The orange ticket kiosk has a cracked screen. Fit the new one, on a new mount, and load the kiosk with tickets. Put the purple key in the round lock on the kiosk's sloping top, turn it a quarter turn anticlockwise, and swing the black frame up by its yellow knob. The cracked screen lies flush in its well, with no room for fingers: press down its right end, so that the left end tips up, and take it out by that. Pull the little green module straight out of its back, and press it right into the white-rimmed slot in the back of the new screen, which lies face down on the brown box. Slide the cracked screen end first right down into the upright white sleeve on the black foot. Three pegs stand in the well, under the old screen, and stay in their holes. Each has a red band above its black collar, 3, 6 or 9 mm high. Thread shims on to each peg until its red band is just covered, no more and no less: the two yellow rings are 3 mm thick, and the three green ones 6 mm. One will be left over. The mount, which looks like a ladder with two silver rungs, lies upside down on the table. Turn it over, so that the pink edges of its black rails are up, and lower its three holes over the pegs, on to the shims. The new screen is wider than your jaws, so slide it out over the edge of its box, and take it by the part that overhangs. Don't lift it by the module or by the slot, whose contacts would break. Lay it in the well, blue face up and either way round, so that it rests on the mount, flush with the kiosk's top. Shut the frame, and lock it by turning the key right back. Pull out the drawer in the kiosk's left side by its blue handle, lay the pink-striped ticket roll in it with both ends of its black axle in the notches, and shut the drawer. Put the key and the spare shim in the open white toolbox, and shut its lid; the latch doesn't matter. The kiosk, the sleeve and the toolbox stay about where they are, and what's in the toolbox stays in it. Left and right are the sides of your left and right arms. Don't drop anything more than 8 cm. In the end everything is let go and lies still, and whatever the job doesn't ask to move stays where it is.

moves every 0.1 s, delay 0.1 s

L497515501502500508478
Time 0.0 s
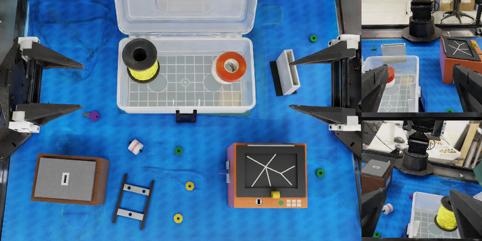C579 R547625290400499498499481598063 L461629290600505501501501400060

L495531502504499515478
L496526502504499512485
L495528503504499514500
L494533503505499518500
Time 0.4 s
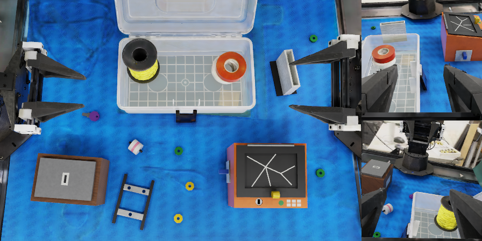C579 R547625290400499498499481598063 L460638290598521501500504400040

L493538504505500522500
L493539505505500523500
L494536505505500522500
L496531504504500522500
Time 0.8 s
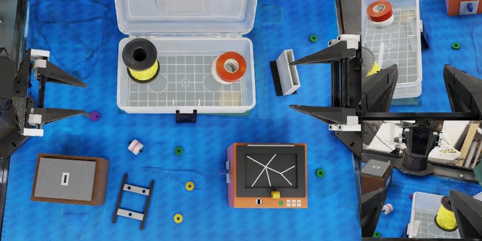C579 R547625290400499498499481598063 L457652291589545502497509400040

L497528504503500522500
L497527504503501522500
L497525504502501522500
L497524504502501521500
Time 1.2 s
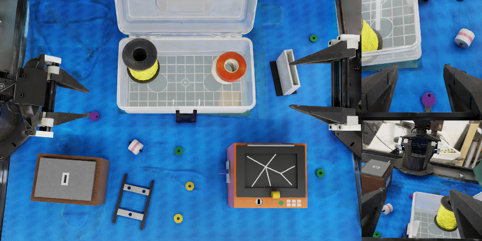C579 R547625290400499498499481598062 L454665292571571503492512401040

L498523503501501521500
L498522503501501521500
L498521504500501522500
L498520504500501522500
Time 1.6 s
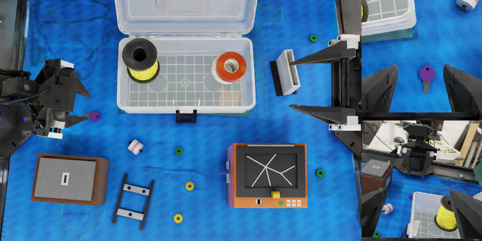C579 R547625290400499498499481598062 L451675292548588502487510401040

L499520504499501521500
L499519503499502520500
L500511502499501513500
L502508502499500510500
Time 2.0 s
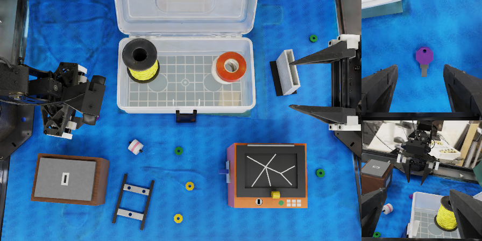C579 R547625290400499498499481598062 L449683293523597500482505402040

L503507503499500509500
L502507502499501509500
L502505502499500508500
L502503502499500505500
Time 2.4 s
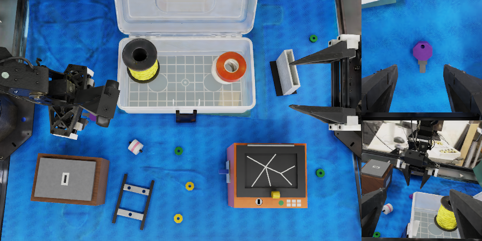C579 R547625290400499498499481598062 L448687293512599499481502402040

L503502502
L503502502
L503502502
L501503502
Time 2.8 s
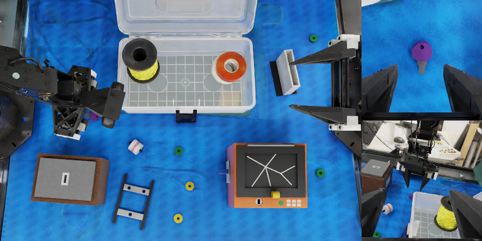C579 R547625290400499498499481598062 L449689293508600499481501402040

L499502502
hold
L499499501
L499498501
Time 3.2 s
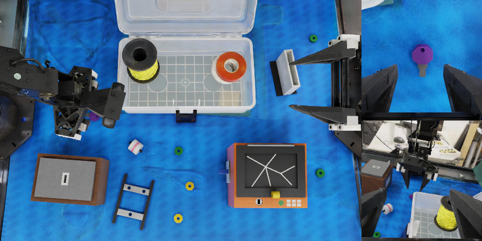C579 R547625290400499498499481598062 L449690293509600499481500402040

L499498501
hold
hold
hold
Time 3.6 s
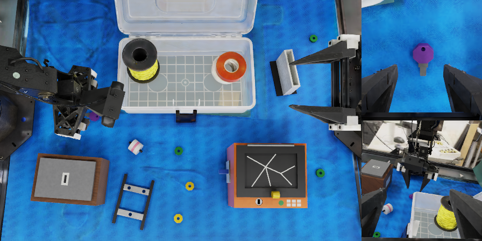C579 R547625290400499498499481598062 L449690293509600499481500402040

hold
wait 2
L500507499
L500513498
L501516498
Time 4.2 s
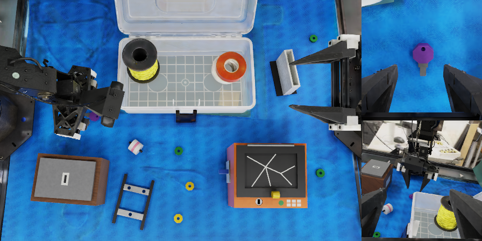C579 R547625290400499498499481598062 L448691293510600499481500402040

L501514498
L500512498
L500511498
L500511498
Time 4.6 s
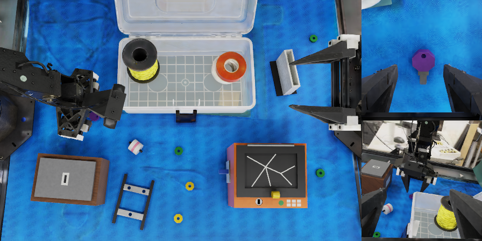C579 R547625290400499498499481598062 L449695293510600499482500402040

L500508498
L500507498
L500506498
L499505498
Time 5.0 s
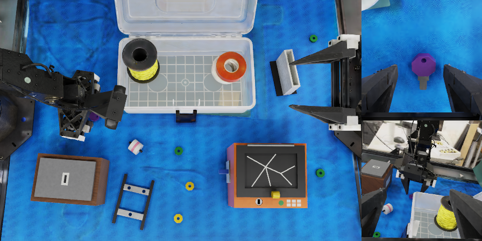C579 R547625290400499498499481598062 L449697293510600499482500402040

L499505498
L500504498
L500503498
L500502498
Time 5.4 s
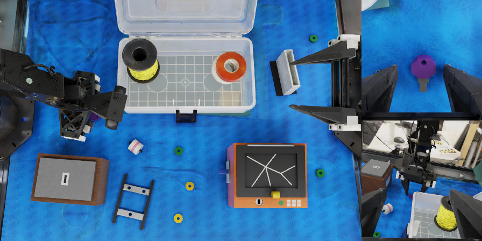C579 R547625290400499498499481598062 L449698293510600499482500402040

L499502498
L499501498
L499501498
L499501498
L499501498
L499501498
L499501498
L499501498
L499501498
L499501498
L499501498500502501492
L499501498500502501492
L500501499500501500484
L500501500500500500484
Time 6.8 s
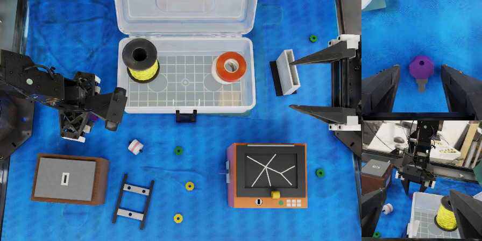C579 R547625290400499498499481598062 L449698293510600498481500402031

L499499500500500500484
L500499500500500500485
L500499500500500501487
L500499500500500500492
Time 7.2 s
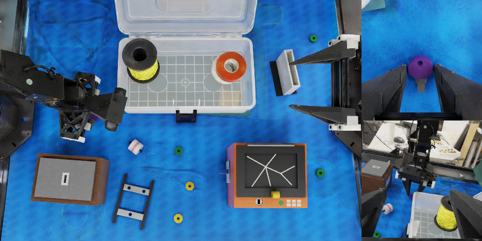C579 R547625290400499498499481598062 L449698293510600498481500402023

L500500500500500500492
L500499500500500500492
hold
hold
hold
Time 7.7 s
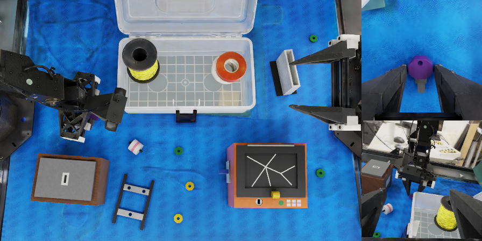C579 R547625290400499498499481598062 L448698293509600498481500402023

hold
hold
R494504497503499496460 L501484500498500498490
R489508494505498492460 L500469500496501496490
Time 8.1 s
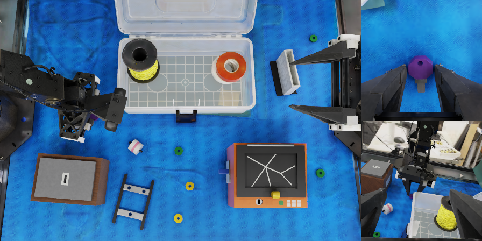C579 R547626290400500498499481598055 L448698293509600498480500402023

R485508491506497490471 L502459501494500494490
R489502492504497494491 L505470503496499495490
R488501491504496494500 L511470500494499494490
R486502491506496492500 L517465497492500492490
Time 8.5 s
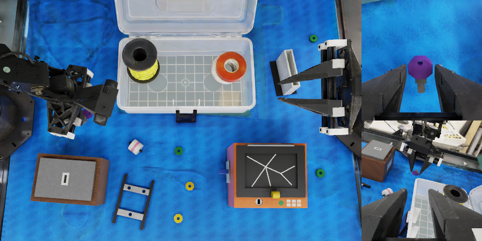C579 R544630288401511497494474596020 L447687292513599492479495402023

R484504489507495491500 L520460497490499490490
R484504489507495491500 L526463494490499489490
R484504488508495491500 L532467491490499489490
R483503488508495491500 L536468489490499490490
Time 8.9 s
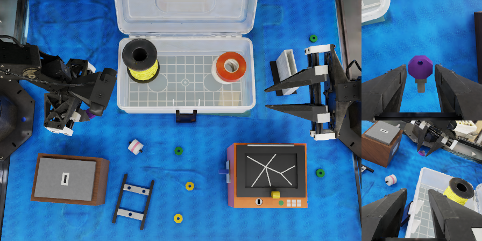C579 R539634286403524494486467594020 L453677289523596481477486404023

R488500492505497495500 L526478494493499493490
R489499492505496495500 L528481494493499493490
R486500490506496494500 L533479492492500492490
R484502488508495492500 L538475490490500490490
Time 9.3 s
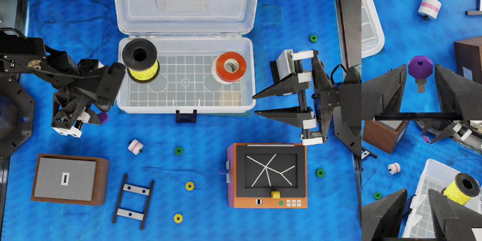C579 R534637284406534493479462590020 L462670285530591472475479405023

R489499491505496495500 L528481494493499492490
R489498491505496496500 L529482493493499492490
R486499489506495495500 L534479491492499491490
R484501488508494493500 L540475488490500490490
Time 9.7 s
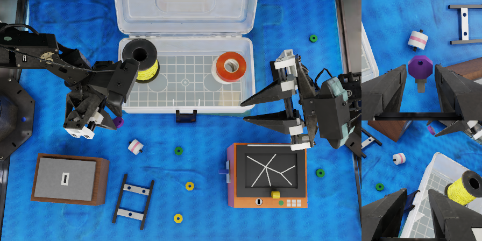C579 R530640281410544492471457586020 L471665282537585463473472408023

R489498491505496496500 L529481492493500492490
R488498491504496496500 L530482492493500492490
R486499489506495494500 L535479488492501491490
R484501488507494493500 L540476486490501489490
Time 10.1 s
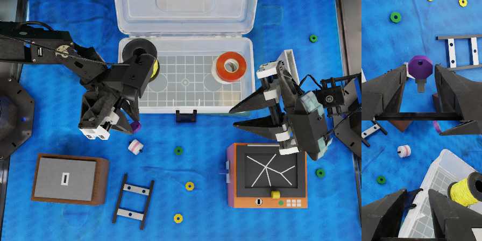C579 R526643279415553491463453580020 L481660278544578456470466411023

R489497490504496496500 L529481490493500492490
R488498490504496496500 L530482490493500492490
R486498490506495495500 L535482488492500490490
R484500488507494494500 L539480485491501489490
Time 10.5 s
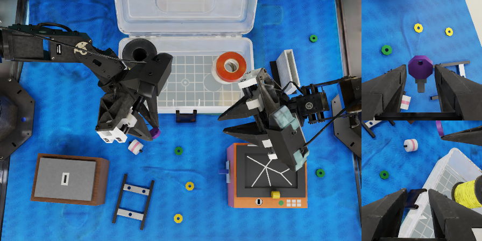C579 R521647277421561492454451574020 L491656274549570448467460414023

R489497490505495497500 L530483489493500492490
R489497491504495497500 L522496493493500492490
R487497491504495497500 L517506496493500492490
R487498491504496497500 L515510498493499493490
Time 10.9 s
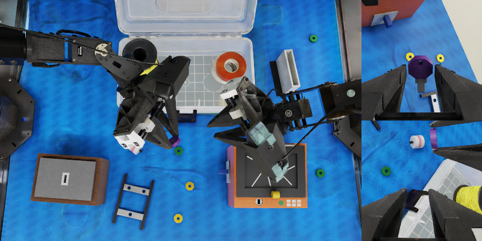C579 R517650275427568492446450567020 L500654270554561442461457419023

R489495490503497498500 L511511499493499495490
R492494491503497499500 L509508500494499495490
R494492492501497500500 L507505502495498496490
R493492494 L505501504497498498490
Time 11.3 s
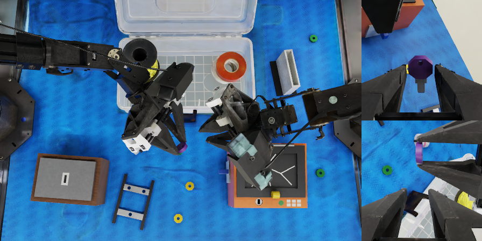C579 R514653273432573493440450563020 L503659268557553437457454422023

R492492495 L504498505
R491492496 L503497505
R490492496 L503496506
R491491496 L503496506
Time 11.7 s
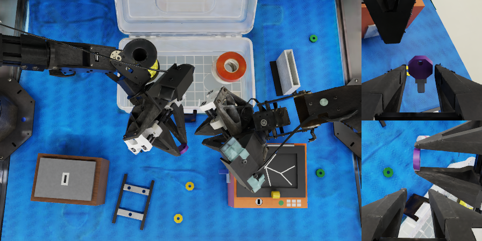C579 R512654272432573493439450562020 L503660268557552437458453423023

R494489496 L503496505
R496488497 L502496504
R497486497499500503500 L501497502
R497486497499500503500 L501497501
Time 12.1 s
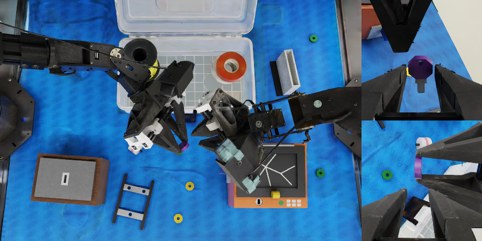C579 R511655272432573493439450562020 L504660269558552437459452422023

R497487497 L501497500
R498487498499500503500 L501498501
R499490498 L501497500
R500491498 L501498500
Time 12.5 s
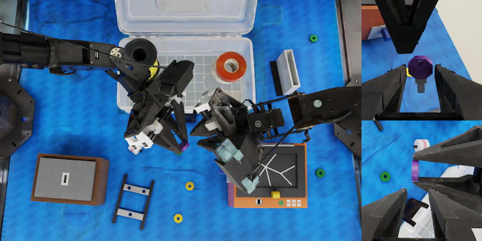C579 R510654272432573493440450562020 L504660269558552437459452422023

R500493498
R500495498
R500498499
hold
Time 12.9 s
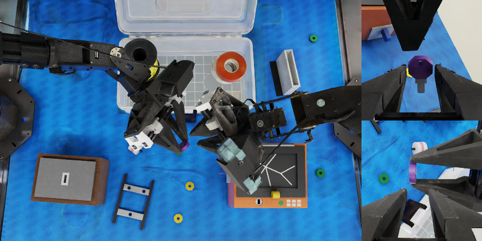C579 R510652272431572492440449562020 L504659269558551437458453422023

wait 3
R495502499
R491503496499499499500
R491505497
R492509498
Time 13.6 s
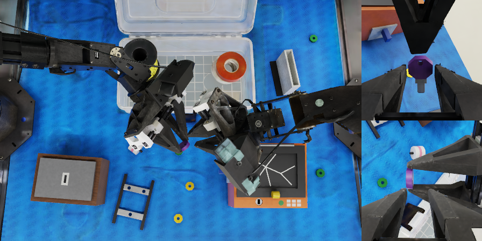C579 R508651271430571491441449562020 L504659269559551437458453422023

R493511500
R493512501
R493512501
R494509501
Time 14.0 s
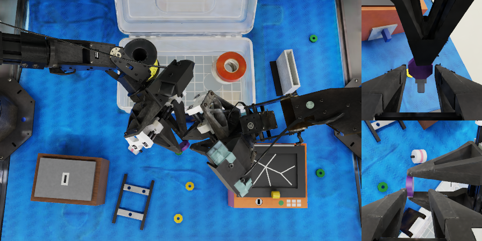C579 R506653270431572491440450563020 L504659269559551437458453422023

R495509502
R494509503
R495508502
R496508502
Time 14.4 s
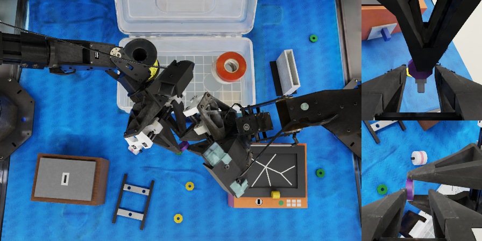C579 R505654270431572490440450563020 L504660269558552437458453422023

R497508502
R497507503 L501498501
R497507503 L501498501
R497507503 L501498501
R497507503 L501498501
R497507503 L501498501
R497507503
R497507503
R497507503 L501498501
R497507503
R497507503
R497507503501500500492
R497507503501500500492
R497507503501501499488 L501499501
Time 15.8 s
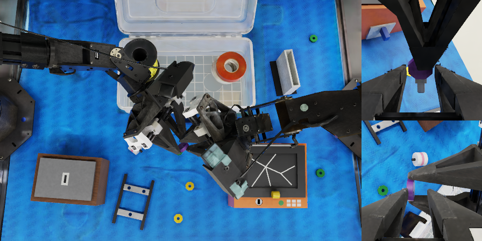C579 R505654269431571490440450562016 L504660269558552437458453423023

R497508504501501499490 L501499501
R497508506501501499492 L501499501
R496507507 L502498501
R497508507
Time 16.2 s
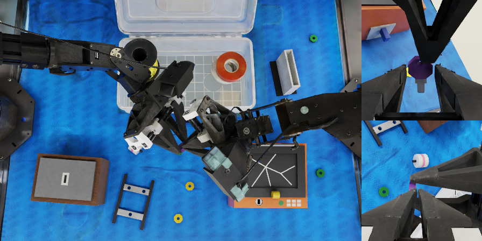C579 R505654269431571490440450562000 L504659269558551437458452423023

R499506503
R501503500
R502503499
R501501499
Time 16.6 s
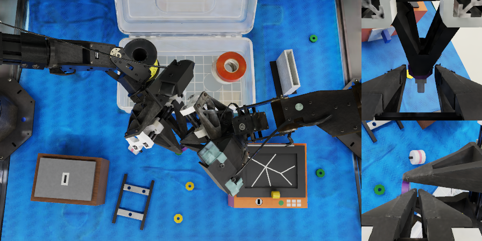C579 R504655271431572491440450563000 L504659269559551437459453422023

hold
hold
hold
hold
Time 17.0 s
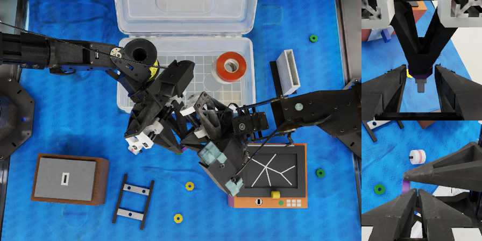C579 R504655271431572491440450562000 L504659269558551437458453422023

hold
R503498500
R505495501
R510489502
R513485501
R515487499500500502520
R514491497500501502520
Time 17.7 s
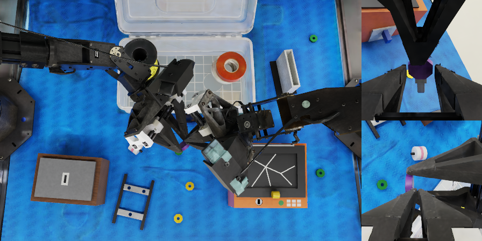C579 R507653271432573492440451563003 L504659269559551437458453422023

R512494497500501502513 L499502499
R511496497 L499502499
R508496498 L499502499
R503498499 L499502499
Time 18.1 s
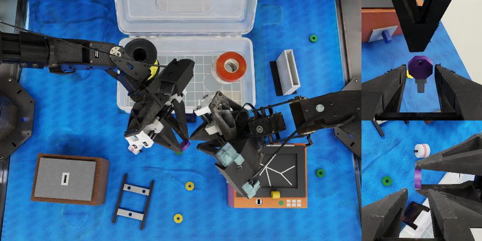C579 R510652270431572492440450563019 L504659269559551437458453422023

R499501500 L499502499
R497502500 L499502499
R498502500
hold
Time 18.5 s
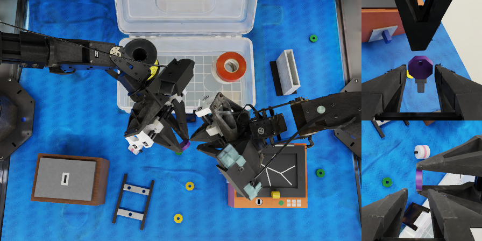C579 R510653270431572492441449563019 L504659269559551437458453422023

hold
hold
R496503501
R494506501
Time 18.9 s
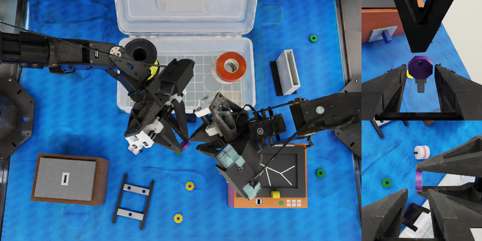C579 R509653269430571492441449563019 L504659269559551437458453422023

R492508501
R492506501
R492504501
R491501502
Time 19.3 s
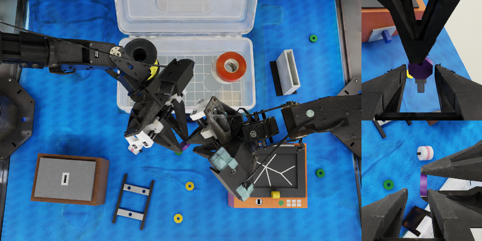C579 R508657269431572492440450562019 L504659269559551437458453422023

R493500501
R493499501
R492499501
R494499502
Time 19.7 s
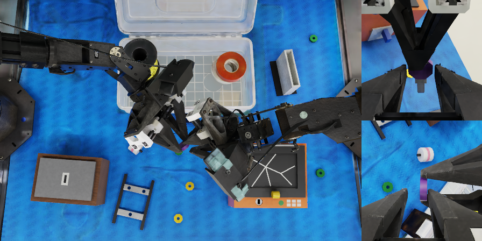C579 R506658269431572492440450562019 L504659269559551437458453422023

R495497502
R496496502
R497495502
R497494502
R497494502
R497496502
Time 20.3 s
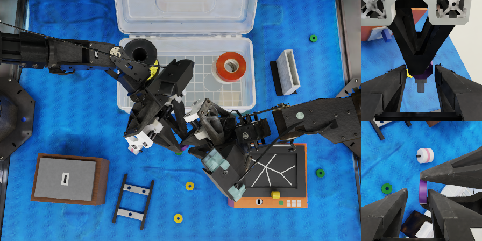C579 R506659269431572492440450562019 L504659269559551437458453422023

R498497501
hold
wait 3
R500500500500501500492
R500499500500501500492
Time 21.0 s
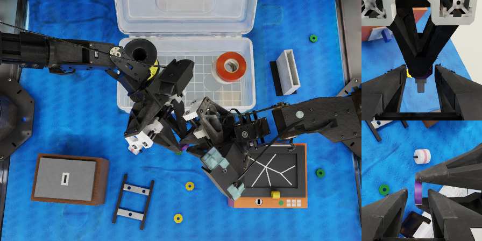C579 R505658269431571492441449563018 L504659269559551437458453422023

R501500500500500500489
R501500499500500500491
R501500499500500500493
R500500500500500500494
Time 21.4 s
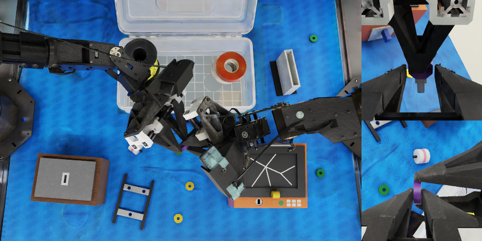C579 R505658269430571493441450564006 L504659269559551437458453422023

R500500500500500500495
R500500500500500500495
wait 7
L500500501500500500514
L500500500500500500514
L500500500500500500511
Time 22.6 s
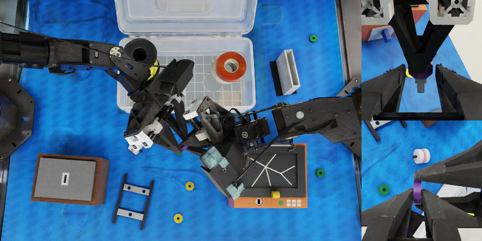C579 R505658269430571493441450563006 L504659269559551437458453422032

hold
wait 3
L497497504
L493494508
L486487516
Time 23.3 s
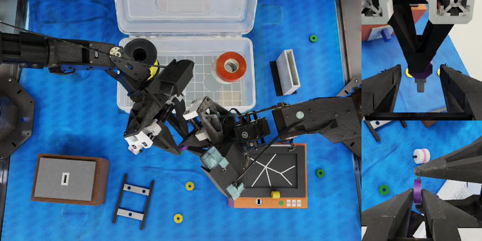C579 R505658269430571493441450564006 L503659270558551437458453423033

L479483524
R508500493503496496494 L474481528502496502500
R517501487505493492494 L472481528504494504500
R517499485505493492494 L476486523505495504500
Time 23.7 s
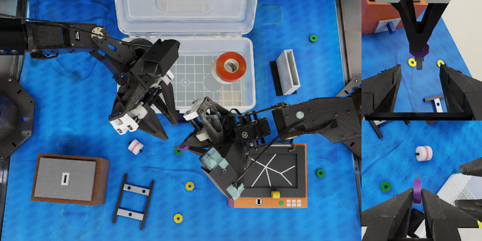C579 R506659269433574493439451562006 L497653277559553439460454421033

R519497481506491491494 L473491521506494506500
R522497480507490489494 L469494523508491508500
R519497484506492491494 L472496520507492506500
R519496483505492491494 L472497521508491506500
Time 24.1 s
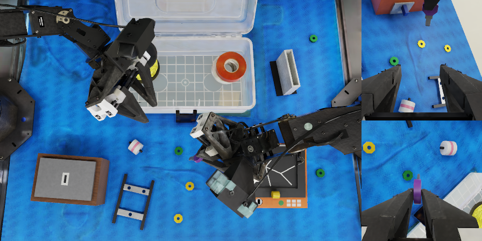C579 R513659263444583493427455551006 L488648284560561448469458415033

R521497483506491490494 L469498523509490508500
R519497484506492491494 L473498520507491507500
R520498483506491491494 L472499521508491507500
R521498482507490490494 L468500523508490509500
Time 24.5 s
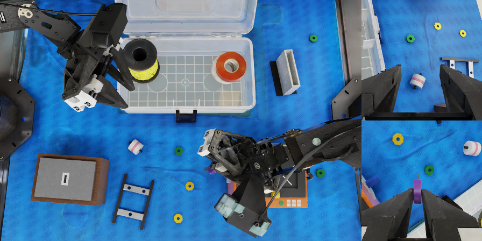C579 R520659258455589494418461541006 L478646291560570461481465408033

R518499484506492491494 L473500521507491508500
R520501484506492490494 L472500522508491508500
R522503483507490488494 L469500523508490508500
R519503485506491489494 L473500520507491507500
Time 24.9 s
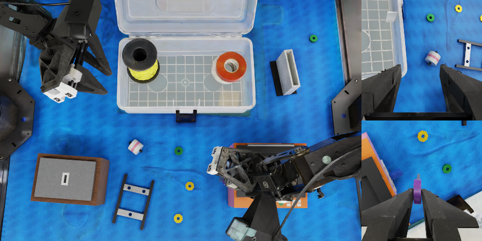C579 R527658253466594497410468531006 L467643297558578474493473404033

R520504484507491489494 L472500521507490508500
R521504483507491488494 L469500523508489509500
R519504485507492489494 L473500521507491508500
R522503483507490488494 L485503514504494505500
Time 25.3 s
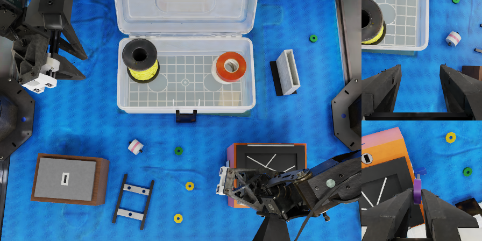C579 R534659248478598502404479520006 L457641304553584488505483402033

R522503483508490488494 L495504507501497503500
R520503485506491490494 L499505504
R517506488506492491494 L500505503499498502500
R514509491505493491494 L501505503
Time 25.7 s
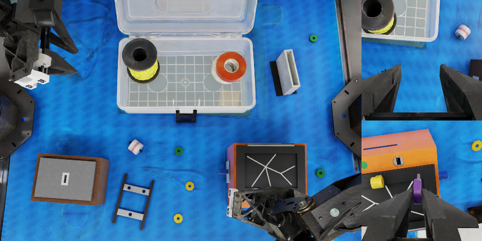C579 R540659243490599508401489509006 L454641306552585492508486401033

R512510493505494492494 L501505503
R511508493504494493494 L501505503
R508506495503495495494 L501503502
R504506497502497497494 L500502502
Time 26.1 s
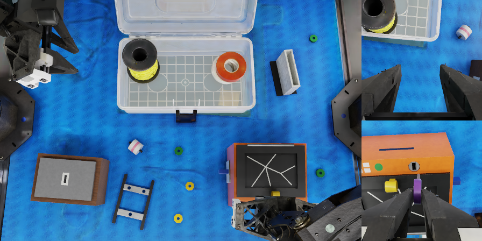C579 R544662240498599512400498502006 L454642306551585492509485402033

R503508499
R502509500
R502511501
R503512502
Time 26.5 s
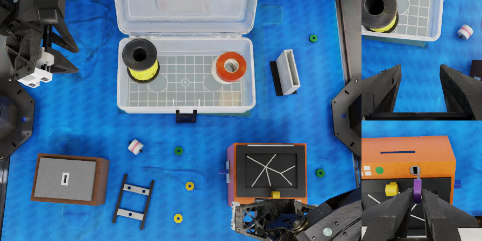C579 R544663240498599512400497502006 L454642307551586492510485402033

R504510503
R504507503
R504506502
R504506503
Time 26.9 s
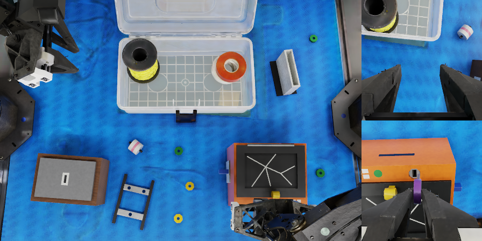C579 R544664240497599512400497502006 L454642307551586492510485402033

R504506503
R503504502
R502503501
R502502501
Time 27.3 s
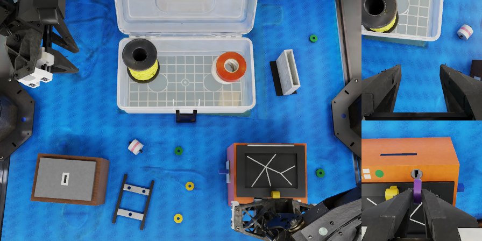C579 R544665240499599513400499501006 L454642306551586492510485402033

hold
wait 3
R500502500
R500505502500498499494
R500507503
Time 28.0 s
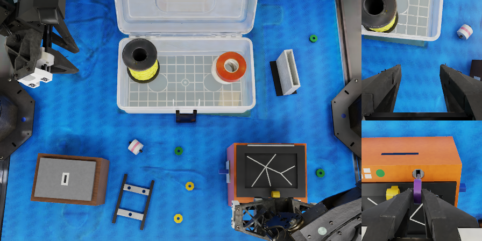C579 R545666241499599513400499500006 L454642306551586492510485402033

R500506502
R499503501
R499502501
hold
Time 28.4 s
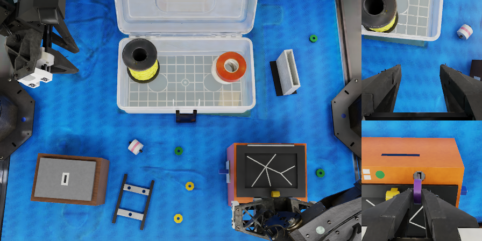C579 R545668241500599514400500499006 L454642306551586492510485402033

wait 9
R500501500
R500502500
R500503501
R500504501
R500505501
R500504500
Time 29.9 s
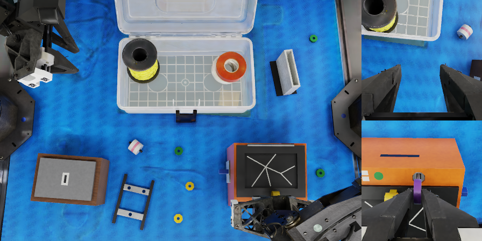C579 R545669241500599513400500499006 L454642306551586492510485402033

R500502500
hold
hold
hold
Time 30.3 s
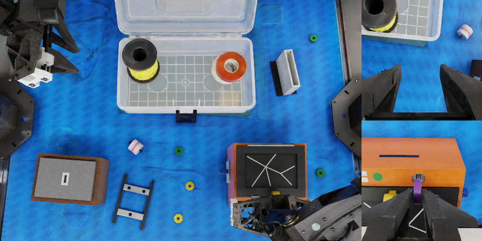C579 R545670242500599513400500499006 L454642306551586492510485402033

R500503500
R500506500
R500505500
R500505500
R500505499
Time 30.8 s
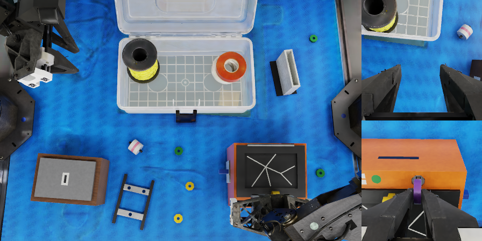C579 R545671242500599513400500499006 L454642306551586492510485402033

R500504500
hold
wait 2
R500501500500480498494
R500501500500461496494
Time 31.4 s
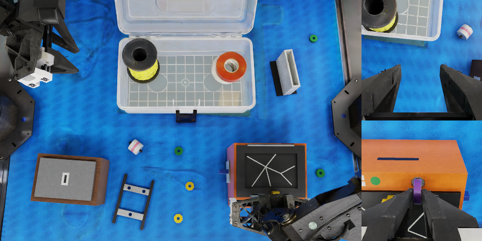C579 R545672242500599513400501490006 L454642306551586492510485402033

R500501499500451494494
R500500499500449494494
R500500499500449494494
R501501500501449494494
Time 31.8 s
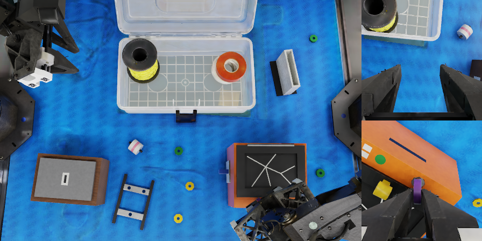C579 R544672242499599513428508431006 L454642306551586492510485402033

R501501500501449494494
R500501500501449495494
R500501500501449494494
R500501501501448494494
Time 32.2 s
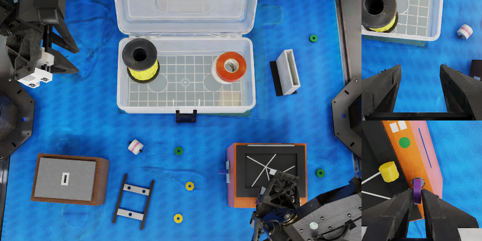C579 R544672242499599513479512403006 L454642306551586492510485402033

R500501501500468497494
R501501500500487499494
R501501500501497500494
hold
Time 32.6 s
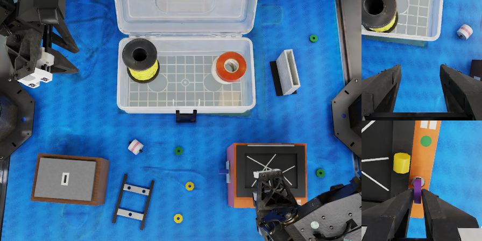C579 R544672242498599512514512402006 L454642306551586492510485402033

hold
R501501501501498499514
R501501500500499499514
R501501501500500500511
hold
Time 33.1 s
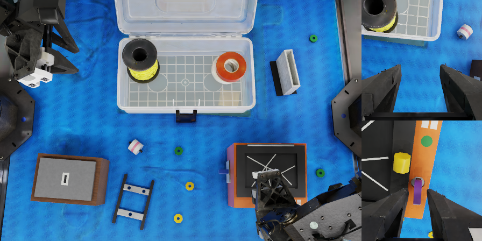C579 R544672242498599512516512402018 L454642306551586492510485402033

hold
R500498500
R500498500
R500477497500502500500
R500455494501504500500
R507461498500505502506
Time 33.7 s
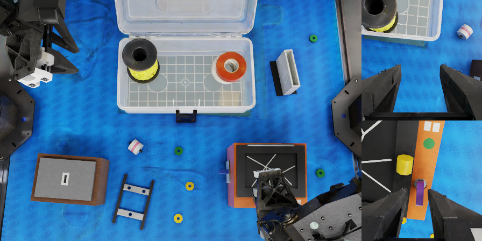C579 R544668242500599514513514402019 L454642306551586492510485402033

R513478502499504503506
R515492505499503502500
R514498506500503501500
R511499505
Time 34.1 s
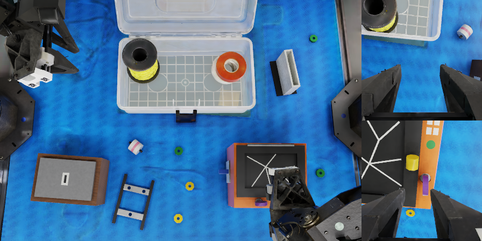C579 R548663243499599514509514401024 L454642306551586492510485402033

R509499503500502501500
R507499502
R504499500499524504500
R502499499499546507500
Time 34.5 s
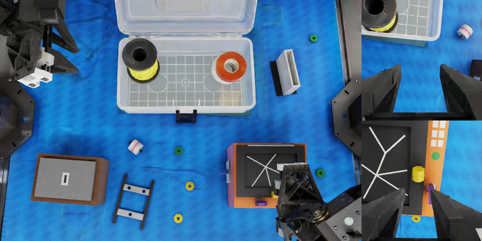C579 R551663245499599515501515401024 L454642306551586492510485402033

R501499499499558509500
R501498498499560509500
R500499498499560509500
R500499498499560509500
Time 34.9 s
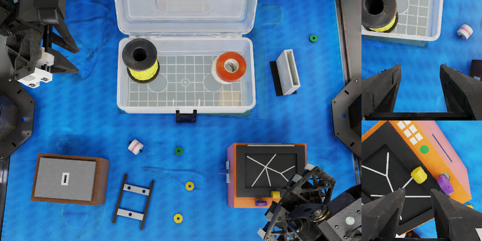C579 R552663245499599515433511427024 L454642306551586492510485402033

R500499498499560509500
R499499498499560508500
R499501499499537505500
R499504499499514502500
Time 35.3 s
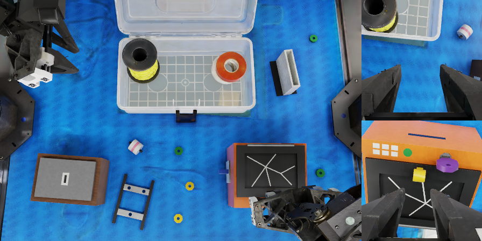C579 R553663245500599516400501492024 L454642306551586492510485402033

R499507499499503501500
R499507499
R500505499
R499503499
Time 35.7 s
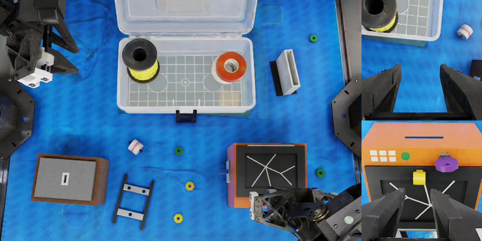C579 R553664245500599515400500499024 L454642306551586492510485402033

R499502499
R499502499
R499502499
R499502499
hold
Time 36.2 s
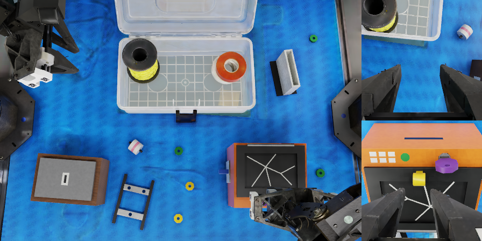C579 R553664245499599515400499499024 L454642306551586492510485402033

hold
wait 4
R500506502
R499510504
R499511505
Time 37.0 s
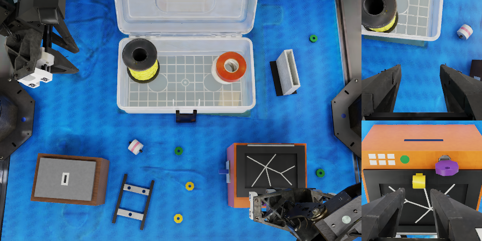C579 R553666245499599515400500500024 L454642306551586492510485402033

R499507504
R500506502
R500507502
R499508502
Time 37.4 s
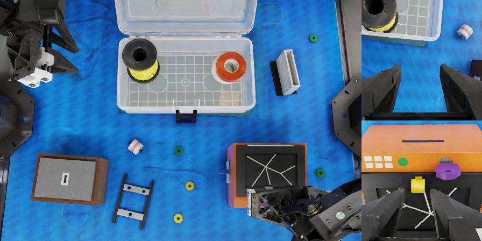C579 R553669246500599515400500500024 L454642306551586492510485402033

R500507502
R499506502
R499506502
R499504502
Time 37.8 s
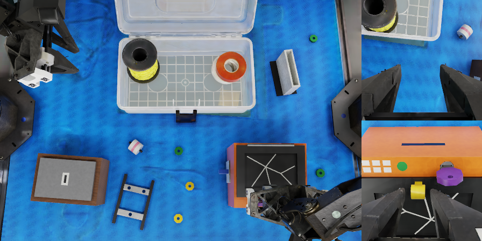C579 R553671246500599515400500500024 L454642306551586492510485402033

R499502501
hold
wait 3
R500499500500500500495
R501500500500500500495
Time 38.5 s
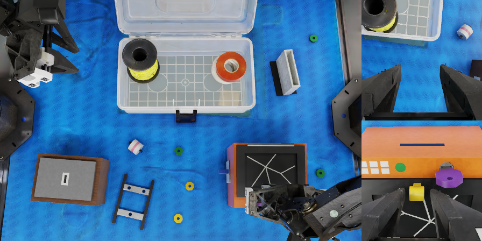C579 R552672247500599515400500500024 L454642306551586492510485402033

R500499500500500500494
R500500499500500500494
R500500499500500500494
R500499500500500500494
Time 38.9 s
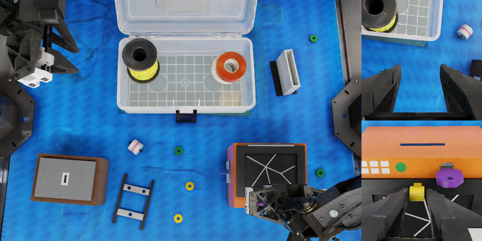C579 R552672247500599515400500500015 L454642306551586492510485402033

R500500499500500500494
R500499500500500500495
R499500500500500500495
R500500500500500500507
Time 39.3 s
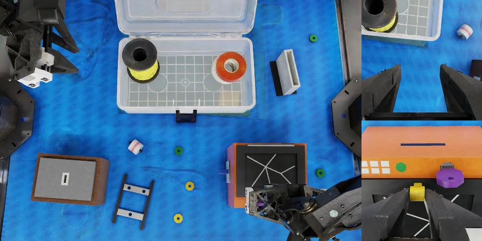C579 R552672247500599515400500500014 L454642306551586492510485402033

hold
hold
hold
R500491500497500500500
R500484501495500500500
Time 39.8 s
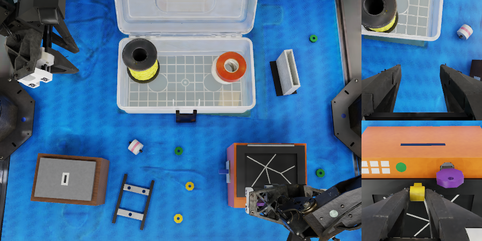C579 R552672247500599515400500500014 L454642306551586492510485402033

R500472504492500501500
R500465507490501501500
R500461513488501501500
R500461518488501501500
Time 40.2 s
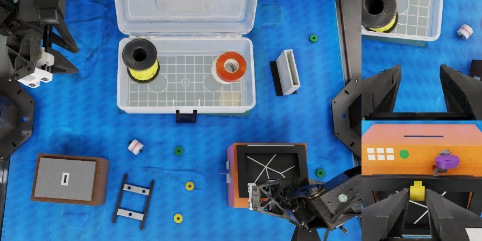C579 R553664248500600506400500499014 L454642306551586492510485402033

R500463524488502501500
R500466528487502500500
R500472532487501500500
R500476535488502501500
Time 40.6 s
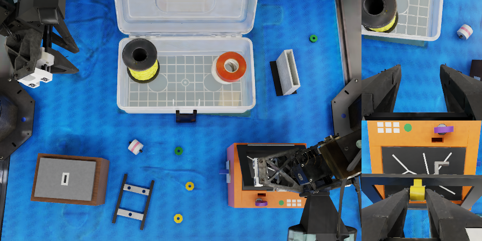C579 R553653256500600491400500498014 L454642306551586492510485402033

R500483537488502501500
R500489537488502501500
R501495524492502500500
R500498521493502500500
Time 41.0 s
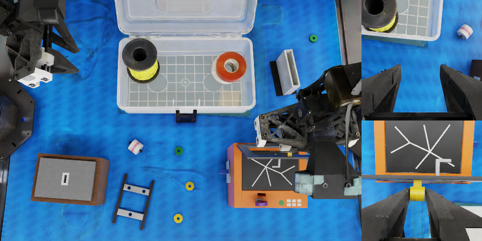C579 R552647269500597477400500499014 L454642306551586492510485402033

R500500519493501500500
R500501519494502500500
R500502517494502500500
R501503514495501500500
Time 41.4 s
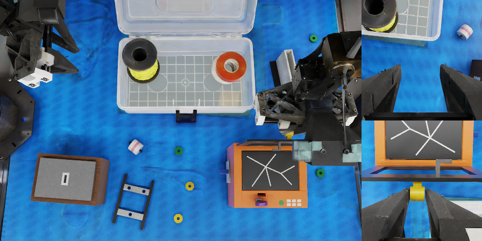C579 R552647275500596470400500499014 L454642306551586492510485402033

R501503512495501500500
R500503510496502500500
R500503507497502499500
R500503507497501499500
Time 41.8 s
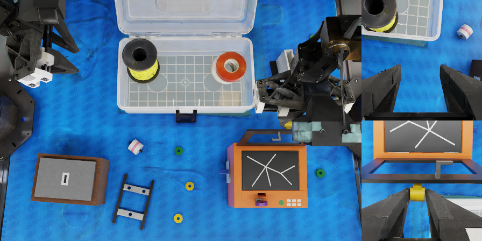C579 R552648279499594466400499499014 L454642306551586492510485402033

R500503508497501499500
R500504510497501499500
R500503508497502499500
R500503505
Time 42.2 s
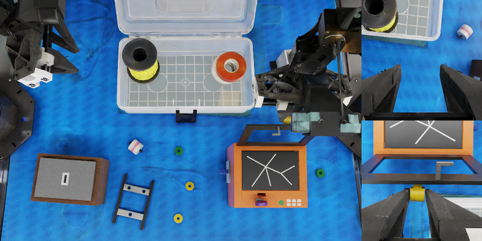C579 R552649282500593463400499499014 L454642306551586492510485402033

R500502503
R500502502
R500502503
R500501502
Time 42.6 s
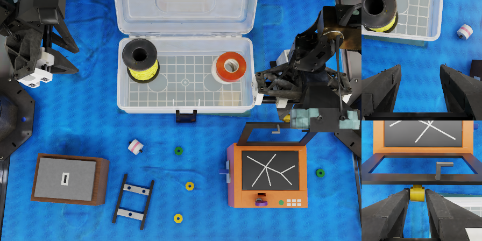C579 R552649282500593463400499499014 L454642306551586492510485402033

R500502502
hold
hold
hold
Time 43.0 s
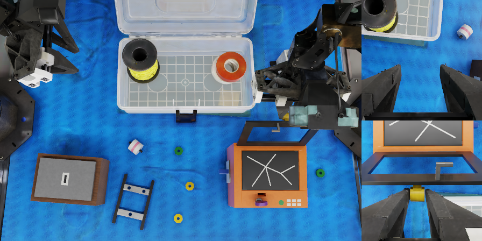C579 R552649283500593462400500500014 L454642306551586492510485402033

hold
hold
R501500499500500500518 L512504491503502498492
R501500499500499500518 L525507484505503494492
R501500499500499500511 L533511474507506493490
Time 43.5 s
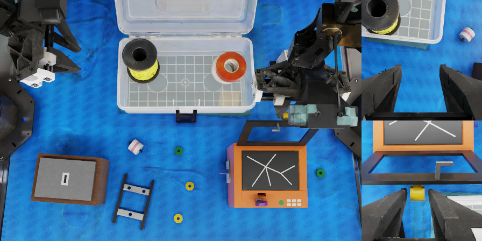C579 R552649283500593462400500500030 L458643305553584495509488401029

R500499498 L523509481505505495493
R500486503502500501500 L523508482505504495495
R500474507503501502500 L527509482506503493500
R499463510504502503500 L532511475508505492500
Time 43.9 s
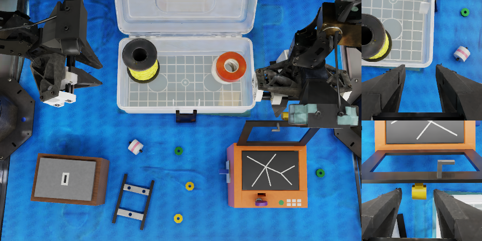C579 R553648283500593463400501500031 L466645300559581497505493400025

R498470508503502503500 L522508480506505494500
R499470505506503504495 L522507482506505494500
R500467502509504505495 L526508482507504493500
R500460501511505506494 L532509475508505492500
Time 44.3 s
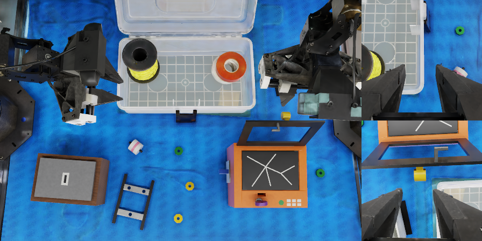C579 R553638286498595468400499505028 L476648294564576501501500400025

R500470499507502505494 L522506480506505494500
R503489488507502505494 L523505481506505494500
R507504478509504505494 L528505481507505492500
R509511468510504505494 L534505475509506491500
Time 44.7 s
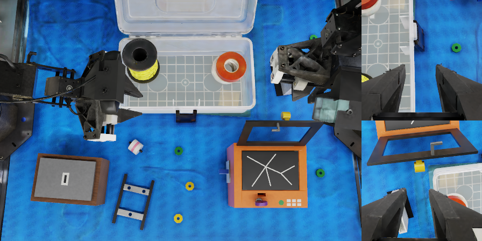C579 R554631285492597478401494511020 L484653288569572504498507400025

R507509477507502504494 L525498479507506492500
R506513480508502504494 L525497479507506492500
R507518480509504504494 L530498478507506490500
R508522473510503505495 L535500473509507489500
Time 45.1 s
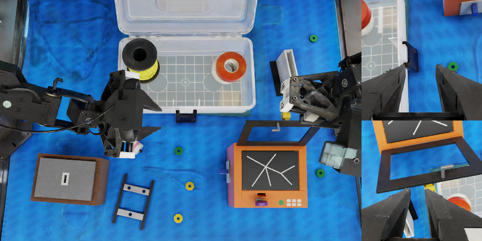C579 R557636276487599489402489516012 L494656282574567506496514401025

R505515481507501504495 L525497478508507492500
R504516482508502504500 L525497478508507492500
R505520482509505504500 L530497477508506491500
R507524475510504505500 L535498473509507489500
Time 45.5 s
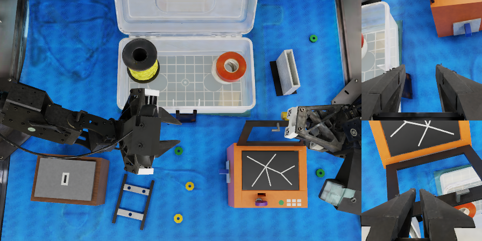C579 R560644268482598501404482521002 L505659275580560508493522403025

R505517481507501504500 L524495478508507492500
R503520484508501503500 L525495479509506492500
R502525485510504504500 L530495478508505490500
R505529480511504504500 L534497474508505489500
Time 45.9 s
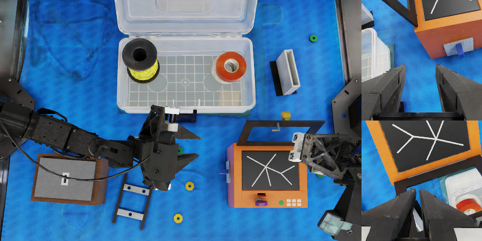C579 R562650262479597510405478524002 L513662269584554508489530405025

R503520485508501503500 L523494479507505491500
R500520493507501503500 L522492482506504491500
R498521498506502504500 L523491483505504491500
R499522498506501503500 L522491484505503492500
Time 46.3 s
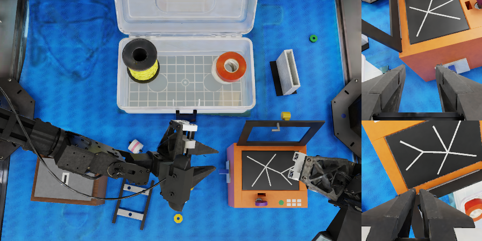C579 R563659258477595521407472526002 L522665263588547508487538408025

R499518497505501503500 L519489485504503493500
R498515498505501503500 L516488486502503493500
R498512498504500502500 L514487489502502493500
R499509498503500502500 L511486490502502494500
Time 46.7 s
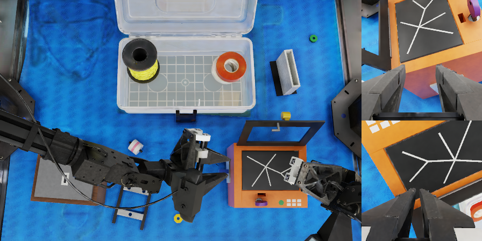C579 R563665257476593527409469527002 L528667260590544507486543411025

R499505499 L507485492501501494500
R499502499495520508500 L504484492521510496500
R499500499489542514500 L503483493542519498500
R498499499486553517500 L502483494554524499500
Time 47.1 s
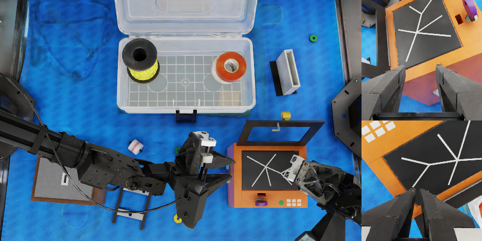C579 R563667257476593528417465544002 L529668259591542507479558422025

R498499499485555518500 L501484494556524499500
R498499499485556518500 L501484494556524499500
R499499499485556518500 L501484495556524499500
R499502500491534511500 L504485495533515498500
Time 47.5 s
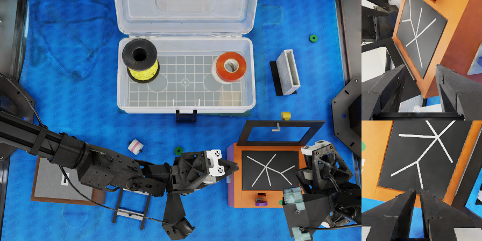C579 R563667256476593528479467592002 L530667258591541507459591491025

R499505501497512505500 L506486495512506497500
R498507500 L507486496501501496500
R498507500 L508487497500500496500
R498505500 L506486497500500496500
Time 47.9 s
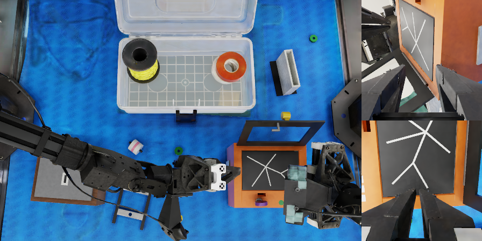C579 R563670256476593527501472596002 L531668257591541507458590514025

R498502500 L504484498499500496500
R498500500 L503483498499500496500
R498500500 L503483498499500496500
R498500500 L503483499499500496500
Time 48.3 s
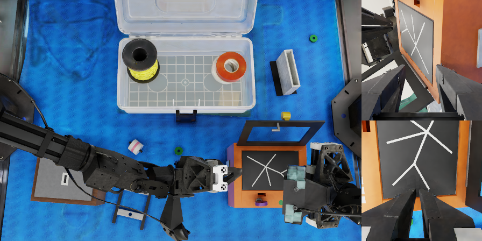C579 R563670256476593527501472596002 L532668257591541506459590514025

L503483499499500496500
L502485499499500497500
L501486499
L500489500
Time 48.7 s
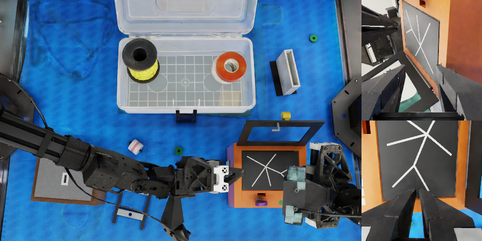C579 R563670256475593528500472596002 L532667256592540506460590514025

L500493500
L500497500
hold
hold
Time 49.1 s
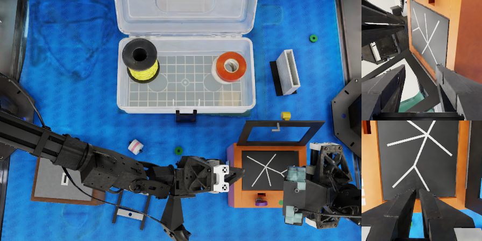C579 R563670256475593528500472596002 L532665256592538506461591514025

hold
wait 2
R500504502
R500508502
R500509502
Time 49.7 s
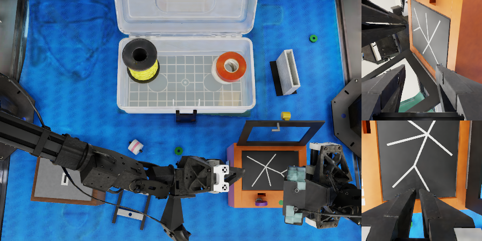C579 R563671256475593527500472596002 L532664256592538506461591514025

R499507502
R499506502
R499505502
R500505503
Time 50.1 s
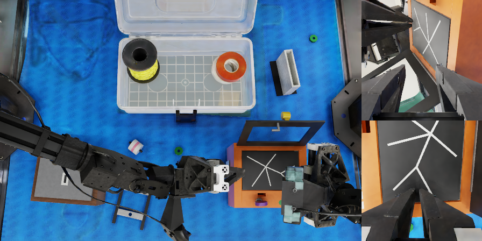C579 R563673256475593527500472596002 L532664256592538506461591514025

R500505503
R499506503
R499506503
R499504502
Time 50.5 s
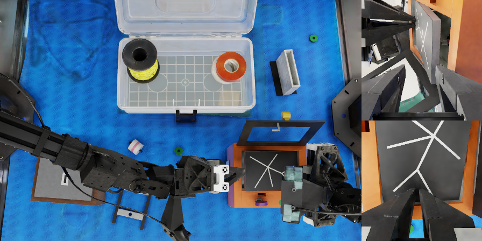C579 R563675257474593527499472596002 L532664256592538506461591514025

R499502502
R499501502
R499501502
R499501502
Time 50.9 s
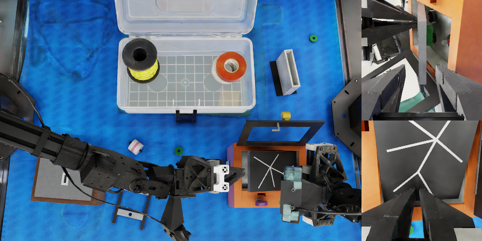C579 R563675257475593527499472596002 L532664256592538506461591514025

R499501502
R499501502
hold
hold
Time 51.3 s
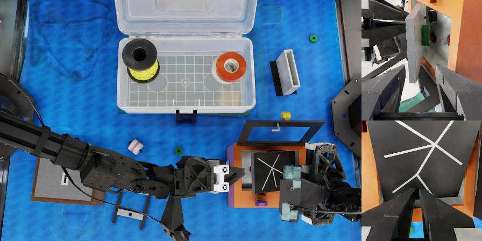C579 R563676257475593527500472596002 L532664256592538506461591514025

hold
hold
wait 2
L505498499500498505500
L510496498500497509500
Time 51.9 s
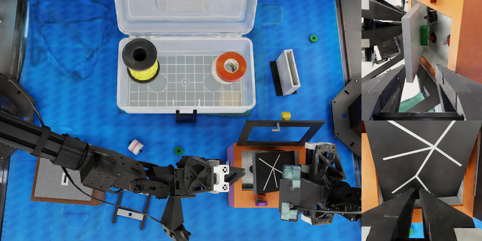C579 R563676257475593527500472596002 L533664257592540507460590515025

L513495496498496512500
L514498496497495513500
L514507497496496510500
L513512499495497505500
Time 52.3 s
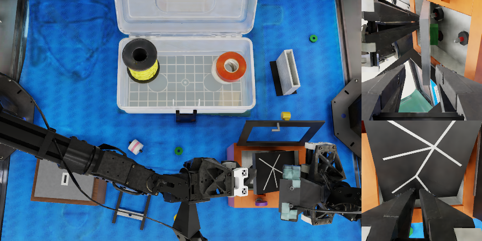C579 R563676257475593527500472596002 L537660256586549511450585515025

L509513500497499502500
L509512503
L509511503
L509511502
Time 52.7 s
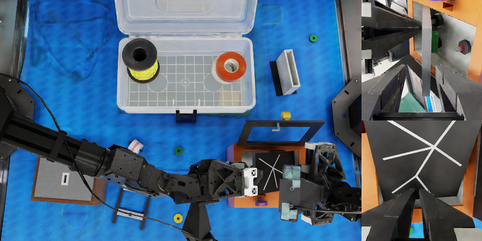C579 R563676257475593527500472596002 L541662256585551510448584511025

L508511502
L509511503
L509511502
L506509503
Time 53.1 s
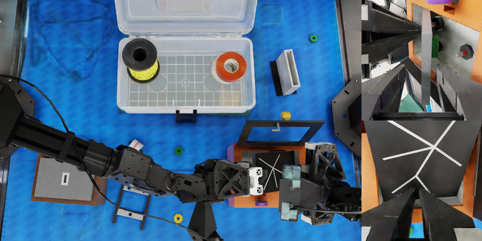C579 R563676257475593527500472596002 L543664256585551510448585511025

L503507502
L502507502
L502507502
L502506501
L501506502
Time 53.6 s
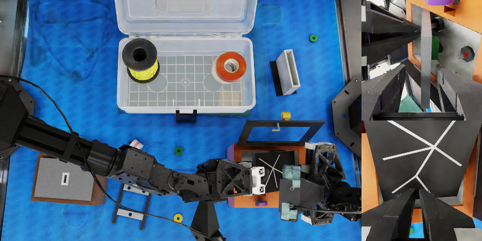C579 R563676257475593527500472596002 L544665256585552510448584511025

L501504502
L501502501
hold
hold
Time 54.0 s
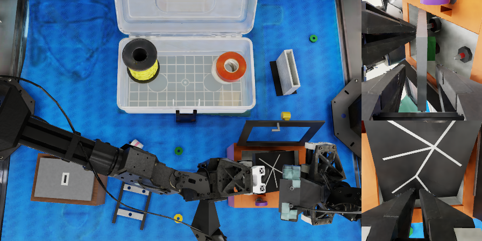C579 R563676257475593527500472596002 L544666257585552510447584511025

hold
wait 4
L500500500500499500475
L500500500500500500475
L499500500500500500488
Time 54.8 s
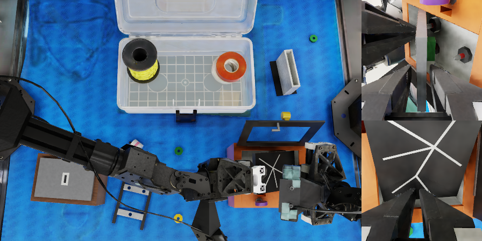C579 R563676257475593528500472596002 L544666257585552511447584511009

L499500499500500500492
L499500500500500500492
L499500500500500500492
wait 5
R504487498
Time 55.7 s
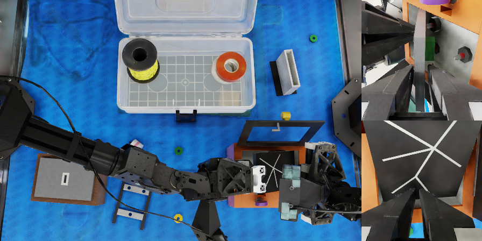C579 R563676257475593528500472596002 L544666257585552511447584511008

R508475496 L500499499
R506477495
R512476491498498502500 L496490498
R519476491 L493483497
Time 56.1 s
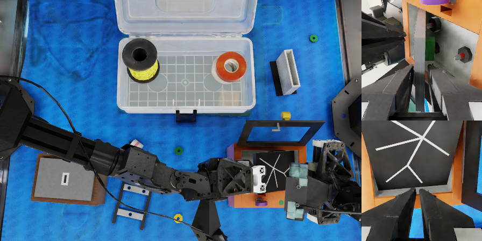C579 R565671258476593529501470595002 L544666257585552511447584511008

R524471490 L491475496
R525471491 L491470496
R516480492 L494475496
R507488494 L497484498
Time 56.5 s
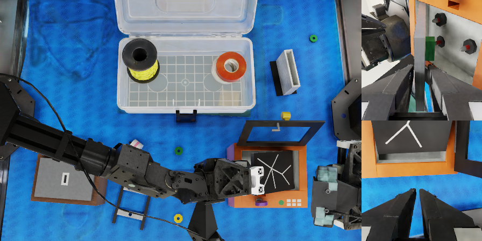C579 R573663257475592529500470595002 L542661256584553511446583511009

R501493495 L498490498
R500494495 L499492499
R500495495 L499492498
R500495495 L499493498
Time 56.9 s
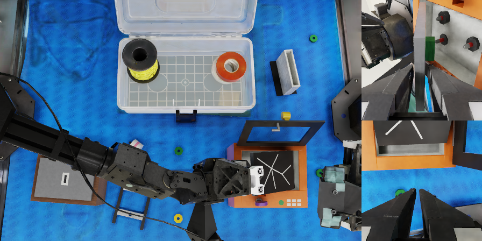C579 R574662257475592529500470595002 L542659256584553511446584511009

R500496495 L499494498
R500498497 L499496498
L500498498
L499499498
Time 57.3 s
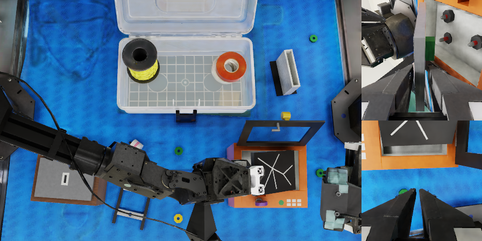C579 R574661255474593528500471596002 L541658256585552511447584511009

hold
hold
hold
hold
R490495498506499505521 L498490500493504498492
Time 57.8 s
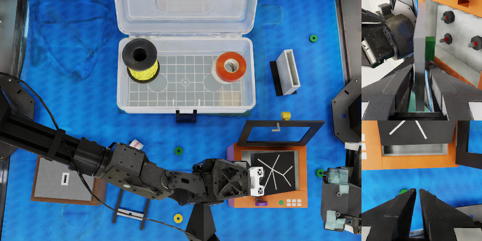C579 R574661255474593527500472596002 L541658256585552511447584511009

R481489497511498511521 L496479502486507495492
R475487496516497515512 L490475507481508493492
R473486496516496516500 L486477517480507493492
R472485496517496517500 L481483519481508494492
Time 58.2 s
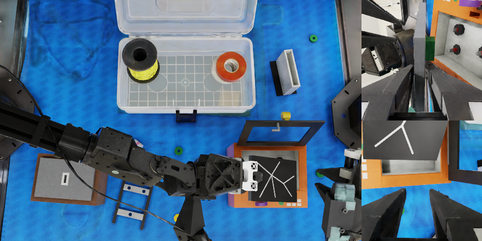C579 R568657254462585537503461592022 L538651254588547495453588501009

R472484496517497517500 L478486518481509494492
R472484496517497517500 L477488516481509493492
R472484496516497517500 L477489516478508493492
R472484496516497517500 L478488518475506493492
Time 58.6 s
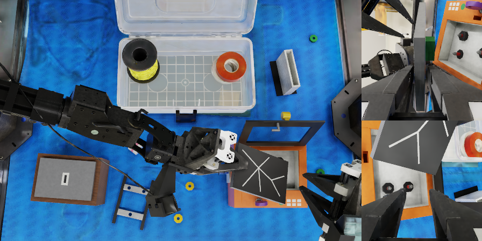C579 R558652252443564551510444582022 L529644259589535471460590486008

R472484496517497518500 L477488518476507494492
R473483496517497518500 L477491517478508494492
R473482496517497518500 L476492516479509494492
R473482496517497517500 L476494516479509495492
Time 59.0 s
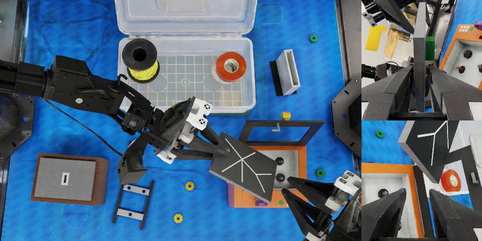C579 R549647250431543558519433572022 L521639263588520457465588468008

R475483497515497516500 L477497517480508495492
R482488499511498512500 L485500513486505497492
R484490502509499510500 L492508510487504498492
R484491503508500510500 L496514507488504499492
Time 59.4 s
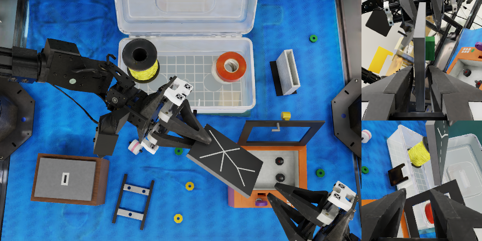C579 R542643248423522559527427562022 L513636267584504446467583455008

R484492503508500509500 L498519507488504500492
R486493504507500508500 L500520509490502500492
R490494504505500506500 L501519509492501501492
R493496507503501504500 L502516508495500502492
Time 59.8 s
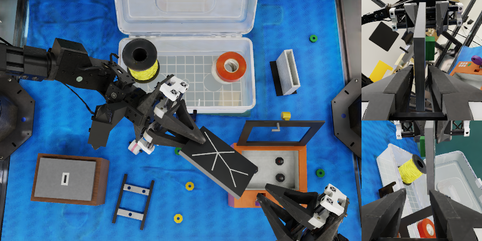C579 R537641248420510560533425557022 L511637267580494440467579448008

R495498509 L504513508497498503492
R495499511 L504513507497498503492
R496500512 L504513507498498503492
R498500511 L504514506498498503492
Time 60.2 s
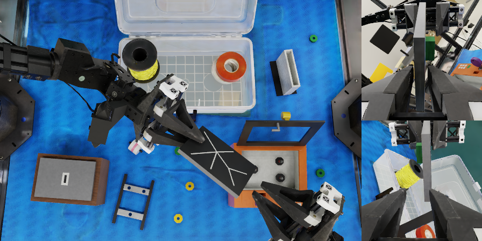C579 R535640249420507560535425556022 L511638267580493440467578447008

R499500509 L503509505498498502492
R500498507 L501505504
R500498506 L501502502
R501498507
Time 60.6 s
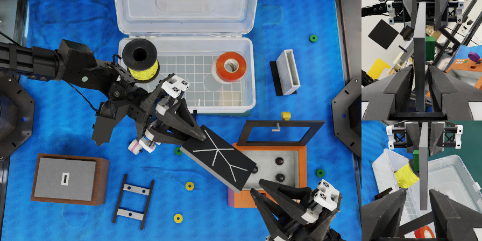C579 R535641249420507560535425556022 L512641269581493442466576444008

R500498507
R500498506
R500498504
R501499502
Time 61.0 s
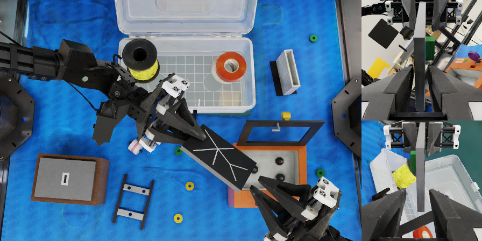C579 R535641251420507560536425555022 L512641269581493442466576444008

hold
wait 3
R495501504
R490501507
R488501509
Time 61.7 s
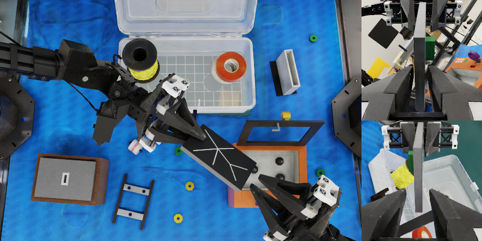C579 R534640252421506560536425555022 L512641269581493442466576444008

R489501509
R491501506
R492501505
R492500505
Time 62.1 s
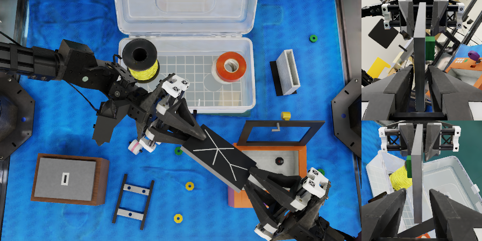C579 R531641255421506561536425555022 L512641269581493442466576444008

R494501503
R495501503
R494501503
R496501503
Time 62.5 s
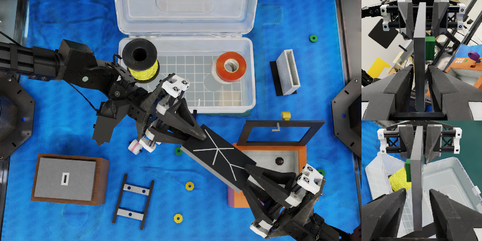C579 R529641256421506560536425555022 L512641269581493442466576444008

R497501502
hold
hold
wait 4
R500500500500500499477
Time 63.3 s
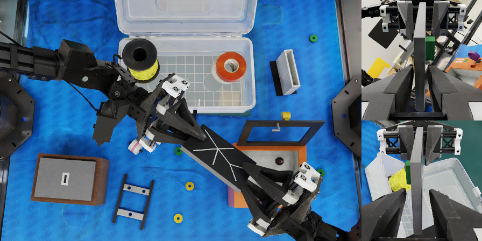C579 R528641256421506560536425555022 L512641269581493442466576444008

R500500500500500499477
R500500500500500500490
R500500500500500500492
R500500500500500500492
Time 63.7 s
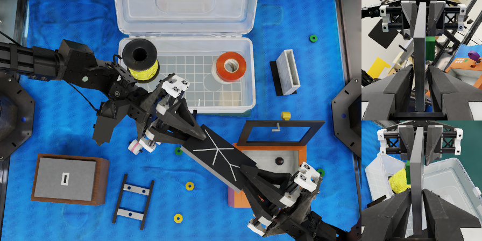C579 R528641256420506560536425555009 L512641269581493442466576444008

R500500500500500500492
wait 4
L500501500500500500519
L500500500500500500519
L500501500500500500515
hold
hold
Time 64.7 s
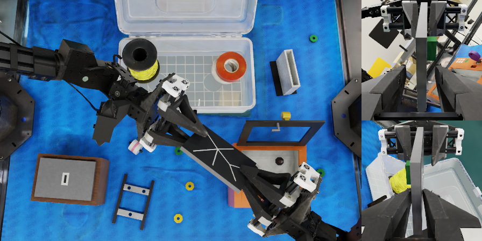C579 R528641256420507560536425555009 L512641269581493442467576444023

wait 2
L493501505
L488502509
L477504518
L469504525
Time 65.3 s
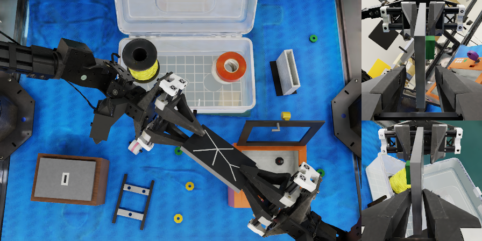C579 R528641256420507560536425555009 L510641270581493441466576444023

L470503524
L473500520505497502500
L474496517509494502500
R497499504494500497492 L481492513514491502500
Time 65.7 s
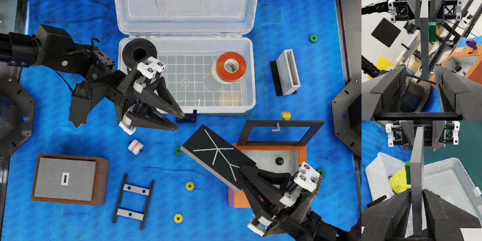C579 R528641256420507560536425555009 L501641278582494443468578447023

R493498507487500494492 L488492509517489502500
R491495510482501492492 L493491506519488502500
R489493508481501493492 L495491503519488502500
R489493507480500493492 L496491497519489503500
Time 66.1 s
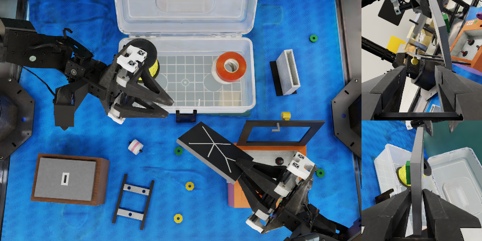C579 R526641260422521559530430564009 L497635282589505455475588461023

R489493506480500493492 L497490495519490503500
R489493507480500493492 L499489491519491503500
R489492506480500493492 L501487489520491503500
R489492505480500493492 L503486486520491503500
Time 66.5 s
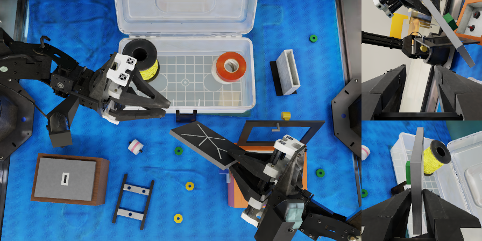C579 R523640263427542554524443578009 L496631280593518469476595481023

R489492505479501494492 L504487484520492504500
R488492505479500494492 L505488482520492505500
R487491505479500494492 L505489481520491506500
R490491501470514507492 L505491480520491507500
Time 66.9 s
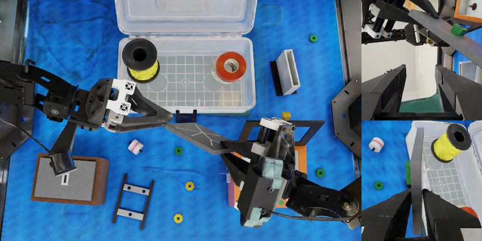C579 R519639267434562542521461590009 L498626273594530486470595505023

R494492497461529519492 L506493480520491507500
R497493494457536525492 L505502483519491509500
R497493493457537526492 L504508486518491510500
R497494495458538525492 L502513492518490511500
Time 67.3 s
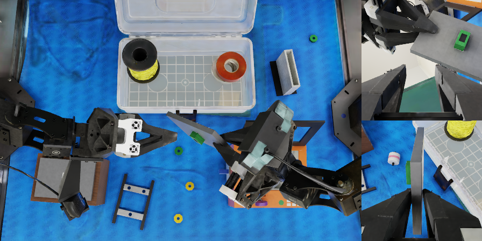C579 R518638268435565539558509581009 L499625267592539501461590522023

R497496495458538525492 L501515497518489511500
R497496495474523516492 L501516500517488511500
R497496495490507507492 L500515502517488511500
R498496495497500502492 L501514503516489510500
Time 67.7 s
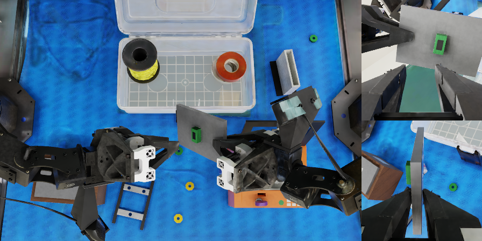C579 R518637268434565538575552540009 L499631266584550522446577533023

R498496495 L501513502514491509500
R498496495 L502510502512492507500
R497496495 L504506501508495504500
R497496495 L507502501504498501500
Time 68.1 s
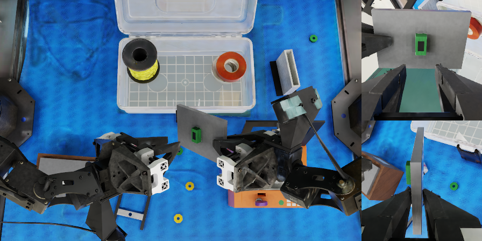C579 R518637268434565538575553539009 L500636267575554538434565537023

R499497496 L508501501
R499499497 L509500502
R500499498 L509500502
L507498504
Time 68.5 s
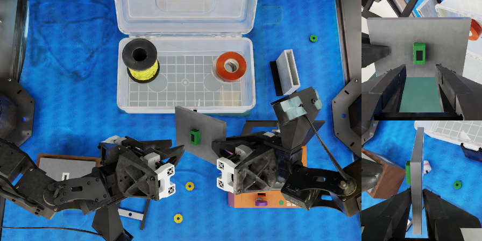C579 R517636267433565537574554539009 L502637265574555539433564538023

L504497505
L503496504
L503496504
L503497504
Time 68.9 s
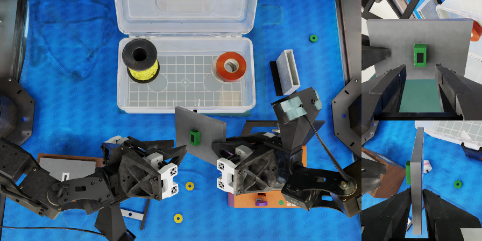C579 R517636267433565537574554539009 L502637266574555539433564538023

L502498504
L501498503
hold
hold
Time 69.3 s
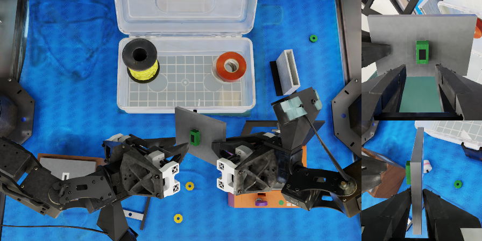C579 R517636267433565537574554539009 L503637267574553540433564538023

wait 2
L505505503
L509508505500501499500
L510509507499502499500
L507507507
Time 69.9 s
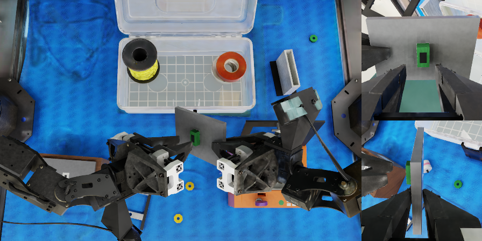C579 R517636267433565537574554539009 L505638267575553540434564539023

L505509506
L504510504
L504510504
L504509504
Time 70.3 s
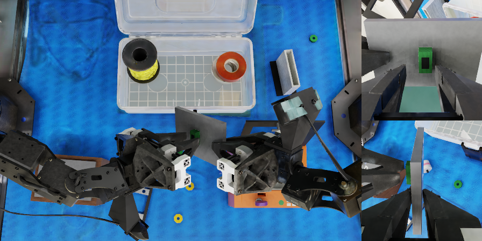C579 R517636267433565537574554539009 L508639269576552538435565540023

L504507504
L503506503
L502505502
L501503501
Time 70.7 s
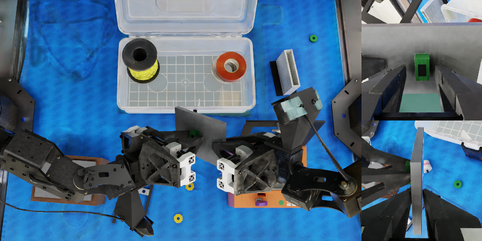C579 R517636267433565537574554539009 L509641270576553538435564540023

L499502500
hold
hold
hold
L499500500499500500476
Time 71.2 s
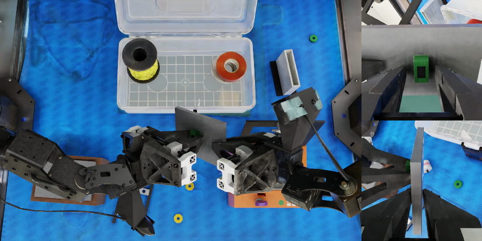C579 R517636267433565537574554539009 L510642270576553538435565540023

L499500500500500500476
L499501501500500500486
L499501501500500500488
L499500500500500500488
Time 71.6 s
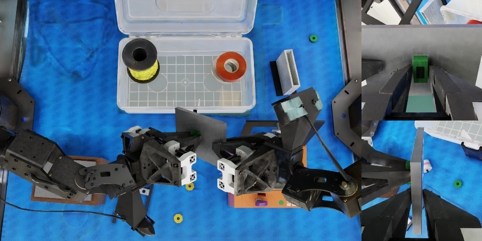C579 R517636267433565537574554539009 L510642270576553538435565539012

L499500500500500500488
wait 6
L498499498
L496498497
L495496497
L494496497
L487492493
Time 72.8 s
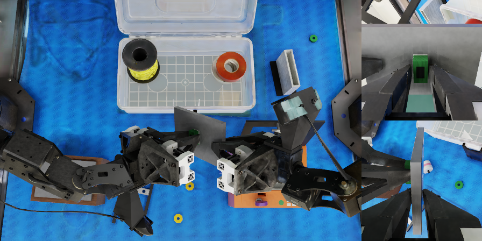C579 R517636267433564537574555539009 L509641270576553539435565539012

L482488490
L487490490
L494495493
L498499497
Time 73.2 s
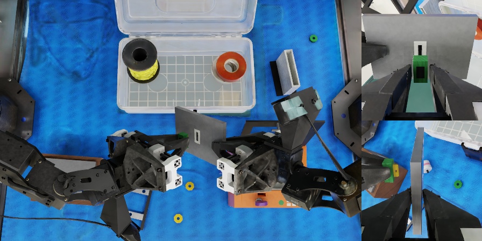C579 R517636267433565537574554539009 L504638268576553539435565538012

hold
L500500498
hold
hold
hold
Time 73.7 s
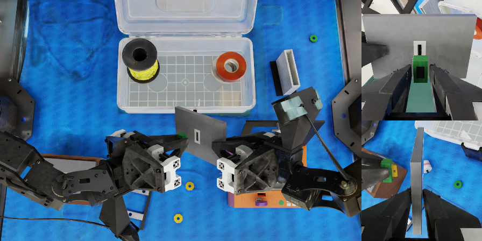C579 R517636267433565537574554539009 L504638268575553539434565539012

hold
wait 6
R488492500499500497492 L489501496498500504490
R476482500496500494492 L478502492495499507490
R469478503495502493492 L471501490494498509490
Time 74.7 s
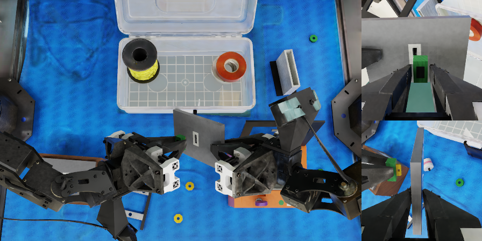C579 R515634265434566535575553540009 L502639267574556538433563538012

R480481520493504492492 L466506491493498511490
R493484531492503490492 L463513493492498514490
R500487532493503492492 L469514495493498512490
R510493532494504493492 L472514495493497511490
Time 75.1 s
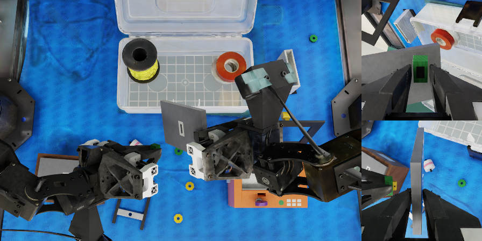C579 R509628271443576532581546536009 L491641264565568534424557531012

R520496531494503493492 L471515495493497511490
R527496533493502493492 L469516495493498512490
R520500525495502495492 L479511497495499508490
R521503525495503495492 L479511496495499509490
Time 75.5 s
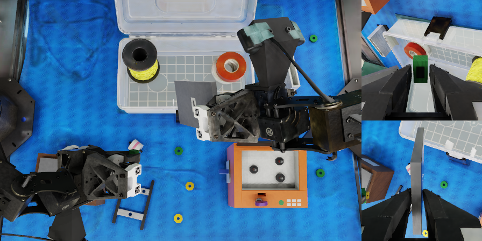C579 R515626282450582528586541531009 L482645262555578530416549525012

R526506525495502493492 L475514496494498510490
R531507531494502491492 L470516494493498512490
R522504525495502494492 L478512496496499509490
R522506523495502494492 L478511496496499509490
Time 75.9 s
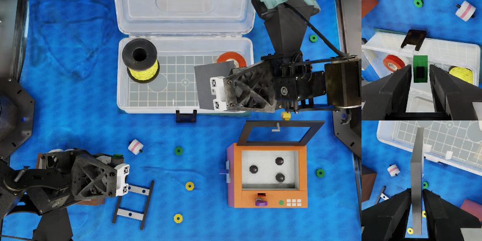C579 R522627290457587524589536528009 L474649260545586525411541520012

R526508523494502493492 L474514495495498510490
R532509529494503491492 L470516494493498512490
R523506522495503494492 L479512496495499509490
R523508521495503494492 L478512496496499509490
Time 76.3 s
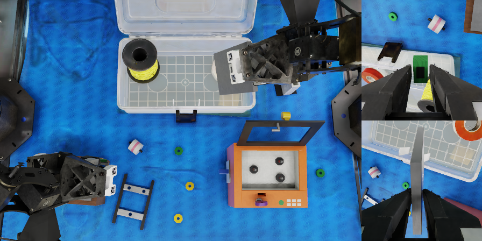C579 R531628299465592520592530525009 L466653258535592520407533516012

R527510521494501492492 L475515495495498511490
R532511527493502491492 L470517494494498513490
R523509520495503494492 L479512496495499509490
R523510517495503494492 L478513496495499509490
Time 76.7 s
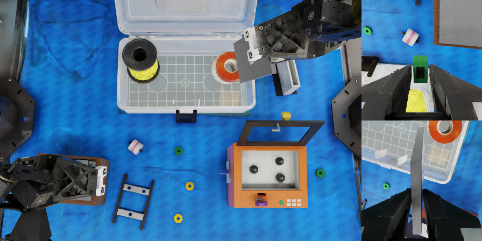C579 R540630308474595515595523522009 L457657256523596513403522512012

R528513517494502492492 L474515495495499511490
R534515523493503491492 L470517495494498513490
R524511517495503494492 L478512497496499509490
R525515511494503494492 L480515497496499509490
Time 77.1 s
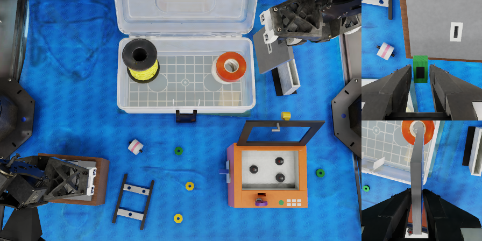C579 R549633315482598510597516519009 L449661254513599507401512509012

R529520508493501492492 L478519496495498510490
R535523511493502491492 L476523495494498512490
R525516507495503494492 L484516497496498508490
R521518502495503495492 L492513500498499505490
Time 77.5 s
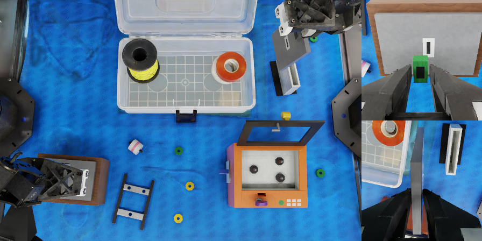C579 R558638319490599505598509518009 L443666252503600501400503508012

R519521498495502495492 L497512502
R520523498495502494492 L498512502
R518520499495502495492 L498511502
R514517498496502496492 L498511502
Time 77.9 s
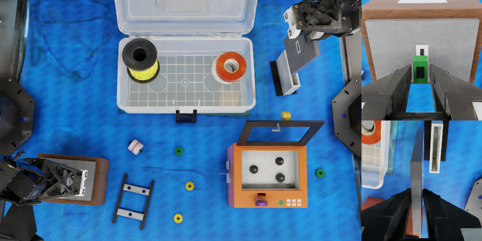C579 R564643318495600502598505517009 L442668252502600500400502508012

R512515499496502497492 L499510502
R508512498497501497492 L499508502
R505511499497502498492 L498507502
R503512498 L498506502
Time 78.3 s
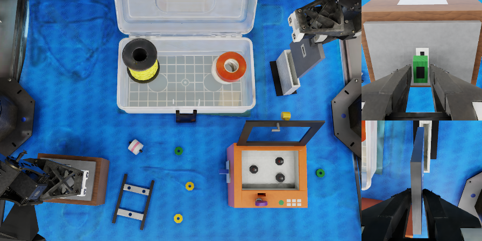C579 R567647318498600500599502517009 L442670252502600500400502508012

R502513499 L499506503
R502514499 L499505503
R502513499 L498506503
R502510499 L499503502
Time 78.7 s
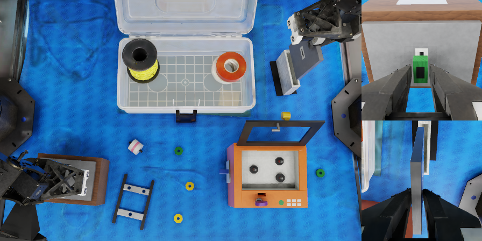C579 R567649318498600500599502517009 L442671253501600501400501508012

R502508499 L499502501
R501507499
R502507499
R501505499
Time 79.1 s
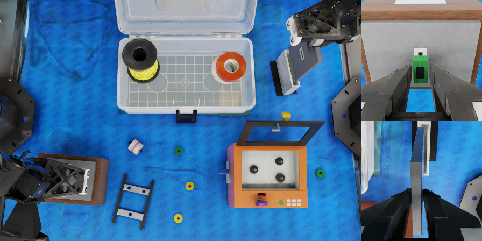C579 R567650318498600499599502516009 L442671253501600501400500507012

R501503499
hold
hold
hold
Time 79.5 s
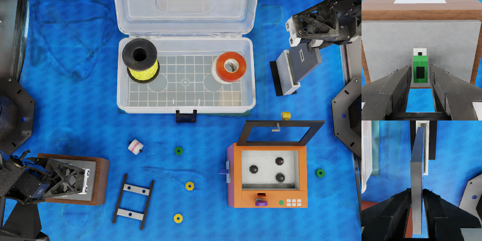C579 R568651318498600498599502516009 L442671253500600501400500507012

hold
R500503500 L500502500
R501506501 L500503500
R502507501 L501504500
R502508501501499501492 L501505499
R501506500 L501503499
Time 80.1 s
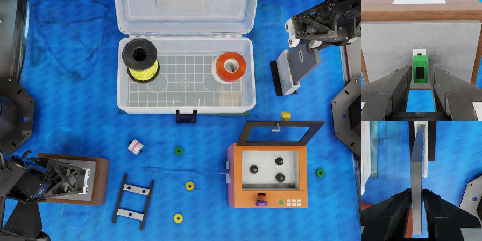C579 R568653318499600498599502515009 L442672253500600501400500507012

R501502500
hold
hold
hold
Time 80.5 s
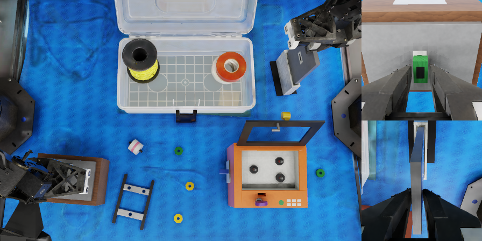C579 R568655318498600498599502516009 L442673253500600501400500507012

hold
hold
hold
hold
hold
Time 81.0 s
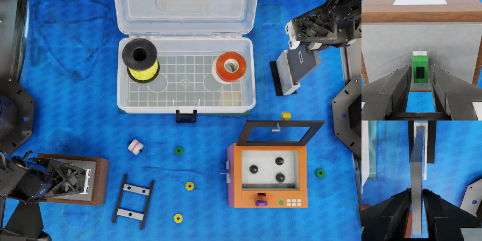C579 R568654318498600499599502516009 L442673253500600501400500507012

hold
R497497501500500501492
R494495503500499502492
R496497502499499501492
R499500500
R501503499499501499492
R500502499
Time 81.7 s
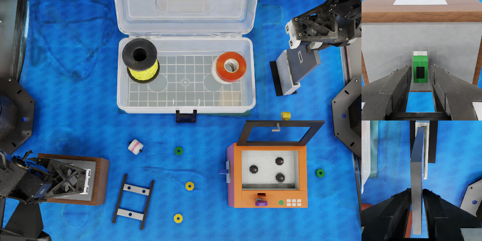C579 R568654318497600498598503517009 L442673253500600501400500507012

R500502499
hold
R500502499
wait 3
R500502500 L500501501
R500503500 L501502500
R500504500 L500503500
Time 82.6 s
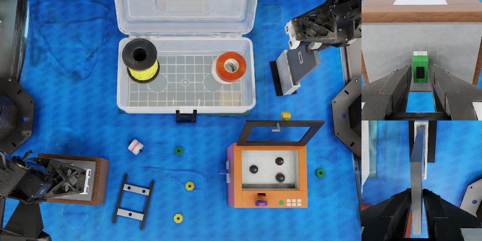C579 R568655318498600498599503517009 L442673253500600501400500507012

R499504500 L500503501
R499504501 L500502500
R500504500 L500503500
R500503501 L500502500
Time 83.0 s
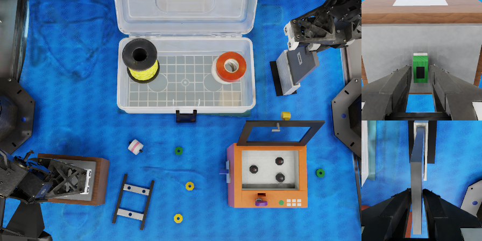C579 R568656318498600497599502517009 L442674253500600501400500507012

R500502500
hold
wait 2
R499512500 L500502500
R499521500 L500502500
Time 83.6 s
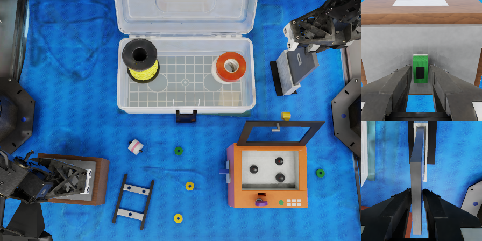C579 R568658318498600497599502516009 L442674253500600501400500507012

R499520500500499500492
R499517500 L500501500
R498515500
R499514499 L500501500
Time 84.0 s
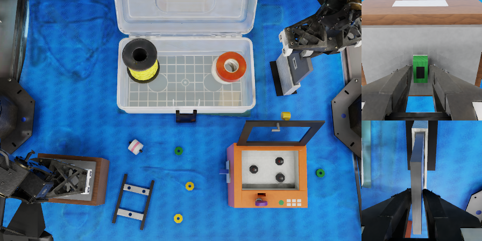C579 R568665318498600497599502516009 L442675253500600501400500507012

R499512500 L500501500
R499510500500498501492 L500502500
R499507500
R499506500
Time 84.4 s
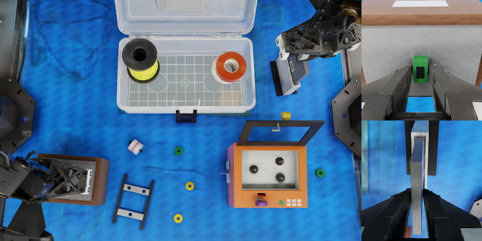C579 R568668318498600497598502517009 L442675253500600501400500507012

R499507499 L500503500
R499506499 L500503500
R499504500
R499503500 L500502500
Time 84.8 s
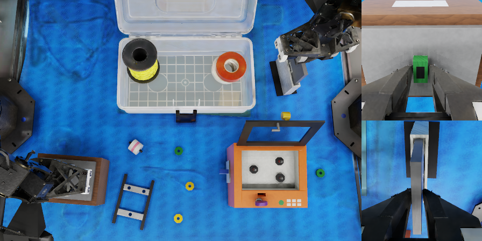C579 R568670318498600497598503517009 L442675253500600501400500507012

R499502500 L500502500
L500502500
L500502500
L500502500
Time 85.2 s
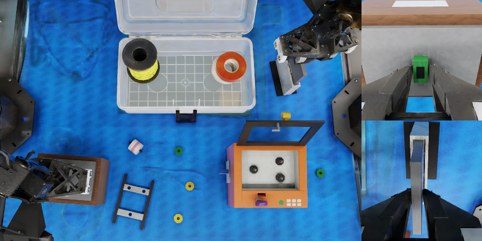C579 R568671318498600497598503518009 L442675253500600501400500507012

L500502500
L500502500
L500502500
L500502500
L500502500
L500502500
hold
L500502500
L500502500
R500500500500500500518 L500502500501500500515
R500499500500500500518 L500502500501500500515
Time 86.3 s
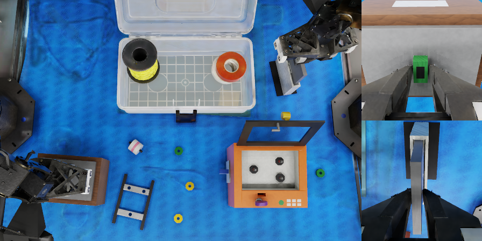C579 R568671318498600497598503518012 L442675253500600501400500507014

R500500500500500500513 L500502500500500500512
hold
L498501501
L498501501
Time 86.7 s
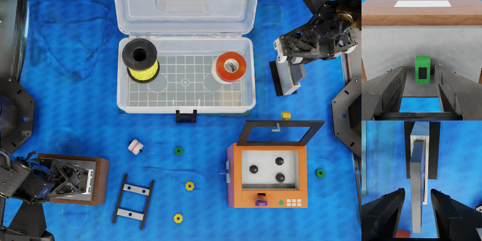C579 R568671318497600497598503518025 L443675253501600501400501507023

hold
R500483500502499503500 L498484500499496500500
R500466500504497505500 L499467500497493499500
R498461501507492510500 L502458499495488497500
R496465502509488513500 L507454496492484494500
R497469503511487514509 L510456496491482494500
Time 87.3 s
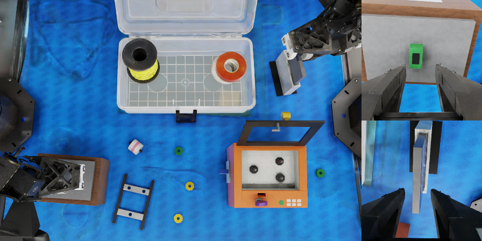C579 R568661318489599502596510526025 L440666253501600498400501494024

R498470504512487514509 L511456495491482494500
R507487514510490508506 L511459496492484494500
R516505524508493501500 L510462496492486494500
R521515529506497497500 L509466496493488494500
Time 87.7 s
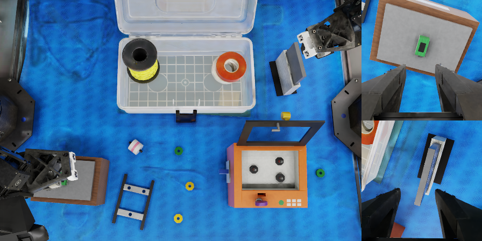C579 R569655320477597511589517541034 L442656252505599491403503477024

R521520528504496495500 L509468497494488495500
R520525526502494493500 L509467496493487495500
R520528525500494492500 L509467497493487495500
R521529525499494492500 L508475498495492495500
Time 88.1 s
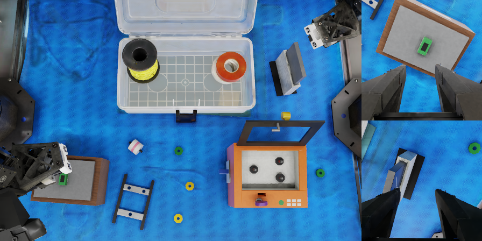C579 R576662330482597514587509549034 L443648251510599486408504462024

R520530525498493492500 L507483499497496496500
R519529524497493492500 L506488499498498496500
R519530523496492492500 L506490499499499497500
R518530521496491493500 L506490499499499497500
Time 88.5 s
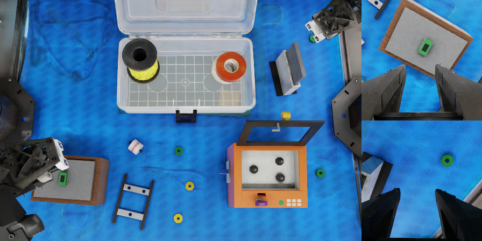C579 R583672339490599510582502558034 L443645251512598485410504458024

R516528519496492494500 L506490499498499497500
R511520514497495496500 L504493499
R506517509497494497500 L503496500
R503516506496493498500 L502497500
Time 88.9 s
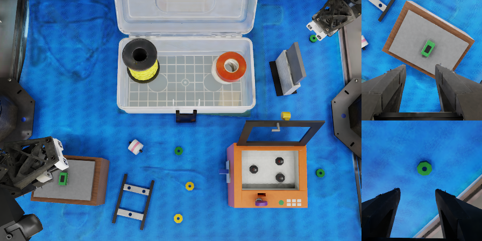C579 R588681344497600505575499566034 L444643251514598484410505457024

R501514505497493498500 L502498500
R500511505498495499500
R500508505498496499500
R500506505499497499500
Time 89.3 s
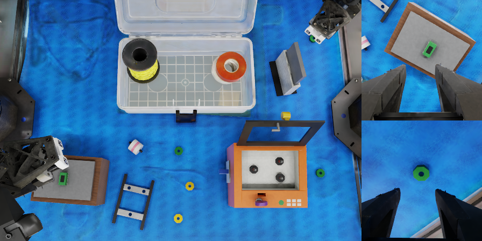C579 R589687345500600500569500573034 L445642251514598484410506457024

R501505504
R501505502
R501506501
R502507499
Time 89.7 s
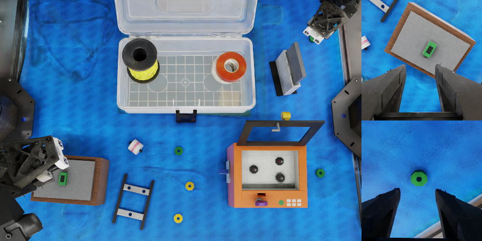C579 R589689346501600499567500574034 L445642251514598484410506457024

R502505498
R502503498
R503502498
R502501498
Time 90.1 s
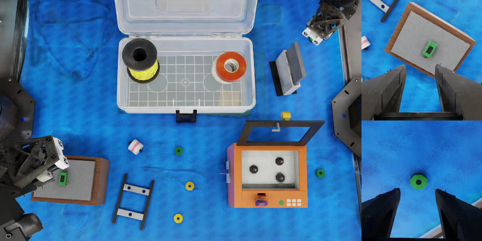C579 R589690345501600499567500574034 L445642251514598484410506457024

R502501498
R502501498
R502501498
R502500499
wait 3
R500505500500498501500
R500510500500497501500
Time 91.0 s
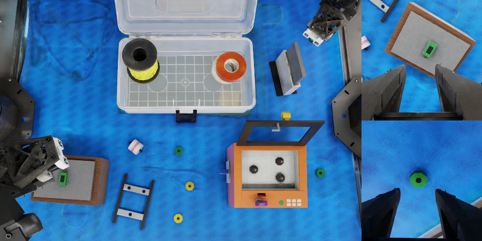C579 R589691345501600499567500574034 L445642251514598483410506457024

R500512500500497500500
R500511500
R500510500
R500510500
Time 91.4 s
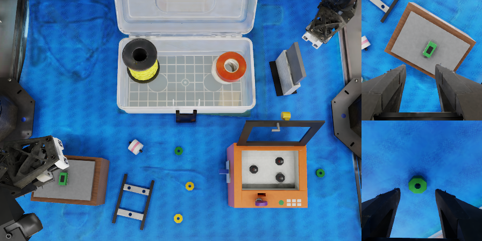C579 R589694345500600499565500576034 L445642251514598483410506457024

R500508499
R500506500
R500506500
R500506499
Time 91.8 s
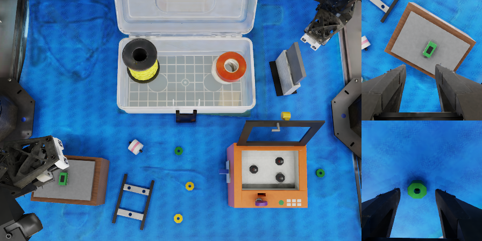C579 R589696345500600499565500576034 L445642251514598483410506457024

R500505499
R500503499
R500502499
hold
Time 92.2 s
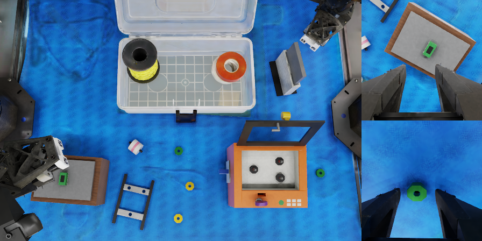C579 R589697345500600499565500576034 L445642251514598483410506457024

R500502499
hold
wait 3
R500500500500500500492
R500500500500499500492
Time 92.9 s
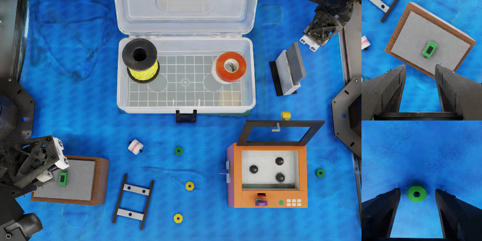C579 R589697345500600499565500576031 L445642251514598483410506457024

R500500500500500500484
R500500500500500500484
R500500500500500500486
R500500500500500500489
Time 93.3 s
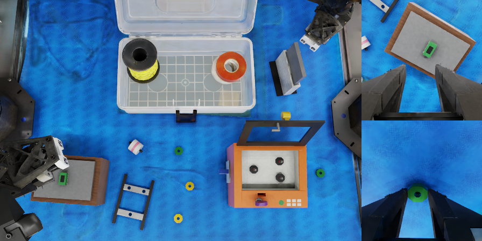C579 R589697345500600499565500576019 L445642251514598483410506457024

R500500500500500500492
R500500500500500500492
hold
hold
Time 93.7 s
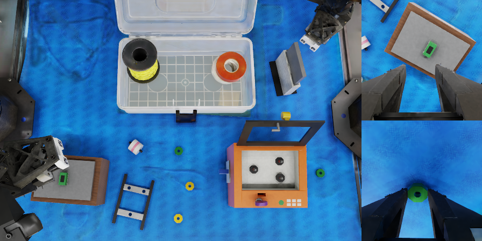C579 R589697345500600499565500576019 L445642251514598483410506457024

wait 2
R509480498500495500490
R518460495500490499490
R528448493501485499490
R533447492502482499490
R535448491503480499490
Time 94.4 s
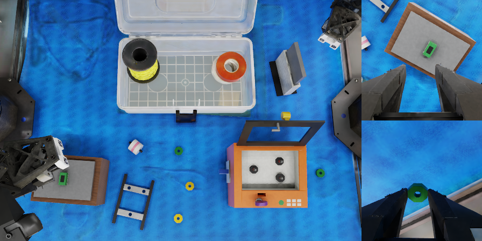C579 R597685343502600498552500586019 L445642251514598483410506457024

R536450489502480499490
R529451481502480499490
R523451472502481499490
R511456462502479499490
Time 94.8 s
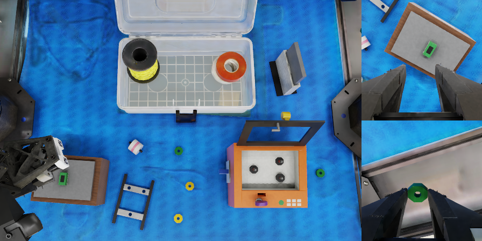C579 R610667335504600501524498597019 L445642251514598483410506457024

R504460456502479499490
R497469457502481499490
R493476461501483499490
R492480464500484499490
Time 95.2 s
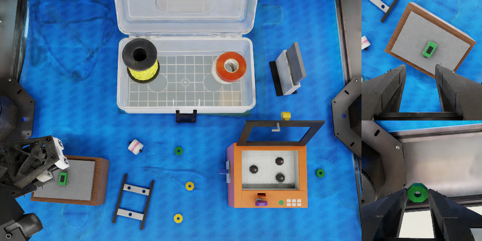C579 R611656321505600504503496600019 L445642251514598483410506457024

R490482464500485499490
R488483464500484499490
R487483465501484500490
R487483465501484500490
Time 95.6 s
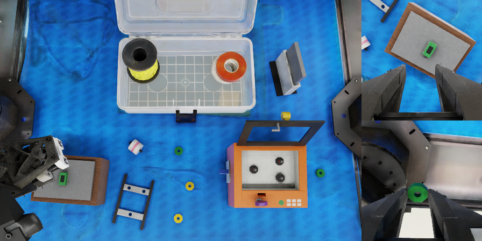C579 R608651308505600505485495599019 L445642251514598483410506457024

R486484464500483499490
R485484464500483499490
R484485464500484499490
R482486463501484498490
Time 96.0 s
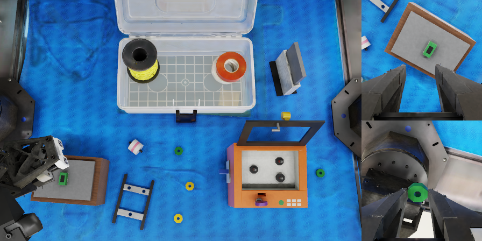C579 R604647295504600507467494594019 L445642251514598483410506457024

R482487463501484498490
R481488462500484498490
R480489461500485499490
R479490462500486499490
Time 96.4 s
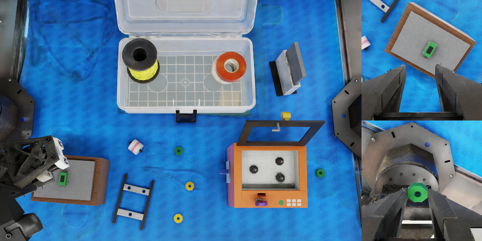C579 R598644282505599509449494586019 L445642251514598483410506457024

R477492462500485499490
R475494462500485499490
R475495462500486500490
R472499465500485500490
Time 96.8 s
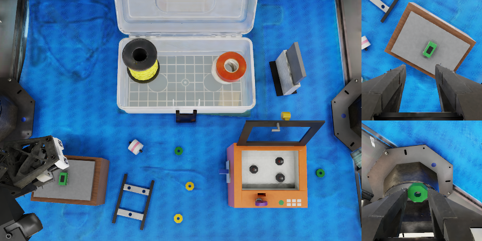C579 R591643270505599511435495575019 L445642251514598483410506457024

R469504468500484500490
R468506471500485500490
R467512480500485500490
R467518489500485501490
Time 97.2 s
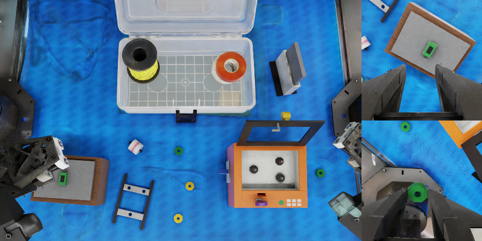C579 R581646260505599513421496561019 L445642251514598483410506457024

R467521494500487501490
R468523500499487500490
R469526504500487500490
R471528507500487500490
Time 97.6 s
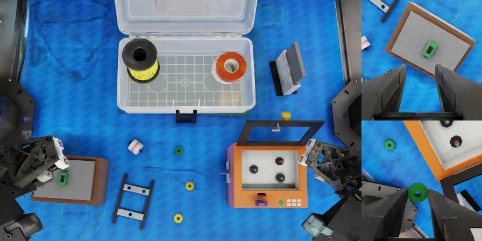C579 R570654258502599514411496545019 L445642251514598483410506457024

R475527507501489500490
R480524507501491500490
R484520505500493500490
R487516504500494500490
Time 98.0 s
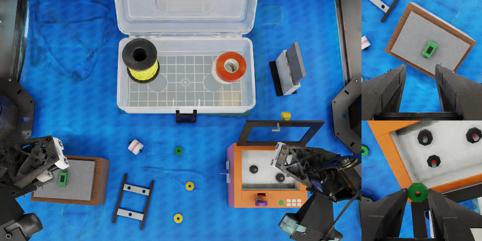C579 R562664261501599515405496530019 L445642251514598483410506457024

R489513504500495500490
R491510503500497500490
R494507502
R496506502
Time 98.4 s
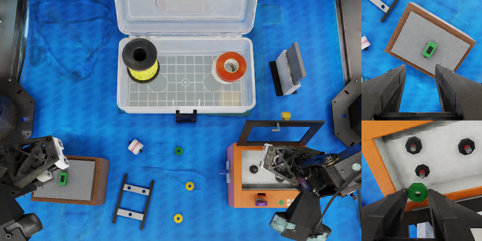C579 R559668262500599515403496526019 L445642251514598483410506457024

R498506502
R499507502
R499507502
R499507501
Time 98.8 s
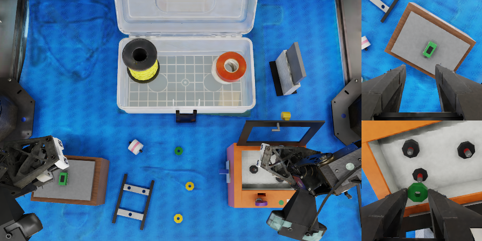C579 R558671262500599515403496526019 L445642251514598483410506457024

R499504501
hold
hold
hold
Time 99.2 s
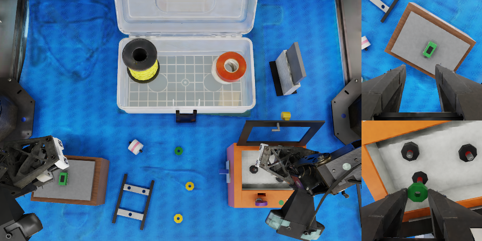C579 R558672263500599515403496526019 L445642251514598483410506457024

hold
R499502501
R498505502500500499490
R499504501
R499502501
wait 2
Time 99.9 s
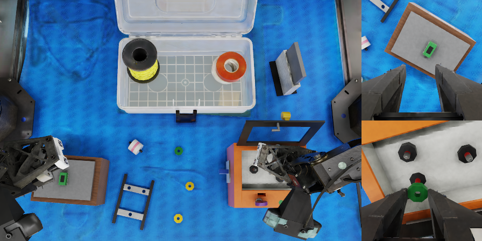C579 R558674263501599515403497526019 L445642251514598483410506457024

hold
hold
hold
R500500499
R501501499499500500490
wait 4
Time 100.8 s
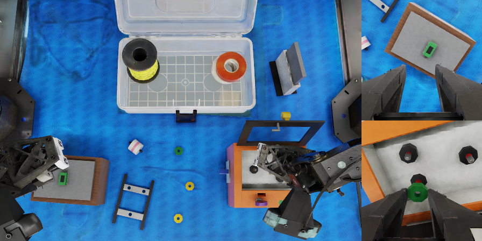C579 R558674263501599514403497525019 L445642251514598483410506457024

hold
R500501500
hold
R500502500
R500503501
R500505501
R500504501
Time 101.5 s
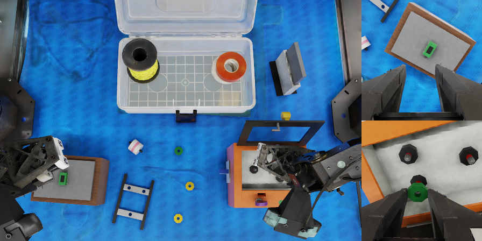C579 R558675263501599514403497525019 L445642251514598483410506457024

R500502500
hold
hold
hold
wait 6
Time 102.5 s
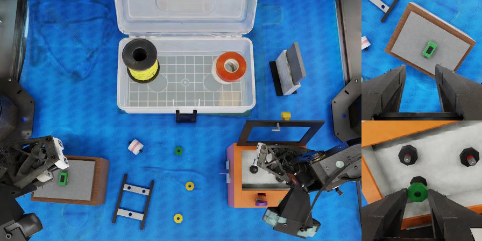C579 R558675263501599514403497525019 L445642251515598483410506457024

R500502500
R500504501
R500505501
R500506501
R500506501
R501506501
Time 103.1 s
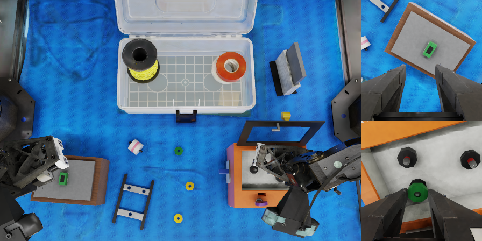C579 R558677263501599514403497525019 L445642251515598483410506457024

R501504501500500500514
R501503501500500500510
R501502501500500500506
hold
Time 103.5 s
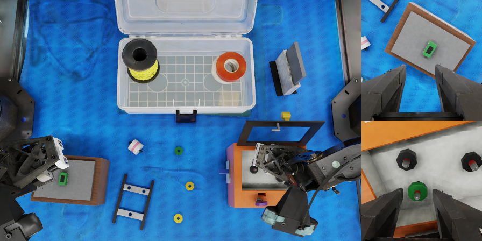C579 R558678263501599514403497525028 L445642251515598483410506457024

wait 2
R494479497499501500500
R488456492499502500500
R474443488498504502506
R464440486496505503506
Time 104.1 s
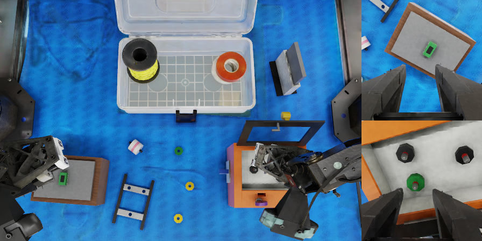C579 R556671262503599514404499527029 L445642251515598483410506457024

R459457490496505502500
R457473495497504501500
R456483497498503501500
R470488498498502502500
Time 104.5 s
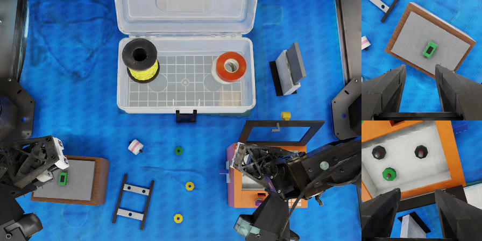C579 R543658260502599512405499532033 L445642251515598483410506457024

R470493499498502502500
R464497500497503502500
R457499502497504502500
R469497502498503502500
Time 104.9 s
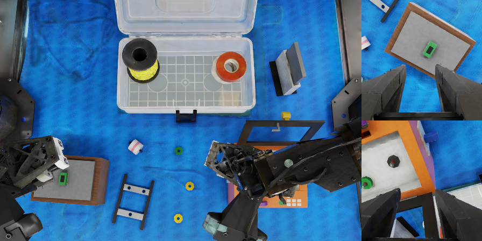C579 R532658260503599510406499535033 L445642251515598483410506457024

R470499502498502502500
R465502502497502503500
R459504504497503503500
R469500504498503503500
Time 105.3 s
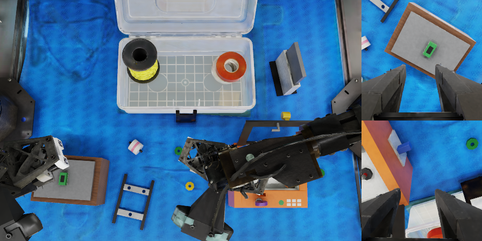C579 R521662261503600509407500538033 L445642251515598483410506457024

R469501504497503503500
R465503503497502503500
R460505504497503503500
R471500505498502503500
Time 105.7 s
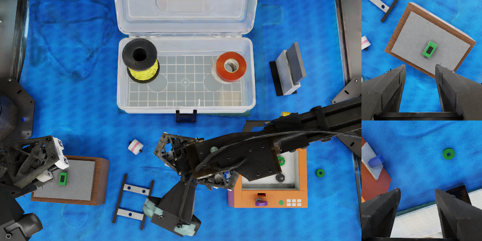C579 R510666262503600507409500541033 L445642251515598483410506457024

R472502505498502503500
R467504505497503503500
R462509506497503503500
R472503506498502503500
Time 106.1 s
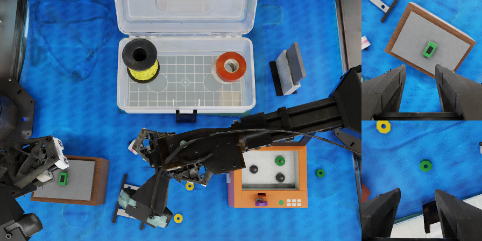C579 R500672264503600505410501544033 L445642251515598483410506456024

R484508508498503503500
R491516509497503503500
R494517509497503503500
R504516508498503502500
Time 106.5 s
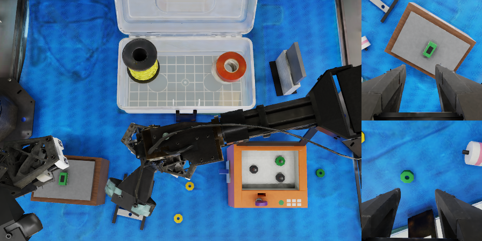C579 R494679267502600503412501547033 L445642251515598483410506456024

R512511506498502502500
R514505502498502503500
R510495501498502505500
R507490502498502505500
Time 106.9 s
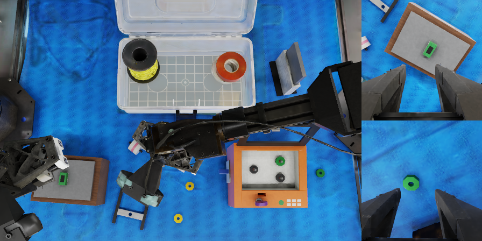C579 R499689270505600502413503549033 L445642251515598483410506456024

R505489502498502505500
R503488501499502504500
R500486500499501504500
R499487500499501504500
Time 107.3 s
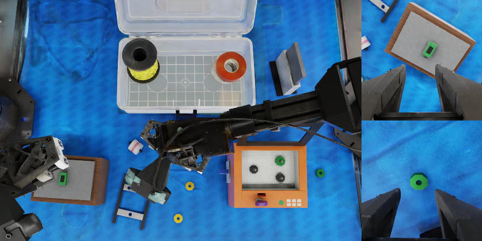C579 R502692271504600502413503550033 L445642251515598483410506456024

R498488500499501504500
R498490500499501504500
R498489499499501504500
R497487500499501504500
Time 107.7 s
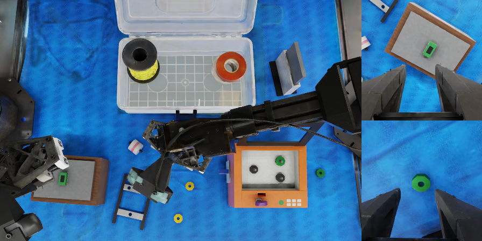C579 R503693271504600501413503550033 L445642251515598483410506456024

R496485499499501504500
R496484500499501504500
R496484499499501504500
R496484499499500504500
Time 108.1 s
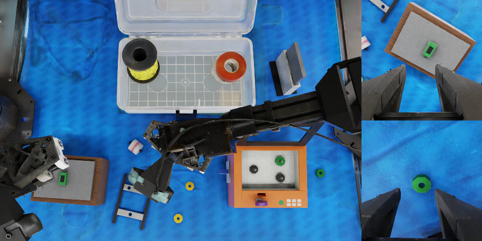C579 R503693271503600501414502550033 L445642251515598483410506456024

R497486500499500503500
R498492499
R499497500
hold
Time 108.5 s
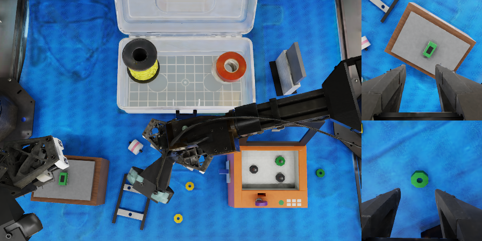C579 R502690270501600501414500550033 L445642251515598483410506456024

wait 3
R499498499
R499504499
R499509499
R500512500500499500500
R501515500
R503517500
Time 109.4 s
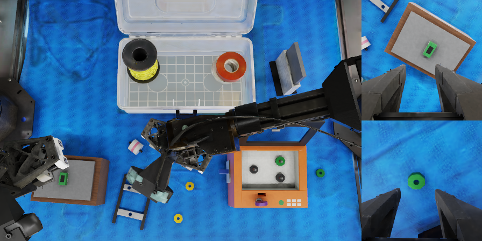C579 R501690270498600500413498550033 L445642251515598483410506456024

R504519500
R504519500
R505519500
R505518500
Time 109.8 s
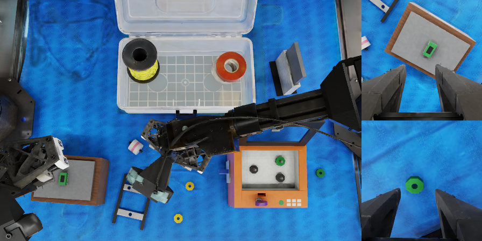C579 R501692270498600500413498550033 L445642251515598483410506456024

R505517500
R505516500
R505515500
R505515501
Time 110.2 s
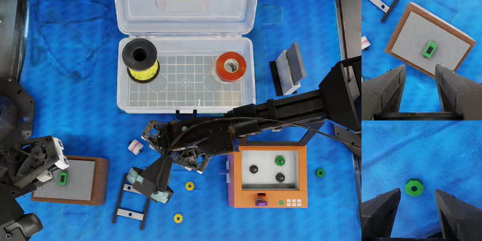C579 R501693270498600500413498550033 L445642251515598483410506456024

R505513500
R505513500
R504510500
R502506500
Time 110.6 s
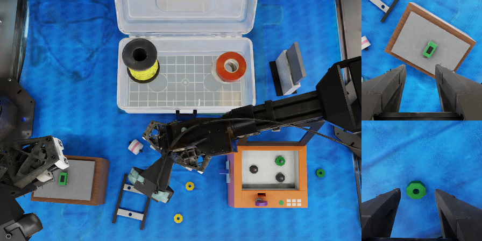C579 R502695271499600500413499550033 L445642251515598483410506456024

R501503500
R501501499
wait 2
R500502500
R500503500
R500502500
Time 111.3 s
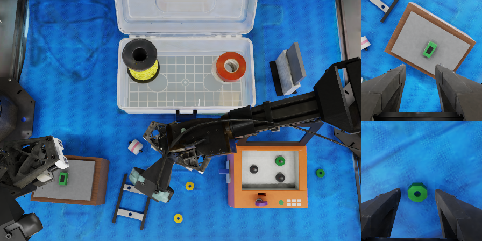C579 R502697271500600500413500550033 L445642251515598483410506456024

hold
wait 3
R500500500500500501492
R500500500500500501492
R500500500500500500484
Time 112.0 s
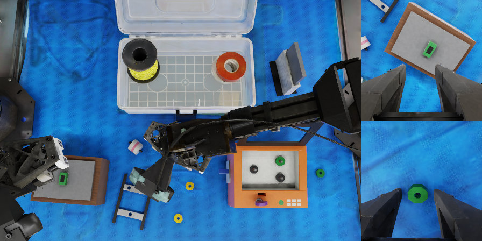C579 R502697270500600500413500550027 L445642251515598483410506456024

R499500501500500501484
R500501501500500500486
R500500501500500500489
R500500501500500500492
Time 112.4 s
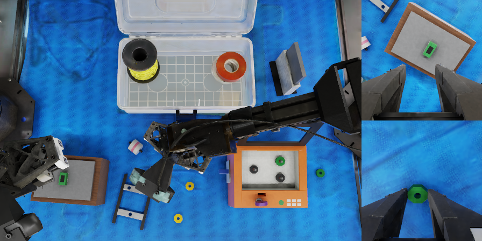C579 R502697270500600500413500550019 L445642251515598483410506456024

R500500501500500500492
hold
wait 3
R500477501501498500490
R500454501502496500490
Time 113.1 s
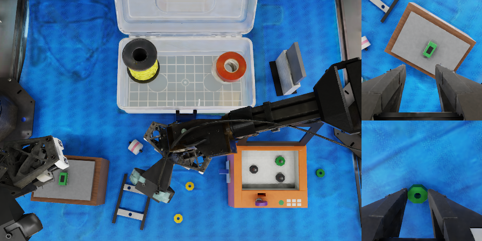C579 R503697271501600501413501549019 L445642251515598483410506456024

R514440495503494501490
R525436488503494503490
R533449483503493502490
R537463480502493501490
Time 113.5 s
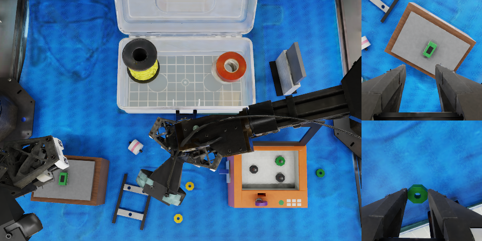C579 R510680270501600505410499543019 L445642251515598483410506456024

R536471483502494501490
R524479489501497501490
R524480489502497501490
R530480487502496500490
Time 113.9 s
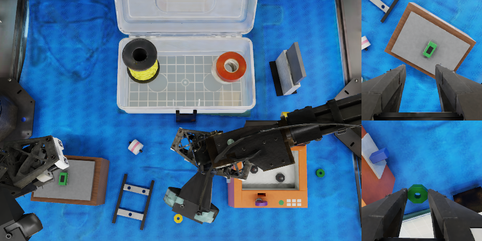C579 R519674266501600507408498538019 L445642251515598483410506456024

R535476485502495500490
R525482488501497501490
R525484489502497501490
R531484488502496500490
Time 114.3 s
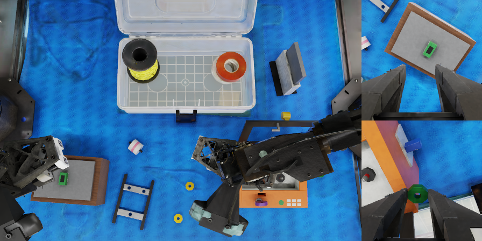C579 R529668263501600510406497534019 L445642251515598483410506456024

R534482486502495500490
R526486488502496500490
R519499492502497500490
R515510494
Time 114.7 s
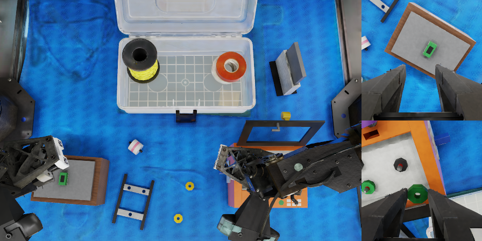C579 R538664260500599512404497529019 L445642251515598483410506456024

R512512495501498500490
R510511495
R509508495501498501490
R506505496
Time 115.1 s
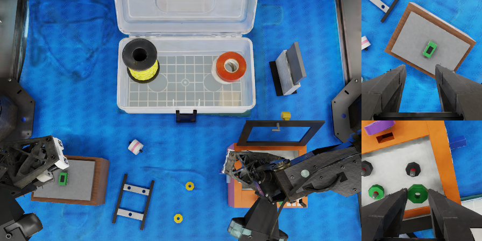C579 R542669259501599514404497526019 L445642251515598483410506456024

R504504496
R502505497
R501506498
R501507498
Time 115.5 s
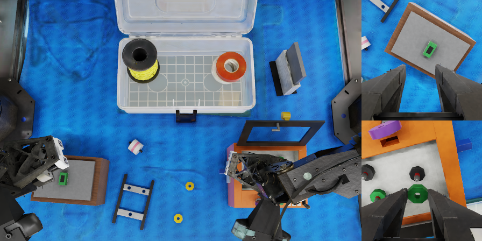C579 R543671259500599514403496525019 L445642251515598483410506456024

R501507498
R501505498
R501504499
R501503499
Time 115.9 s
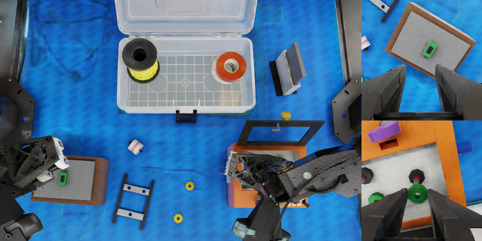C579 R543672259499599514403495525019 L445642251515598483410506456024

R501502498
R501502498
R501503498
R501502498
hold
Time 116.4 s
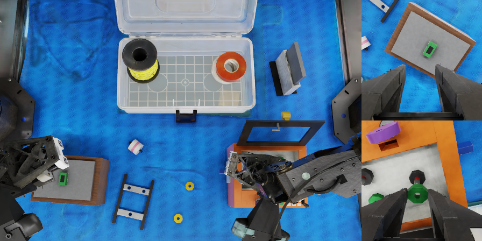C579 R544673259499599514403496526019 L445642251515598483410506456024

hold
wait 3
R498501499
R498505500
R498504500
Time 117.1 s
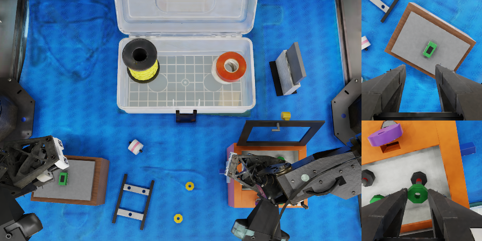C579 R544674258500599514403496525019 L445642251515598483410506456024

R499502500
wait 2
R500502501
R500502501
R500503501
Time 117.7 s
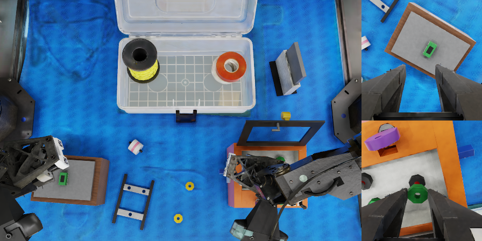C579 R543674258499599514403496525019 L445642251515598483410506456024

R501503502
R501503502
R502504502
R501505502
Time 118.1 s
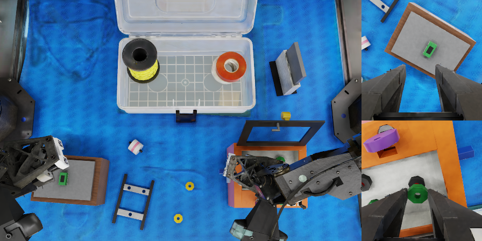C579 R543675258499599514403496525019 L445642251515598483410506456024

R501506502
R501504502
R501503502
R501503502
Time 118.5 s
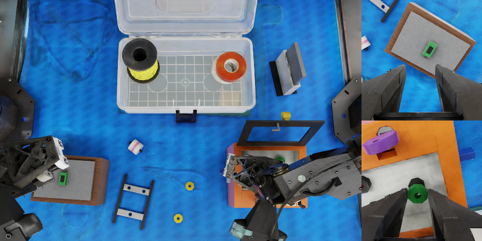C579 R543676258499599514403496525019 L445642251515598483410506456024

R501502502
R501503502
R501503502
R501502501
R501502501
R501502501
R501503502
R501502502
R501503501
R501503501
R501502501
R501496500
R501489499
R501490500
R498491499
R497492498
R496492498
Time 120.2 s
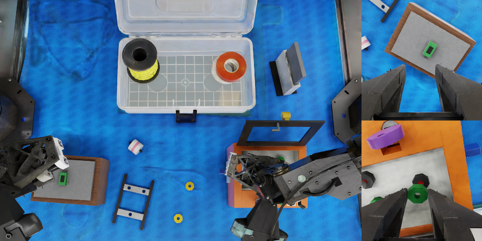C579 R544675259502599515403498525019 L445642251515598483410506456024

R496491497
R497493498
R498496499
R499498499
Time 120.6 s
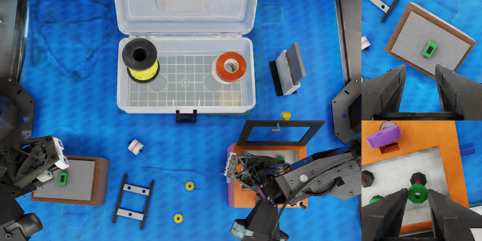C579 R544674258500599515403496525019 L445642251515598483410506456024

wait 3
R500503500
R500505500
R501505500
R501505500
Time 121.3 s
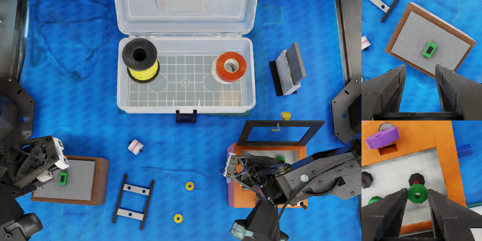C579 R543673258499599514403495525019 L445642251515598483410506456024

R502505501
R502504501
R502504501
R503505501
R503504501
R502504501
R502504501
R502503501
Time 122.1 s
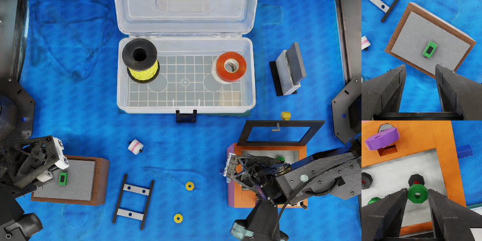C579 R543674258499599514403495525019 L445642251515598483410506456024

R501502500
hold
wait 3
R500501500499499500490
R500502500
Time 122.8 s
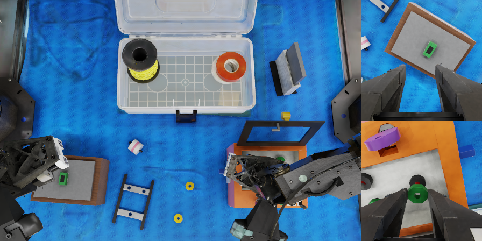C579 R543675258500599514403496526019 L445642251515598483410506456024

R500502501
R500503502
R500503502
R500504501
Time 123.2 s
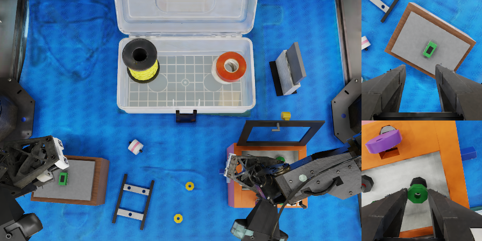C579 R544675258499599513403496525019 L445642251515598483410506456024

R500503501
R499502502
R500502502
R499502501
R499502501
R499502501
R500502502
hold
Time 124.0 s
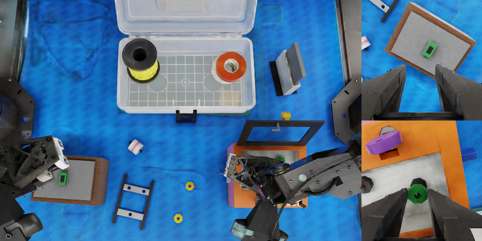C579 R544676258499599513403496525019 L445642251515598483410506456024

R500502501
R500502501
hold
R500502501
hold
R500504501
R500505502
R499507502
R499509502
R499508502500500499514
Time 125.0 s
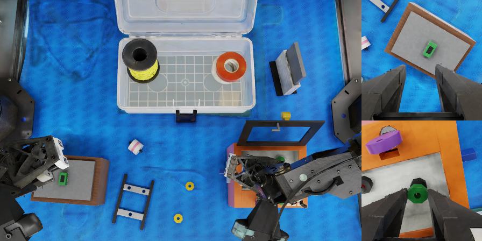C579 R544676258499599513403495525019 L445642251515598483410506456024

R499508502500500499510
R500506502500500499505
hold
R499499501
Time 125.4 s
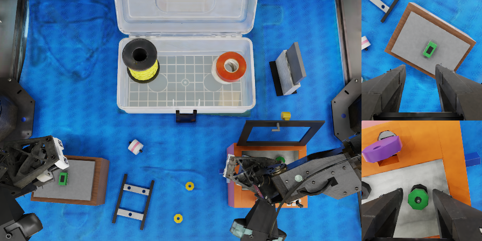C579 R544679258500599513403496524028 L445642251515598483410506456024

R499499502
R499477499500499500500
R500456496499497500500
R488447491497493502506
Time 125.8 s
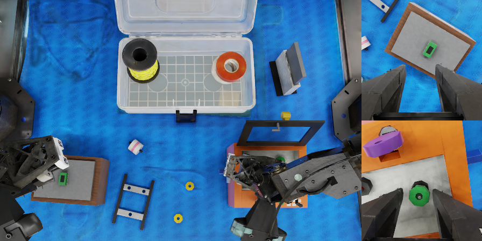C579 R544676259502599514403498523028 L445642251515598483410506456024

R478450488495490502506
R468473489495490502500
R463495491496492501500
R463509492497493501500
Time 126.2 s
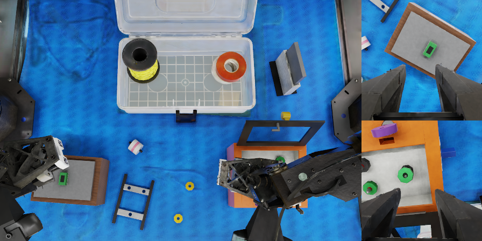C579 R536665255501600510401500510033 L445642251515598483410506456024

R462512491497493501500
R461514491496492501500
R462515492496492502500
R463516492496493502500
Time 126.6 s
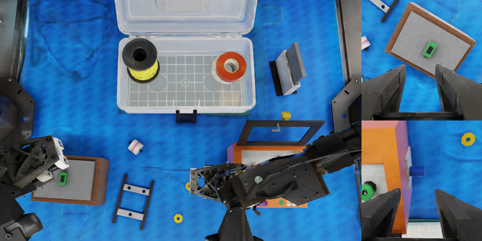C579 R525671253501600507400501501033 L445642251515598483410506456024

R463516491497492502500
R464515491497492502500
R475507494497496502500
R483508496497497502500
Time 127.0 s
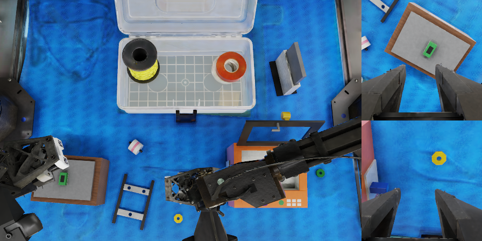C579 R514679251501600504400502492033 L445642251515598483410506456024

R486509496497496502500
R487512496498496502500
R488509496498497502500
R489506496498497502500
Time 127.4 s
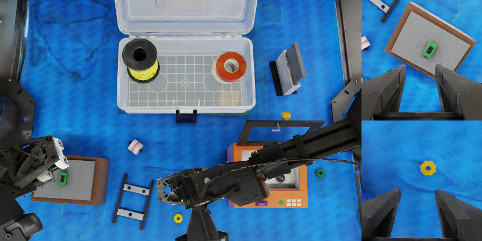C579 R511686250502600503401502486033 L445642251515598483410506456024

R490503496498498502500
R491501496498498502500
R493500497498499502500
R495499498498499503500
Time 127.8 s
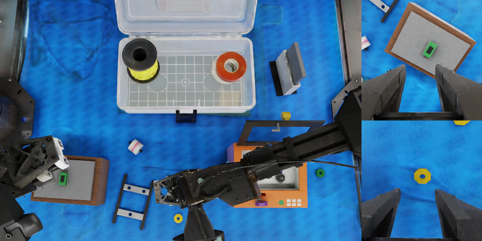C579 R509689250502600502401502484033 L445642251515598483410506456024

R496500499
R499500499
hold
R500497499
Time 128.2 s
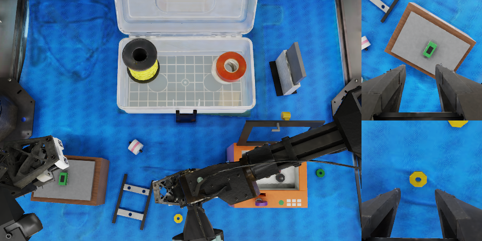C579 R509690250500600501401500483033 L445642251515598483410506456024

R499496499
R499496499
R499496499
R499496499
R499496499
R499497499
R500497500
R499497499
R500497500
R499496499
R500497500
hold
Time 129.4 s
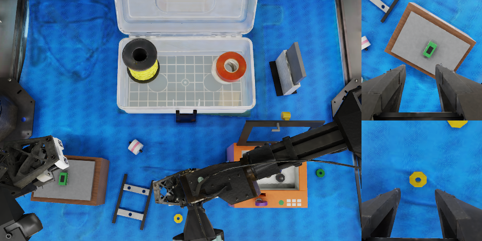C579 R509690250500600500401500483033 L445642251515598483410506456024

hold
hold
hold
R501507500
R500511499501501500500
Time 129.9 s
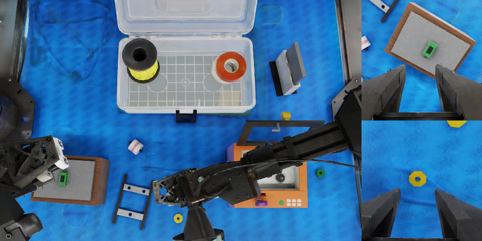C579 R509690250500600500401500483033 L445642251515598483410506456024

R500514500
R500512500
R501514500
R501517500
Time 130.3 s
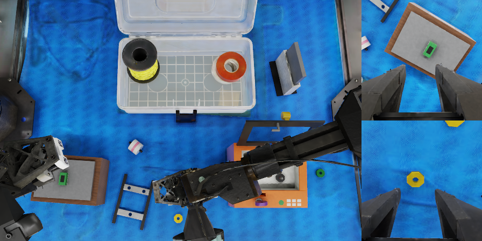C579 R508691250498600500401498484033 L445642251515598483410506456024

R502519501
R502517500
R503516501
R502516501
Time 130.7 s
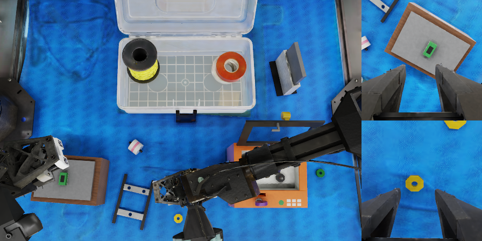C579 R508693250498600500401498484033 L445642251515598483410506456024

R502515500
R502514500
R502511500
R502511500
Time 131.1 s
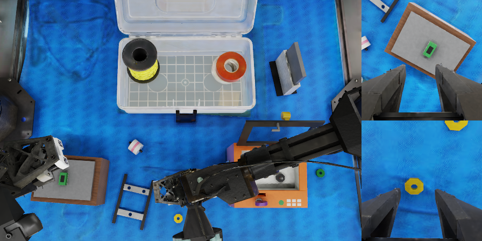C579 R508694250498600500401498484033 L445642251515598483410506456024

R503511501
R503511501
R502507500
R501504500
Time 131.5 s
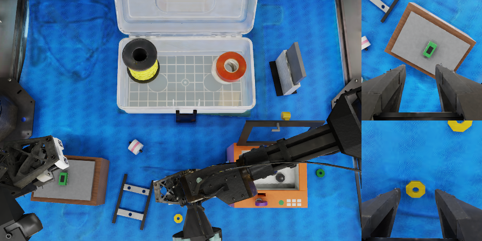C579 R508696250499600501401499484033 L445642251515598483410506456024

R501502499
hold
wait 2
R500500500500500500492
R500500500500500500492
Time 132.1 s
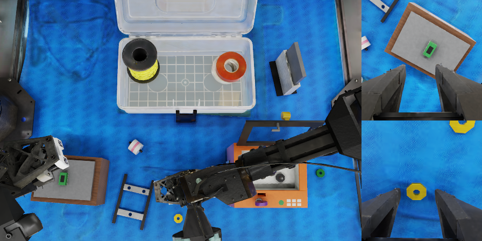C579 R508697250499600501401500484031 L445642251515598483410506456024

R500500500500500500484
R500500500500500500484
R500500500500500500486
R500500500500500500489
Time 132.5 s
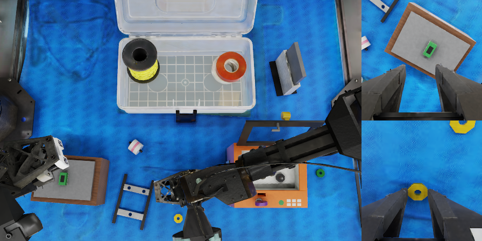C579 R509697250499600501401500484019 L445642251515598483410506456024

R500500500500500500492
R500500500500500500492
hold
hold
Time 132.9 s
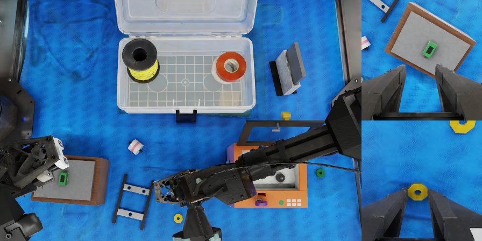C579 R509697250499600501401500484019 L445642251515598483410506456024

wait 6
R500476501500501500490
R500453501501502500490
R507434500502503502490
R514427499502503504490
R531436499502503504490
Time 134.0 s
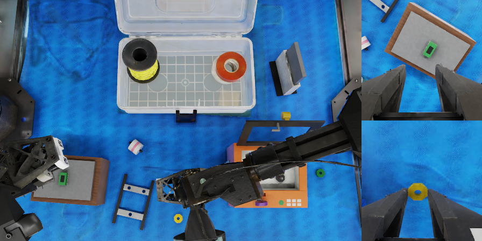C579 R512685251502600504401503487019 L445642251515598483410506456024

R545448501503503502490
R546462502502502502490
R543472502502502501490
R538476504502502502490
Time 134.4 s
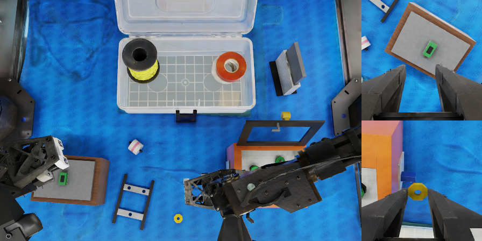C579 R526669251501600508400502491019 L445642251515598483410506456024

R527483503
R527485502501501501490
R532485503502502500490
R537483503502502501490
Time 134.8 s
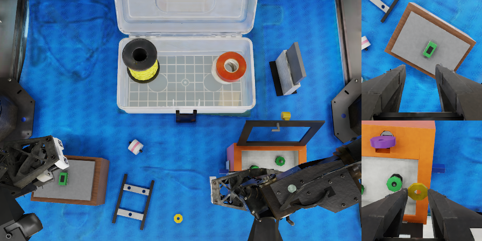C579 R537664252500600510400501493019 L445642251515598483410506456024

R527487502
R528492502501501501490
R533494503502502500490
R539495503502502500490
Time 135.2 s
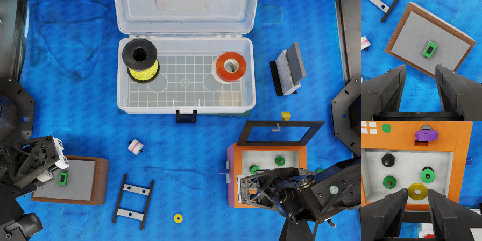C579 R548660252500599512400501496019 L445642251515598483410506456024

R528497502
R514510502501501500490
R505521503
R502525502502501500490
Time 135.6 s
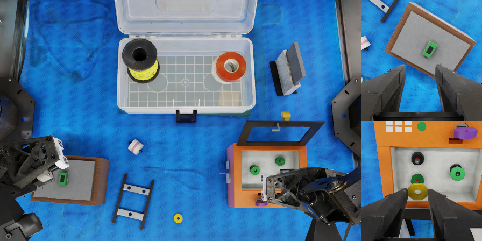C579 R557661253500599514400501498019 L445642251515598483410506456024

R501523501
R501521500502501500490
R500517501
R500514501
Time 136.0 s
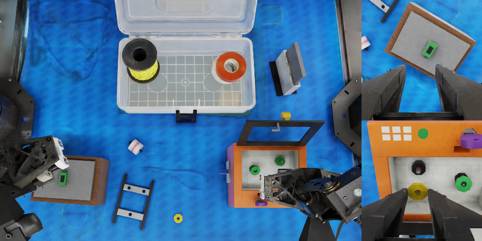C579 R558667253499599515400500499019 L445642251515598483410506456024

R500512501
R500511501
R499511501
R499512501
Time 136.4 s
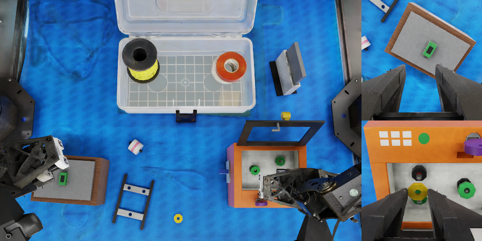C579 R558670254499599515400499499019 L445642251515598483410506456024

R499511501
R500508502
R499506502
R499504501
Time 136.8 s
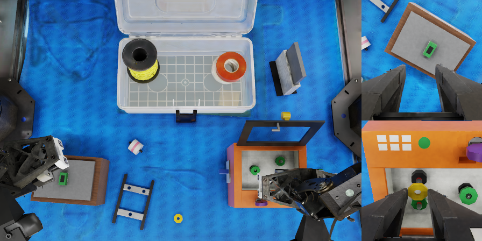C579 R558672254499599515400499499019 L445642251515598483410506456024

R499504501
R499504501
R499504502
R499502501
hold
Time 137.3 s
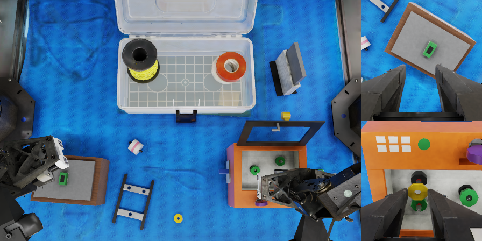C579 R558673254500599515400500499019 L445642251515598483410506456024

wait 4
R500503501
R499506501499500500490
R499505501
R500503501
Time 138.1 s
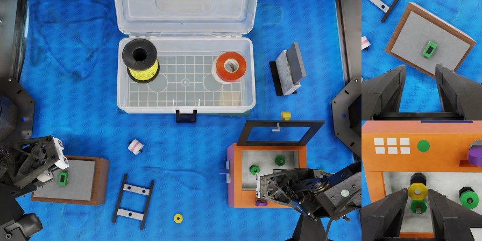C579 R558675254500599515400500499019 L445642251515598483410506456024

hold
hold
hold
hold
R500501499
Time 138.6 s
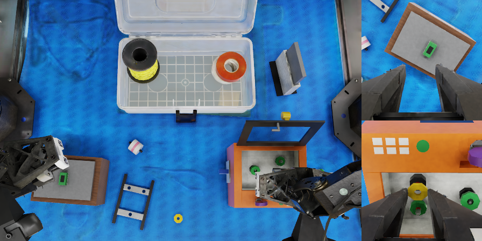C579 R558675254500599515400500499019 L445642251515598483410506456024

R501501500
R500502500
R500503500
R501504500
R500505500
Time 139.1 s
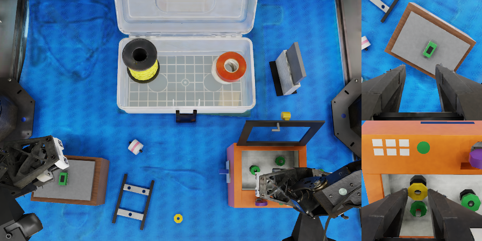C579 R558676254500599515400500499019 L445642251515598483410506456024

R500503501
R500502500
hold
hold
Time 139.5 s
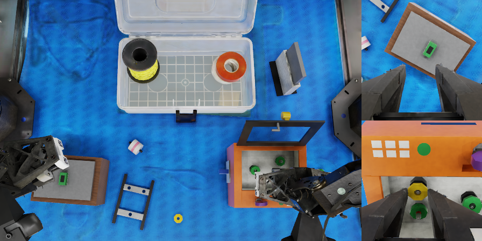C579 R558677254500599515400500499019 L445642251515598483410506456024

hold
R500503500
R500505501
R500504501500500500514
R500502501500500500510
R500501501500500500506
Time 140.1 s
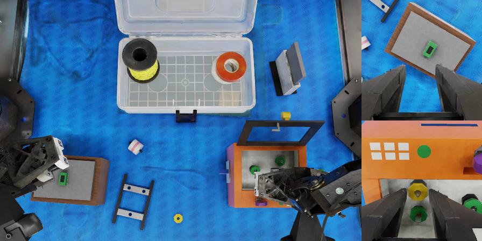C579 R558678254500599515400500499025 L445642251515598483410506456024

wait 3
R500497500
R500494499
R489480500
R478465500
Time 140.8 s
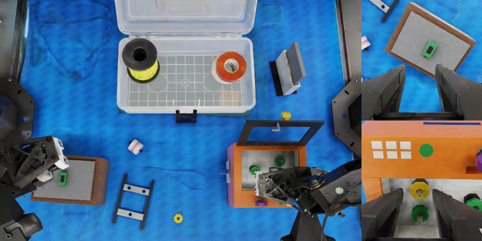C579 R558677255501599515400501498028 L445642251515598483410506456024

R471471504499501501492
R472485505499501501492
R475495505499501501485
R479497503499500501488
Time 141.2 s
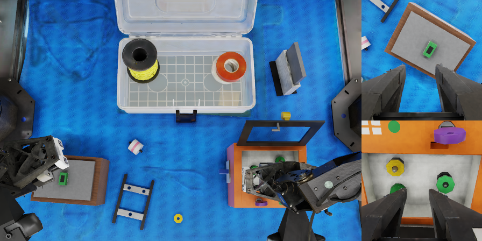C579 R550671257501599515400502498019 L445642251515598483410506456024

R482496502499500502494
R485496501
R486496500
R490496499
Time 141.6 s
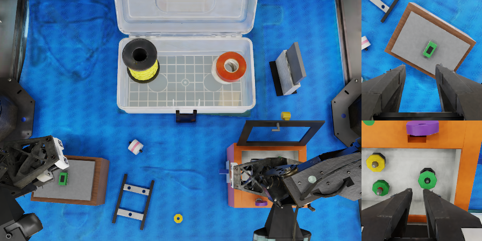C579 R546671258501599515400502499010 L445642251515598483410506456024

R493498499
R495501499
R497504500
R498504501
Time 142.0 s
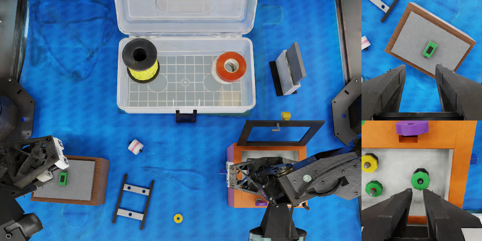C579 R544672258500599515400501499010 L445642251515598483410506456024

R499502501
hold
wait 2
R500503501
R500505501
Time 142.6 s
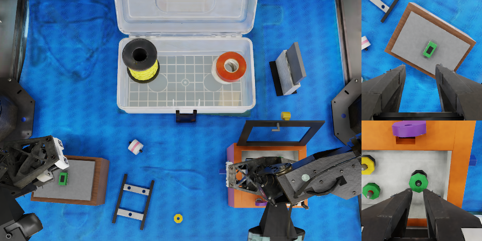C579 R544673259500599515400500498010 L445642251515598483410506456024

R499506502
R499505502
R500505501
R500504501
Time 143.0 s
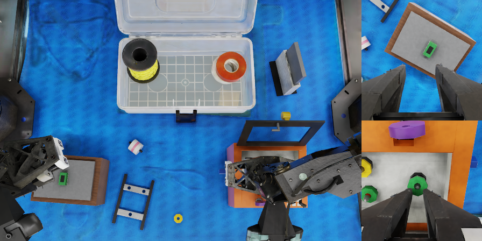C579 R543675259500599514400500498010 L445642251515598483410506456024

R500505501
R500504501
R501505501
R500503500
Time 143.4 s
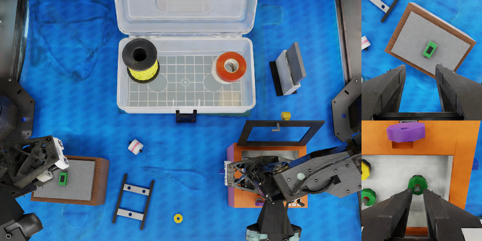C579 R544676259500599514400500498010 L445642251515598483410506456024

hold
hold
hold
hold
R500497500500500500512
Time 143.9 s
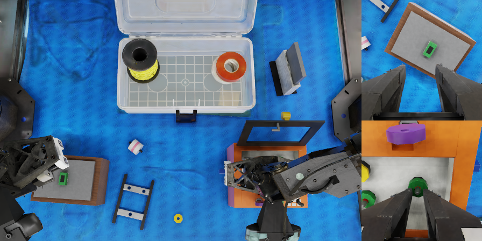C579 R544677259500599515400500498010 L445642251515598483410506456024

R500494500500500500512
R500473497500500500507
R499453494499499501500
R486450485496499502513
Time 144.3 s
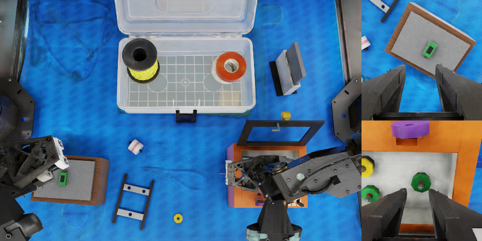C579 R544674260502599516400502499021 L445642251515598483410506456024

R475459478495498502513
R467480475495498502507
R466497475496498501500
R467505477497499501500
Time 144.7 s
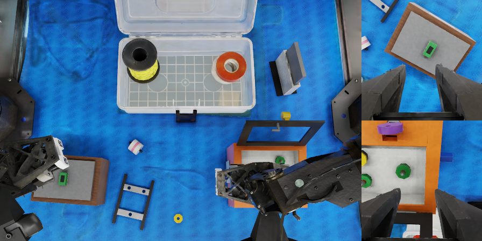C579 R536663254501599512400501497033 L445642251515598483410506456024

R467508476497499501500
R466510476496499502500
R467509476496498502500
R467509476496498502500
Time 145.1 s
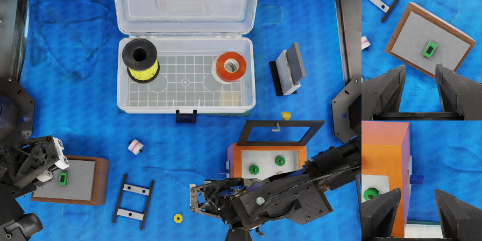C579 R525669247501600510400502496033 L445642251515598483410506456024

R466509476496498502500
R467509477496498502500
R467509477496499502500
R467509477496499502500
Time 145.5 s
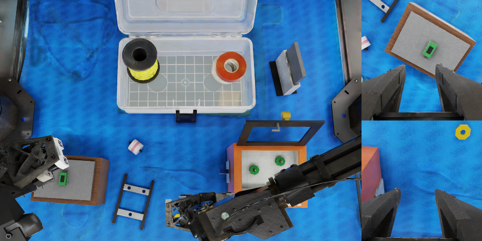C579 R515675240501600507400502494033 L445642251515598483410506456024

R468509479496499502500
R479501485497499502500
R485503490497499502500
R487506491497499502500
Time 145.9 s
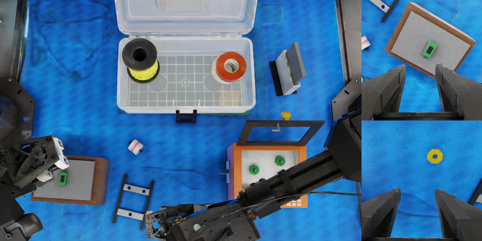C579 R506682234502600504400502492033 L445642251515598483410506456024

R488508492497500502500
R489505492497500503500
R490501493497500503500
R491499493497500503500
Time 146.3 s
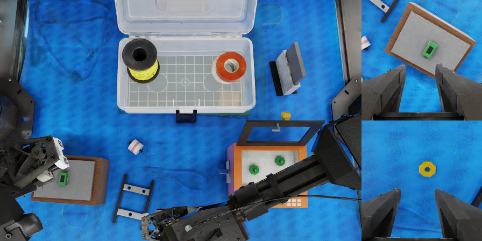C579 R504687233502600503400502492033 L445642251515598483410506456024

R492497494497500503500
R493496496498500503500
R495496497498500502500
R496497497
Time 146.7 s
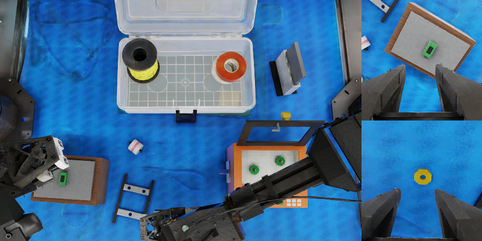C579 R503690232502600503400502492033 L445642251515598483410506456024

R496496497498500503500
R496493497498500503500
R498493497
R499492498
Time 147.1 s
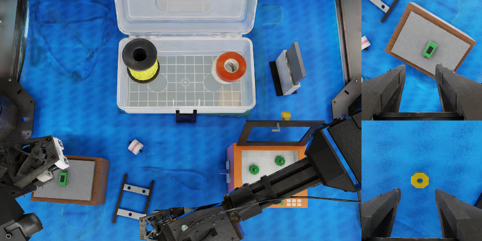C579 R502691232501600502400501492033 L445642251515598483410506456024

R499492498
R499491498
R498491498
R498491498
R499492498
R499492498
R498492499
R499494499
R499495499
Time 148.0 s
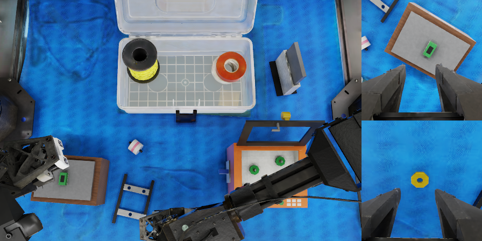C579 R502691231500600501400500492033 L445642251515598483410506456024

R499498499
hold
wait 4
R500506500
R499511500500501500500
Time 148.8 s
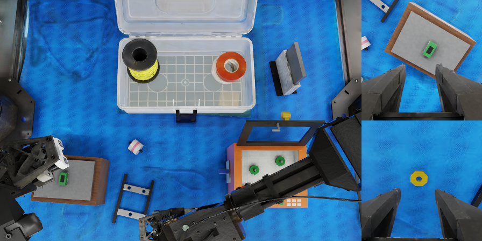C579 R502690231500600501400500492033 L445642251515598483410506456024

R500514501500502500500
R502514501
R504516503501501497500
R505518502501501497500
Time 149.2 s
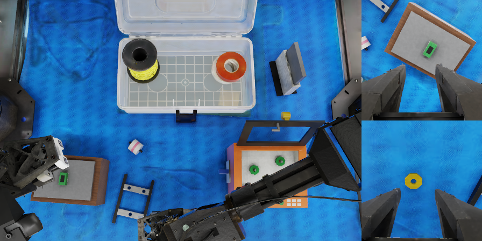C579 R501690231497600500400497492033 L445642251515598483410506456024

R505520502501501497500
R504521504502501497500
R505521504502501497500
R506521503502501497500
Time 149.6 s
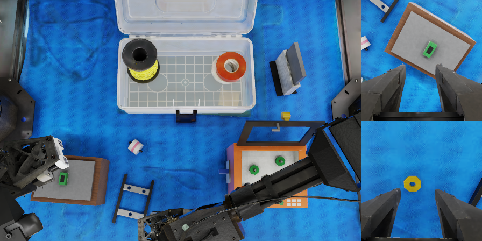C579 R501692230497600499400497492033 L445642251515598483410506456024

R506520503502501497500
R505519503502501496500
R505518503502501496500
R505516502501501497500
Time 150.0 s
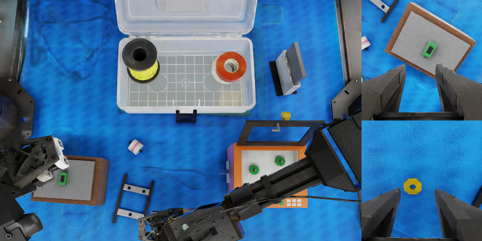C579 R501693231497600500400497492033 L445642251515598483410506456024

R504513502
R504513502501501497500
R505512503502501497500
R504511502
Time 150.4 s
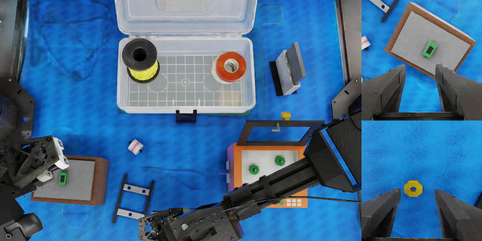C579 R501695231499600500400499492033 L445642251515598483410506456024

R502506501
R502505501
R502502501
R501502501
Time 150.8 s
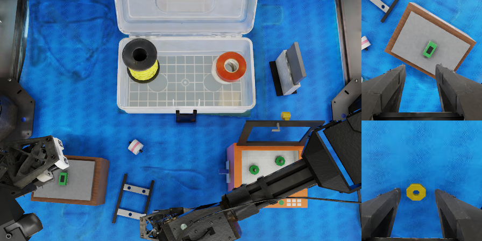C579 R502697231500600501400500493033 L445642251515598483410506456024

hold
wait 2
R499500500500500500492
R500500500499500500492
R500500500500500500484
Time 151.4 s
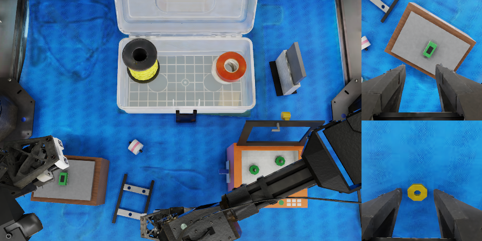C579 R502697231500600501400500493029 L445642251515598483410506456024

R500499500500500500484
R499499499500500500486
R499499500500500500489
R499499499499500501492
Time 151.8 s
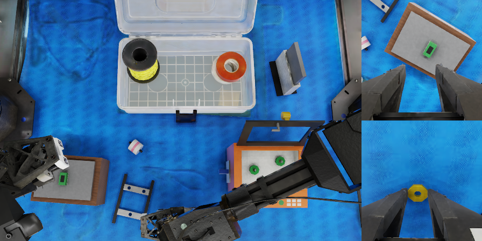C579 R502697231500600501400500493019 L445642251515598483410506456024

R499499500499500501492
hold
hold
hold
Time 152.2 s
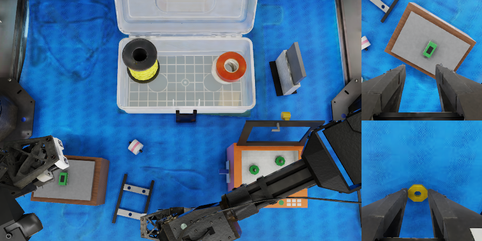C579 R502697231500600501400500493019 L445642251515598483410506456024

hold
hold
hold
hold
R501478501501500499490
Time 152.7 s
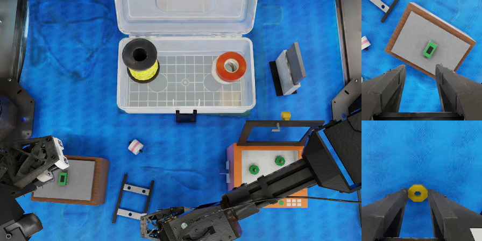C579 R502697231499600500400499493019 L445642251515598483410506456024

R500457501
R504440503502501501490
R508433505502501503490
R522441512502501503490
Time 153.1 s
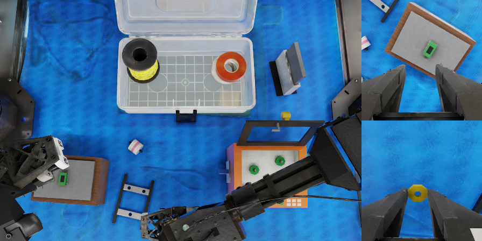C579 R504686233503600503400503494019 L445642251515598483410506456024

R534452518502501503490
R539466518
R537475516502500501490
R534480514
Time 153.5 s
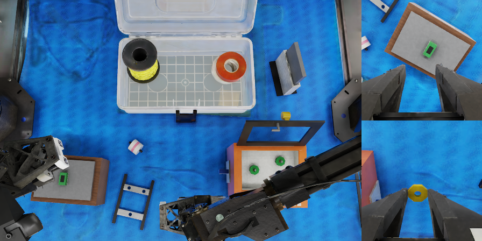C579 R515671240501600505400501496019 L445642251515598483410506456024

R534483514502501501490
R534484515
R533485515502500501490
R534486515503500500490
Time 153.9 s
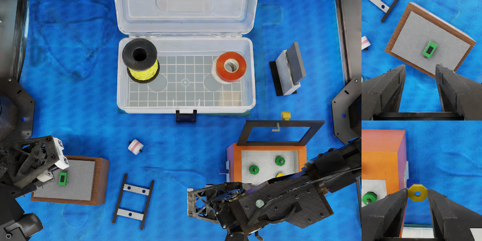C579 R527665246500600507400501497019 L445642251515598483410506456024

R535488515
R534489515503500500490
R534491516
R535492517503501500490
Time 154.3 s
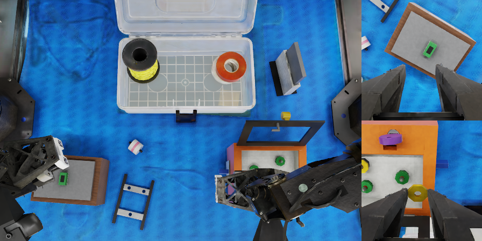C579 R539660252500600509400500498019 L445642251515598483410506456024

R535493516
R535498517503500499490
R535503517503500499490
R533507516503500499490
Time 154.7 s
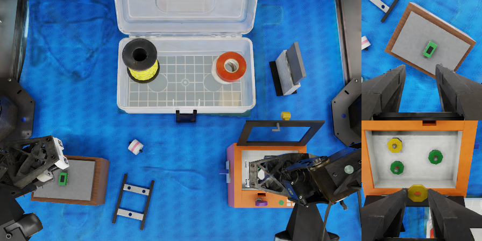C579 R551657259499599511400499499019 L445642251515598483410506456024

R520518509503500499490
R508525504503500498490
R502528501503500498490
R501526500
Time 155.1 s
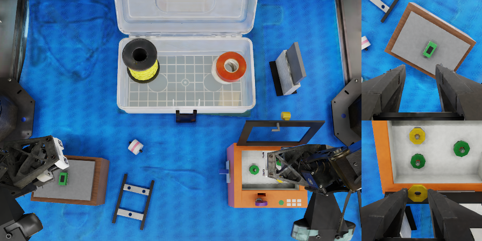C579 R558661262499599512400499499019 L445642251515598483410506456024

R501523500
R500520499502500498490
R500515499502500498490
R500514500502500498490
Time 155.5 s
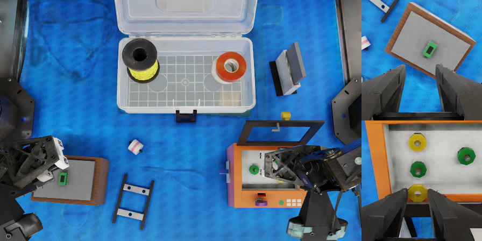C579 R558667263498599513400498500019 L445642251515598483410506456024

R500515500502499498490
R500515500502500498490
R500515500502500497490
R500514501502500497490
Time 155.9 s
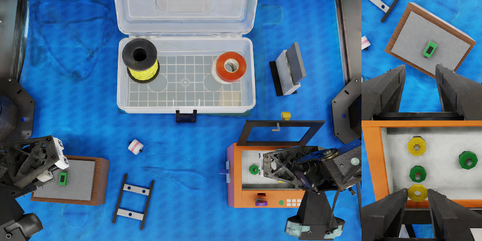C579 R558669263498599513400498500019 L445642251515598483410506456024

R500512501502500497490
R500509500502500498490
R500508500502500498490
R501508500502499497490
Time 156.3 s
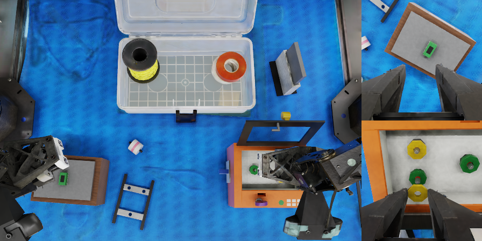C579 R558671263498599513400498500019 L445642251515598483410506456024

R500507500502500497490
R500507501502500497490
R500504500
hold
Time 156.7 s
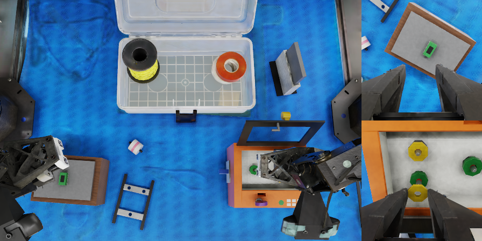C579 R558672263500599514400500500019 L445642251515598483410506456024

hold
hold
hold
R498499500
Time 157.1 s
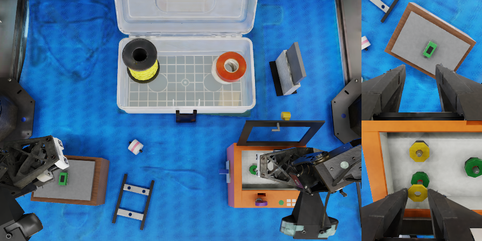C579 R558673263501599514400501500019 L445642251515598483410506456024

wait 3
R500502499500500501490
R500506500501500502490
R500506500
R503505500
R505504501
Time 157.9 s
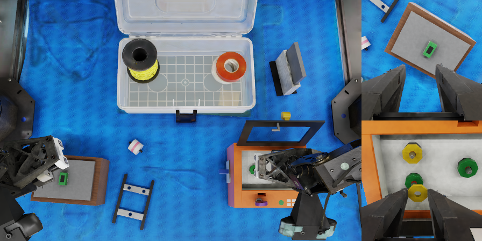C579 R557673263498599514400498500019 L445642251515598483410506456024

R505504501
R505504501
R505504501
R503503501
R502502501
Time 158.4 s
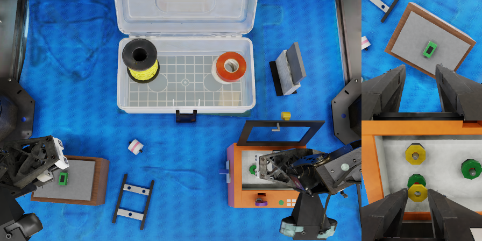C579 R558674263499599515400499500019 L445642251515598483410506456024

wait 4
R500501500
R499501500500500499490
R499502500
R500503501501500498490
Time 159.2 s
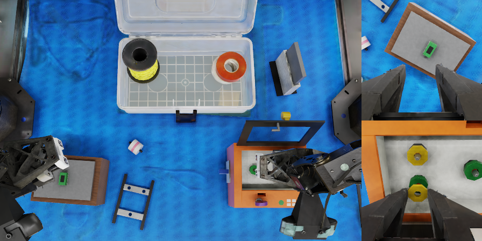C579 R558674263499599515400499500019 L445642251515598483410506456024

R499503501
R499504501
R498503501
R498501500
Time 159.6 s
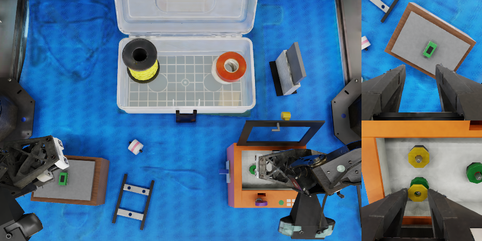C579 R558676263501599516400501500019 L445642251515598483410506456024

hold
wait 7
R499502501 L508501495501493502500
R499505501 L515501490502486504500
R499504501500500501514 L521511486502483504500
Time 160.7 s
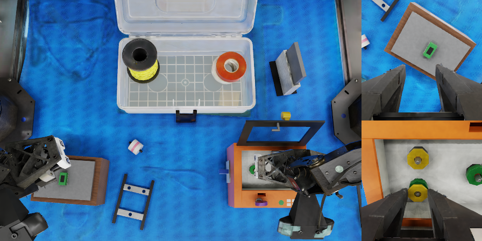C579 R558676263501599516400501499019 L446643250514598485413505451024

R500503501500500500510 L523520484502484503500
R501502501500500500506 L519519486501488502500
R501486499499502501500 L519520486501488501500
R502471497498505501500 L521522486501487501500
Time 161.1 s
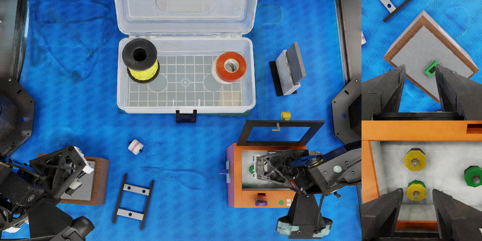C579 R558677263501599516400501499028 L453650246511599491424502435024

R500465495497505502500 L519520486501488501500
R499464494494509504500 L520521486500488502500
R499465493492513506500 L521524485500486502500
R499470494493512506500 L519520487501488501500
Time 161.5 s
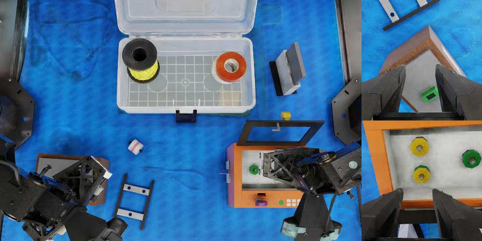C579 R559667262501599513400500507028 L460660243508600494437500422024

R500470495493513506500 L519520486501488501500
R502468494492514506500 L521523485501487502500
R501471495492513505500 L518520486500489502500
R502471495492513505500 L518521487500488501500
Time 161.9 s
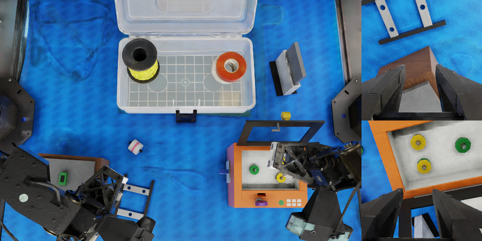C579 R560658260497600505403496523028 L466670239504600497451500413024

R502469495492514505500 L519522486500486501500
R502470494493512506500 L518520488501488501500
R502474495494511505500 L513517491500490501500
R502477495494509504500 L509515494500491500500
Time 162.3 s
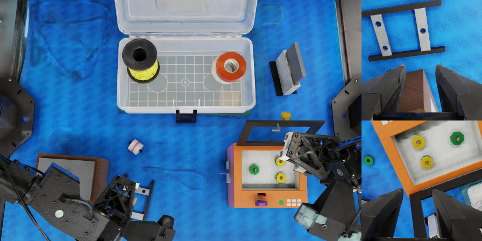C579 R561649259493600499408494538028 L472679236501600500466500406024

R501479496495508504500 L507512495500493500500
R501482496495507504500 L506510495500494500500
R501485496496506503500 L506506496500495499500
R500487496496504503500 L505504497499496499500
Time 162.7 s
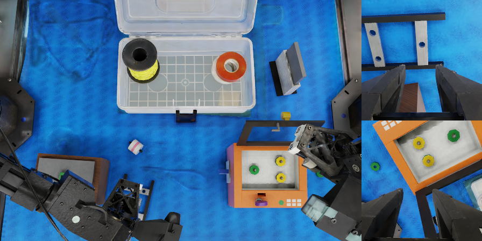C579 R562644259489599495412493547028 L473686235499600501475501403024

R500489496497503503500 L504501497499497498500
R500491497498502502500 L502500497
R499493497 L501500499
R499494497 L499502500
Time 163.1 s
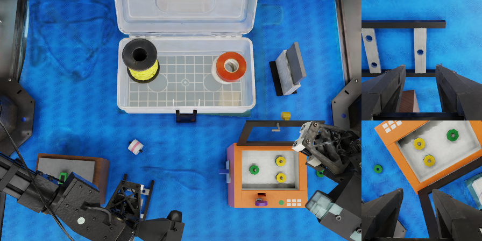C579 R563642258488599494414493550028 L474688234499600500478500402024

R498495497 L498502501
R498495497 L498500501
R499495497 L498499501
R499496497 L498498501
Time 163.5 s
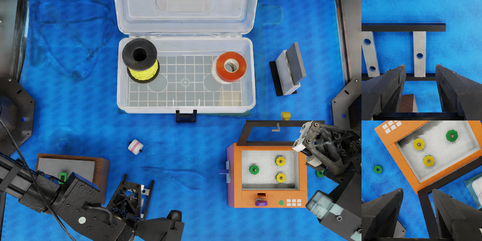C579 R562642258488599493414493550028 L474690234500600500479500402025

R499497498 L498497501
L498497501
L498497501
L499496501
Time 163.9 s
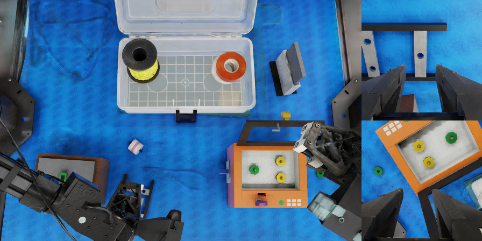C579 R562641258487599493414492550028 L474690234499600500479500402025

L500496500
L501495499
L500496499
L500497499
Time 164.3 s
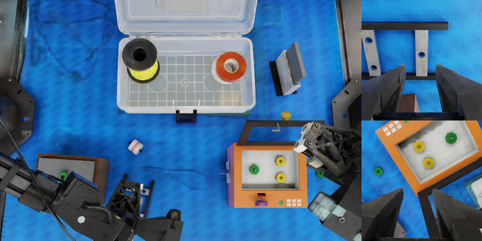C579 R562641257487599493414492550028 L474690234500600500479500402025

hold
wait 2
L499507500
L500512500
L500515499
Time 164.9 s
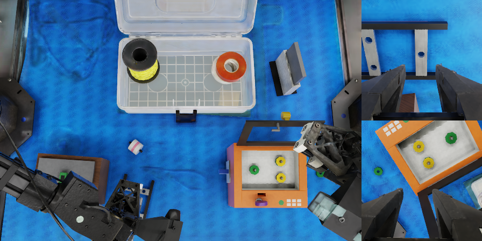C579 R562641257487599493414492550028 L474690234501600500479500402025

L500516500
L499516500
L499515500
L498515501
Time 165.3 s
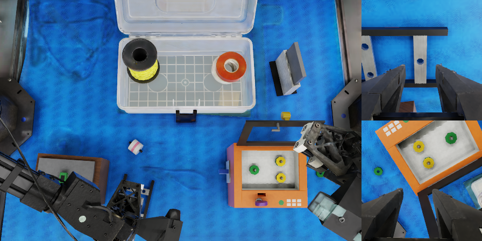C579 R562641257487599493414492550028 L474693234502600499479500402025

L498514501
L498513501
L499512501
L499510501
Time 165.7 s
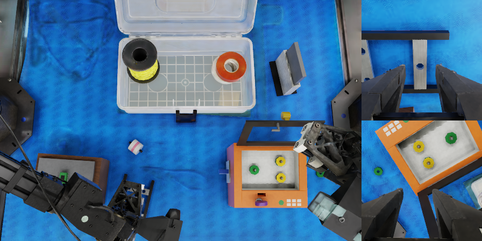C579 R562641257487599493414492550028 L474696234502600499478500402025

L499508501
L499507501
L499506501
L499506501
L499506501
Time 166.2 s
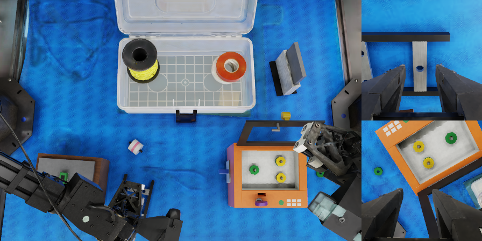C579 R562641257487599493414492550028 L474696234501600500478500402025

L499505501
L500503500
L500501500
hold
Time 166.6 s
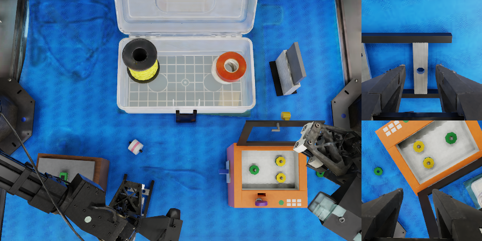C579 R562641257487599493414492550028 L474698234500600500478500402025

hold
hold
L501499500500500500475
L500499500500500500475
L501499500500500500486
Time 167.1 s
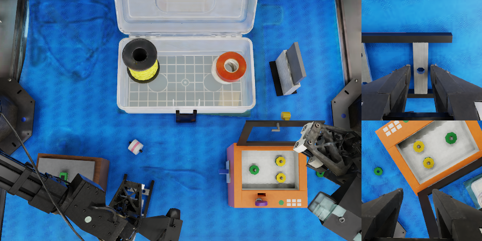C579 R562641257487599493414492550028 L474698234500600500478500402014

L501499499500500500488
L501499500500500500488
L501500500500500500488
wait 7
R492501498507497503500 L500485500496501496490
R484501496513494505500 L500470499493500493490
R480501493518491505500 L500463500489500488490
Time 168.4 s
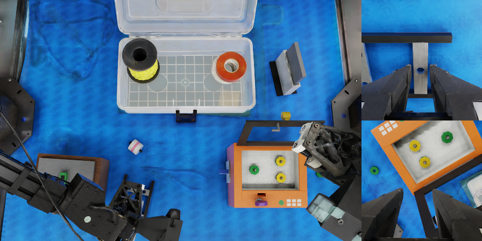C579 R560641258485599497413488548028 L474696234502600498478499402013

R478501493519490506500 L500465502486500485490
R477501494520490506500 L503469504485500483490
R477501495520491506500 L507471507484499483490
R476500495519491507500 L510472508484499483490
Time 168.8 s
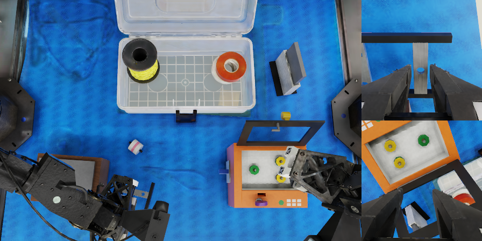C579 R553642255477596516410473533028 L475684233520596482476487404013

R477500495519491507500 L511473508484499483490
R477499495520491507500 L511475509485498483490
R477498494520491507500 L512475509484498483490
R477498494520490507500 L511476509484498484490
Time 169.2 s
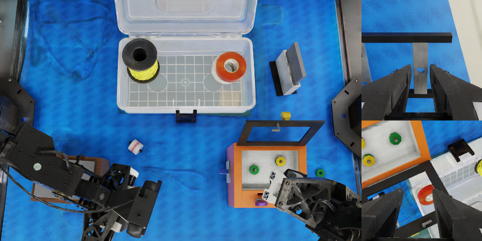C579 R545642253468588535410460516028 L479675234538585464470475408013

R476498495520490507500 L512476511484497485490
R476497494520490507500 L513476511484496485490
R477496494520491507500 L512478510484495487490
R485497496513494505500 L508485508487495492490
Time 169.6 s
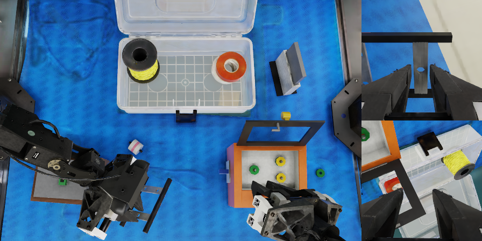C579 R537642250456575549412452496028 L483666236554568450461467414013

R485496496514493505500 L508485508486495492490
R481496496516492506500 L510482509485497489490
R478496494519491507500 L511478510483497487490
R478495494520490507500 L512476511481496487490
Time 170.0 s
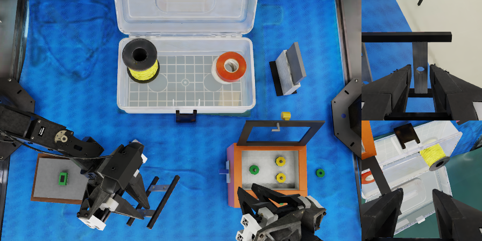C579 R531643249448563558416449480028 L487660238563551441456461419013

R477494494520490508500 L512476510481497486490
R477494493520490508500 L512478509482498486490
R476495495520490508500 L513480510483498486490
R475495497520490508500 L512481510483499486490
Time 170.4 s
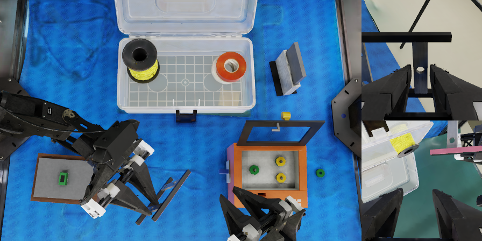C579 R523643247437544564424450459028 L492650240571524434449455427013

R482497504513494505500 L512481510483499486490
R490499510507497503500 L511482510484499486490
R496499512504499501500 L508488509489499490490
R498498509 L508489508491499491490
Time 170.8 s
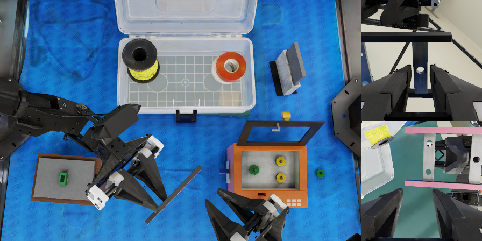C579 R517643246430533563430453447028 L496643242573499432440451436013

R500496506 L509488507492499491490
R501496505 L509488507492499491490
R501496505 L507489507493499492490
R501495505 L506493506495499495490
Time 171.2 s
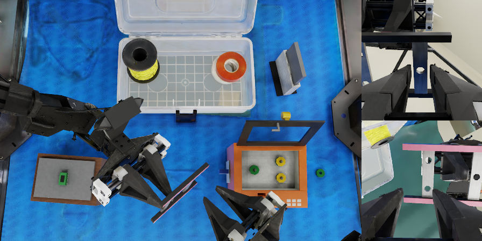C579 R516644247430533563430453447028 L498639243573486433436451441013

R500495505 L505498506495499494490
R501495504 L505503505493499492490
R501496502 L505505506492499491490
R501497501 L505504507492499491490
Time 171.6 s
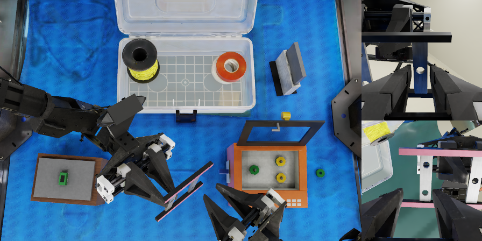C579 R516643248430532564430454446028 L500639244571476434432452444013

L503501506495499494490
L502500504497499497490
L502500504
L501499504
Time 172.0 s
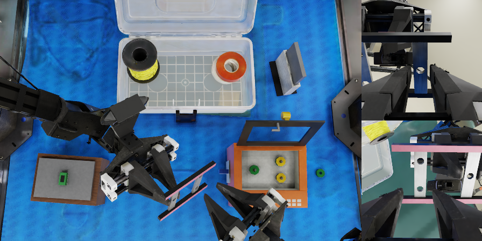C579 R517643248430532564430453446028 L500640244569469435429453447013

L500499503
L501499504
L500500503
L500500502
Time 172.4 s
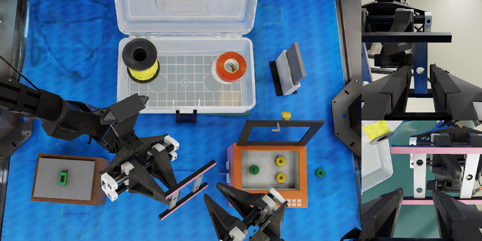C579 R517643248430532564430453446028 L501640245569468436429453447013

L500501502
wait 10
R495503504499502500500
R491503507499504500500
R490504508499504500500
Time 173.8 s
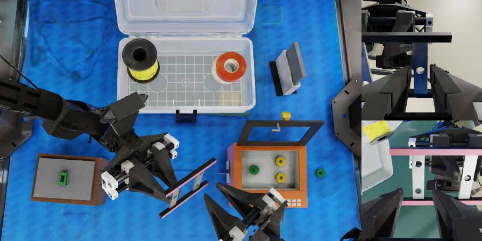C579 R516643249430532564430453447028 L501640245570468436429454447013

R490506507499503499500
R491507504
R491508504
R491507504
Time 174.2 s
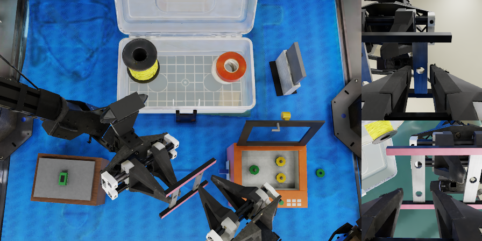C579 R514643251432532566428453449028 L501640245570468436429454447013

R493506503
R493506502
R493507503
R494507502
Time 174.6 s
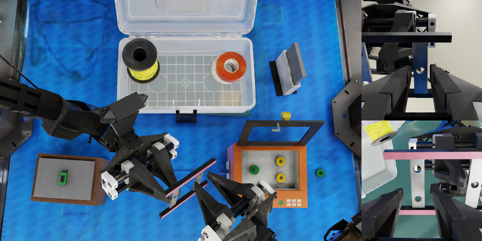C579 R512644253432533566428453450028 L501640245570468436429454447013

R495505501
R497506499
R497506499
R497505500
R497505499
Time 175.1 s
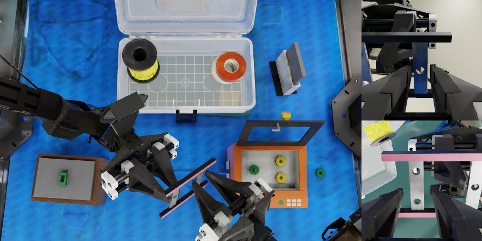C579 R512644253432533566428453450028 L501640246570468436429454447013

R498504499
R498502500
hold
hold
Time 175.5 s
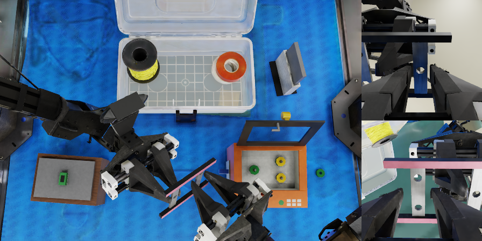C579 R511646253433533566427454449028 L501640246570468436429454447013

hold
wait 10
R501500499500500500471
R500500500500500500471
R500500500500500500485
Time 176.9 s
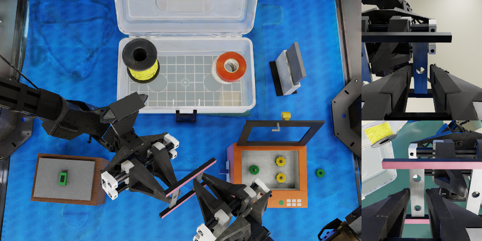C579 R511646253433533566427453449014 L501640245570468436429454447013

R500499500500500500487
R500499500500500500487
R500499500500500500487
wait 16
L500501500500499500516
L501501500500499500516
L500500500500500500513
hold
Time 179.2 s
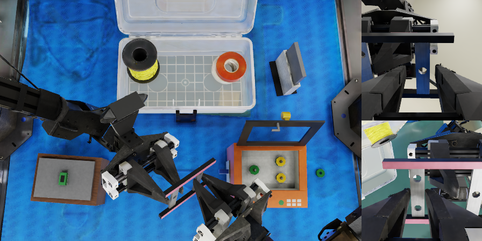C579 R511645253433533566427453449014 L501640246570468437430454446024

hold
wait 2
L495502503
L492505507
L484508516
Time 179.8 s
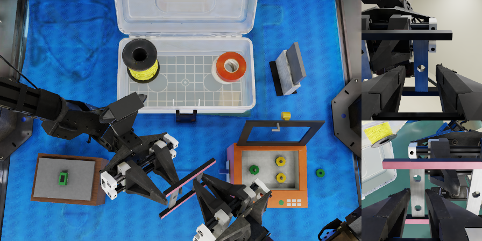C579 R511645253433533566427453449014 L500640246570468436429454447025

L478511524
R507495501495502496490 L474510530502498501500
R513491501491503492490 L471507531504498502500
R515486501489503492490 L474505526504498502500
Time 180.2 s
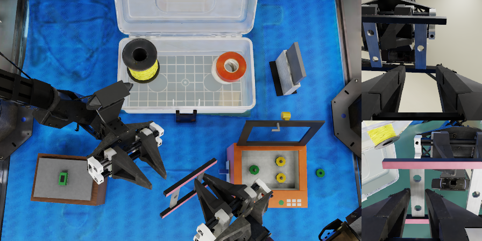C579 R512646253435537566425455451014 L492645253571470436431452446025

R521492502487504492490 L473502526505498504500
R527501503486505491490 L471498526506498505500
R527505503487505491490 L474497526506497506500
R529510503488504490490 L474498527506497507500
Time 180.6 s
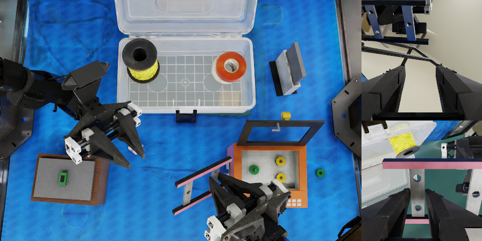C579 R519644254442553562419457462014 L482644262573477436434453442025

R530512504488504489490 L472499527507498508500
R528512503489504490490 L474498526506497507500
R529513503488504490490 L474499526507497507500
R531514504488504489490 L472499526507498507500
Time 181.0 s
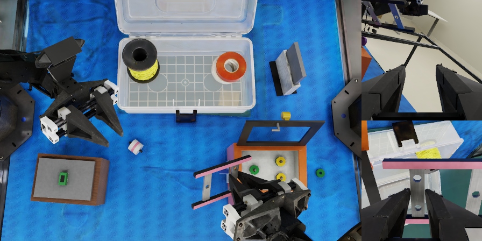C579 R528647254452567556412462472014 L473643271576488436439452437025

R529514504489503489490 L475500526506497507500
R528515504488504489490 L474500527506497508500
R530516504487504488490 L472499527506498508500
R528515504488504489490 L474499526506497507500
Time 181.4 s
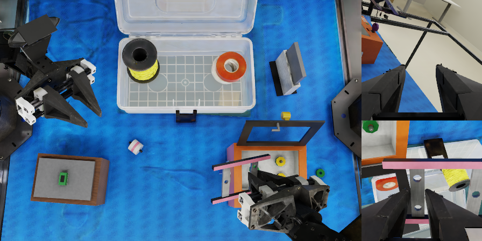C579 R539651256465582546406471481014 L462641281578501438445453431025

R532518503487505488490 L485501516503498504500
R537521503485505486490 L495501507
R526516502489504489490
R526518502488504489490 L502500502
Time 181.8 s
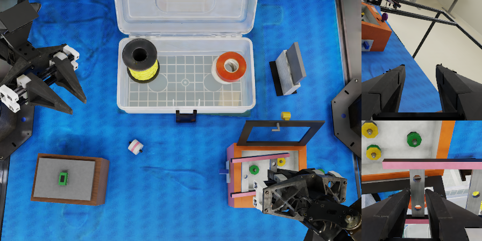C579 R548655257477591536403480489014 L457641285579505439448454428025

R529522502487504488490 L502500502
R525518502489504490490 L502500503
R516520500491504491490 L502500502
R510523500492503491490 L502499502
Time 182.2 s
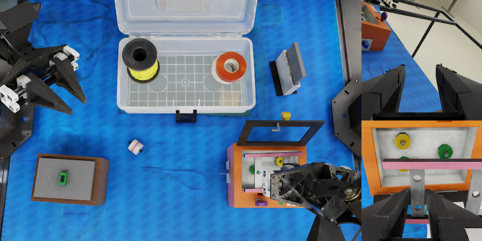C579 R556661258489597523401490496014 L457641285579505439448453429025

R508524500493503492490 L502499502
R507523501494503492490 L501499502
R507521500495502493490
R505516500497501494490
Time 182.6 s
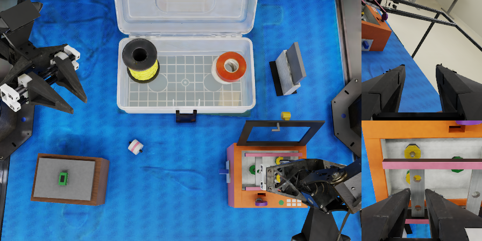C579 R557665258495599516400495498014 L458641285579505439448453429025

R505515500499501495490
R505516500500501496490
R504516501500501497490
R504516501500501497490
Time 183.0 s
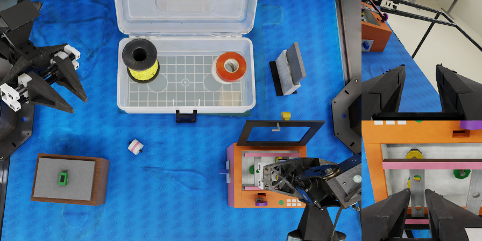C579 R557668258497599515400497499014 L458641285579505439448453429025

R504516501500501497490
R504513501500501497490
R504510501500501497490
R504509501500501497490
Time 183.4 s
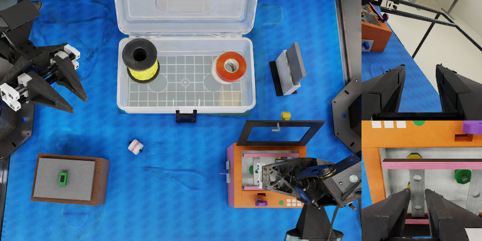C579 R557670258497599514400497499014 L458641285579505439448453429025

R504508501500501497490
R504508501500501497490
R504508501500501497490
R504506500
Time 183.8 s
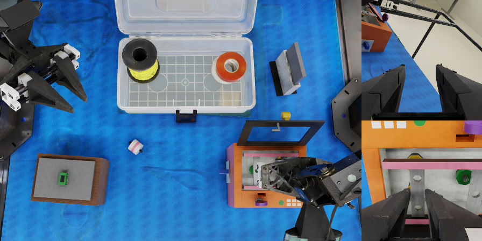C579 R558671258498599514400498499014 L458641285579505439448453429025

R502503500
hold
hold
hold
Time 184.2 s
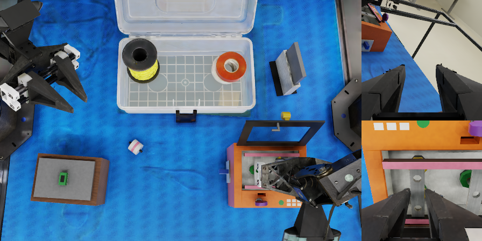C579 R558672258499599514400499500014 L458641285579505439448453429025

R500502500
R500504500
R499505500
R499504500
R499505501
R500506501
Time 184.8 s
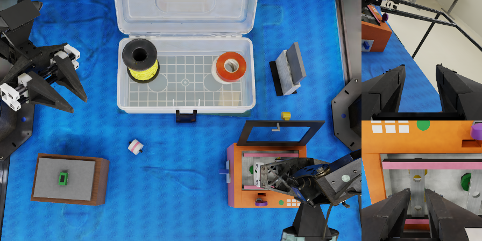C579 R558674258499599514400500499014 L458641285579505439448453429025

R500504501
hold
hold
hold
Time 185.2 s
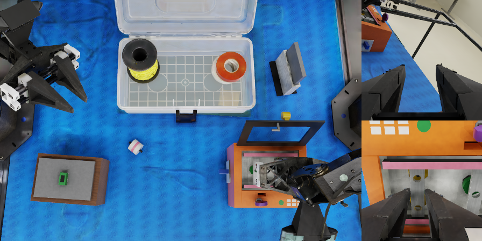C579 R558675259499599514400500499014 L458641285579505439448453429025

R499501500
R499502501
R499502501
R500503501500500499490
R500504500
R500504501
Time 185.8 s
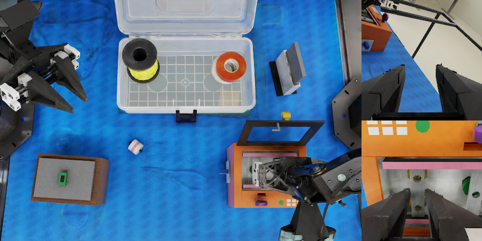C579 R558676259500599514400500499014 L458641285579505439448453429025

R500503500
hold
hold
hold
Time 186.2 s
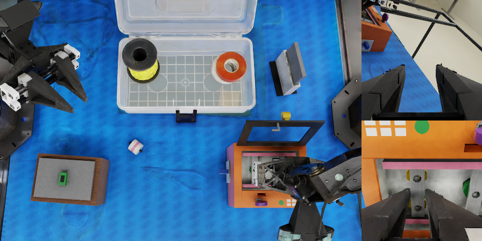C579 R558677259500599514400500499014 L458641285579505439448453429025

hold
R501501500 L509493496506496498500
R500502500 L518486493513493495500
R500502500499500500514 L525479484514491494500
R500501500500500500511 L527476480511491493500
R499500500500500501508 L523478482508492495500
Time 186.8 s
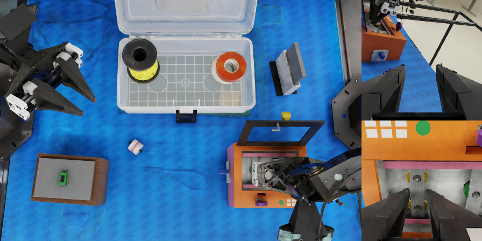C579 R558678259500599514400500499019 L464637283585509448453465419025

R497488498502498500500 L507490478504493498500
R495475496504496500500 L492501473502493501500
R492465493505495500500 L483510467500493503500
R489467491506492501500 L477517467498496506500
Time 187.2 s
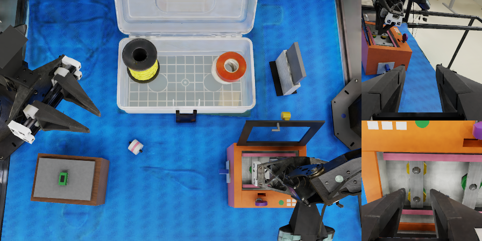C579 R557672259502598518400502497023 L465633273590510457461472412025

R488472491508489501500 L474521471498498509500
R487476493509488501500 L473524474498499511500
R491483493506492501500 L482518483499499508500
R489483493507492501500 L480519482499501510500
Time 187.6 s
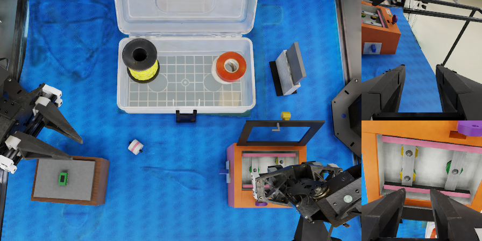C579 R554665258500596527401503487023 L458638264589516458465467412025

R486481493508490500500 L477521483500502513500
R485479492509489500500 L473523479501504514500
R480479492511487501500 L471524479503505517500
R475478492513485501500 L470526481505505520500
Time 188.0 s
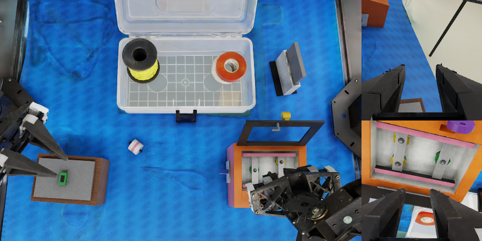C579 R550661256497593537403507476023 L450644257586528456468461413025

R481483493509489501500 L479518487504504515500
R479485493510489501500 L481512489505503513500
R474485494512487500500 L480513491507502515500
R468485493515484500500 L475516489510503518500
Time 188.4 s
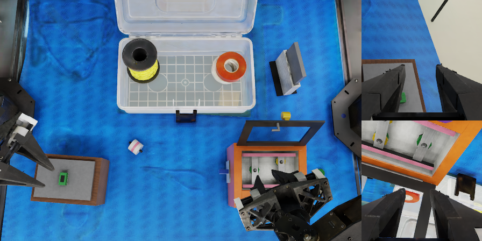C579 R543656255492587548408512463023 L441652253576547456474460412025

R467486494515483501500 L476517492512502518500
R466487494515483501500 L478517498515500517500
R465487494515483501500 L480516501516499517500
R465487494515484501500 L482515504516498516500
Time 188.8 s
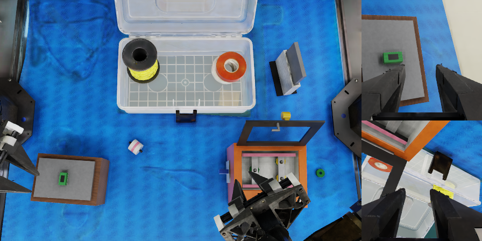C579 R530654254481576563419525446023 L431659251560571464482468407025

R465488495515484502500 L484514506517497515500
R465488495515483502500 L485513506518497514500
R465489495515483502500 L486512505518498513500
R467489494514484502500 L488511505518498511500
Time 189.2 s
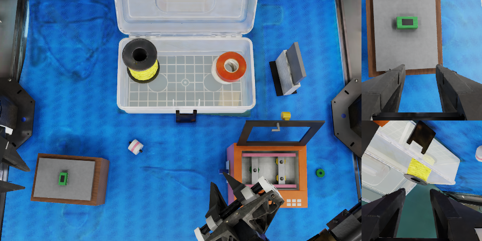C579 R520653253471565570430536438023 L426663253548585480491482402025

R471488494512486502500 L491510504516499509500
R476489494510488502500 L493507502513499507500
R485489496505493502500 L497504501508500504500
R487489496504494502500 L500503500504501501500
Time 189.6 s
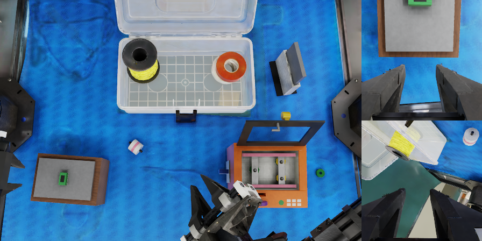C579 R511653252460555573441545434023 L422667255537593495495497400025

R487488497504494503500 L502503500
R488489497505494503500 L502503500
R488488498504495503500 L502504501
R489489498504495502500 L502505502
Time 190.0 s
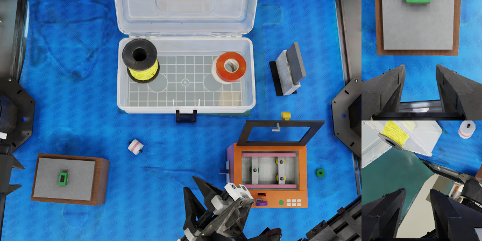C579 R507653251456551573445549432023 L422667254536593496495497400025

R489489497504495502500 L502506502503500499500
R488488498504495502500 L502507503503500499500
R492488499502497503500 L502505503503500499500
R494488500501498503500 L501504503503501499500
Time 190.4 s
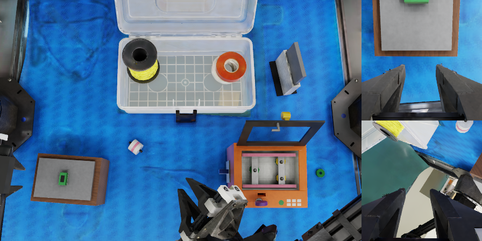C579 R505653250452548573449553432023 L422668254536593496494498400025

R496488500 L501504504503501499500
R497489500 L501503504503500499500
R497489500 L502503503
R497489500 L501502502
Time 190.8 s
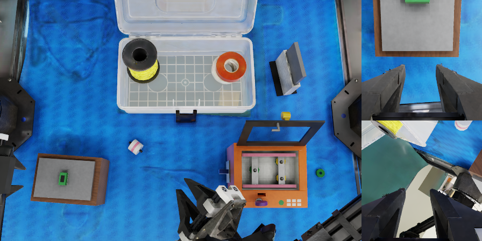C579 R504653250451548573450553432023 L422669254536593497494498400025

R498490500 L500502502
R499492500
R500493500
R500494500
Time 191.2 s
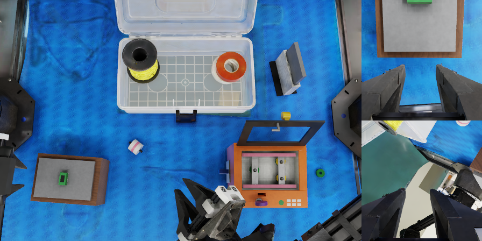C579 R503652250450547573449553432023 L422669255537593498494500400025

R500495500
R501496500
R501498500
hold
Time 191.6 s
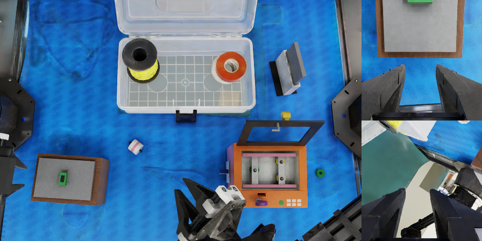C579 R503651250450547573449552432023 L422669255537593498494500400025

hold
hold
R488500499505495500500
R476500499511489499500
R467503498515485498500
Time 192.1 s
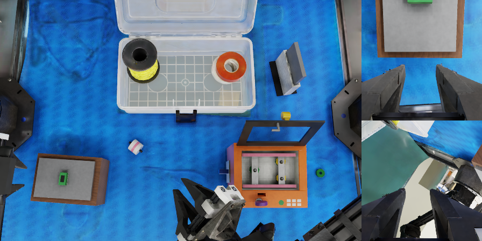C579 R500648250446543572453555431023 L422669255537593498494500400025

R465508498517484498500
R464509499517484498500
R464509498517484498500
R464510498517484497500
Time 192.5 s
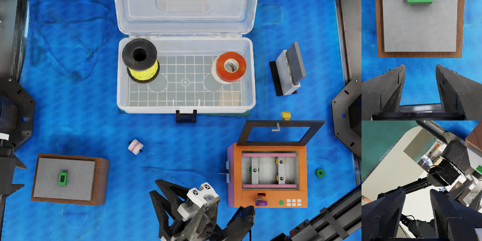C579 R490648249434532568465567435023 L422669255537593498494500400025

R464510498517484497500
R464510498517483498500
R465510497517483498500
R465511498517483497500
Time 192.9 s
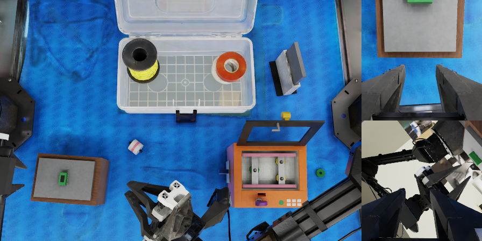C579 R478649248421520558478579443023 L422669255537593498494500400025

R465515498518483496500
R465515499518484497500
R466516499518484497500
R467517499518484497500
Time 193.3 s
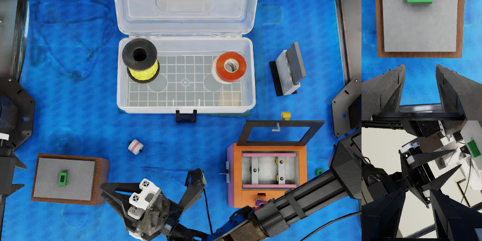C579 R466650248411511544490590457023 L422669255537593498494500400025

R468519499517483497500
R480526502517483497500
R492531505517484498500
R507537506518484497500
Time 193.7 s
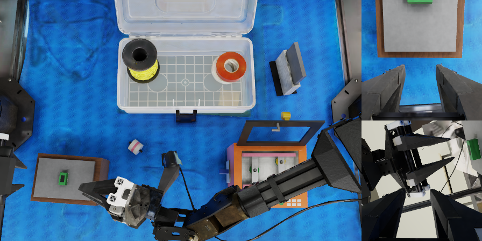C579 R457654248404505527497596473023 L422669255537593498494500400025

R515538505518484496500
R513525503512489497500
R509516504508492499500
R507515503506494500500
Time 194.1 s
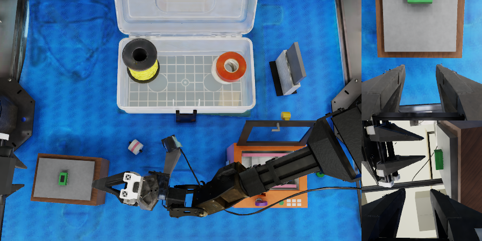C579 R461666250401505512504599490023 L422669255537593498494500400025

R507517503506495499500
R506517505505496499500
R506518505505496499500
R504516504503498498500
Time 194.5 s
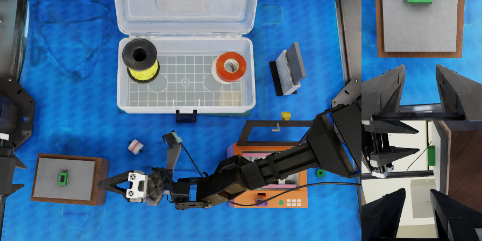C579 R462668250400503505503600497023 L422669255537593498494500400025

R502517505
R500519503
R500521503
R499522503
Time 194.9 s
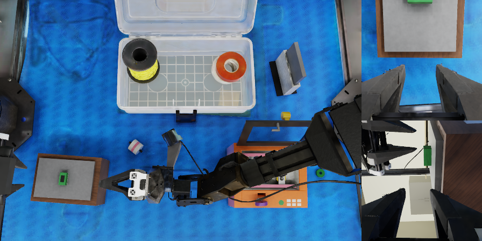C579 R463670250400503504503600498023 L422669255537593498494500400025

R498518503
R498515503
R499511503
R500509503
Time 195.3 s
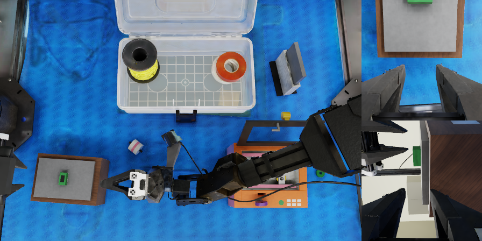C579 R462673250400504504504600498023 L422669255537593498494500400025

R500508503
R500510502
R500510502
R500507502
R500504502
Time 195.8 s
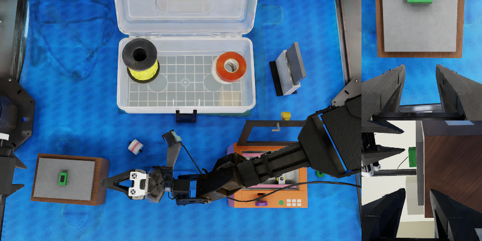C579 R462675250400505504505600499023 L422669255537593498494500400025

R500502502
hold
hold
hold
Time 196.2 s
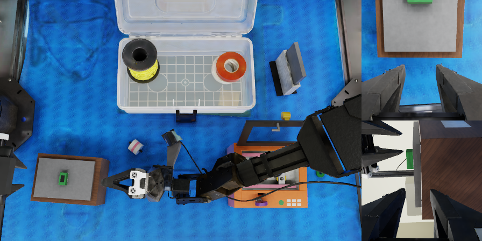C579 R462675251400505504505600499023 L422669255537593498494500400025

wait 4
L501511500
L500522500
L501523501
L503518501
L505510501
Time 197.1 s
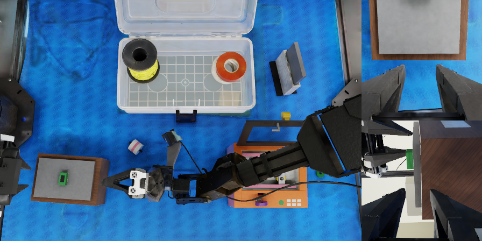C579 R462675251400505504505600498023 L422675254537593497494500400025

L507505502
L513502502
L517501501
L514500501
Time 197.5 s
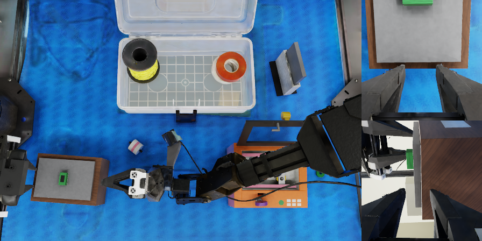C579 R462675251400505504505600498023 L425677254536593498493500400025

L515500500
L516500500
L516501500
L512501500
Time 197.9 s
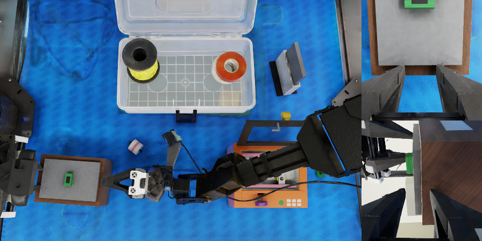C579 R462675251400505504505600498023 L429677254536593497493500400026

L509501500
L510501500
L511501500
L512501500500499499500
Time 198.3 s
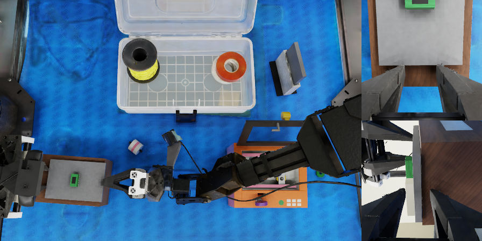C579 R462675251400505504505600498023 L432677254537593498493500400026

L510501500
L507501500
L505501501
L504501501
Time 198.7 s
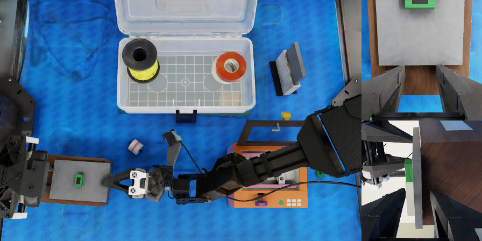C579 R462675251400505504505600498023 L433677254537593498493500400026

L504501501
L503501501
L503501501
L503501501
L503501501
L503501501
L503501502
L503501501
L503501501
L503501501
R498500499 L503501501
R496501498 L503501501
R496501498 L503501501
R498501499 L503501501
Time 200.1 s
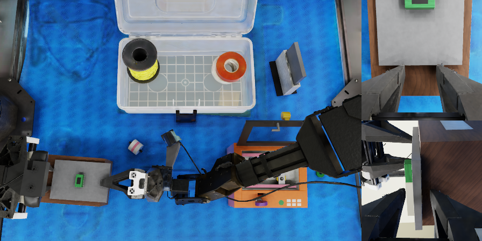C579 R462676251400505504505600498023 L434677254537593498493500400026

L503501501
L503501501
L503501501
L503501501
L503501501
L503501501
L503501501
L503501502
L503501501
L503501501
L503501501
R499500500501500500476 L503501501
R499500500501500500476 L503501502
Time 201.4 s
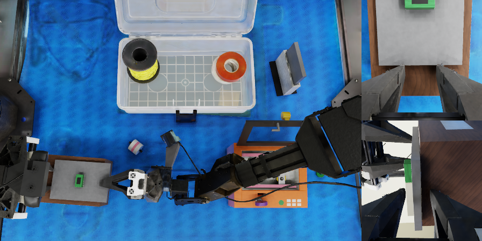C579 R461676250400505504505600498018 L434677254537593497493500400026

R500496500500500501489 L503501502
R501499501500500499493 L503501502
R501499501500500499493 L503501501
R501500501500500499493 L503501501
L503501501
L503501501
L503501501
L503501502
L503501501
L503501501
L503501501
L503501501
L503501501
L503501501
L503501501
L502501501
L502501501
L498496502
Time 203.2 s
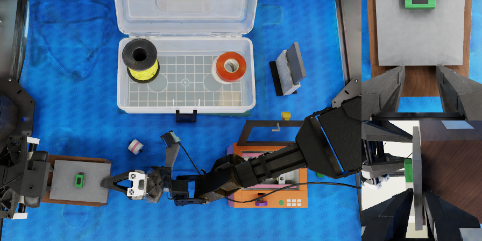C579 R461675250400505505505600499008 L434677254537593497493500400026

L493491502
L483481502500502500500
L474472500499505499500
L471468499498506499500
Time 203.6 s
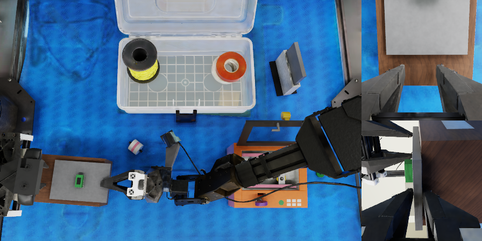C579 R461675250400505504505600499008 L430674255537593499493502400026

R501481501496501500493 L479460486497512499500
R502461502492502501493 L488453473497517499500
R501450501486502502493 L499448463497520498500
R500445499481503503493 L504449459498521498500
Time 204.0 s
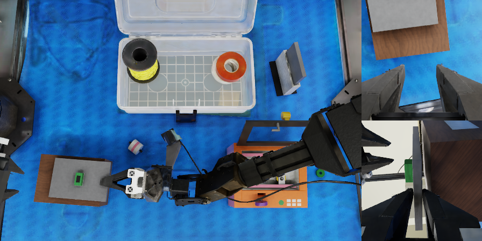C579 R462671251400507506507599493008 L424660250537593492477501403026

R500448498478503503493 L507451456498521499500
R500448497477504504493 L508451455498521499500
R501445496476504505493 L506466470498513499500
R503444495476503505493 L503482486498504499500
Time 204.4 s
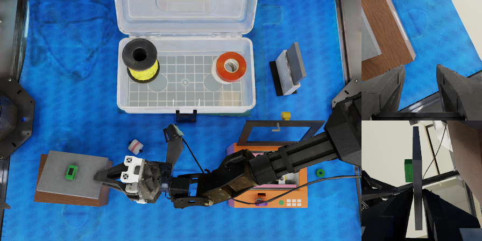C579 R462658253401510509506595468008 L426646236534592483452501412026

R510447494476503505493 L501491496
R517450494476503505493 L501493498
R526457494476503505493 L501493498
R533466494477503503493 L501493498
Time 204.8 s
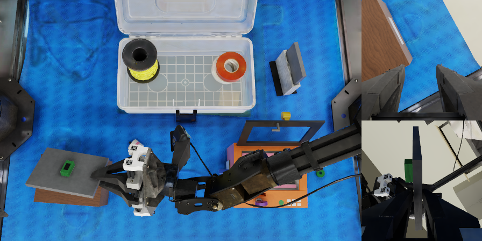C579 R466643253401510512501581442008 L427644234534592482451501413026

R536474495478503503493 L500495499
R538478497478503503493 L500496499
R539482498478503503493 L500498500
R539484498477504502493
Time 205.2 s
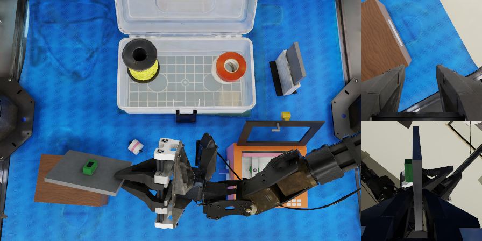C579 R478636253402512513497562422008 L427643233534592481451501413026

R539487498477504502493
R540489498478503502493
R526493496486502502493
R523494497488502502493
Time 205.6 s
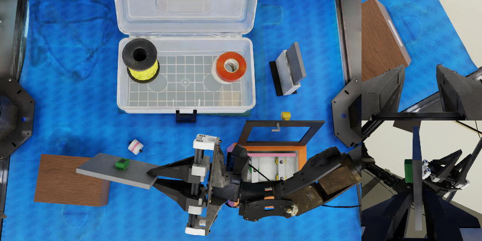C579 R491632254402514514492539408008 L427642233535592481451500413026

R523497497487502501493
R524496497486502501493
R516497496491501501493
R513498497493501501493
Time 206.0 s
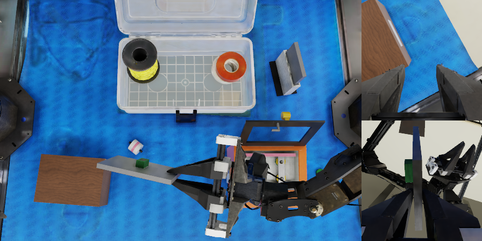C579 R499630254402516515489525404008 L427642233535592481451500413026

R512500497493501501493
R512499496493501501493
R510499495494500501493
R509500496494500501493
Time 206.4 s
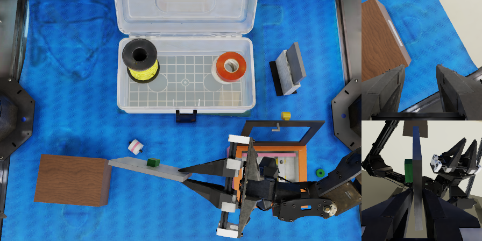C579 R504630254403517515488516402008 L427642233535592481451500413026

R508499497495500501493
R508500496495501501493
R508500496495501501493
R505501496
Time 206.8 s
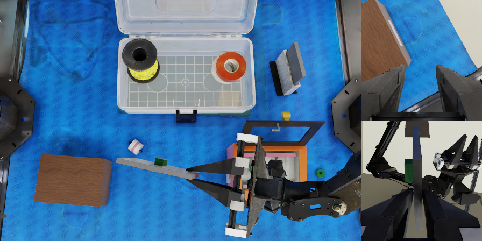C579 R506630255403517515486510401008 L427642233535592481451500413026

R502501495
R500501496
R500502495
R500501495
R500501495
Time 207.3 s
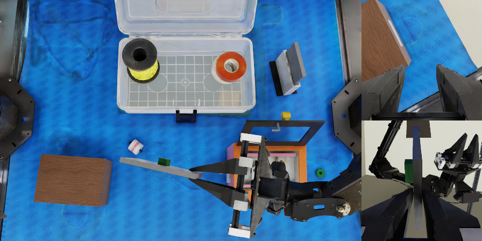C579 R507630255403517515486509401008 L427642233535592481451500413026

R500500496
R499501498
R499501498
R499501498
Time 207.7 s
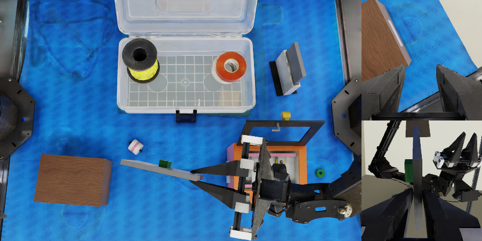C579 R507630254403517515486508401008 L427642233535592481451500413026

hold
hold
hold
hold
hold
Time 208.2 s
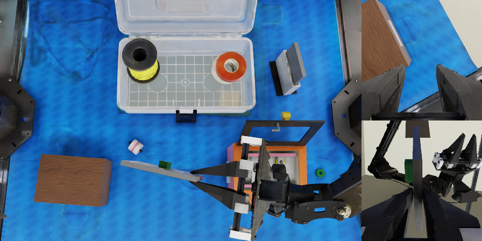C579 R507630254403517515486509401008 L427642233535592481451500413026

hold
R513499501492501500493
R528499501484502501493
R539498501479503501493
R542500502478503500493
R542503504478503500493
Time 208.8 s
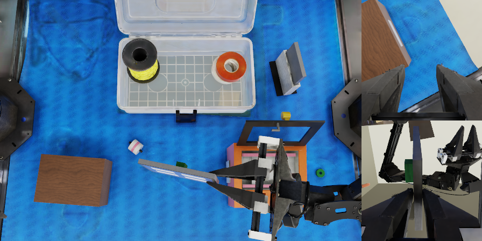C579 R518629253403519514483486402008 L427642233535592481451500413026

R542504505478504500493
R542505505479504500493
R542506504479504499493
R541508504478504499493
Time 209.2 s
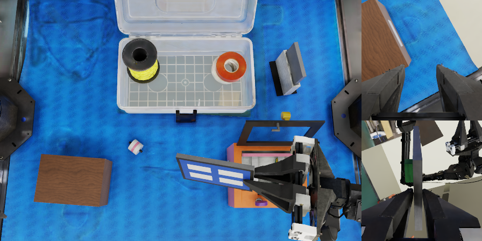C579 R530629254403521513480462410008 L427642233535592481451500413026

R541510504478504499493
R540512504479503500493
R540513505480503500493
R539515505480504499493
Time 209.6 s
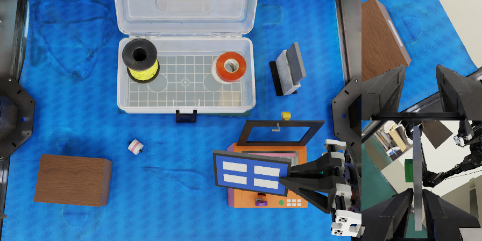C579 R544630254403524510477438425008 L427642233535592481451500413026

R539518503479504499493
R536523503480504499493
R533528504480503500493
R524534504481504500493
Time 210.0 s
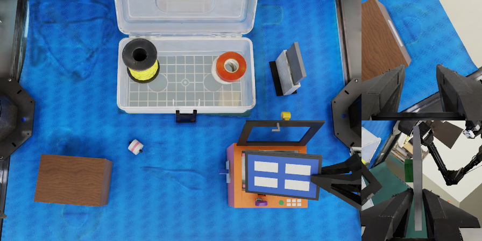C579 R558635254404526507474419447008 L427642233535592481451500413026

R516539504481504500493
R508543504482504500493
R503543504484503500493
R501532503490501500493
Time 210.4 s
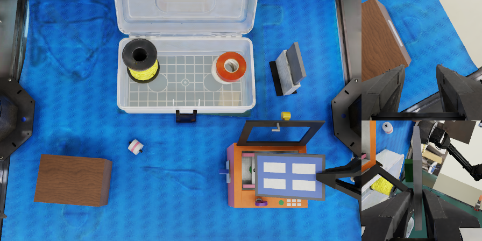C579 R563646255404527505473407474008 L427642233535592481451500413026

R500527503493501499493
R500525503493501500493
R500525504493502500493
R500522505495502500493
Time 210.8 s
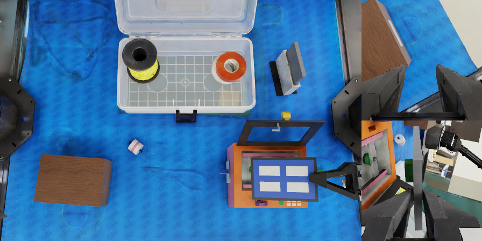C579 R563654254404527502473405488008 L427642233535592481451500413026

R500519506497501499493
R500515506498501499493
R501514507
R501514509
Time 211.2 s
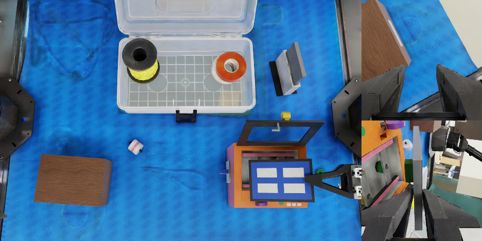C579 R563659254404527501473404495008 L427642233535592481451500413026

R500514510
R500514510
R500511508
R500509508
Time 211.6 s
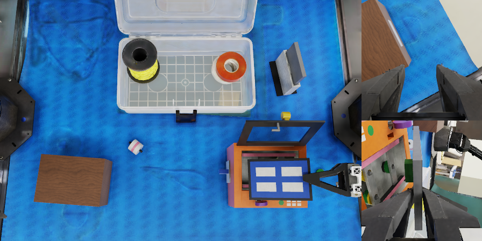C579 R563661254404527501473404495008 L427642233535592481451500413026

R500507508
R500507508
R500506508
R500506509
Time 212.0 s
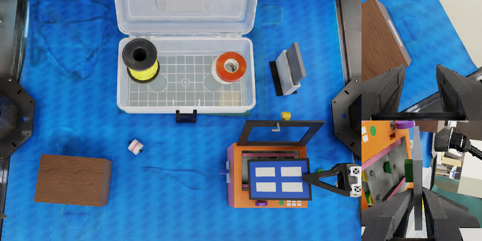C579 R563662254404527501473404494008 L427642233535592481451500413026

R500505507
R500503504
R500502502
hold
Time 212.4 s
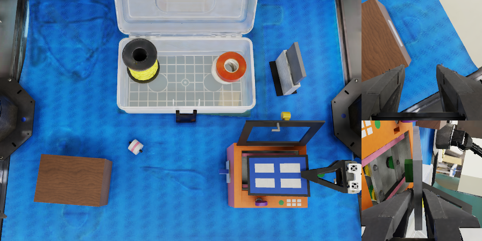C579 R563663256404528502472404493008 L427642233535592481451500413026

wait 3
R499504501500500501493
R498507502500501503493
R499505502
R499503501
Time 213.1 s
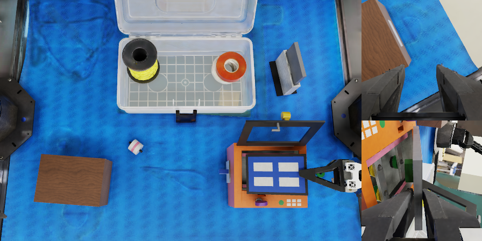C579 R563665257404527503473404494008 L427642233535592481451500413026

R500502501
R500503501
R500503501
R500501502
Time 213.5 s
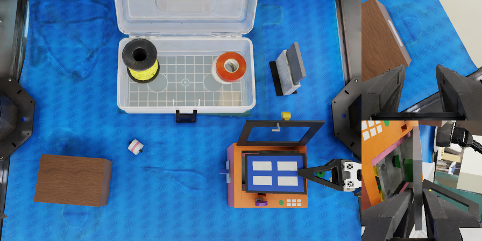C579 R563666257403526503474404494008 L427642233535592481451500413026

R500501504
R500501506
R500500506
R500500506
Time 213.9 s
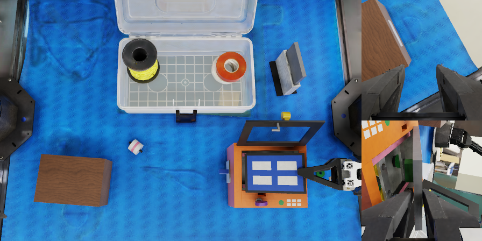C579 R563666258403525502475403494008 L427642233535592481451500413026

R500501504
R500501502
hold
R500501501
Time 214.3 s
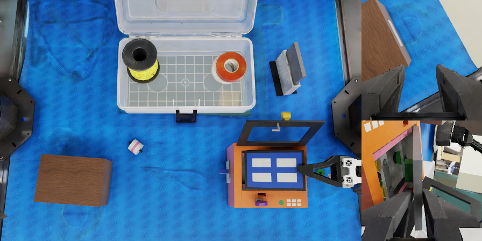C579 R563667259403525503475404494008 L427642233535592481451500413026

R500502501
hold
hold
hold
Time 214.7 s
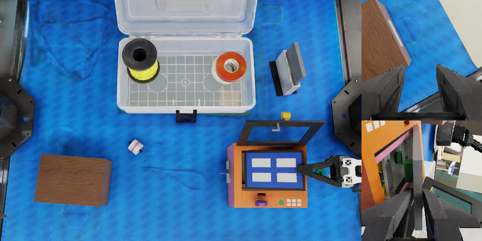C579 R563667259403525503475403494008 L427642233535592481451500413026

hold
hold
R500500500500500500515
R500500501500500500515
R500500501500500500511
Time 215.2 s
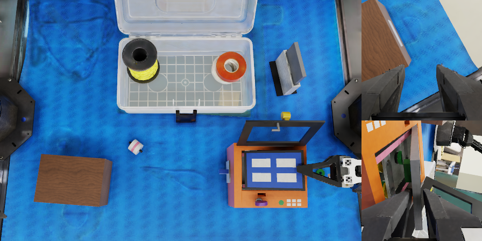C579 R563667259403525503475404493020 L427642233535592481451500413026

hold
hold
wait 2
R502502498502501492500
R504505497504501485500
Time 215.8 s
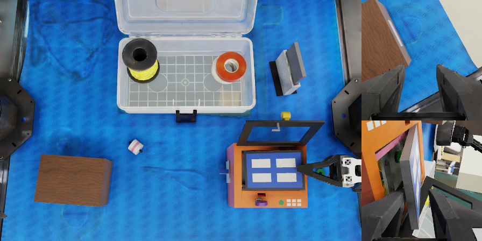C579 R563668259404527503473404492021 L427642233535592481451500413026

R504505495503502480500
R505505493502502479500
R507503493500502486500
R509501493499501494500
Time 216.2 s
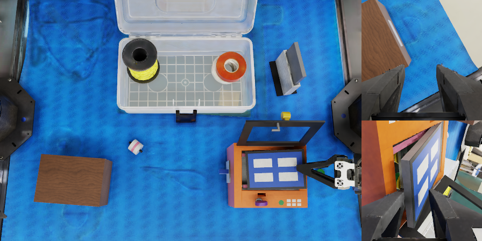C579 R565670260412546508453413487021 L427642233535592481451500413026

R513500493
R515499493
R512498493
R506500496
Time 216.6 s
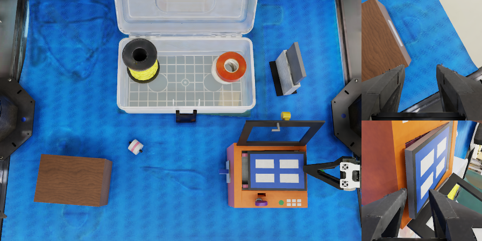C579 R569670259413549509450414487021 L427642233535592481451500413026

R501501497
R496500496
R494501497
R494500498
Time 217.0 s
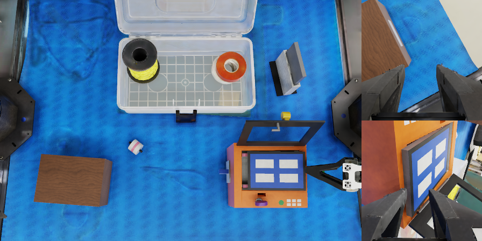C579 R569670259413549508451414488021 L427642233535592481451500413026

R495500497
R494500496
R493500496
R493500496
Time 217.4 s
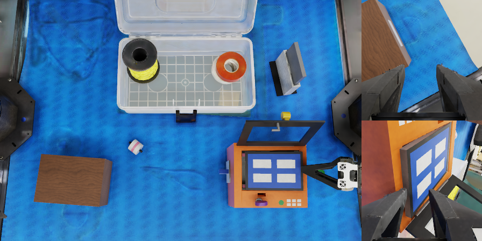C579 R567670259413549509450414489021 L427642233535592481451500413026

R495499495
R497499495
R498498494
R499498495
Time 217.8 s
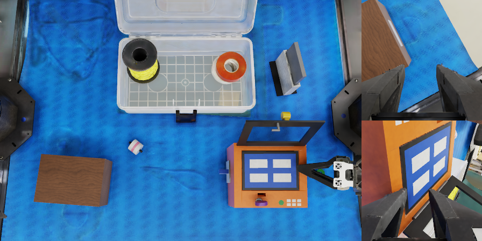C579 R565671260413549509450414488021 L427642233535592481451500413026

R499498495
R499499494
R500499495
R500499497
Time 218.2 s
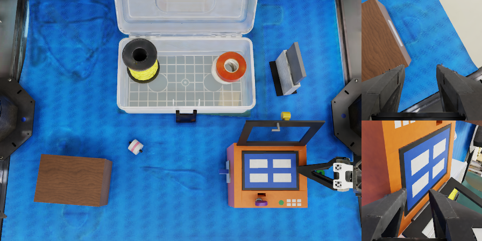C579 R565671259413549508450414488021 L427642233535592481451500413026

hold
hold
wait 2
R502482498498499496500
R505464496496499492500
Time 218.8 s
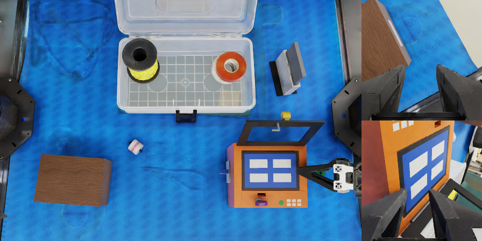C579 R565670258414550508450415487021 L427642233535592481451500413026

R504455495491499487500
R504457497488500483500
R502460504487500481500
R501462509487499480500
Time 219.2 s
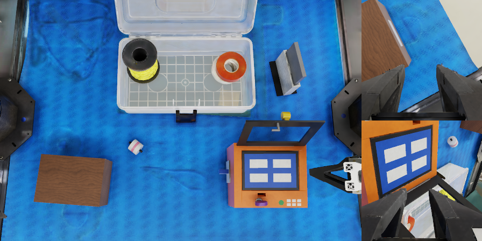C579 R567655257423564502436424489021 L427642233535592481451500413026

R499464517487499480500
R497467522487500480500
R496471525486501481500
R496473527486501481500
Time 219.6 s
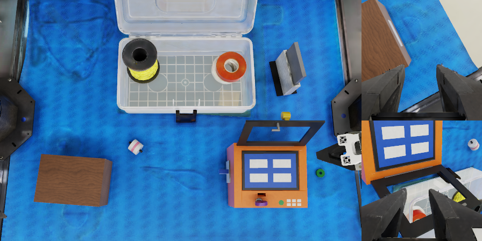C579 R566644265442581493419442494021 L427642233535592481451500413026

R496475528486500481500
R496477528486500480500
R494481530486500480500
R494483531487499480500
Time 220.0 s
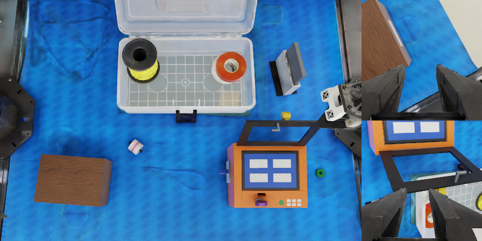C579 R565636278464592482407463499021 L427642233535592481451500413026

R494498526487499481500
R496513519488498481500
R497521507490498484500
R498521499492499489500
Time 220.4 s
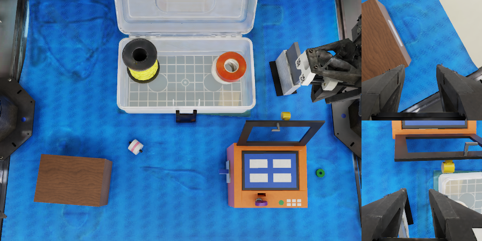C579 R563637288488595470401488501021 L427642233535592481451500413026

R499518494494499493500
R500517493495499494500
R501515494496499495500
R501511495496499496500
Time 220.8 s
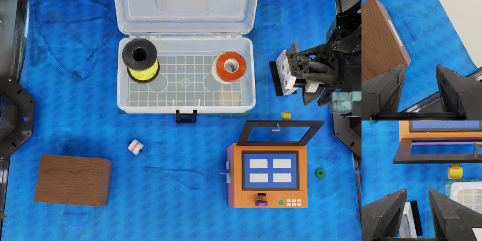C579 R563643287497594466400497500021 L427642233535592481451500413026

R501510494497499498500
R501509493
R501510493
R501510492
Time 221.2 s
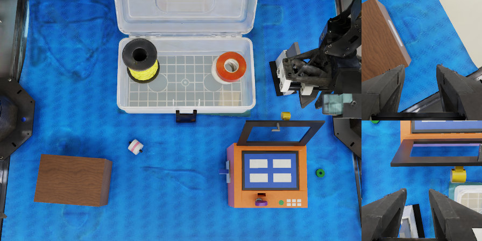C579 R563646287500594465400500500021 L427642233535592481451500413026

R501509493
R501506494
R502504494
R501502495
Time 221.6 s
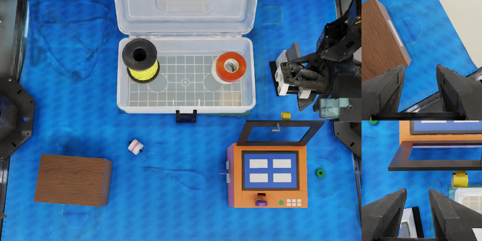C579 R563648286500594465400500500021 L427642233535592481451500413026

R501502495
R501502495
R501502495
R501501496
R501500498
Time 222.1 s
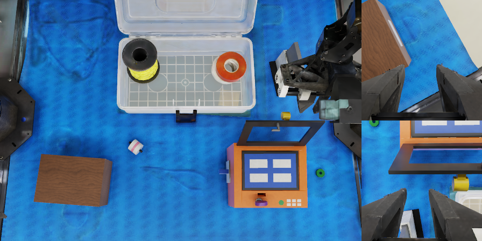C579 R563649285500593464400500500021 L427642233535592481451500413026

hold
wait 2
R500497489
R500494478502500499500
R500492467505500500500
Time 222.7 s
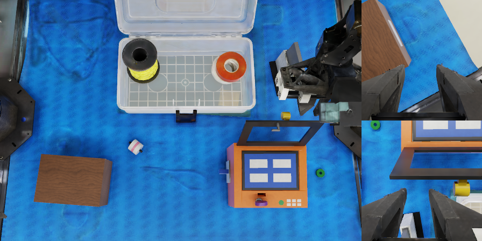C579 R563649283501593463400501500021 L427642233535592481451500413026

R499491462508500501500
R497491469508499503500
R497496469508499503500
R496500467509501503500
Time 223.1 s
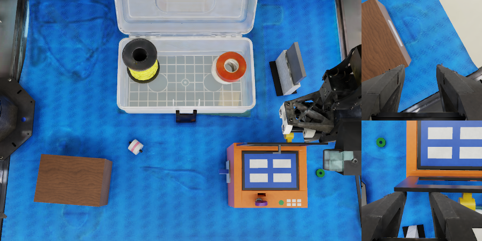C579 R564648270503596471400503499021 L427642233535592481451500413026

R496501470508500503500
R495508470508499503500
R494514471509500502500
R494513475507500502500
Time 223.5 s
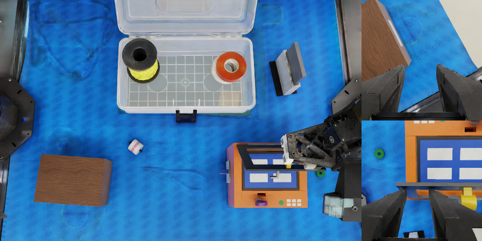C579 R564651259502598481400502500021 L427642233535592481451500413026

R495517476507499503500
R494523478508501503500
R495521481507500502500
R497523488507499502500
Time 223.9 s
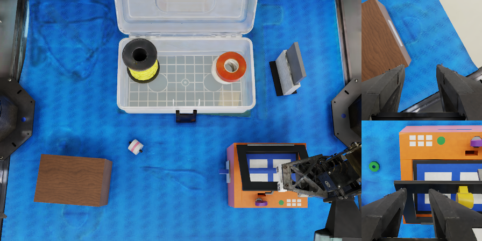C579 R564660249501600492400501499021 L427642233535592481451500413026

R497524494507500501500
R497522495506501501500
R498519496505500501500
R498513498504500502500
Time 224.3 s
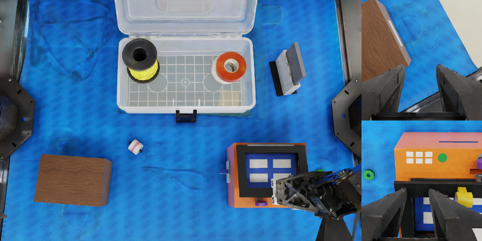C579 R564667247501600498400501499021 L427642233535592481451500413026

R498510499503500502500
R498508500503501502500
R498508501
R498506501
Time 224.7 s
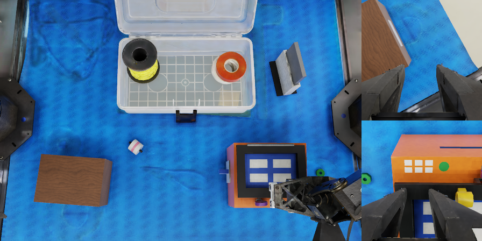C579 R564671247501600502400501499021 L427642233535592481451500413026

R498505501501500501500
R498505501
R498505501501501501500
R497505501
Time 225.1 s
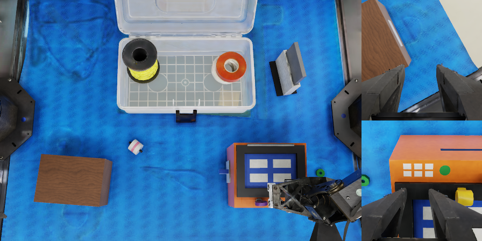C579 R564674247501600503400501499021 L427642233535592481451500413026

R498503502
R498503501
R498503501
R498503502
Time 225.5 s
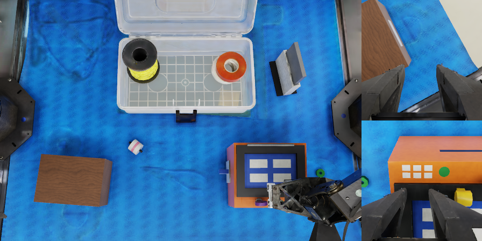C579 R563674247500600503400500499021 L427642233535592481451500413026

R499502502
R499502502
R499503502
R498502502
R498502502
R499503502
R499502502
R499503502
R498502502
R498502502
R499503502
R498481499503505501500
R497460496504509501500
R482461491504512502500
R468470488503514504500
R463483489504514504500
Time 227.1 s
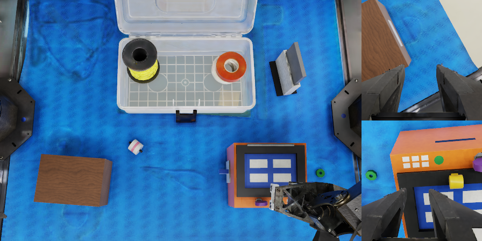C579 R560665244502600509401501512021 L427642233535592481451500413026

R465490491503513504500
R469493494503512504500
R473494496502510504500
R477494498501508504500
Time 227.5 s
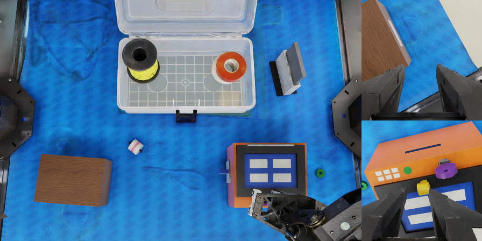C579 R552664241502599513403499524021 L427642233535592481451500413026

R480494498501507503500
R482494499501506503500
R485493499500505504500
R488493500500526507500
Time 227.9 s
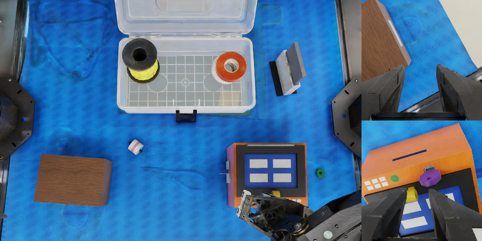C579 R548665240503599515405498531021 L427642233535592481451500413026

R491492500499548510500
R492492501499560511500
R492492502499562511500
R492492502499562511500
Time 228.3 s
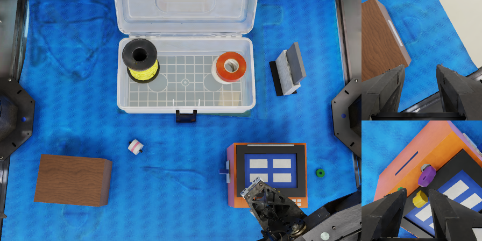C579 R547665239503599515447489584021 L427642233535592481451500413026

R493492502500562511500
R493495502500539508500
R493498503499516505500
R493500503499504504500
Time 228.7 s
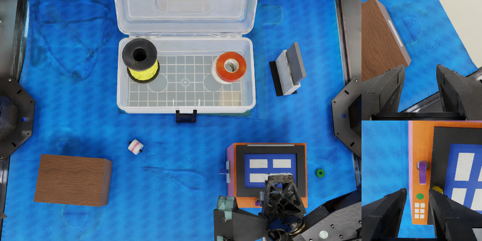C579 R547666239503599514496486599021 L427642233535592481451500413026

R495500504500502503500
R495498505500502503500
R495497504500502503500
R495496504500502503500
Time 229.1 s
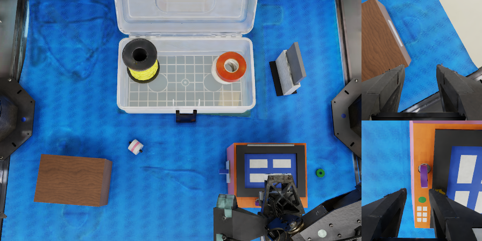C579 R547667239503599513498487599021 L427642233535592481451500413026

R495495504
R495495504500501503500
R496495504
R497495502
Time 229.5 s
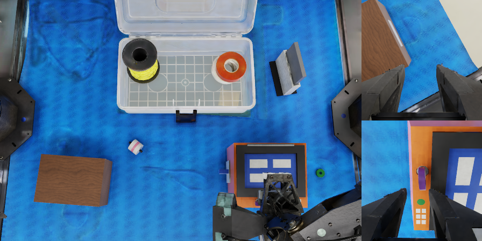C579 R546667239502599513499487599021 L427642233535592481451500413026

R498495501
R499497501
R500498500
hold
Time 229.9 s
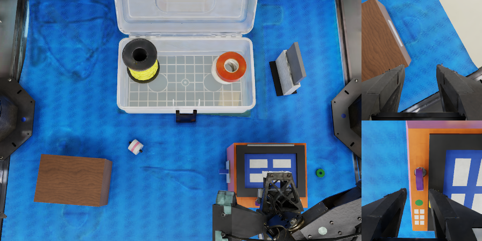C579 R545666240501599513499487599021 L427642233535592481451500413026

hold
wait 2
R500505501
R499509501
R498510501
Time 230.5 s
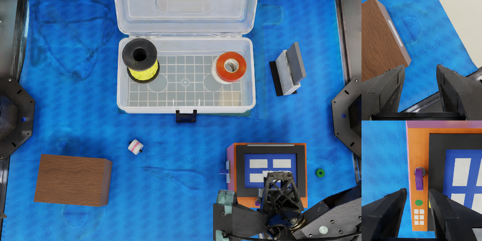C579 R545667240500599513499487599021 L427642233535592481451500413026

R499510501
R500512502
R500513502
R499512502
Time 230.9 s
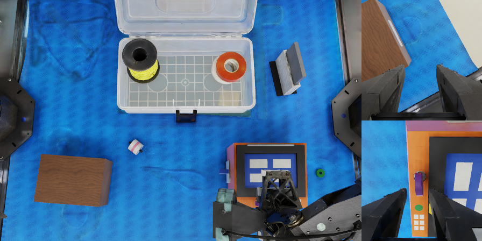C579 R545669240499599512499488599021 L427642233535592481451500413026

R499512501
R500510501
R501508501
R500506501
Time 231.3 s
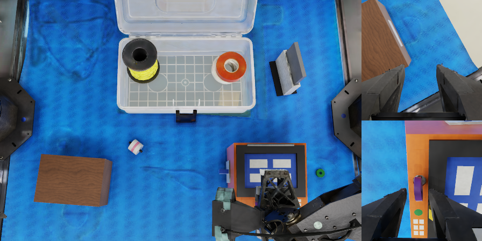C579 R545670241499599512499488599021 L427642233535592481451500413026

R500506500
R500506500
R500504500
R500502500
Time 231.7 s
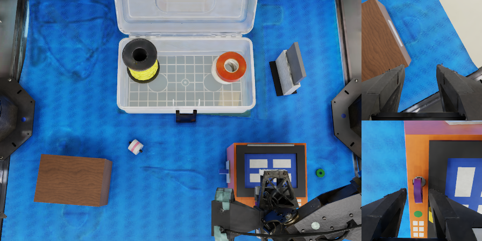C579 R545672241500599513499487599021 L427642233535592481451500413026

hold
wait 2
R500500500500500500492
R500500500500500500492
R500500500500500499488
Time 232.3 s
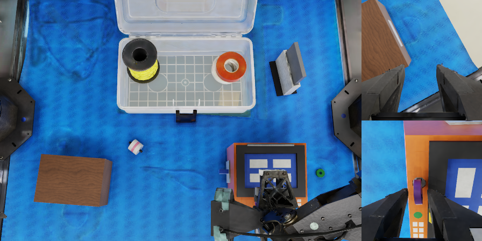C579 R545672241500599513499487599016 L427642233535592481451500413026

R500500500500500500490
R500499500500501500492
R500499500500501500494
R499499500500500500495
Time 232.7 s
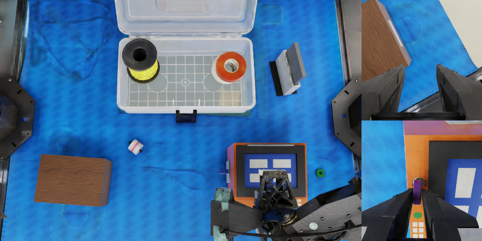C579 R545672241501599513499487599006 L427642233535592481451500413026

R499499500500500500495
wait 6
R500500499500520503494
R499499499500539506494
R500500500500549507494
R500500500500550507494
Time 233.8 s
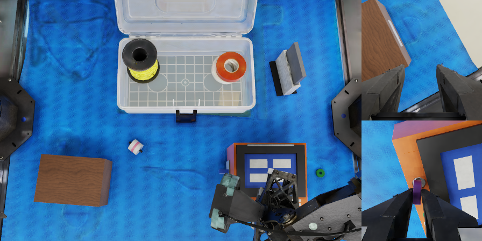C579 R545672241501599513532487594006 L427642233535592481451500413026

R500500500500550507494
R501500500500550507494
R501500500500551507494
R501500500500551507494
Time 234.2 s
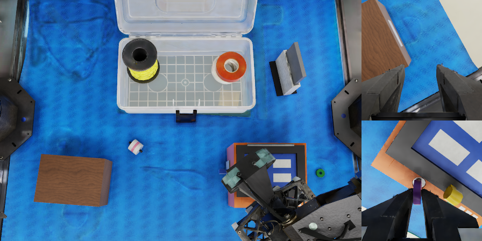C579 R544672241501599513584493553006 L427642233535592481451500413026

R501499500500550507494
R501499499500550507494
R501500499500531505494
R501500500500512502494
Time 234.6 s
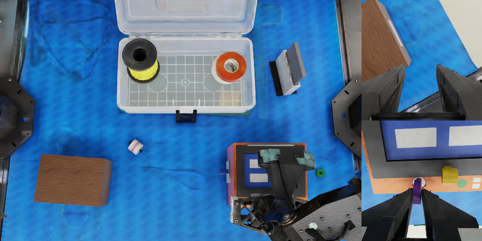C579 R544672241500599513599502489006 L427642233535592481451500413026

hold
hold
hold
R501500500500494500494
R501500499500486499494
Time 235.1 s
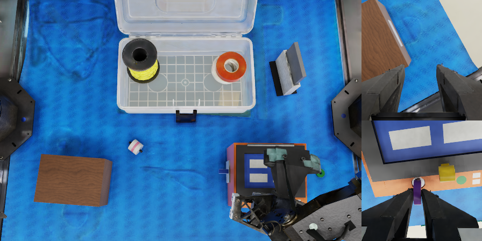C579 R544672241500599513599502488006 L427642233535592481451500413026

R500490498500488499494
R499481496500494500494
R499461495499497499494
R499445495498497499494
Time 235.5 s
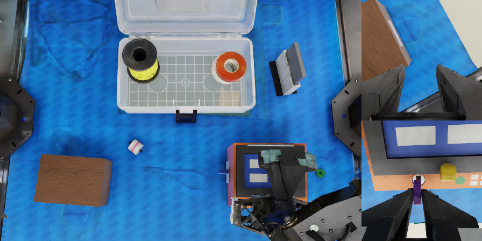C579 R544669240501599513600500497006 L427642233535592481451500413026

R494454510497498498494
R488471526498499498494
R485484533498500498494
R485490535498500498494
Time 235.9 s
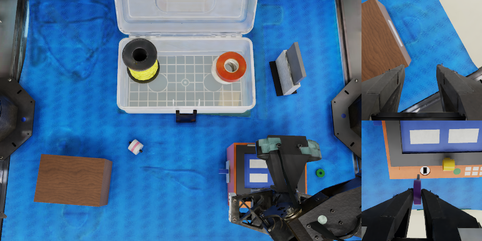C579 R540656246504599511600496498006 L427642233535592481451500413026

R485494535498499497494
R485496535498499497494
R485497536498499497494
R484500535498499497494
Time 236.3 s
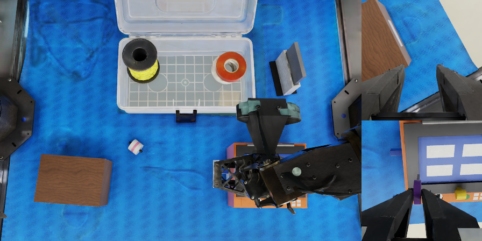C579 R534655259507599509600493498006 L427642233535592481451500413026

R484502534498499497494
R484503535498499497494
R484504536498499496494
R484504535498499496494
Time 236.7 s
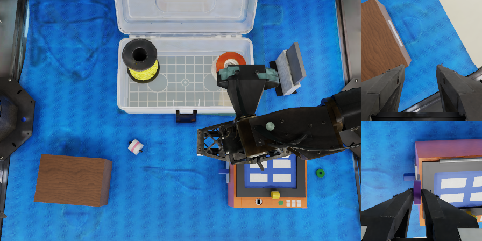C579 R529656270510599507600490499006 L427642233535592481451500413026

R484504535498500496494
R484504535498499496494
R484504535498499497494
R484505535498499497494
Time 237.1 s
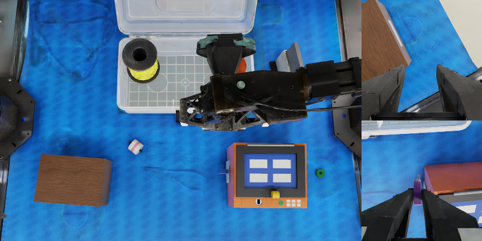C579 R523657283514599504599486499006 L427642233535592481451500413026

R483505535498499497494
R484505534498499496494
R484507535498499497494
R484508535499500497494
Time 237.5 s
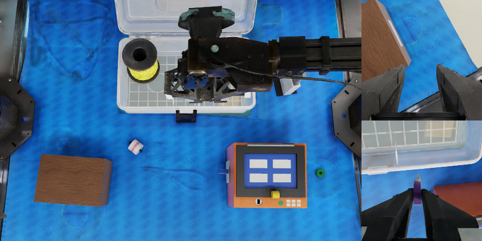C579 R517660296518598502598482499006 L427642233535592481451500413026

R484508535499500497494
R488517529498499496494
R490526523498499496494
R492525516498499497494
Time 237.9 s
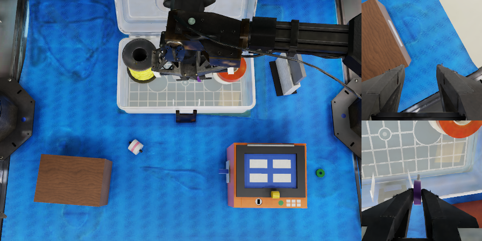C579 R511665307523597500597477498006 L427642233535592481451500413026

R495528508
R498528502
R500529499
R502525498499498499494
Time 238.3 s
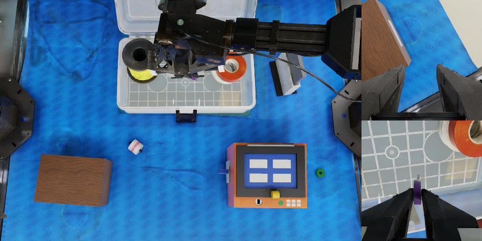C579 R509675311524597499597476498006 L427642233535592481451500413026

R502518498
R503514498
R504513498
R504512498
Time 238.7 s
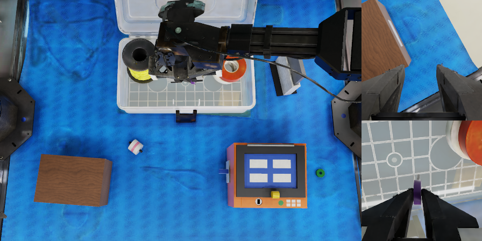C579 R509682311524597499597476499006 L427642233535592481451500413026

R504509498
R504508498
R503508498
R503509498
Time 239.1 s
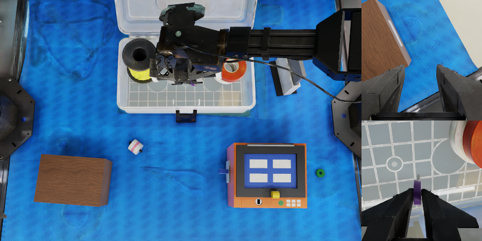C579 R509685311524597499597476499006 L427642233535592481451500413026

R503508498
R504506498
R504504498
R503502498
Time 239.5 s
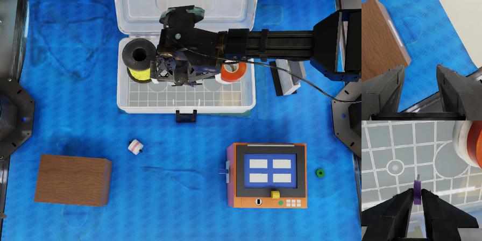C579 R509687311524597499597476499006 L427642233535592481451500413026

R503501498
R503501498
R503501498
R502500499
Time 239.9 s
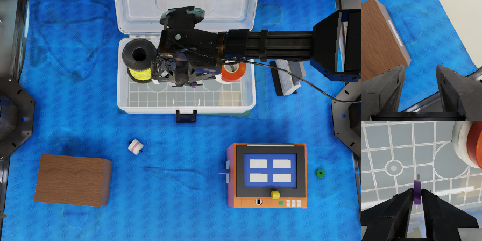C579 R510688311525597499597475500006 L427642233535592481451500413026

hold
hold
R499498499
hold
R499498500
hold
R499498501
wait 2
R499499500500500500515 L514505504499498500500
R499498500500500500515 L527511507499496499500
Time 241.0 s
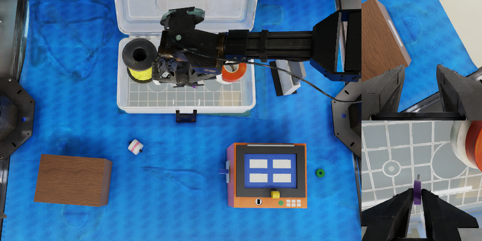C579 R510688310525597499597475500007 L427642233535592480451500413026

R500498500500500500511 L538515511499494498500
L528513508500495499500
R499485500 L527514508500495499500
R499472500 L530516508500495499500
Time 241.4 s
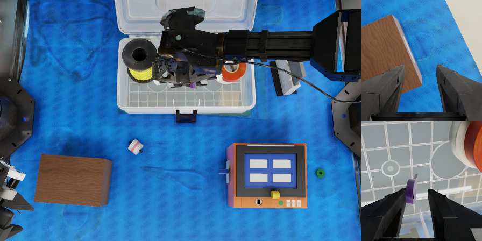C579 R511688310526597499597474500019 L438645236538591481456500410026

R499462500 L537518511500494498500
R499469500 L527514509500495499500
R498468500501496503500 L526513508500496499500
R499465501501492504500 L530514508500496499500
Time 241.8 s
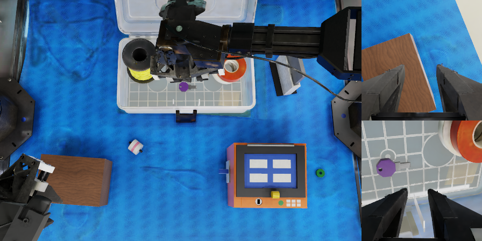C579 R511678310526597499597474501019 L449650239541590483461501408026

R499459501502491505500 L536517511500494498500
R498469499502493504500 L527512509499495499500
R506473497502492504500 L527511508499495498500
R514473495502490504500 L531512508499495498500
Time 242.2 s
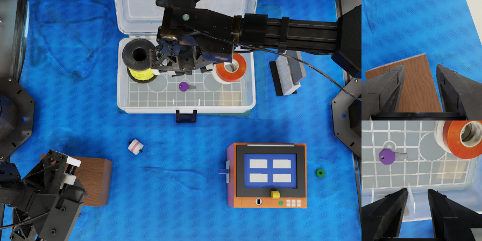C579 R511668311522597502597478510019 L459655242543589486466501406026

R520470495502488505500 L538513510499494497500
R515480495501492503500 L529507508499496497500
R520485494501492503500 L530506507499496497500
R527487493502490503500 L534507507499495497500
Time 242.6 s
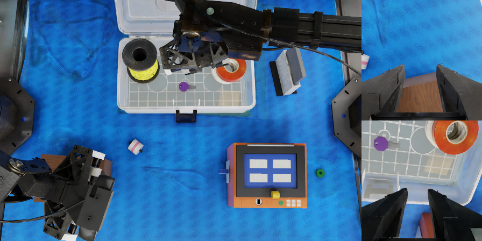C579 R516658310516598506596483521019 L469661245545589488472502404026

R532484491502488504500 L540509510498494497500
R524490493502491503500 L530505508499496497500
R525493493502491503500 L530504507498495496500
R529493493502489503500 L534505507499495496500
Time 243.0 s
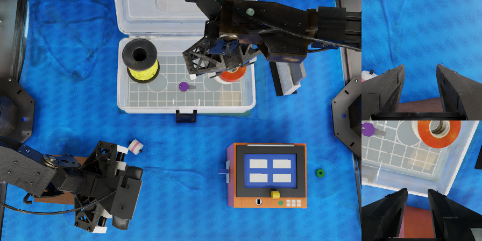C579 R525652308510599509594487532019 L479665248547588491477502403026

R533490492502488503500 L540508510498494496500
R524494494501492502500 L531504509498495497500
R524496493501491502500 L531504508498495497500
R528495493502489502500 L534505508498494496500
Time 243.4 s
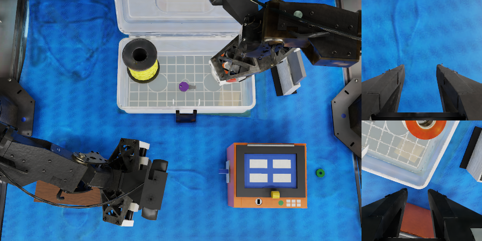C579 R535648306504599512590491543019 L490670251549587493482502402026

R532492492502488503500 L540507510498494496500
R523497493501491501500 L531502508499495496500
R523498494501491501500 L531502509499495496500
R527497493502490501500 L535503508498495495500
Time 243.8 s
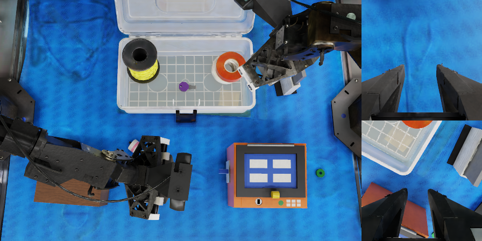C579 R545643303497599514584495554019 L500674254551586495488502401026

R532494492502488502500 L541505510498493495500
R522498494501491501500 L531501509498494496500
R511503497501496499500 L528500508498495496500
R502508499501498497500 L526501506498496496500
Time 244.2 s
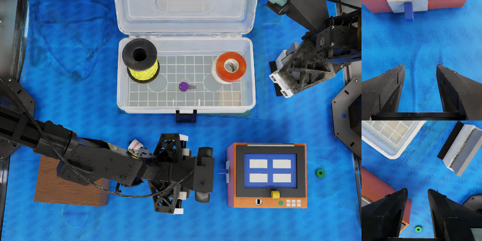C579 R554639302491598515578498563019 L511680256553584498494501400026

R500509499500499497500 L526502506499496496500
R499509499500500497500 L523500506499496496500
R499509499 L520497505499497497500
R499507499 L517495504498498497500
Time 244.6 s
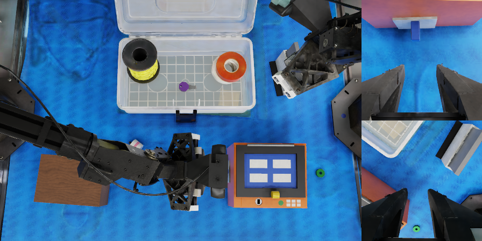C579 R554639301491598515577497563019 L518684258555584500498502400026

R499505499 L513493504498498497500
R499503500 L511492503499499497500
L510494502499499497500
L510495501499499497500
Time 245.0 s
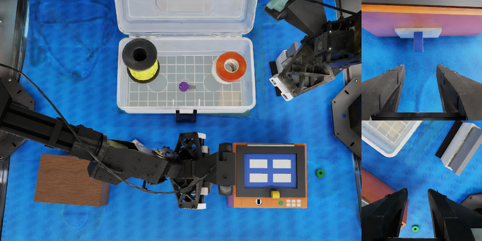C579 R554641301493599515577496564019 L521686258555584500499501400026

L510495502499499497500
L510494502499499497500
L508491502498499497500
L507488502498499497500
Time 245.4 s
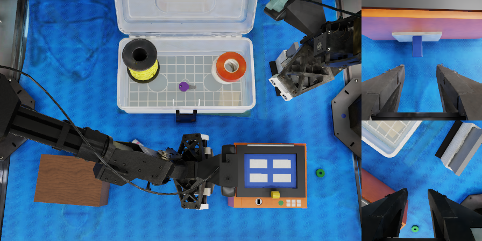C579 R554641301493599515577496564019 L522688258555584501499501400026

L505488503498499497500
L505488502499499497500
L504489502
L504488502
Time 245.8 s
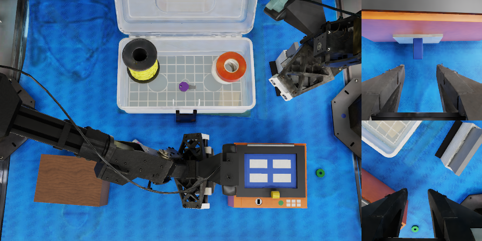C579 R554641301493599515577496564019 L522688258555583500499501400026

L504489502
L503490501
L502490500
L502493499
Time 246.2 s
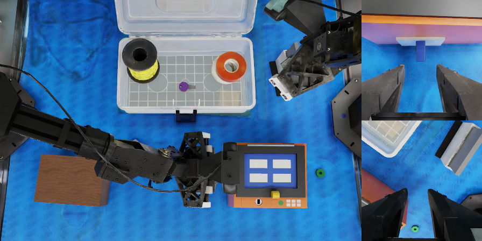C579 R554641301493599515577496564019 L523687259556583500500501400026

L501496499
hold
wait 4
L504503499
L506508500
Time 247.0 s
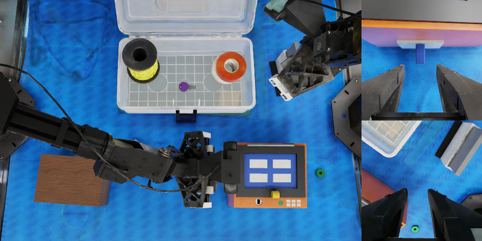C579 R554641301493599515577496564019 L524685259557582500500500400026

L506513500
L503516501
L503515502
L503515503
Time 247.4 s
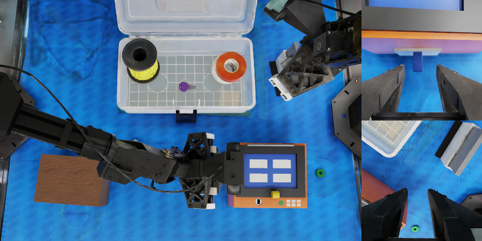C579 R554641301493599515577496564019 L526685258558581499499500400026

L504517502
L504516502
L503516503
L502515502
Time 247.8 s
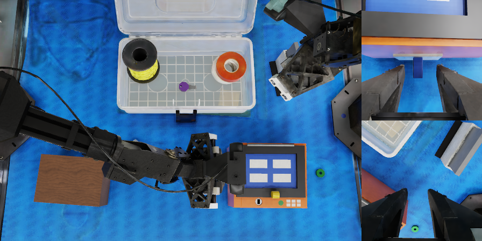C579 R554641301493599515577496564019 L527687258558581499500500400026

L501513502
L499512501
L499510502
L499510502
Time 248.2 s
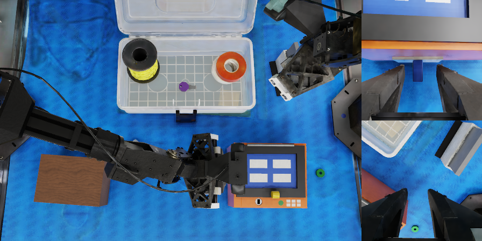C579 R554641301493599515577496564019 L528688258558581499500500400026

L499510502
L498511502
L499507502
L499505501
L499503501
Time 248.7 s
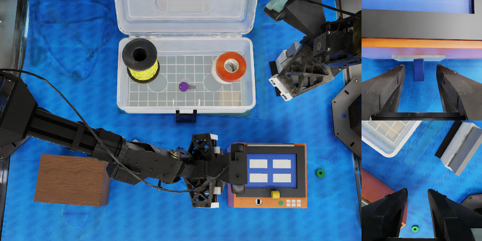C579 R554641301493599515577496564019 L528691259557582500500500400026

L499502500
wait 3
L500500500500500500494
L500500500500500500494
L499501500500500500488
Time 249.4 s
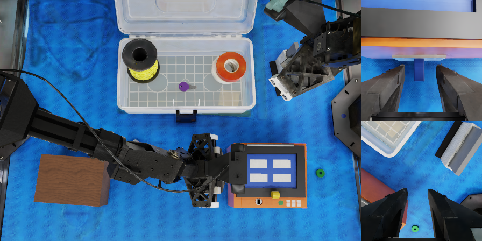C579 R554641301493599515577496564019 L528691259557582500500500400025

L500500500500500500488
L499501500500500500489
L500500500500500500491
L500500501500500500492
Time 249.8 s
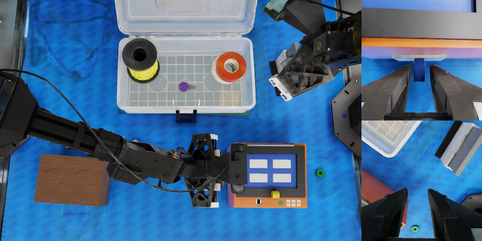C579 R554641301493599515577496564019 L528691259557582500500500400010

L499500499500500500494
L499500499500500500495
L499501500500500500495
L500500499500500500504
hold
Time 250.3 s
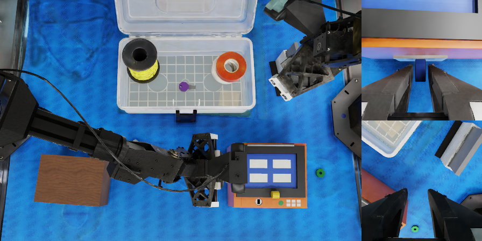C579 R554641301493599515577496564019 L528691259557582500500500400010

hold
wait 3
L496500500
L492501500
L484500499
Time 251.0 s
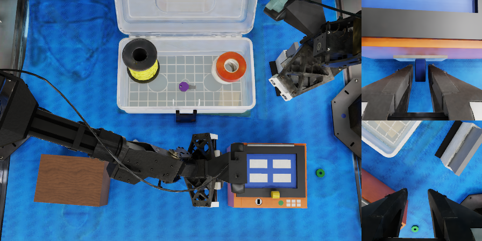C579 R554641301493599515577496564019 L528691259558582500500500400010

L478501500
L475502500
L476501500
L481501500
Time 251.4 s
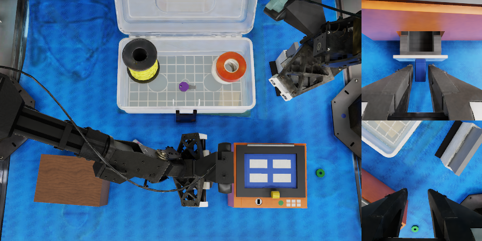C579 R554641301493599515577496564019 L520691259558582500500500400010

L484501500
L486501500
L487501500
L489501500
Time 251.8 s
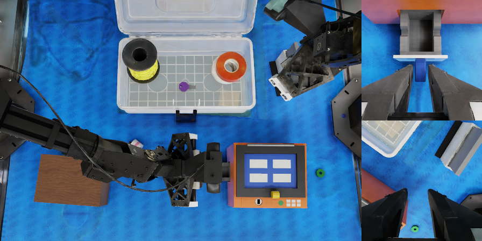C579 R554641301493599515577496564019 L517691259558582500500500400010

L490501500
L489501500
L490502500
L492501501
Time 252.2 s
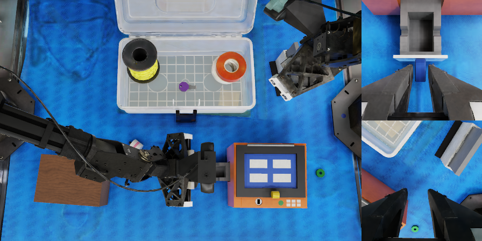C579 R554641301493599515577496564019 L514691259558582500500500400010

L492501501
L494501500
L496501500
L496501500
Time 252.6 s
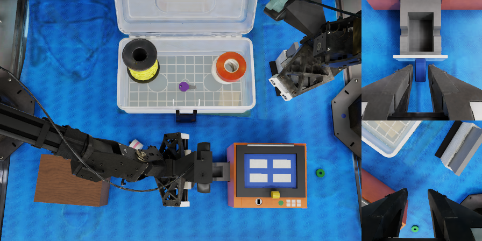C579 R554641301493599515577496564019 L513691259558582500500500400010

L496501501
L497500500
L498501500
L498501500
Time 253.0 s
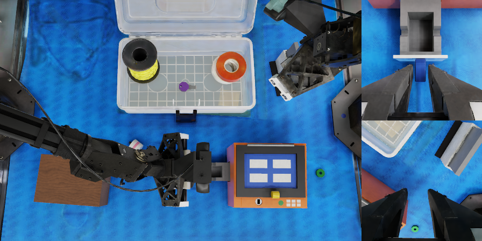C579 R554641301493599515577496564019 L512691259558582500500500400010

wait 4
L500501500500500500515
L500501500500500500515
L500501500500500500511
hold
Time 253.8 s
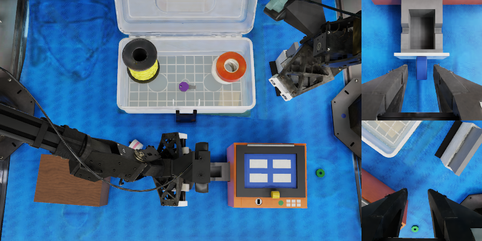C579 R554641301493599515577496564019 L511691259557582501500501400020

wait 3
L494486499497499496500
L486473499494498493500
L486467498489497489516
L489468498485496487516
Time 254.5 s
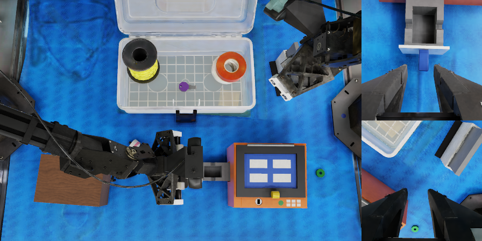C579 R554641301493599515577496564019 L509687260561579498504495400024

L490475500483497489511
L490478502483499491500
L487482508481498495500
L484487511480497499500
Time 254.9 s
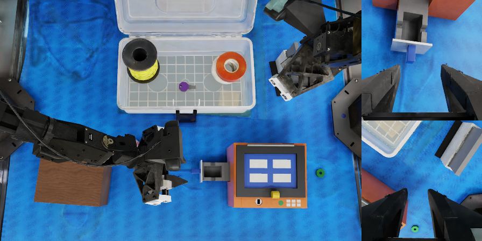C579 R554641301493599515577496564019 L505679258570569485506473404035

L487491509483497500500
L488496509489500504500
L485497509489500506500
L482498511488500510500
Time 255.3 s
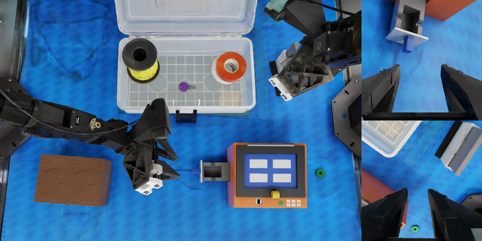C579 R554641301493599515577496564019 L500676260571565473512451414035

L481499514487499511500
L480502514489499513500
L480501513489497515500
L481502513491496517500
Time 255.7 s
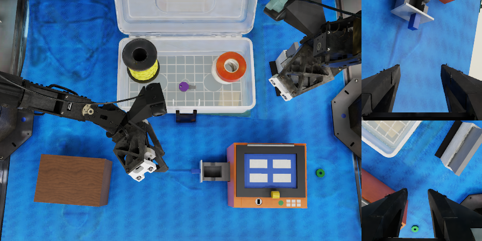C579 R554641301493599515577496564019 L493675263561569462524438425035

L481502512493496518500
L484501513497496518500
L487499513499496518500
L488499513502495518500
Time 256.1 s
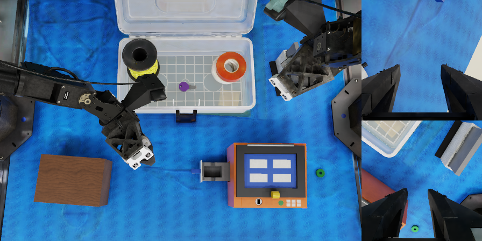C579 R554641301493599515577496564019 L485677266545579458544440434035

L488499513505494517500
L490499512508494516500
L491500510509494516500
L491503507511495515500
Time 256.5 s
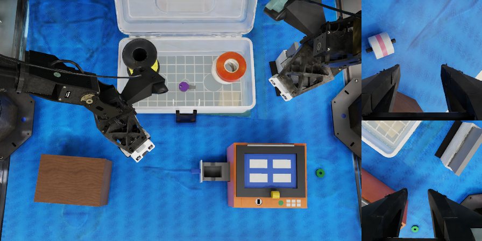C579 R554641301493599515577496564019 L478677270528590466564456437035

L492506506512495515500
L496510504514495514500
L500512502515495514500
L503513501515496511500
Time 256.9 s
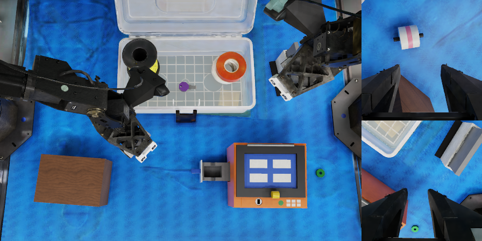C579 R554641301493599515577496564019 L475679273511598482576480438035

L504512500513497508500
L504510500511498506500
L504507499508499504500
L503506499504500502500
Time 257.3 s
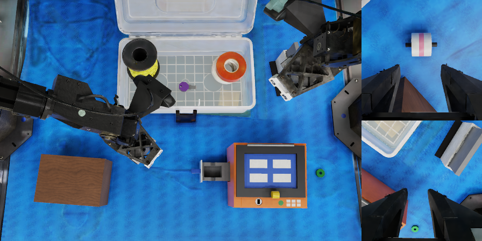C579 R554641301493599515577496564019 L474683273500600497580498441035

L503507499
L502508499
L501508499
L500507500
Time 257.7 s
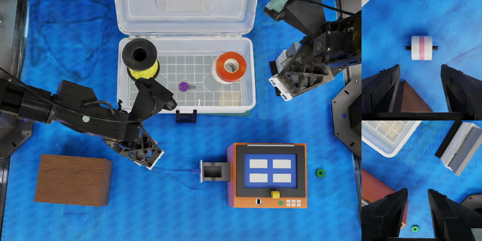C579 R554641301493599515577496564019 L475684273499600499580500440035

L500505499
L500505499
L500505499
L500504499
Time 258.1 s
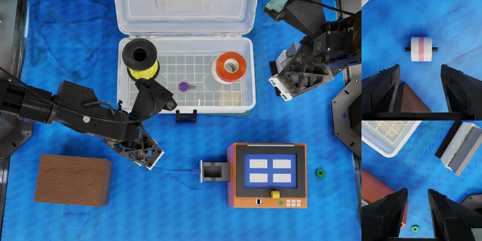C579 R554641301493599515577496564019 L475685273500600499580500441035

L499503499
L499502499
hold
hold
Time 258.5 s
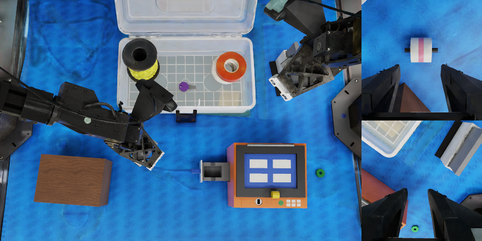C579 R554641301493599515577496564019 L474686273499600500580500440035

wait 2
L500506500
L500511500
L500513500
L500508500
L501507500
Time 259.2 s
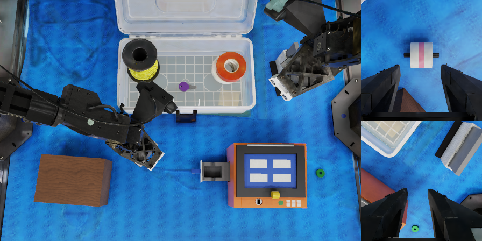C579 R554641301493599515577496564019 L474689273499600500580500440035

L501507501
L501508501
L501507501
L501506501
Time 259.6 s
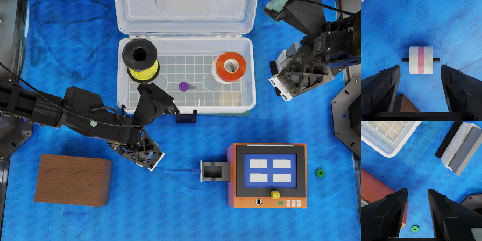C579 R554641301493599515577496564019 L475692273499600500580500440035

L500505501
L500503500
hold
hold
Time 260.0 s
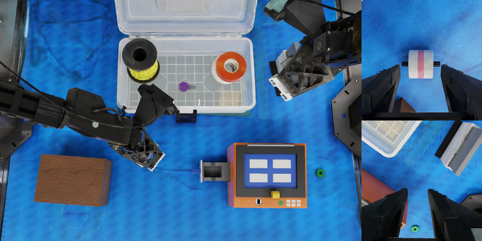C579 R554641301493599515577496564019 L475693273499600500580500440035

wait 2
L500500500500501500494
L500500500500501500494
L500500500500501500488
L501500501500500499488
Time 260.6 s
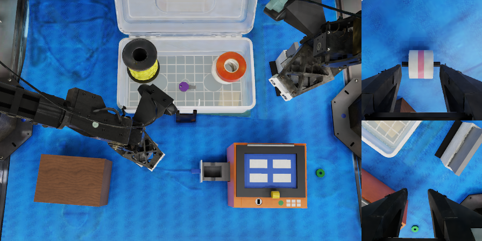C579 R554641301493599515577496564019 L475693273499600500580500440030

L500500500500500500488
L500500500500500500488
L500500500500500500488
L501499500500500500494
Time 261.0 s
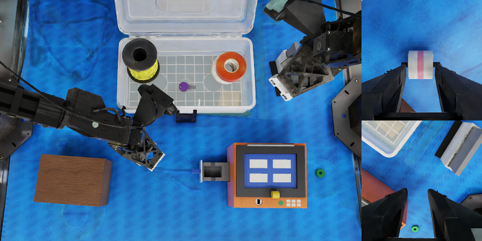C579 R554641301493599515577496564019 L475694273500600500580500440023

L500499500500500500494
L501499500500500500494
L500499500500500500504
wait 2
L501479500500505498500
L500458500501511497500
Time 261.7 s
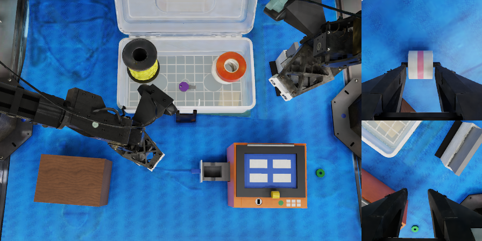C579 R554641301493599515577496564019 L474693273499600500580501439023

L515450495502516495500
L529454491502520493500
L538468487502520494500
L541477487502518494500
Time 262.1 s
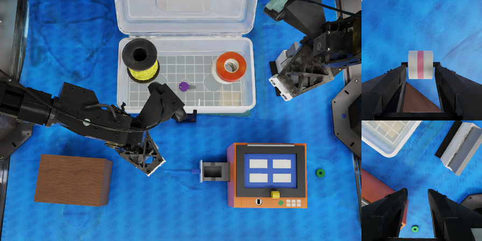C579 R554641301493599515577496564019 L479679272503600502565499424023

L535486488501515495500
L536488488501514495500
L539488487502515495500
L536489488502514495500
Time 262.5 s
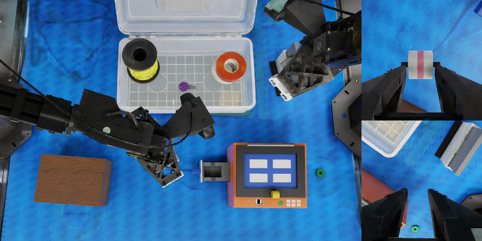C579 R554641301493599515577496564019 L492675268508600502549498413023

L537490487501515495500
L540489486501516495500
L536490487501514495500
L537491487501514494500
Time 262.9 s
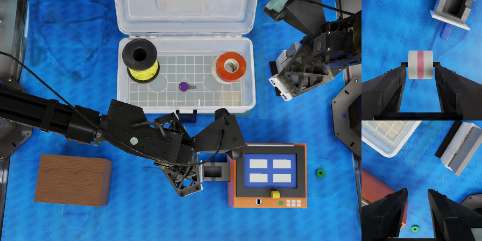C579 R554641301493599515577496564019 L506673264512599502529499404023

L539491486501515494500
L537491488501514494500
L526501491501512495500
L518508493501510495500
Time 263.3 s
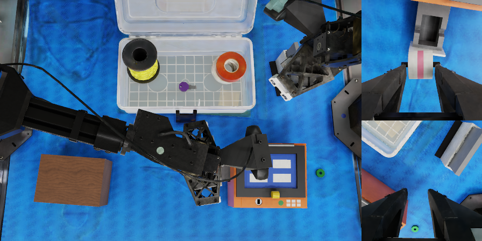C579 R554641301493599515577496564019 L516673261516599501513499401023

L514510494500509495500
L512508495500507495500
L509505497500505496500
L506504497500504497500
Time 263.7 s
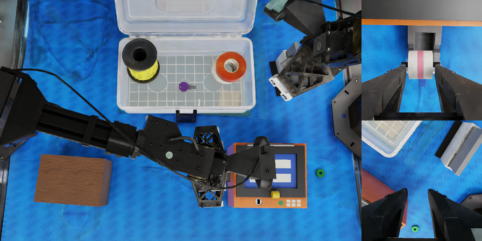C579 R554641301493599515577496564019 L520678260519598501503500400023

L504503498500503498500
L502504498
L501505498
L501505498
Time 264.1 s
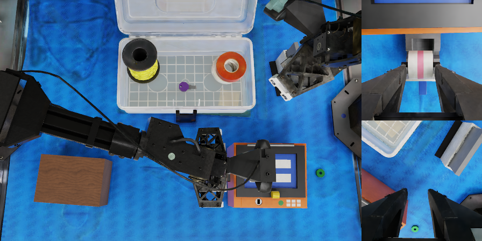C579 R554641301493599515577496564019 L521681260520598501500500400023

L501504499
hold
L501499499
L501496498
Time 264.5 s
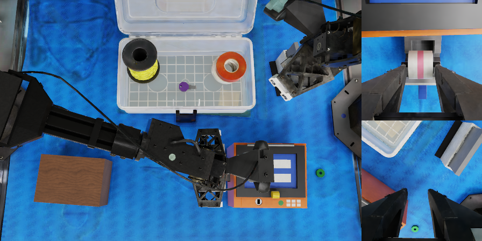C579 R554641301493599515577496564019 L521683260520598500500500400023

L502496498
L501497499
L500497499
L500497499
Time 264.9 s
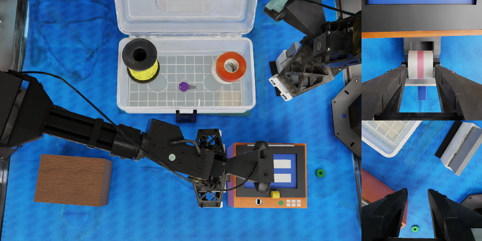C579 R554641301493599515577496564019 L521683259520598500500500400023

L500497500
L501496500
L500497500
L500497500
L500497500
L501496499
L501497500
L501498500
L501498500
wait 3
L500503500
L500505499
L501507500
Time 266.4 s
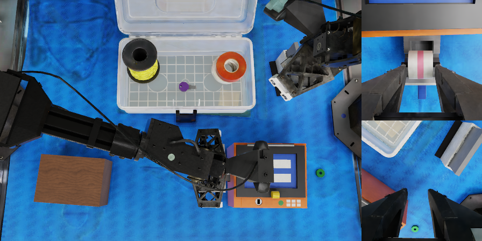C579 R554641301493599515577496564019 L521683259521598500500500400023

L500507500
L498508500
L498507501
L498507501
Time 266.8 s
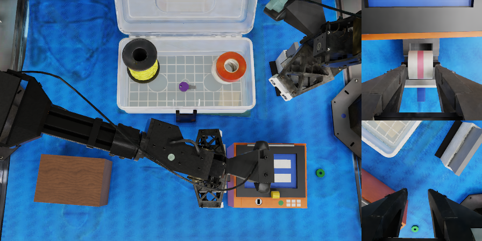C579 R554641301493599515577496564019 L522683259522598500500500400023

L498507501
L498507501
L499506500
L499505500
L499504500
L499504500
L500504500
L500502500
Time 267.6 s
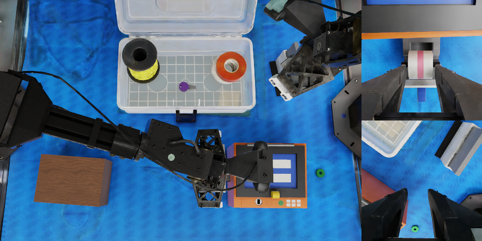C579 R554641301493599515577496564019 L521684259521598500500500400023

hold
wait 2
L500501500
L500502500
L500503500
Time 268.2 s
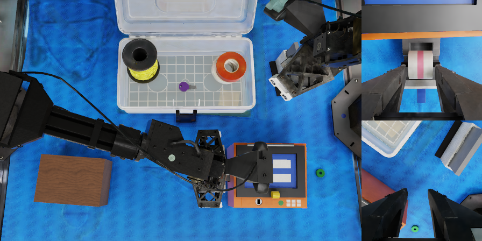C579 R554641301493599515577496564019 L521685259521598500500500400023

L500504500
L500506501
L500508500
L499507500
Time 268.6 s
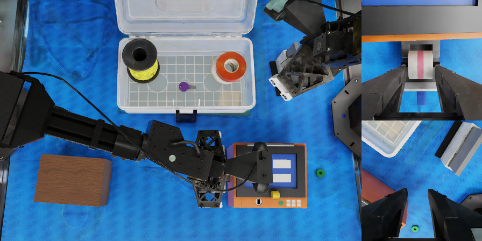C579 R554641301493599515577496564019 L521686259521598500499500400023

L499504501
L499502501
hold
hold
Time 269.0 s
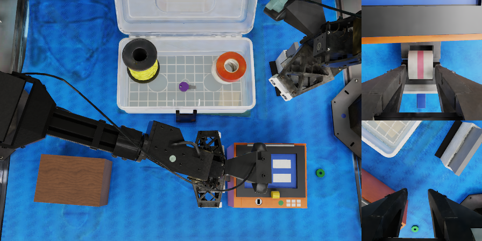C579 R554641301493599515577496564019 L521687259521598500500500400023

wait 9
L500501499
L500503499
L500505500
L500507500
L500507501
L500506501
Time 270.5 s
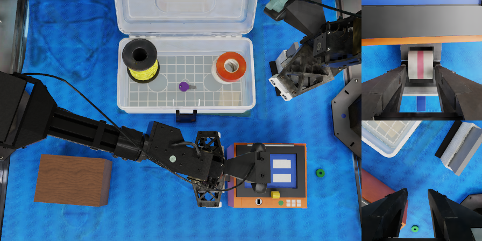C579 R554641301493599515577496564019 L521689259521598500500500400023

L500504500500500500514
L500503500500500500512
L500502501500500501509
L499503500
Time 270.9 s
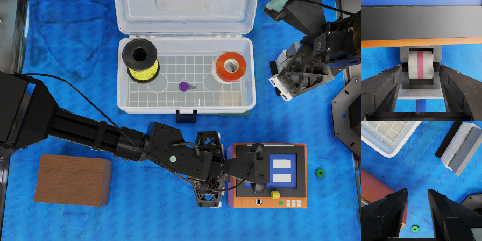C579 R554641301493599515577496564019 L521690259521598500500500400032

hold
hold
L500483501500499496500
L500465500501499493500
L494459500501498486494
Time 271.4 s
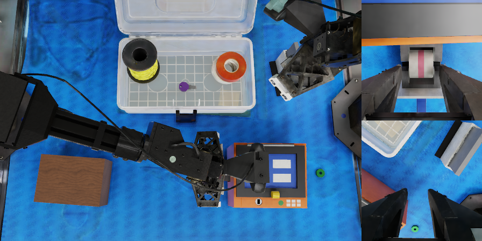C579 R554641301493599515577496564019 L521689259522598500500500400032

L489459499501498481494
L477477498501500481495
L471491498501502484500
L474498499501503489500
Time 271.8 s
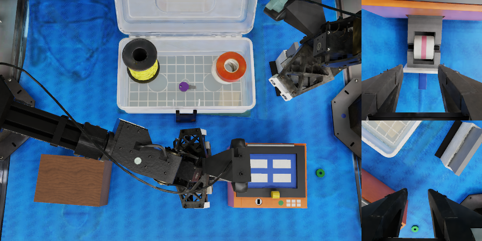C579 R554641301493599515577496564019 L516680260539592503503502400029

L483506499500503491500
L490510500499502492500
L493511500498502493500
L494509500499502494500
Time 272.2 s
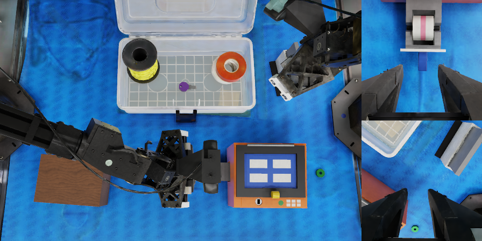C579 R554641301493599515577496564019 L510684260548588502501501400029

L496505499499502495500
L500502498499501496500
L502502498
L504503498
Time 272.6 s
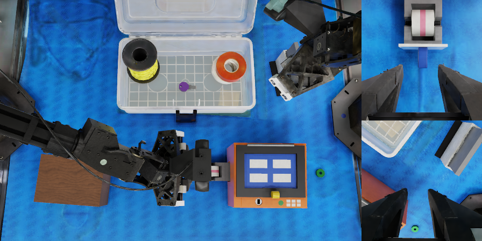C579 R554641301493599515577496564019 L509686260552585500501500400029

L504507499
L505508499
L504505499
L504500499
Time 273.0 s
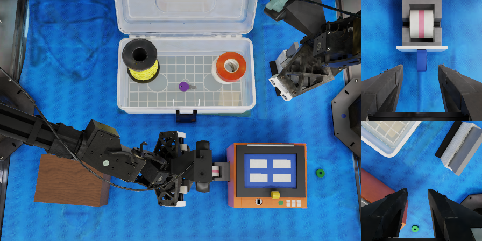C579 R554641301493599515577496564019 L509689259552585500500500400029

L504498499
L504498499
L504499499
L504498499
L502499500
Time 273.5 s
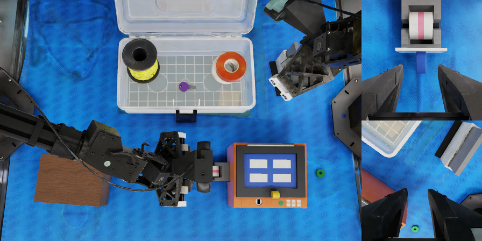C579 R554641301493599515577496564019 L510689259553585500500500400029

hold
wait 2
L505500500
L510500500
L518500500
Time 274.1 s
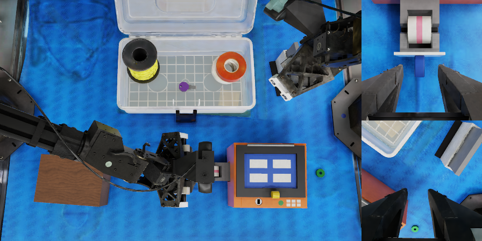C579 R554641301493599515577496564019 L511688259553585500500499400029

L523500502
L526500504
L526499505
L519499504
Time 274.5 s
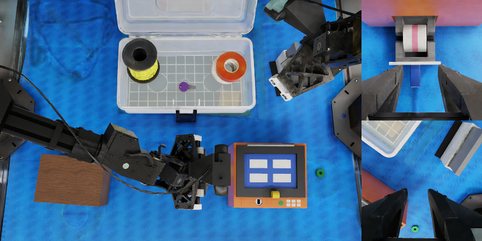C579 R554641301493599515577496564019 L519689258553585499499500400029

L516498504
L514499504
L512499504
L509498504
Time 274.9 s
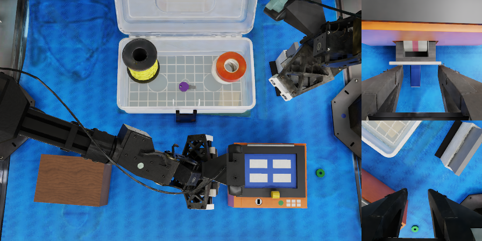C579 R554641301493599515577496564019 L525689258553585499500499400029

L509498505
L509498504
L509498504
L507498504
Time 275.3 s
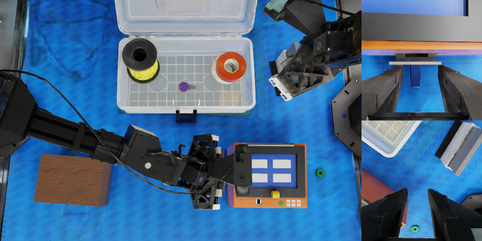C579 R554641301493599515577496564019 L527689258553585499500499400029

L507497504
L504498504
L503498505
L502498504
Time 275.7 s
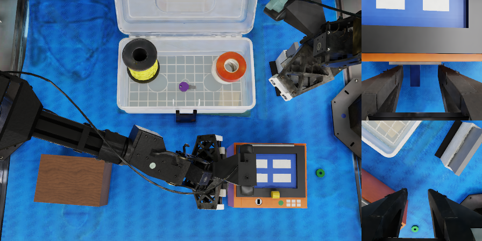C579 R554641301493599515577496564019 L529689258553585499500499400029

L502498504
L501497504
L502497504
L502497504
L502497503
L501498504
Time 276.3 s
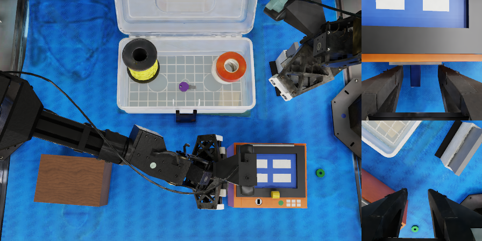C579 R554641301493599515577496564019 L529689258552585499500500400029

L502498504
L501498503
L501498503
L501498503
R505500492499495499515 L492486503500501500500
R511500484499490499515 L483474504
R515501478498486498508 L474465502500501501500
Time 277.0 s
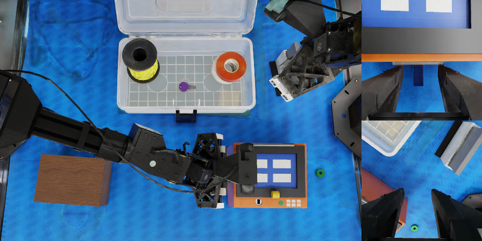C579 R555641300493599515575496565030 L529687260553585500500500400029

R518510474498485498500 L464472496501504502500
R520520473498486498500 L459479495501506503500
R521525472498486498500 L456483495500506504500
R514517481499490498500 L468492493500505504500
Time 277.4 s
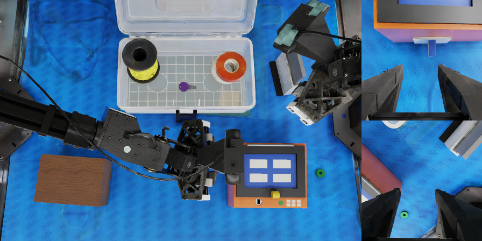C579 R562646290493599511562495578034 L518674263553585499497500400029

R514518481498490498500 L467493493500505503500
R517522479498488498500 L462492495501505504500
R520526474498486498500 L457488497501505504500
R513518481499490498500 L468494494500504504500
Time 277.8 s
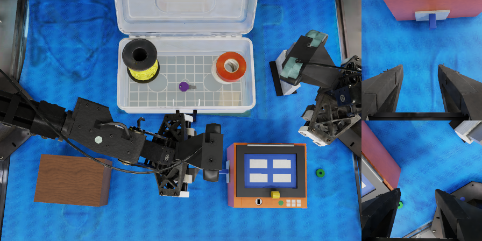C579 R567653283494599508551496586034 L508668265551586497494501400029

R513519482499490498500 L468495494500505504500
R516524479498489498500 L462494496501506504500
R520527474498487498500 L457490498500506504500
R514519482498491498500 L468497496500504504500
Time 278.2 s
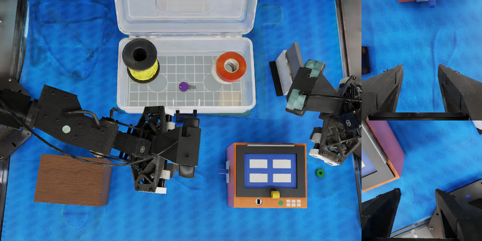C579 R571659277495600506541496591034 L500663266551586496490501400029

R514519482498491498500 L468498497500504505500
R516524480499490498500 L463497498501505505500
R520528474499486497500 L457492499501506505500
R515520482499491498500 L469499498501504505500
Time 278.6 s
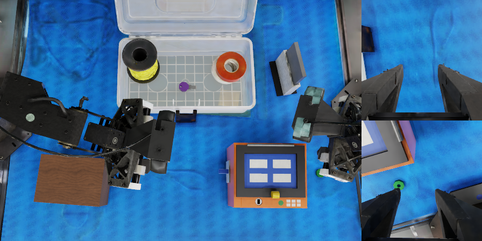C579 R576666270496600504528498596034 L490657267549587494487501401029

R514521484499492498500 L469500498500504505500
R516526481499490497500 L464499499501505505500
R520530476498487496500 L458495500501505506500
R515521484499491497500 L470501498501504505500
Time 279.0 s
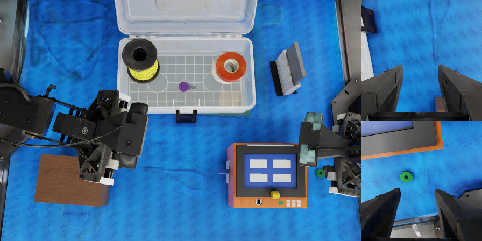C579 R582675262497600501514499599034 L479651269548587492483501401029

R511524489499491498500 L470501498501505506500
R510531490499490498500 L465500499501505506500
R511535489499489497500 L461497500501505506500
R509526493500492497500 L471501499500504506500
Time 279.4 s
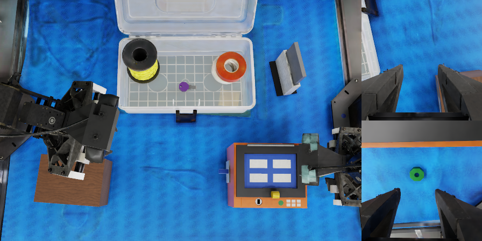C579 R585684258499600499502501600034 L469645271547588491480501402029

R507517498500495498500 L475504498501504506500
R505510501 L477506498501504506500
R505508502 L478506497501504506500
R505507502 L481508497501504506500
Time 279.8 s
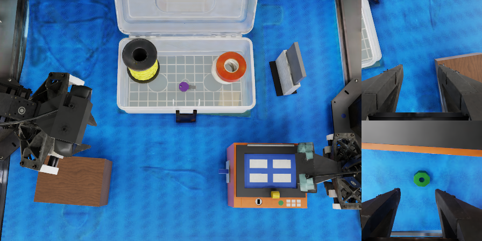C579 R586687257499600499499501600034 L463642272546588490478501402029

R505506502 L484509497501504506500
R504505502 L487510496501503506500
R504505502 L489511496501503506500
R504505502 L489511496501503506500
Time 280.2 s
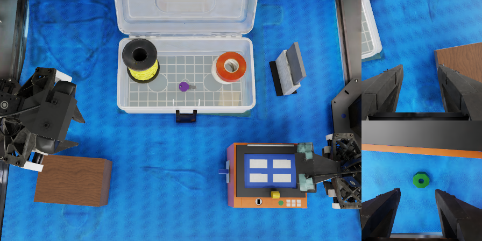C579 R586688257499600498498502600034 L458640273545588490476501403029

R504505502 L489511495501503506500
R505505502 L489511495500503506500
R504505502 L492513495500503506500
R504504502 L495513495501502505500
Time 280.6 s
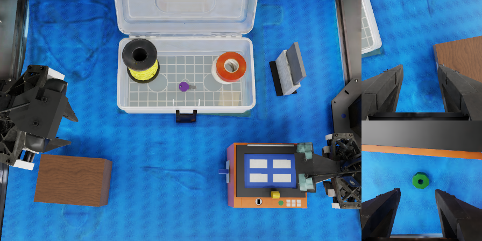C579 R586689257499600498498502600034 L456638273545589489475500403029

R504503501 L496515495501502506500
R504503502 L497515494501502506500
R504503502 L497515494501502506500
R504503501 L497515494501502505500
R503502501 L497512494501502504500
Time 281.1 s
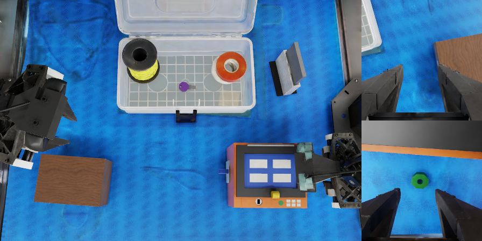C579 R587689258500600499498501600034 L455639273544589489475501403029

R502501501 L499507495500502503500
L500504497
L500502499
hold
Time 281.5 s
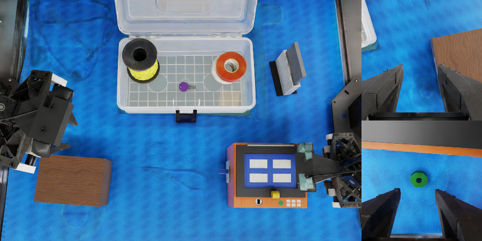C579 R587690258500600499498501600034 L455642272541591489474500403029

hold
hold
R500506500500503500500
R500511500501505500500
R500512500500506500500
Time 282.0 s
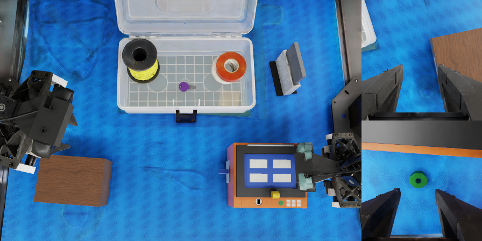C579 R587691258501600499499501600034 L455642272540591489473500404029

R500511500500503500500
R500510500
R499509500
R499506500
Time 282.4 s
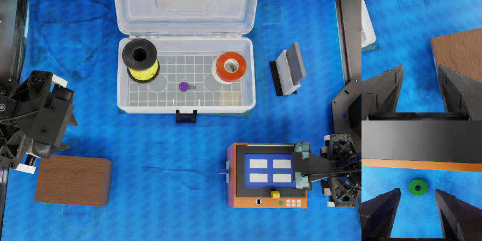C579 R587695258501600500502500600034 L455642272540591489473500404029

R500505500
R500505500
R500504501
R500503500
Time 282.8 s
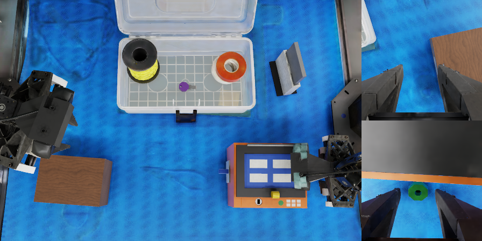C579 R587696258501600500502500600034 L455642272540591489473500404029

hold
hold
hold
hold
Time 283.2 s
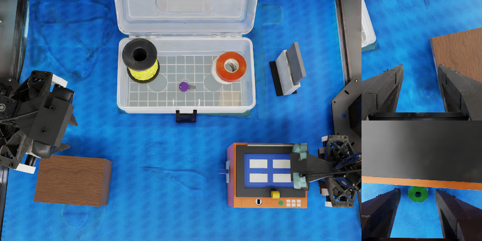C579 R587697258501600500502500600034 L455642272540591489473500404029

R500501500500501500492
R500500500500501500492
R500500500500501500484
R500500500500500500484
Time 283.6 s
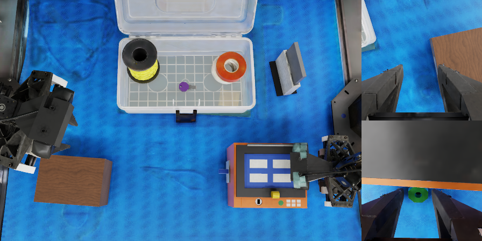C579 R587697258501600499503501600024 L455642272540591489473500404029

R500500500500500500486
R500500500500500500489
R500500500500500500492
R500500500500500500492
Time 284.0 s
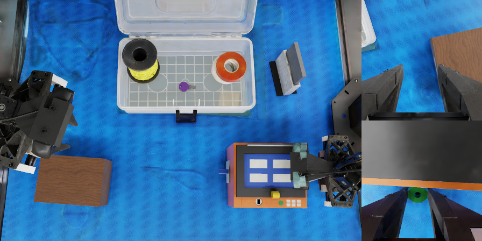C579 R587697258501600499503500600019 L455642272540591489473500404029

hold
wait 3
R510479502500496501490
R520458503499492502490
R526448509498487503490
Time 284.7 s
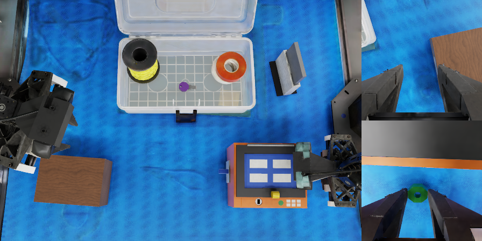C579 R589693258500600499501501600019 L455642272540591489473500404029

R527449514498484504490
R507461521498485504490
R488472524499487503490
R473477526499491503490
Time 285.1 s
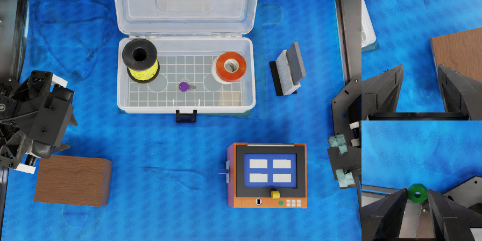C579 R596678264497600497481502598019 L455642272540591489473500404029

R478483516498496503490
R476485515498495503490
R471485517498491503490
R464484523498492504490
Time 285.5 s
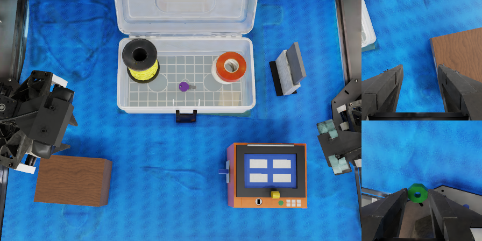C579 R589673272496600496470503595019 L455642272540591489473500404029

R473488516498496503490
R471489515498495503490
R467488517498492503490
R462487523498492504490
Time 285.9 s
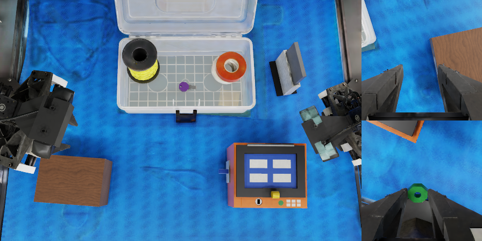C579 R580670278494600494461504592019 L455642272540591489473500404029

R470489517498495504490
R470489516498495504490
R466489518498492504490
R460488523498492504490
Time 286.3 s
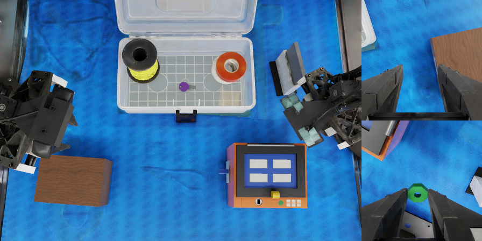C579 R571668285493599491451504587019 L455642272540591489473500404029

R469490518499495504490
R469490517499494504490
R465490519498491504490
R460490523498491505490
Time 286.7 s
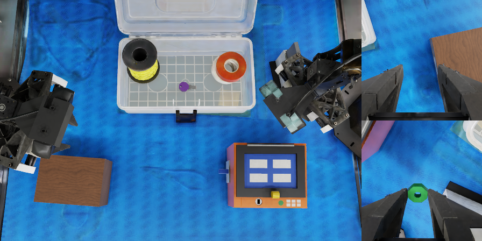C579 R561667291493599489442505582019 L455642272540591489473500404029

R469491518498495504490
R469492517499494504490
R464492519499492505490
R459492522498491505490
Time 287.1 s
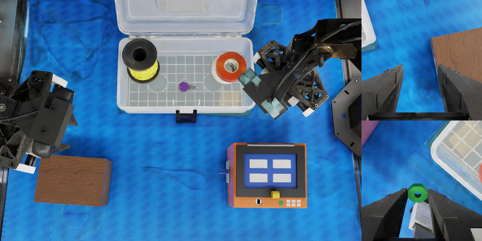C579 R549666298491599486433505574019 L455642272540591489473500404029

R469492517498494504490
R469497515499494504490
R464500514499492505490
R458502516499491505490
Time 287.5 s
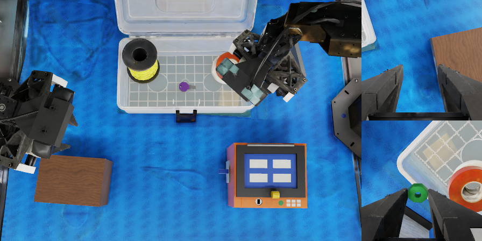C579 R541667303491598484427505568019 L455642272540591489473500404029

R468499513499494505490
R471506507499494505490
R470514503499492505490
R467520501499490506490
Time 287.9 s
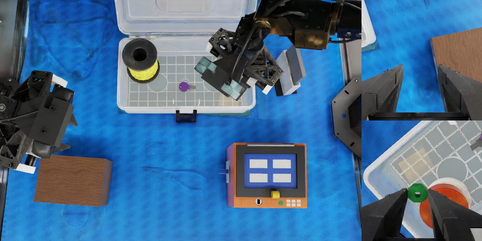C579 R531672306491598481420504560019 L455642272540591489473500404029

R474512501499493505490
R479515500499495505490
R482518499499496504490
R483520499500496504490
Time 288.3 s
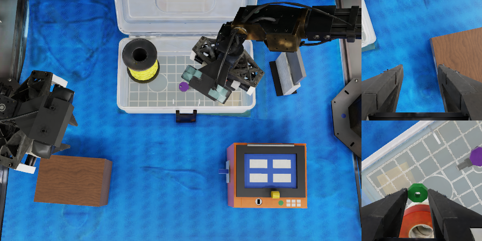C579 R524681307490597479415503553019 L455642272540591489473500404029

R485516499500497504490
R487509499500497504490
R492506499500499504490
R494504499500499503490
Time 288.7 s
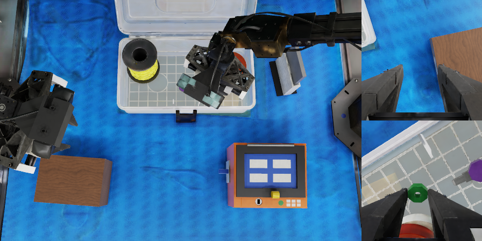C579 R521689306490597479414502550019 L455642272540591489473500404029

R497504498
R499503498
R498502499
R497502499
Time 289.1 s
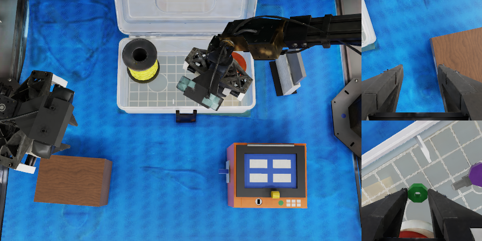C579 R521692306489597479413501550019 L455642272540591489473500404029

R497503499
R498500499
R498498499
R497498499
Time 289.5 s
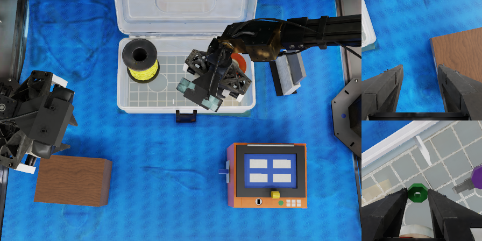C579 R521694306489597479413501550019 L455642272540591489473500404029

R497497499
R498496499
R498496499
R497495499
R498496499
R498495499
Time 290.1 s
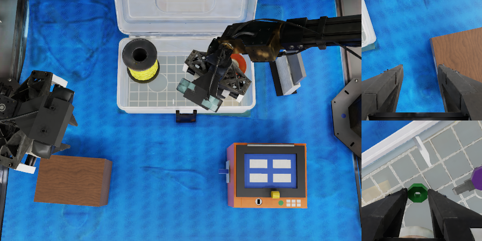C579 R521695306489597479413501550019 L455642272540591489473500404029

R499496499
R498496500
R498496500
R499497500
R498497500
R499497501
R499498501
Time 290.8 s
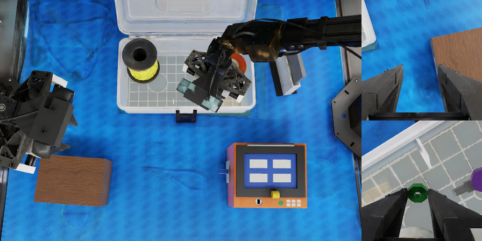C579 R521694306488597478413501550019 L455642272540591489473500404029

R499498501
hold
hold
hold
R499499500500501500516 L505500515504499499504
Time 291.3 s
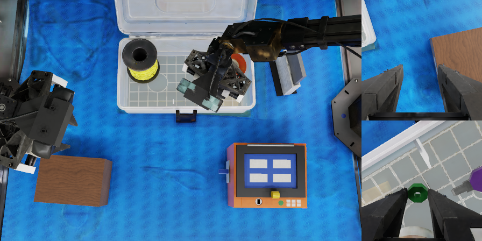C579 R521694306488597478413500549019 L455642272540591489473500404029

R499499500500501500516 L509501529508498498500
R500500500500500500511 L512501539509496498500
R500485500 L513501540509496497500
R500470500 L513501539510496497500
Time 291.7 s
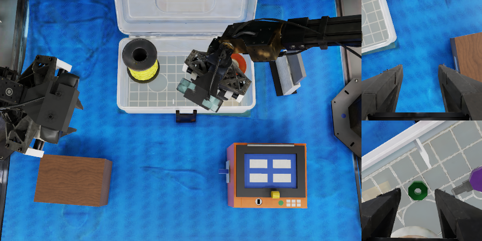C579 R521694306488597478413501549033 L457642281542591497475508404030

R499459501 L513501538510497497500
R498470501 L509501527507498498500
R498473501500506501500 L510500528507497498500
R498471502499512502500 L512501533508497498500
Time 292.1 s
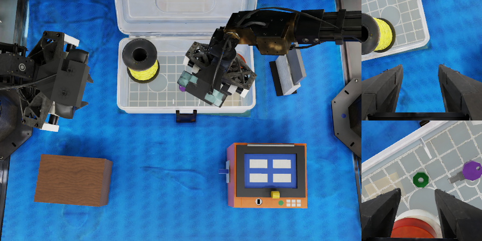C579 R521683306488597478414501550033 L461643293544589507478519404030

R498467502499514503500 L513500538510497498500
R502468502499515503500 L514498541510496497500
R506470502499515502500 L515497541510497496500
R508472503499515502500 L515496541510497496500
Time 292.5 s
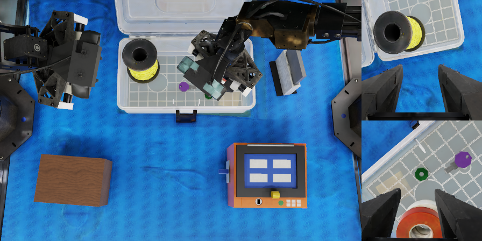C579 R521671305482596479423499564033 L464644305545587518481529406030

R516477504499515501500 L515495541511497496500
R522481504499516501500 L515495541511497496500
R523483505499516501500 L515494540511497495500
R524485505499516501500 L515494541510497495500
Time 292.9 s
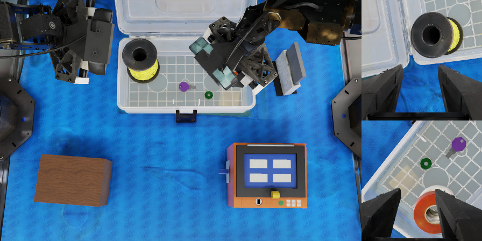C579 R526661306475595483436497577033 L469645319546583530485541410030

R526486504499516501500 L515494542511497496500
R526487504499515501500 L515494542511496496500
R526488505499515500500 L515493541511497495500
R526489505498516500500 L515493541511497495500
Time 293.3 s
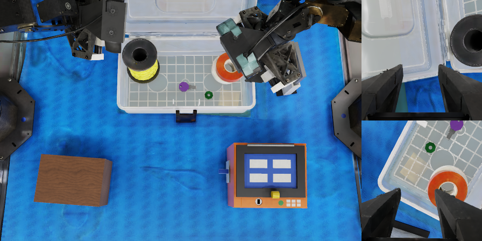C579 R535654306469594487452496588033 L473645333547578542489552415030

R526490505498516500500 L514492542510496495500
R526490505498516500500 L515492541510496495500
R526490505499516500500 L515492542511496495500
R525491505499515499500 L514491541511497495500
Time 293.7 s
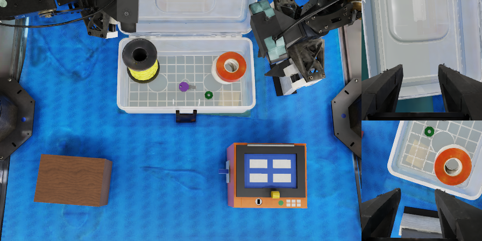C579 R545647307464593493472497596033 L478646349548570554494563423030

R525491505498516499500 L514492541511497495500
R524491505498516499500 L514493540511497495500
R523492505499514499500 L514493536510498496500
R516498504499510499500 L510492526507499497500
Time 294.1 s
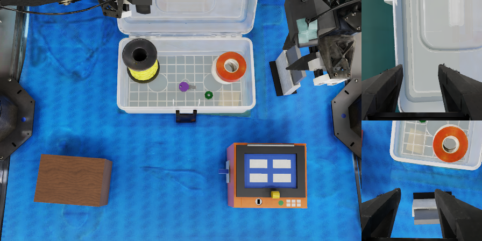C579 R554640308460592498490497599033 L483647362548562562498572431030

R507504504499506498500 L509494518504499497500
R501507504499503497500 L510495514502499497500
R499508503499501497500 L511496513501499497500
R498508504499501497500 L509497512501499497500
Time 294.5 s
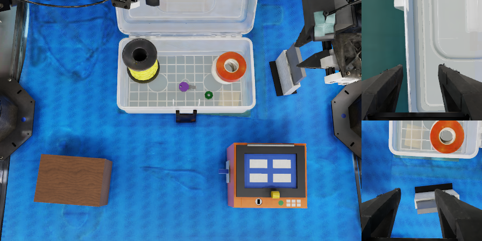C579 R556639308460592500494497600033 L485649366548560564498574432030

R498508503499501497500 L508496511501499497500
R498508504499501497500 L506494509501499497500
R498507503 L505493509501499496500
R499505502 L504492506501499496500
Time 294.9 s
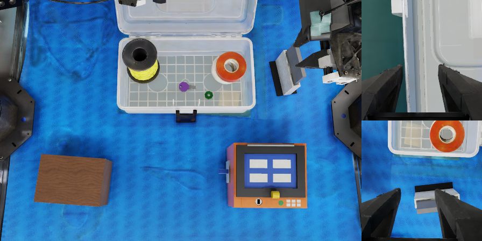C579 R556640308461592500494498600033 L488651369548560564498574432030

R499502500 L504492507501499497500
L504493507501499497500
L504492507501499497500
L503490506501499497500
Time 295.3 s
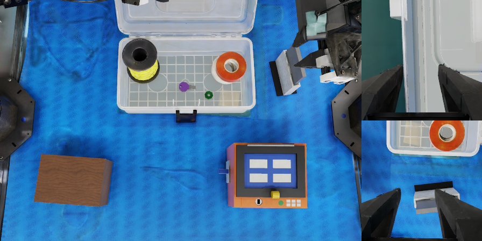C579 R556641309462593499495498600033 L489653371548560564498574432030

L502488504501499497500
L501488503501499497500
L500489503501499497500
L500489502501499497500
L500489503501499497500
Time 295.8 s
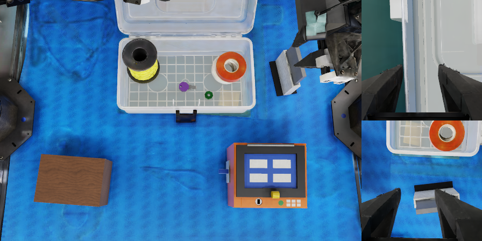C579 R556641309462593500495498600033 L489653371548560564498574432030

L500490502
L500491501
L500492500
L500495500
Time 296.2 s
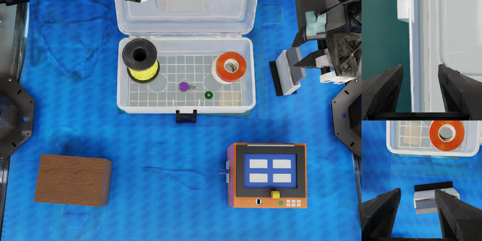C579 R556641309462593500495498600033 L489651372548559565500574433030

L500497500
hold
hold
hold
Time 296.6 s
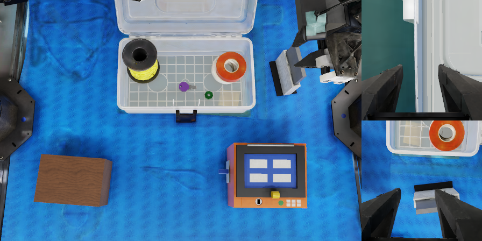C579 R556641309462593500495498600033 L489650372549558565500574433030

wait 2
L500500500500500500495
L500500500500500500495
L500500500500500500495
L500500500500500500490
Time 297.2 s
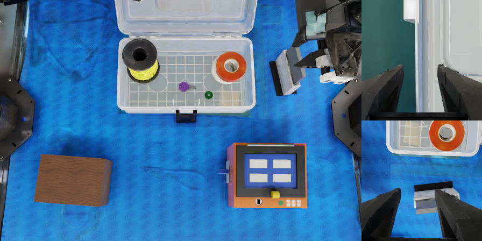C579 R556641309462593500495498600033 L489650372549558565500574433028

L500500500500500500495
L500500500500500500490
L500500500500500500490
L500500500500500500490
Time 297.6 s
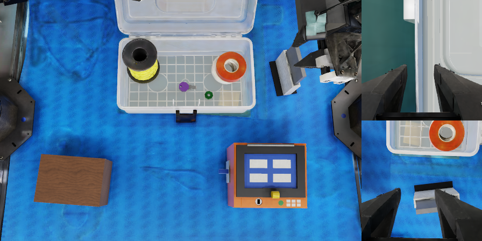C579 R556641309462593500495498600033 L489650372549558565500574433019

L500500500500500500492
L500500500500500500493
L500500500500500500494
L500500500500500500495
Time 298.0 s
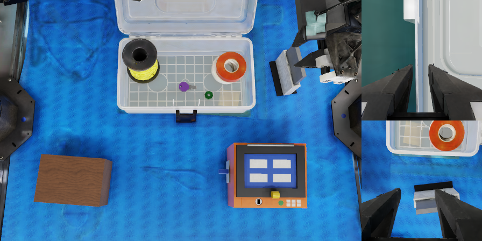C579 R556641309462593500495498600033 L489650372549558565500574433009

L500500500500500500495
L500500500500500500495
hold
hold
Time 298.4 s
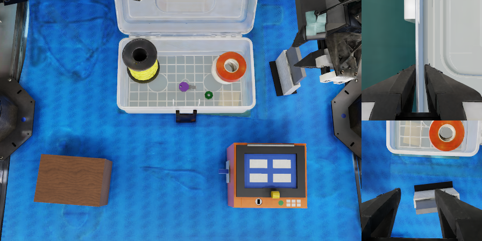C579 R556641309462593500495498600033 L489650372549558565501574433002

hold
hold
L500500500500500500505
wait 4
L500497497503500500500
L500494494506500500500
L499488486513501501500
L498482479518501502500
L499478472522502502500
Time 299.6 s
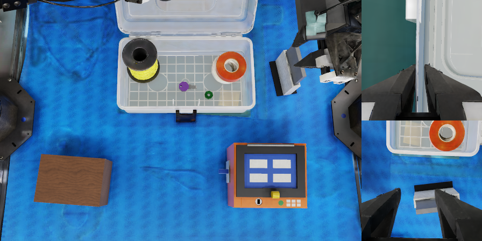C579 R556641309462593500495498600033 L489647369548550572503581441002

L499478469524502503500
L499480467525501503500
L499482466525501503500
L499489476517501502500
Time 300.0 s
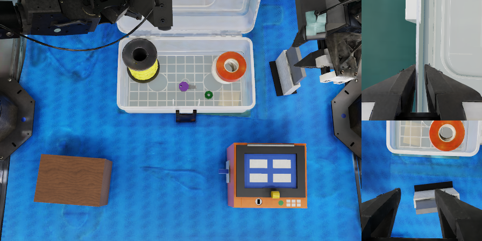C579 R556641309462593500495498600033 L490640360548533581502592462002

L499492478515501502500
L498494479515501502500
L499494477515501502500
L499496483512501502500
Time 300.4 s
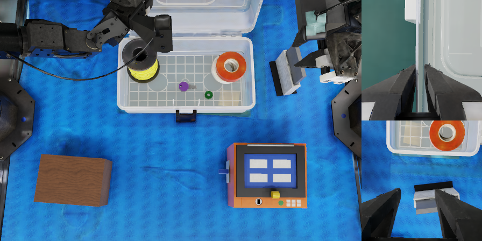C579 R556641309462593500495498600033 L490636352548517586501598480002

L499497486510500501500
L499499488509500501500
L500500488509500501500
L500501489509500502500
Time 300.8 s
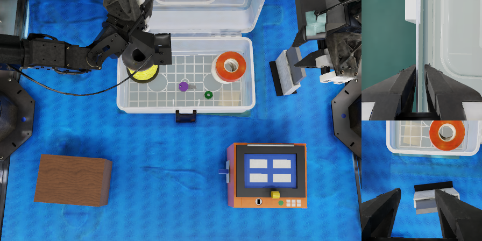C579 R556641309462593500495498600033 L489635348548510587501599488002

L500500489509500502500
L500499489509500502500
L500499490508501501500
L500500492506501501500
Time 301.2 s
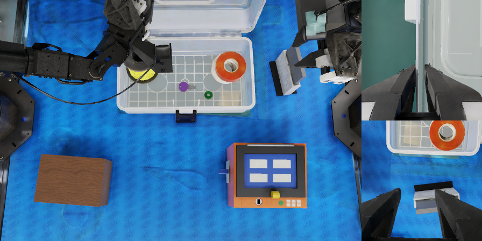C579 R556641309462593500495498600033 L489635345548505588501600494002

L501501495504501501500
L500501496503501502500
L501501496503501502500
L501501496503501502500
L501501496503501502500
L501501497503501501500
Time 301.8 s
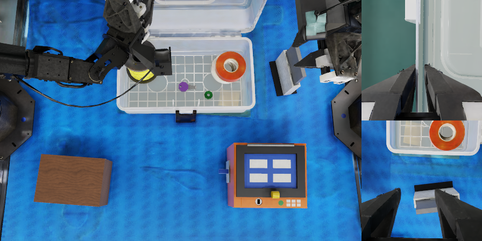C579 R556641309462593500495498600033 L489635344548503588501600496002

L500501498
hold
hold
hold
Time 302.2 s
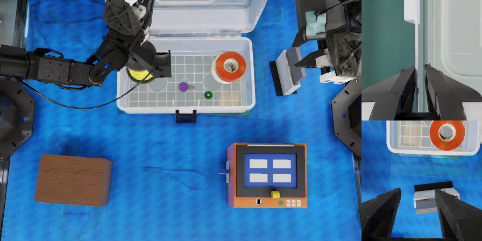C579 R556641309462593500495498600033 L489635344549502587500600498002

hold
L500501500500500500518
L500501500500500500518
L500501500499499500513
L499503501
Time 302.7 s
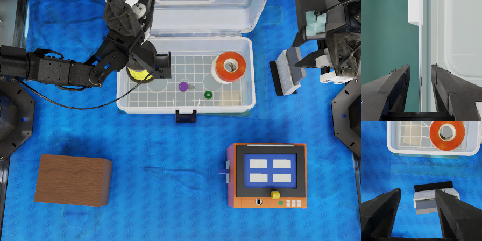C579 R556641309462593500495498600033 L490634343549500587500600500016

L499503502
L500502501
hold
L493497489497500501500
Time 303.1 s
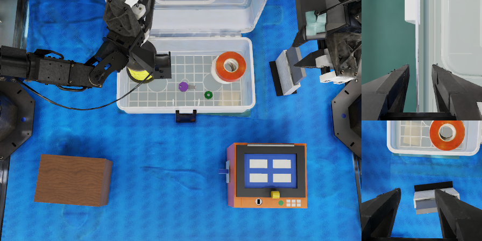C579 R556641309462593500495498600033 L489635343549502587500600498017

L486493476494500501500
L485492472494500500500
L485488475488499500495
L485486481483498502495
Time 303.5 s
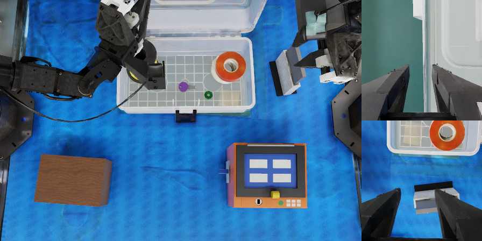C579 R556641309462593500495498600033 L486632335548509587497600491017

L491478491478498501495
L497475498477498500492
L504479511476498500495
L506484523477496500495
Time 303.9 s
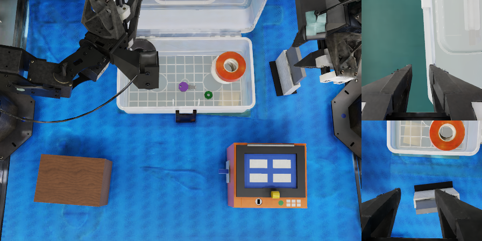C579 R556641309462593500495498600033 L484626333545530584494595469010

L509490529477496500500
L511492529477497500500
L513495528477497500500
L513496528477497499500
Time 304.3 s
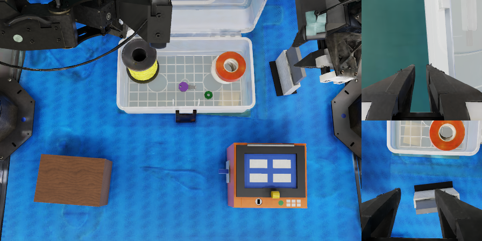C579 R556641309462593500495498600033 L486623343540554574493582444005

L513497528477497499500
L513497529477496500508
L513498529477496500500
L512498529478497500500
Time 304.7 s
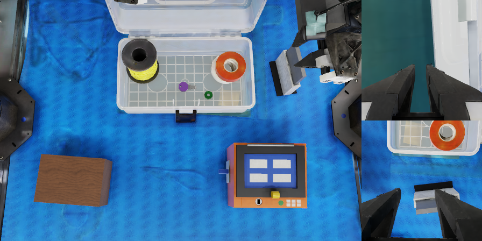C579 R556641309462593500495498600033 L490624353535574558494563423005

L512501528478497500500
L512501528478497500500
L511506525478497500500
L510510523478497500500
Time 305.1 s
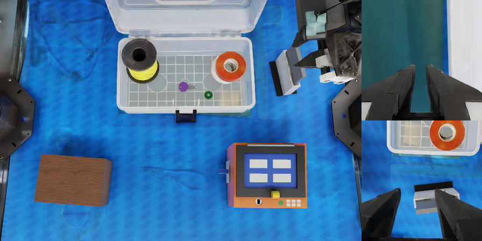C579 R556641309462593500495498600033 L494627362531588537496540408005

L506518513478497500500
L503520506479498500500
L502511501486499499500
L502509500490499499500
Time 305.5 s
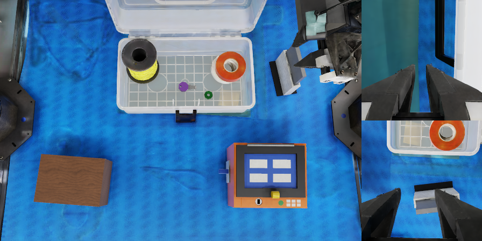C579 R556641309462593500495498600033 L496635366527595514499514401005

L502509498492500498500
L501510499493499498500
L499508501494499498500
L499509500494499499500
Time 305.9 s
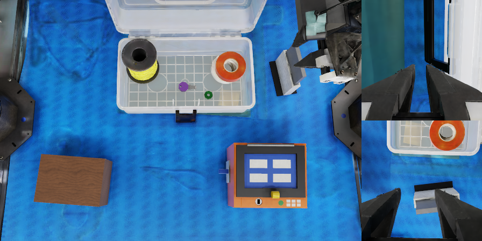C579 R556641309462593500495498600033 L497640366526596504500504400005

L498508500496499499500
L498507499
L499506499
L499503500
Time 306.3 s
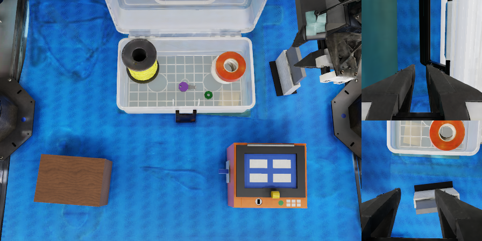C579 R556641309462593500495498600033 L497645365525597500501500400005

L499500500
L500496499
L499493499
L500492498
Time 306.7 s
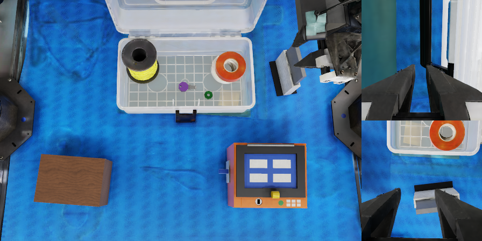C579 R556641309462593500495498600033 L497647365525597500501499400005

L500491498
L500491498
L500491498
L500492498
L499493499
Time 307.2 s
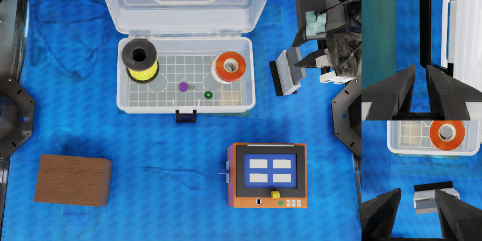C579 R556641309462593500495498600033 L497646365526597500501500400005

L500496499
hold
hold
hold
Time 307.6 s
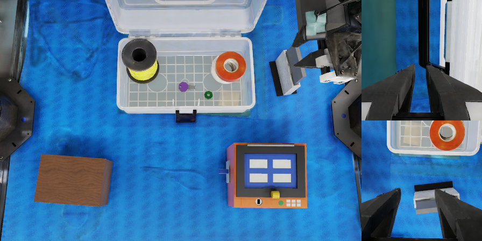C579 R556641309462593500495498600033 L497645365527596500501500400005

L500495487
L500491473
L501489462
L504490452
L506493449
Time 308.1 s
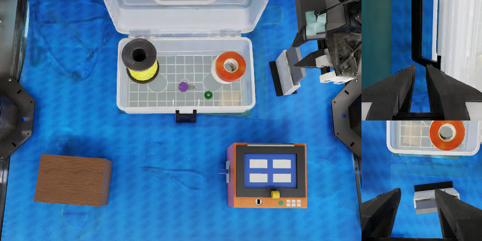C579 R556641309462593500495498600033 L495641359528596502503501400005

L506496450
L505500450
L505502451
L504507451
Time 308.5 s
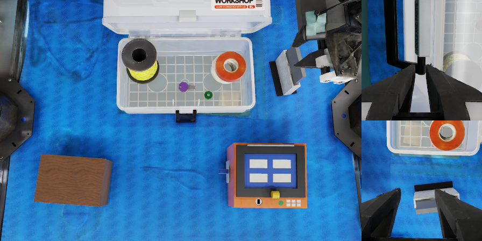C579 R556641309462593500495498600033 L496638342528596502502501400005

L503510452
L504512453
L503516455
L503520456
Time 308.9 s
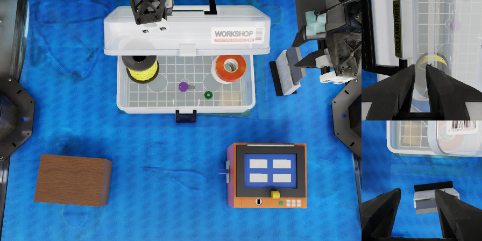C579 R556641309462593500495498600033 L496640329528596502502501400005

L502523457
L503527460
L503530463
L502528469
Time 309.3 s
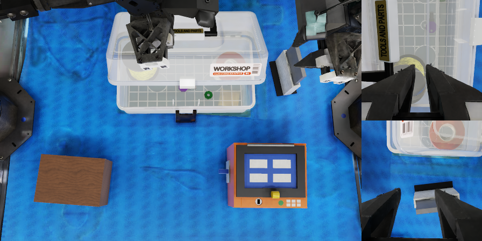C579 R556641309462593500495498600033 L497646315529596501501501400005

L501527475499500502500
L501526481
L501524484
L501518489
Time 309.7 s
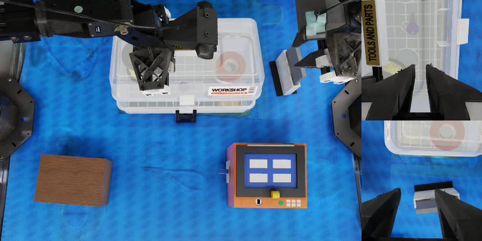C579 R556641309462593500495498600033 L497653307529596500501500400005

L501517491
L501517492
L501517493
L500518493
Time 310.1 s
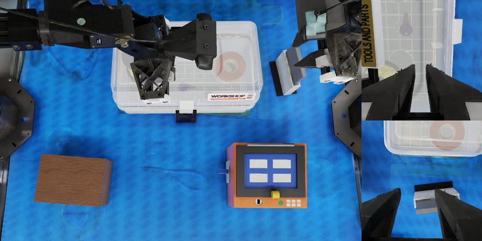C579 R556641309462593500495498600033 L497656304529596500501500400005

L501514495
L500515496
L501516496
L500518495
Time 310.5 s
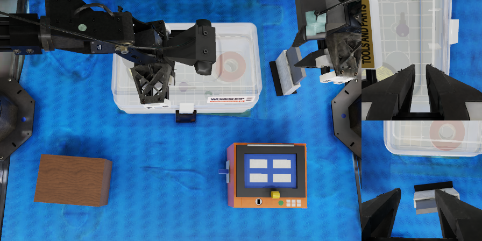C579 R556641309462593500495498600033 L497658303529596500501500400005

L500517497
L501514498
L500513499
L500513499500500503500
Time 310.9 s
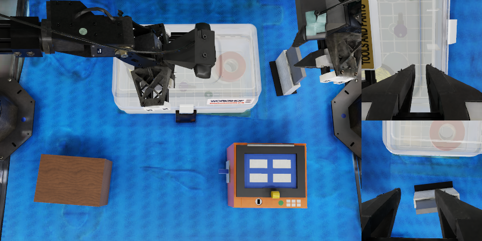C579 R556641309462593500495498600033 L497659302530595500501500400005

L501512499
L501511499
L500509499
L500505500
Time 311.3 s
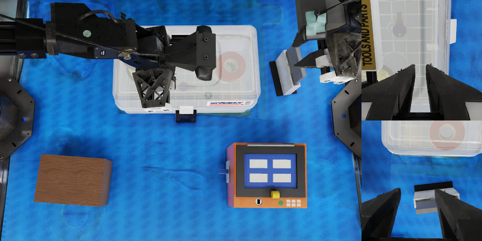C579 R556641309462593500495498600033 L497661302528596500501500400005

L500504500
L500503500
L500503500
L500502500
L500502500
L500502500
L500503500
L500502500
L500503500
L500502500
L500502500
L500502500
L500502500
L500502501
L500502500
L500483500
L499463500
L489455499500500500535
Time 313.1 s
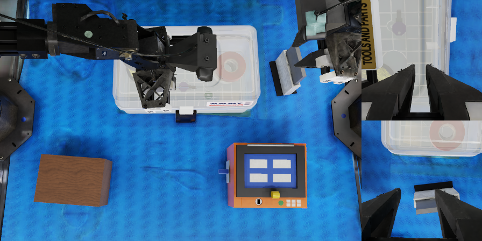C579 R556641309462593500495498600033 L497660302526597500501500400005

L480453498500500498535
L469466497500500497524
L465479497500500497507
L465491497
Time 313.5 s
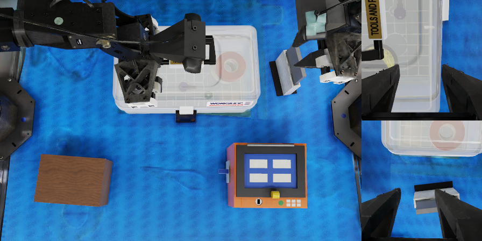C579 R556641309462593500495498600033 L489649301526597500501500400037

L477494498
L482496499
L483496499
L483496499
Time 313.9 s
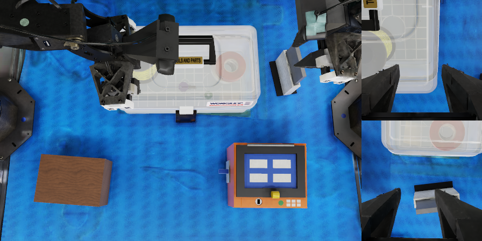C579 R556641309462593500495498600033 L481648300526597500501500400037

L485497499
L488497500
L489497500
L491497500
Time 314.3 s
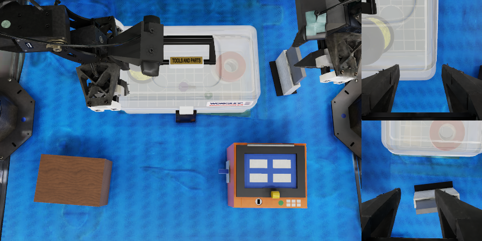C579 R556641309462593500495498600033 L476648299526597500501500400037

L491498501
L491498501
L493498501
L496498501
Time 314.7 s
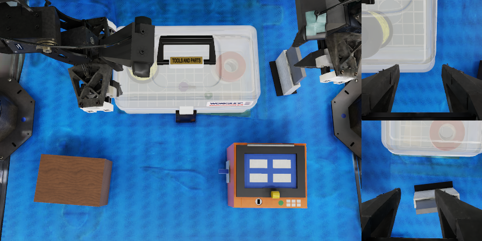C579 R556641309462593500495498600033 L473648299526596500501500400037

L498497501
L499497502
L499497502
L499498502
L499498502
L499498501
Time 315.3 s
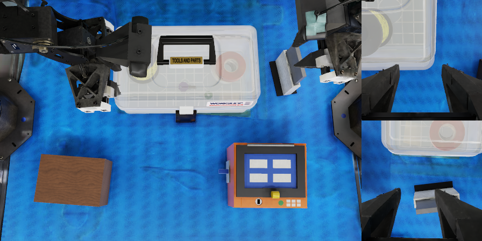C579 R556641309462593500495498600033 L473648299527596500501500400037

hold
hold
hold
hold
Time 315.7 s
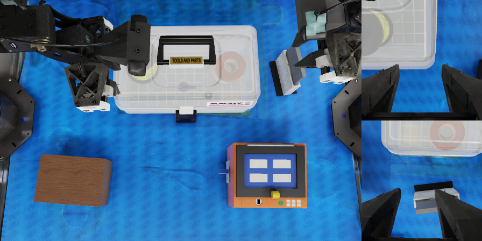C579 R556641309462593500495498600033 L472647299527596500501500400037

hold
hold
hold
hold
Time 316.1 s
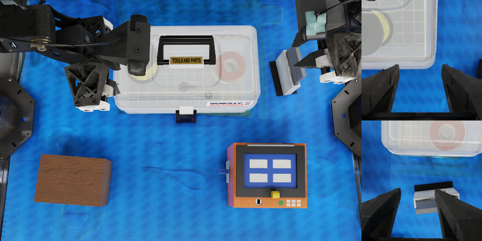C579 R556641309462593500495498600033 L472647299527596500501500400037

hold
hold
hold
hold
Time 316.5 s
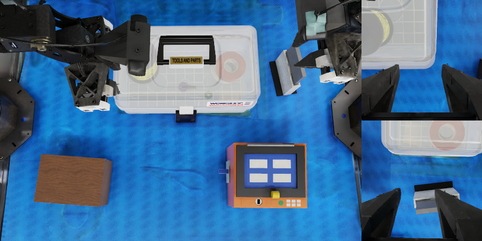C579 R556641309462593500495498600033 L472647299527596500501500400037

done
